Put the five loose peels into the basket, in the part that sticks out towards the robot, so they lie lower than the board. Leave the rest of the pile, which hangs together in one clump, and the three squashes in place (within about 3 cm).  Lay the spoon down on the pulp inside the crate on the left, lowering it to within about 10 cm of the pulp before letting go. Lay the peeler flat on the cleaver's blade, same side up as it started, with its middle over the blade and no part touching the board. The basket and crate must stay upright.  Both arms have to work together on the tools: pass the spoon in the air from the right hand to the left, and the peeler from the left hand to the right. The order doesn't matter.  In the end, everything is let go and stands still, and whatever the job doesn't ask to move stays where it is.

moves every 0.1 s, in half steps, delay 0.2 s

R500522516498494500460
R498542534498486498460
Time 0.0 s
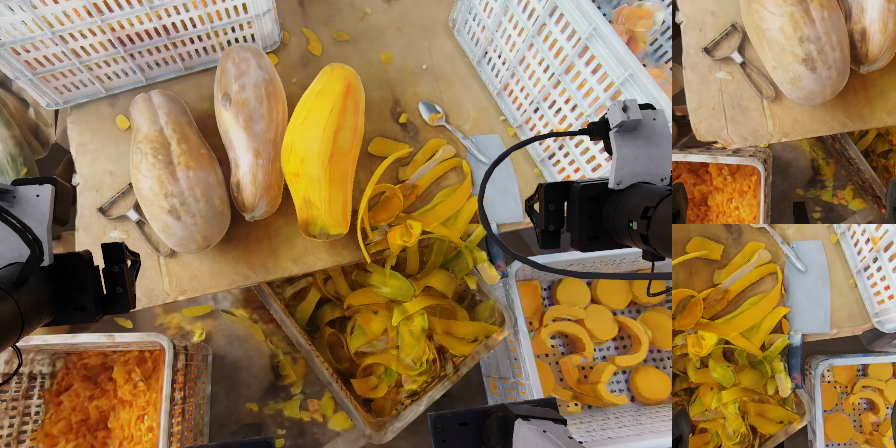C574 R562619291495589546599501511098 L427618273496589546600500509098

R499560548498480498460
R498564560500476498475
R495558564502476500484
R493554566504474500500
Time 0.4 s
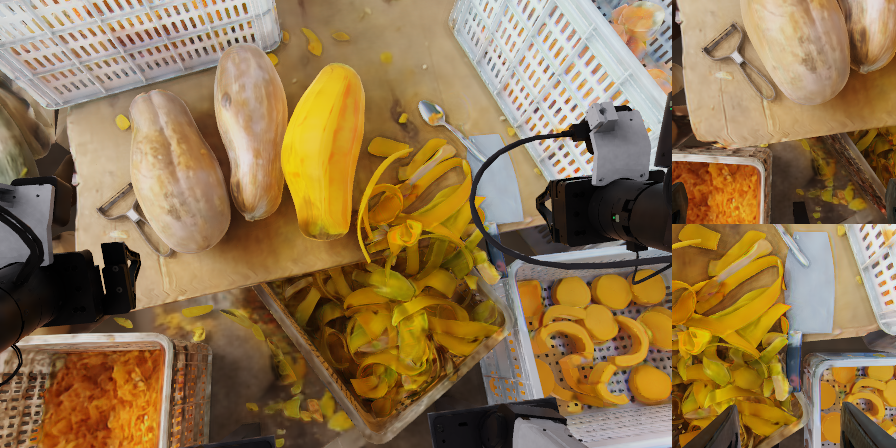C574 R562628295493591541599500516038 L427618273496589546600500509098

R493554566506474501500
R493558564504472500500
R495558562504472500500
R495558562504472500500
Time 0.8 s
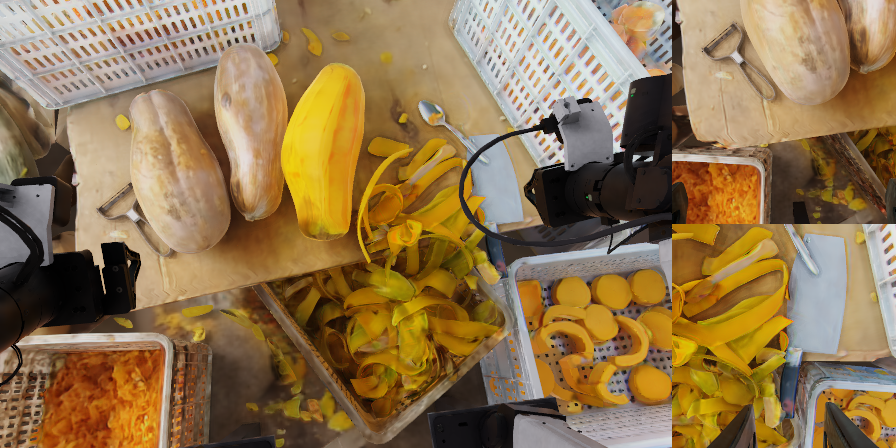C574 R562637303490592539597500526034 L427618273496589546600500509098

R494560560504472500500
R492560559504472500500
R492560559504472500500
R492562559502472500500
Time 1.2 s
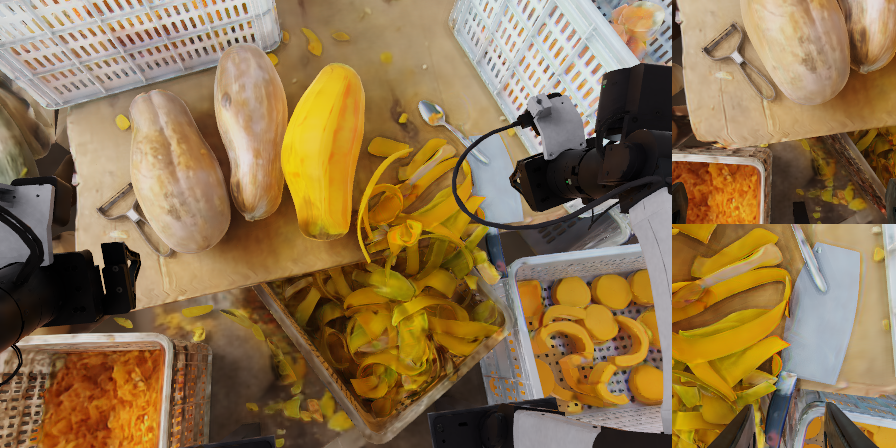C574 R562647311487592536593499537034 L427618273496589546600500509098

R492562559502472502500
R492560559502472502500
R491554561504472502500
R493546566506472501500
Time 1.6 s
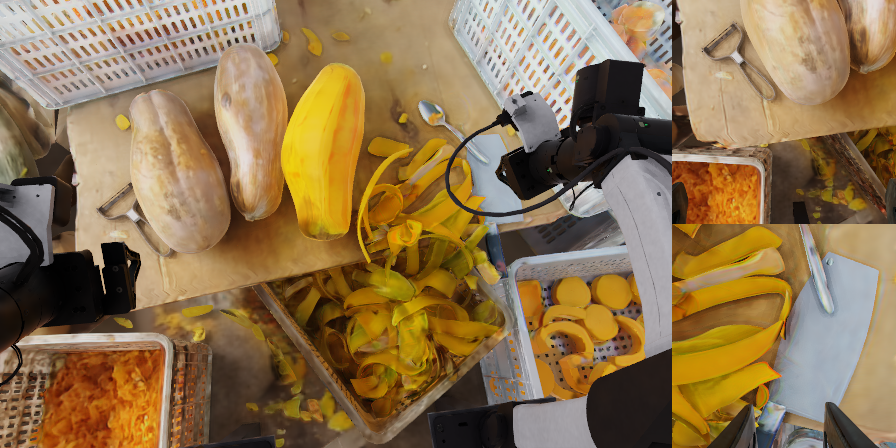C574 R562659319483593532588500547034 L427618273496589546600500509098

R493542562508474501500
R492538555506476503500
R491530545504480502500
R490514533506484505500
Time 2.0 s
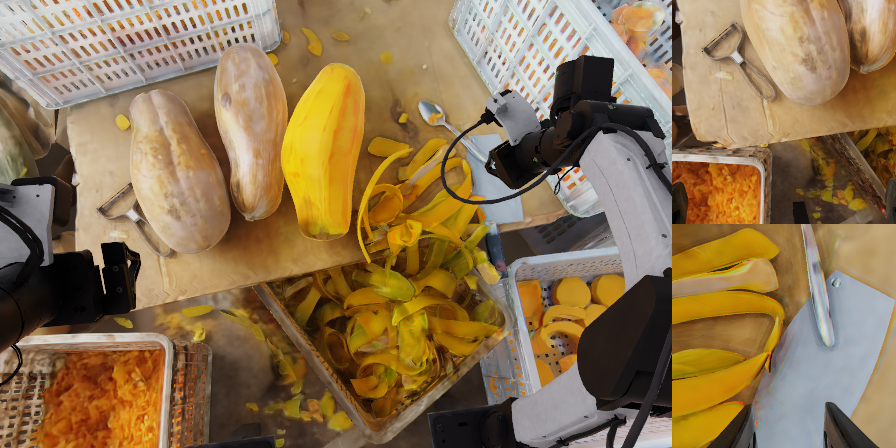C574 R562670327481594529582499557034 L427618273496589546600500509098

R491510527504486504500
R489510523504486504500
R491514523502488504500
R490516519500490504500
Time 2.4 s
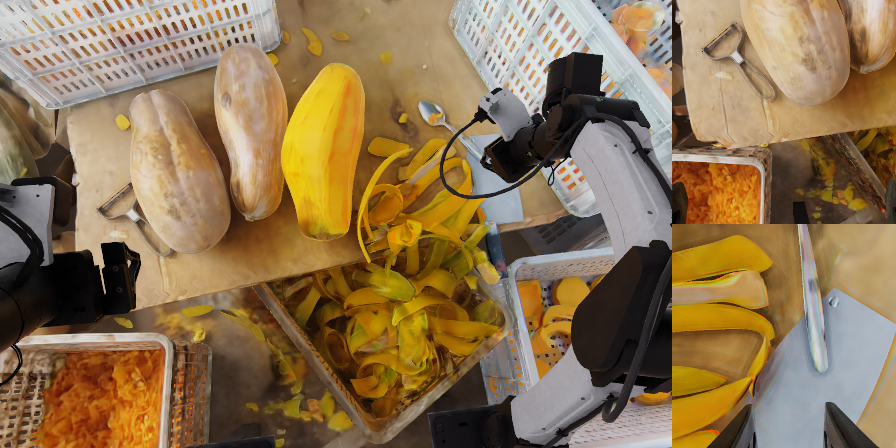C574 R562674331480594528579498562034 L427618273496589546600500509098

R490512517502490504500
R490510519502490504500
R492510517501490506500
R490510517501490506500
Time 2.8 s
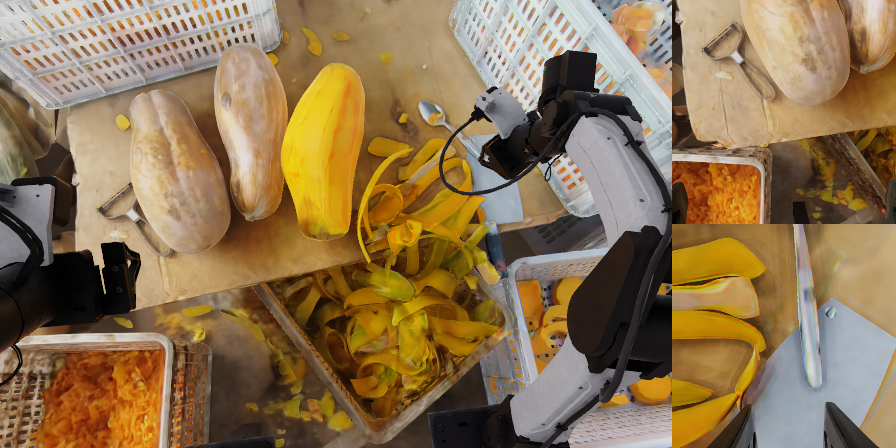C574 R562676333479594527577498564034 L427618273496589546600500509098

R491506511501492506500
R491500509501494506500
R491496509502494504500
R491498507502496504500
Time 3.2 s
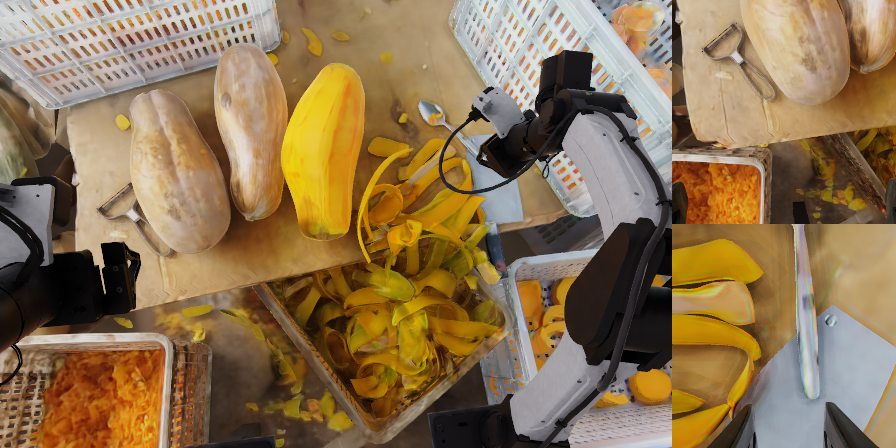C574 R562678335479594527575498566034 L427618273496589546600500509098

R491498505499496506500
R491500505499496506500
R492500503500496504500
R494502497
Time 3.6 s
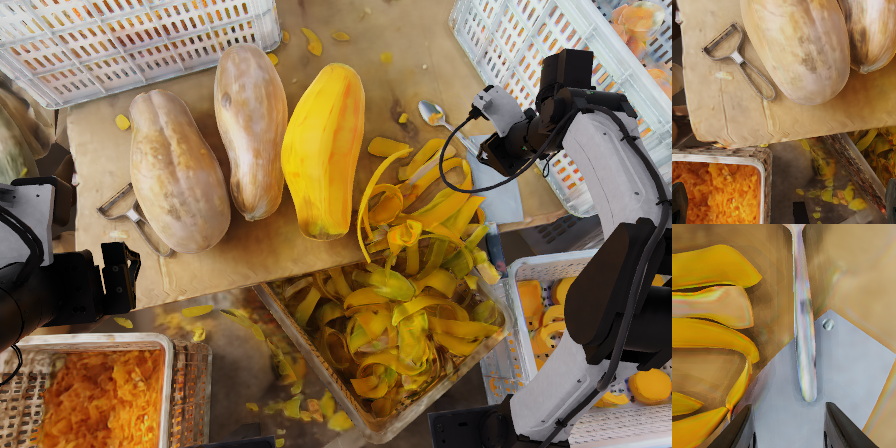C574 R562678336478594527575498566034 L427618273496589546600500509098

R494502495
R496502496
R498502496
hold
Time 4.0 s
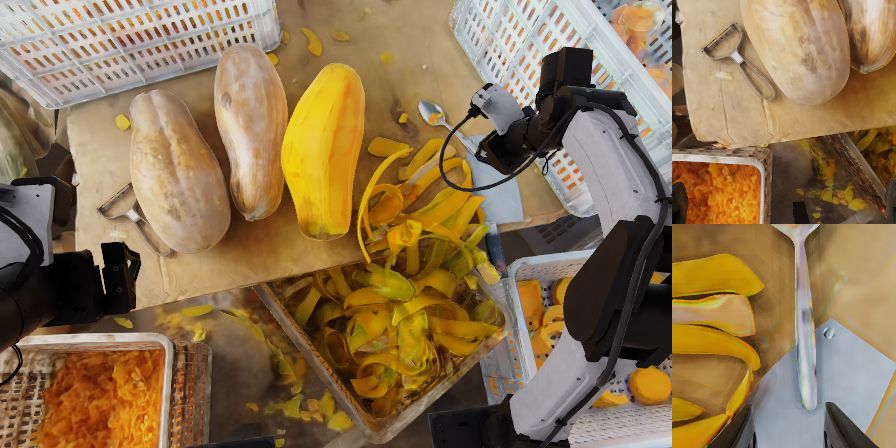C574 R561678336476593527574499567034 L427618273496589546600500509098

hold
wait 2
R499510512492496497500
R497520524485492492500
R501532524487494493500
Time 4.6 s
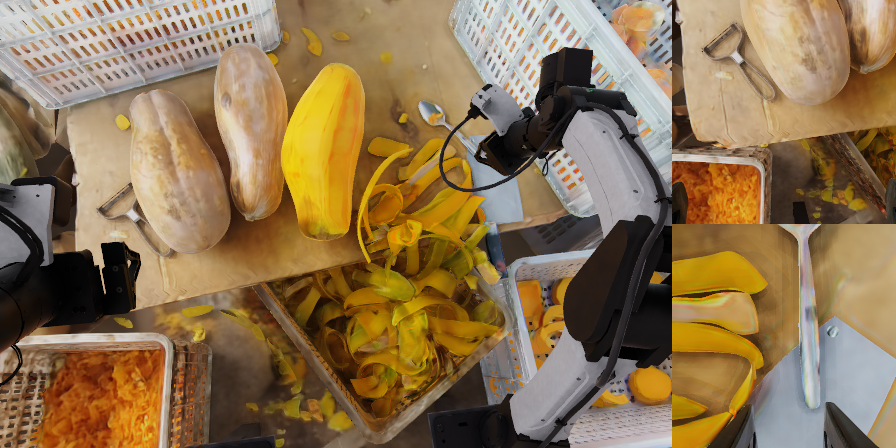C574 R561678336476593526574500568034 L427618273496589546600500509098

R503538506489496493500
R505536492493498493500
R507522495497500494500
R506522499
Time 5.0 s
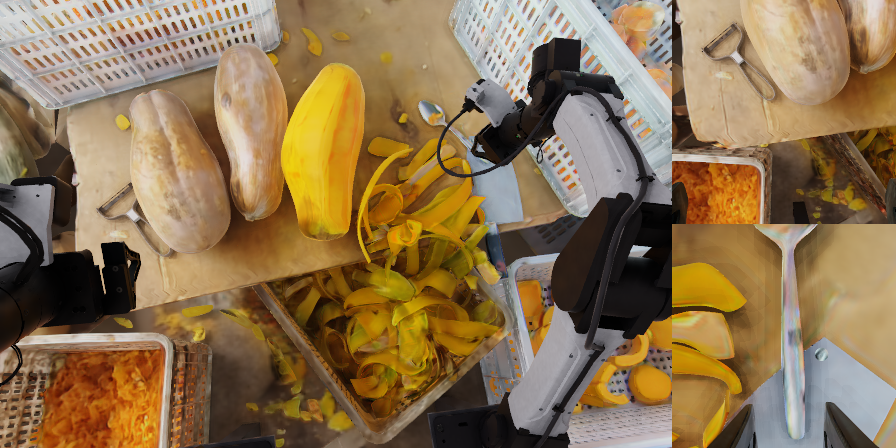C574 R561682340476595521572503569034 L427618273496589546600500509098

R506524499
R506530499
R506534499
R506534499
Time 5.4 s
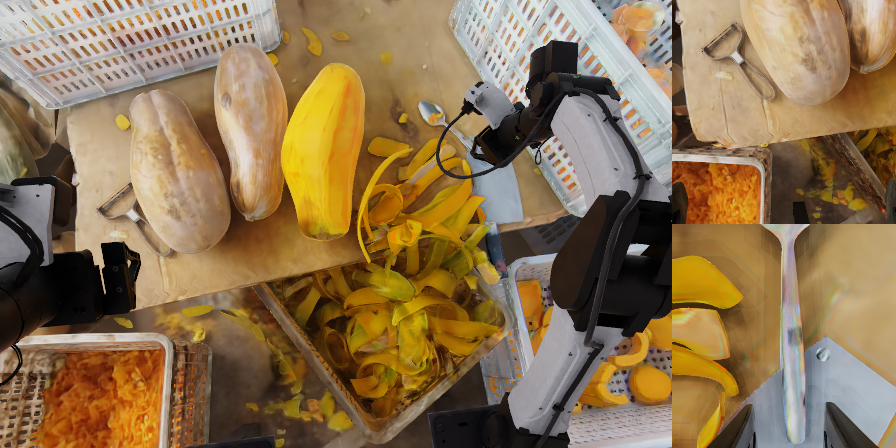C574 R561684340477595521572502569034 L427618273496589546600500509098

R506530497
R506522497
R506516499
R506512499
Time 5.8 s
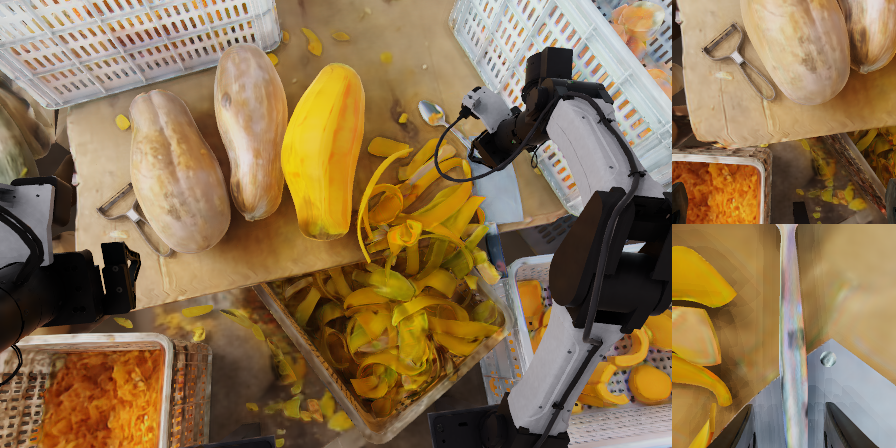C574 R561687340477595520572503569034 L427618273496589546600500509098

R506512499
R504514496
R506514497
R504512496498500496466
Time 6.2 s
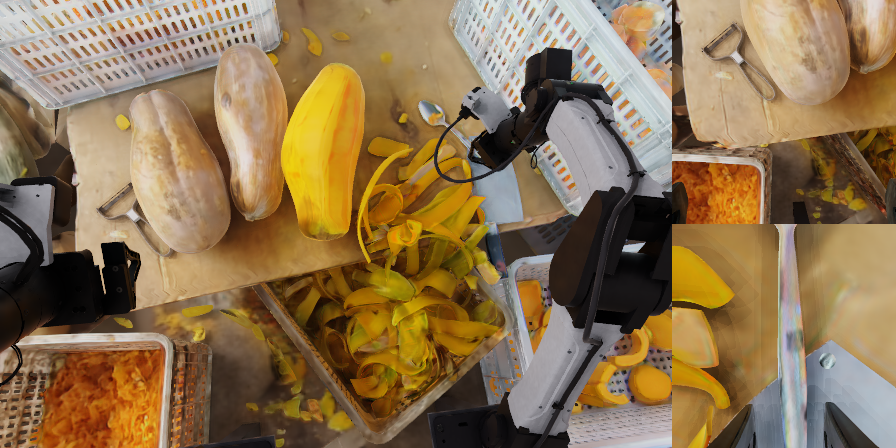C574 R561688341477595521572502569034 L427618273496589546600500509098

R502506498498500498466
R500502500500500500487
R500502498500500500489
R500502498500500500489
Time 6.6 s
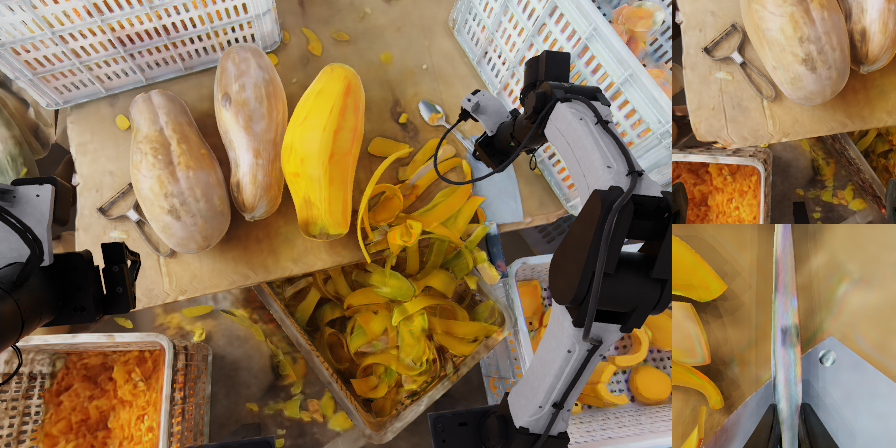C574 R562689340478595520572502569012 L427618273496589546600500509098

R500502498498500500489
hold
hold
hold
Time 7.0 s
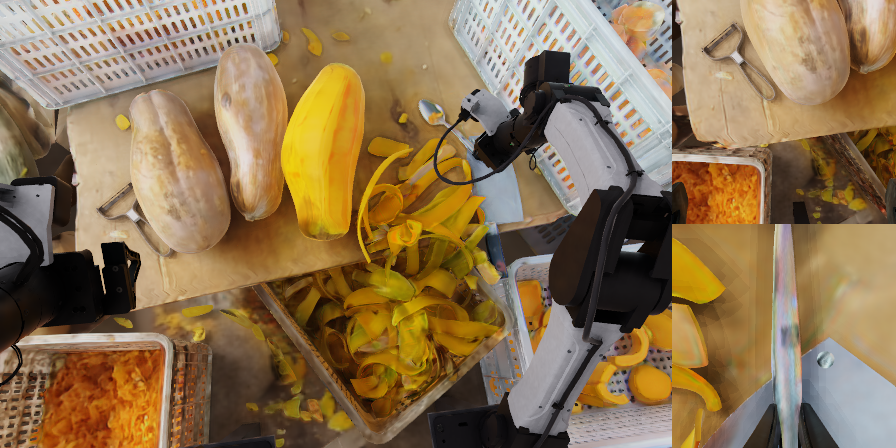C574 R562689340478595521572501570012 L427618273496589546600500509098

hold
R495474493
R489448487
R482424478
R478402476
R474388465508500503490
R472378461514500503490
R472394447517500508490
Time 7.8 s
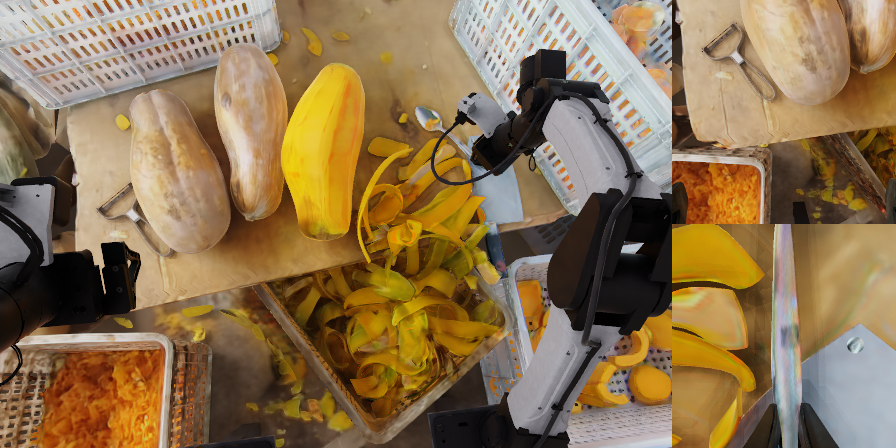C574 R560686336479597515571505570012 L427618273496589546600500509098

R469420434517500512490
R466446428516500516490
R461454435520500518490
R458452445526498519490
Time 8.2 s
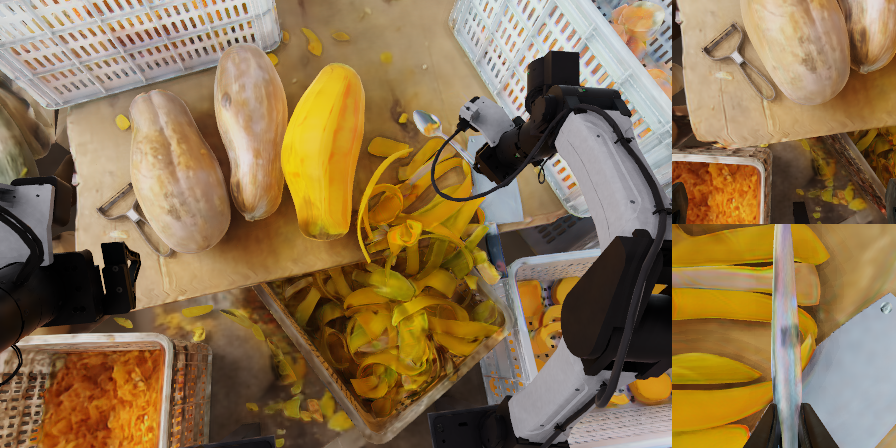C574 R556675325478596517570504571012 L427618273496589546600500509098

R457446451528498519490
R457446453530498519490 L526512497494490497460
R457448453528498519490 L553526494487480493460
R457454449528498521490 L574536490481472490462
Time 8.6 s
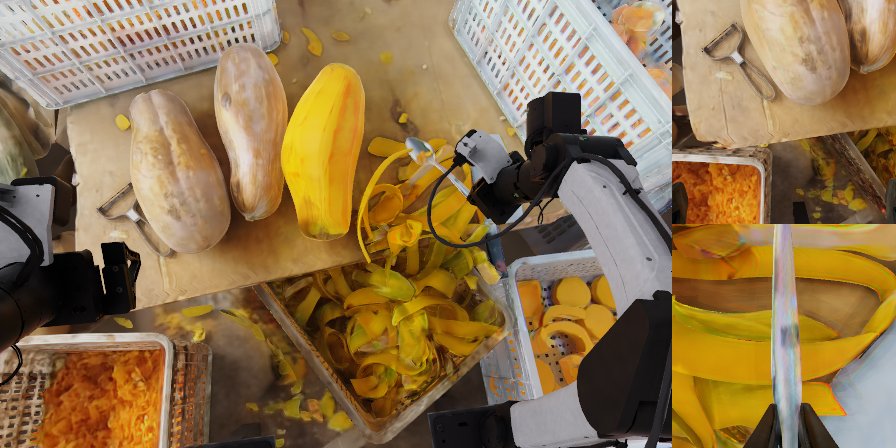C574 R551674310472594520569505572012 L428619273495589545599500510080

R457454447526498521490 L572536484479462488482
R455456447526498521490 L565540477477454487491
R453456447526496521490 L563544475475452489500
R449458448526496521490 L563548475473450489500
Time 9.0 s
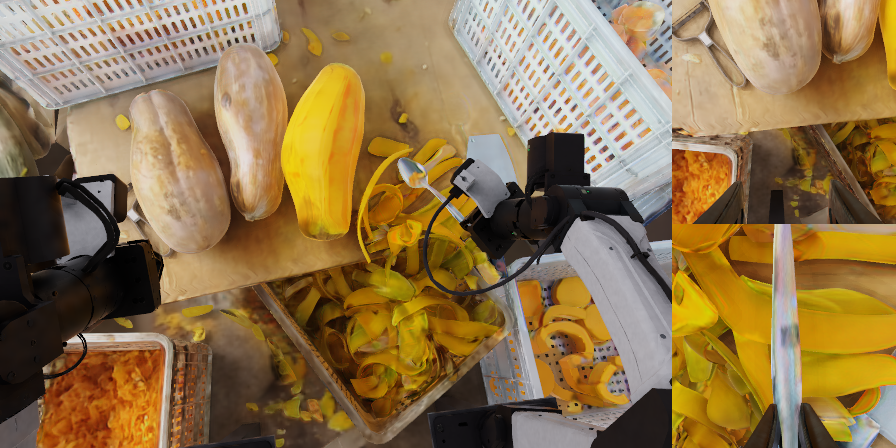C574 R547672299468591525568504573012 L440623273497592539599496516042

R447460446526496523490 L565546475473450489500
R443462448524496523490 L563544475471450489500
R441464449523498525490 L563544475471450491500
R437466453522498522490 L565542477471450491500
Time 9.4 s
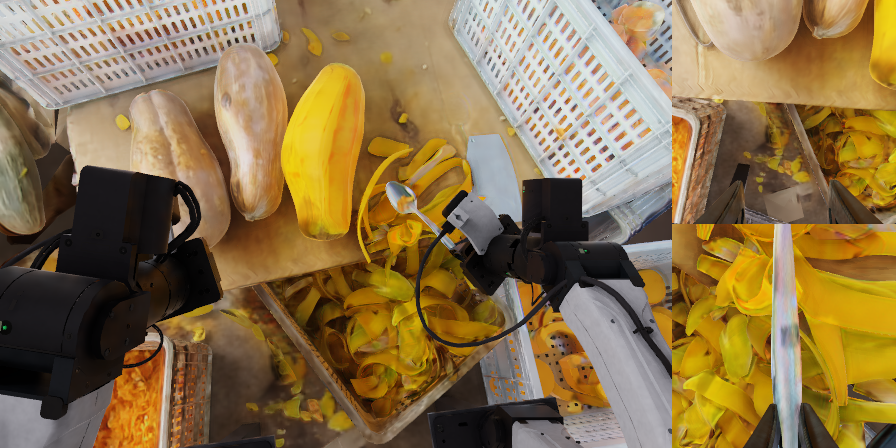C574 R541670287462588530566503575012 L454630272498596528594493533042

R434466455520500522490 L569538479473452491500
R430468460520500520490 L570532483475454491500
R429470466518502520490 L574526488477456491500
R428474474518506518490 L577520494477460491500
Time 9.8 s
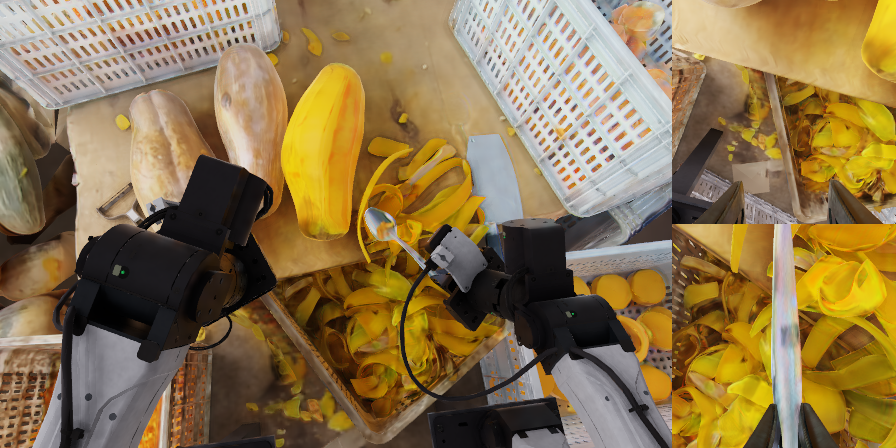C574 R532668277455583533562503578012 L466637271498599515586494551042

R427474482516508518490 L577518496477462491500
R431472491518512518490 L571518496477464491500
R440470500518514518490 L561514493479468492500
R449468507518514518490 L549508491481472494500
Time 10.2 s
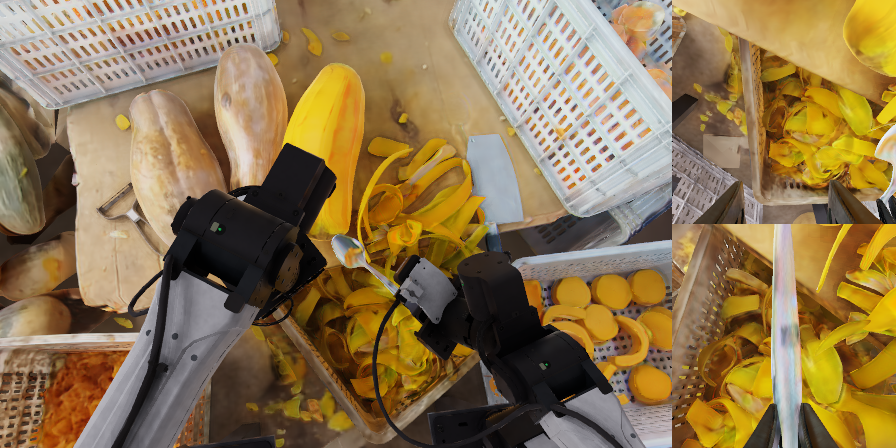C574 R520669268450580533558503581012 L479642273501600506577495564042

R466466516516514518490 L530502487484480496500
R470466517516512518490 L524500486486482499500
R470466515516510518490 L520502484486486500500
R467468509514506518490 L522502486486488500500
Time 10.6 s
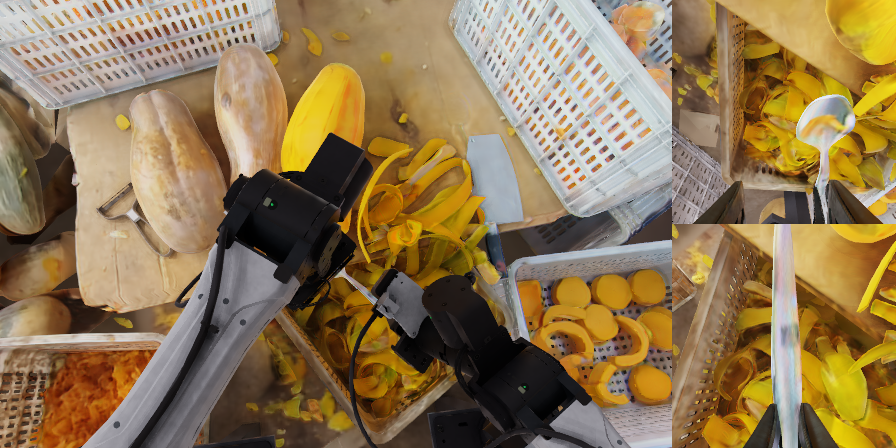C574 R514669265450579536559501580012 L488645275505600501569495572042

R469468511514506518490 L518504486486488500500
R470466513514508518490 L512502485486490500500
R473468511514506518490 L512500485486490500500
R473470511512506517490 L512500485486492500500
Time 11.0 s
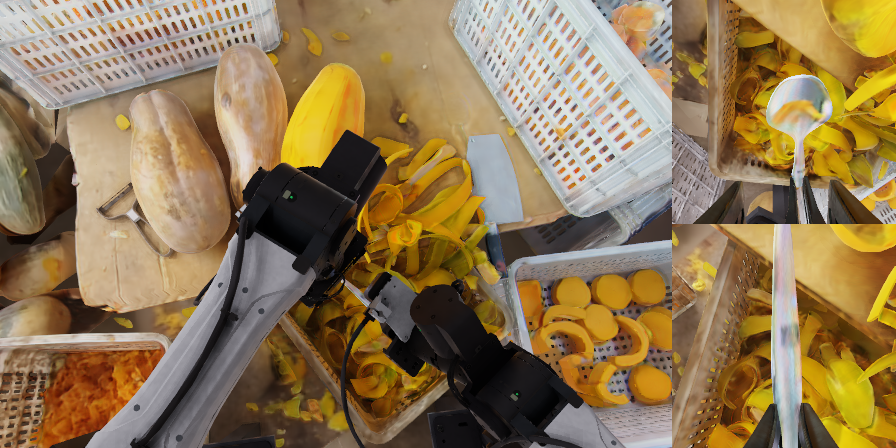C574 R511669264449577538560501580012 L492646276507600499565496576042

R473470511512506517490 L514502483486492502500
R477470512512506515490 L506500481488494503500
R480470514512504515490 L500498480487496505500
R486472517510504515490 L496496479489496505500
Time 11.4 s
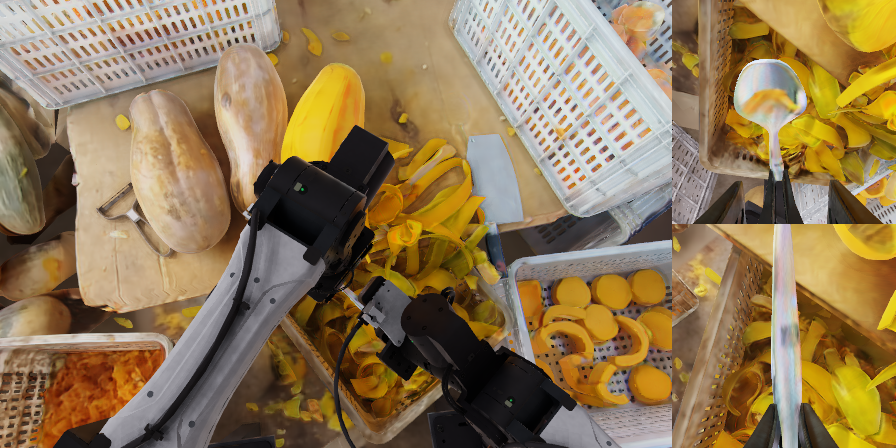C574 R508668263448576539560500580012 L495647277509600498562496578042

R486472515510504515490 L494496481489498505500
R486472515510504515490 L494498479489498505500
R486472515510504515490 L494498479489498505500
R489472513509502513490 L494498481491498505500
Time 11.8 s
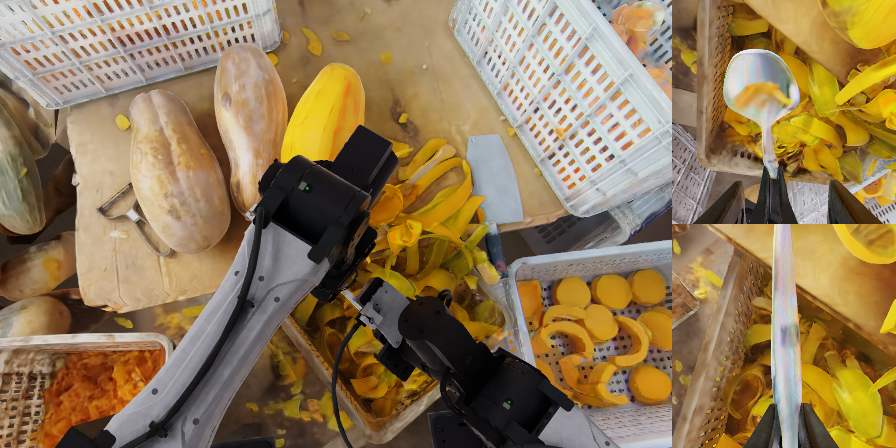C574 R508668263448576540561500579012 L495646276509600497562497579042

R491476509507502511490 L496498485494498503500
R493484505503500506490 L495498491
R496492504 L496500496
hold
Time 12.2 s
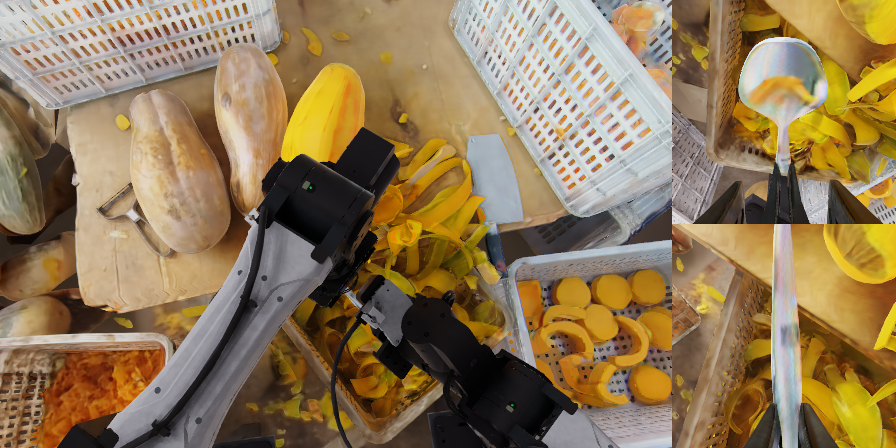C574 R506666264445572543562500579012 L494646274507600494561501579042

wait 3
L502518502
L504532500
L506542501
L508536503
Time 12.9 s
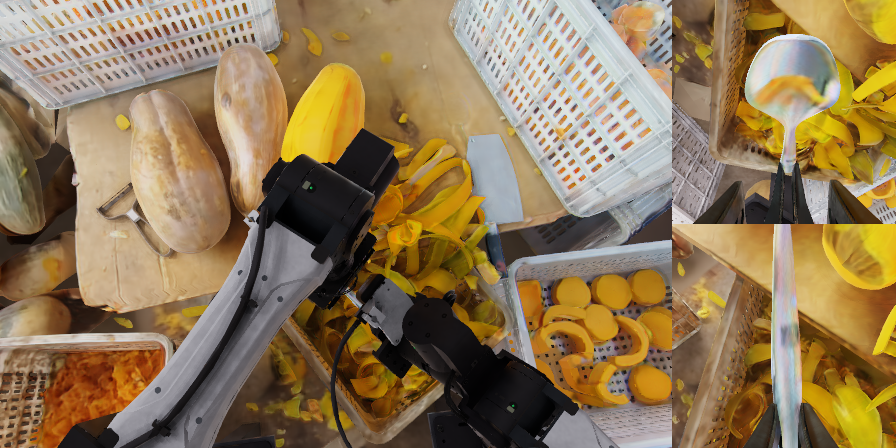C574 R506665265444571543562501579012 L494647273506600492561502579042

L511526507507502495500
L511520507507502495500
L510514505507502495500
L508512505507502495500
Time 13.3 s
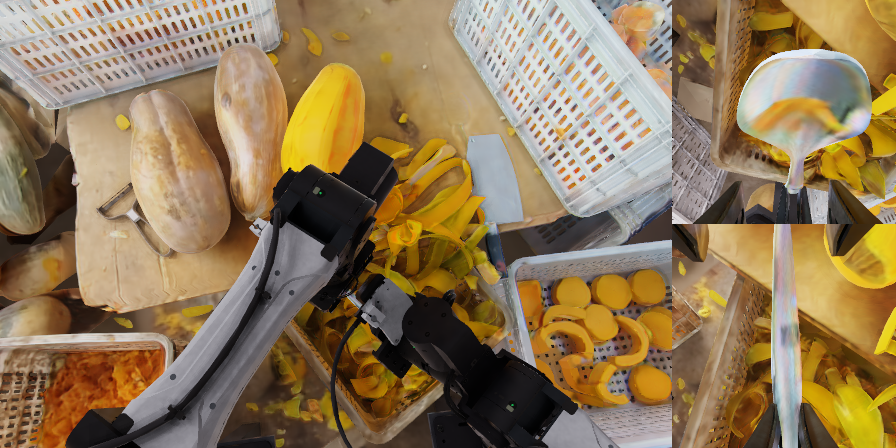C574 R506665264444571543562501579012 L494654273505599490561505579042

L506512503506500497500
L506512503506500497500
L506506503506500497500
L504502502506502497500
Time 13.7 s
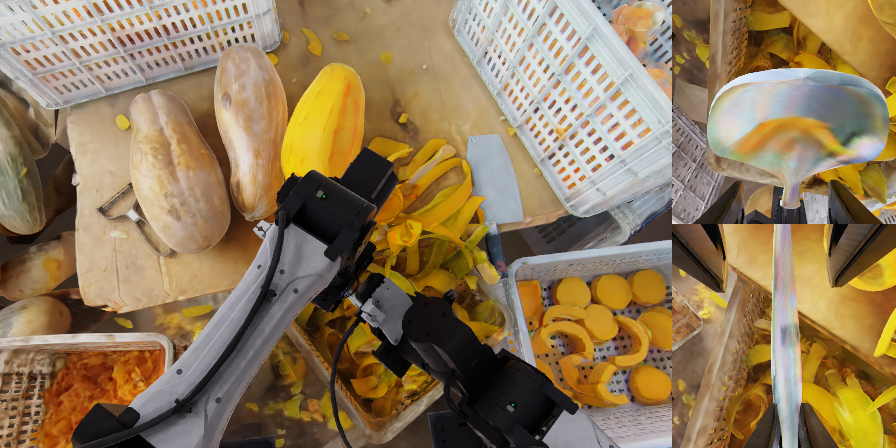C574 R506665265444571543562501579012 L495657273505599490561505579042

L504496502506502497500
L502496500506502497500
L502496500506502497500
L502496500506502497460
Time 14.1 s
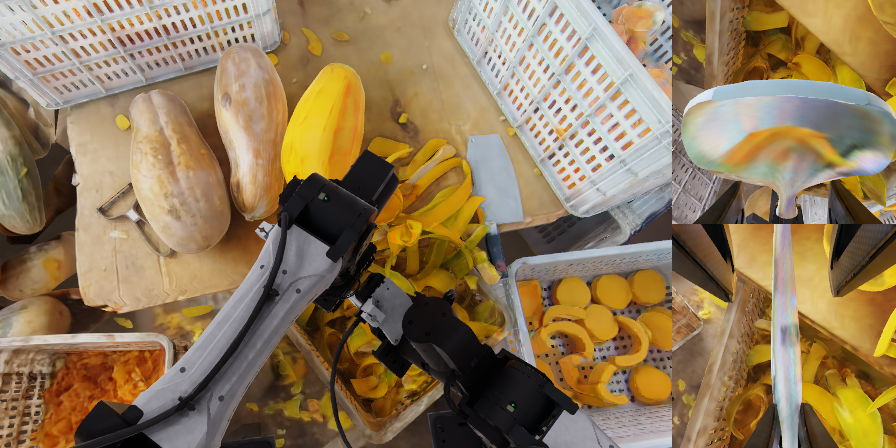C574 R506665265444571543562501579012 L495658273505599491561504579042

L502492500506500497460
L502490502506500497480
L500492500504500498491
L502494500502502498491
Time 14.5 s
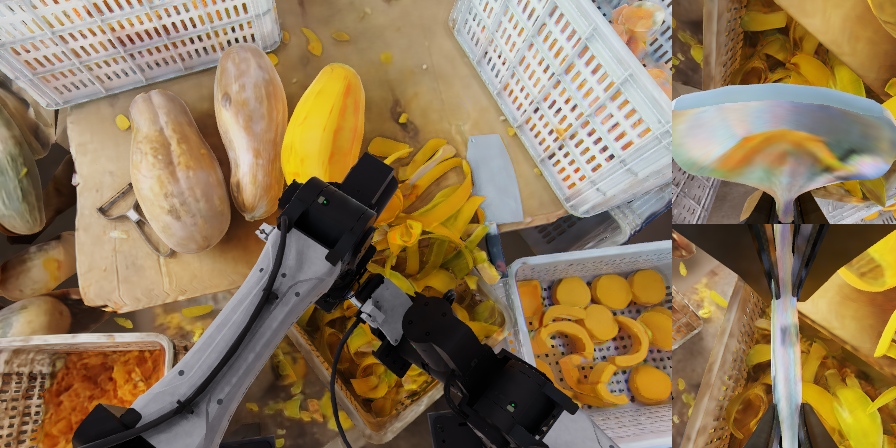C574 R506665265444571543561500579012 L495658273506599492561503579009

R502504498 L502494500502502498491
R502504498 L502496500
R502504498 L502496500
R502506498 L502496500
R502504498 L502496500
R504506498
R504506496
R504506496
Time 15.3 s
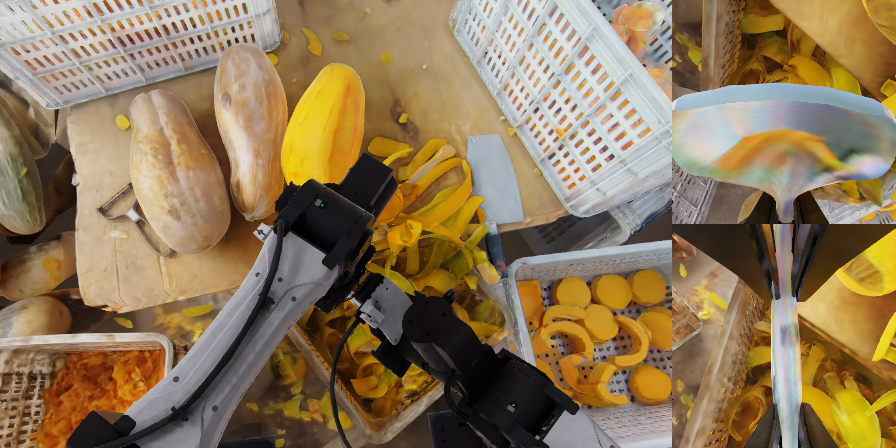C574 R506664265443570543561500579012 L495658273506600494561502580009

R504506496
R504506496
R502508496
R502508496
R502508498
R502508498
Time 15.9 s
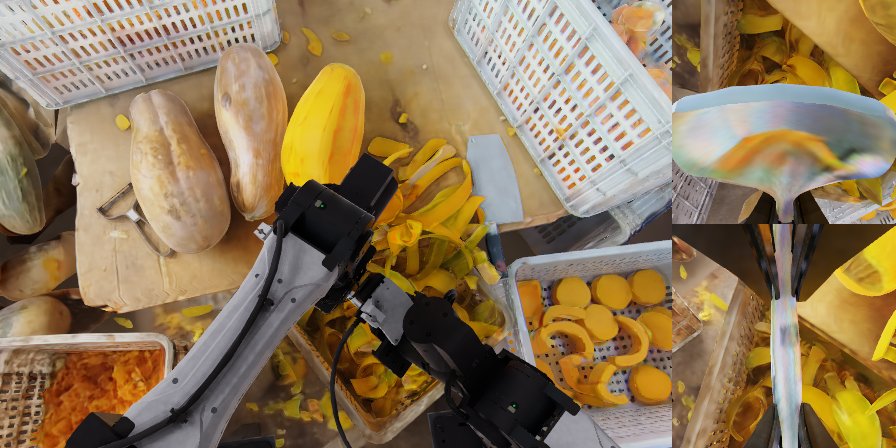C574 R506664265443570543561500579012 L495657273506600494561501579009

R502506498
R502506498
R502506498
R502506498
R502506498
R502506498
R502506498
R502506498
R502506498
R502504498
R502504498
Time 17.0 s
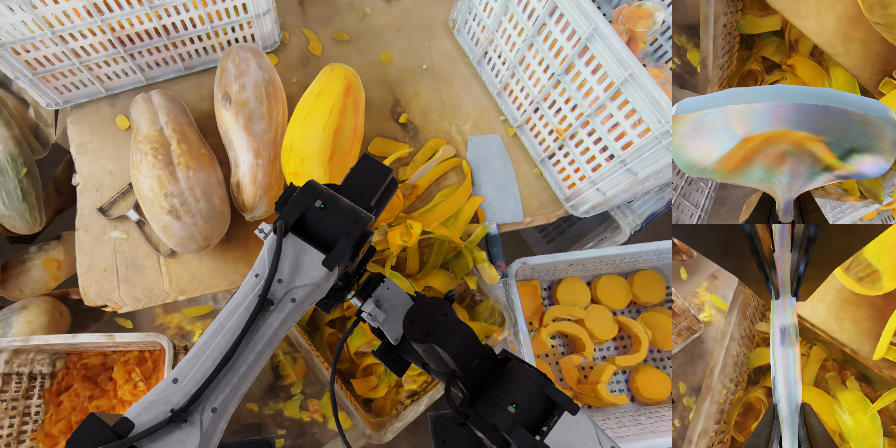C574 R506664265443570543562501579012 L495657274506600494562501579009

R502504498
R502504498500500498523
R502504498500500498523
R502502498500500498518
R491478509508500505500 L496504502
R484468514511500509500 L494506501
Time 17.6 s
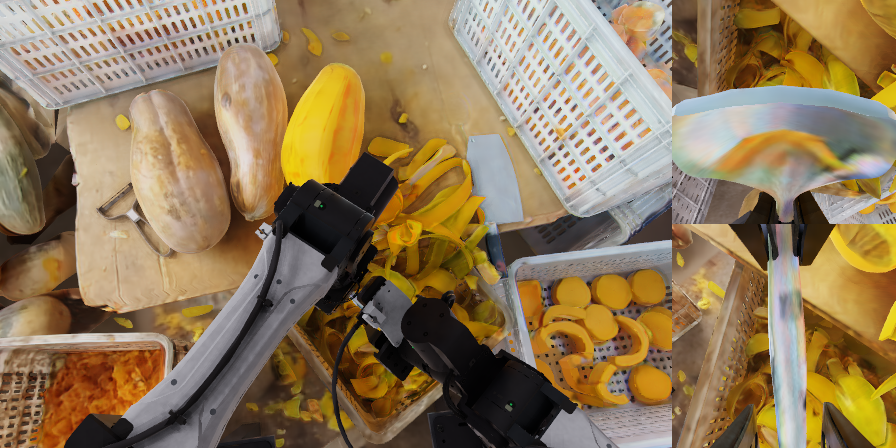C574 R508668263447574541562502578033 L496657273508599493562500579009

R484468514511500509500 L494506501
R505450509511498509500 L496506502
R526434503509498509500 L496506502
R551444510502496498500 L469506489498498502491
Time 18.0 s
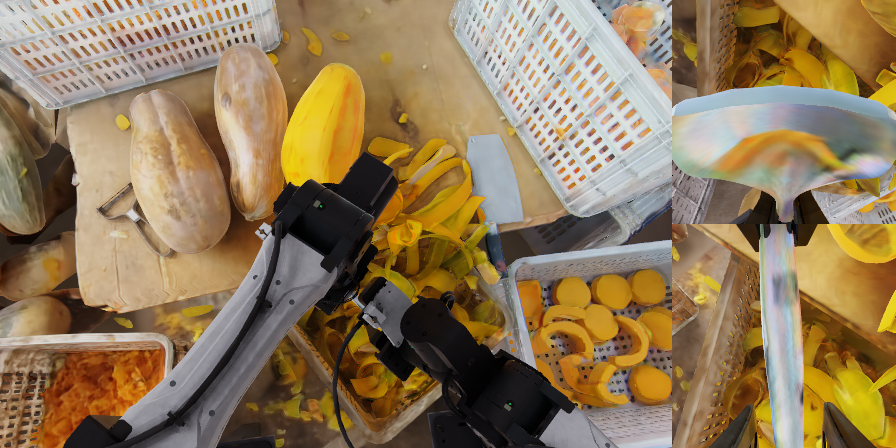C574 R508668263447574541563501578033 L496657273508599493561500579009

R567474511490492485500 L444506476498496500491
R571512514479484474500 L424504462496496498491
R567534511473478469500 L419500465499496494491
R561538511473474469500 L425500468499498490491
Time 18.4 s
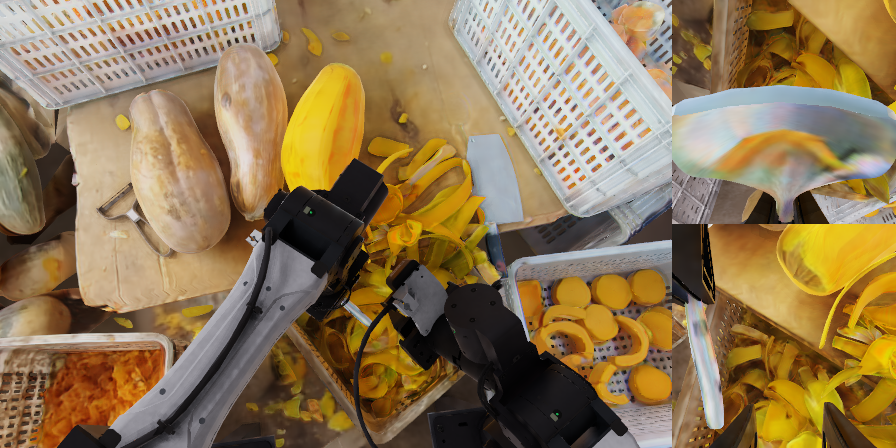C574 R518657270450572548567498574033 L489657269507599491559503581009

R557530512475472473500 L429506464497500490491
R555524516477472473500 L431510464497502490491
R556520518477474475500 L431512464497502490491
R554522520475474473500 L432514462497504490491
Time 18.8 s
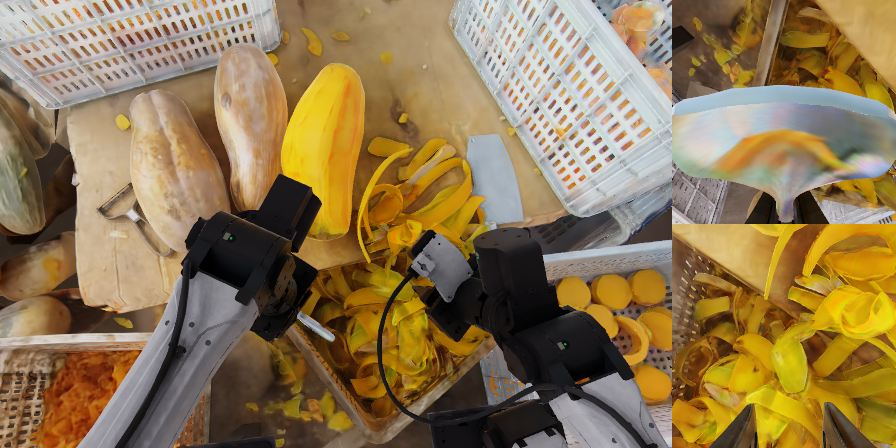C574 R528662276460584536565498576033 L476656264509599492555502583009

R556526522473476471500 L432516462497504490491
R551530528473478471500 L432518458495504489491
R553534532475480471500 L432520458495506489491
R542538537477482475500 L432522456493506489491
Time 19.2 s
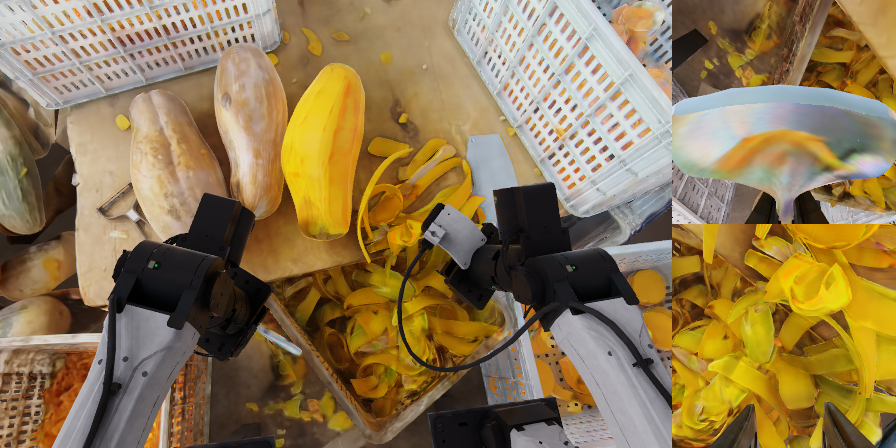C574 R537665284470592524559498581033 L464657259513599492552500586009

R532540542478484478500 L432524455493506489491
R517542548478486478500 L432524455493506489491
R509544549478488478500 L435524453495508487491
R505532527482492484500 L435526453495508487491
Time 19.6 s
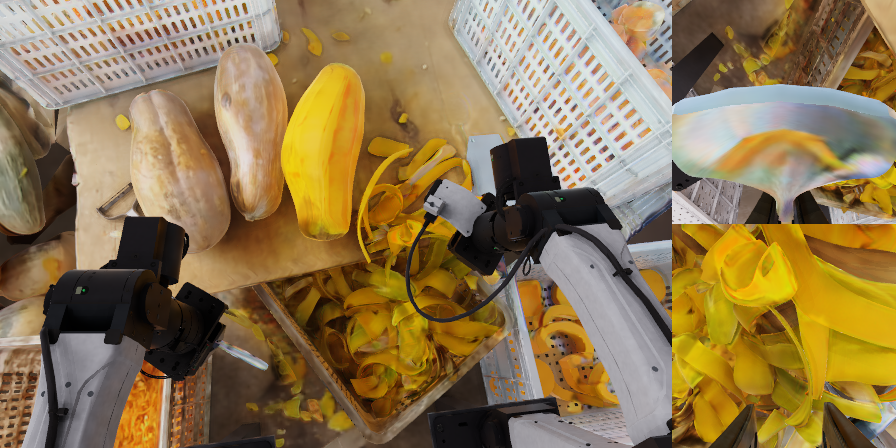C574 R543670294481597514553498585033 L451660253516598491548501588009

R504520498485494490500 L437526453495510487491
R504508478488494495500 L436526455495510487491
R503506476488494497500 L434528455495510489491
R500504478490494499500 L434530455495510489491
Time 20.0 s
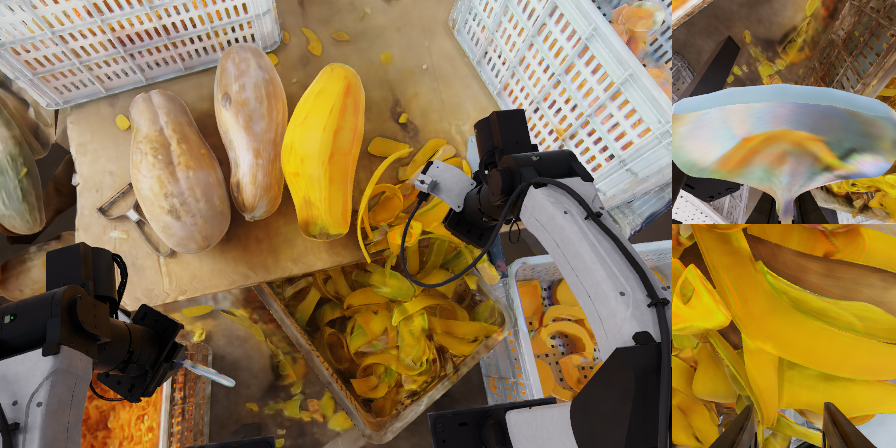C574 R544674302488599511552497585033 L438663246521597490544500590009

R498504478490496499500 L434532455493512489491
R498504482490496499500 L432534455493512487491
R497504488494498499500 L430534456493510487491
R499502494 L428534458495510489491
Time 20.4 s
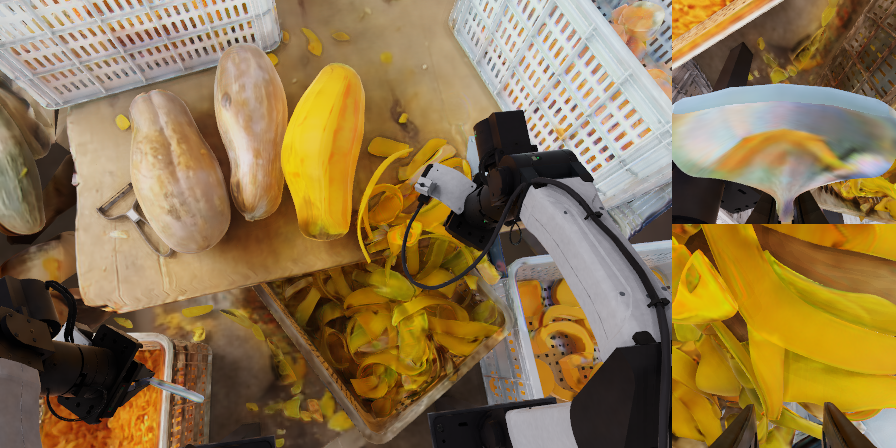C574 R545674300489599508551499586033 L426665240524596490541499591009

R500504498 L426532462497510492491
L421528467501510494491
L417526469501508494491
L417530469501508494491
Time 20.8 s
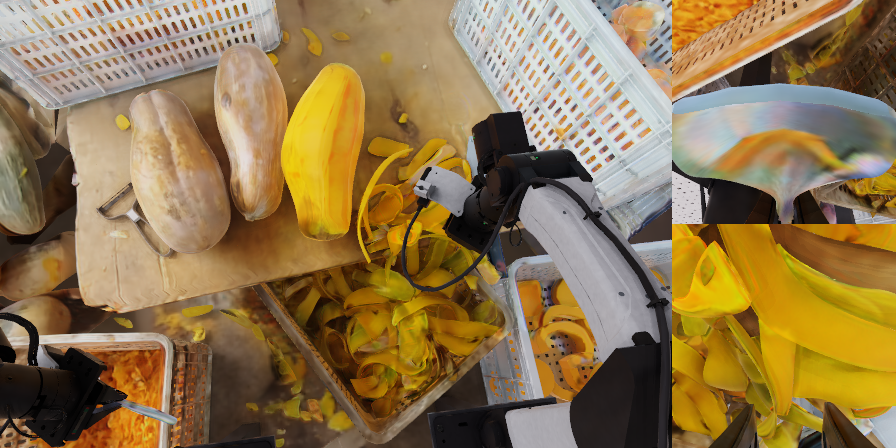C574 R544674299489599506550500587033 L415670232531594486539501592009

L417534467501506494491
L421542467501506494491
L423546468499504494491
L427556470499504494491
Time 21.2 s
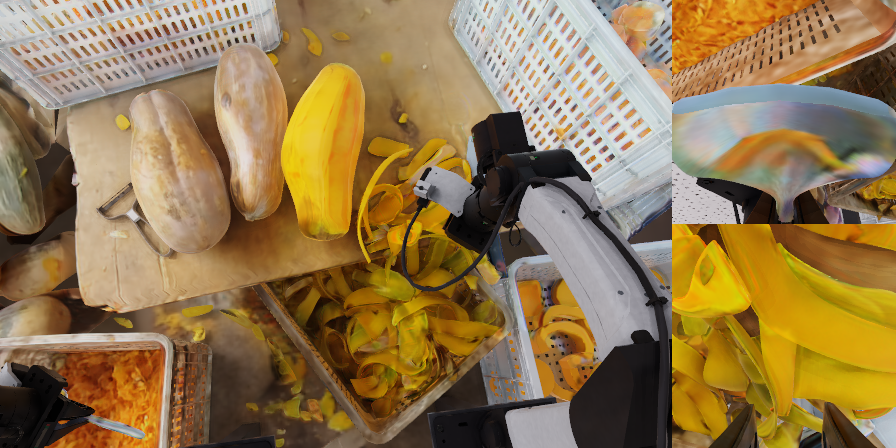C574 R544675299489599506550501587033 L401674226534593486537500593009

L431562472499504494491
L440572475500504496491
L448580478500504496491
L460584484
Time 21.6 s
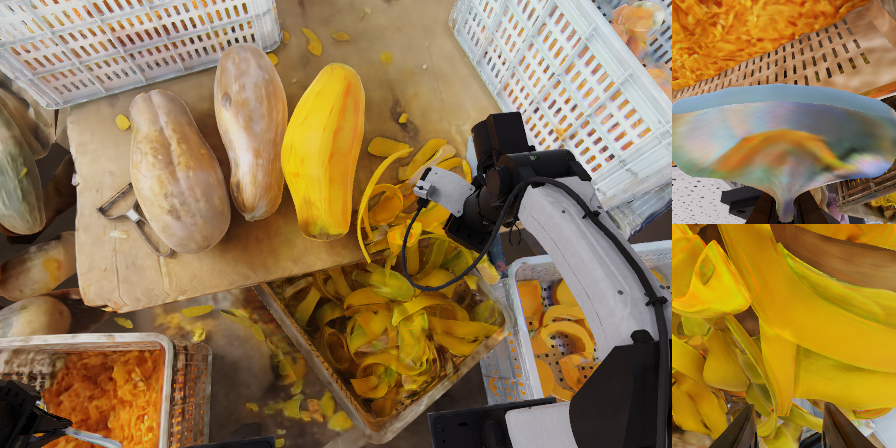C574 R544675299489599506550501587033 L392681222538591485536501593009

L467580490502502498491
L475570493
L482550496
L488546495
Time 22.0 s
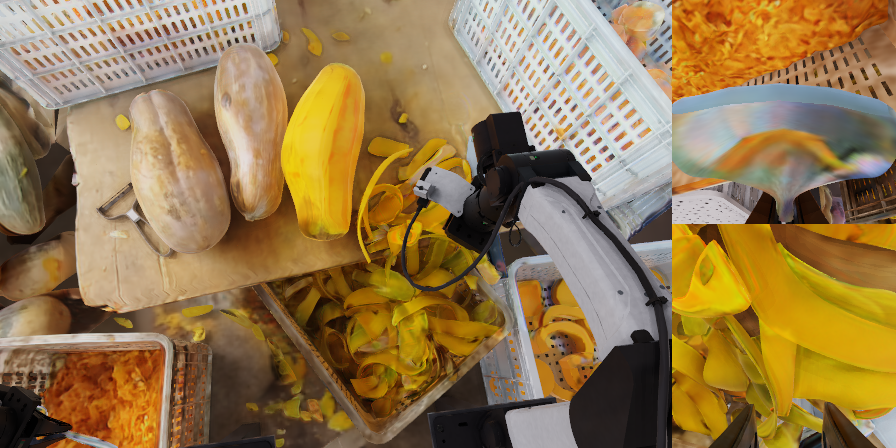C574 R544675299489599506550501587033 L387691219539591484536501593009

L494544495500502496491
L499546494499502494491
L501544492499500494491
L499538492
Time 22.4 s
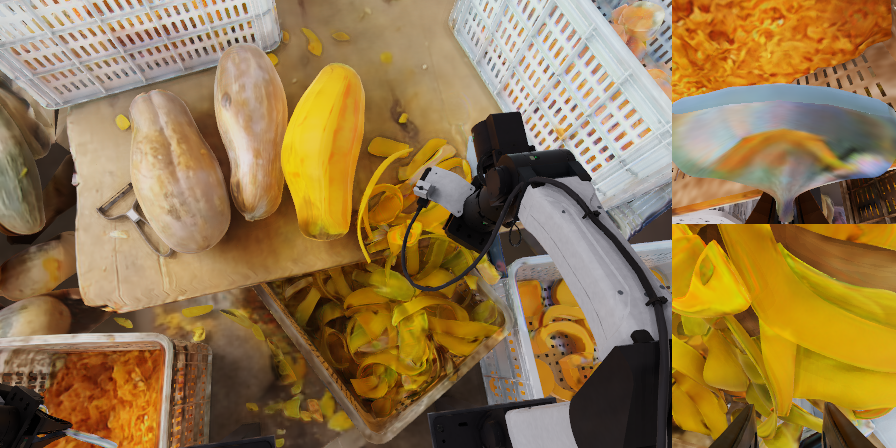C574 R544675299489599506550501587033 L384696219538591485536501593009

L499536492
L501536492501500494491
L503536494501500494491
L503530494501502494491
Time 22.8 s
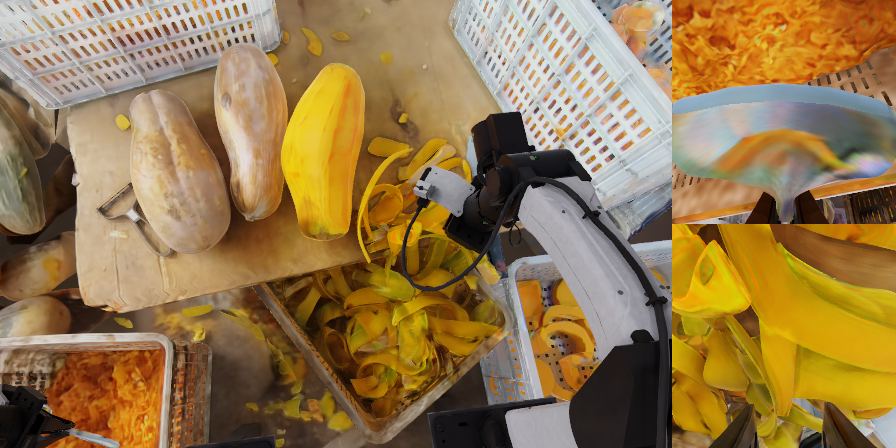C574 R544675299489599506550501587033 L383699219538591484535501594009

L505524494
L505520494501502494491
L507518495501502494491
L507518495501500494491
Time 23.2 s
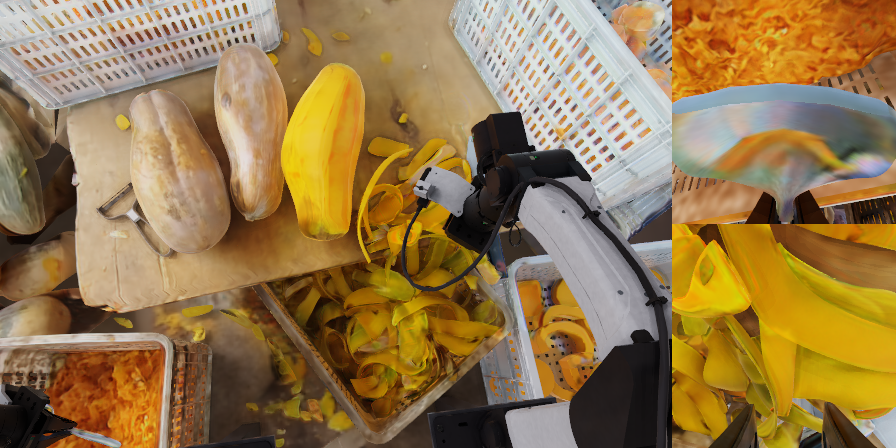C574 R544675299489599506550501587033 L383701219538591484535501594009

L507518495501500494491
L504516496
L504510498
L502504500
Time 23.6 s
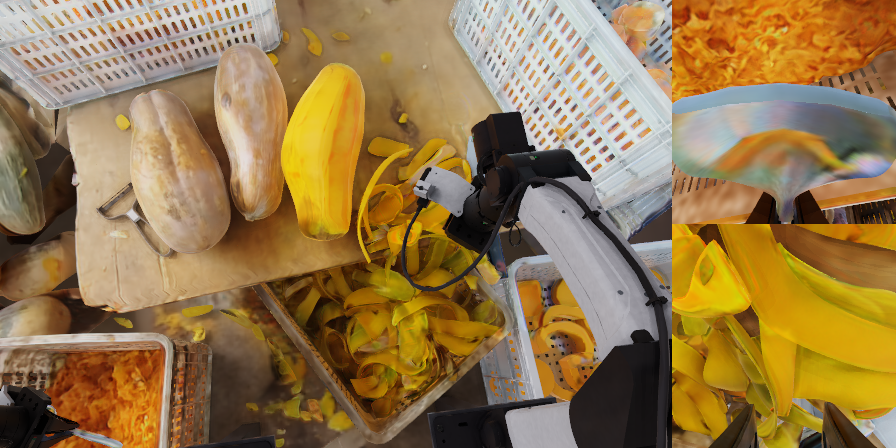C574 R544675299489599506550501587033 L383703218540590484535501594009

hold
hold
hold
R494512499
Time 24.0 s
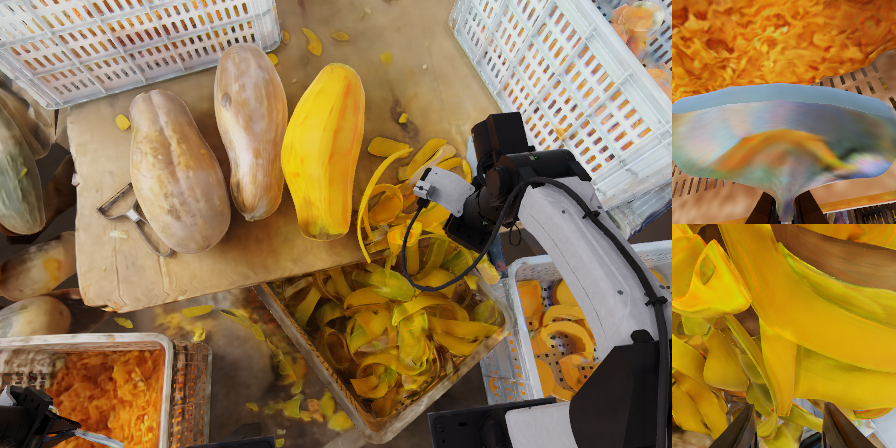C574 R544675299489599506550501587033 L383704218540590484536501593009

R488524501
R486530502
R487520505
R491514507
R493510507
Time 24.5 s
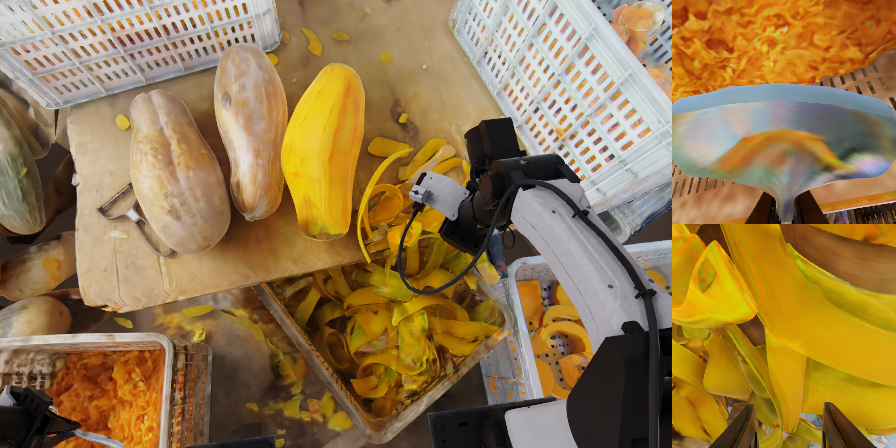C574 R543678298489599504549502587033 L383704218540590484536501593009

R493514505
R493512505
R496514504
R496514504
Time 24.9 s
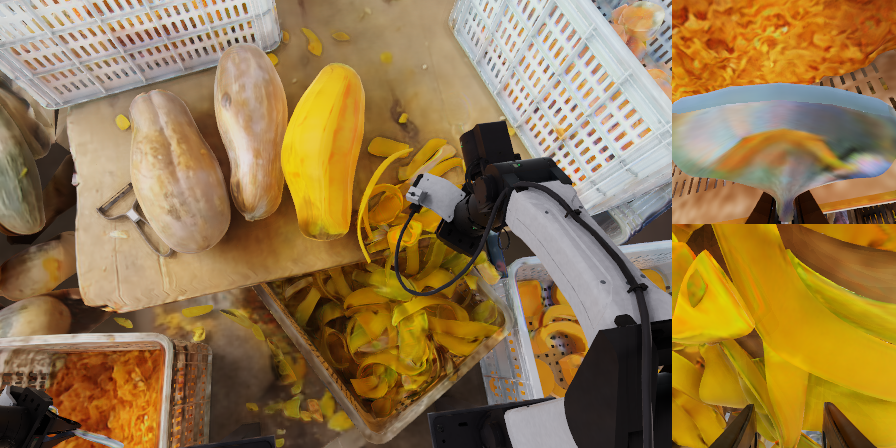C574 R543681299489599505550501587033 L383704218540590484536501593009

R498514504
R498508504
R498504504
R498500504
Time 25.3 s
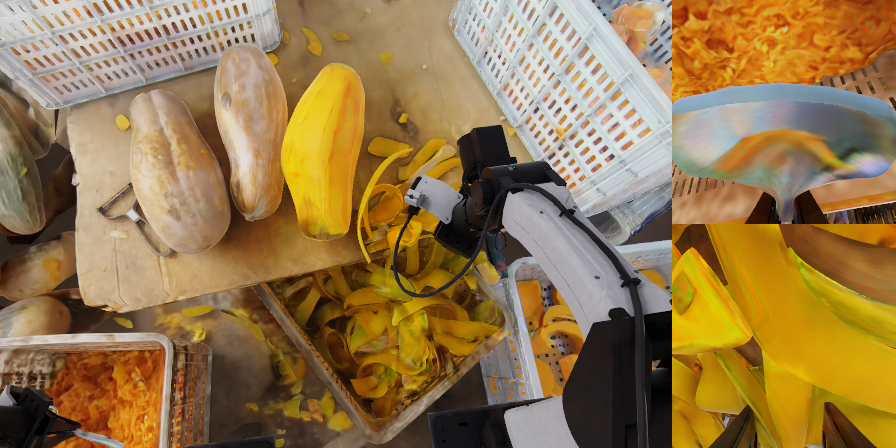C574 R542683299489599505550501587033 L383704218540590484536501593009

hold
R498500502500500500495
R498500502500500500495
R498500502500500500493
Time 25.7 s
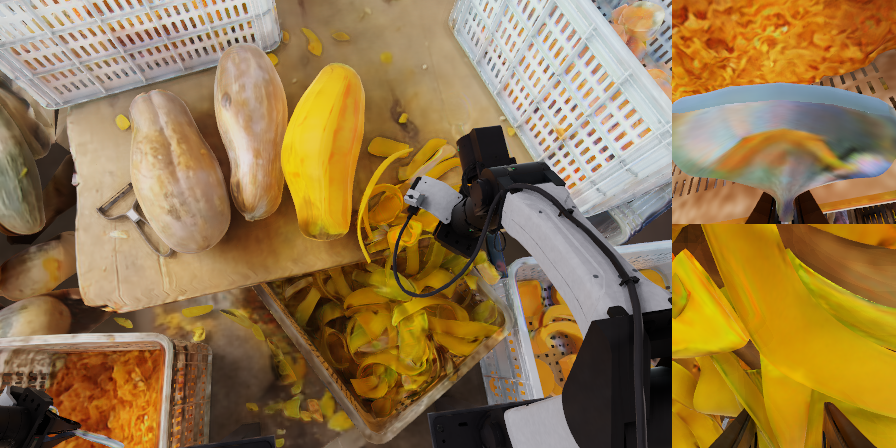C574 R542683299489599505550501587032 L384704218540590484536501593009

R498498502500500500493
R498498502500500500493
R500498502500500500493
R500496504502500500493
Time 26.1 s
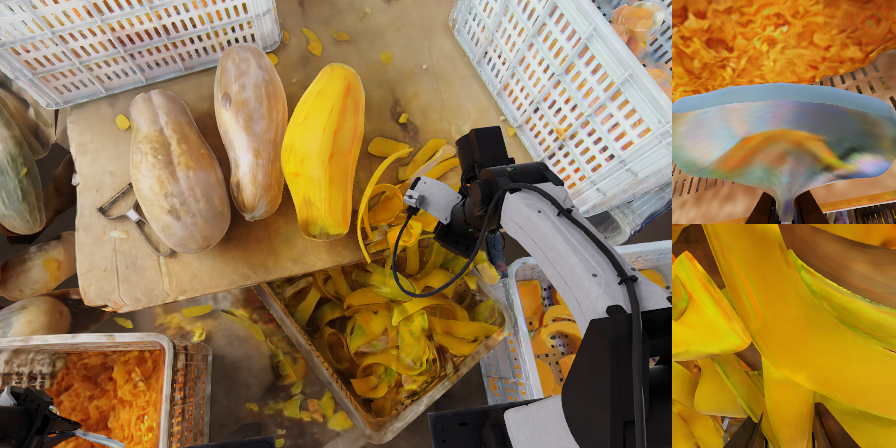C574 R542684299489599505550501587023 L384704218540590484536501593009

R500496504502500500493
R500496502502500500493
R500496504502500500494
R500496502500500500495
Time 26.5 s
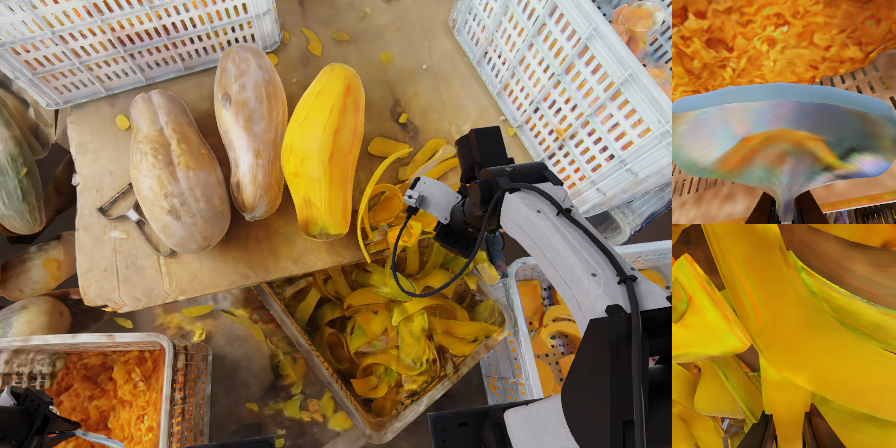C574 R542684299489599505550501587016 L384704218540590484536501593009

R500496502500500500495
R500496502502500500506
hold
hold
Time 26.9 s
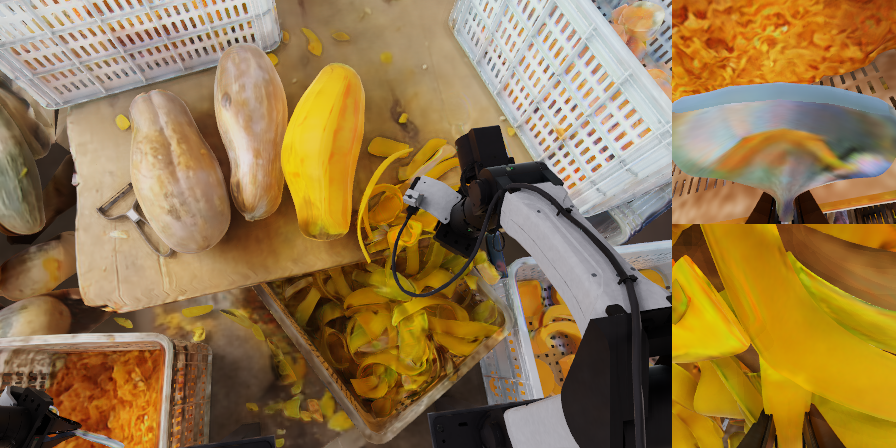C574 R542684299489599505550501587015 L384704218540590484536501593009

hold
R519490490 L500528500
R538482480 L500556500
R546468463 L500580500
R548456445 L494588501
R517448433 L483588504503500508491
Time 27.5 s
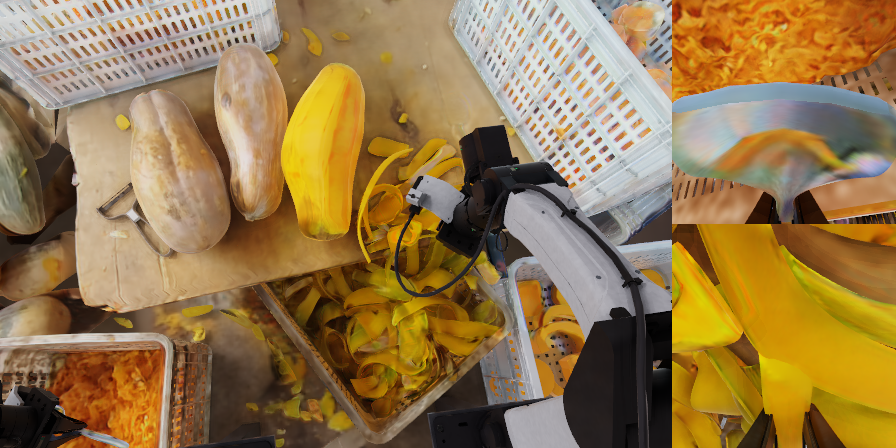C574 R544682299489599507550500586015 L385708218543589483536500593009

R489446432494494499500 L477588506503500510491
R463456434492498499500 L477590506503500510491
R449466430492500501500 L479590506503500510491
R441480431492506501500 L475588507503500510491
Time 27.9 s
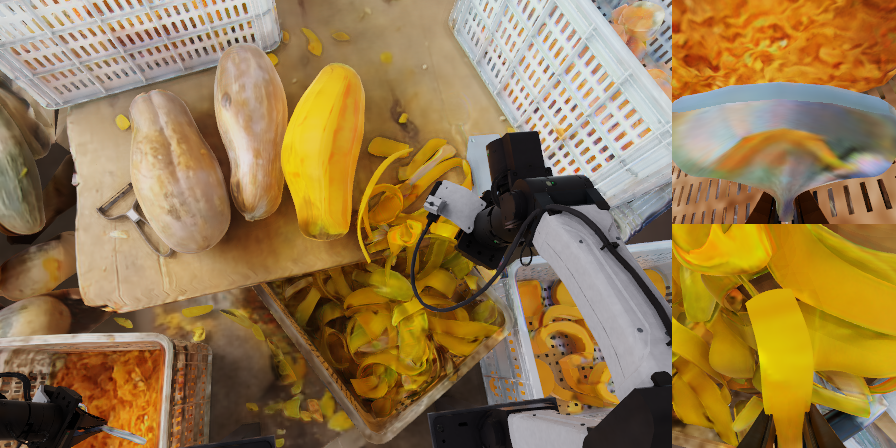C574 R545672292488599509549498587015 L387724217545588483536500593009

R443492433494510499500 L471588509503500512491
R441504433494514499500 L467588509503500512491
R442508437496516500500 L469588509503502512491
R444506444498518500500 L471560509503502512491
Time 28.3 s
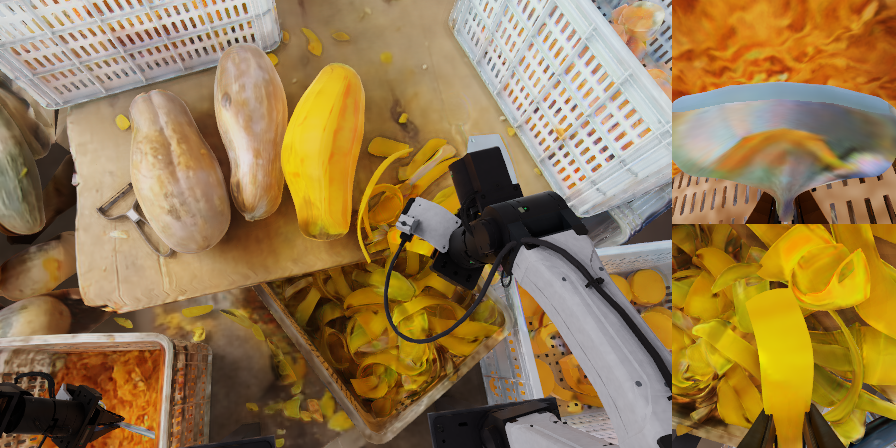C574 R535669284487599508548499588015 L388736217545587483536500593009

R443504452500518500500 L473532507503500512491
R443504454502518500500 L473510509503500510491
R442506456502518500500 L475504507503500510491
R442512458504518500500 L477502508503500508491
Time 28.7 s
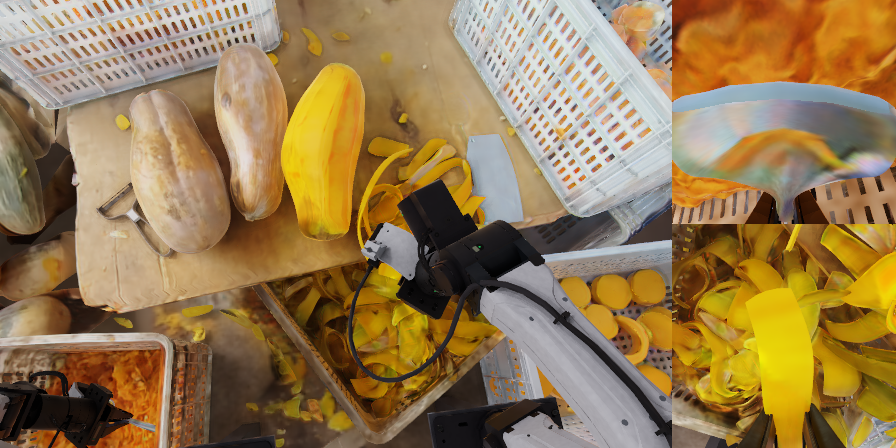C574 R524670274487599506550501586015 L387745217544588483536500593009

R442518462504520502500 L479502506503500506491
R448532464504520502500 L483500504
R451544469506522503500 L485500504
R458562475506520503500 L494500501
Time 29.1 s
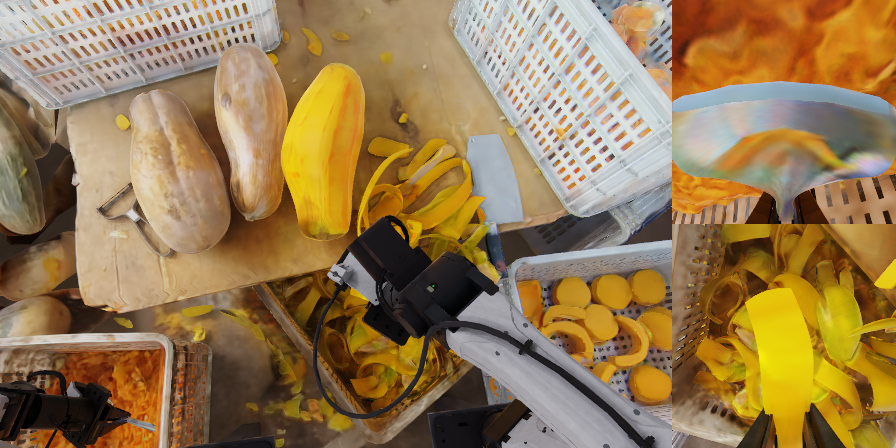C574 R513672266487599506553501585015 L386745217542589484536500593009

R464574482504520500500
R475582493506518503500
R480584502508516503500
R485586506508514505500
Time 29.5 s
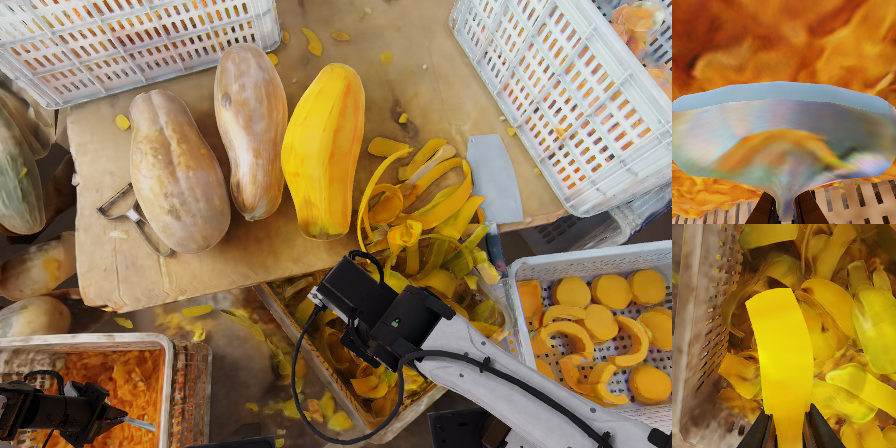C574 R506681259488599507558502581015 L384746218541590484535500594009

R487586509509512507500
R487586509509510507500
R487584509509508507500
R485578512509508507500
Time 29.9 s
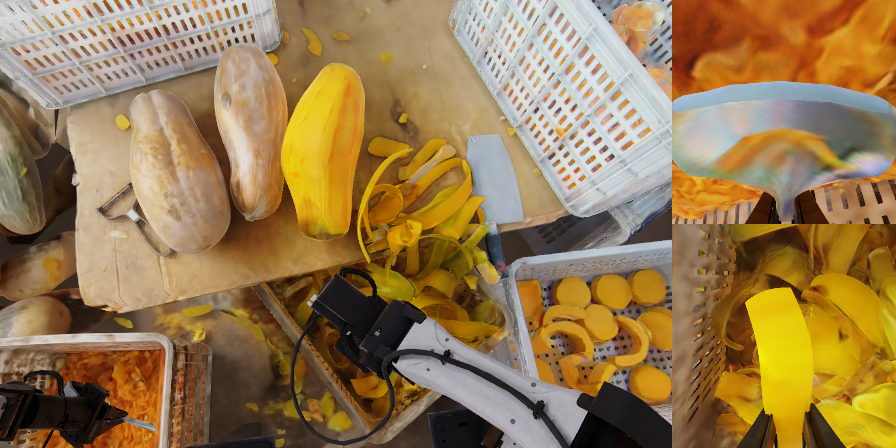C574 R505695258489599507563501578015 L384746218541590484536500593009

R487568513509508507500
R487556513509506507500
R489536511509504507500
R493530509510504505500
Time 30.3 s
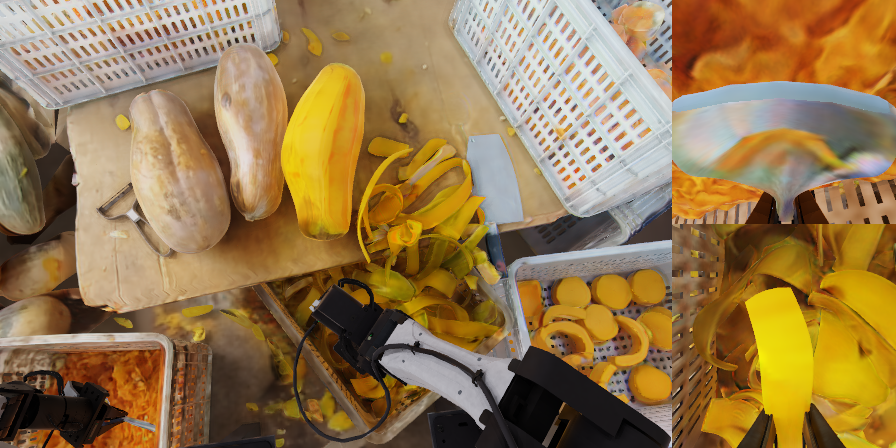C574 R505707257489599508565501576015 L384746218541590485536500593009

R497528508508504505500
R502532504506504501500
R506532503
R506528503
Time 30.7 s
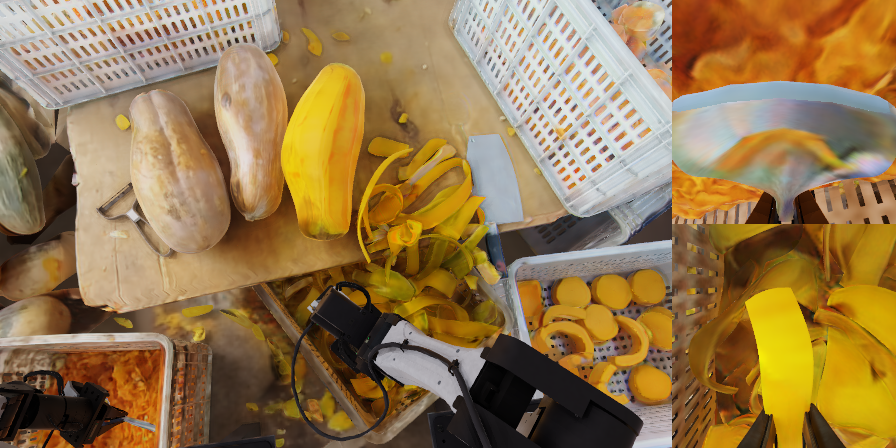C574 R503711258486598511566502575015 L384746218541590485536500593009

R506526501
R508524501
R508524499
R508518501
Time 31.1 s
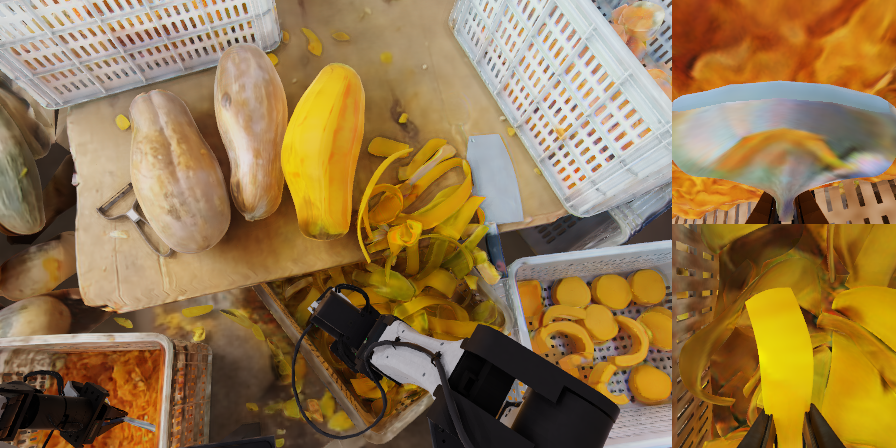C574 R502715258486598511567501575015 L384746218541590485536500593009

R510514501
R510510501
R512508499
R514510500
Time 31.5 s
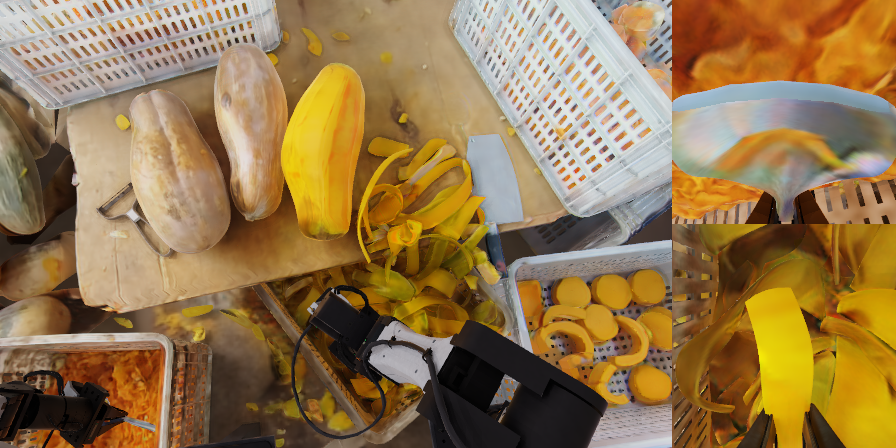C574 R502716258485598512567502575015 L384746218541590485536500593009

R514510500
R512508499
R506504501
hold
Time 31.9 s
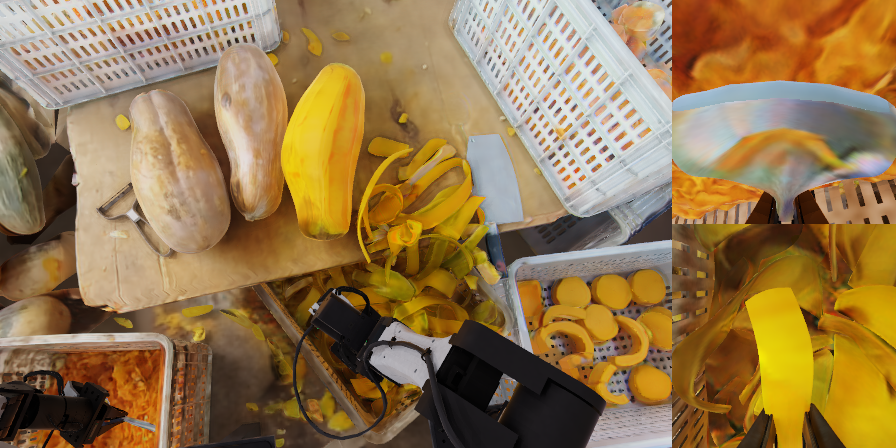C574 R503717257486598512567500574015 L384746218541590485536500593009

hold
hold
hold
hold
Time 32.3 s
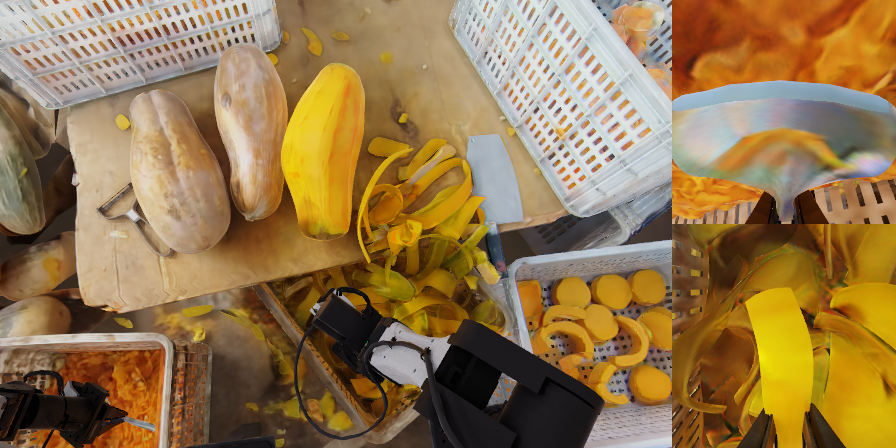C574 R503717258486598513567500574015 L384746218541590485536500593009

R502500498500502500519 L500498500498500500525
R502500498500502500519 L500498500498500500525
R500500498500500500512 L500498500500500500519
hold
hold
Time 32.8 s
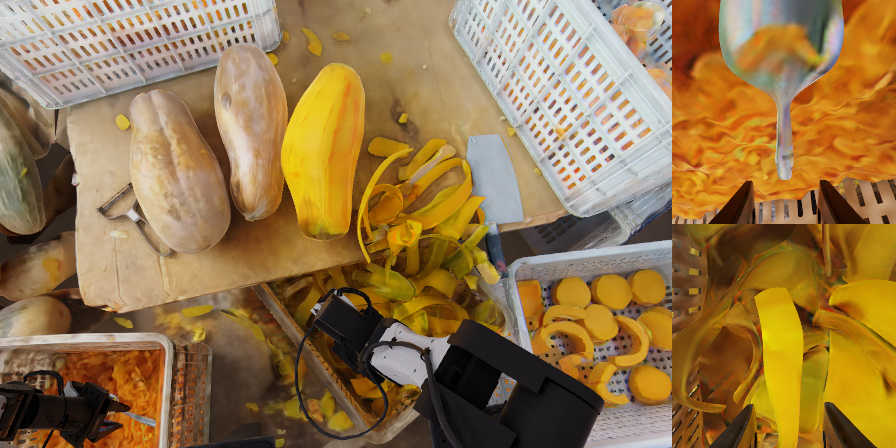C574 R504717258487598513567500574033 L384746218541590485536500593032

hold
R500470504502496504500 L500470502502502502500
R499442506501494506500 L500442504504504504500
R501416506503490508500 L501418506507506507500
R501404506503486510500 L499408508507508507500
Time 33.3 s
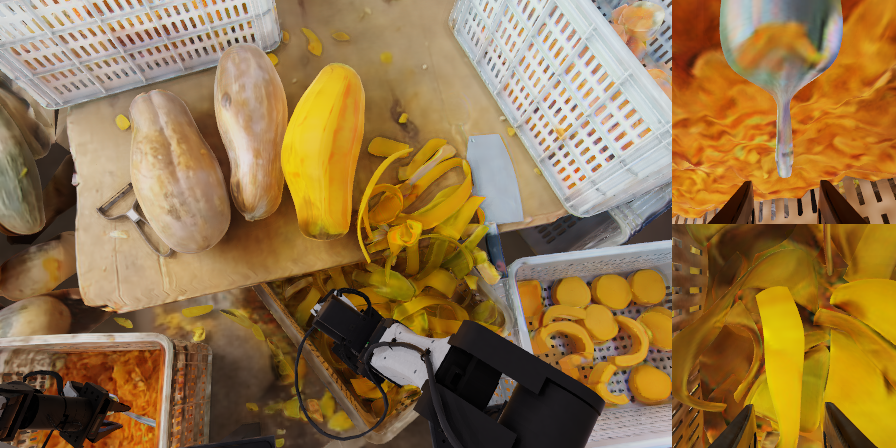C574 R504716258486598513567500574033 L385744218540590485536500593033

R508408503501486506500 L505412507510508505500
R510410499500484504500 L513416505510508503500
R508408499499484506500 L518416504508508501500
R506406499499484506500 L517416506508508499500
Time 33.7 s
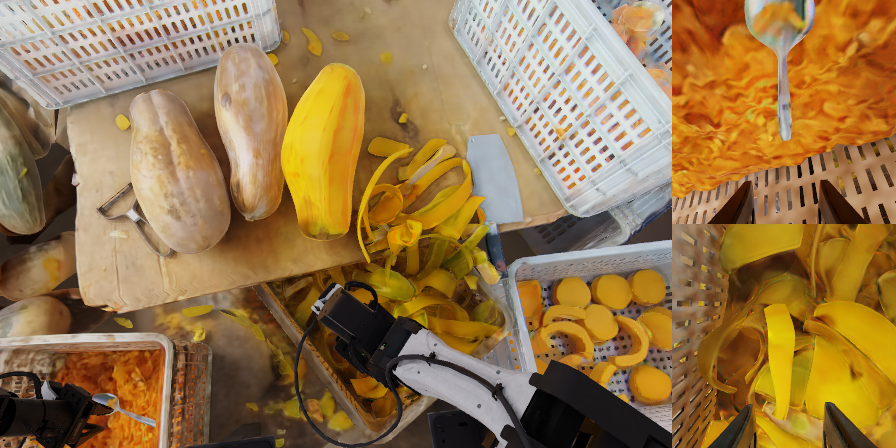C574 R503702259480596517564500577033 L382729218534593487538499592033

R508406499499482506500 L513416507510508501500
R508406499499482506500 L517416506510508499500
R513408505499482508500 L523416509510508499500
R519408512499480510500 L525416513510508499500
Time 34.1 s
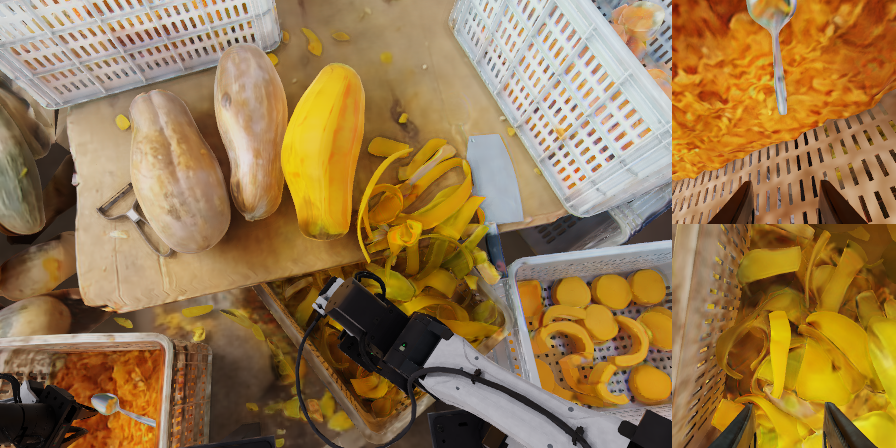C574 R503687261474595518559501581033 L382714220529595490541497591033

R529418525501478510514 L532420520510510499500
R535426532501476510514 L537422526510510499500
R542444539503474512508 L543436535517516506513
R543456545503472512500 L544446539525520513513
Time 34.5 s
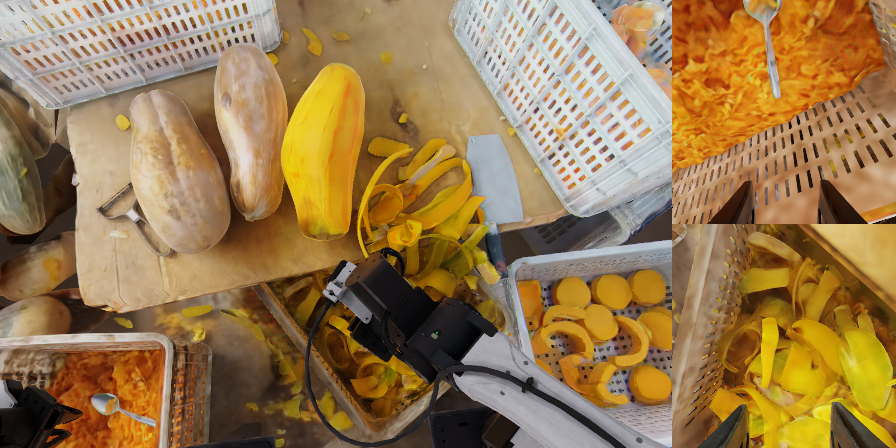C574 R507676266470594518556502583043 L383701221525597494544495590033

R543468549504472515500 L544456541532524520507
R539472552504470517500 L535462548536526524500
R536480554504470517500 L528468559539528528500
R536484556504470517500 L523472567541528533500
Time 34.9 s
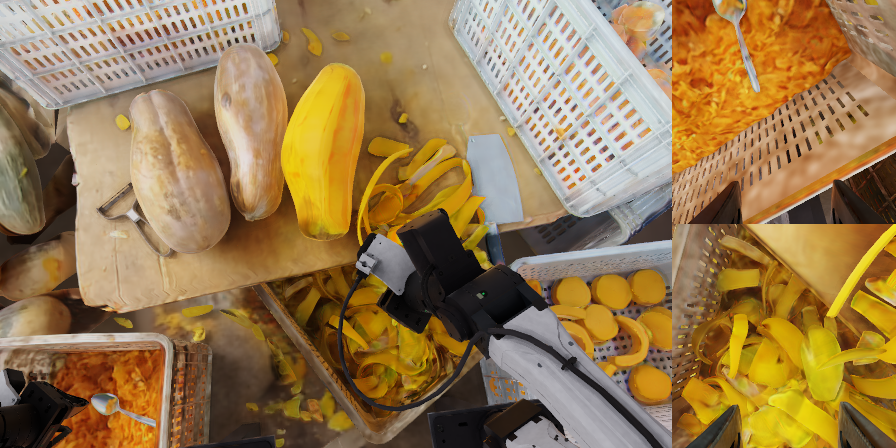C574 R517672275465592517552503586047 L390691225518598502552489585045

R534482556506470517500 L524474573543528533500
R534480558508470517500 L524474575543528535500
R534480560510470517500 L522472577543528535500
R534480560508472519500 L522470579544528537500
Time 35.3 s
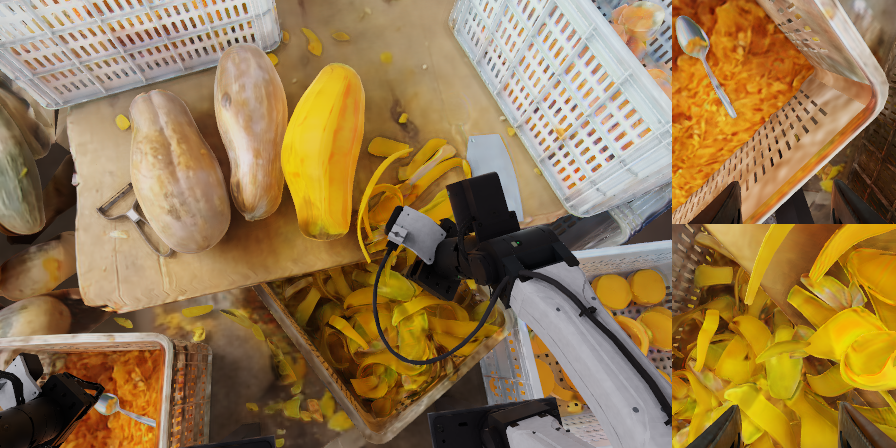C574 R527672287460590515544505589047 L399685234504598519566483573045

R529480564508472519500 L520470579544528537500
R525480565508472519500 L517468580544528537500
R517482568508474519500 L515470582545526535500
R511482570508474519500 L513470584546526535500
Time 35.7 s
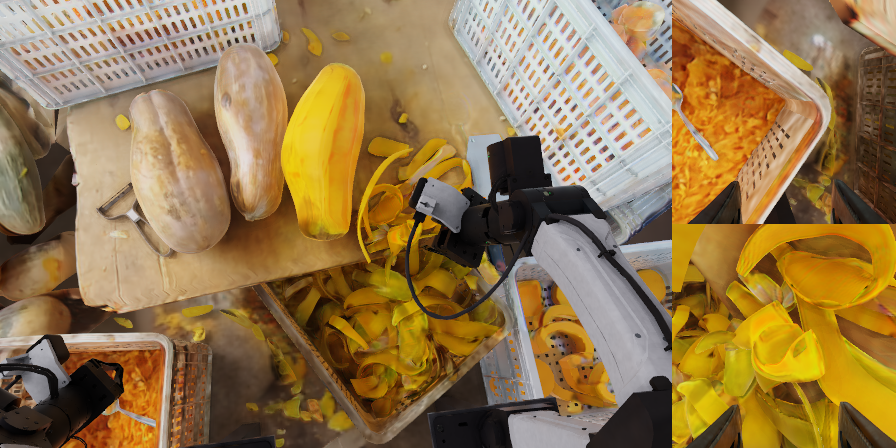C574 R534672297455588514538504592047 L405682241494594535577482561045

R502482571506476521500 L511472586546524535500
R496482572504478521500 L509470587546522535500
R490482571504480521500 L506468597541518531500
R485484569504480521500 L505468605537514526500
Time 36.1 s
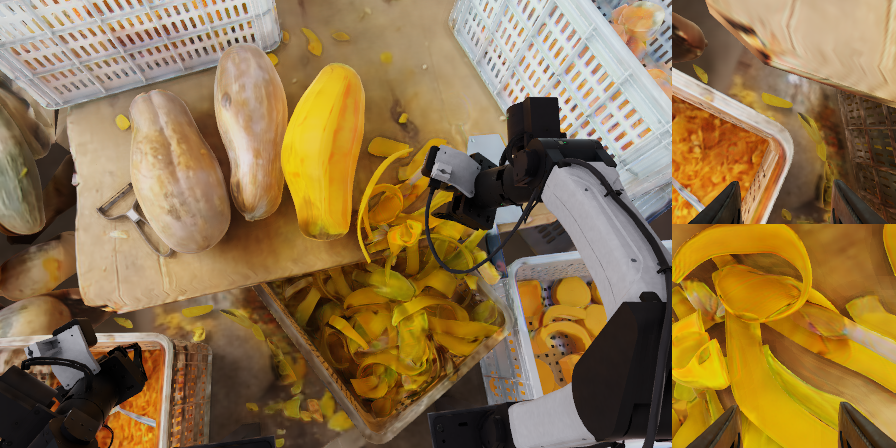C574 R537672312449585513529502596047 L411680250487585551587485546045

R481488566502482520500 L498472612535510526500
R481494566502482522500 L492480610534504524500
R484494538498486518500 L481480582528498519500
R483500530496490516500 L477476580528496519500
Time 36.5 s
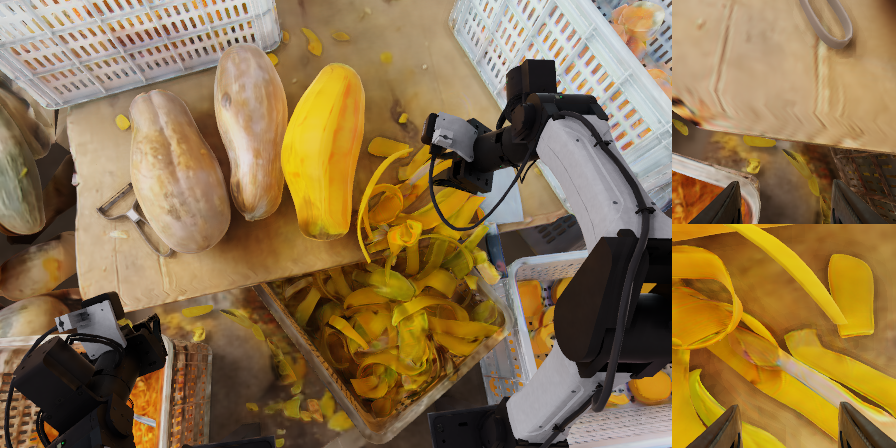C574 R536672326444582512521500598047 L417680263488577563594488533045

R483502524495494513500 L478474578530498521500
R480504534497494512500 L485480579528500519500
R484502518497496512500 L485478561524500517500
R485504510497496512500 L482472556525498515500
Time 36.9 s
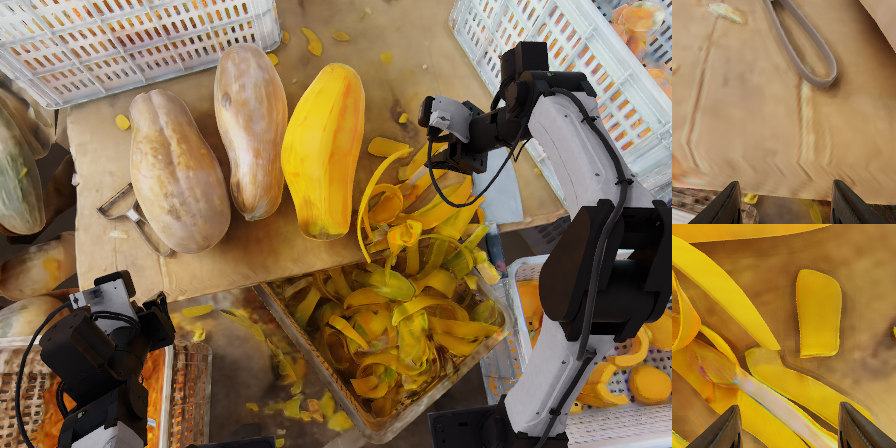C574 R535674335441580511517499598047 L418682272485572567595491530045

R481502506497496512500 L484472555525498515500
R481504512497496512500 L488478553521500512500
R479506510497496512500 L491478549521500512500
R479504508497496512500 L489476545521500512500
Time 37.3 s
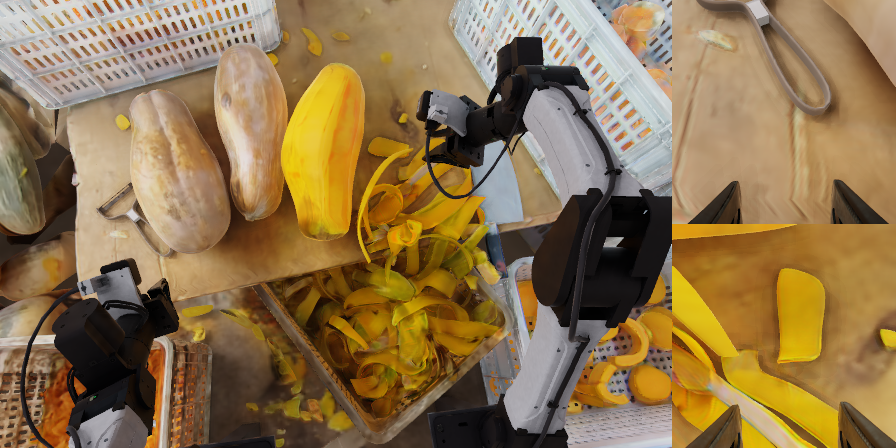C574 R535676338441580510517500598047 L417682277483569570595493529045

R481502506497496510500 L489474545521500510500
R481500510499496510500 L489476545521500510500
R483500510499498510500 L491476543519502510500
R483496504497498510500 L492474539519500510500
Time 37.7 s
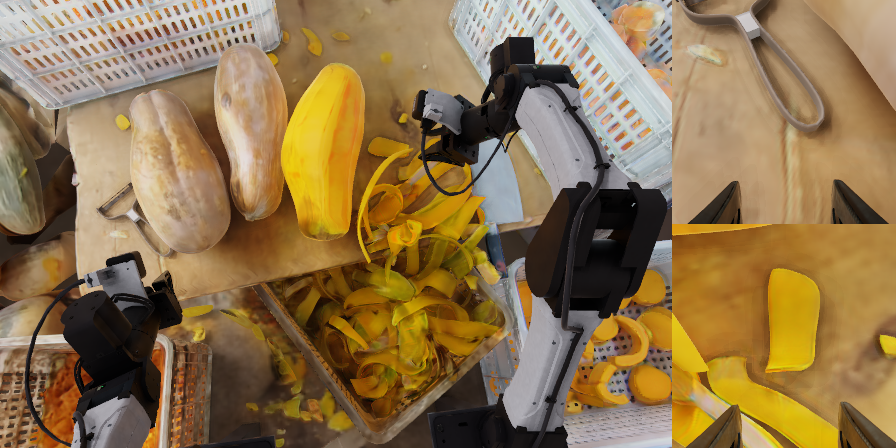C574 R534679339441580510516500599048 L418683280483568572596494528045

R486494502497498510500 L490470533519500508500
R488490501499498510500 L489470531517500508500
R488490497497498510500 L489472527515498506500
R488490497497498510500 L489474527515498506500
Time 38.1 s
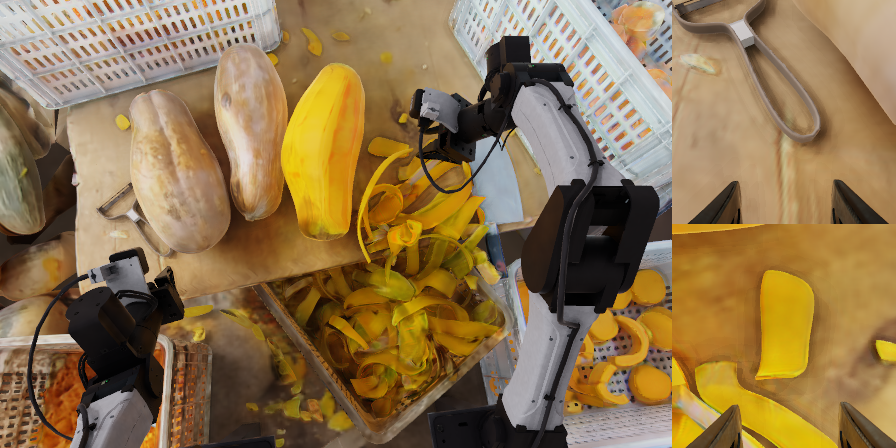C574 R533680341441580510516500599048 L418683282483566573596495527045

R488492497497498510500 L489474527515498506500
R490492495497498510500 L491474525515500506500
R493496493497500508500 L492476521513500505500
R496498496 L494478517512500505500
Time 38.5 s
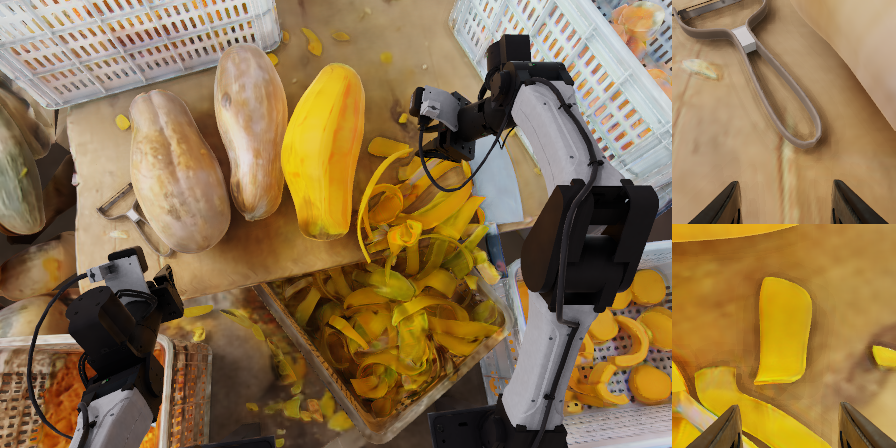C574 R532679341438578509515501599048 L417682283482564574596495527045

L497486512508500503500
L497492506
R502502498
R502502498
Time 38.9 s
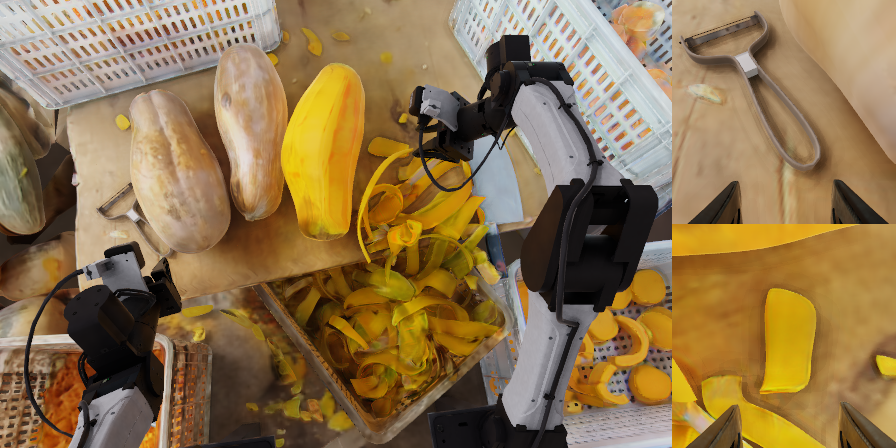C574 R531679341437577509515501599048 L417680285481560577596496527045

R502504498
R502504498
R502502498
hold
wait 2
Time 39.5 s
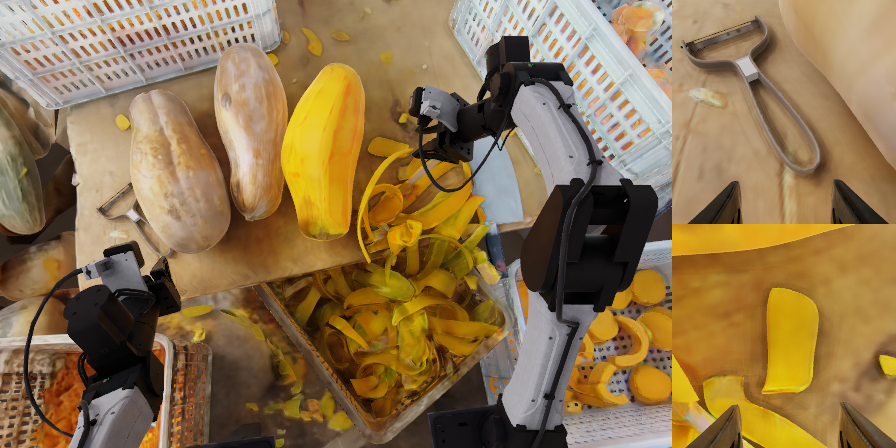C574 R531679340436577508515502599048 L417679285481560578596496527045

R485510504500502498495
R473518507500506498495
R469520511500506498500
R468520513502506498500
R478514518506506497500
R486518517504508496500
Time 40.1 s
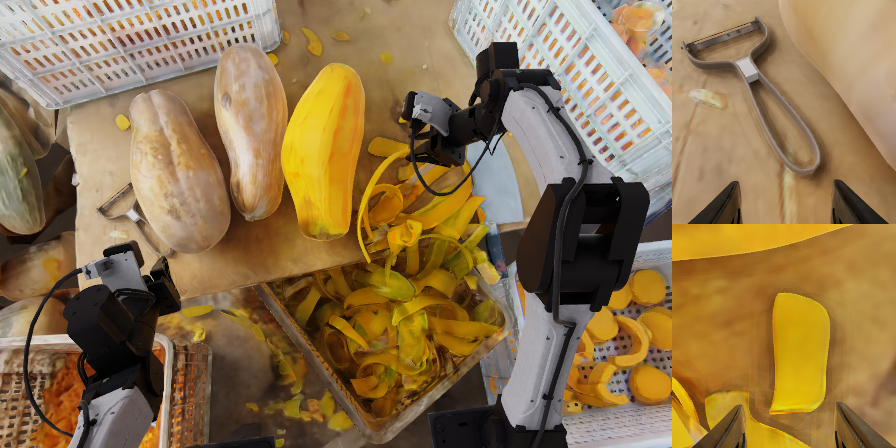C574 R527682339436577507517505598043 L417679285481560578596496527045

R490514517506506497500
R494506517506504497500
R498508516506504497500
R500512514506502497500
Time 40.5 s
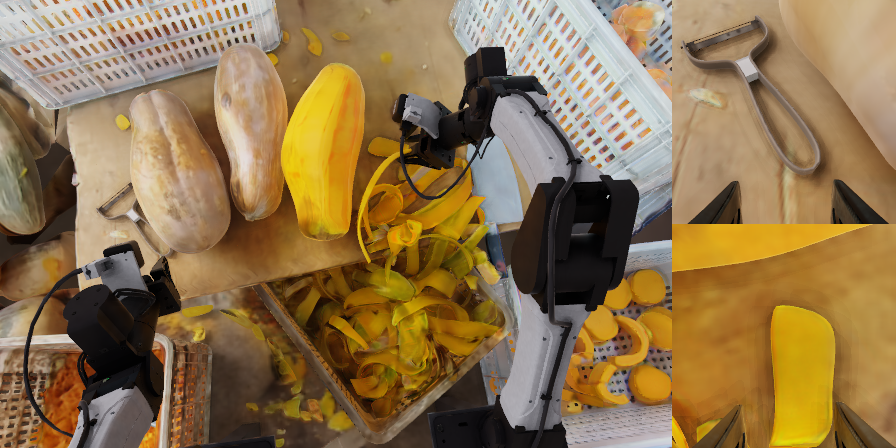C574 R525684340436576508519505598043 L417679285481560578596496527045

R501518510504502496500
R501516510505502494500
R501512510505500494500
R501510508
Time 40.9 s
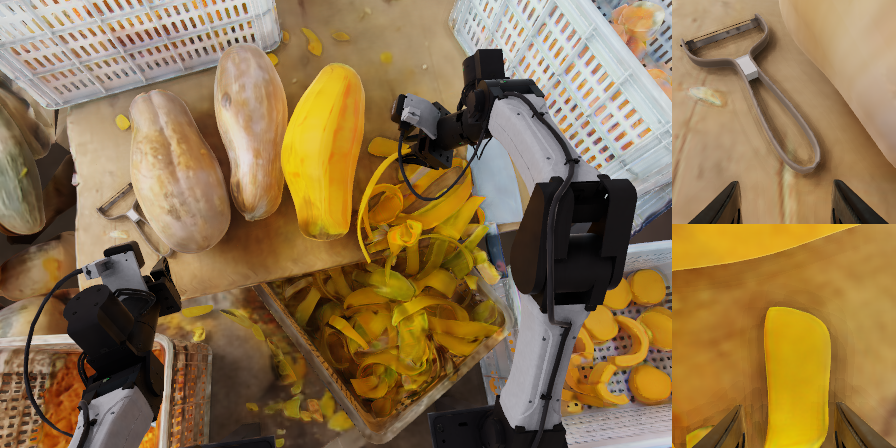C574 R524686341436576510520504598043 L417680285481560577596496527045

R501508508
R501508508
R501508508502500496495
R499508506502500496495
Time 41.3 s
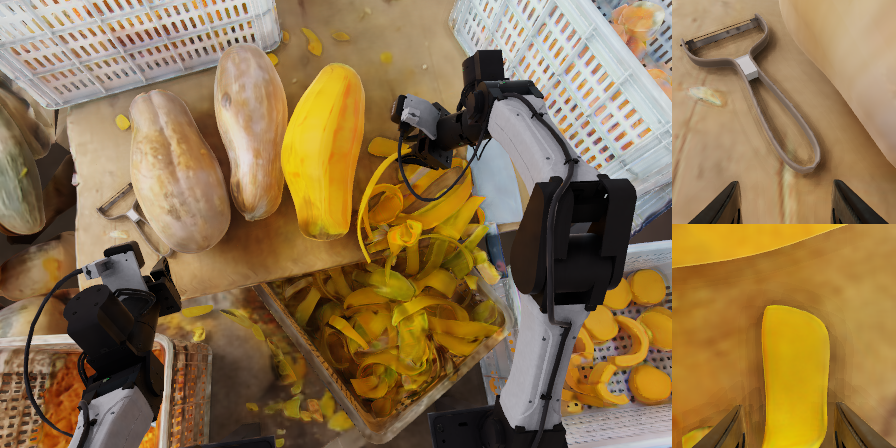C574 R524686341436576510520504598043 L417680285481560577596496527045

R499506506502500498493
R500500504502500498493
R502498504502500500493
R502498502500500500493
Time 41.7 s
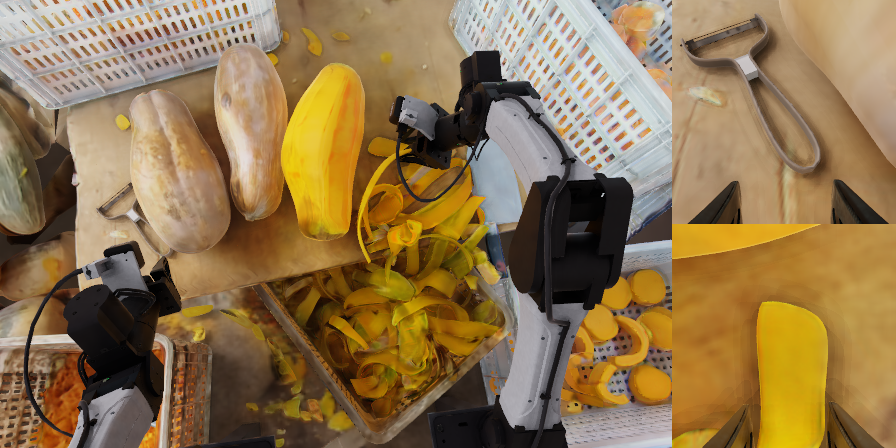C574 R524687341437577511520503598035 L417680285481560577596496527045

R500498500500500500493
R500498500500500500493
R500498500500500500493
R500498500500500500495
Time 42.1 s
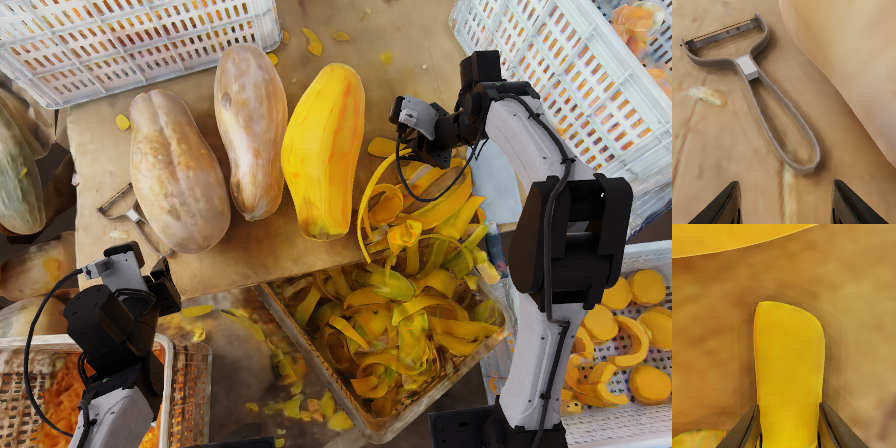C574 R524687342438577511520502598029 L417680285481560577596496527045

R500498500500500500506
hold
hold
hold
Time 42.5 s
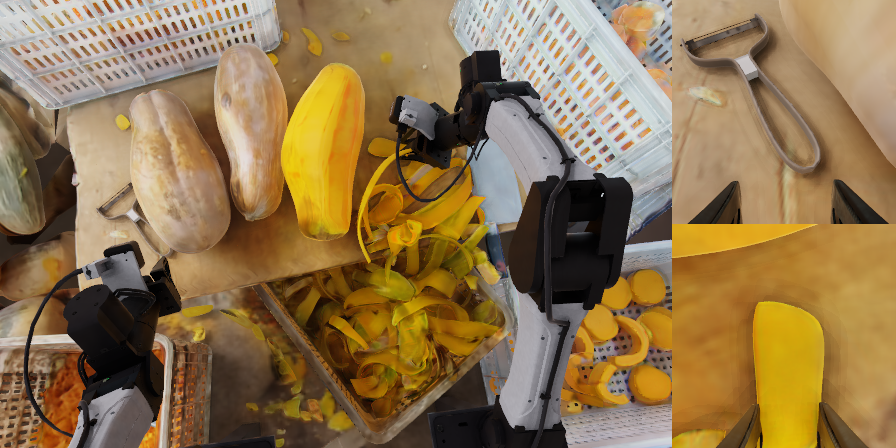C574 R524687342438577511520502598028 L417680285481560577596496527045

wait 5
R508476501
R516454498
R531436491
R542426482
R555416472
R558402464
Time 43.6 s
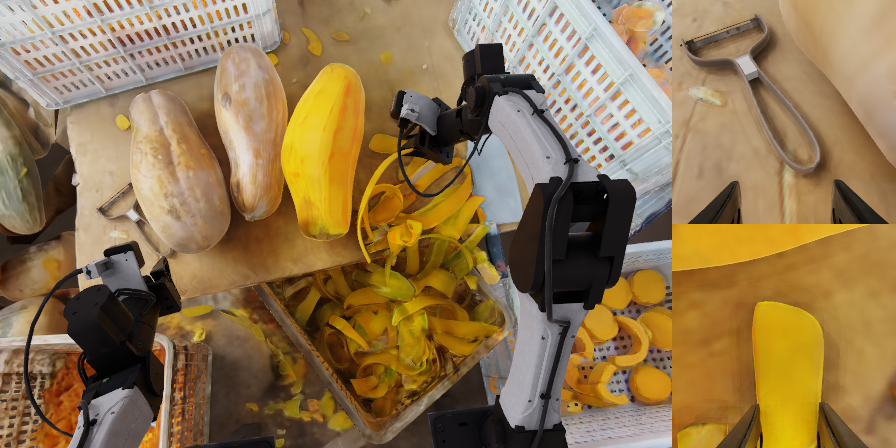C574 R526684342438578510520503598028 L417680285481560577596496527045

R546404445506502501500
R532414429506504501500
R516440409502506500500
R508462410502508500500
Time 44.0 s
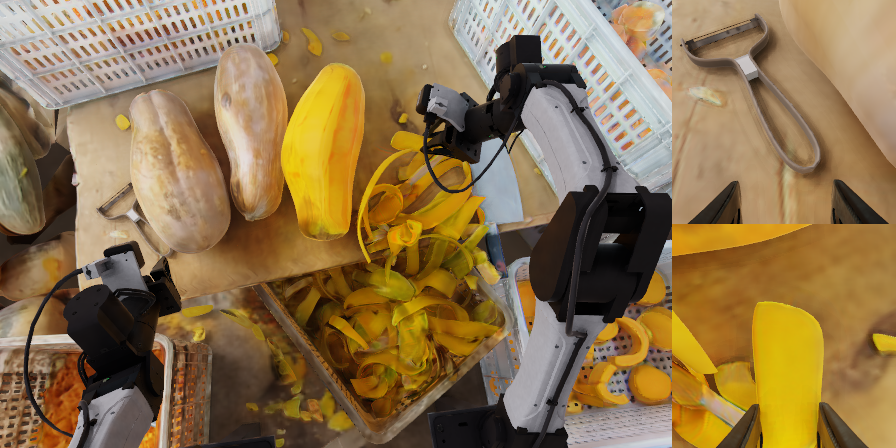C574 R534675337439578511523503597028 L417680285481560577596496527045

R505476414504512498500
R507478420504514496500
R504476426506516497500
R500476430508516497500
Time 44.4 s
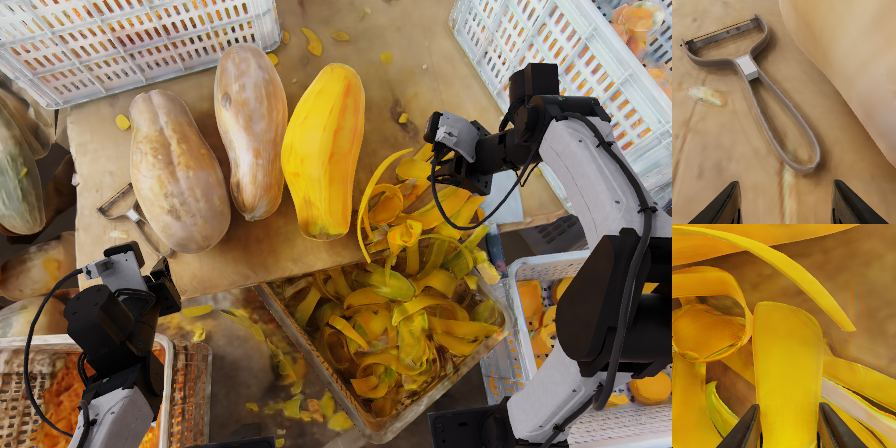C574 R535671321439579511525506597028 L417680285481560577596496527045

R492482427508516497500
R488484426506518497500
R477486429506518497500
R473488431504518496500
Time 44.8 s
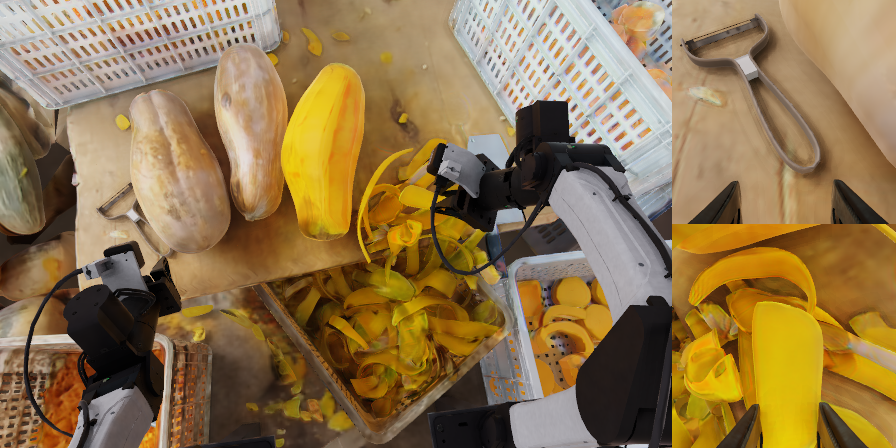C574 R535669307442580515533506594028 L417680285481560577596496527045

R469492432504518496500
R467496434504518496500
R462498438502520498500
R458498441502522498500
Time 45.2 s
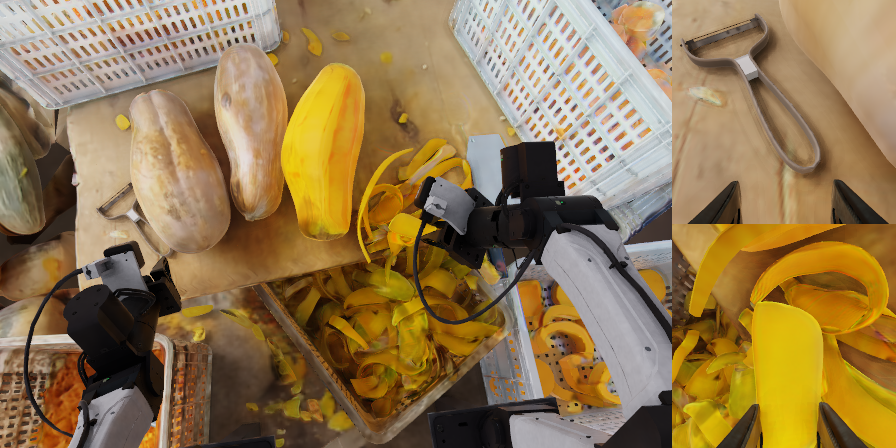C574 R530669294445581518538505592028 L417680285481560577596496527045

R458500443502522498500
R458502445504524498500
R460502445504524498500
R459502447504526498500
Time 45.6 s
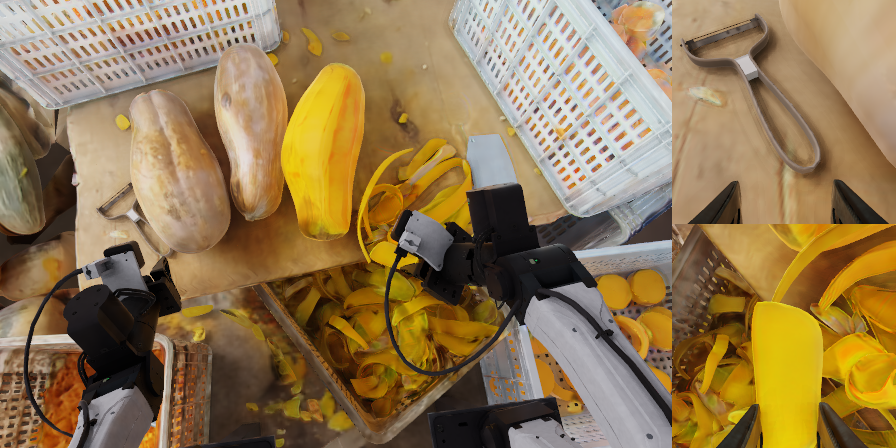C574 R521669281448583521543504590028 L417680285481560577596496527045

R459506451504528498500
R461512454504530498500
R464524458502532498500
R468534464504534500500
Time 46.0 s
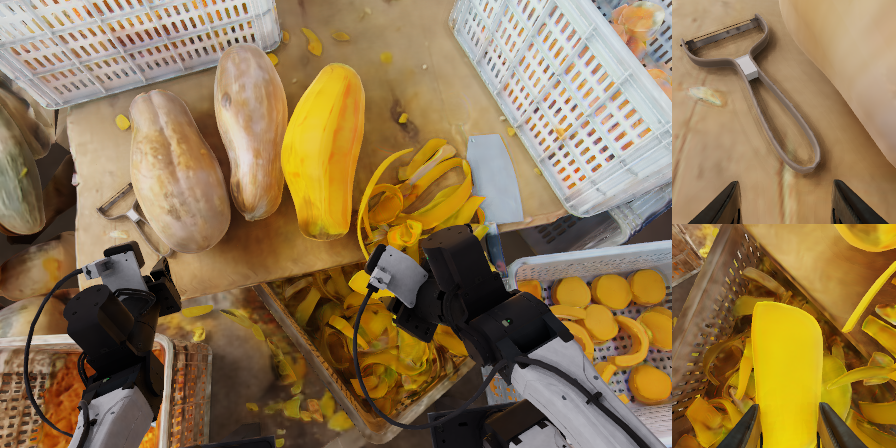C574 R513671270452585522547503588028 L417680285481560577596496527045

R473546475506534503500
R476552483508532503500
R480558496510530505500
R481564504509528507500
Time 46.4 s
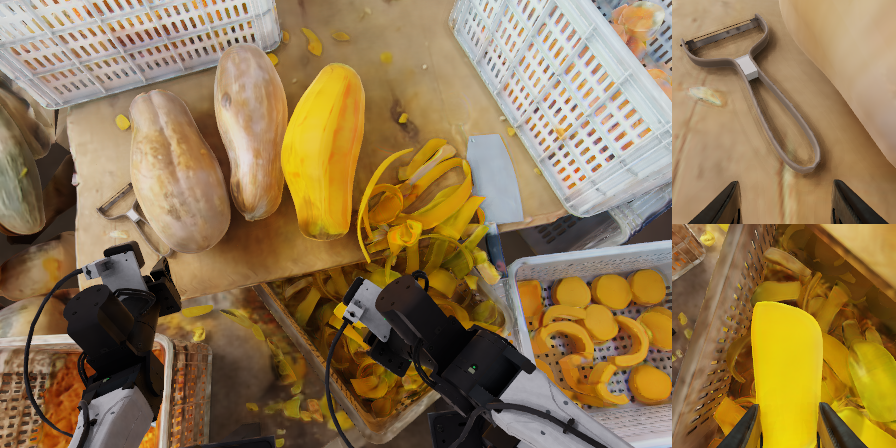C574 R508679260458587524554503584028 L417680285481560577596496527045

R487568513509526507500
R486566517511524509500
R482564520513522511500
R480564520513520513500
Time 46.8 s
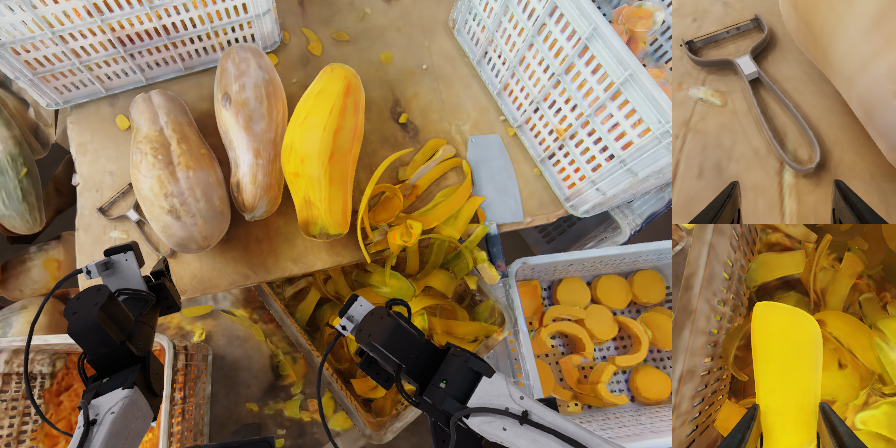C574 R507692256464590526561502579028 L417680285481560577596496527045

R478556520514518516500
R476542522514516518500
R473528523516514518500
R475506525514512518500
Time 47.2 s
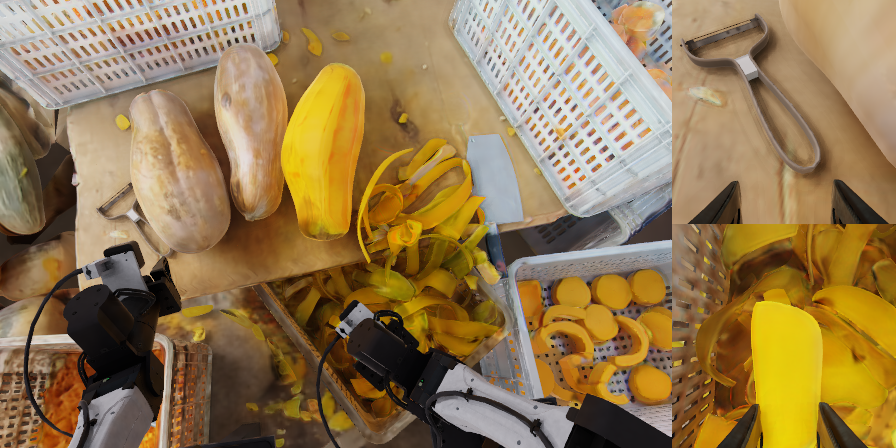C574 R508706255469591528567500575028 L417680285481560577596496527045

R480504522514510516500
R484504516513508513500
R493514509509508509500
R497512510507506507500
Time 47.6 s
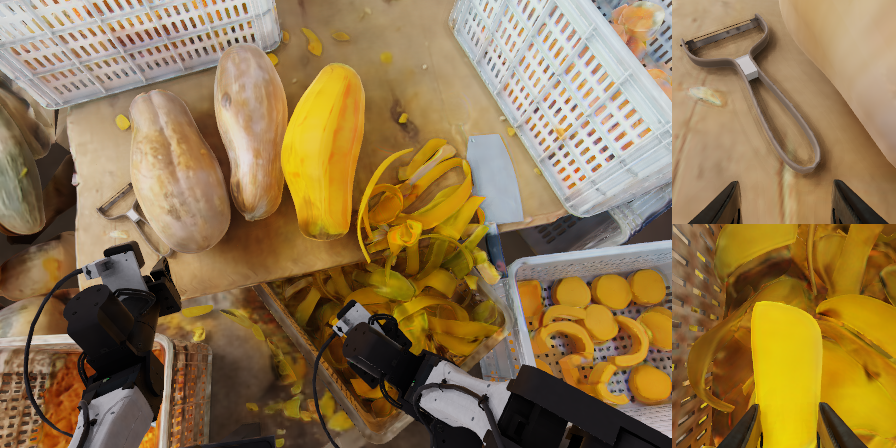C574 R505711256467589531569501572028 L417680285481560577596496527045

R495506512509506507500
R495506512509506507500
R497506510507506507500
R499506508507506507500
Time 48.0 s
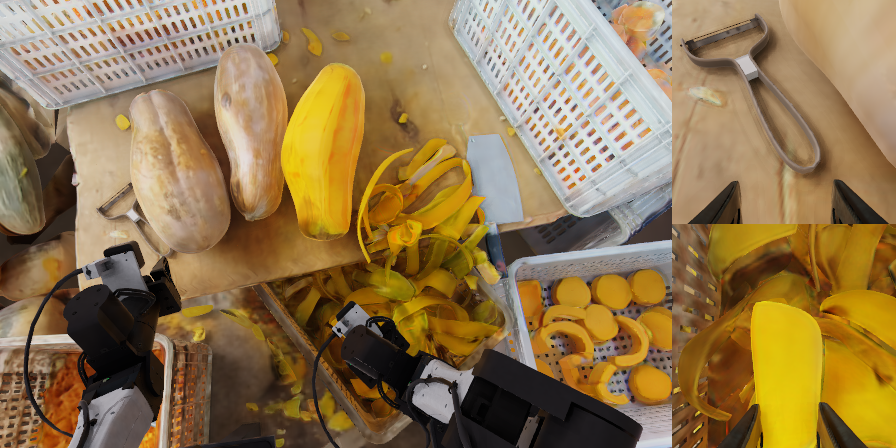C574 R505715256467589532570500571028 L417680285481560577596496527045

R497500508507506507500
R499496508507506507500
R499492508508504505500
R501492508508504505500
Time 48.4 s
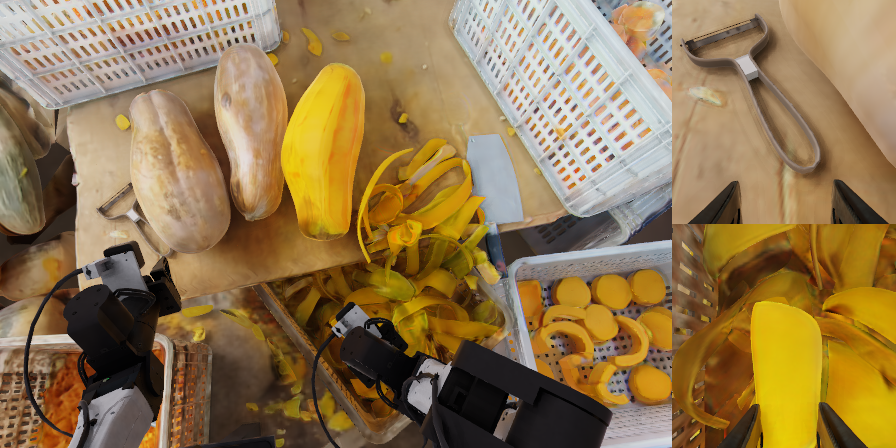C574 R505717256467588533571501570028 L417680285481560577596496527045

R503492506506504503500
R503494506506504503500
R504494504506504503500
R502494504
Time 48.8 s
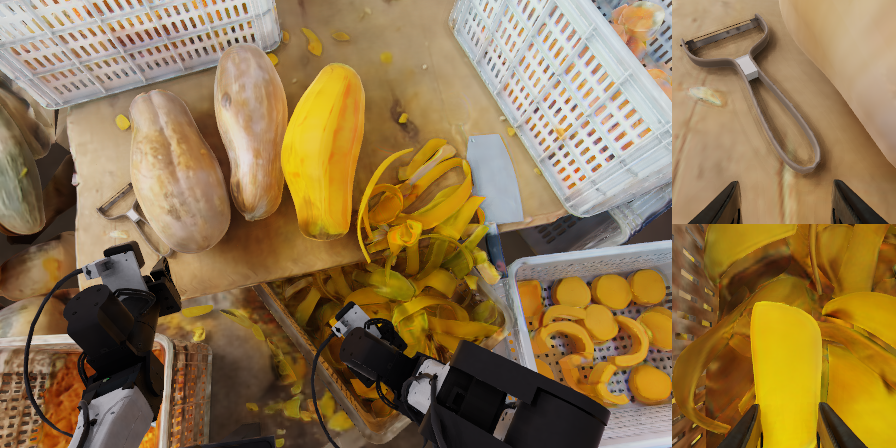C574 R504716257466588534571500570028 L417680285481560577596496527045

R498494504
R496496504
R496496504
R498496502
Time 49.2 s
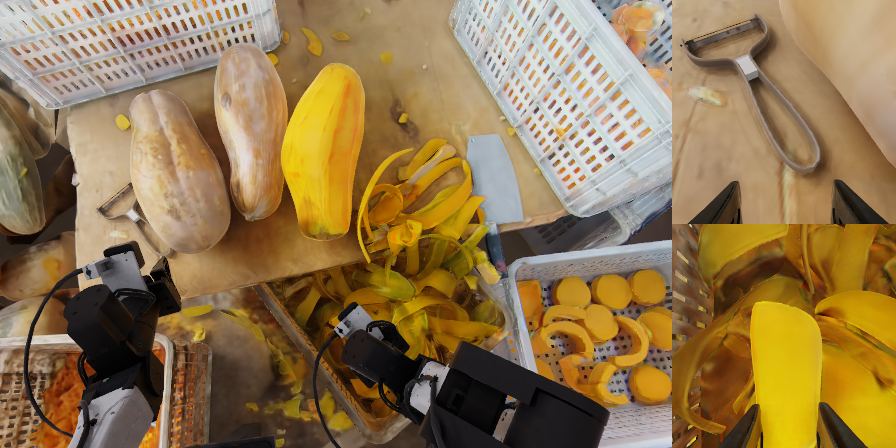C574 R505716257466587536572499569028 L417680285481560577596496527045

hold
hold
R498498500500498500518
R500498500500498500518
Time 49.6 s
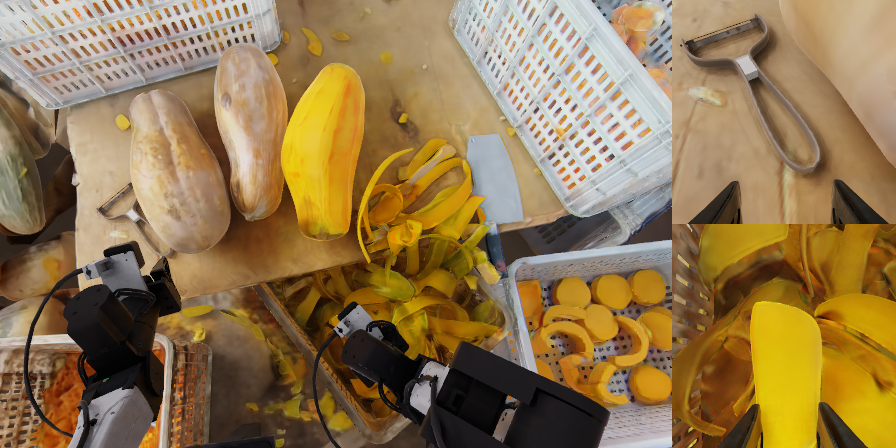C574 R505716257466587536573499569028 L417680285481560577596496527045

R500500500498498500511
hold
hold
R500502496
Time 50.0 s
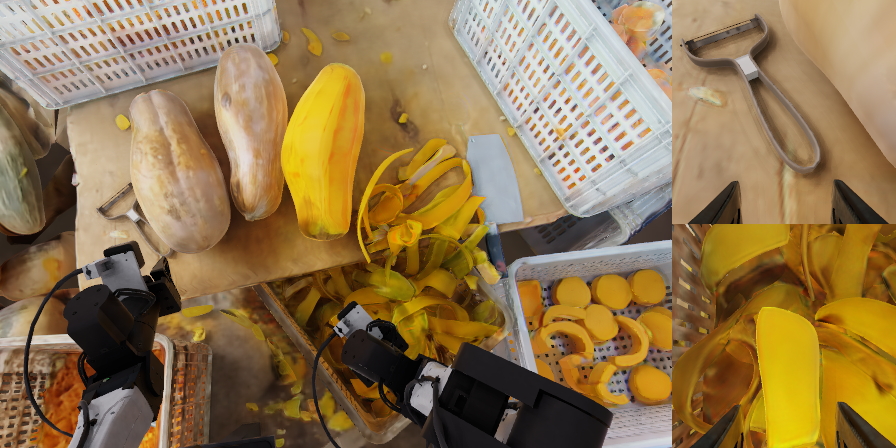C574 R505715257465586537573500569045 L417680285481560577596496527045

R502474498498494498500
R502446502498492498500
R504422504498488498500
R510422501495486491500
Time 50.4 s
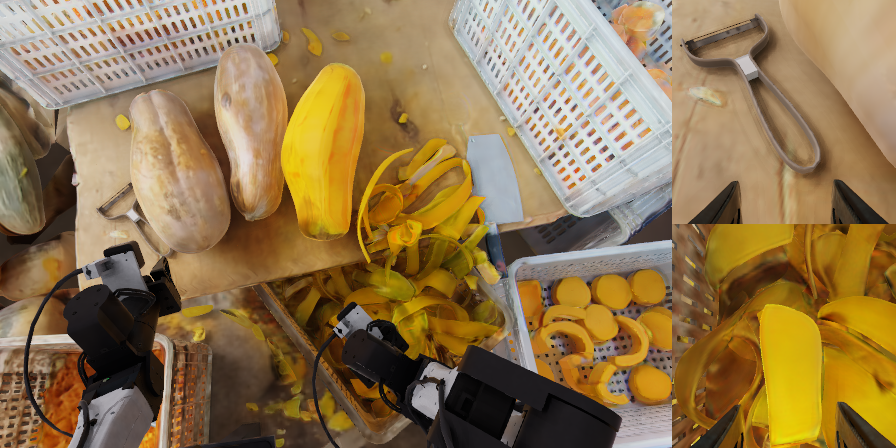C574 R504711257463586536571501570045 L417680285481560577596496527045

R521434492492484485500
R528442485488484481500
R528444483488484479500
R526440485488484481500
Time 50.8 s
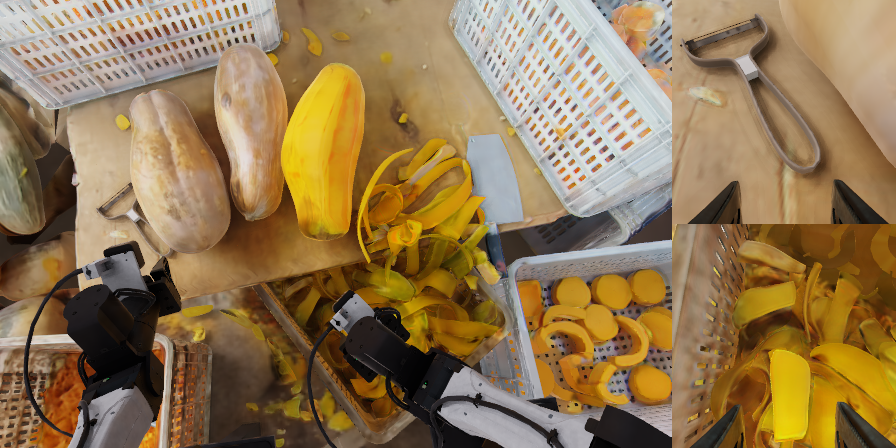C574 R502697261459583537568501574045 L417680285481560577596496527045

R523436488488482483500
R525434493488482485500
R526436503490480485500
R527438511490478485500
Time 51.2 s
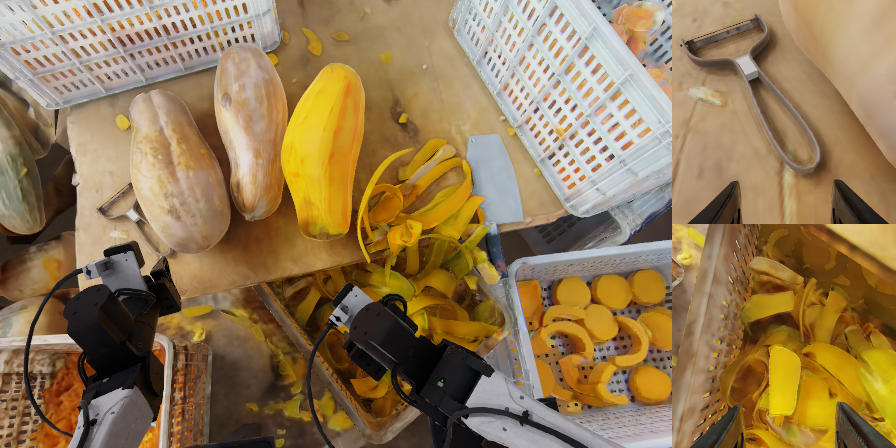C574 R503684261460585533563499578045 L417680285481560577596496527045

R529448525489478487495
R530456537489476489495
R531478548491476489500
R531494552489474491500
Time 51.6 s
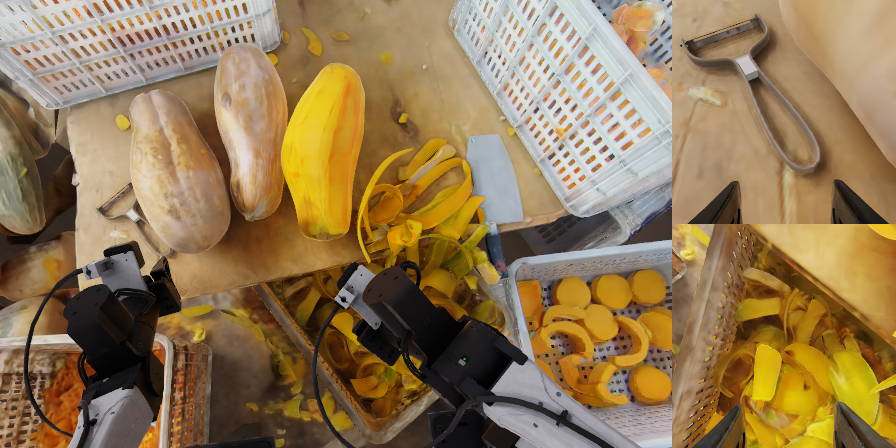C574 R507672267461587530558498581042 L417680285481560577596496527045

R528504555491474493500
R524504561492474495500
R519502564494474499500
R517502566494476499500
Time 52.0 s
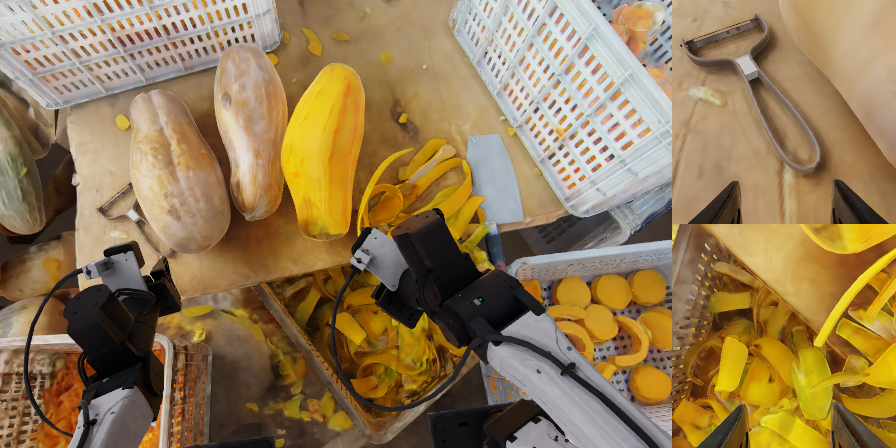C574 R513670278464590524553498585041 L417680285481560577596496527045

R519502568494476499500
R519502568494476499500
R519504566494478501500
R521506565494478501500
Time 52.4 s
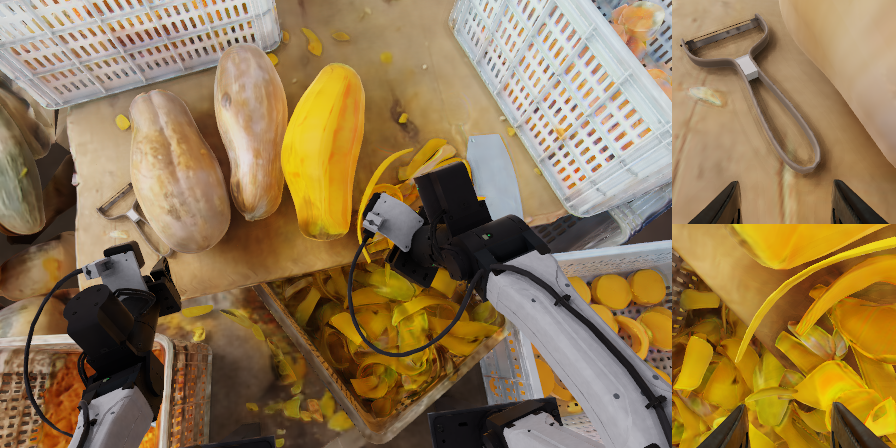C574 R518670291464591521547498589041 L417680285481560577596496527045

R520508558492480501500
R515508550492482501500
R510510537492484501500
R504510517492486503500
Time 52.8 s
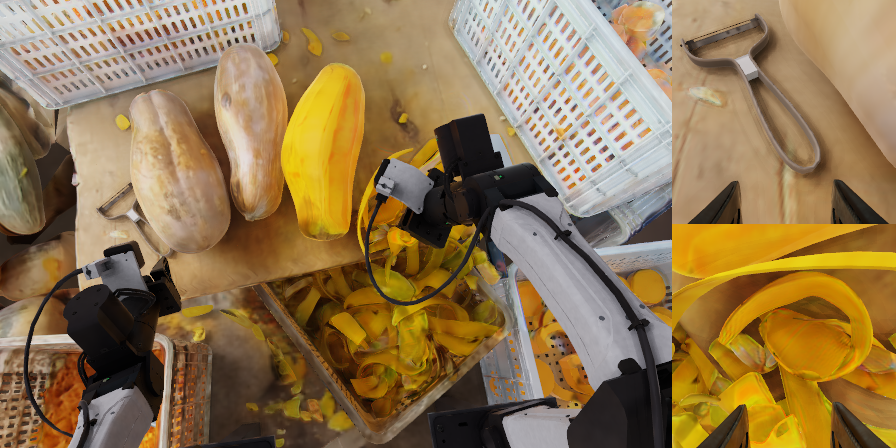C574 R523670304464591518540498592041 L417680285481560577596496527045

R503510512492488503500
R503510510490490503500
R502510516490492503500
R503510512490494503500
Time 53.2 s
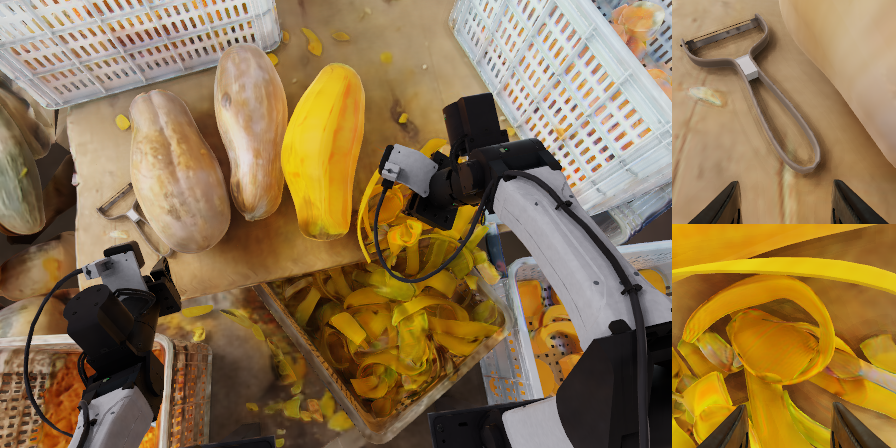C574 R525670310464592516535497594041 L417680285481560577596496527045

R503512508490496503500
R501512506490496503500
R501512508492496503500
R501512508492496503500
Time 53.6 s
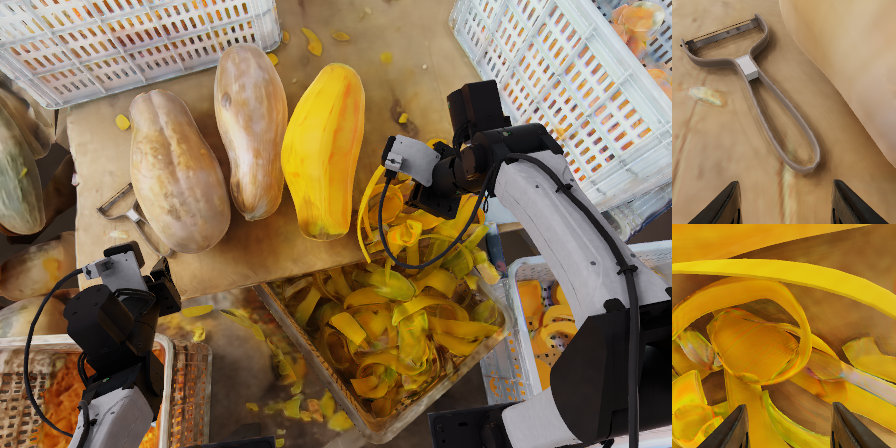C574 R526670313464592515533497594041 L417680285481560577596496527045

R500512504491496505500
R496512500489496505500
R494512495489498505500
R493512493489498505500
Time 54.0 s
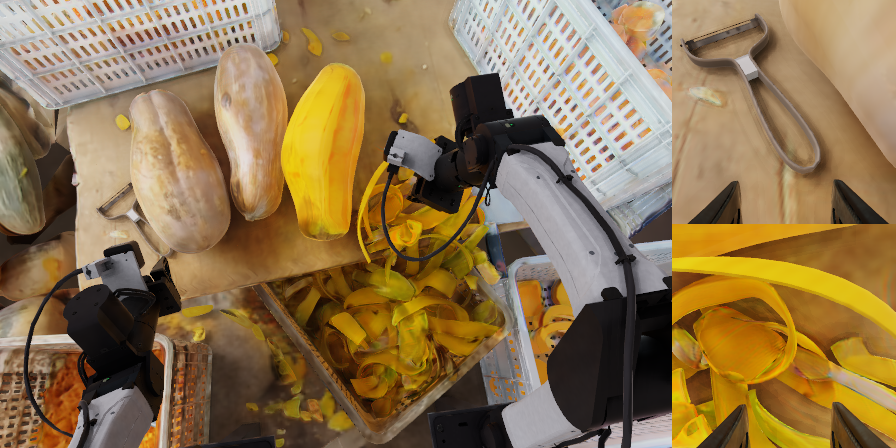C574 R527670315464592515532497595041 L417680285481560577596496527045

R495512493491498505500
R495512493491498505500
R496510496494500503500
R496506498
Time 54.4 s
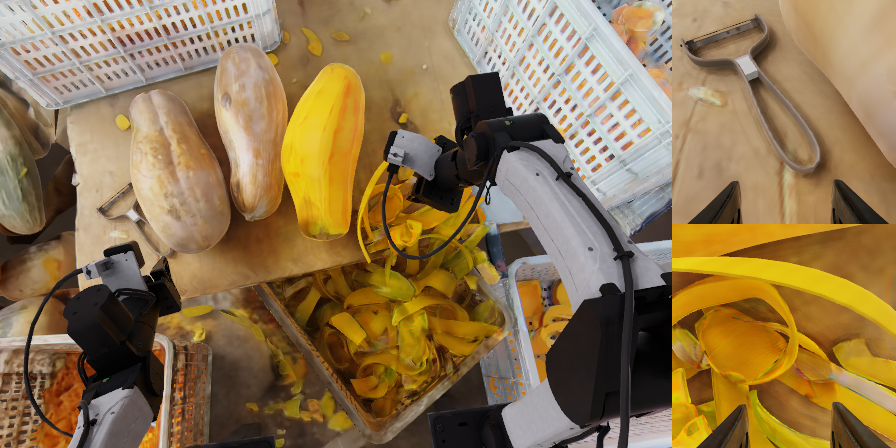C574 R527671315463592513531499595041 L417680285481560577596496527045

hold
hold
hold
hold
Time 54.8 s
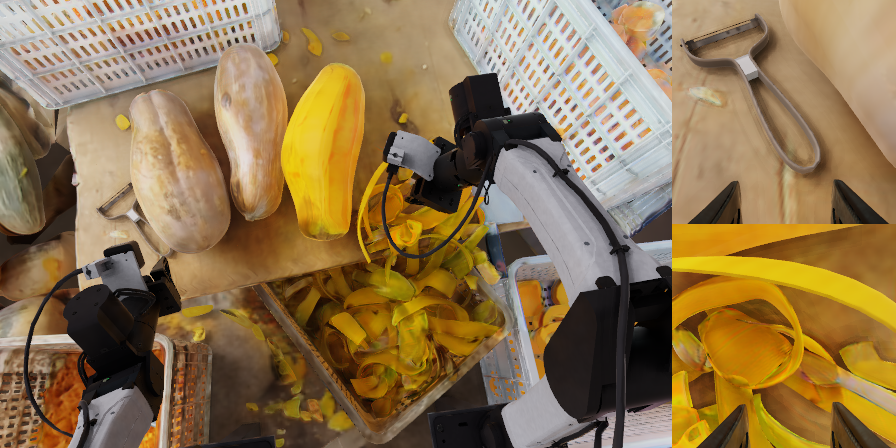C574 R526671315462592511531501595041 L417680285481560577596496527045

hold
R478500516501500508500
R459500528504500517500
R459498528504500517500
R463512522505502513500
R468520517505500509500
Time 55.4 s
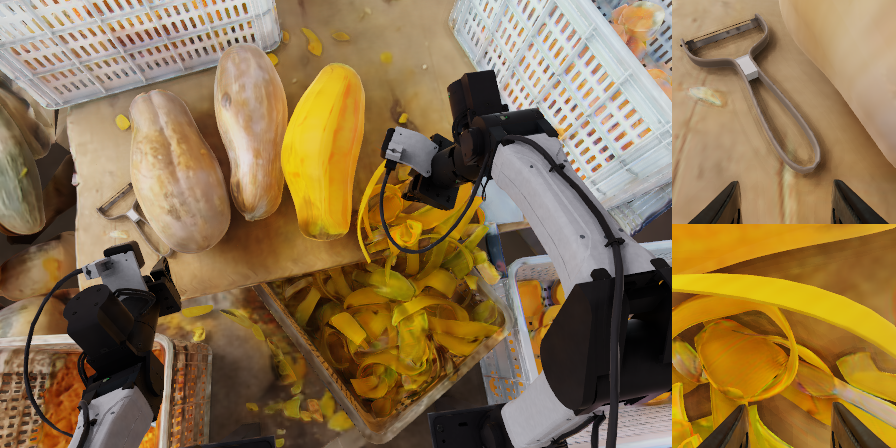C574 R524672317459590511531503595041 L417680285481560577596496527045

R472526515506500505500
R479532510
R486534502
R488532501
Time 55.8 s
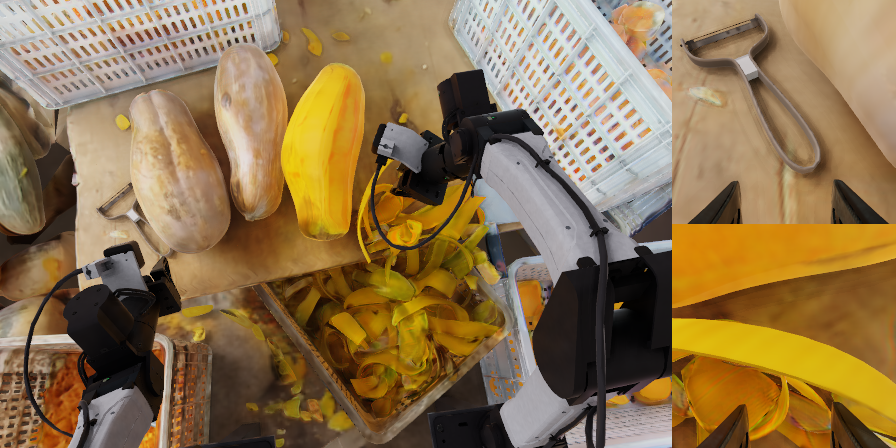C574 R520674320455589513531502595041 L417680285481560577596496527045

R490530499
R492528499
R494528497
R494530497
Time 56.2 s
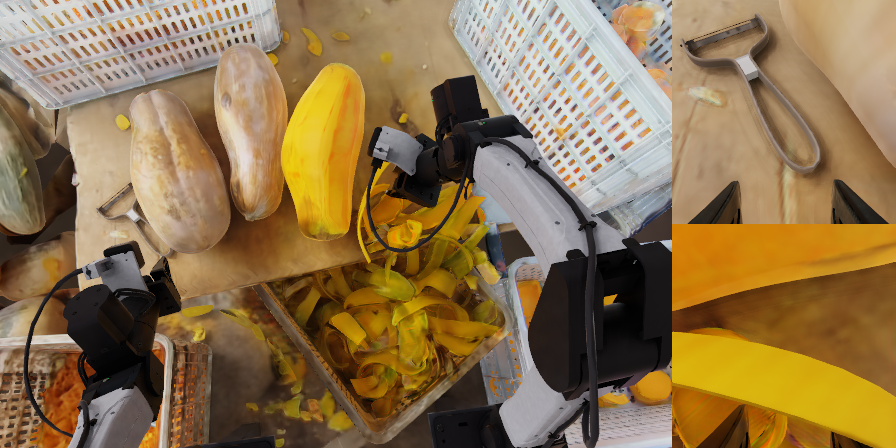C574 R519677320455588513531502595041 L417680285481560577596496527045

R494524497
R494518495
R494512495
R496510496500500500495
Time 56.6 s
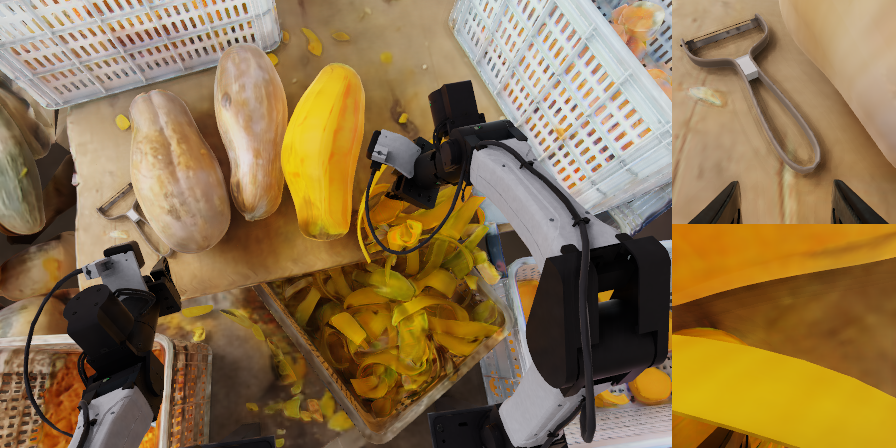C574 R519680320455588513531501595041 L417680285481560577596496527045

R497512494500500500495
R497512494498500500493
R497508494498500500493
R496502500500500500493
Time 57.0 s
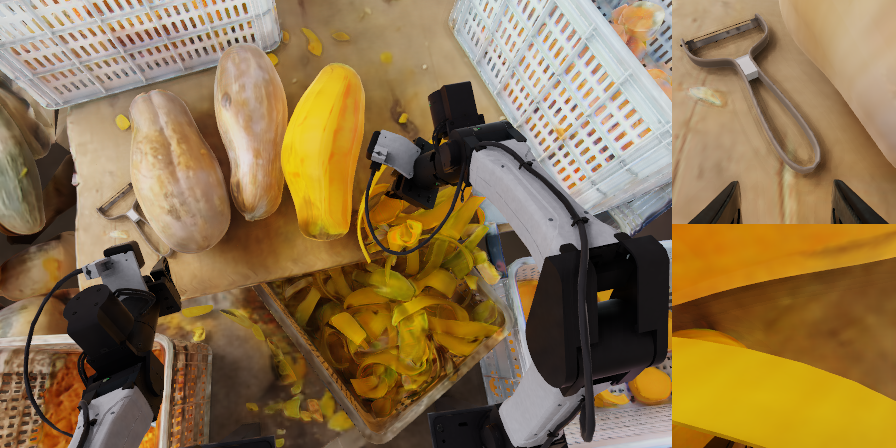C574 R519681320455588513531501595035 L417680285481560577596496527045

R498502500500502500493
R500502500500502500493
R502502498500500500493
R502500500500500500493
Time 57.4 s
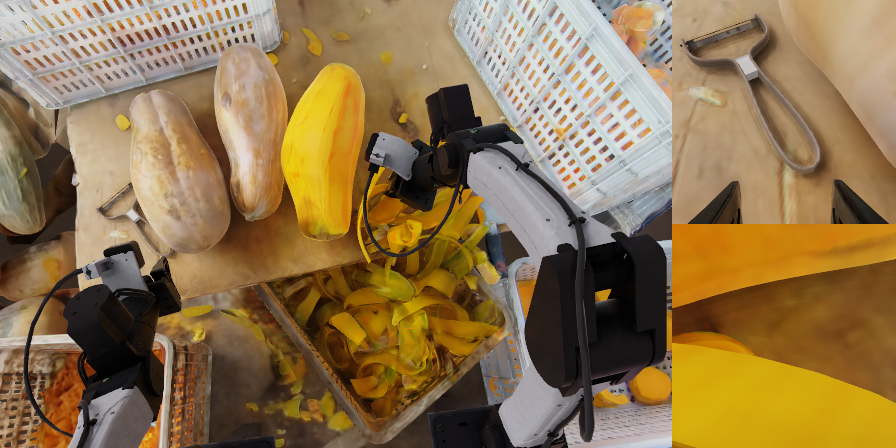C574 R518681320455588513531502595025 L417680285481560577596496527045

R502498500500500500493
R502498500500500500493
R502498500500500500493
R502498500500500500495
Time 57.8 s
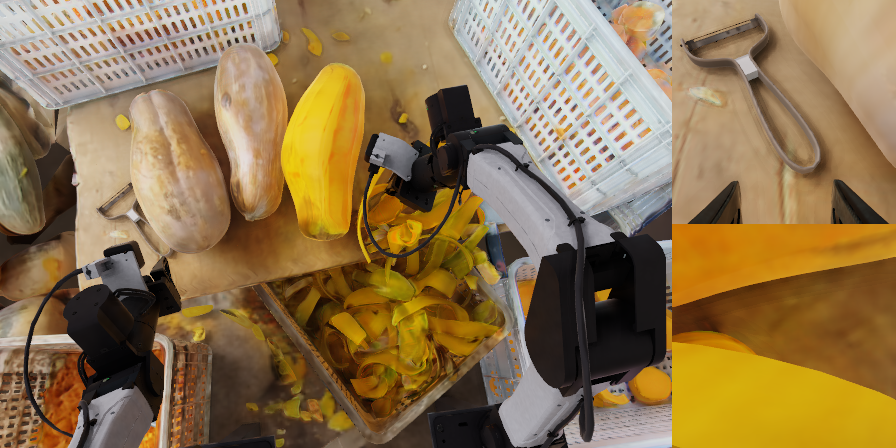C574 R518682320455588513532502595015 L417680285481560577596496527045

R500498500500500500495
R500498500500500500495
R500498500500500500495
hold
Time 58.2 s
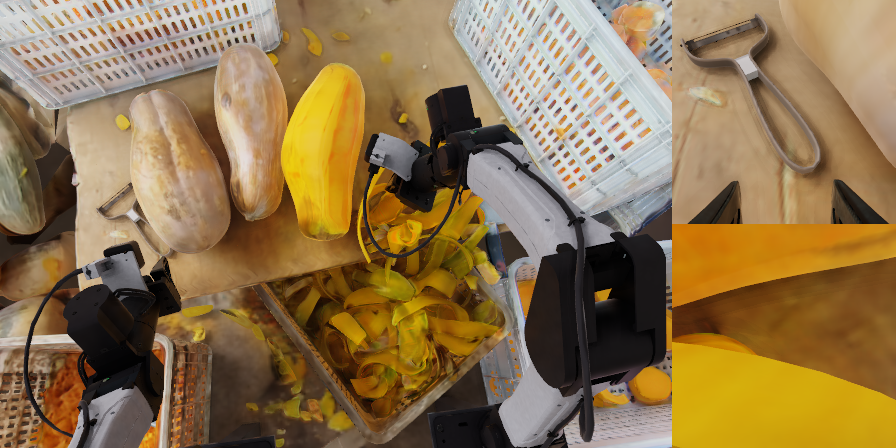C574 R518682320455588513532502595005 L417680285481560577596496527045

hold
hold
R502500500500500500506
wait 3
R506474501
R512452501
R524428503
R536410504
R543404491
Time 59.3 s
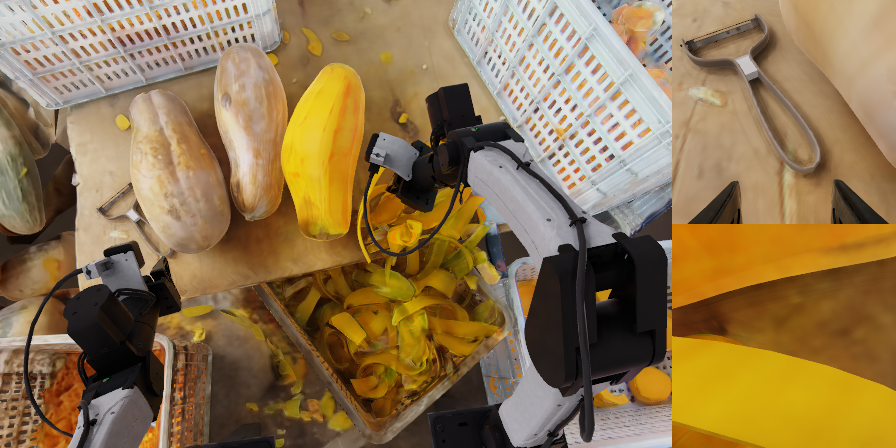C574 R519680319455589511532504595004 L417680285481560577596496527045

R543400476
R528420449504500500500
R514442427502504498500
R504466410498508496500
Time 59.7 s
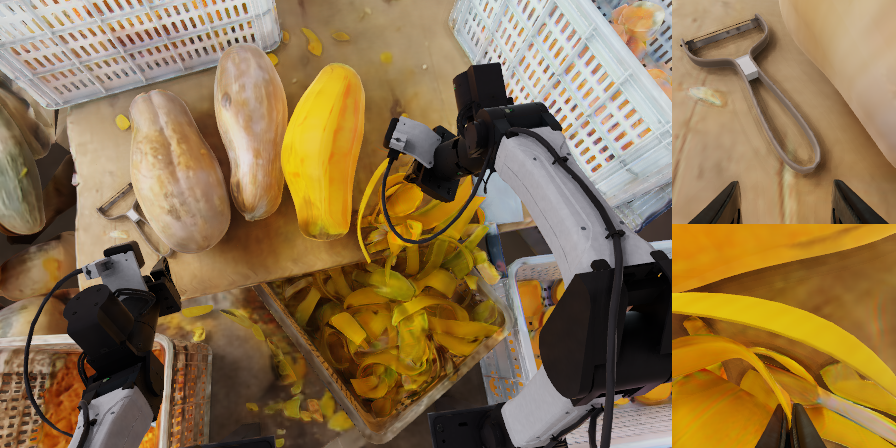C574 R525669319456589513533503594004 L417680285481560577596496527045

R504482408496512496500
R499490413497514494500
R501492420499516494500
R500490426503516492500
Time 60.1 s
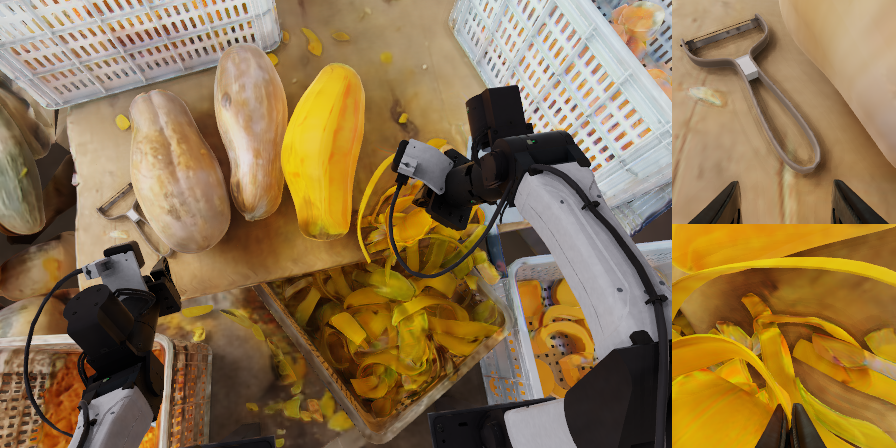C574 R527664305457589512536505593004 L417680285481560577596496527045

R502490428505516492500
R502490428505518492500
R504492428503518492500
R504494430503520494500
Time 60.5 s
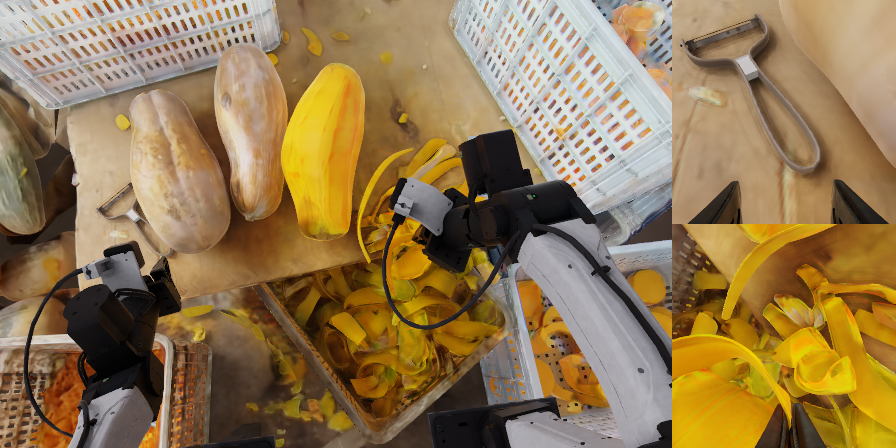C574 R526664288461591512541505591004 L417680285481560577596496527045

R504496428501520494500
R504498424501520492500
R504500422499520492500
R507506420499522492500
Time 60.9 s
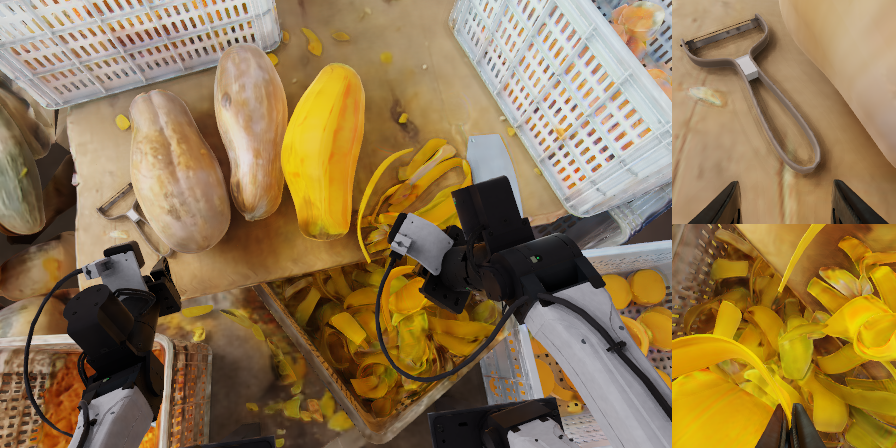C574 R525664277464592515546504589004 L417680285481560577596496527045

R511514421497524492500
R512530427495526489500
R511540435495526489500
R510556449497528490500
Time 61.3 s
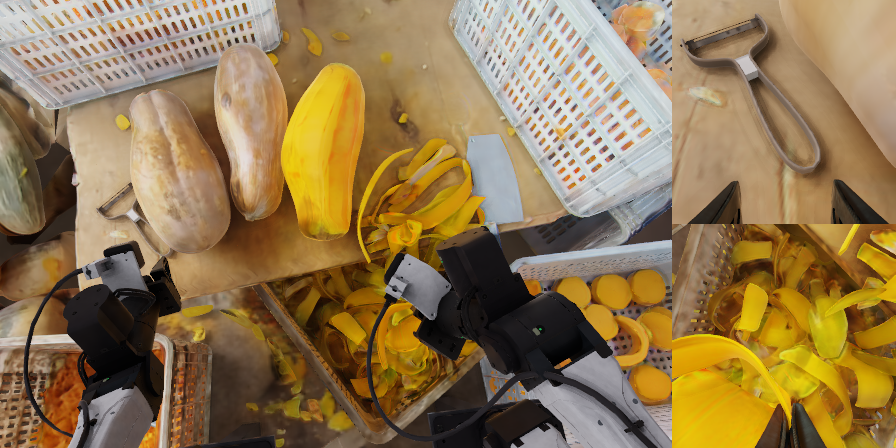C574 R524665263467593516551504586004 L417680285481560577596496527045

R508564461499528492500
R504570482505526494500
R500570500506526497500
R495570513510524499500
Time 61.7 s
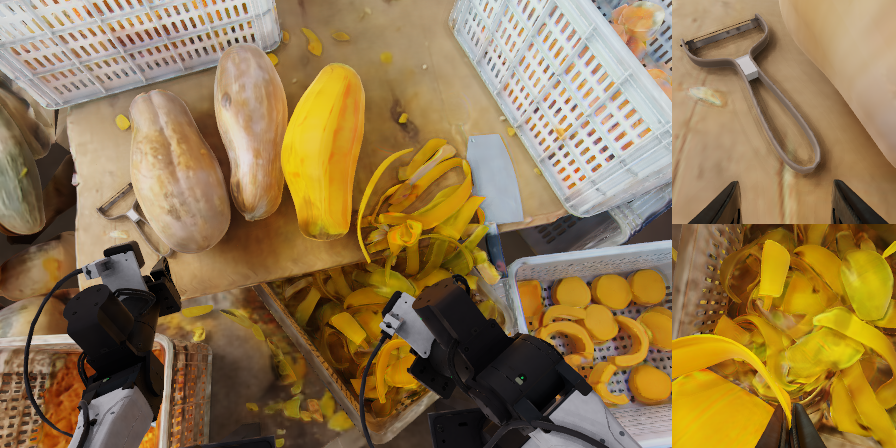C574 R526675251475596512557505582004 L417680285481560577596496527045

R490572519512522501500
R485574523512518501500
R484574522512518501500
R481572526514518503500
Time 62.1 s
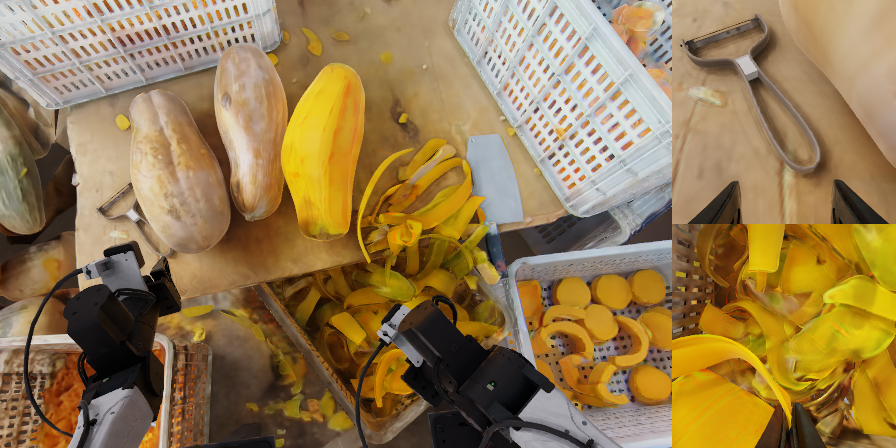C574 R527689248481598511564504577004 L417680285481560577596496527045

R479570528513516505500
R479542530515514508500
R476536532517512510500
R474534531517510510500
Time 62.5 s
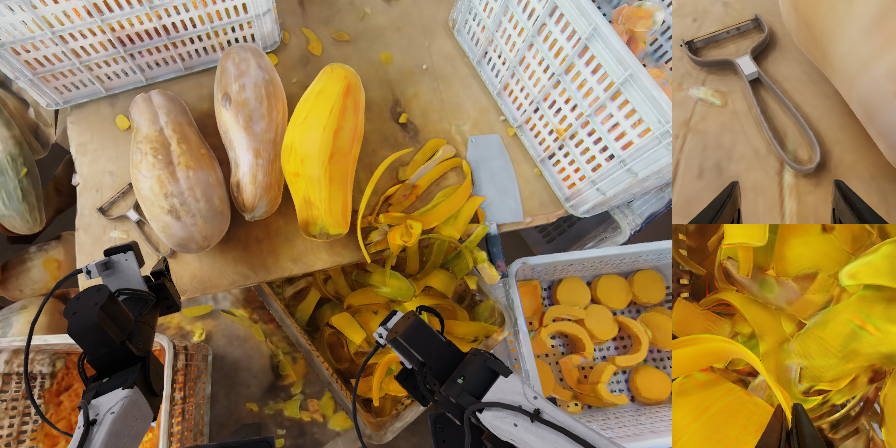C574 R528702246486599509569503573004 L417680285481560577596496527045

R484544522512510505500
R486528521512508505500
R481518524513508507500
R481514524515508508500
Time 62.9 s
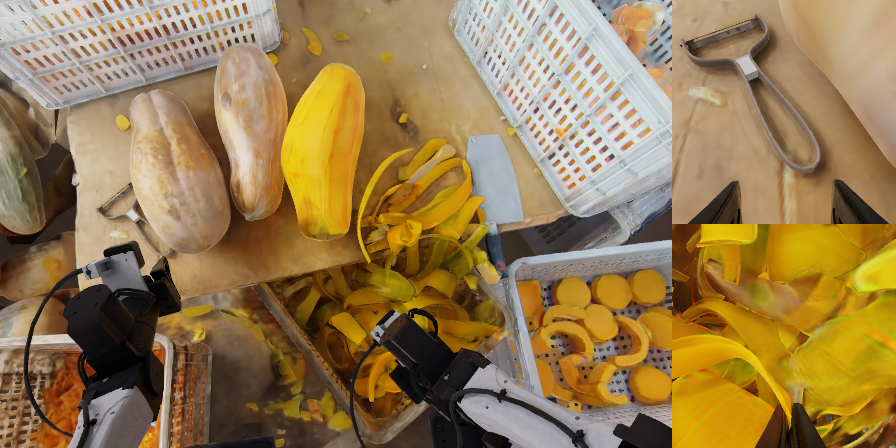C574 R527710246486599510571503570004 L417680285481560577596496527045

R488520519512508503500
R494520515510506501500
R492516517510506503500
R492514517510506503500
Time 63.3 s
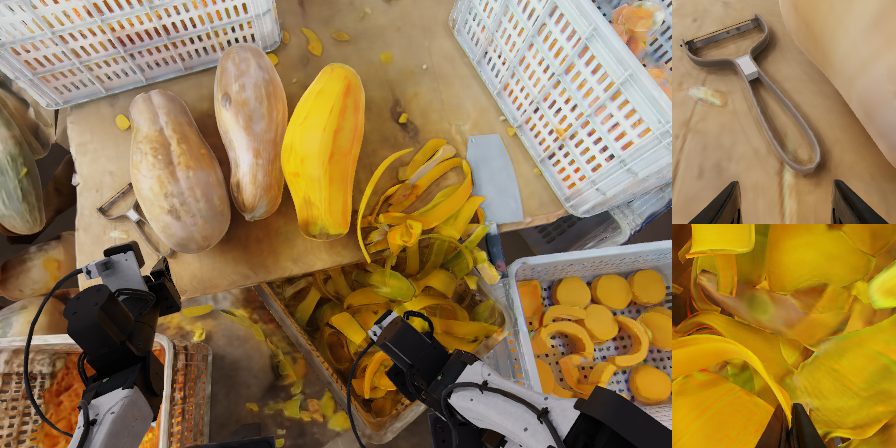C574 R526713247485598512573502569004 L417680285481560577596496527045

R494514517510506503500
R496514516510506501500
R498508516510504501500
R500504514510504499500
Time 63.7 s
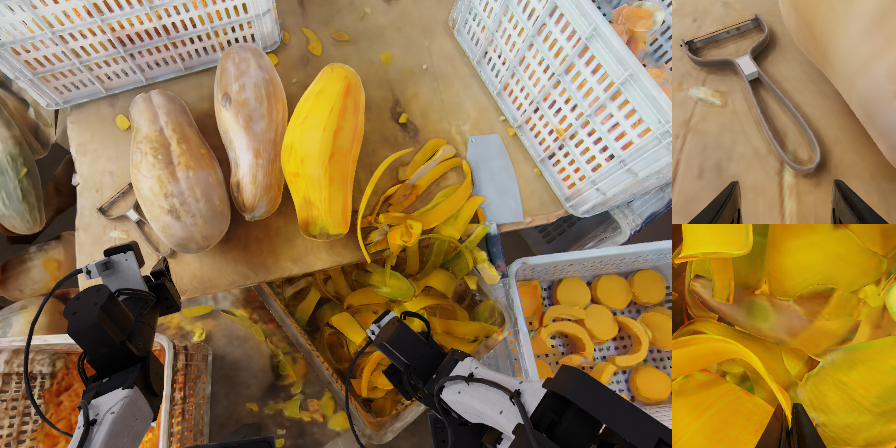C574 R525716247485598512574503568004 L417680285481560577596496527045

R500500514510504499500
R502500514510504499500
R503500512508502499500
R503500512508502499500
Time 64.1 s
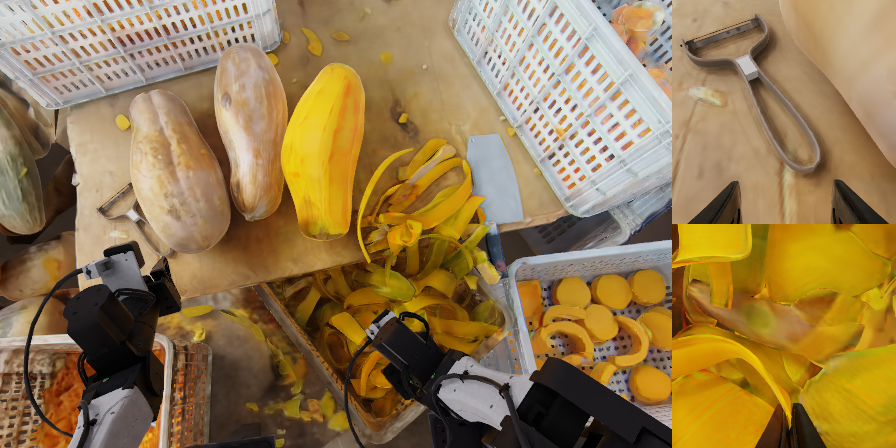C574 R524717247484598513574503567004 L417680285481560577596496527045

R503498512508502499500
R503498510506502499500
R503498508
R501498508
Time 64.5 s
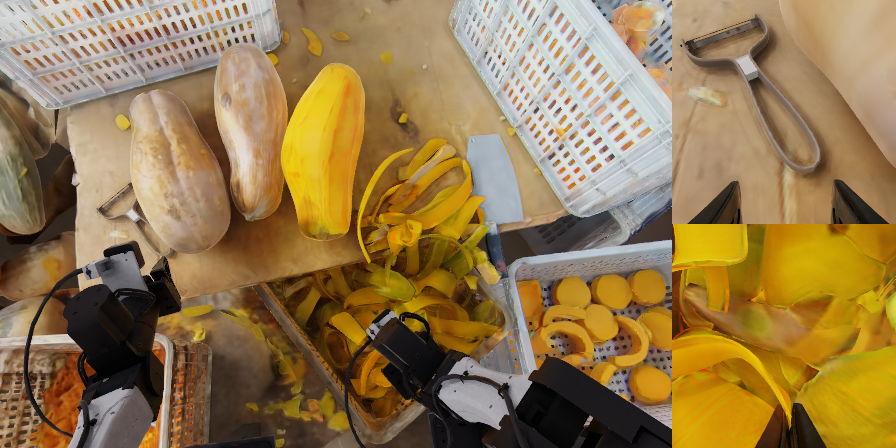C574 R525717248484598514574502567004 L417680285481560577596496527045

R501498508
R501498508
R501498508
R501498506
R501498506
R501498506
R499498506
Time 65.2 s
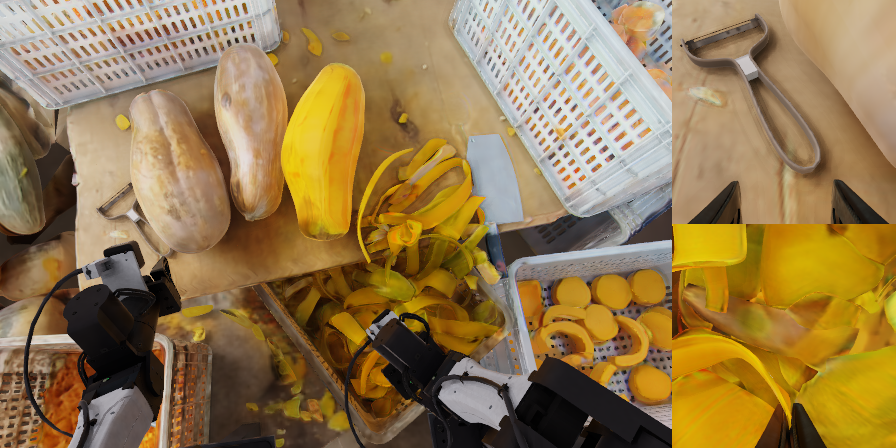C574 R525717248485598515574501567004 L417680285481560577596496527045

R499498506
R500498504
R500498504
R500498504
R500498504
R500498504
R500498504
R500498504
R500498504502500500530
R500500504502500500530
R496502496498500502518
R492504481489498505500
R492506477487496505500
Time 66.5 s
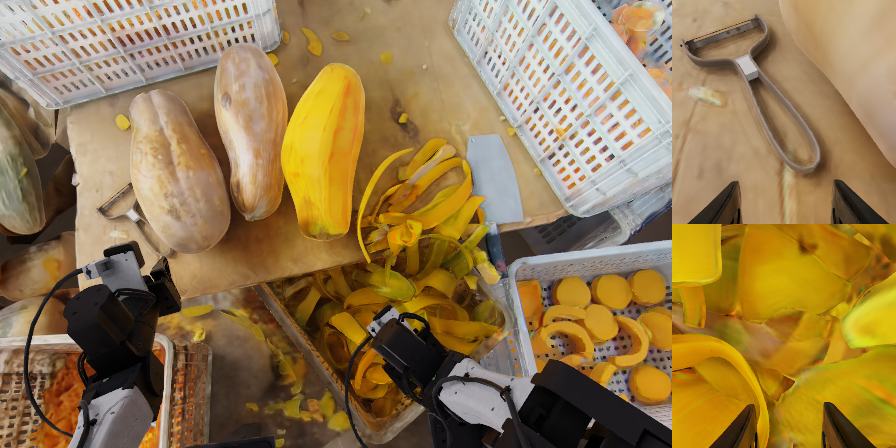C574 R526716251488597522575495566033 L417680285481560577596496527045

R492506477485496506500
R494476481489496507500
R498446486491494505500
R501420494497492506500
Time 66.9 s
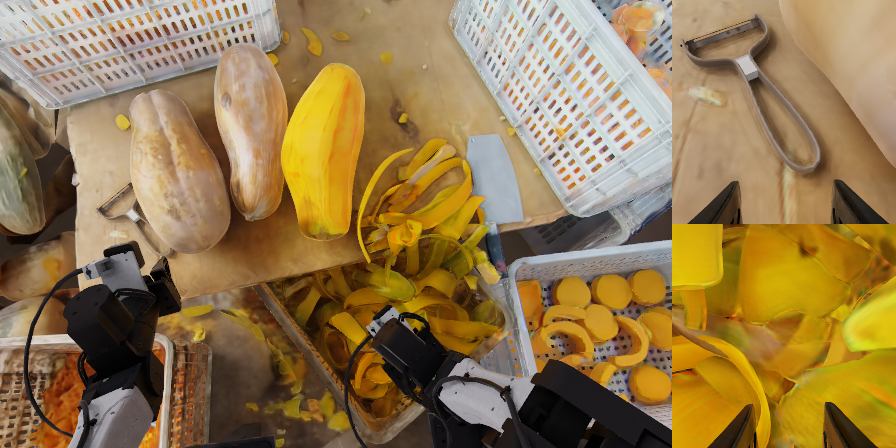C574 R525716251487597521575496566034 L417680285481560577596496527045

R507416493496492502500
R522424482491490493500
R529430475489490489500
R529428477489490491500
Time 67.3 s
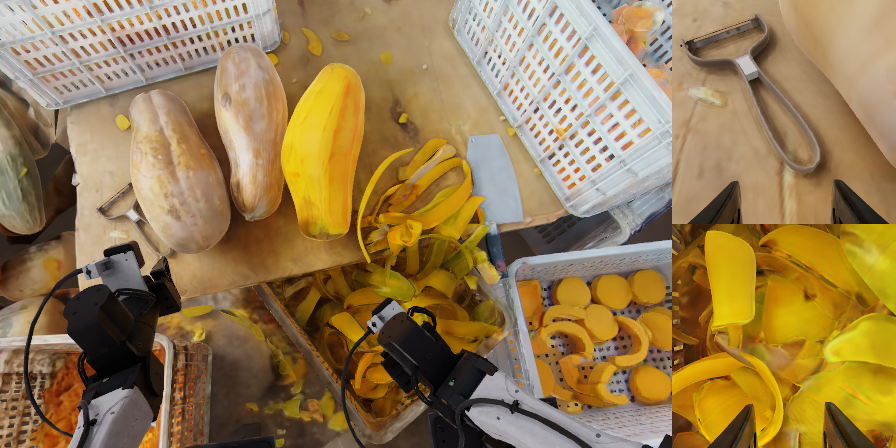C574 R522702254477594525574500567034 L417680285481560577596496527045

R526426479491490493500
R524424482491490493500
R520422484493488493500
R518424498494488495500
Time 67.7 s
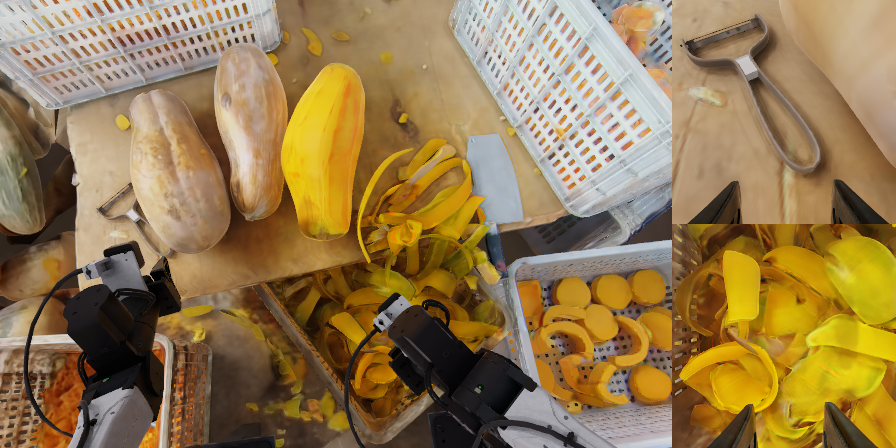C574 R523689254477594525573500569034 L417680285481560577596496527045

R519426508496488498500
R517438528496486500534
R512448541498484502534
R508466555498482502518
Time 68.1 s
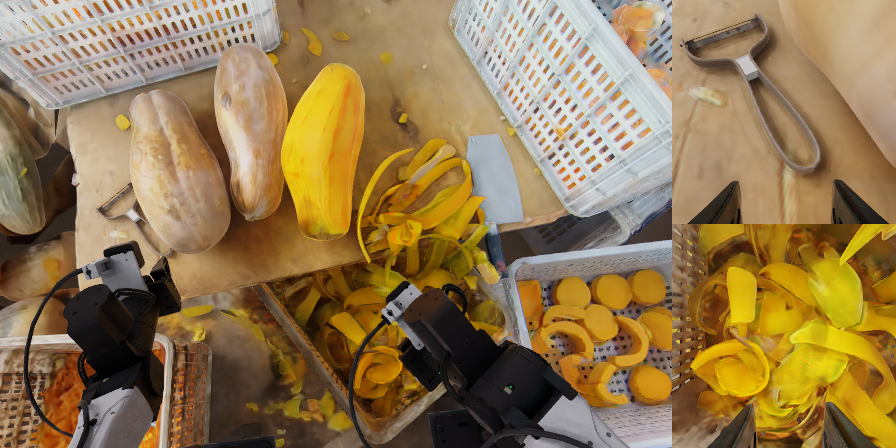C574 R525676257476594526572499570042 L417680285481560577596496527045

R501478564498480502500
R498490570500480504500
R494490578503480506500
R489488585507480511500
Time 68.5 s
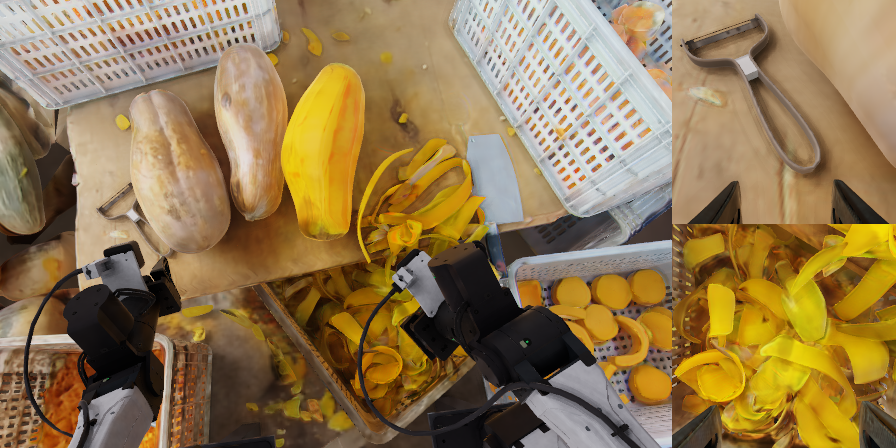C574 R528671267477594523571500571067 L417680285481560577596496527045

R486486591509482511500
R486488589511482511500
R486488577509484511500
R487488565509486511500
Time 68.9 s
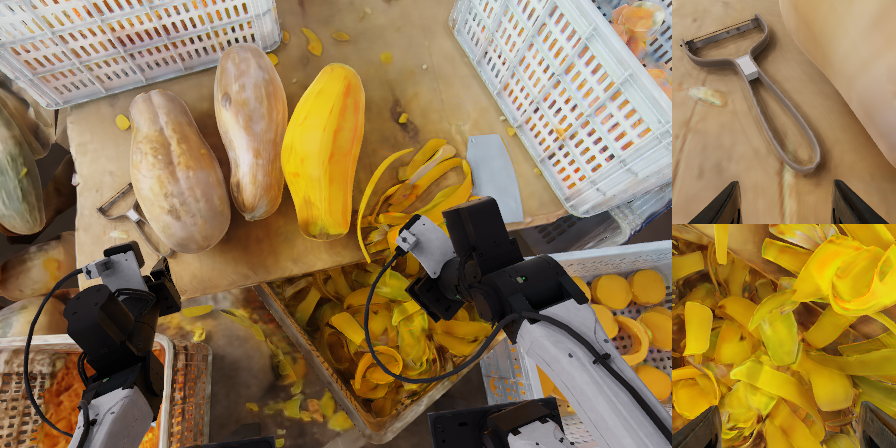C574 R530671280475594522568501573067 L417680285481560577596496527045

R485490543507488509500
R488490535505490509500
R489492531503490506500
R490492533503492506500
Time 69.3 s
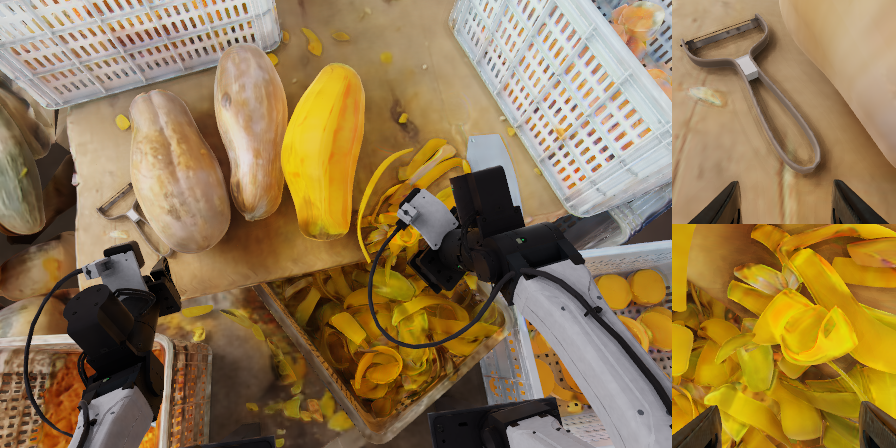C574 R530671289472593524565500576067 L417680285481560577596496527045

R489494529503492506500
R489494525503494506500
R489492525503494506500
R491492525503494508500
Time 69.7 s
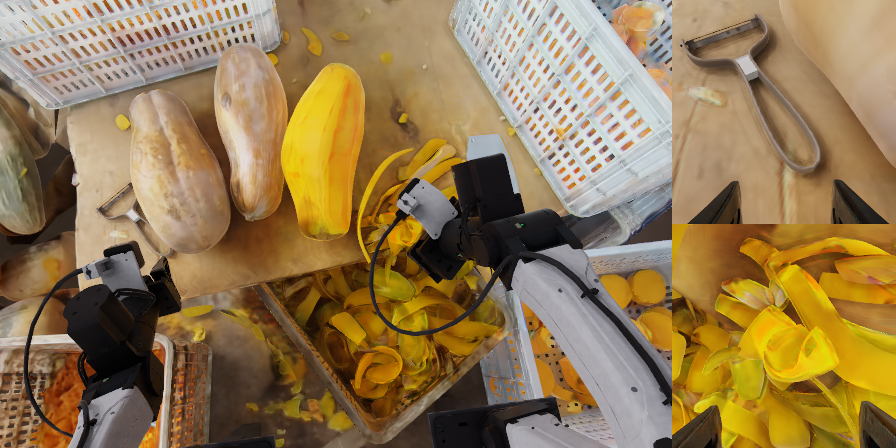C574 R530671294471593524564500577067 L417680285481560577596496527045

R491492525503494508500
R490494519503494506500
R489494513501494506500
R489494509501494506500
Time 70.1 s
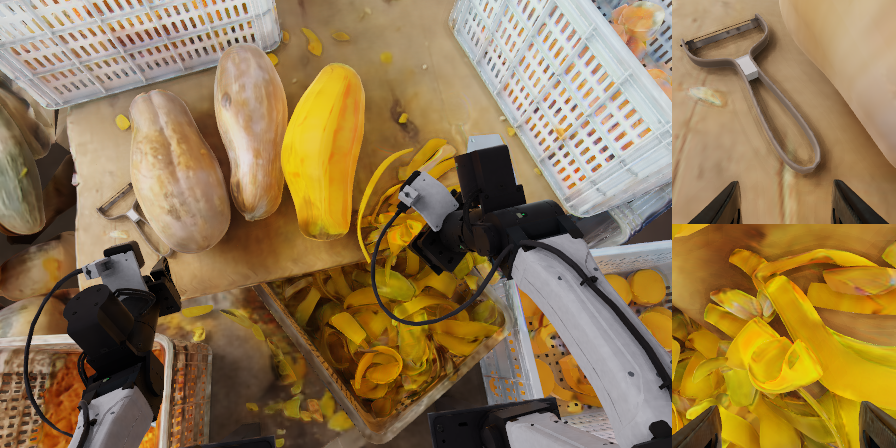C574 R530671296470592524564500577067 L417680285481560577596496527045

R489494507501496506500
R489496505501496506500
R489496505501496506500
R491496505
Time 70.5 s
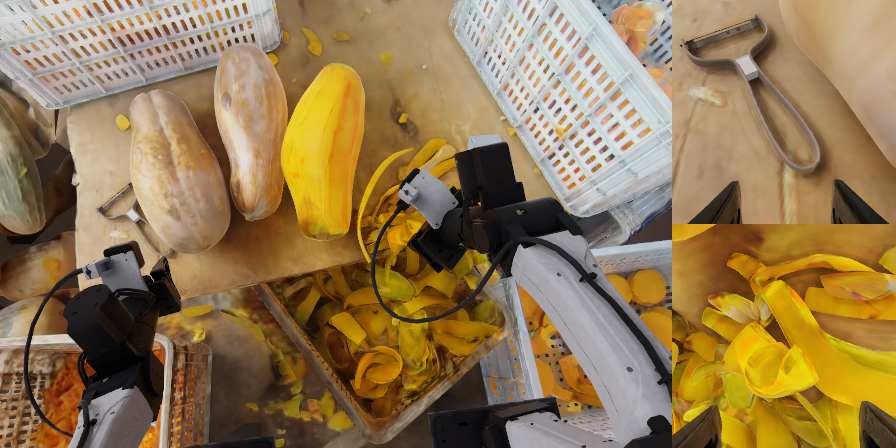C574 R530671297470592524563500578067 L417680285481560577596496527045

R493496505
R496498504
hold
hold
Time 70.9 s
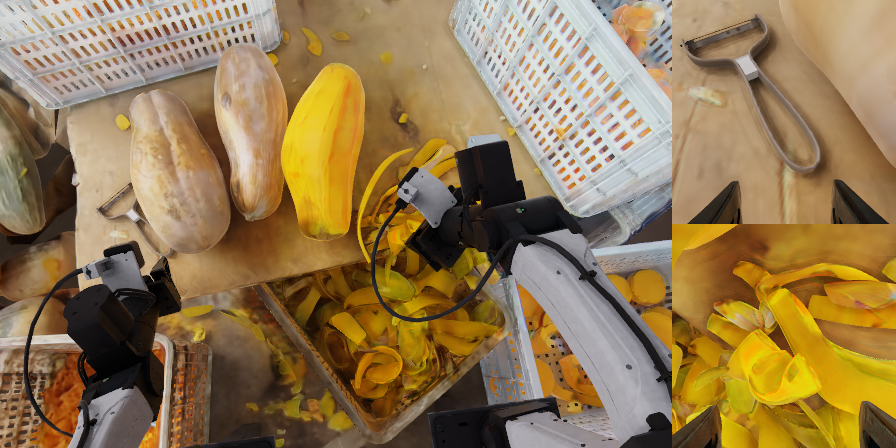C574 R529670298467591524562501579067 L417680285481560577596496527045

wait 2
R496518502498502498500
R492530503498504498500
R492538503498506498500
R494540499498508498500
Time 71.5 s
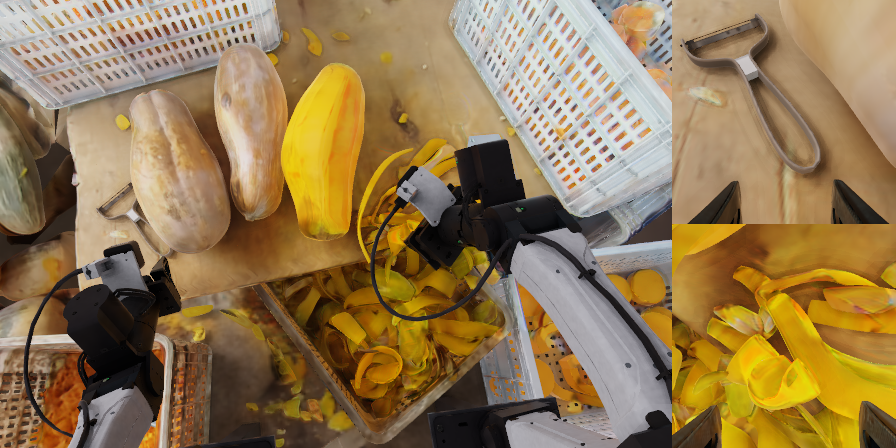C574 R528671299467591525562501579067 L417680285481560577596496527045

R496540496498508498500
R498534496498508498500
R500532496498506498500
R502530496498506496500
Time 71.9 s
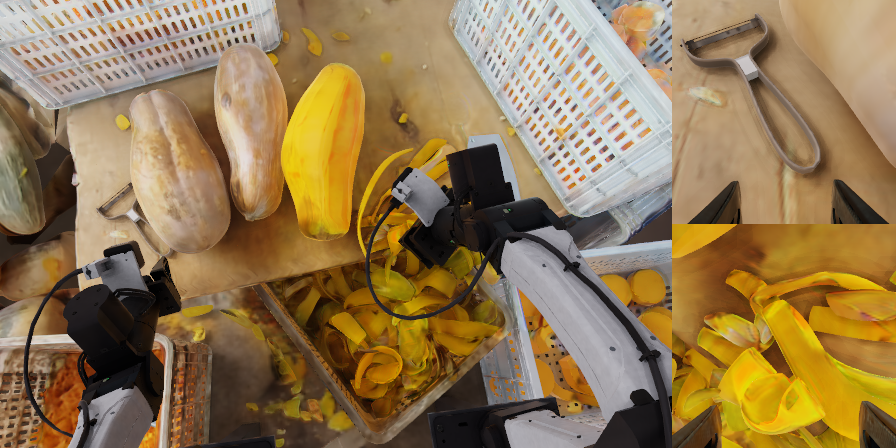C574 R527675299466591525563502578067 L417680285481560577596496527045

R503532494498504496500
R503532492496504496500
R503528490496504496500
R503520490496504496500
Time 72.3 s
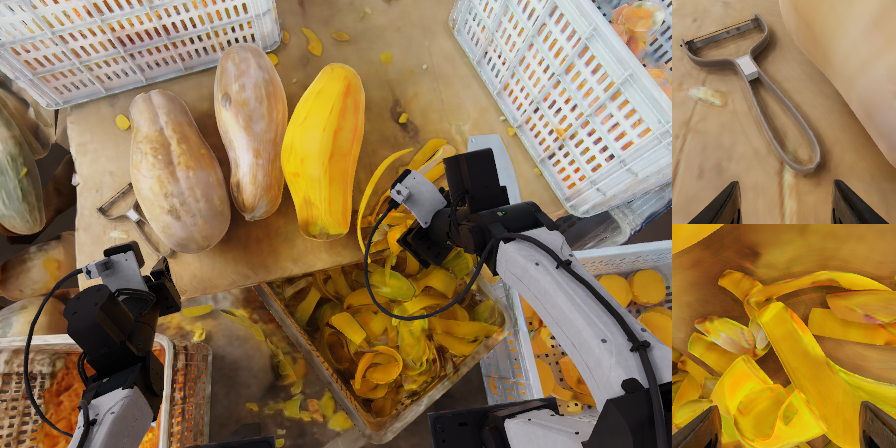C574 R527678300466590526564501577067 L417680285481560577596496527045

R505516490496504496500
R505514488496504496495
R505514488496504496495
R505516488496504496493
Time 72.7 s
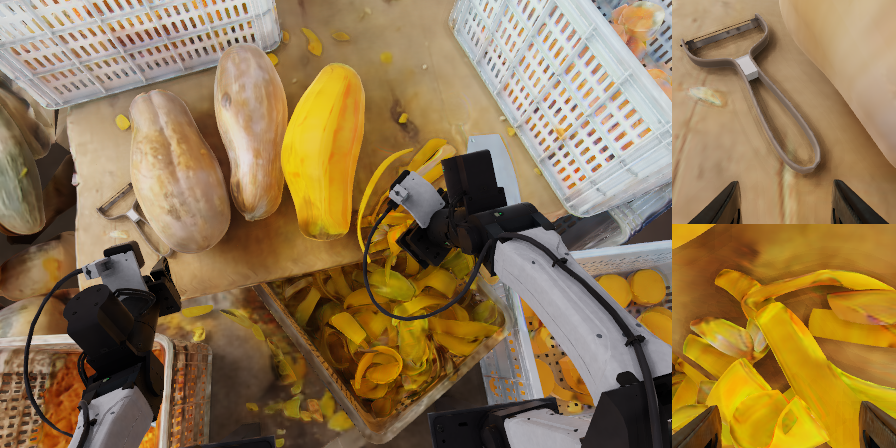C574 R526679300466590526564501577067 L417680285481560577596496527045

R505512490496504496493
R503506494498502498493
R502502498500502498493
R500502498500500500493
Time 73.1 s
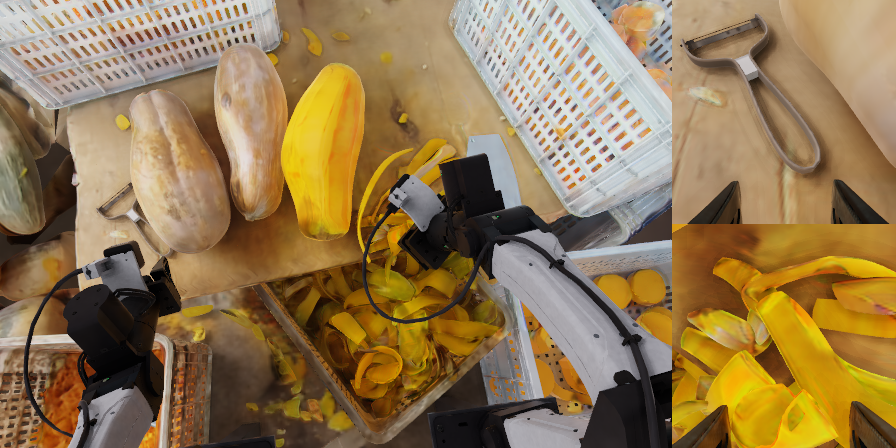C574 R527680299468591526565501576057 L417680285481560577596496527045

R500500498500500500493
R502500500500500500493
R502500500500500500493
R502500500500500500493
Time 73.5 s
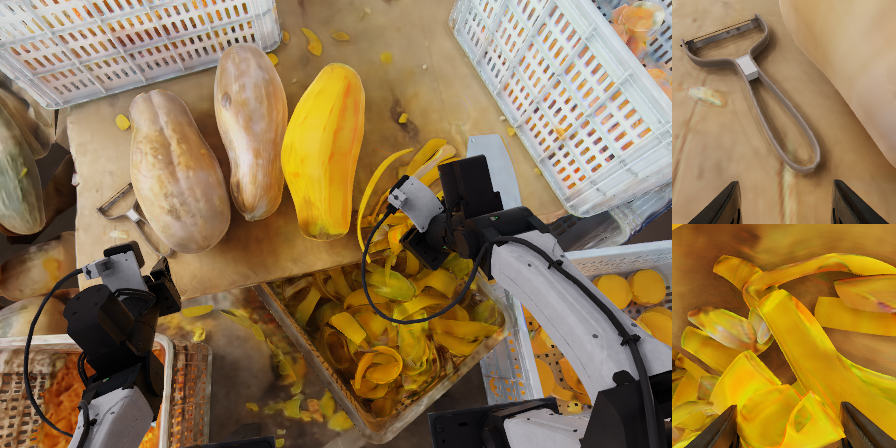C574 R527681299468591525565502576047 L417680285481560577596496527045

R502500500500500500493
R502500500500500500495
R500500500500500500495
R500500500500500500506
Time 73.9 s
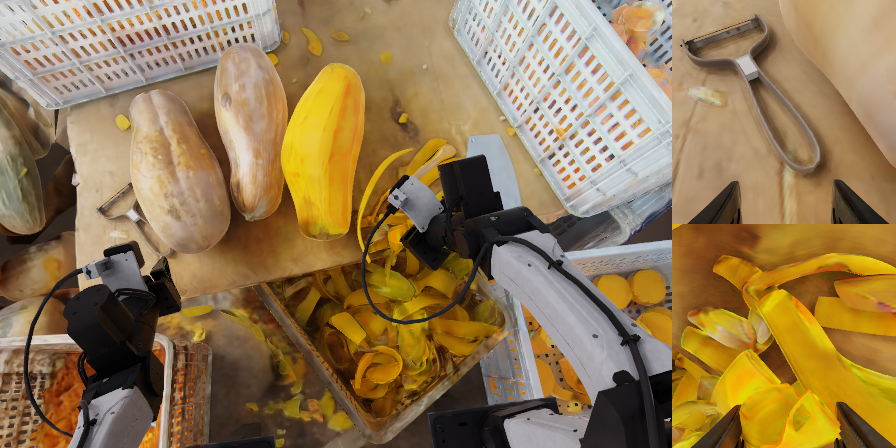C574 R527681299468591525565501576044 L417680285481560577596496527045

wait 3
R500472496
R501446492
R498422480
R495406471
R485424450
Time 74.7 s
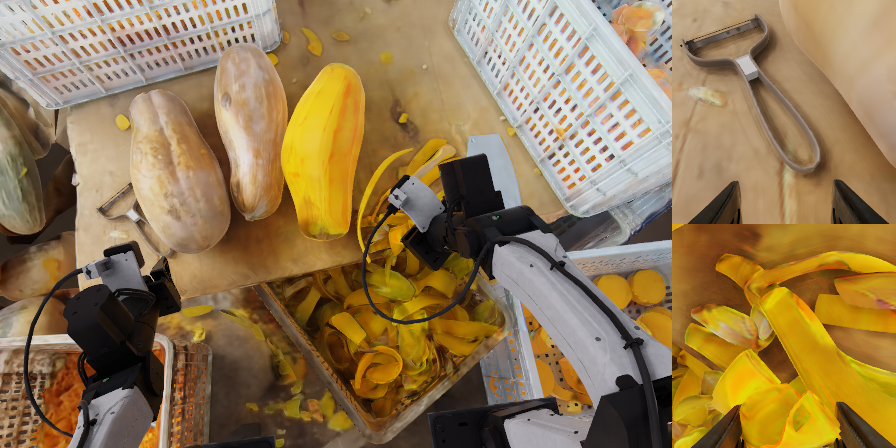C574 R527679298469592525565502576044 L417680285481560577596496527045

R477450431498504500500
R475476417494506497500
R477494411492510497500
R479500413492512497500
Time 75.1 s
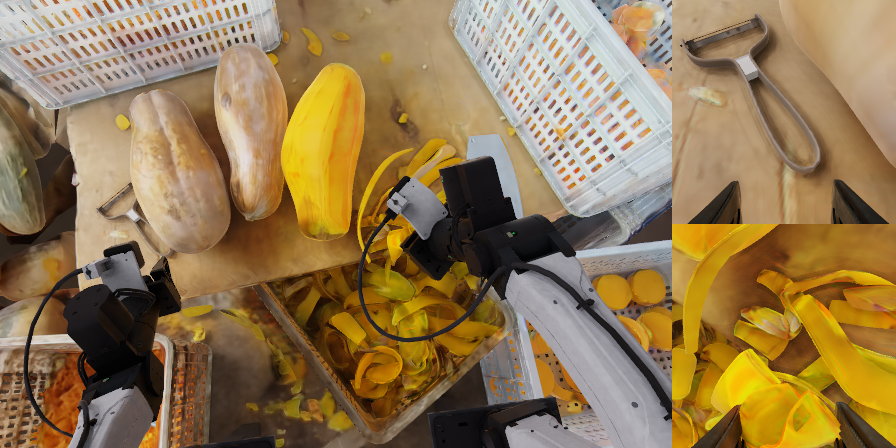C574 R524668292468591527564499577044 L417680285481560577596496527045

R481500419496512498500
R480506423496514500500
R482512428498516500500
R483528434496516498500
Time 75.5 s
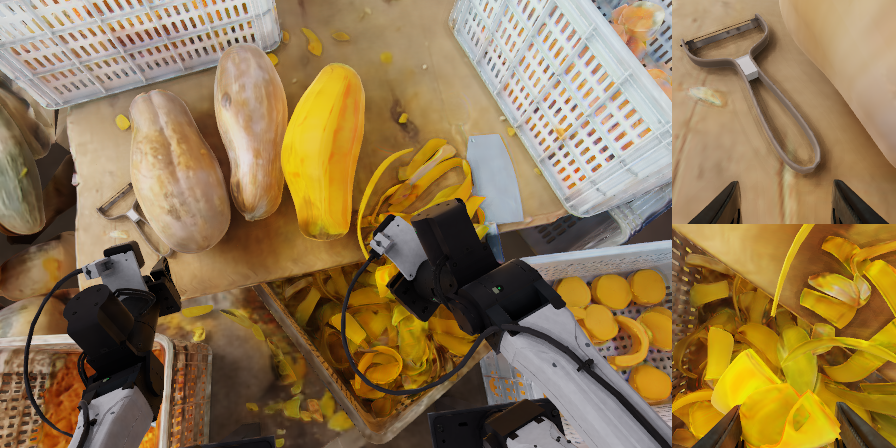C574 R519669277470592525565500576044 L417680285481560577596496527045

R484536444498516498500
R486548460500518500500
R485552472504518502500
R485556488506516505500
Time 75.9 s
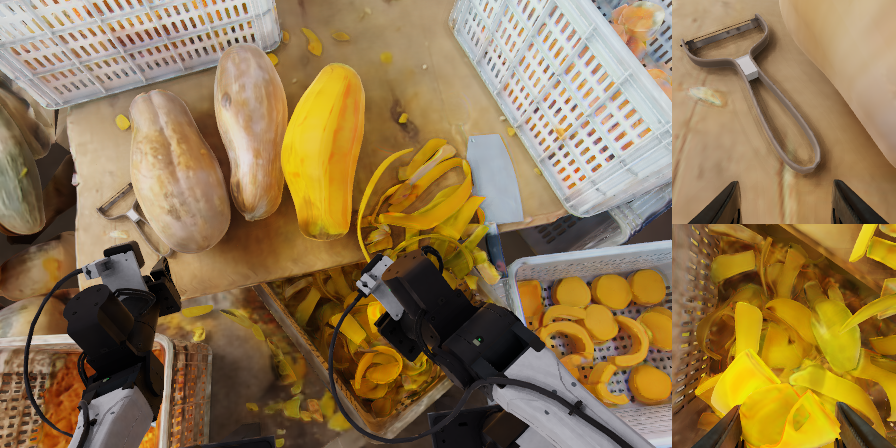C574 R517675264474594522567501575044 L417680285481560577596496527045

R482558500507514507500
R481564510507514507500
R481568512507512507500
R478566514509510509500
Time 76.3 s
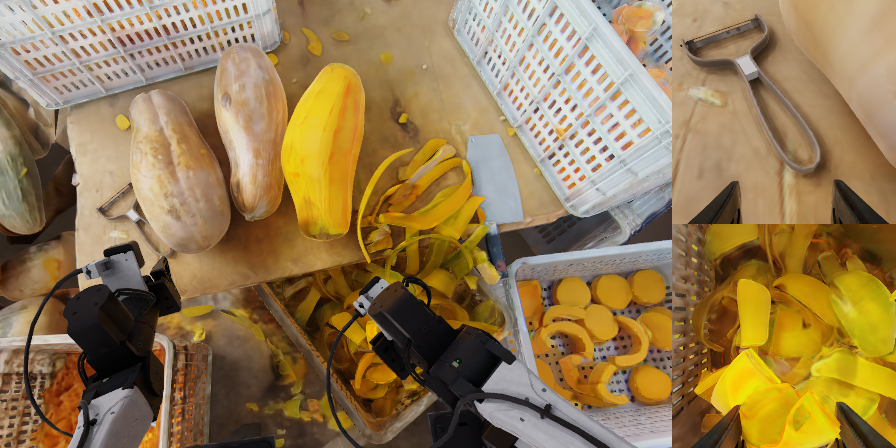C574 R517687259478595522570500571044 L417680285481560577596496527045

R476564516509508509500
R472558517511508511500
R470548519511506511500
R472536521511506511500
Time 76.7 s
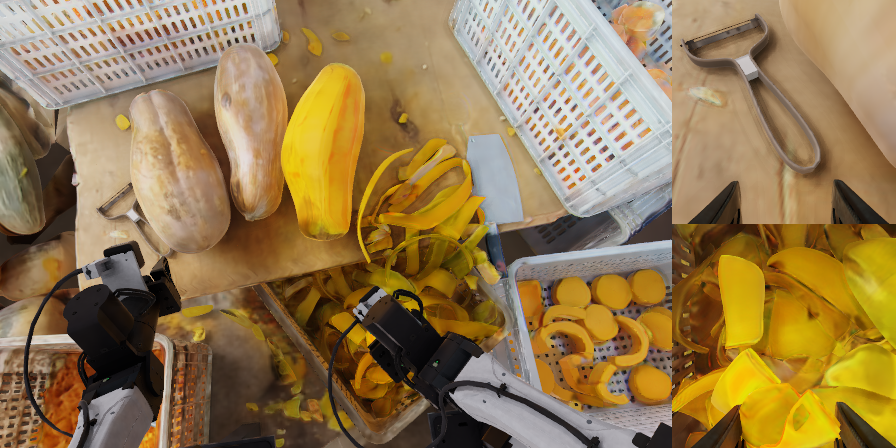C574 R518701257481596521573500568044 L417680285481560577596496527045

R471516523511506511500
R476512520509504509500
R480512516507504509500
R487518511506504505500
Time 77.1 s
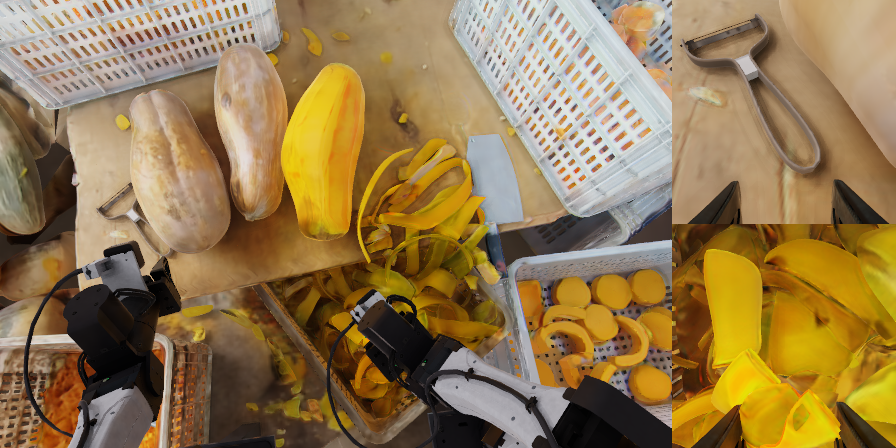C574 R516708257480595523575500567044 L417680285481560577596496527045

R489518507504502504500
R487514509506502505500
R489514507506502503500
R491516507
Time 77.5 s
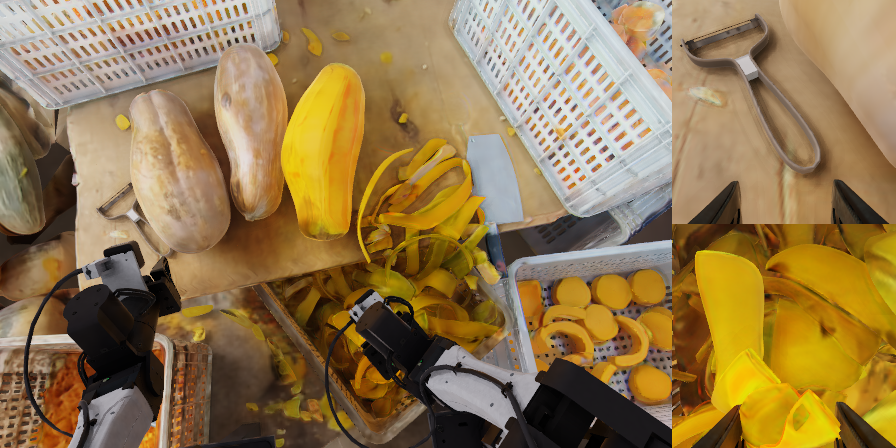C574 R515712258478595524575500566044 L417680285481560577596496527045

R493518507
R493516507
R491510509
R491508509
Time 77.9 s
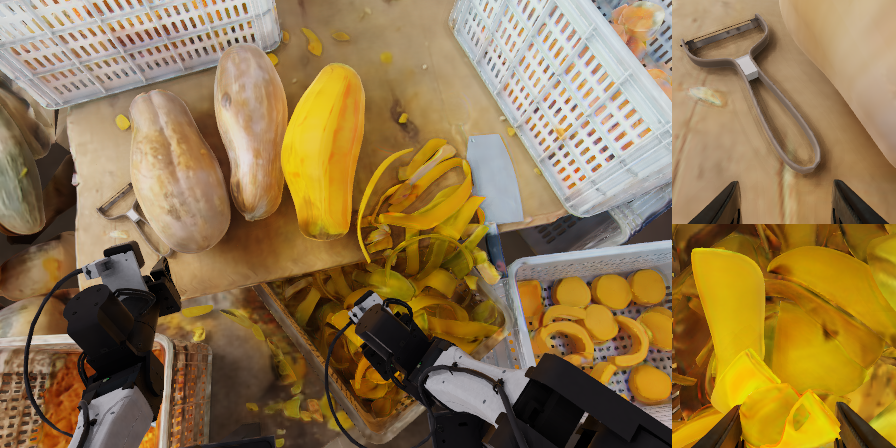C574 R515713258478594525575500566044 L417680285481560577596496527045

R493508507
R493508507
R493508507
R493508507
R493508507
R493508507502502502518
R493508507502502502518
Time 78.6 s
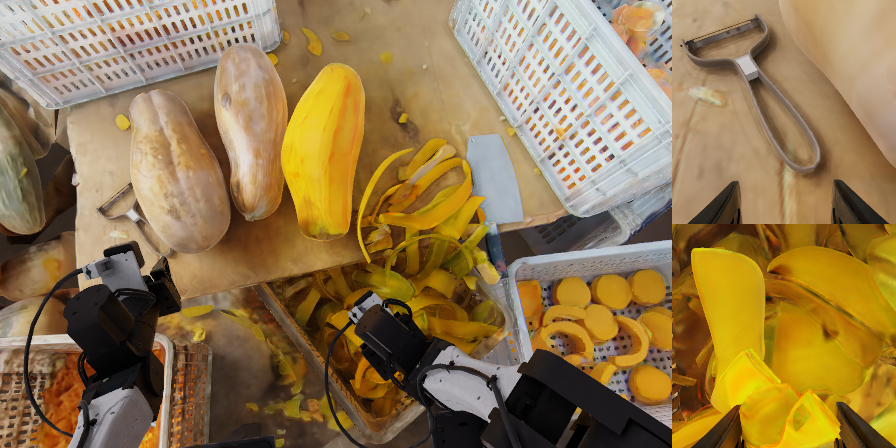C574 R515713258478594525575500566044 L417680285481560577596496527045

R495506508502502500511
R495500506
R495498506
R497498506
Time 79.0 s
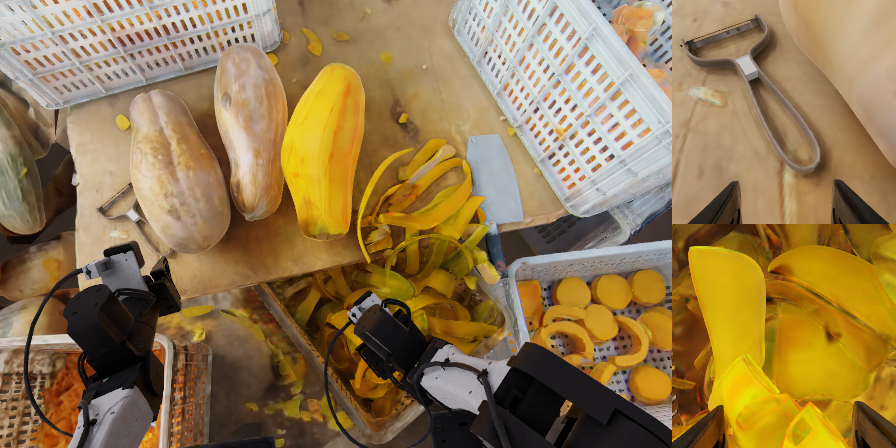C574 R514715258478594525575500566061 L417680285481560577596496527045

R499468508500512500500
R501440508496524502500
R501414510494532501500
R508408505490536499500
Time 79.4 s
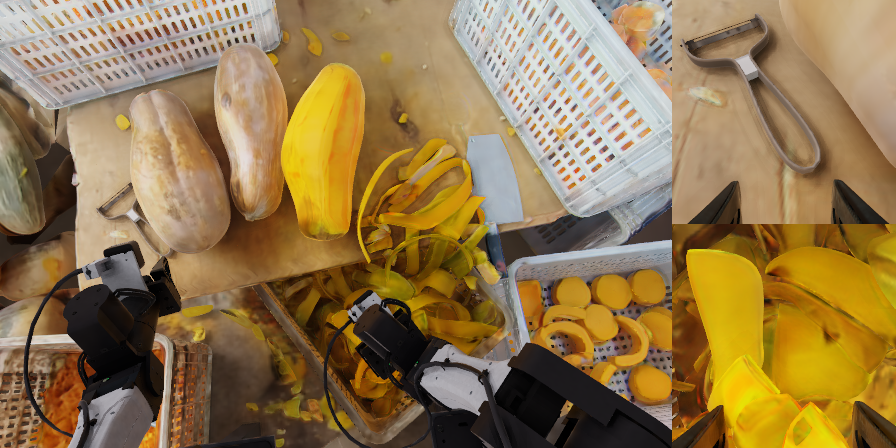C574 R514713259478594526577500564061 L417680285481560577596496527045

R523416492485538492500
R534424484481540488500
R536424482479542488500
R536420486481542490500
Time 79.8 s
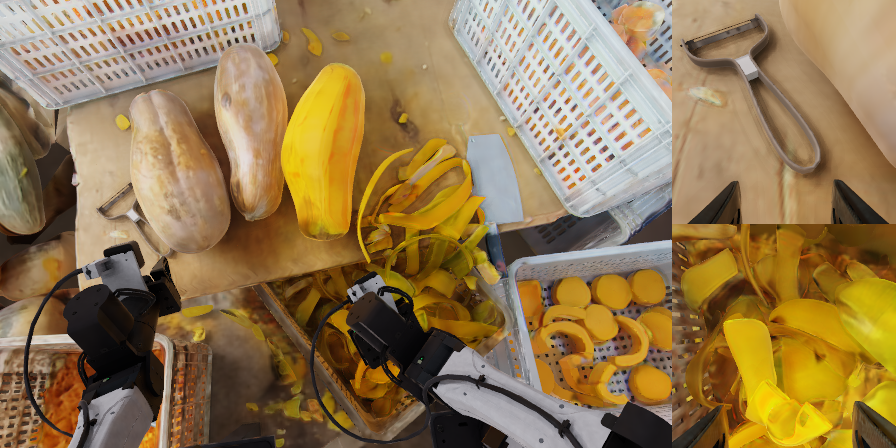C574 R511697263478593530587505549061 L417680285481560577596496527045

R537420496481544490500
R540420506481546492500
R544432523481550492509
R550442538481552492509
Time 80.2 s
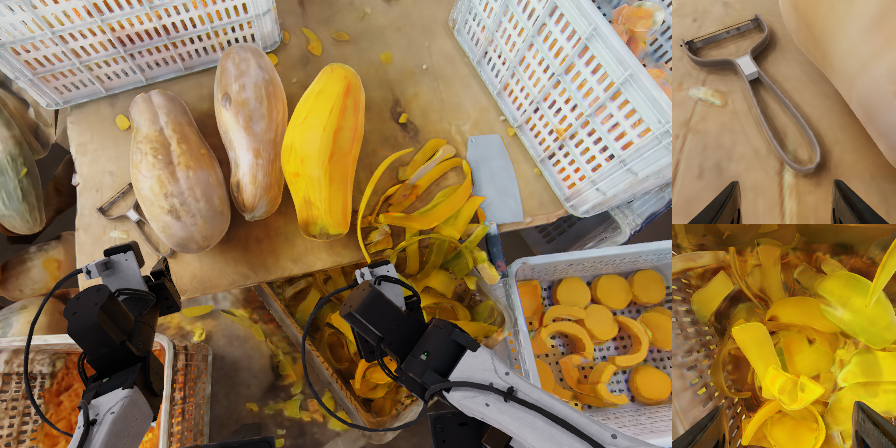C574 R512682265485595528596507528061 L417680285481560577596496527045

R551462548481548492505
R549478554481544492500
R544490555483540494500 L499512512498496500500
R538494558484536498500 L499524524500492500500
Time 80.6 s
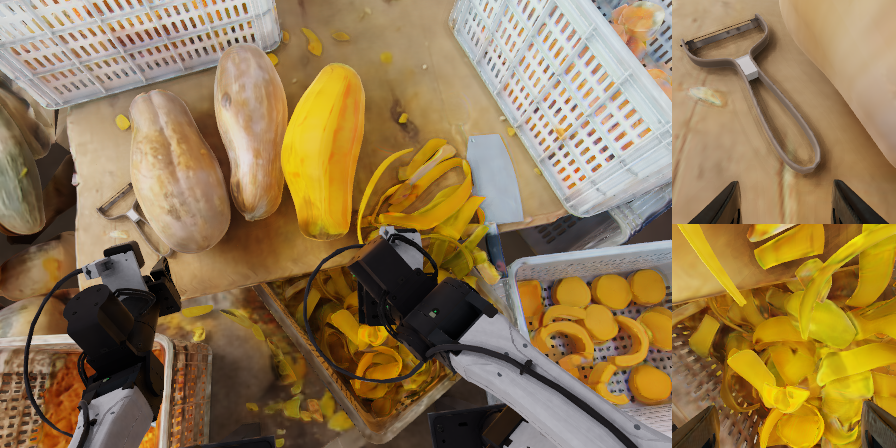C574 R516675274492596527600507504069 L417680285481560577596496527045

R533496564484534500500 L496532536500488500500
R531494566486534502500 L491526543504486502500
R529494567486534502500 L483506544510488503500
R527494563486534502500 L479494542512490505500
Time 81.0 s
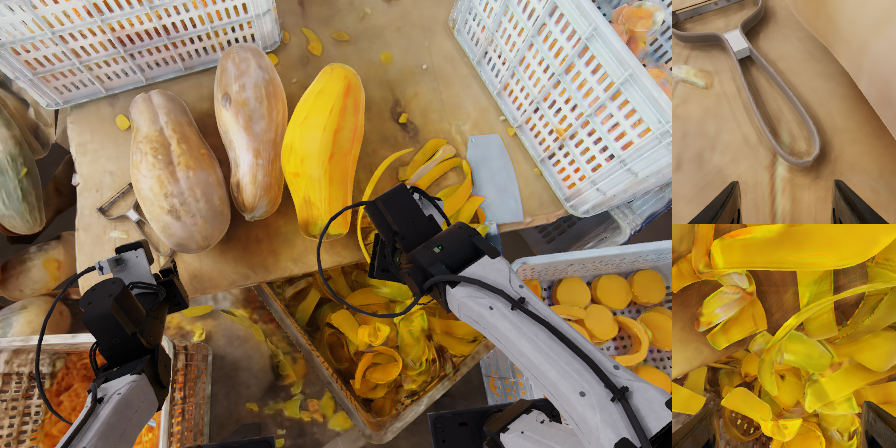C574 R522675287500598522598505482069 L418687286480565574596496529045

R527494563486534502500 L482490538512492503500
R529496564486534502500 L486494535510496503500
R530496562486536502500 L491496525508498501500
R532496562484536502500 L494494517506498501500
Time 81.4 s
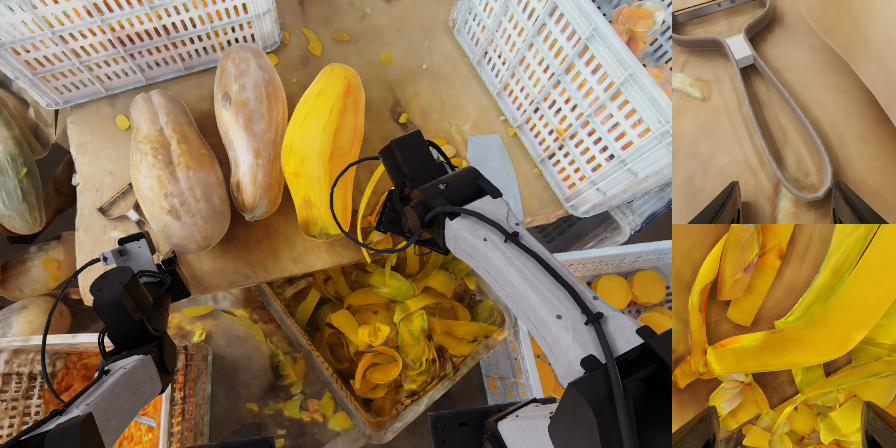C574 R527674301503598519593505463069 L416689291476563574594497533045

R530498560484538502500 L497492514506498501500
R532500558482538502500 L497492512
R532504554482540502500 L491492505502492502492
R533506552480540502500 L484494496500486502492
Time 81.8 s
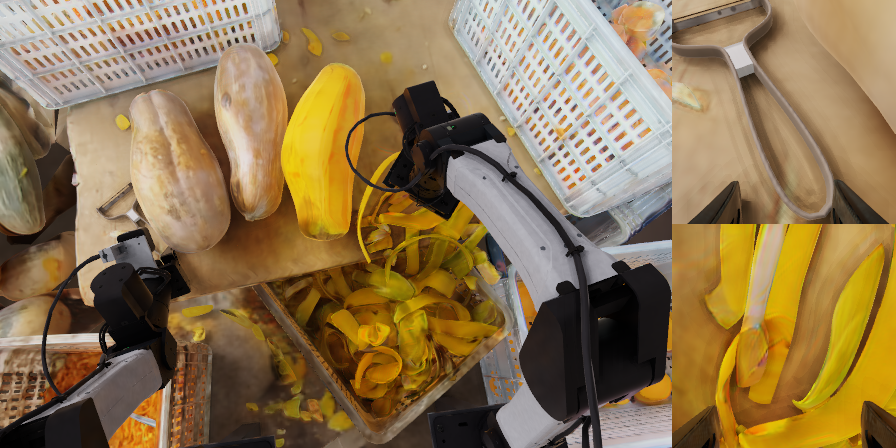C574 R531674317505599516584505446069 L415689292476562575594497533045

R524504523482528502500 L486496497500486502495
R521510514484520500500 L483496492498484502500
R519512508484512500500 L483496488498484502500
R518512520486508500500 L483496486496484502500
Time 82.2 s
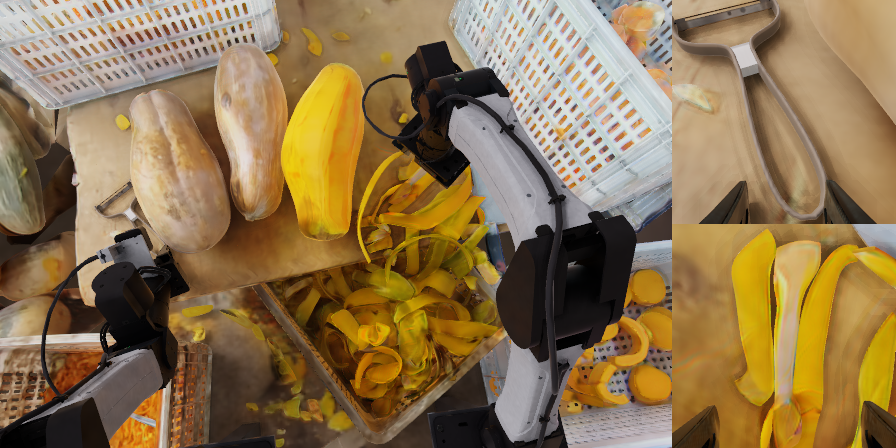C574 R535676329506599512573504432069 L414689292472561574593497537038

R517510510488506501500 L487496489496488502500
R518510500486506500500 L489496489496488502500
R513510495488504501500 L491496489496490502500
R512510501490504503500 L491496489496490500500
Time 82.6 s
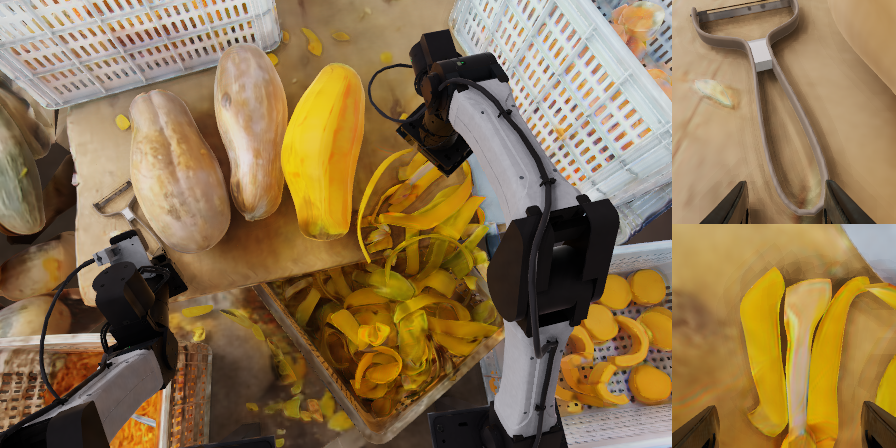C574 R537678334507599510570502428069 L412688291467562572590498543038

R512512499488504503500 L491496489496490500500
R512510499490504503500 L493496491496492500500
R510508499490504501500 L493496493498492502500
R509508495490502501500 L493496493498492502500
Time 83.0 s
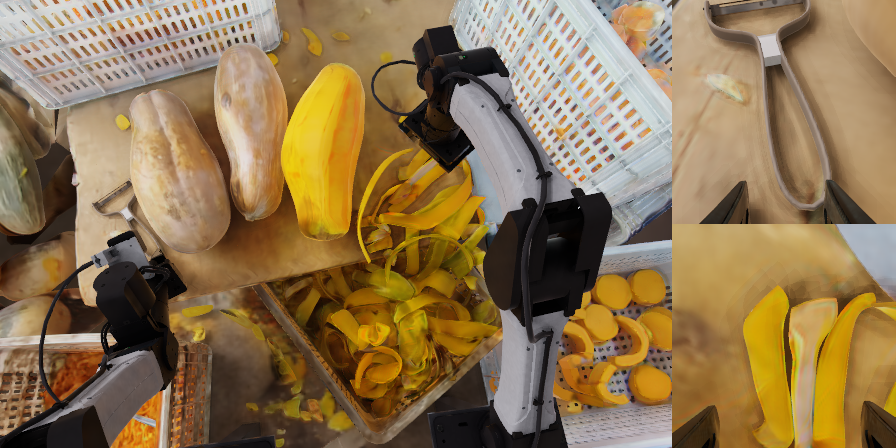C574 R538679337507599509568502427069 L412688290465563570589499546038

R508508497490502501500 L493496493498492502500
R509508491490502501500 L495496493498494500500
R510506485490502501500 L497496494
R508502483490502501500 L496496496
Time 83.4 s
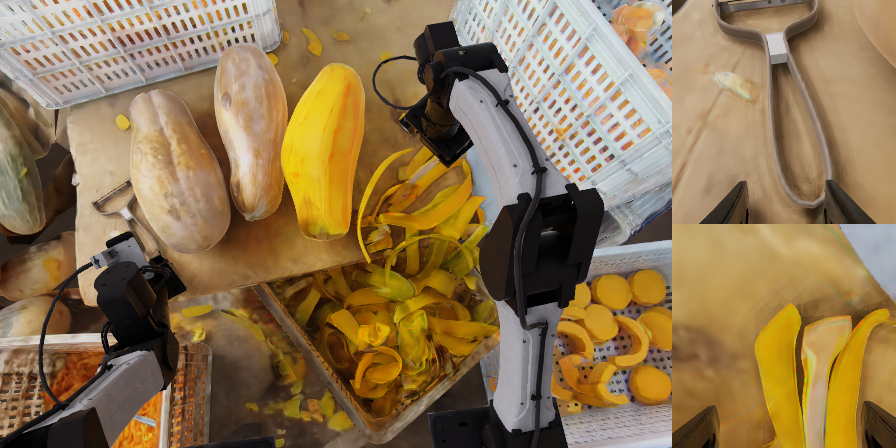C574 R538680340507599509567502426069 L411688289463563569588500548038

R506502483490502501500 L496496496
R506502483490502501500 L496496496
R506502483490500501500 L496496498
R506502485492500501500 L498496500
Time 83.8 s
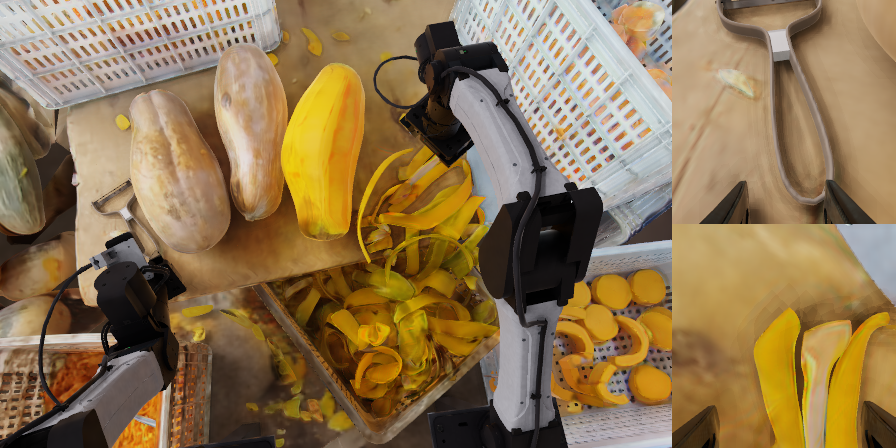C574 R539681340507599508567501426069 L411688289462563568587500549038

R503502488494500501500 L500496502
R501500494
hold
hold
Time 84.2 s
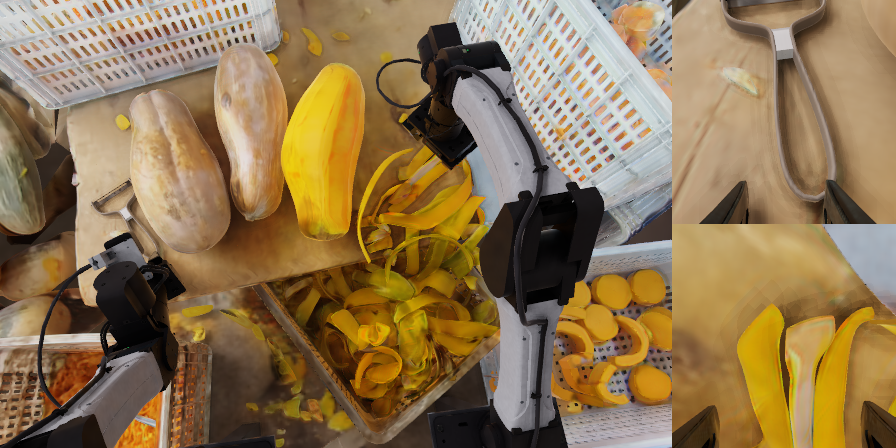C574 R540681338507600505566499425069 L411688289462564567587500549038

hold
hold
R501514508500496500500 L507498509502496498500
R503524512 L511500513504492496500
R502532514500494500500 L515502514505492494500
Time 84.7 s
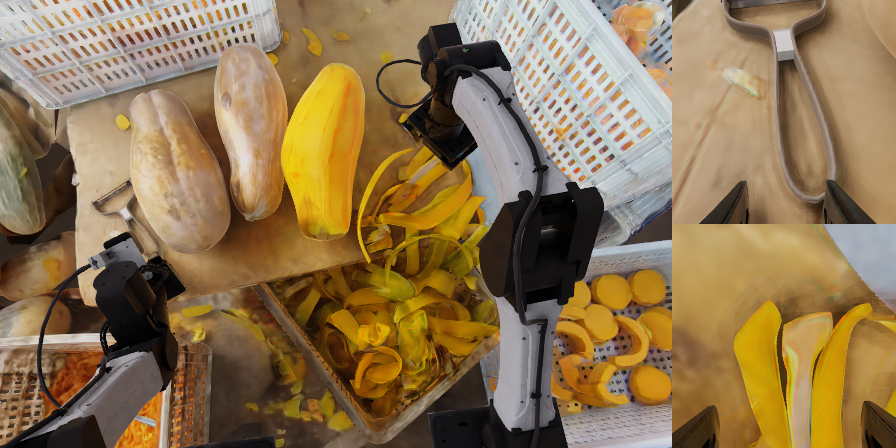C574 R539681337507600504566499425069 L411688289462564567587500550038

R502530514502494500500 L505508513500492496500
R500522514504494500500 L495512510498494496500
R501520512504494500500 L491514511
R501518506 L496520504
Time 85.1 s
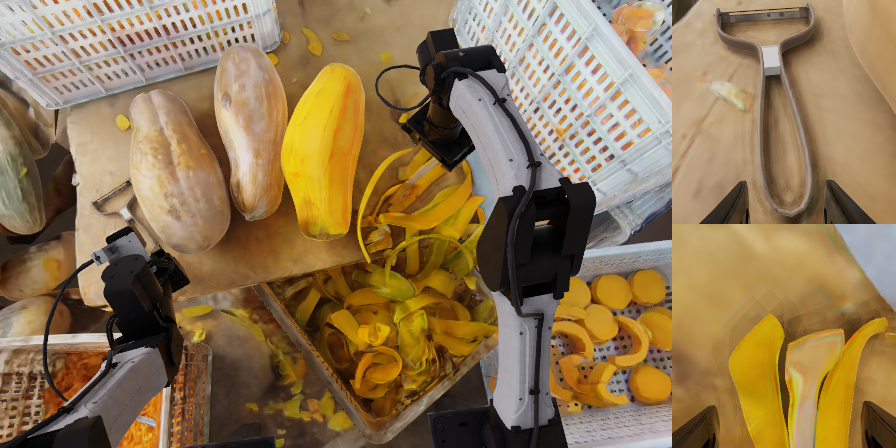C574 R540685338507600503568497426069 L412686292460561568585497552038

R502522502 L496522502494500497500
R502526500 L494524503494500497500
R500528500 L491522507494500497500
R500524500 L491518507
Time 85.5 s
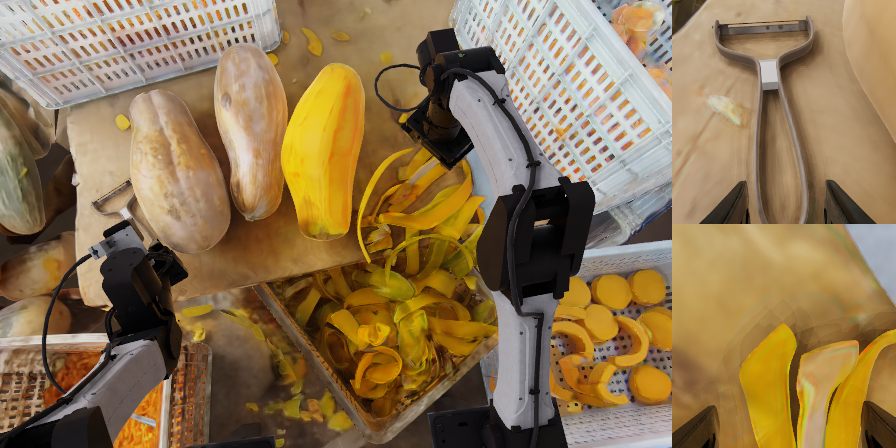C574 R540686340506600504569499428069 L411686294460561568585496553038

R500518500 L496518502
R500514500 L498520496494502497500
R502512500 L501522494492502497500
R502512498 L501522494494502497500
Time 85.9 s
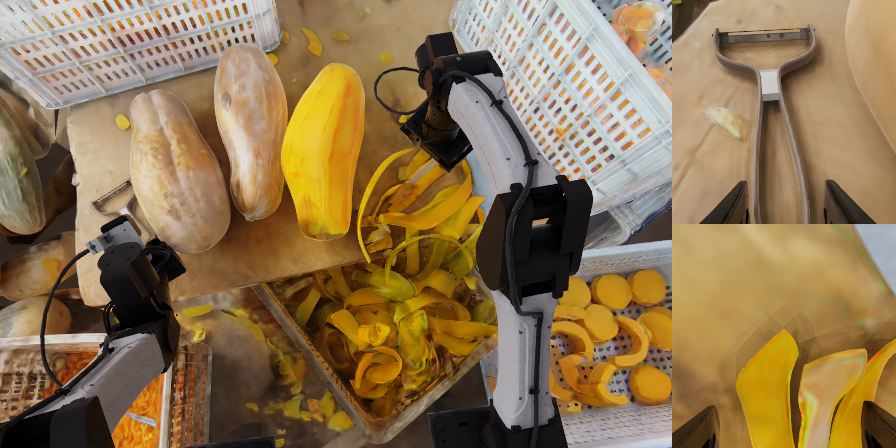C574 R540688340506600504569499428069 L410685296460561568585496553038

R502512498500500500495 L501522494494502497495
R500508498500500500495 L501520494494502497495
R500502502502500500492 L502512496496502500492
R500498504502500500492 L502504498498502500492
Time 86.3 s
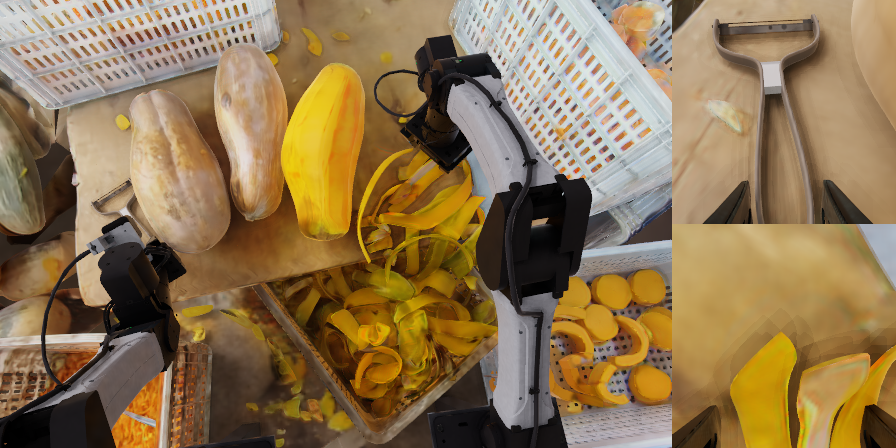C574 R540690339507600504569498428067 L410687295460562567584496553035

R500498502502500500492 L502502498500502500492
R500496500500500500492 L502502498500500500492
R500496500500500500492 L500502498498500502495
R500496500500500500492 L500502498498500502495
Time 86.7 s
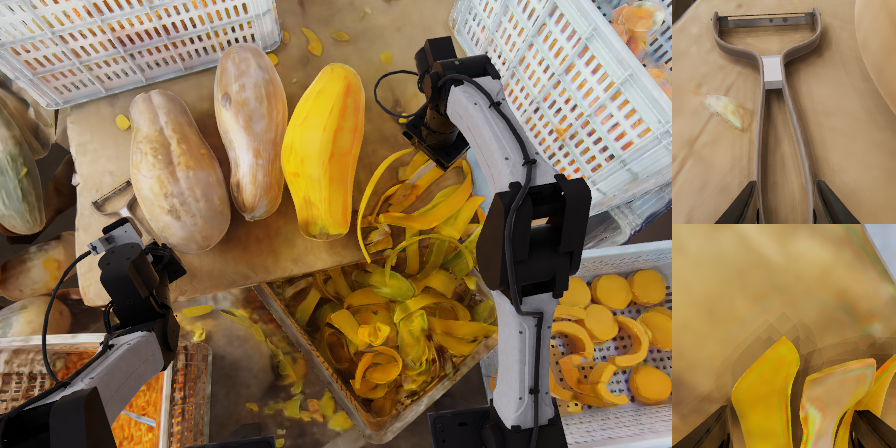C574 R540690340506600504569499428055 L410688295460563567585496553028

R500496500500500500492 L502502498500500500506
R500496500500500500492
R500496500500500500492
R500496500500500500492
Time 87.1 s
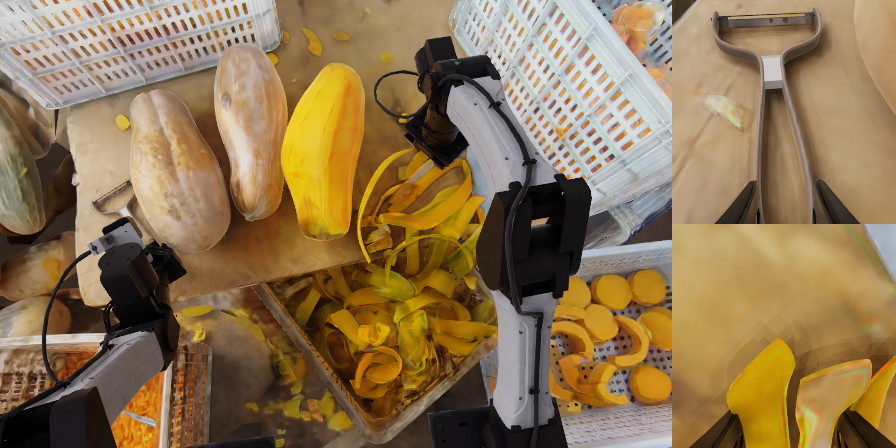C574 R540690340506600504569499428045 L410688295460563567585497553028

R500496500500500500495
R500496500500500500495
R500496500500500500506
R500496500
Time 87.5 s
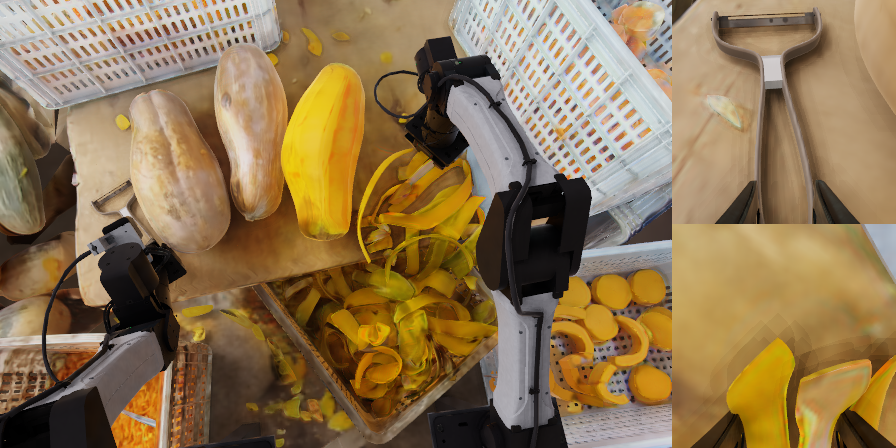C574 R540690339506600504569499428044 L410688295460563567585497553028

R500496502
hold
hold
hold
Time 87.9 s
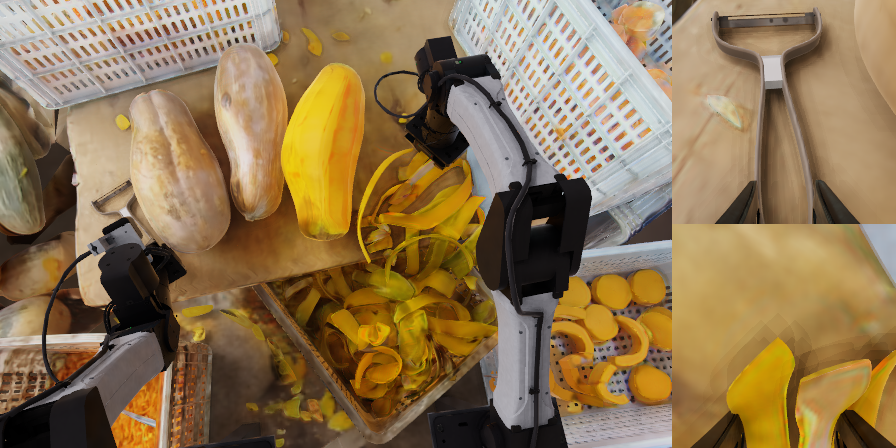C574 R540690339506600504569498428044 L410688295460563567585496553028

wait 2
R500472496 L494488483
R501446494 L489474469
R501420492 L491456453
R501408488 L492438447
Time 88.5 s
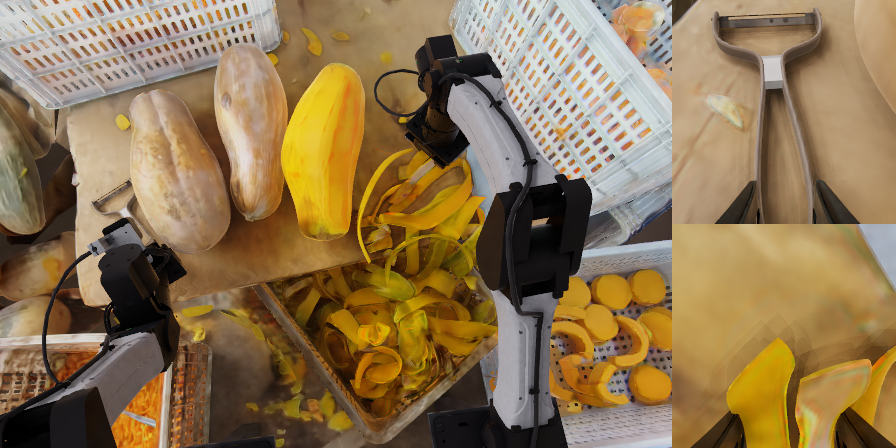C574 R540687340506600504569498428044 L410688293460563567584496554028

R495412467498494500500 L497426451
R489418451496490500500 L501426450
R477440429496480500500 L508434445498506502500
R468454420500474500500 L512440441496508500500
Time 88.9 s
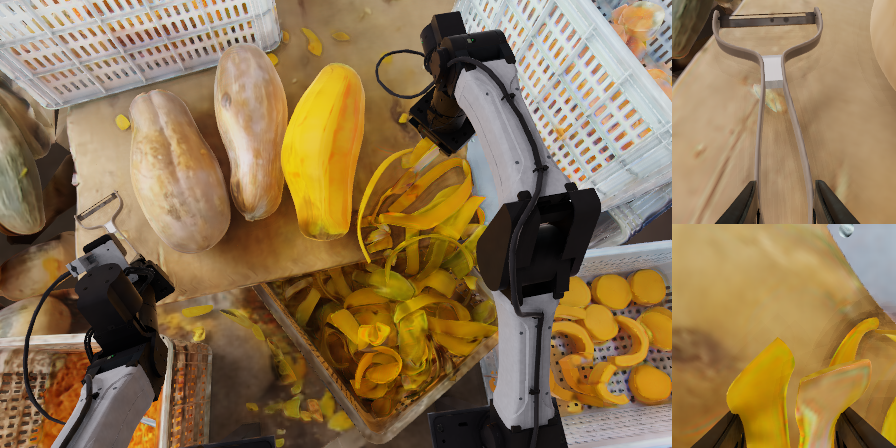C574 R540677339506600505570500428044 L408679285459562567583496555028

R455470415502466500500 L517442439494516499500
R447478430510464503500 L521444438494524499500
R446482440512464503500 L529444441494532499500
R450486442513466505500 L536438446496538500500
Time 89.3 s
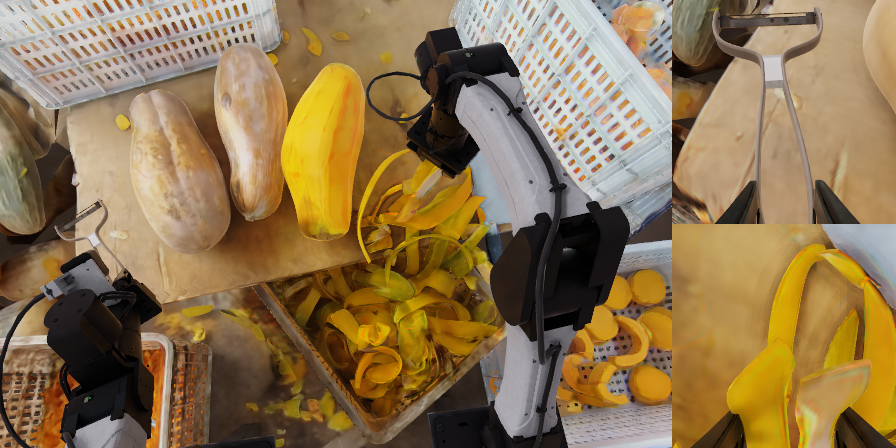C574 R537672325507600500578495437044 L408669276460562568584496554028

R450486442513466505500 L545432453500542500500
R452486441512466505500 L553424457502546500500
R452486441512466505500 L566430465502550500500
R450488438512466505500 L576438470502554500500
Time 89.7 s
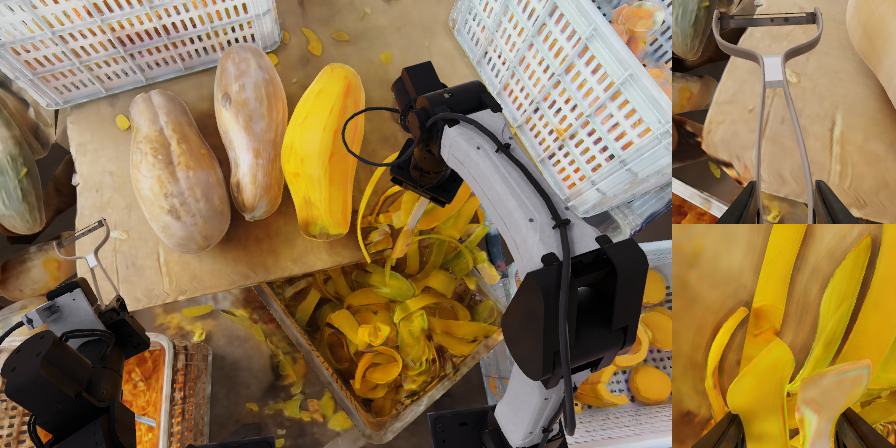C574 R530672313506600502588496452044 L411663266469564570590496543028

R453490435510466505500 L583452479504558500500
R453490435510466505500 L582458483506562501500
R453490433510466505500 L585462491508564501500
R453492431508468505500 L587460495510564503500
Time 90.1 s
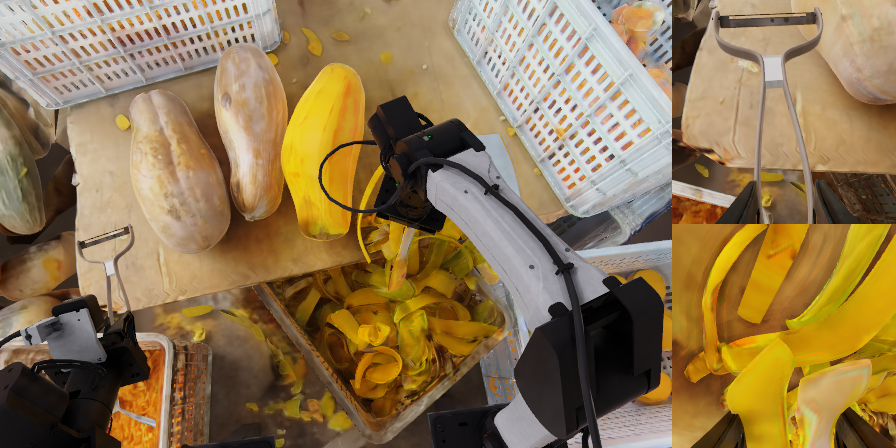C574 R523672301505600504595497468044 L419657261485566574597495524028

R453492431508468505500 L593460500512566503500
R455494431508468505500 L594462502512564503500
R457496429508468505500 L598462503514564503500
R458496427506468505500 L596462502514562501500
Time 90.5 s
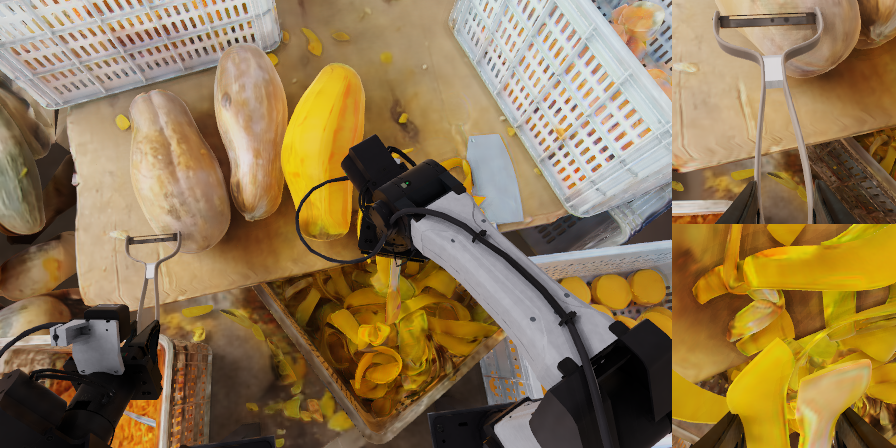C574 R516671289503600506599498486044 L430656259506566574600494497028

R457498429506468505500 L593464500514560501500
R457502429506468505500 L590464502512558499500
R459514429506466505500 L566464501512542499500
R461522431506462505500 L538464502512526499500
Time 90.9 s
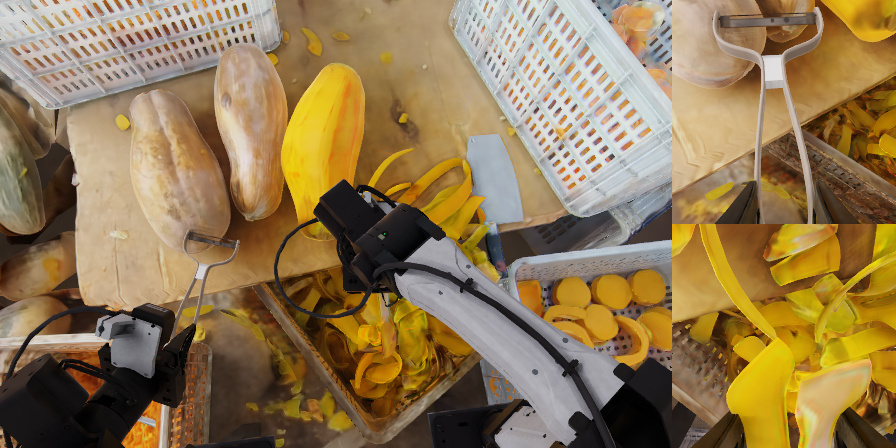C574 R509671277502600507600498504044 L443656259527566570595494468028

R466538440506462505500 L518462502514514500500
R467548448505464507500 L512462503514510500500
R472562463505466507500 L512462503512508497500
R473568473507468509500 L512464505512506497500
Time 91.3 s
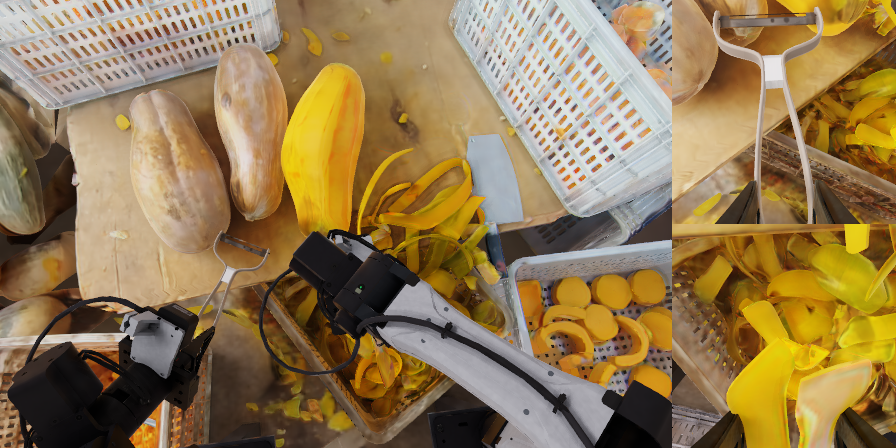C574 R505676265501600507597497523044 L448656258536566566590495457028

R475576485507470509500 L510468505510506497500
R477584489505470509500 L508482501508504499500
R478590496505472507500 L504492498
R478590496505472509500
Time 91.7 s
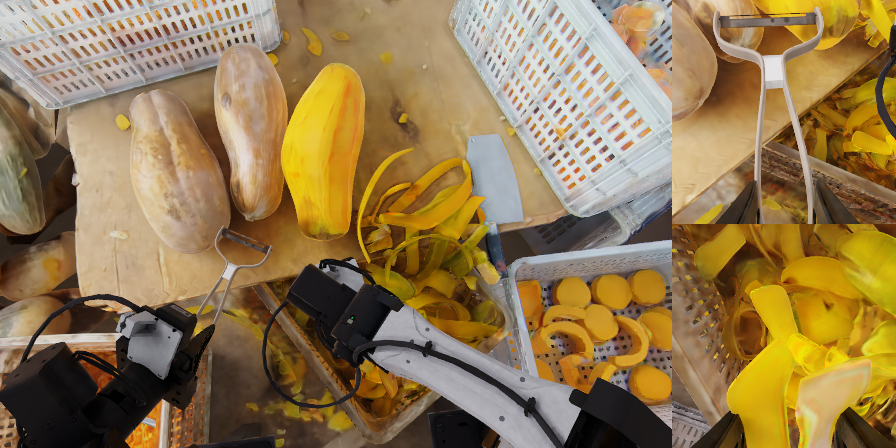C574 R503687260500600507592497538044 L449653259538563567589496454028

R478582498505472509500
R478570498505474511500
R478558498505478511500
R480538498505484509500
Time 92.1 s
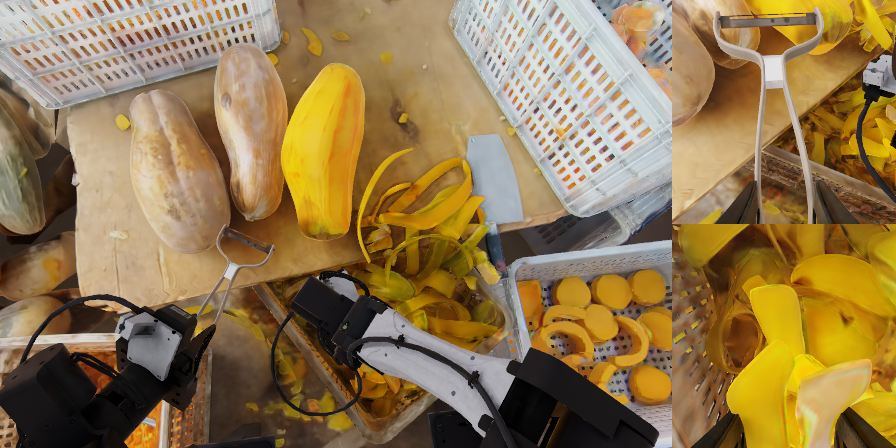C574 R503700259499600507587497549044 L450652259539562568588496453028

R484534496503486506500
R488532497503488506500
R495534491502488504500
R497532490500490502500
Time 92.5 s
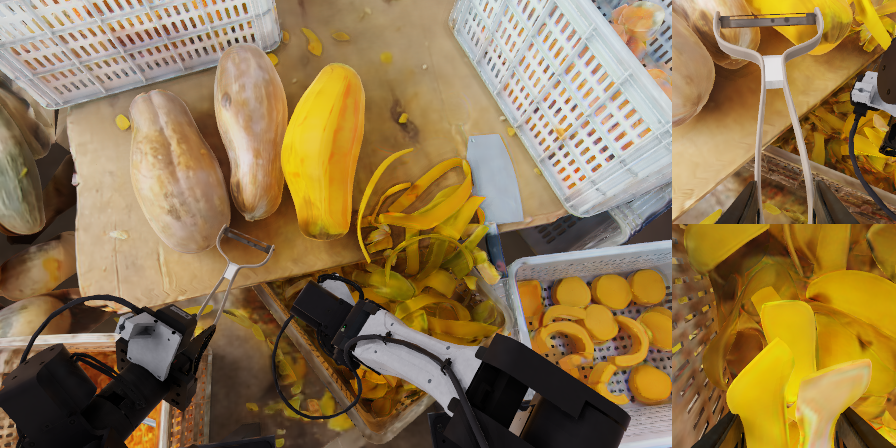C574 R501706260496600509583498556044 L450652259539562568588496453028

R495528489500490502500
R495526491500490504500
R497526490500492504500
R499526490500492502500
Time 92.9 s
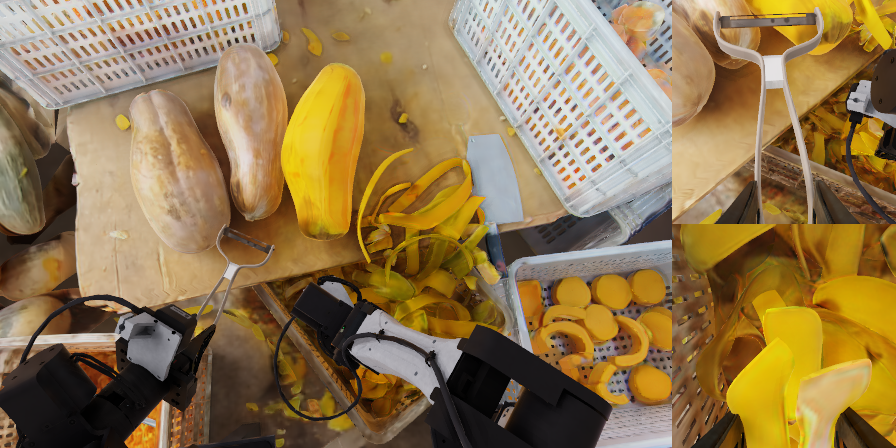C574 R500710259496600509581498559044 L450652259539562568588496453028

R501520490500494502500
R501514490
R501510490
R501510490
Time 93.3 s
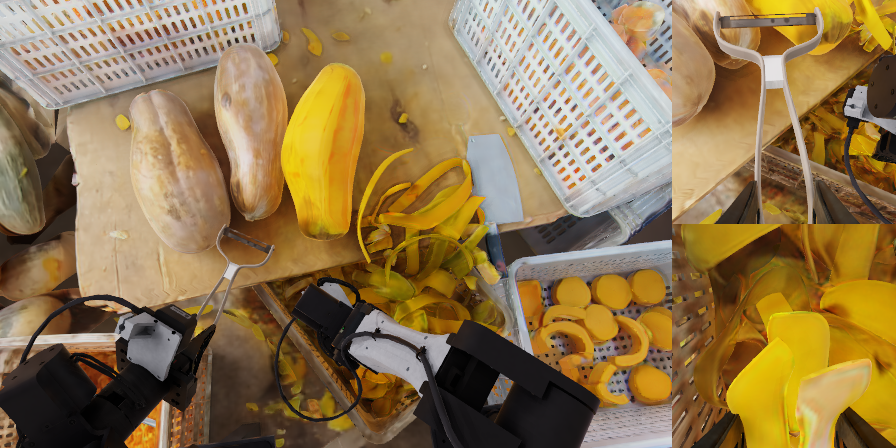C574 R500712259495599509579499561044 L450652259539562568588496453028

R501510490
R503508492
R503506494
R504504496
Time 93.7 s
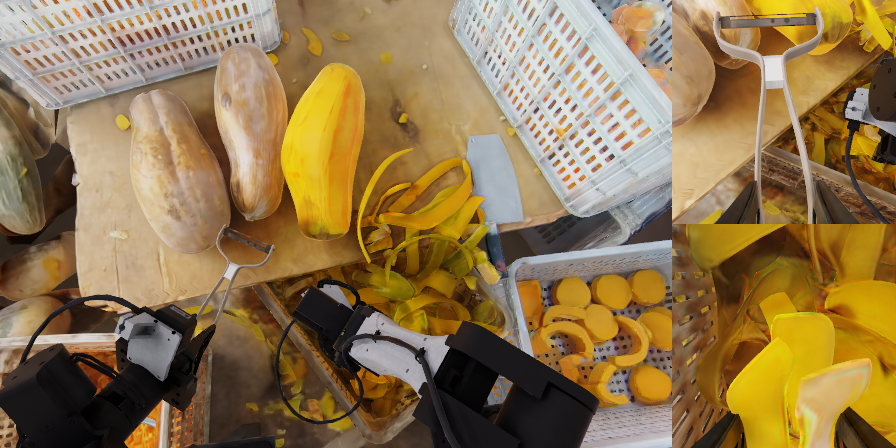C574 R500713259494599509578500562044 L450652259539562568588496453028

R504504496
R504504496
R504502498
hold
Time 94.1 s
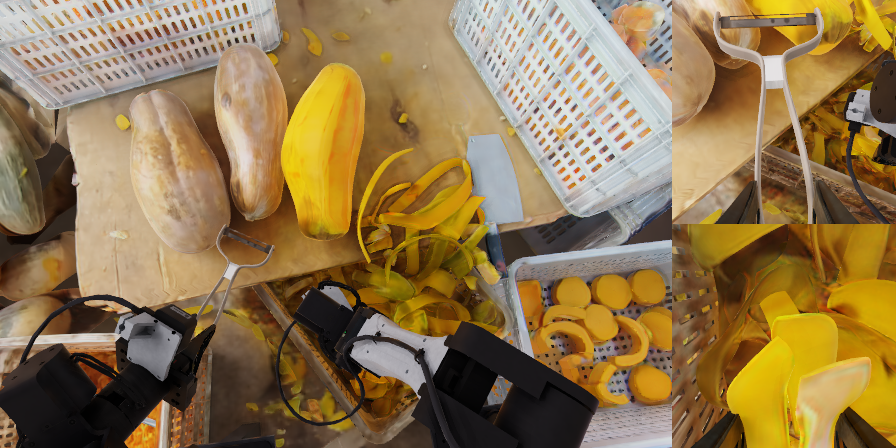C574 R500713258493599509578500562044 L450652259539562568588496453028

hold
hold
R502500500500500498518 L500500500498500500490
R502500500500500498518
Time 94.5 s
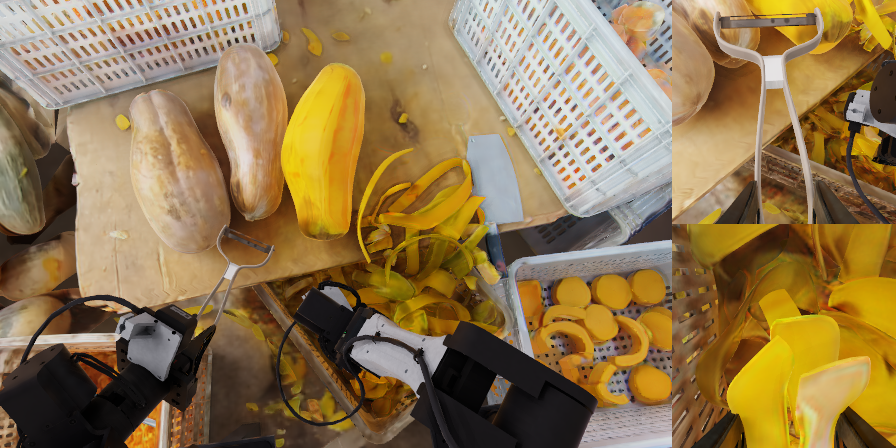C574 R500713258493599508578500562044 L450652259539562568588495453028

R500500500500500500511
hold
hold
hold
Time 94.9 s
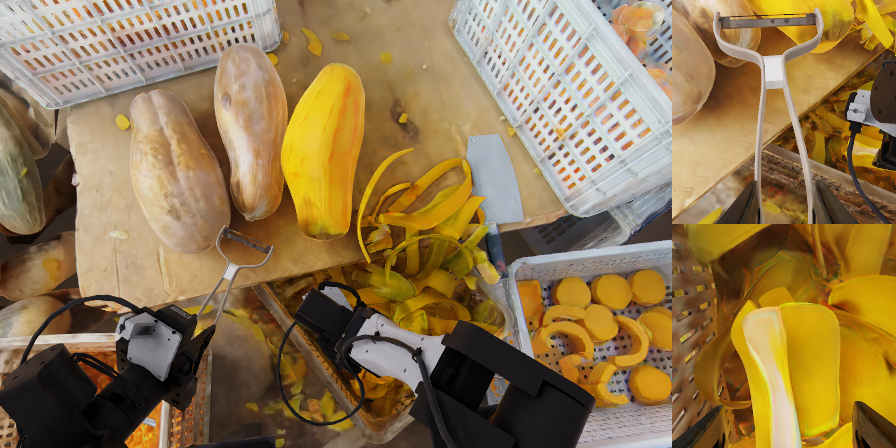C574 R500714258494599508578500562061 L450652259539563568588496454028

R500468504500516500500
R499440506498530500500 L500496502
R497412512498544502500 L500496502
R490394519500552504500 L500496502
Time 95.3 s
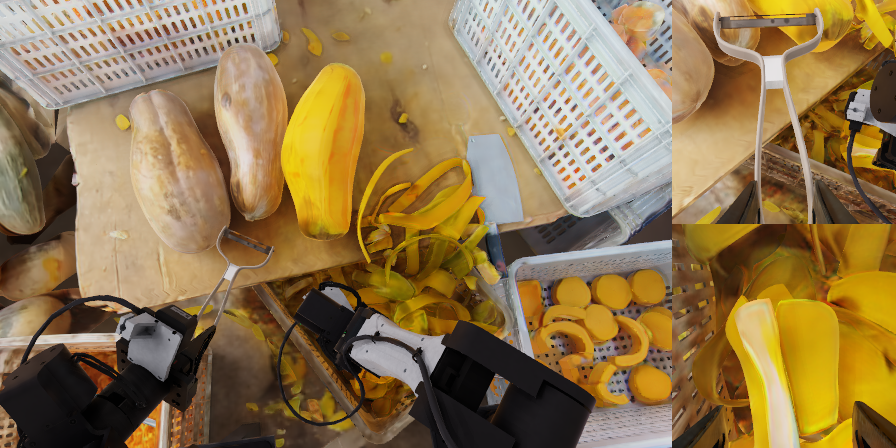C574 R501713257496600507580499559061 L450652259539563567588495454028

R494394517498556502500 L500494502
R507400511494558497500 L500496502
R513402507492560497500 L498496502
R515400508492560497500 L498496502
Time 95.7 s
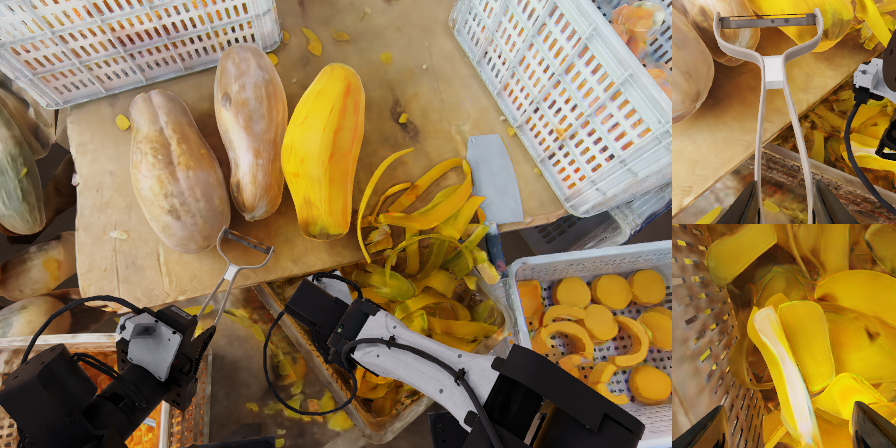C574 R498699259494600508590502543061 L450652259539563567588495454028

R513396507494560497500 L500496502
R513396507494560497500 L500496502
R515396506494560497500
R517396506494560497500
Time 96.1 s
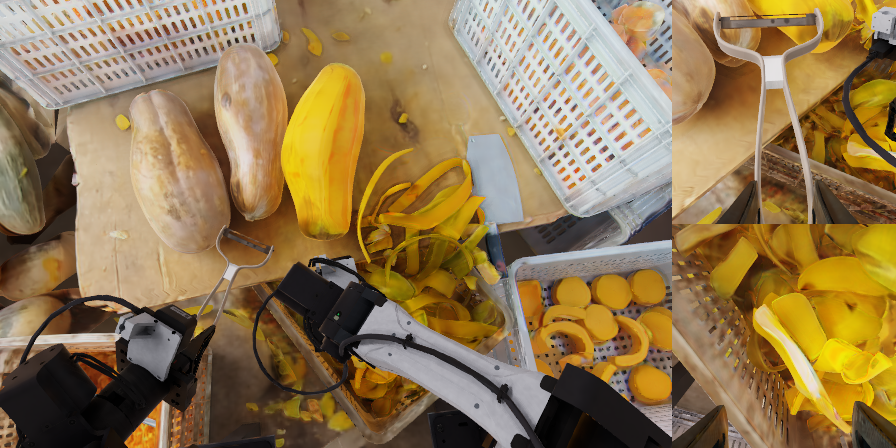C574 R498684262497600506599502515061 L450652259539563568588496454028

R517396506494560499500
R517398506494562499500
R517404508492562499500 L526504505502504500490
R517410510492564499500 L553508510502510500490
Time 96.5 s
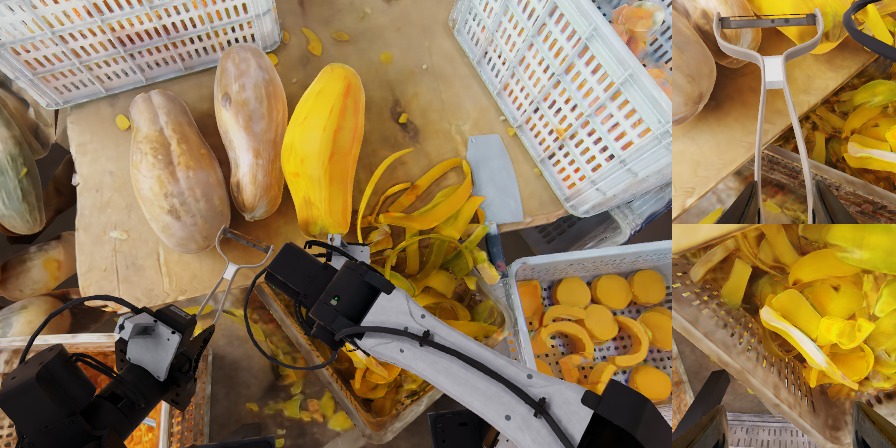C574 R498672264499600505600502492061 L450652259539563568588496454028

R516416516492558497485 L571514514500512498490
R518426520490554495485 L569522517498508498490
R518440536490548495492 L558524524496502498490
R519450550490544495500 L557526528496498500490
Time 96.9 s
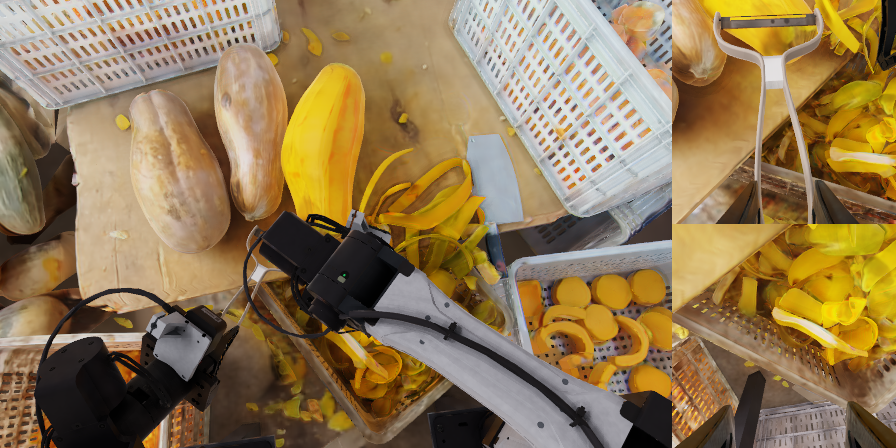C574 R497658267498600504594504465051 L460651259546562564583498444028

R519462564490540495500 L557524532498498500490
R515470568490538495500 L557522534500498500490
R513482544492528495500 L531518531502492500490
R512488515494516495500 L529514531504492498490
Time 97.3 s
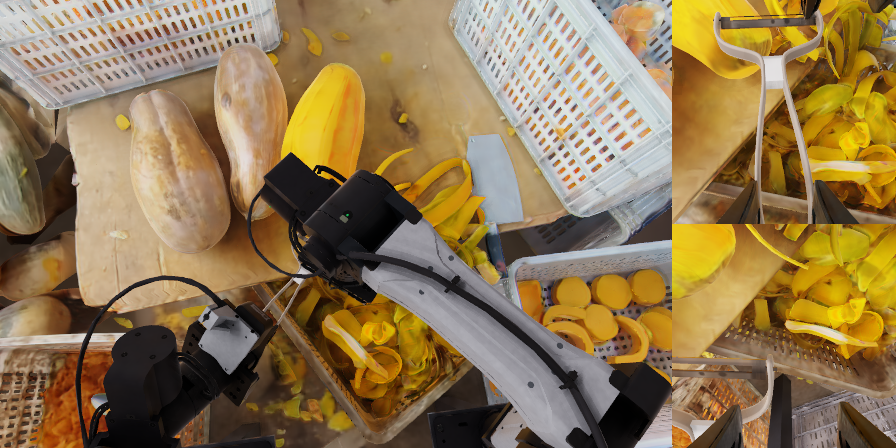C574 R498650278499600502584502446047 L473654260552563558577496436028

R513490493494508497500 L529514529504494498490
R509488493496506500500 L535514526504498498490
R504488496 L524510521
R502488498 L518512520504496500490
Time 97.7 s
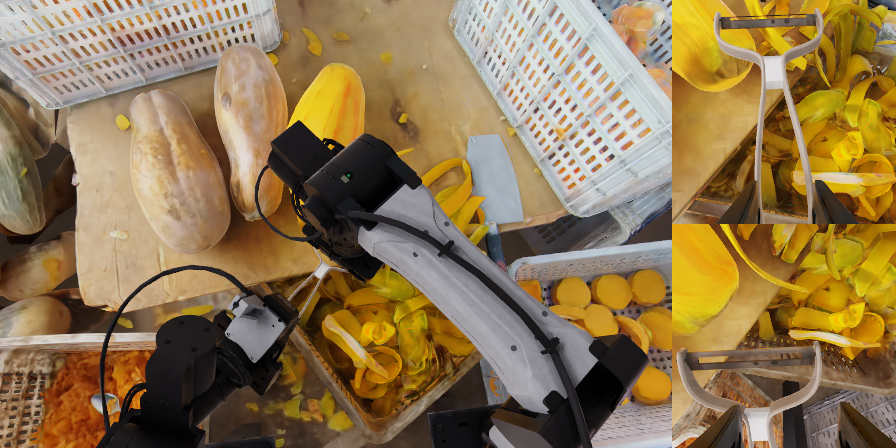C574 R499650282501600499580499440047 L479655262553563556576495435028

R500490498 L516514518504496500490
R502494500 L520512516504498500490
L518512516504498500490
L515512514504498500490
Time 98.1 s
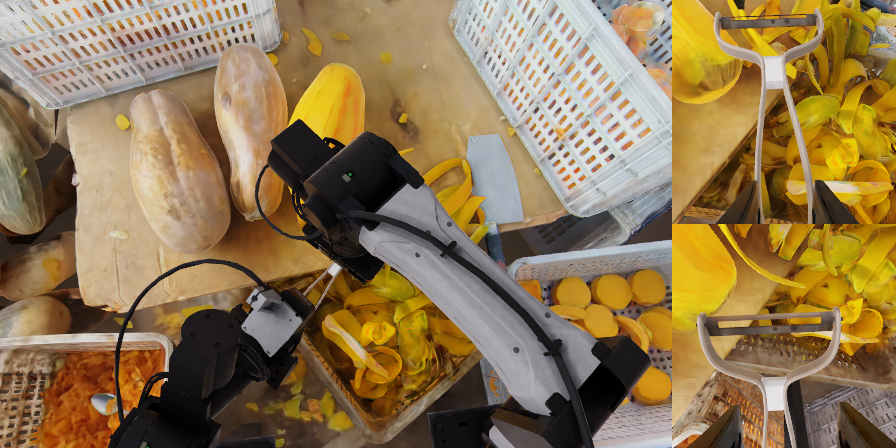C574 R500649282500600499579499439047 L483656264554564555574495433028

L515510514
L515508514504498498490
L513510513
L507508513
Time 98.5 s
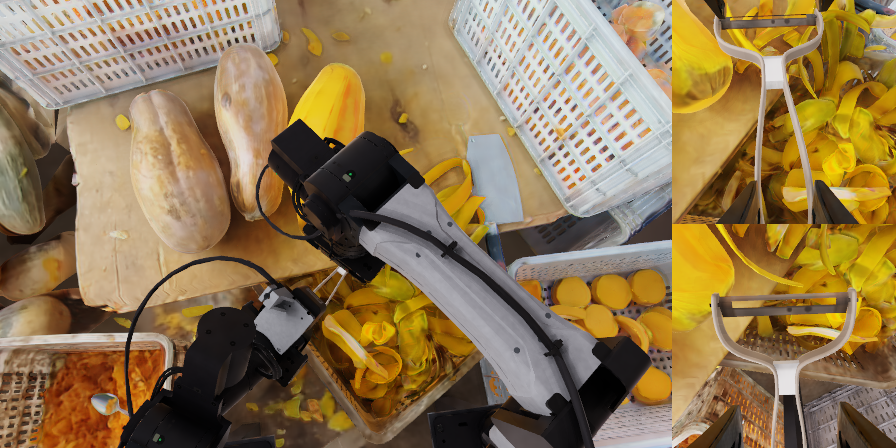C574 R500648281501600498579499438047 L486657265554564554573496432028

L503508510
L499506510
L499508508
L499508508
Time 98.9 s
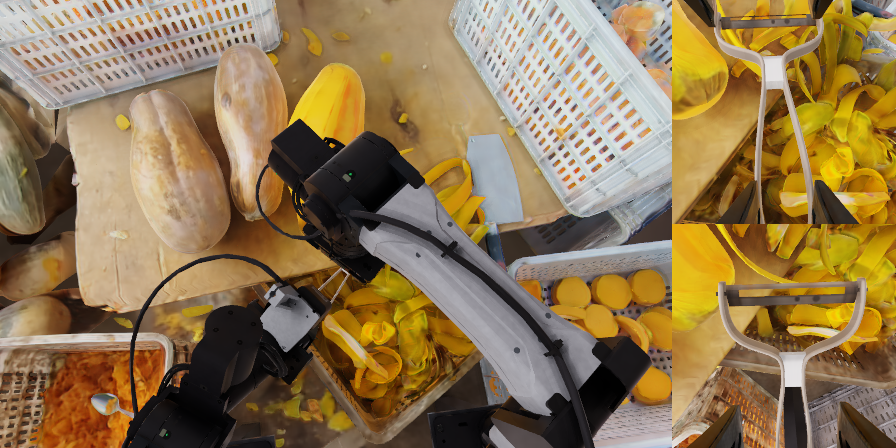C574 R500648282500600498579499438047 L488657265555563555573495432028

L499508508
L499510506
L498508502
L500504502
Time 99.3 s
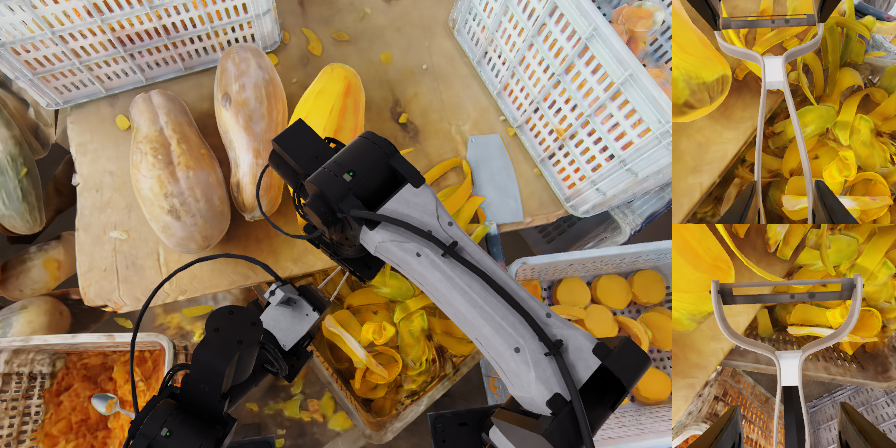C574 R500648282500600498579499438047 L488657266554563556574496433028

hold
hold
hold
hold
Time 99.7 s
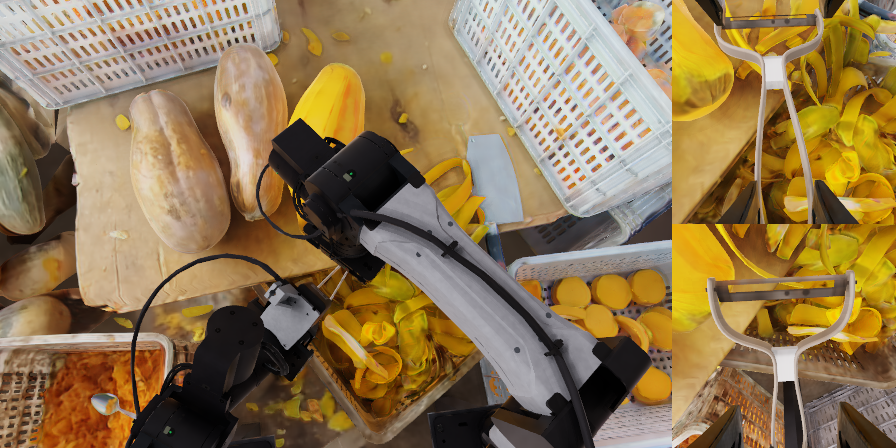C574 R500648282500600498579499438047 L488658266554562557574496433028

hold
R496518498
R494536495502498500500
R495534493
R495534493
R492524499
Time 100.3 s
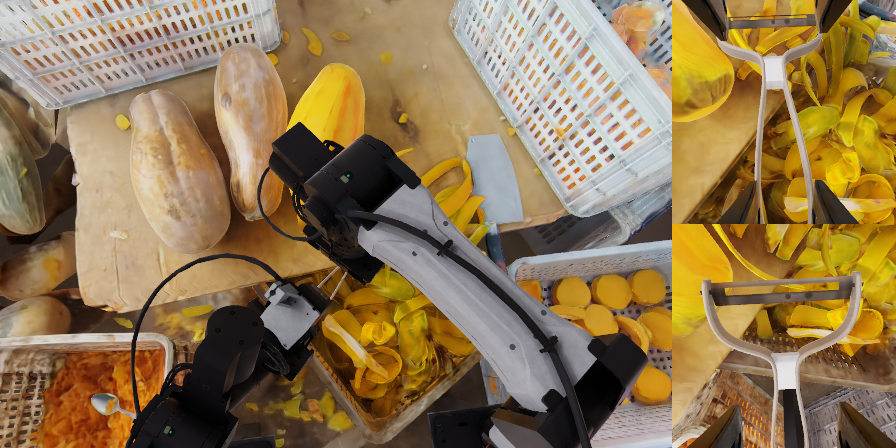C574 R500653281502600497579496438047 L488658266554562557574496433028

R494526495
R492518495
R492512495
R494510495504498502500
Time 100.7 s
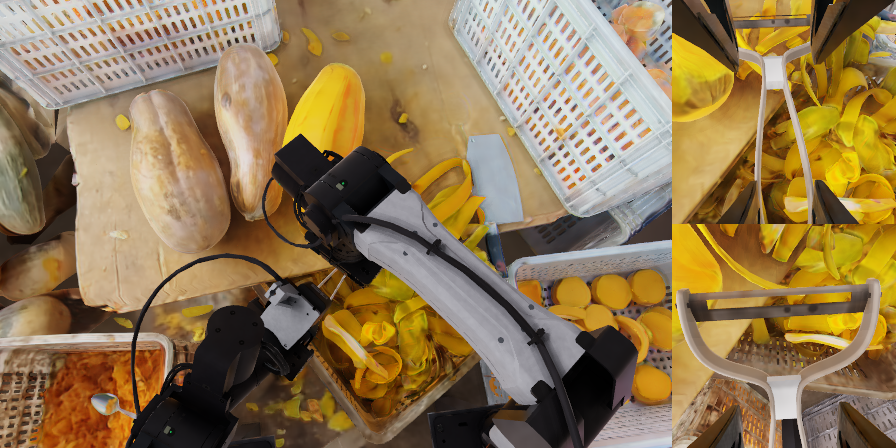C574 R500657281502600497579497438047 L488658266554562556574496433028

R499512494
R499514492
R499514492
R499512494
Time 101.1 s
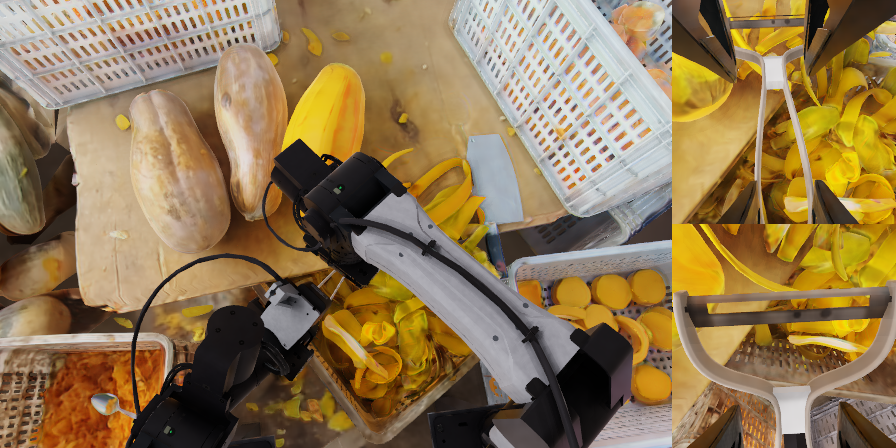C574 R499660282501600498579498439047 L488658266554562556574496433028

R499506494
R499502494
R499498492
R501498492
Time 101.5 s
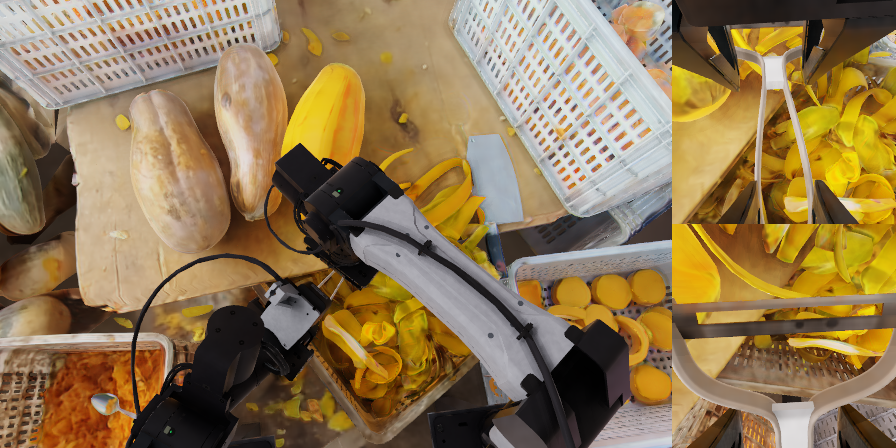C574 R499662282501600498579498439047 L488658266554562556574496433028

R501498490502498500460
R501498490502498500460
R500496496504498500473
R502496500504500500482 L500502496
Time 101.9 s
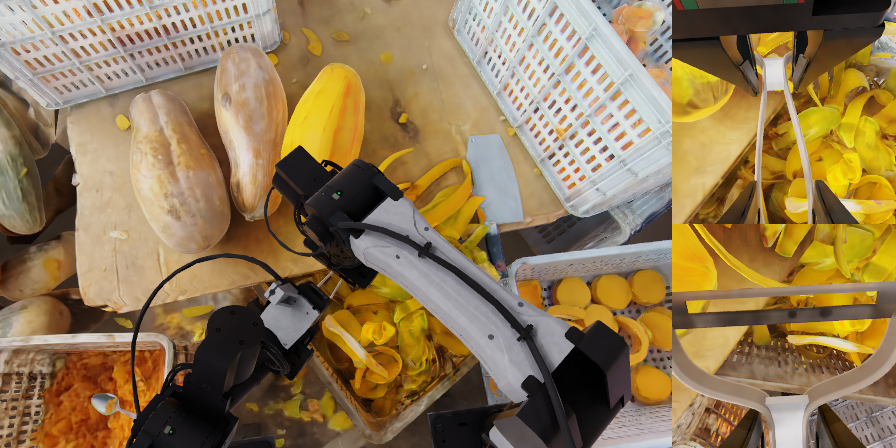C574 R499662281501600497579498439023 L488658267554562557575496434028

R504496502504500500482 L500502496
R504496502502500500482 L498502496
R502496502 L498502496
L498502496
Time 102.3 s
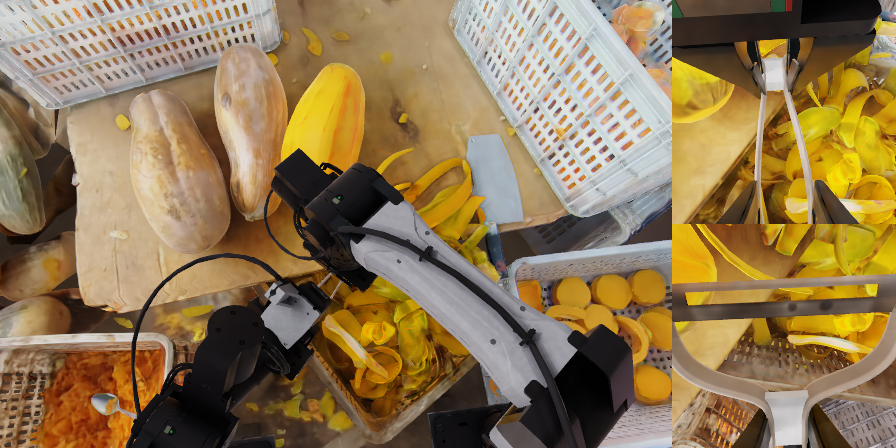C574 R499662280500600498579498439019 L488658267554562557574497433028

L498502496
L498502496
L500502496
L500504496
L498504496
L498504498
L500504496
L500504496
L500504496
L498504498
L500504498
L500504498
L500504498
L500504498
L500504498
L500504498
L500504498
L498504498
L498504498
L498504498
L500504498
L500504498
L498504500
L498504500498500502531
L498504498498502502531
L500500502500500502520
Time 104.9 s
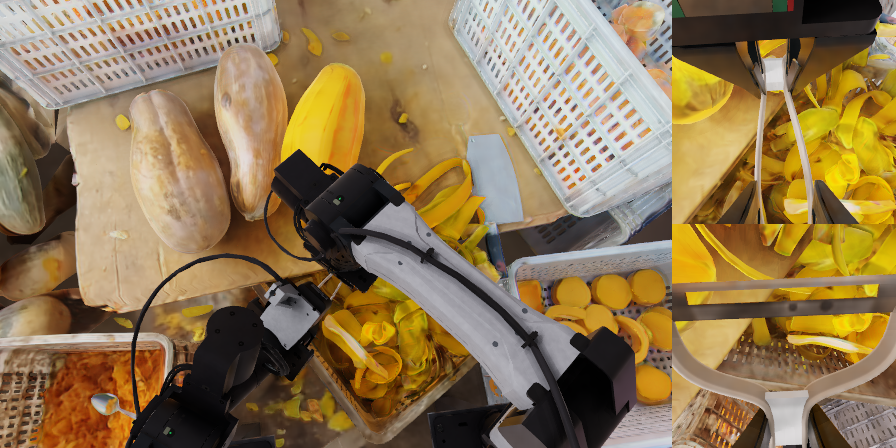C574 R499661281501600499580499440019 L488658266554563556574496433037

R499506492 L502484514510500499500
R501508490494504499490 L502478518512498497500
R501508490494504499490 L502478520512498497500
R501508490496504500490 L483464504512498497500
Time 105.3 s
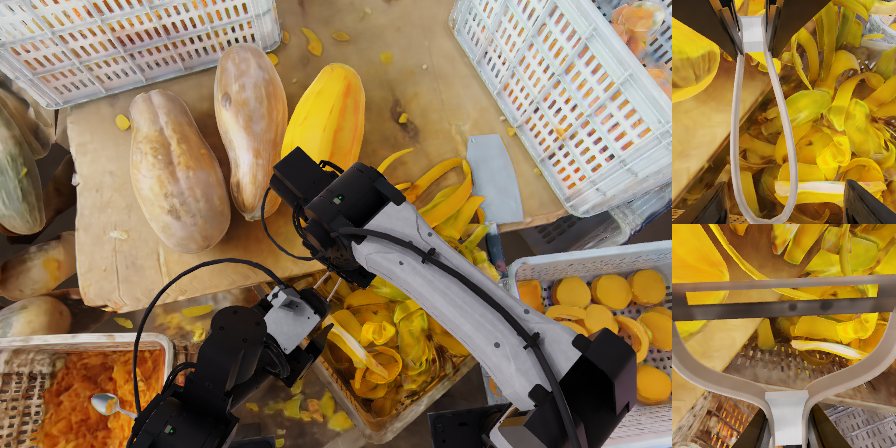C574 R499661282501600501581500441019 L488661264554566552573493432057

R501508490496504500490 L463452486510498497500
R523510509496496500490 L444442474506496499500
R545510527496488500490 L438442463502496500500
R564508545498480500490 L433452467494486503500
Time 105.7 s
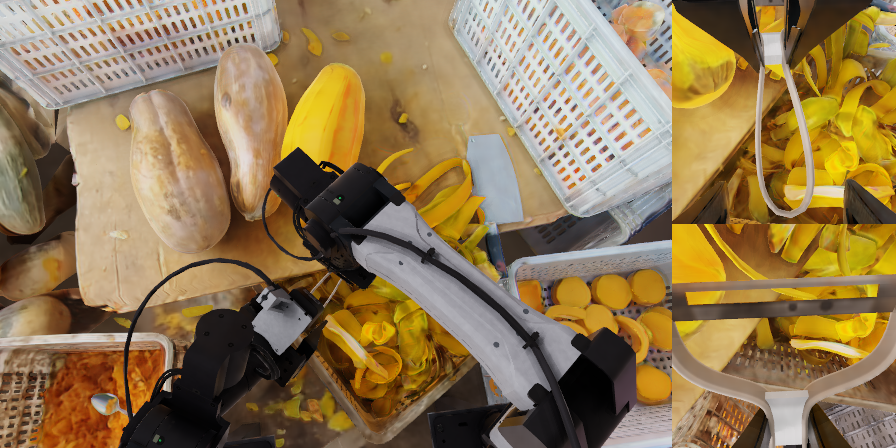C574 R499661281501600500580499440019 L484657264553563556575496434057

R571506552500474500490 L431466468487476507500
R567506551502468502490 L427474472483468508500
R565506547502464502490 L420476479483460508500
R565504549502464502490 L411474484485456508500
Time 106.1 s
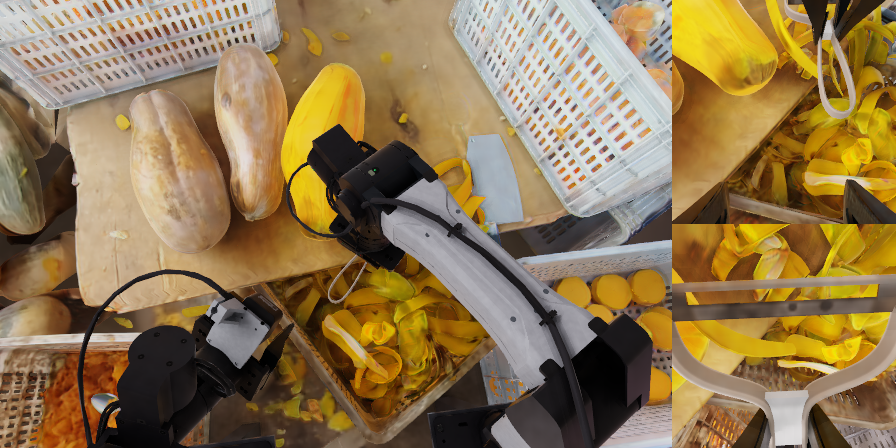C574 R509663288501600498582498443019 L473648262547563563581498442057

R565504549502464502490 L411474484485454508500
R563506551502464500490 L411472484485454508500
R561508553502462500490 L413472485485454508500
R560512557502462500490 L441484486487468505500
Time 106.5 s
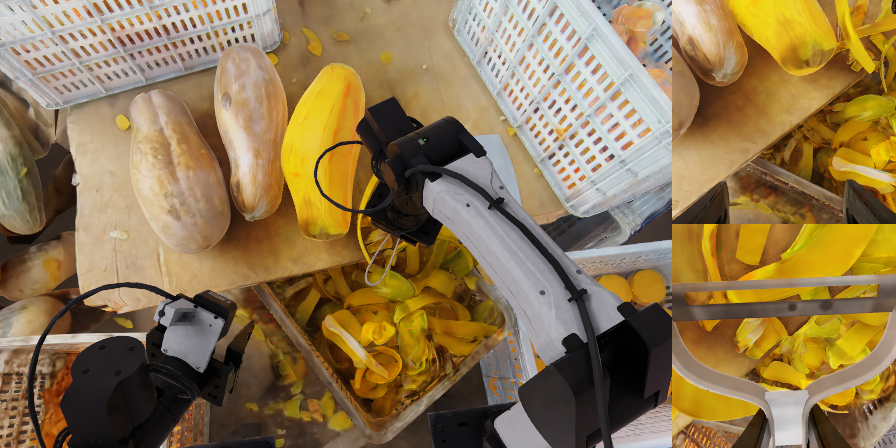C574 R520664296501600498588498453019 L459643261529567568592499461057

R560514561500462500490 L469494487490482503500
R562518563500464500490 L489502487492492501500
R562518561500464500490 L493498491496494502500
R562516557500464500490 L495496493498494500500
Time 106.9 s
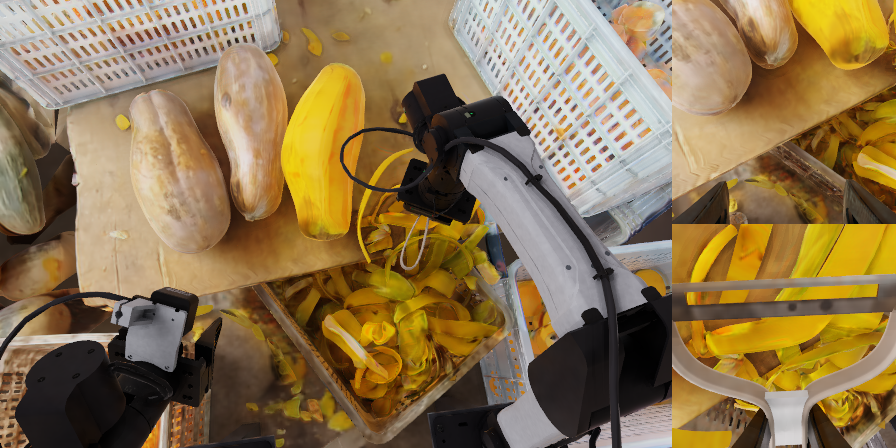C574 R531664303500600499594499465019 L451640260517570569597500476057

R562516559500464500490 L496494496
R562518559498462500490 L496492496
R564520557498462500490 L498492498
R565526551496462500490 L498496500
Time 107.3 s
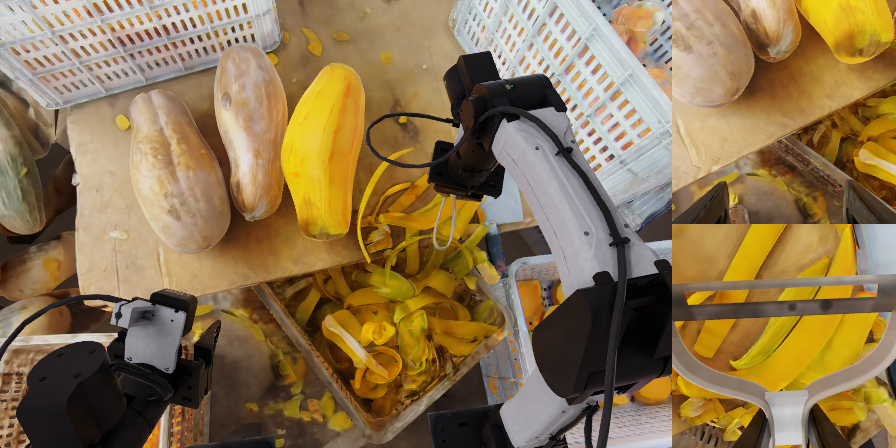C574 R542665312500600500597500477019 L450641259516571568597500477057

R563530547494462499490
R561536547494466499490
R559542547494468499490
R554548540494472499490
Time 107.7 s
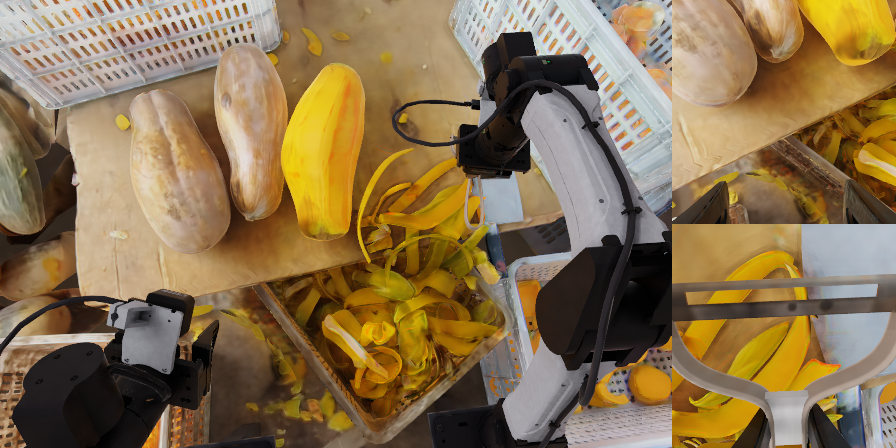C574 R553668321500600501600500491019 L450640259515571569598500479057

R545548535496476500490
R535546528496480500490
R522534522498484498490
R518530524500486498490
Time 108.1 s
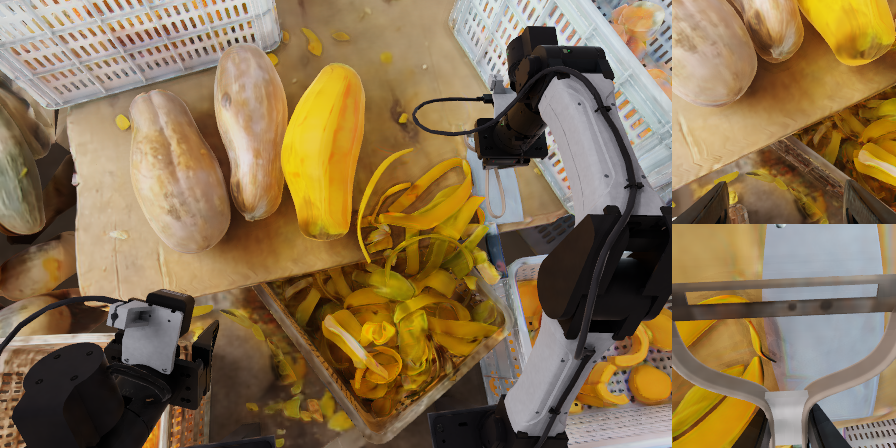C574 R562674327500600499600500501019 L450640259515571569598500479057

R518528524500488498490
R520528524500490500490
R522530522500490500490
R520528518500492500490
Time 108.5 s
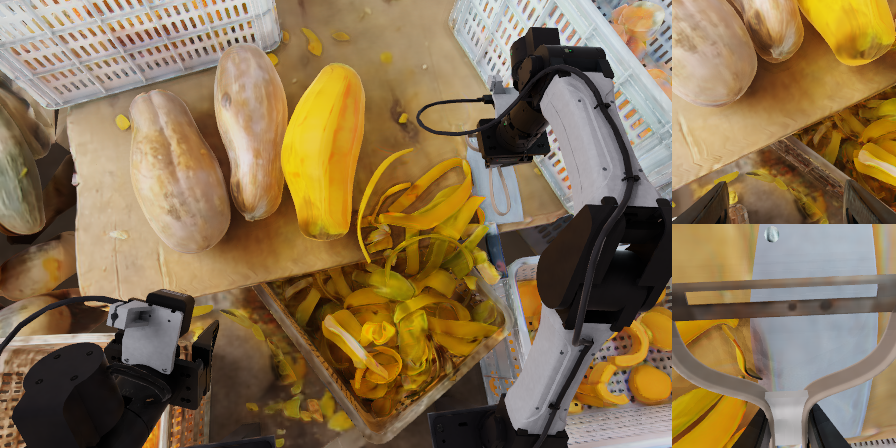C574 R564676329500600499600500506019 L450640259515571569598500479057

R516528518500492500490
R514526520500492500490
R514526520500492500490
R512524515498494498490
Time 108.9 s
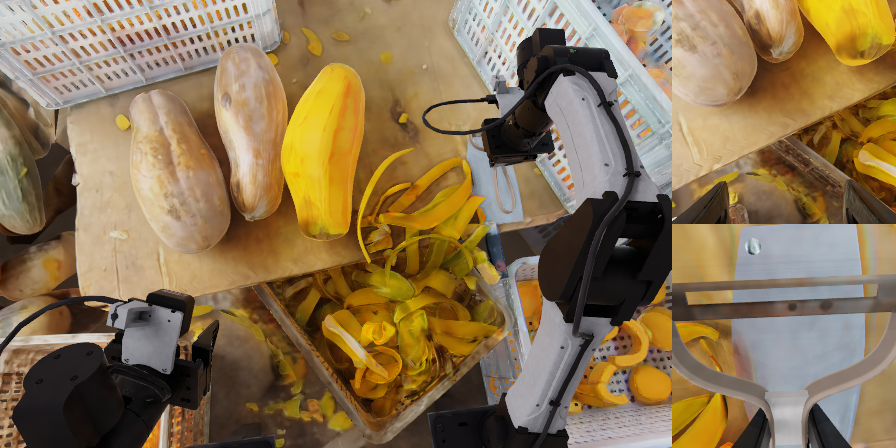C574 R566678331500600499600500508019 L450640259515571569598500479057

R509520511
R505518509
R505518507
R503518506
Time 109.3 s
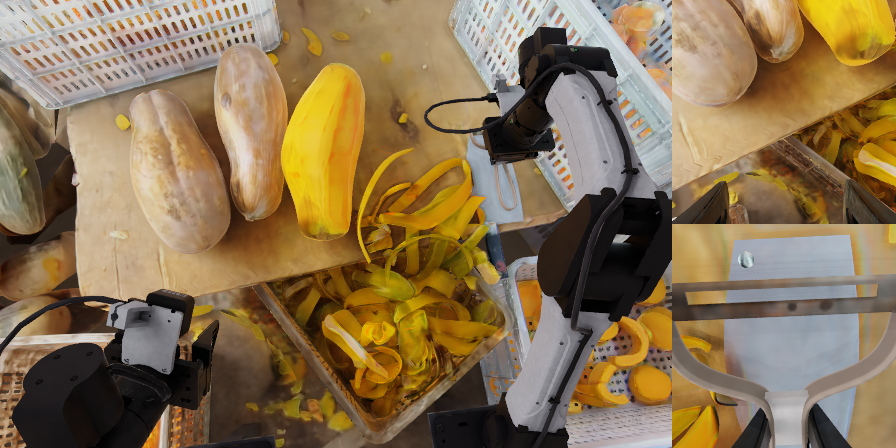C574 R567679332500600499600500509019 L450640259515571569598500479057

R503518506
R504516504
R504508502
hold
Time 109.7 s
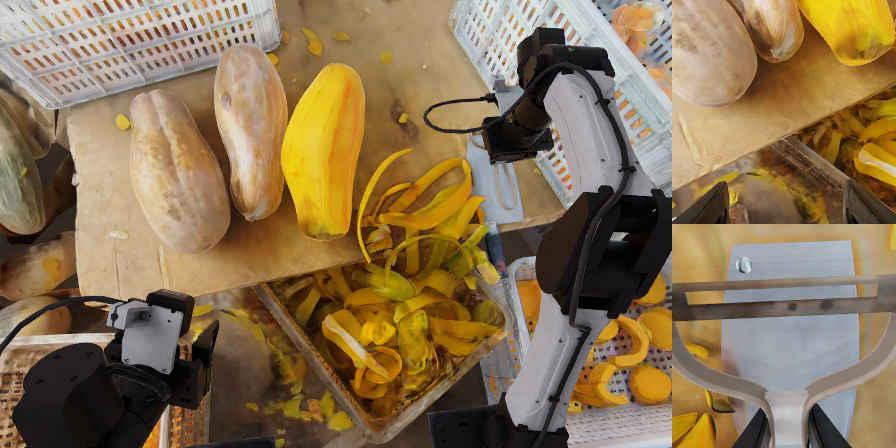C574 R567681333500600498599500510019 L450640259515571569598500479057

hold
hold
hold
hold
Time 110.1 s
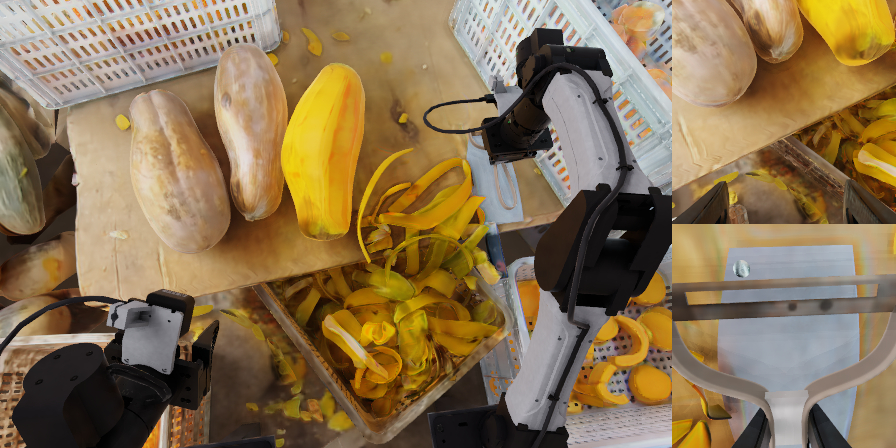C574 R568682333500600498599500511019 L450640259515571569598500478057

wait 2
R500514496
R500524496
R501532494
R501524494
R500520498
R500518500
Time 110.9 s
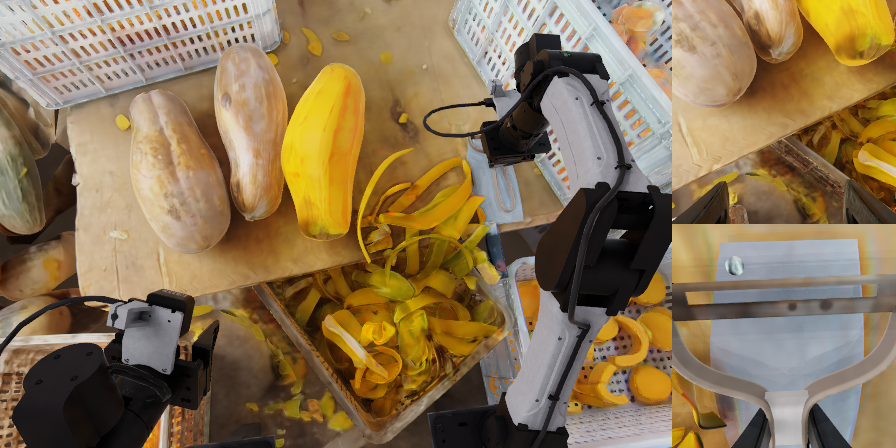C574 R568684333500600497599500511019 L450640259515571569598500478057

R500522498
R500522498
R500522498
R500520500
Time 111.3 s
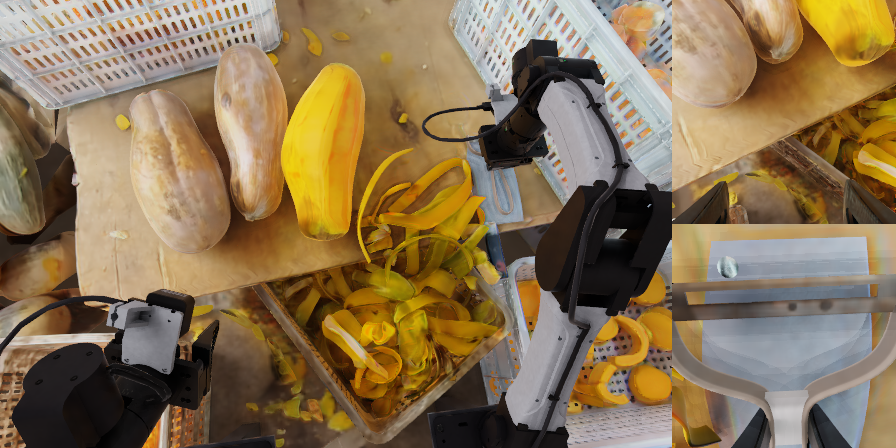C574 R568687333500600498599500511019 L450640259515571569598500478057

R498516496
R498512496
R498512496
R498510496
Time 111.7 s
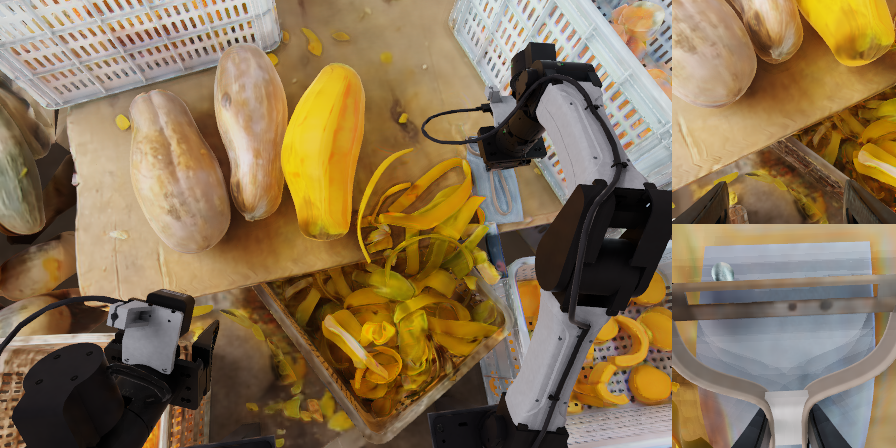C574 R568688333500600499599500511019 L450640259515571569598500478057

R499510494
R499508494
R498504496
hold
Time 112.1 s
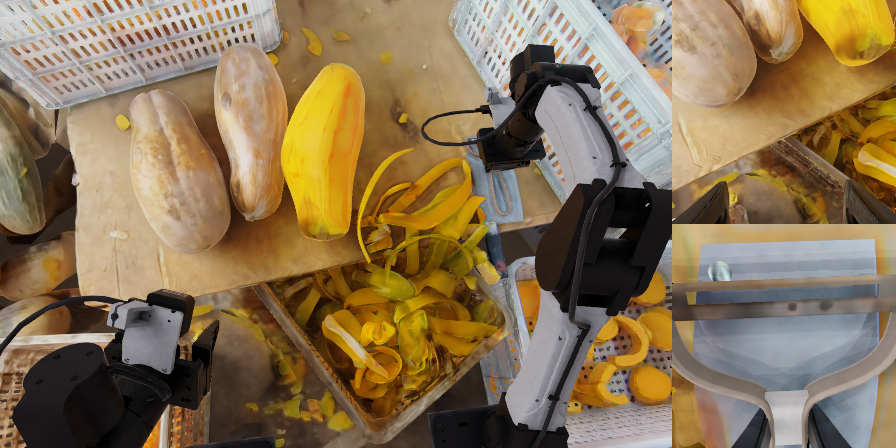C574 R568690332500600498599500511019 L450640259515571569598500478057

hold
hold
hold
R500498500500502502524
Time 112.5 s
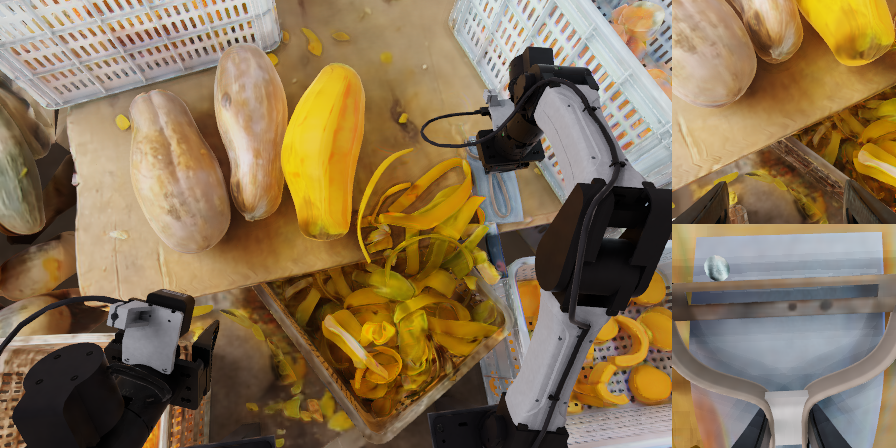C574 R568690332500600498599500511019 L450640259515571569598500478057

R500498500500502500524
R500498500500502500520
hold
hold
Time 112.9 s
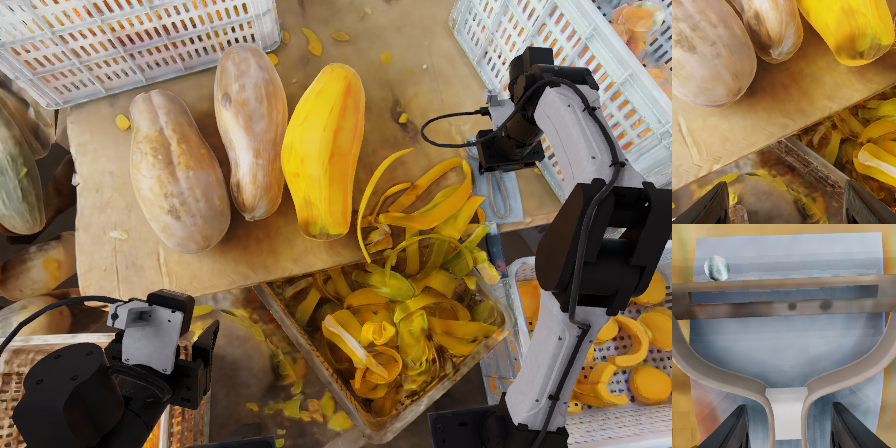C574 R568690332500600498599500511041 L450640259515571569598500478057

hold
R500472500
R500446500
R501424494504500500500
R500414484508500501500
R498414464518500502500
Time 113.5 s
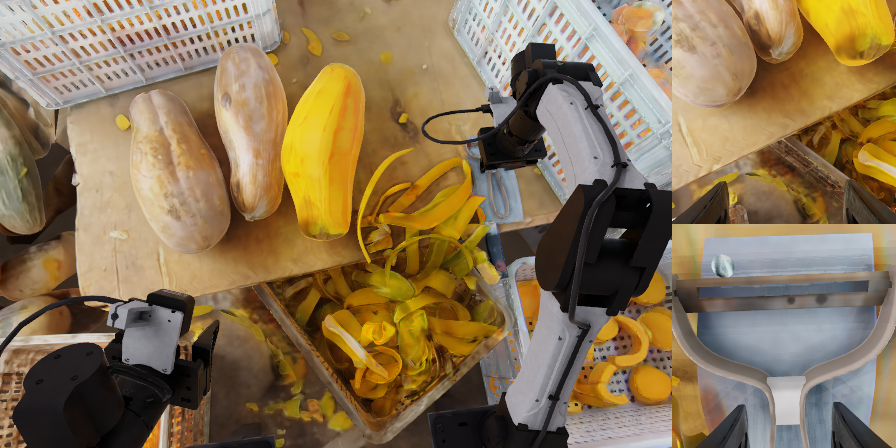C574 R568687333500600498599500511041 L450640259515571569598500478057

R499410454530498503500
R499414454540498506500
R497418470549498507500
R496426479553496508500
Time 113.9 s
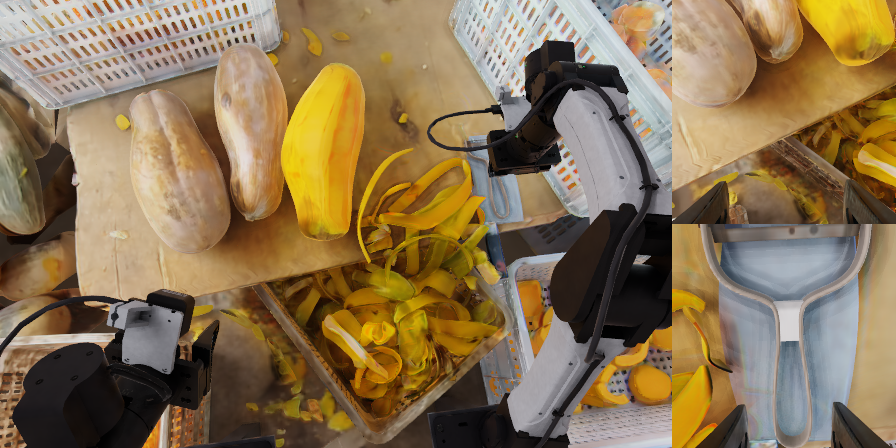C574 R568676324500600503599500510041 L450640259515571569598500478057

R492430483553494508500
R494446501542494504500
R494462519530494503500
R495480528518494502500
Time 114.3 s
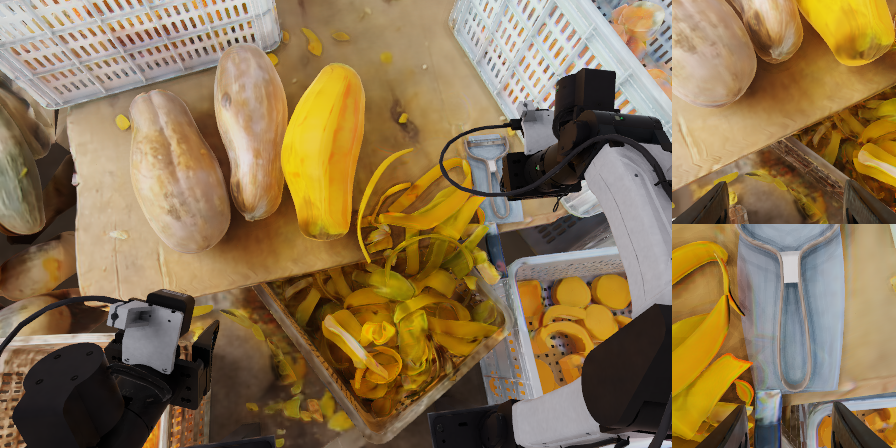C574 R568667315498598522600500509041 L450640259515571569598500478057

R494492519512496503500
R494494515508496503500
R495494513508496503500
R497494510506496503500
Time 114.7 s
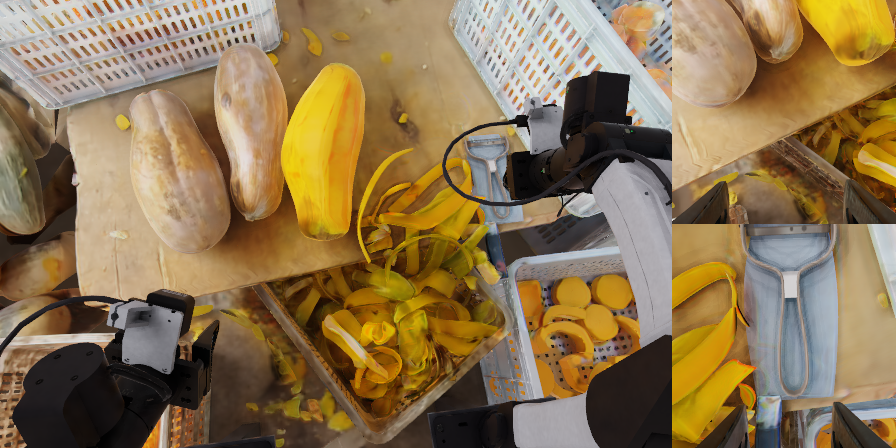C574 R568664317497596529599500510041 L450640259515571569598500478057

R497496506
R500498502
hold
hold
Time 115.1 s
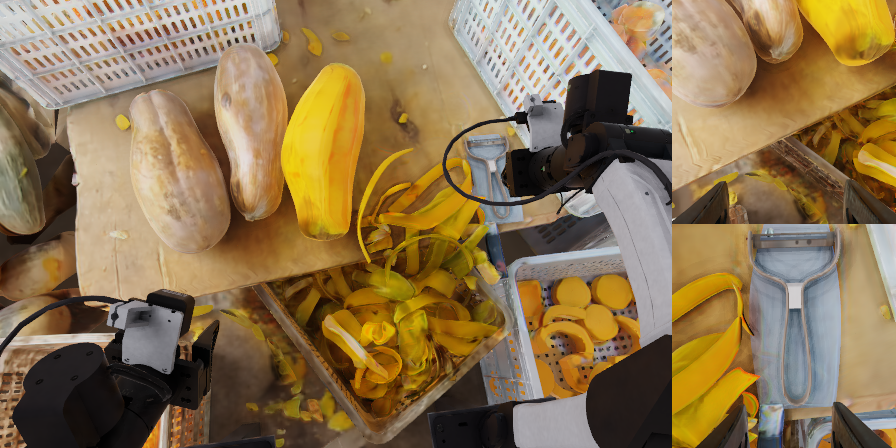C574 R568663318496595531599501512041 L450640259515571569598500478057

hold
hold
hold
hold
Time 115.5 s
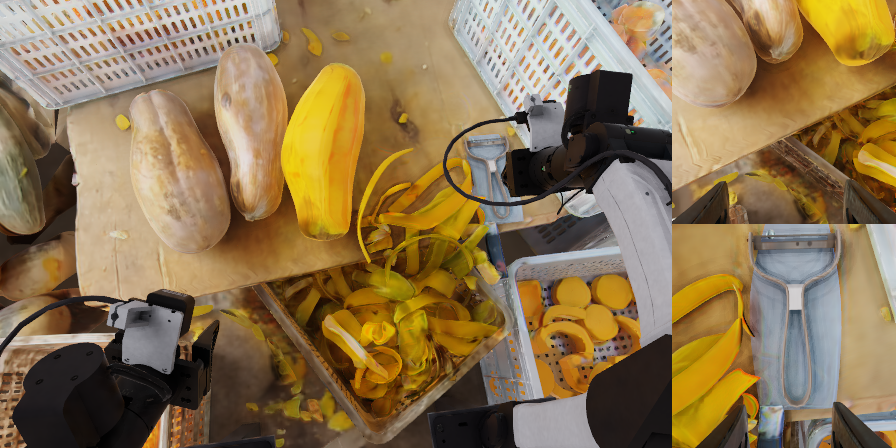C574 R568663318495595532599501512041 L450640259515571569598500478057

hold
hold
hold
hold
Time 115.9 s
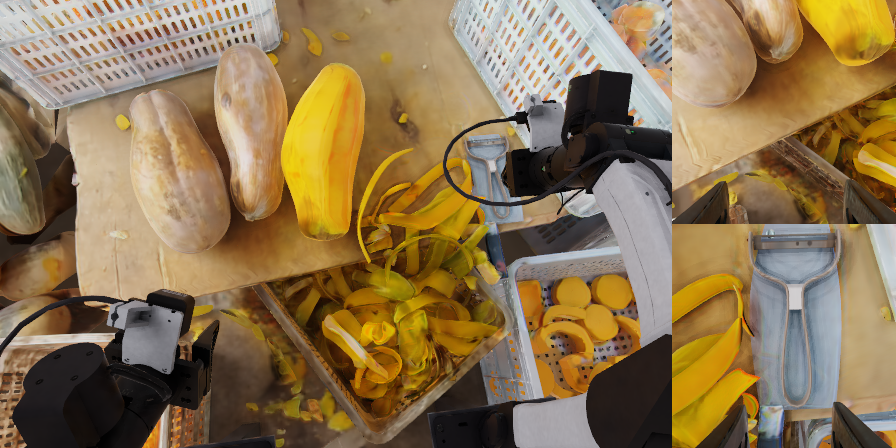C574 R568663318495595532599501512041 L450640259515571569598500478057

hold
hold
hold
hold
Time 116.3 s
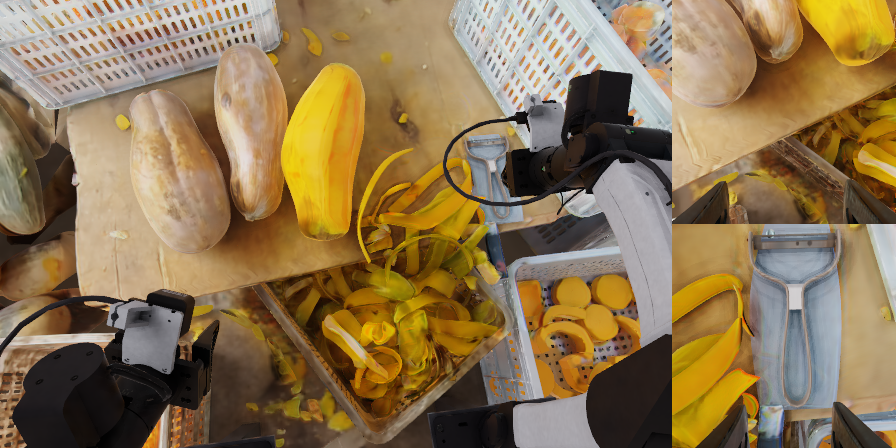C574 R568663318495595532599501512041 L450640259515571569598500478057

done
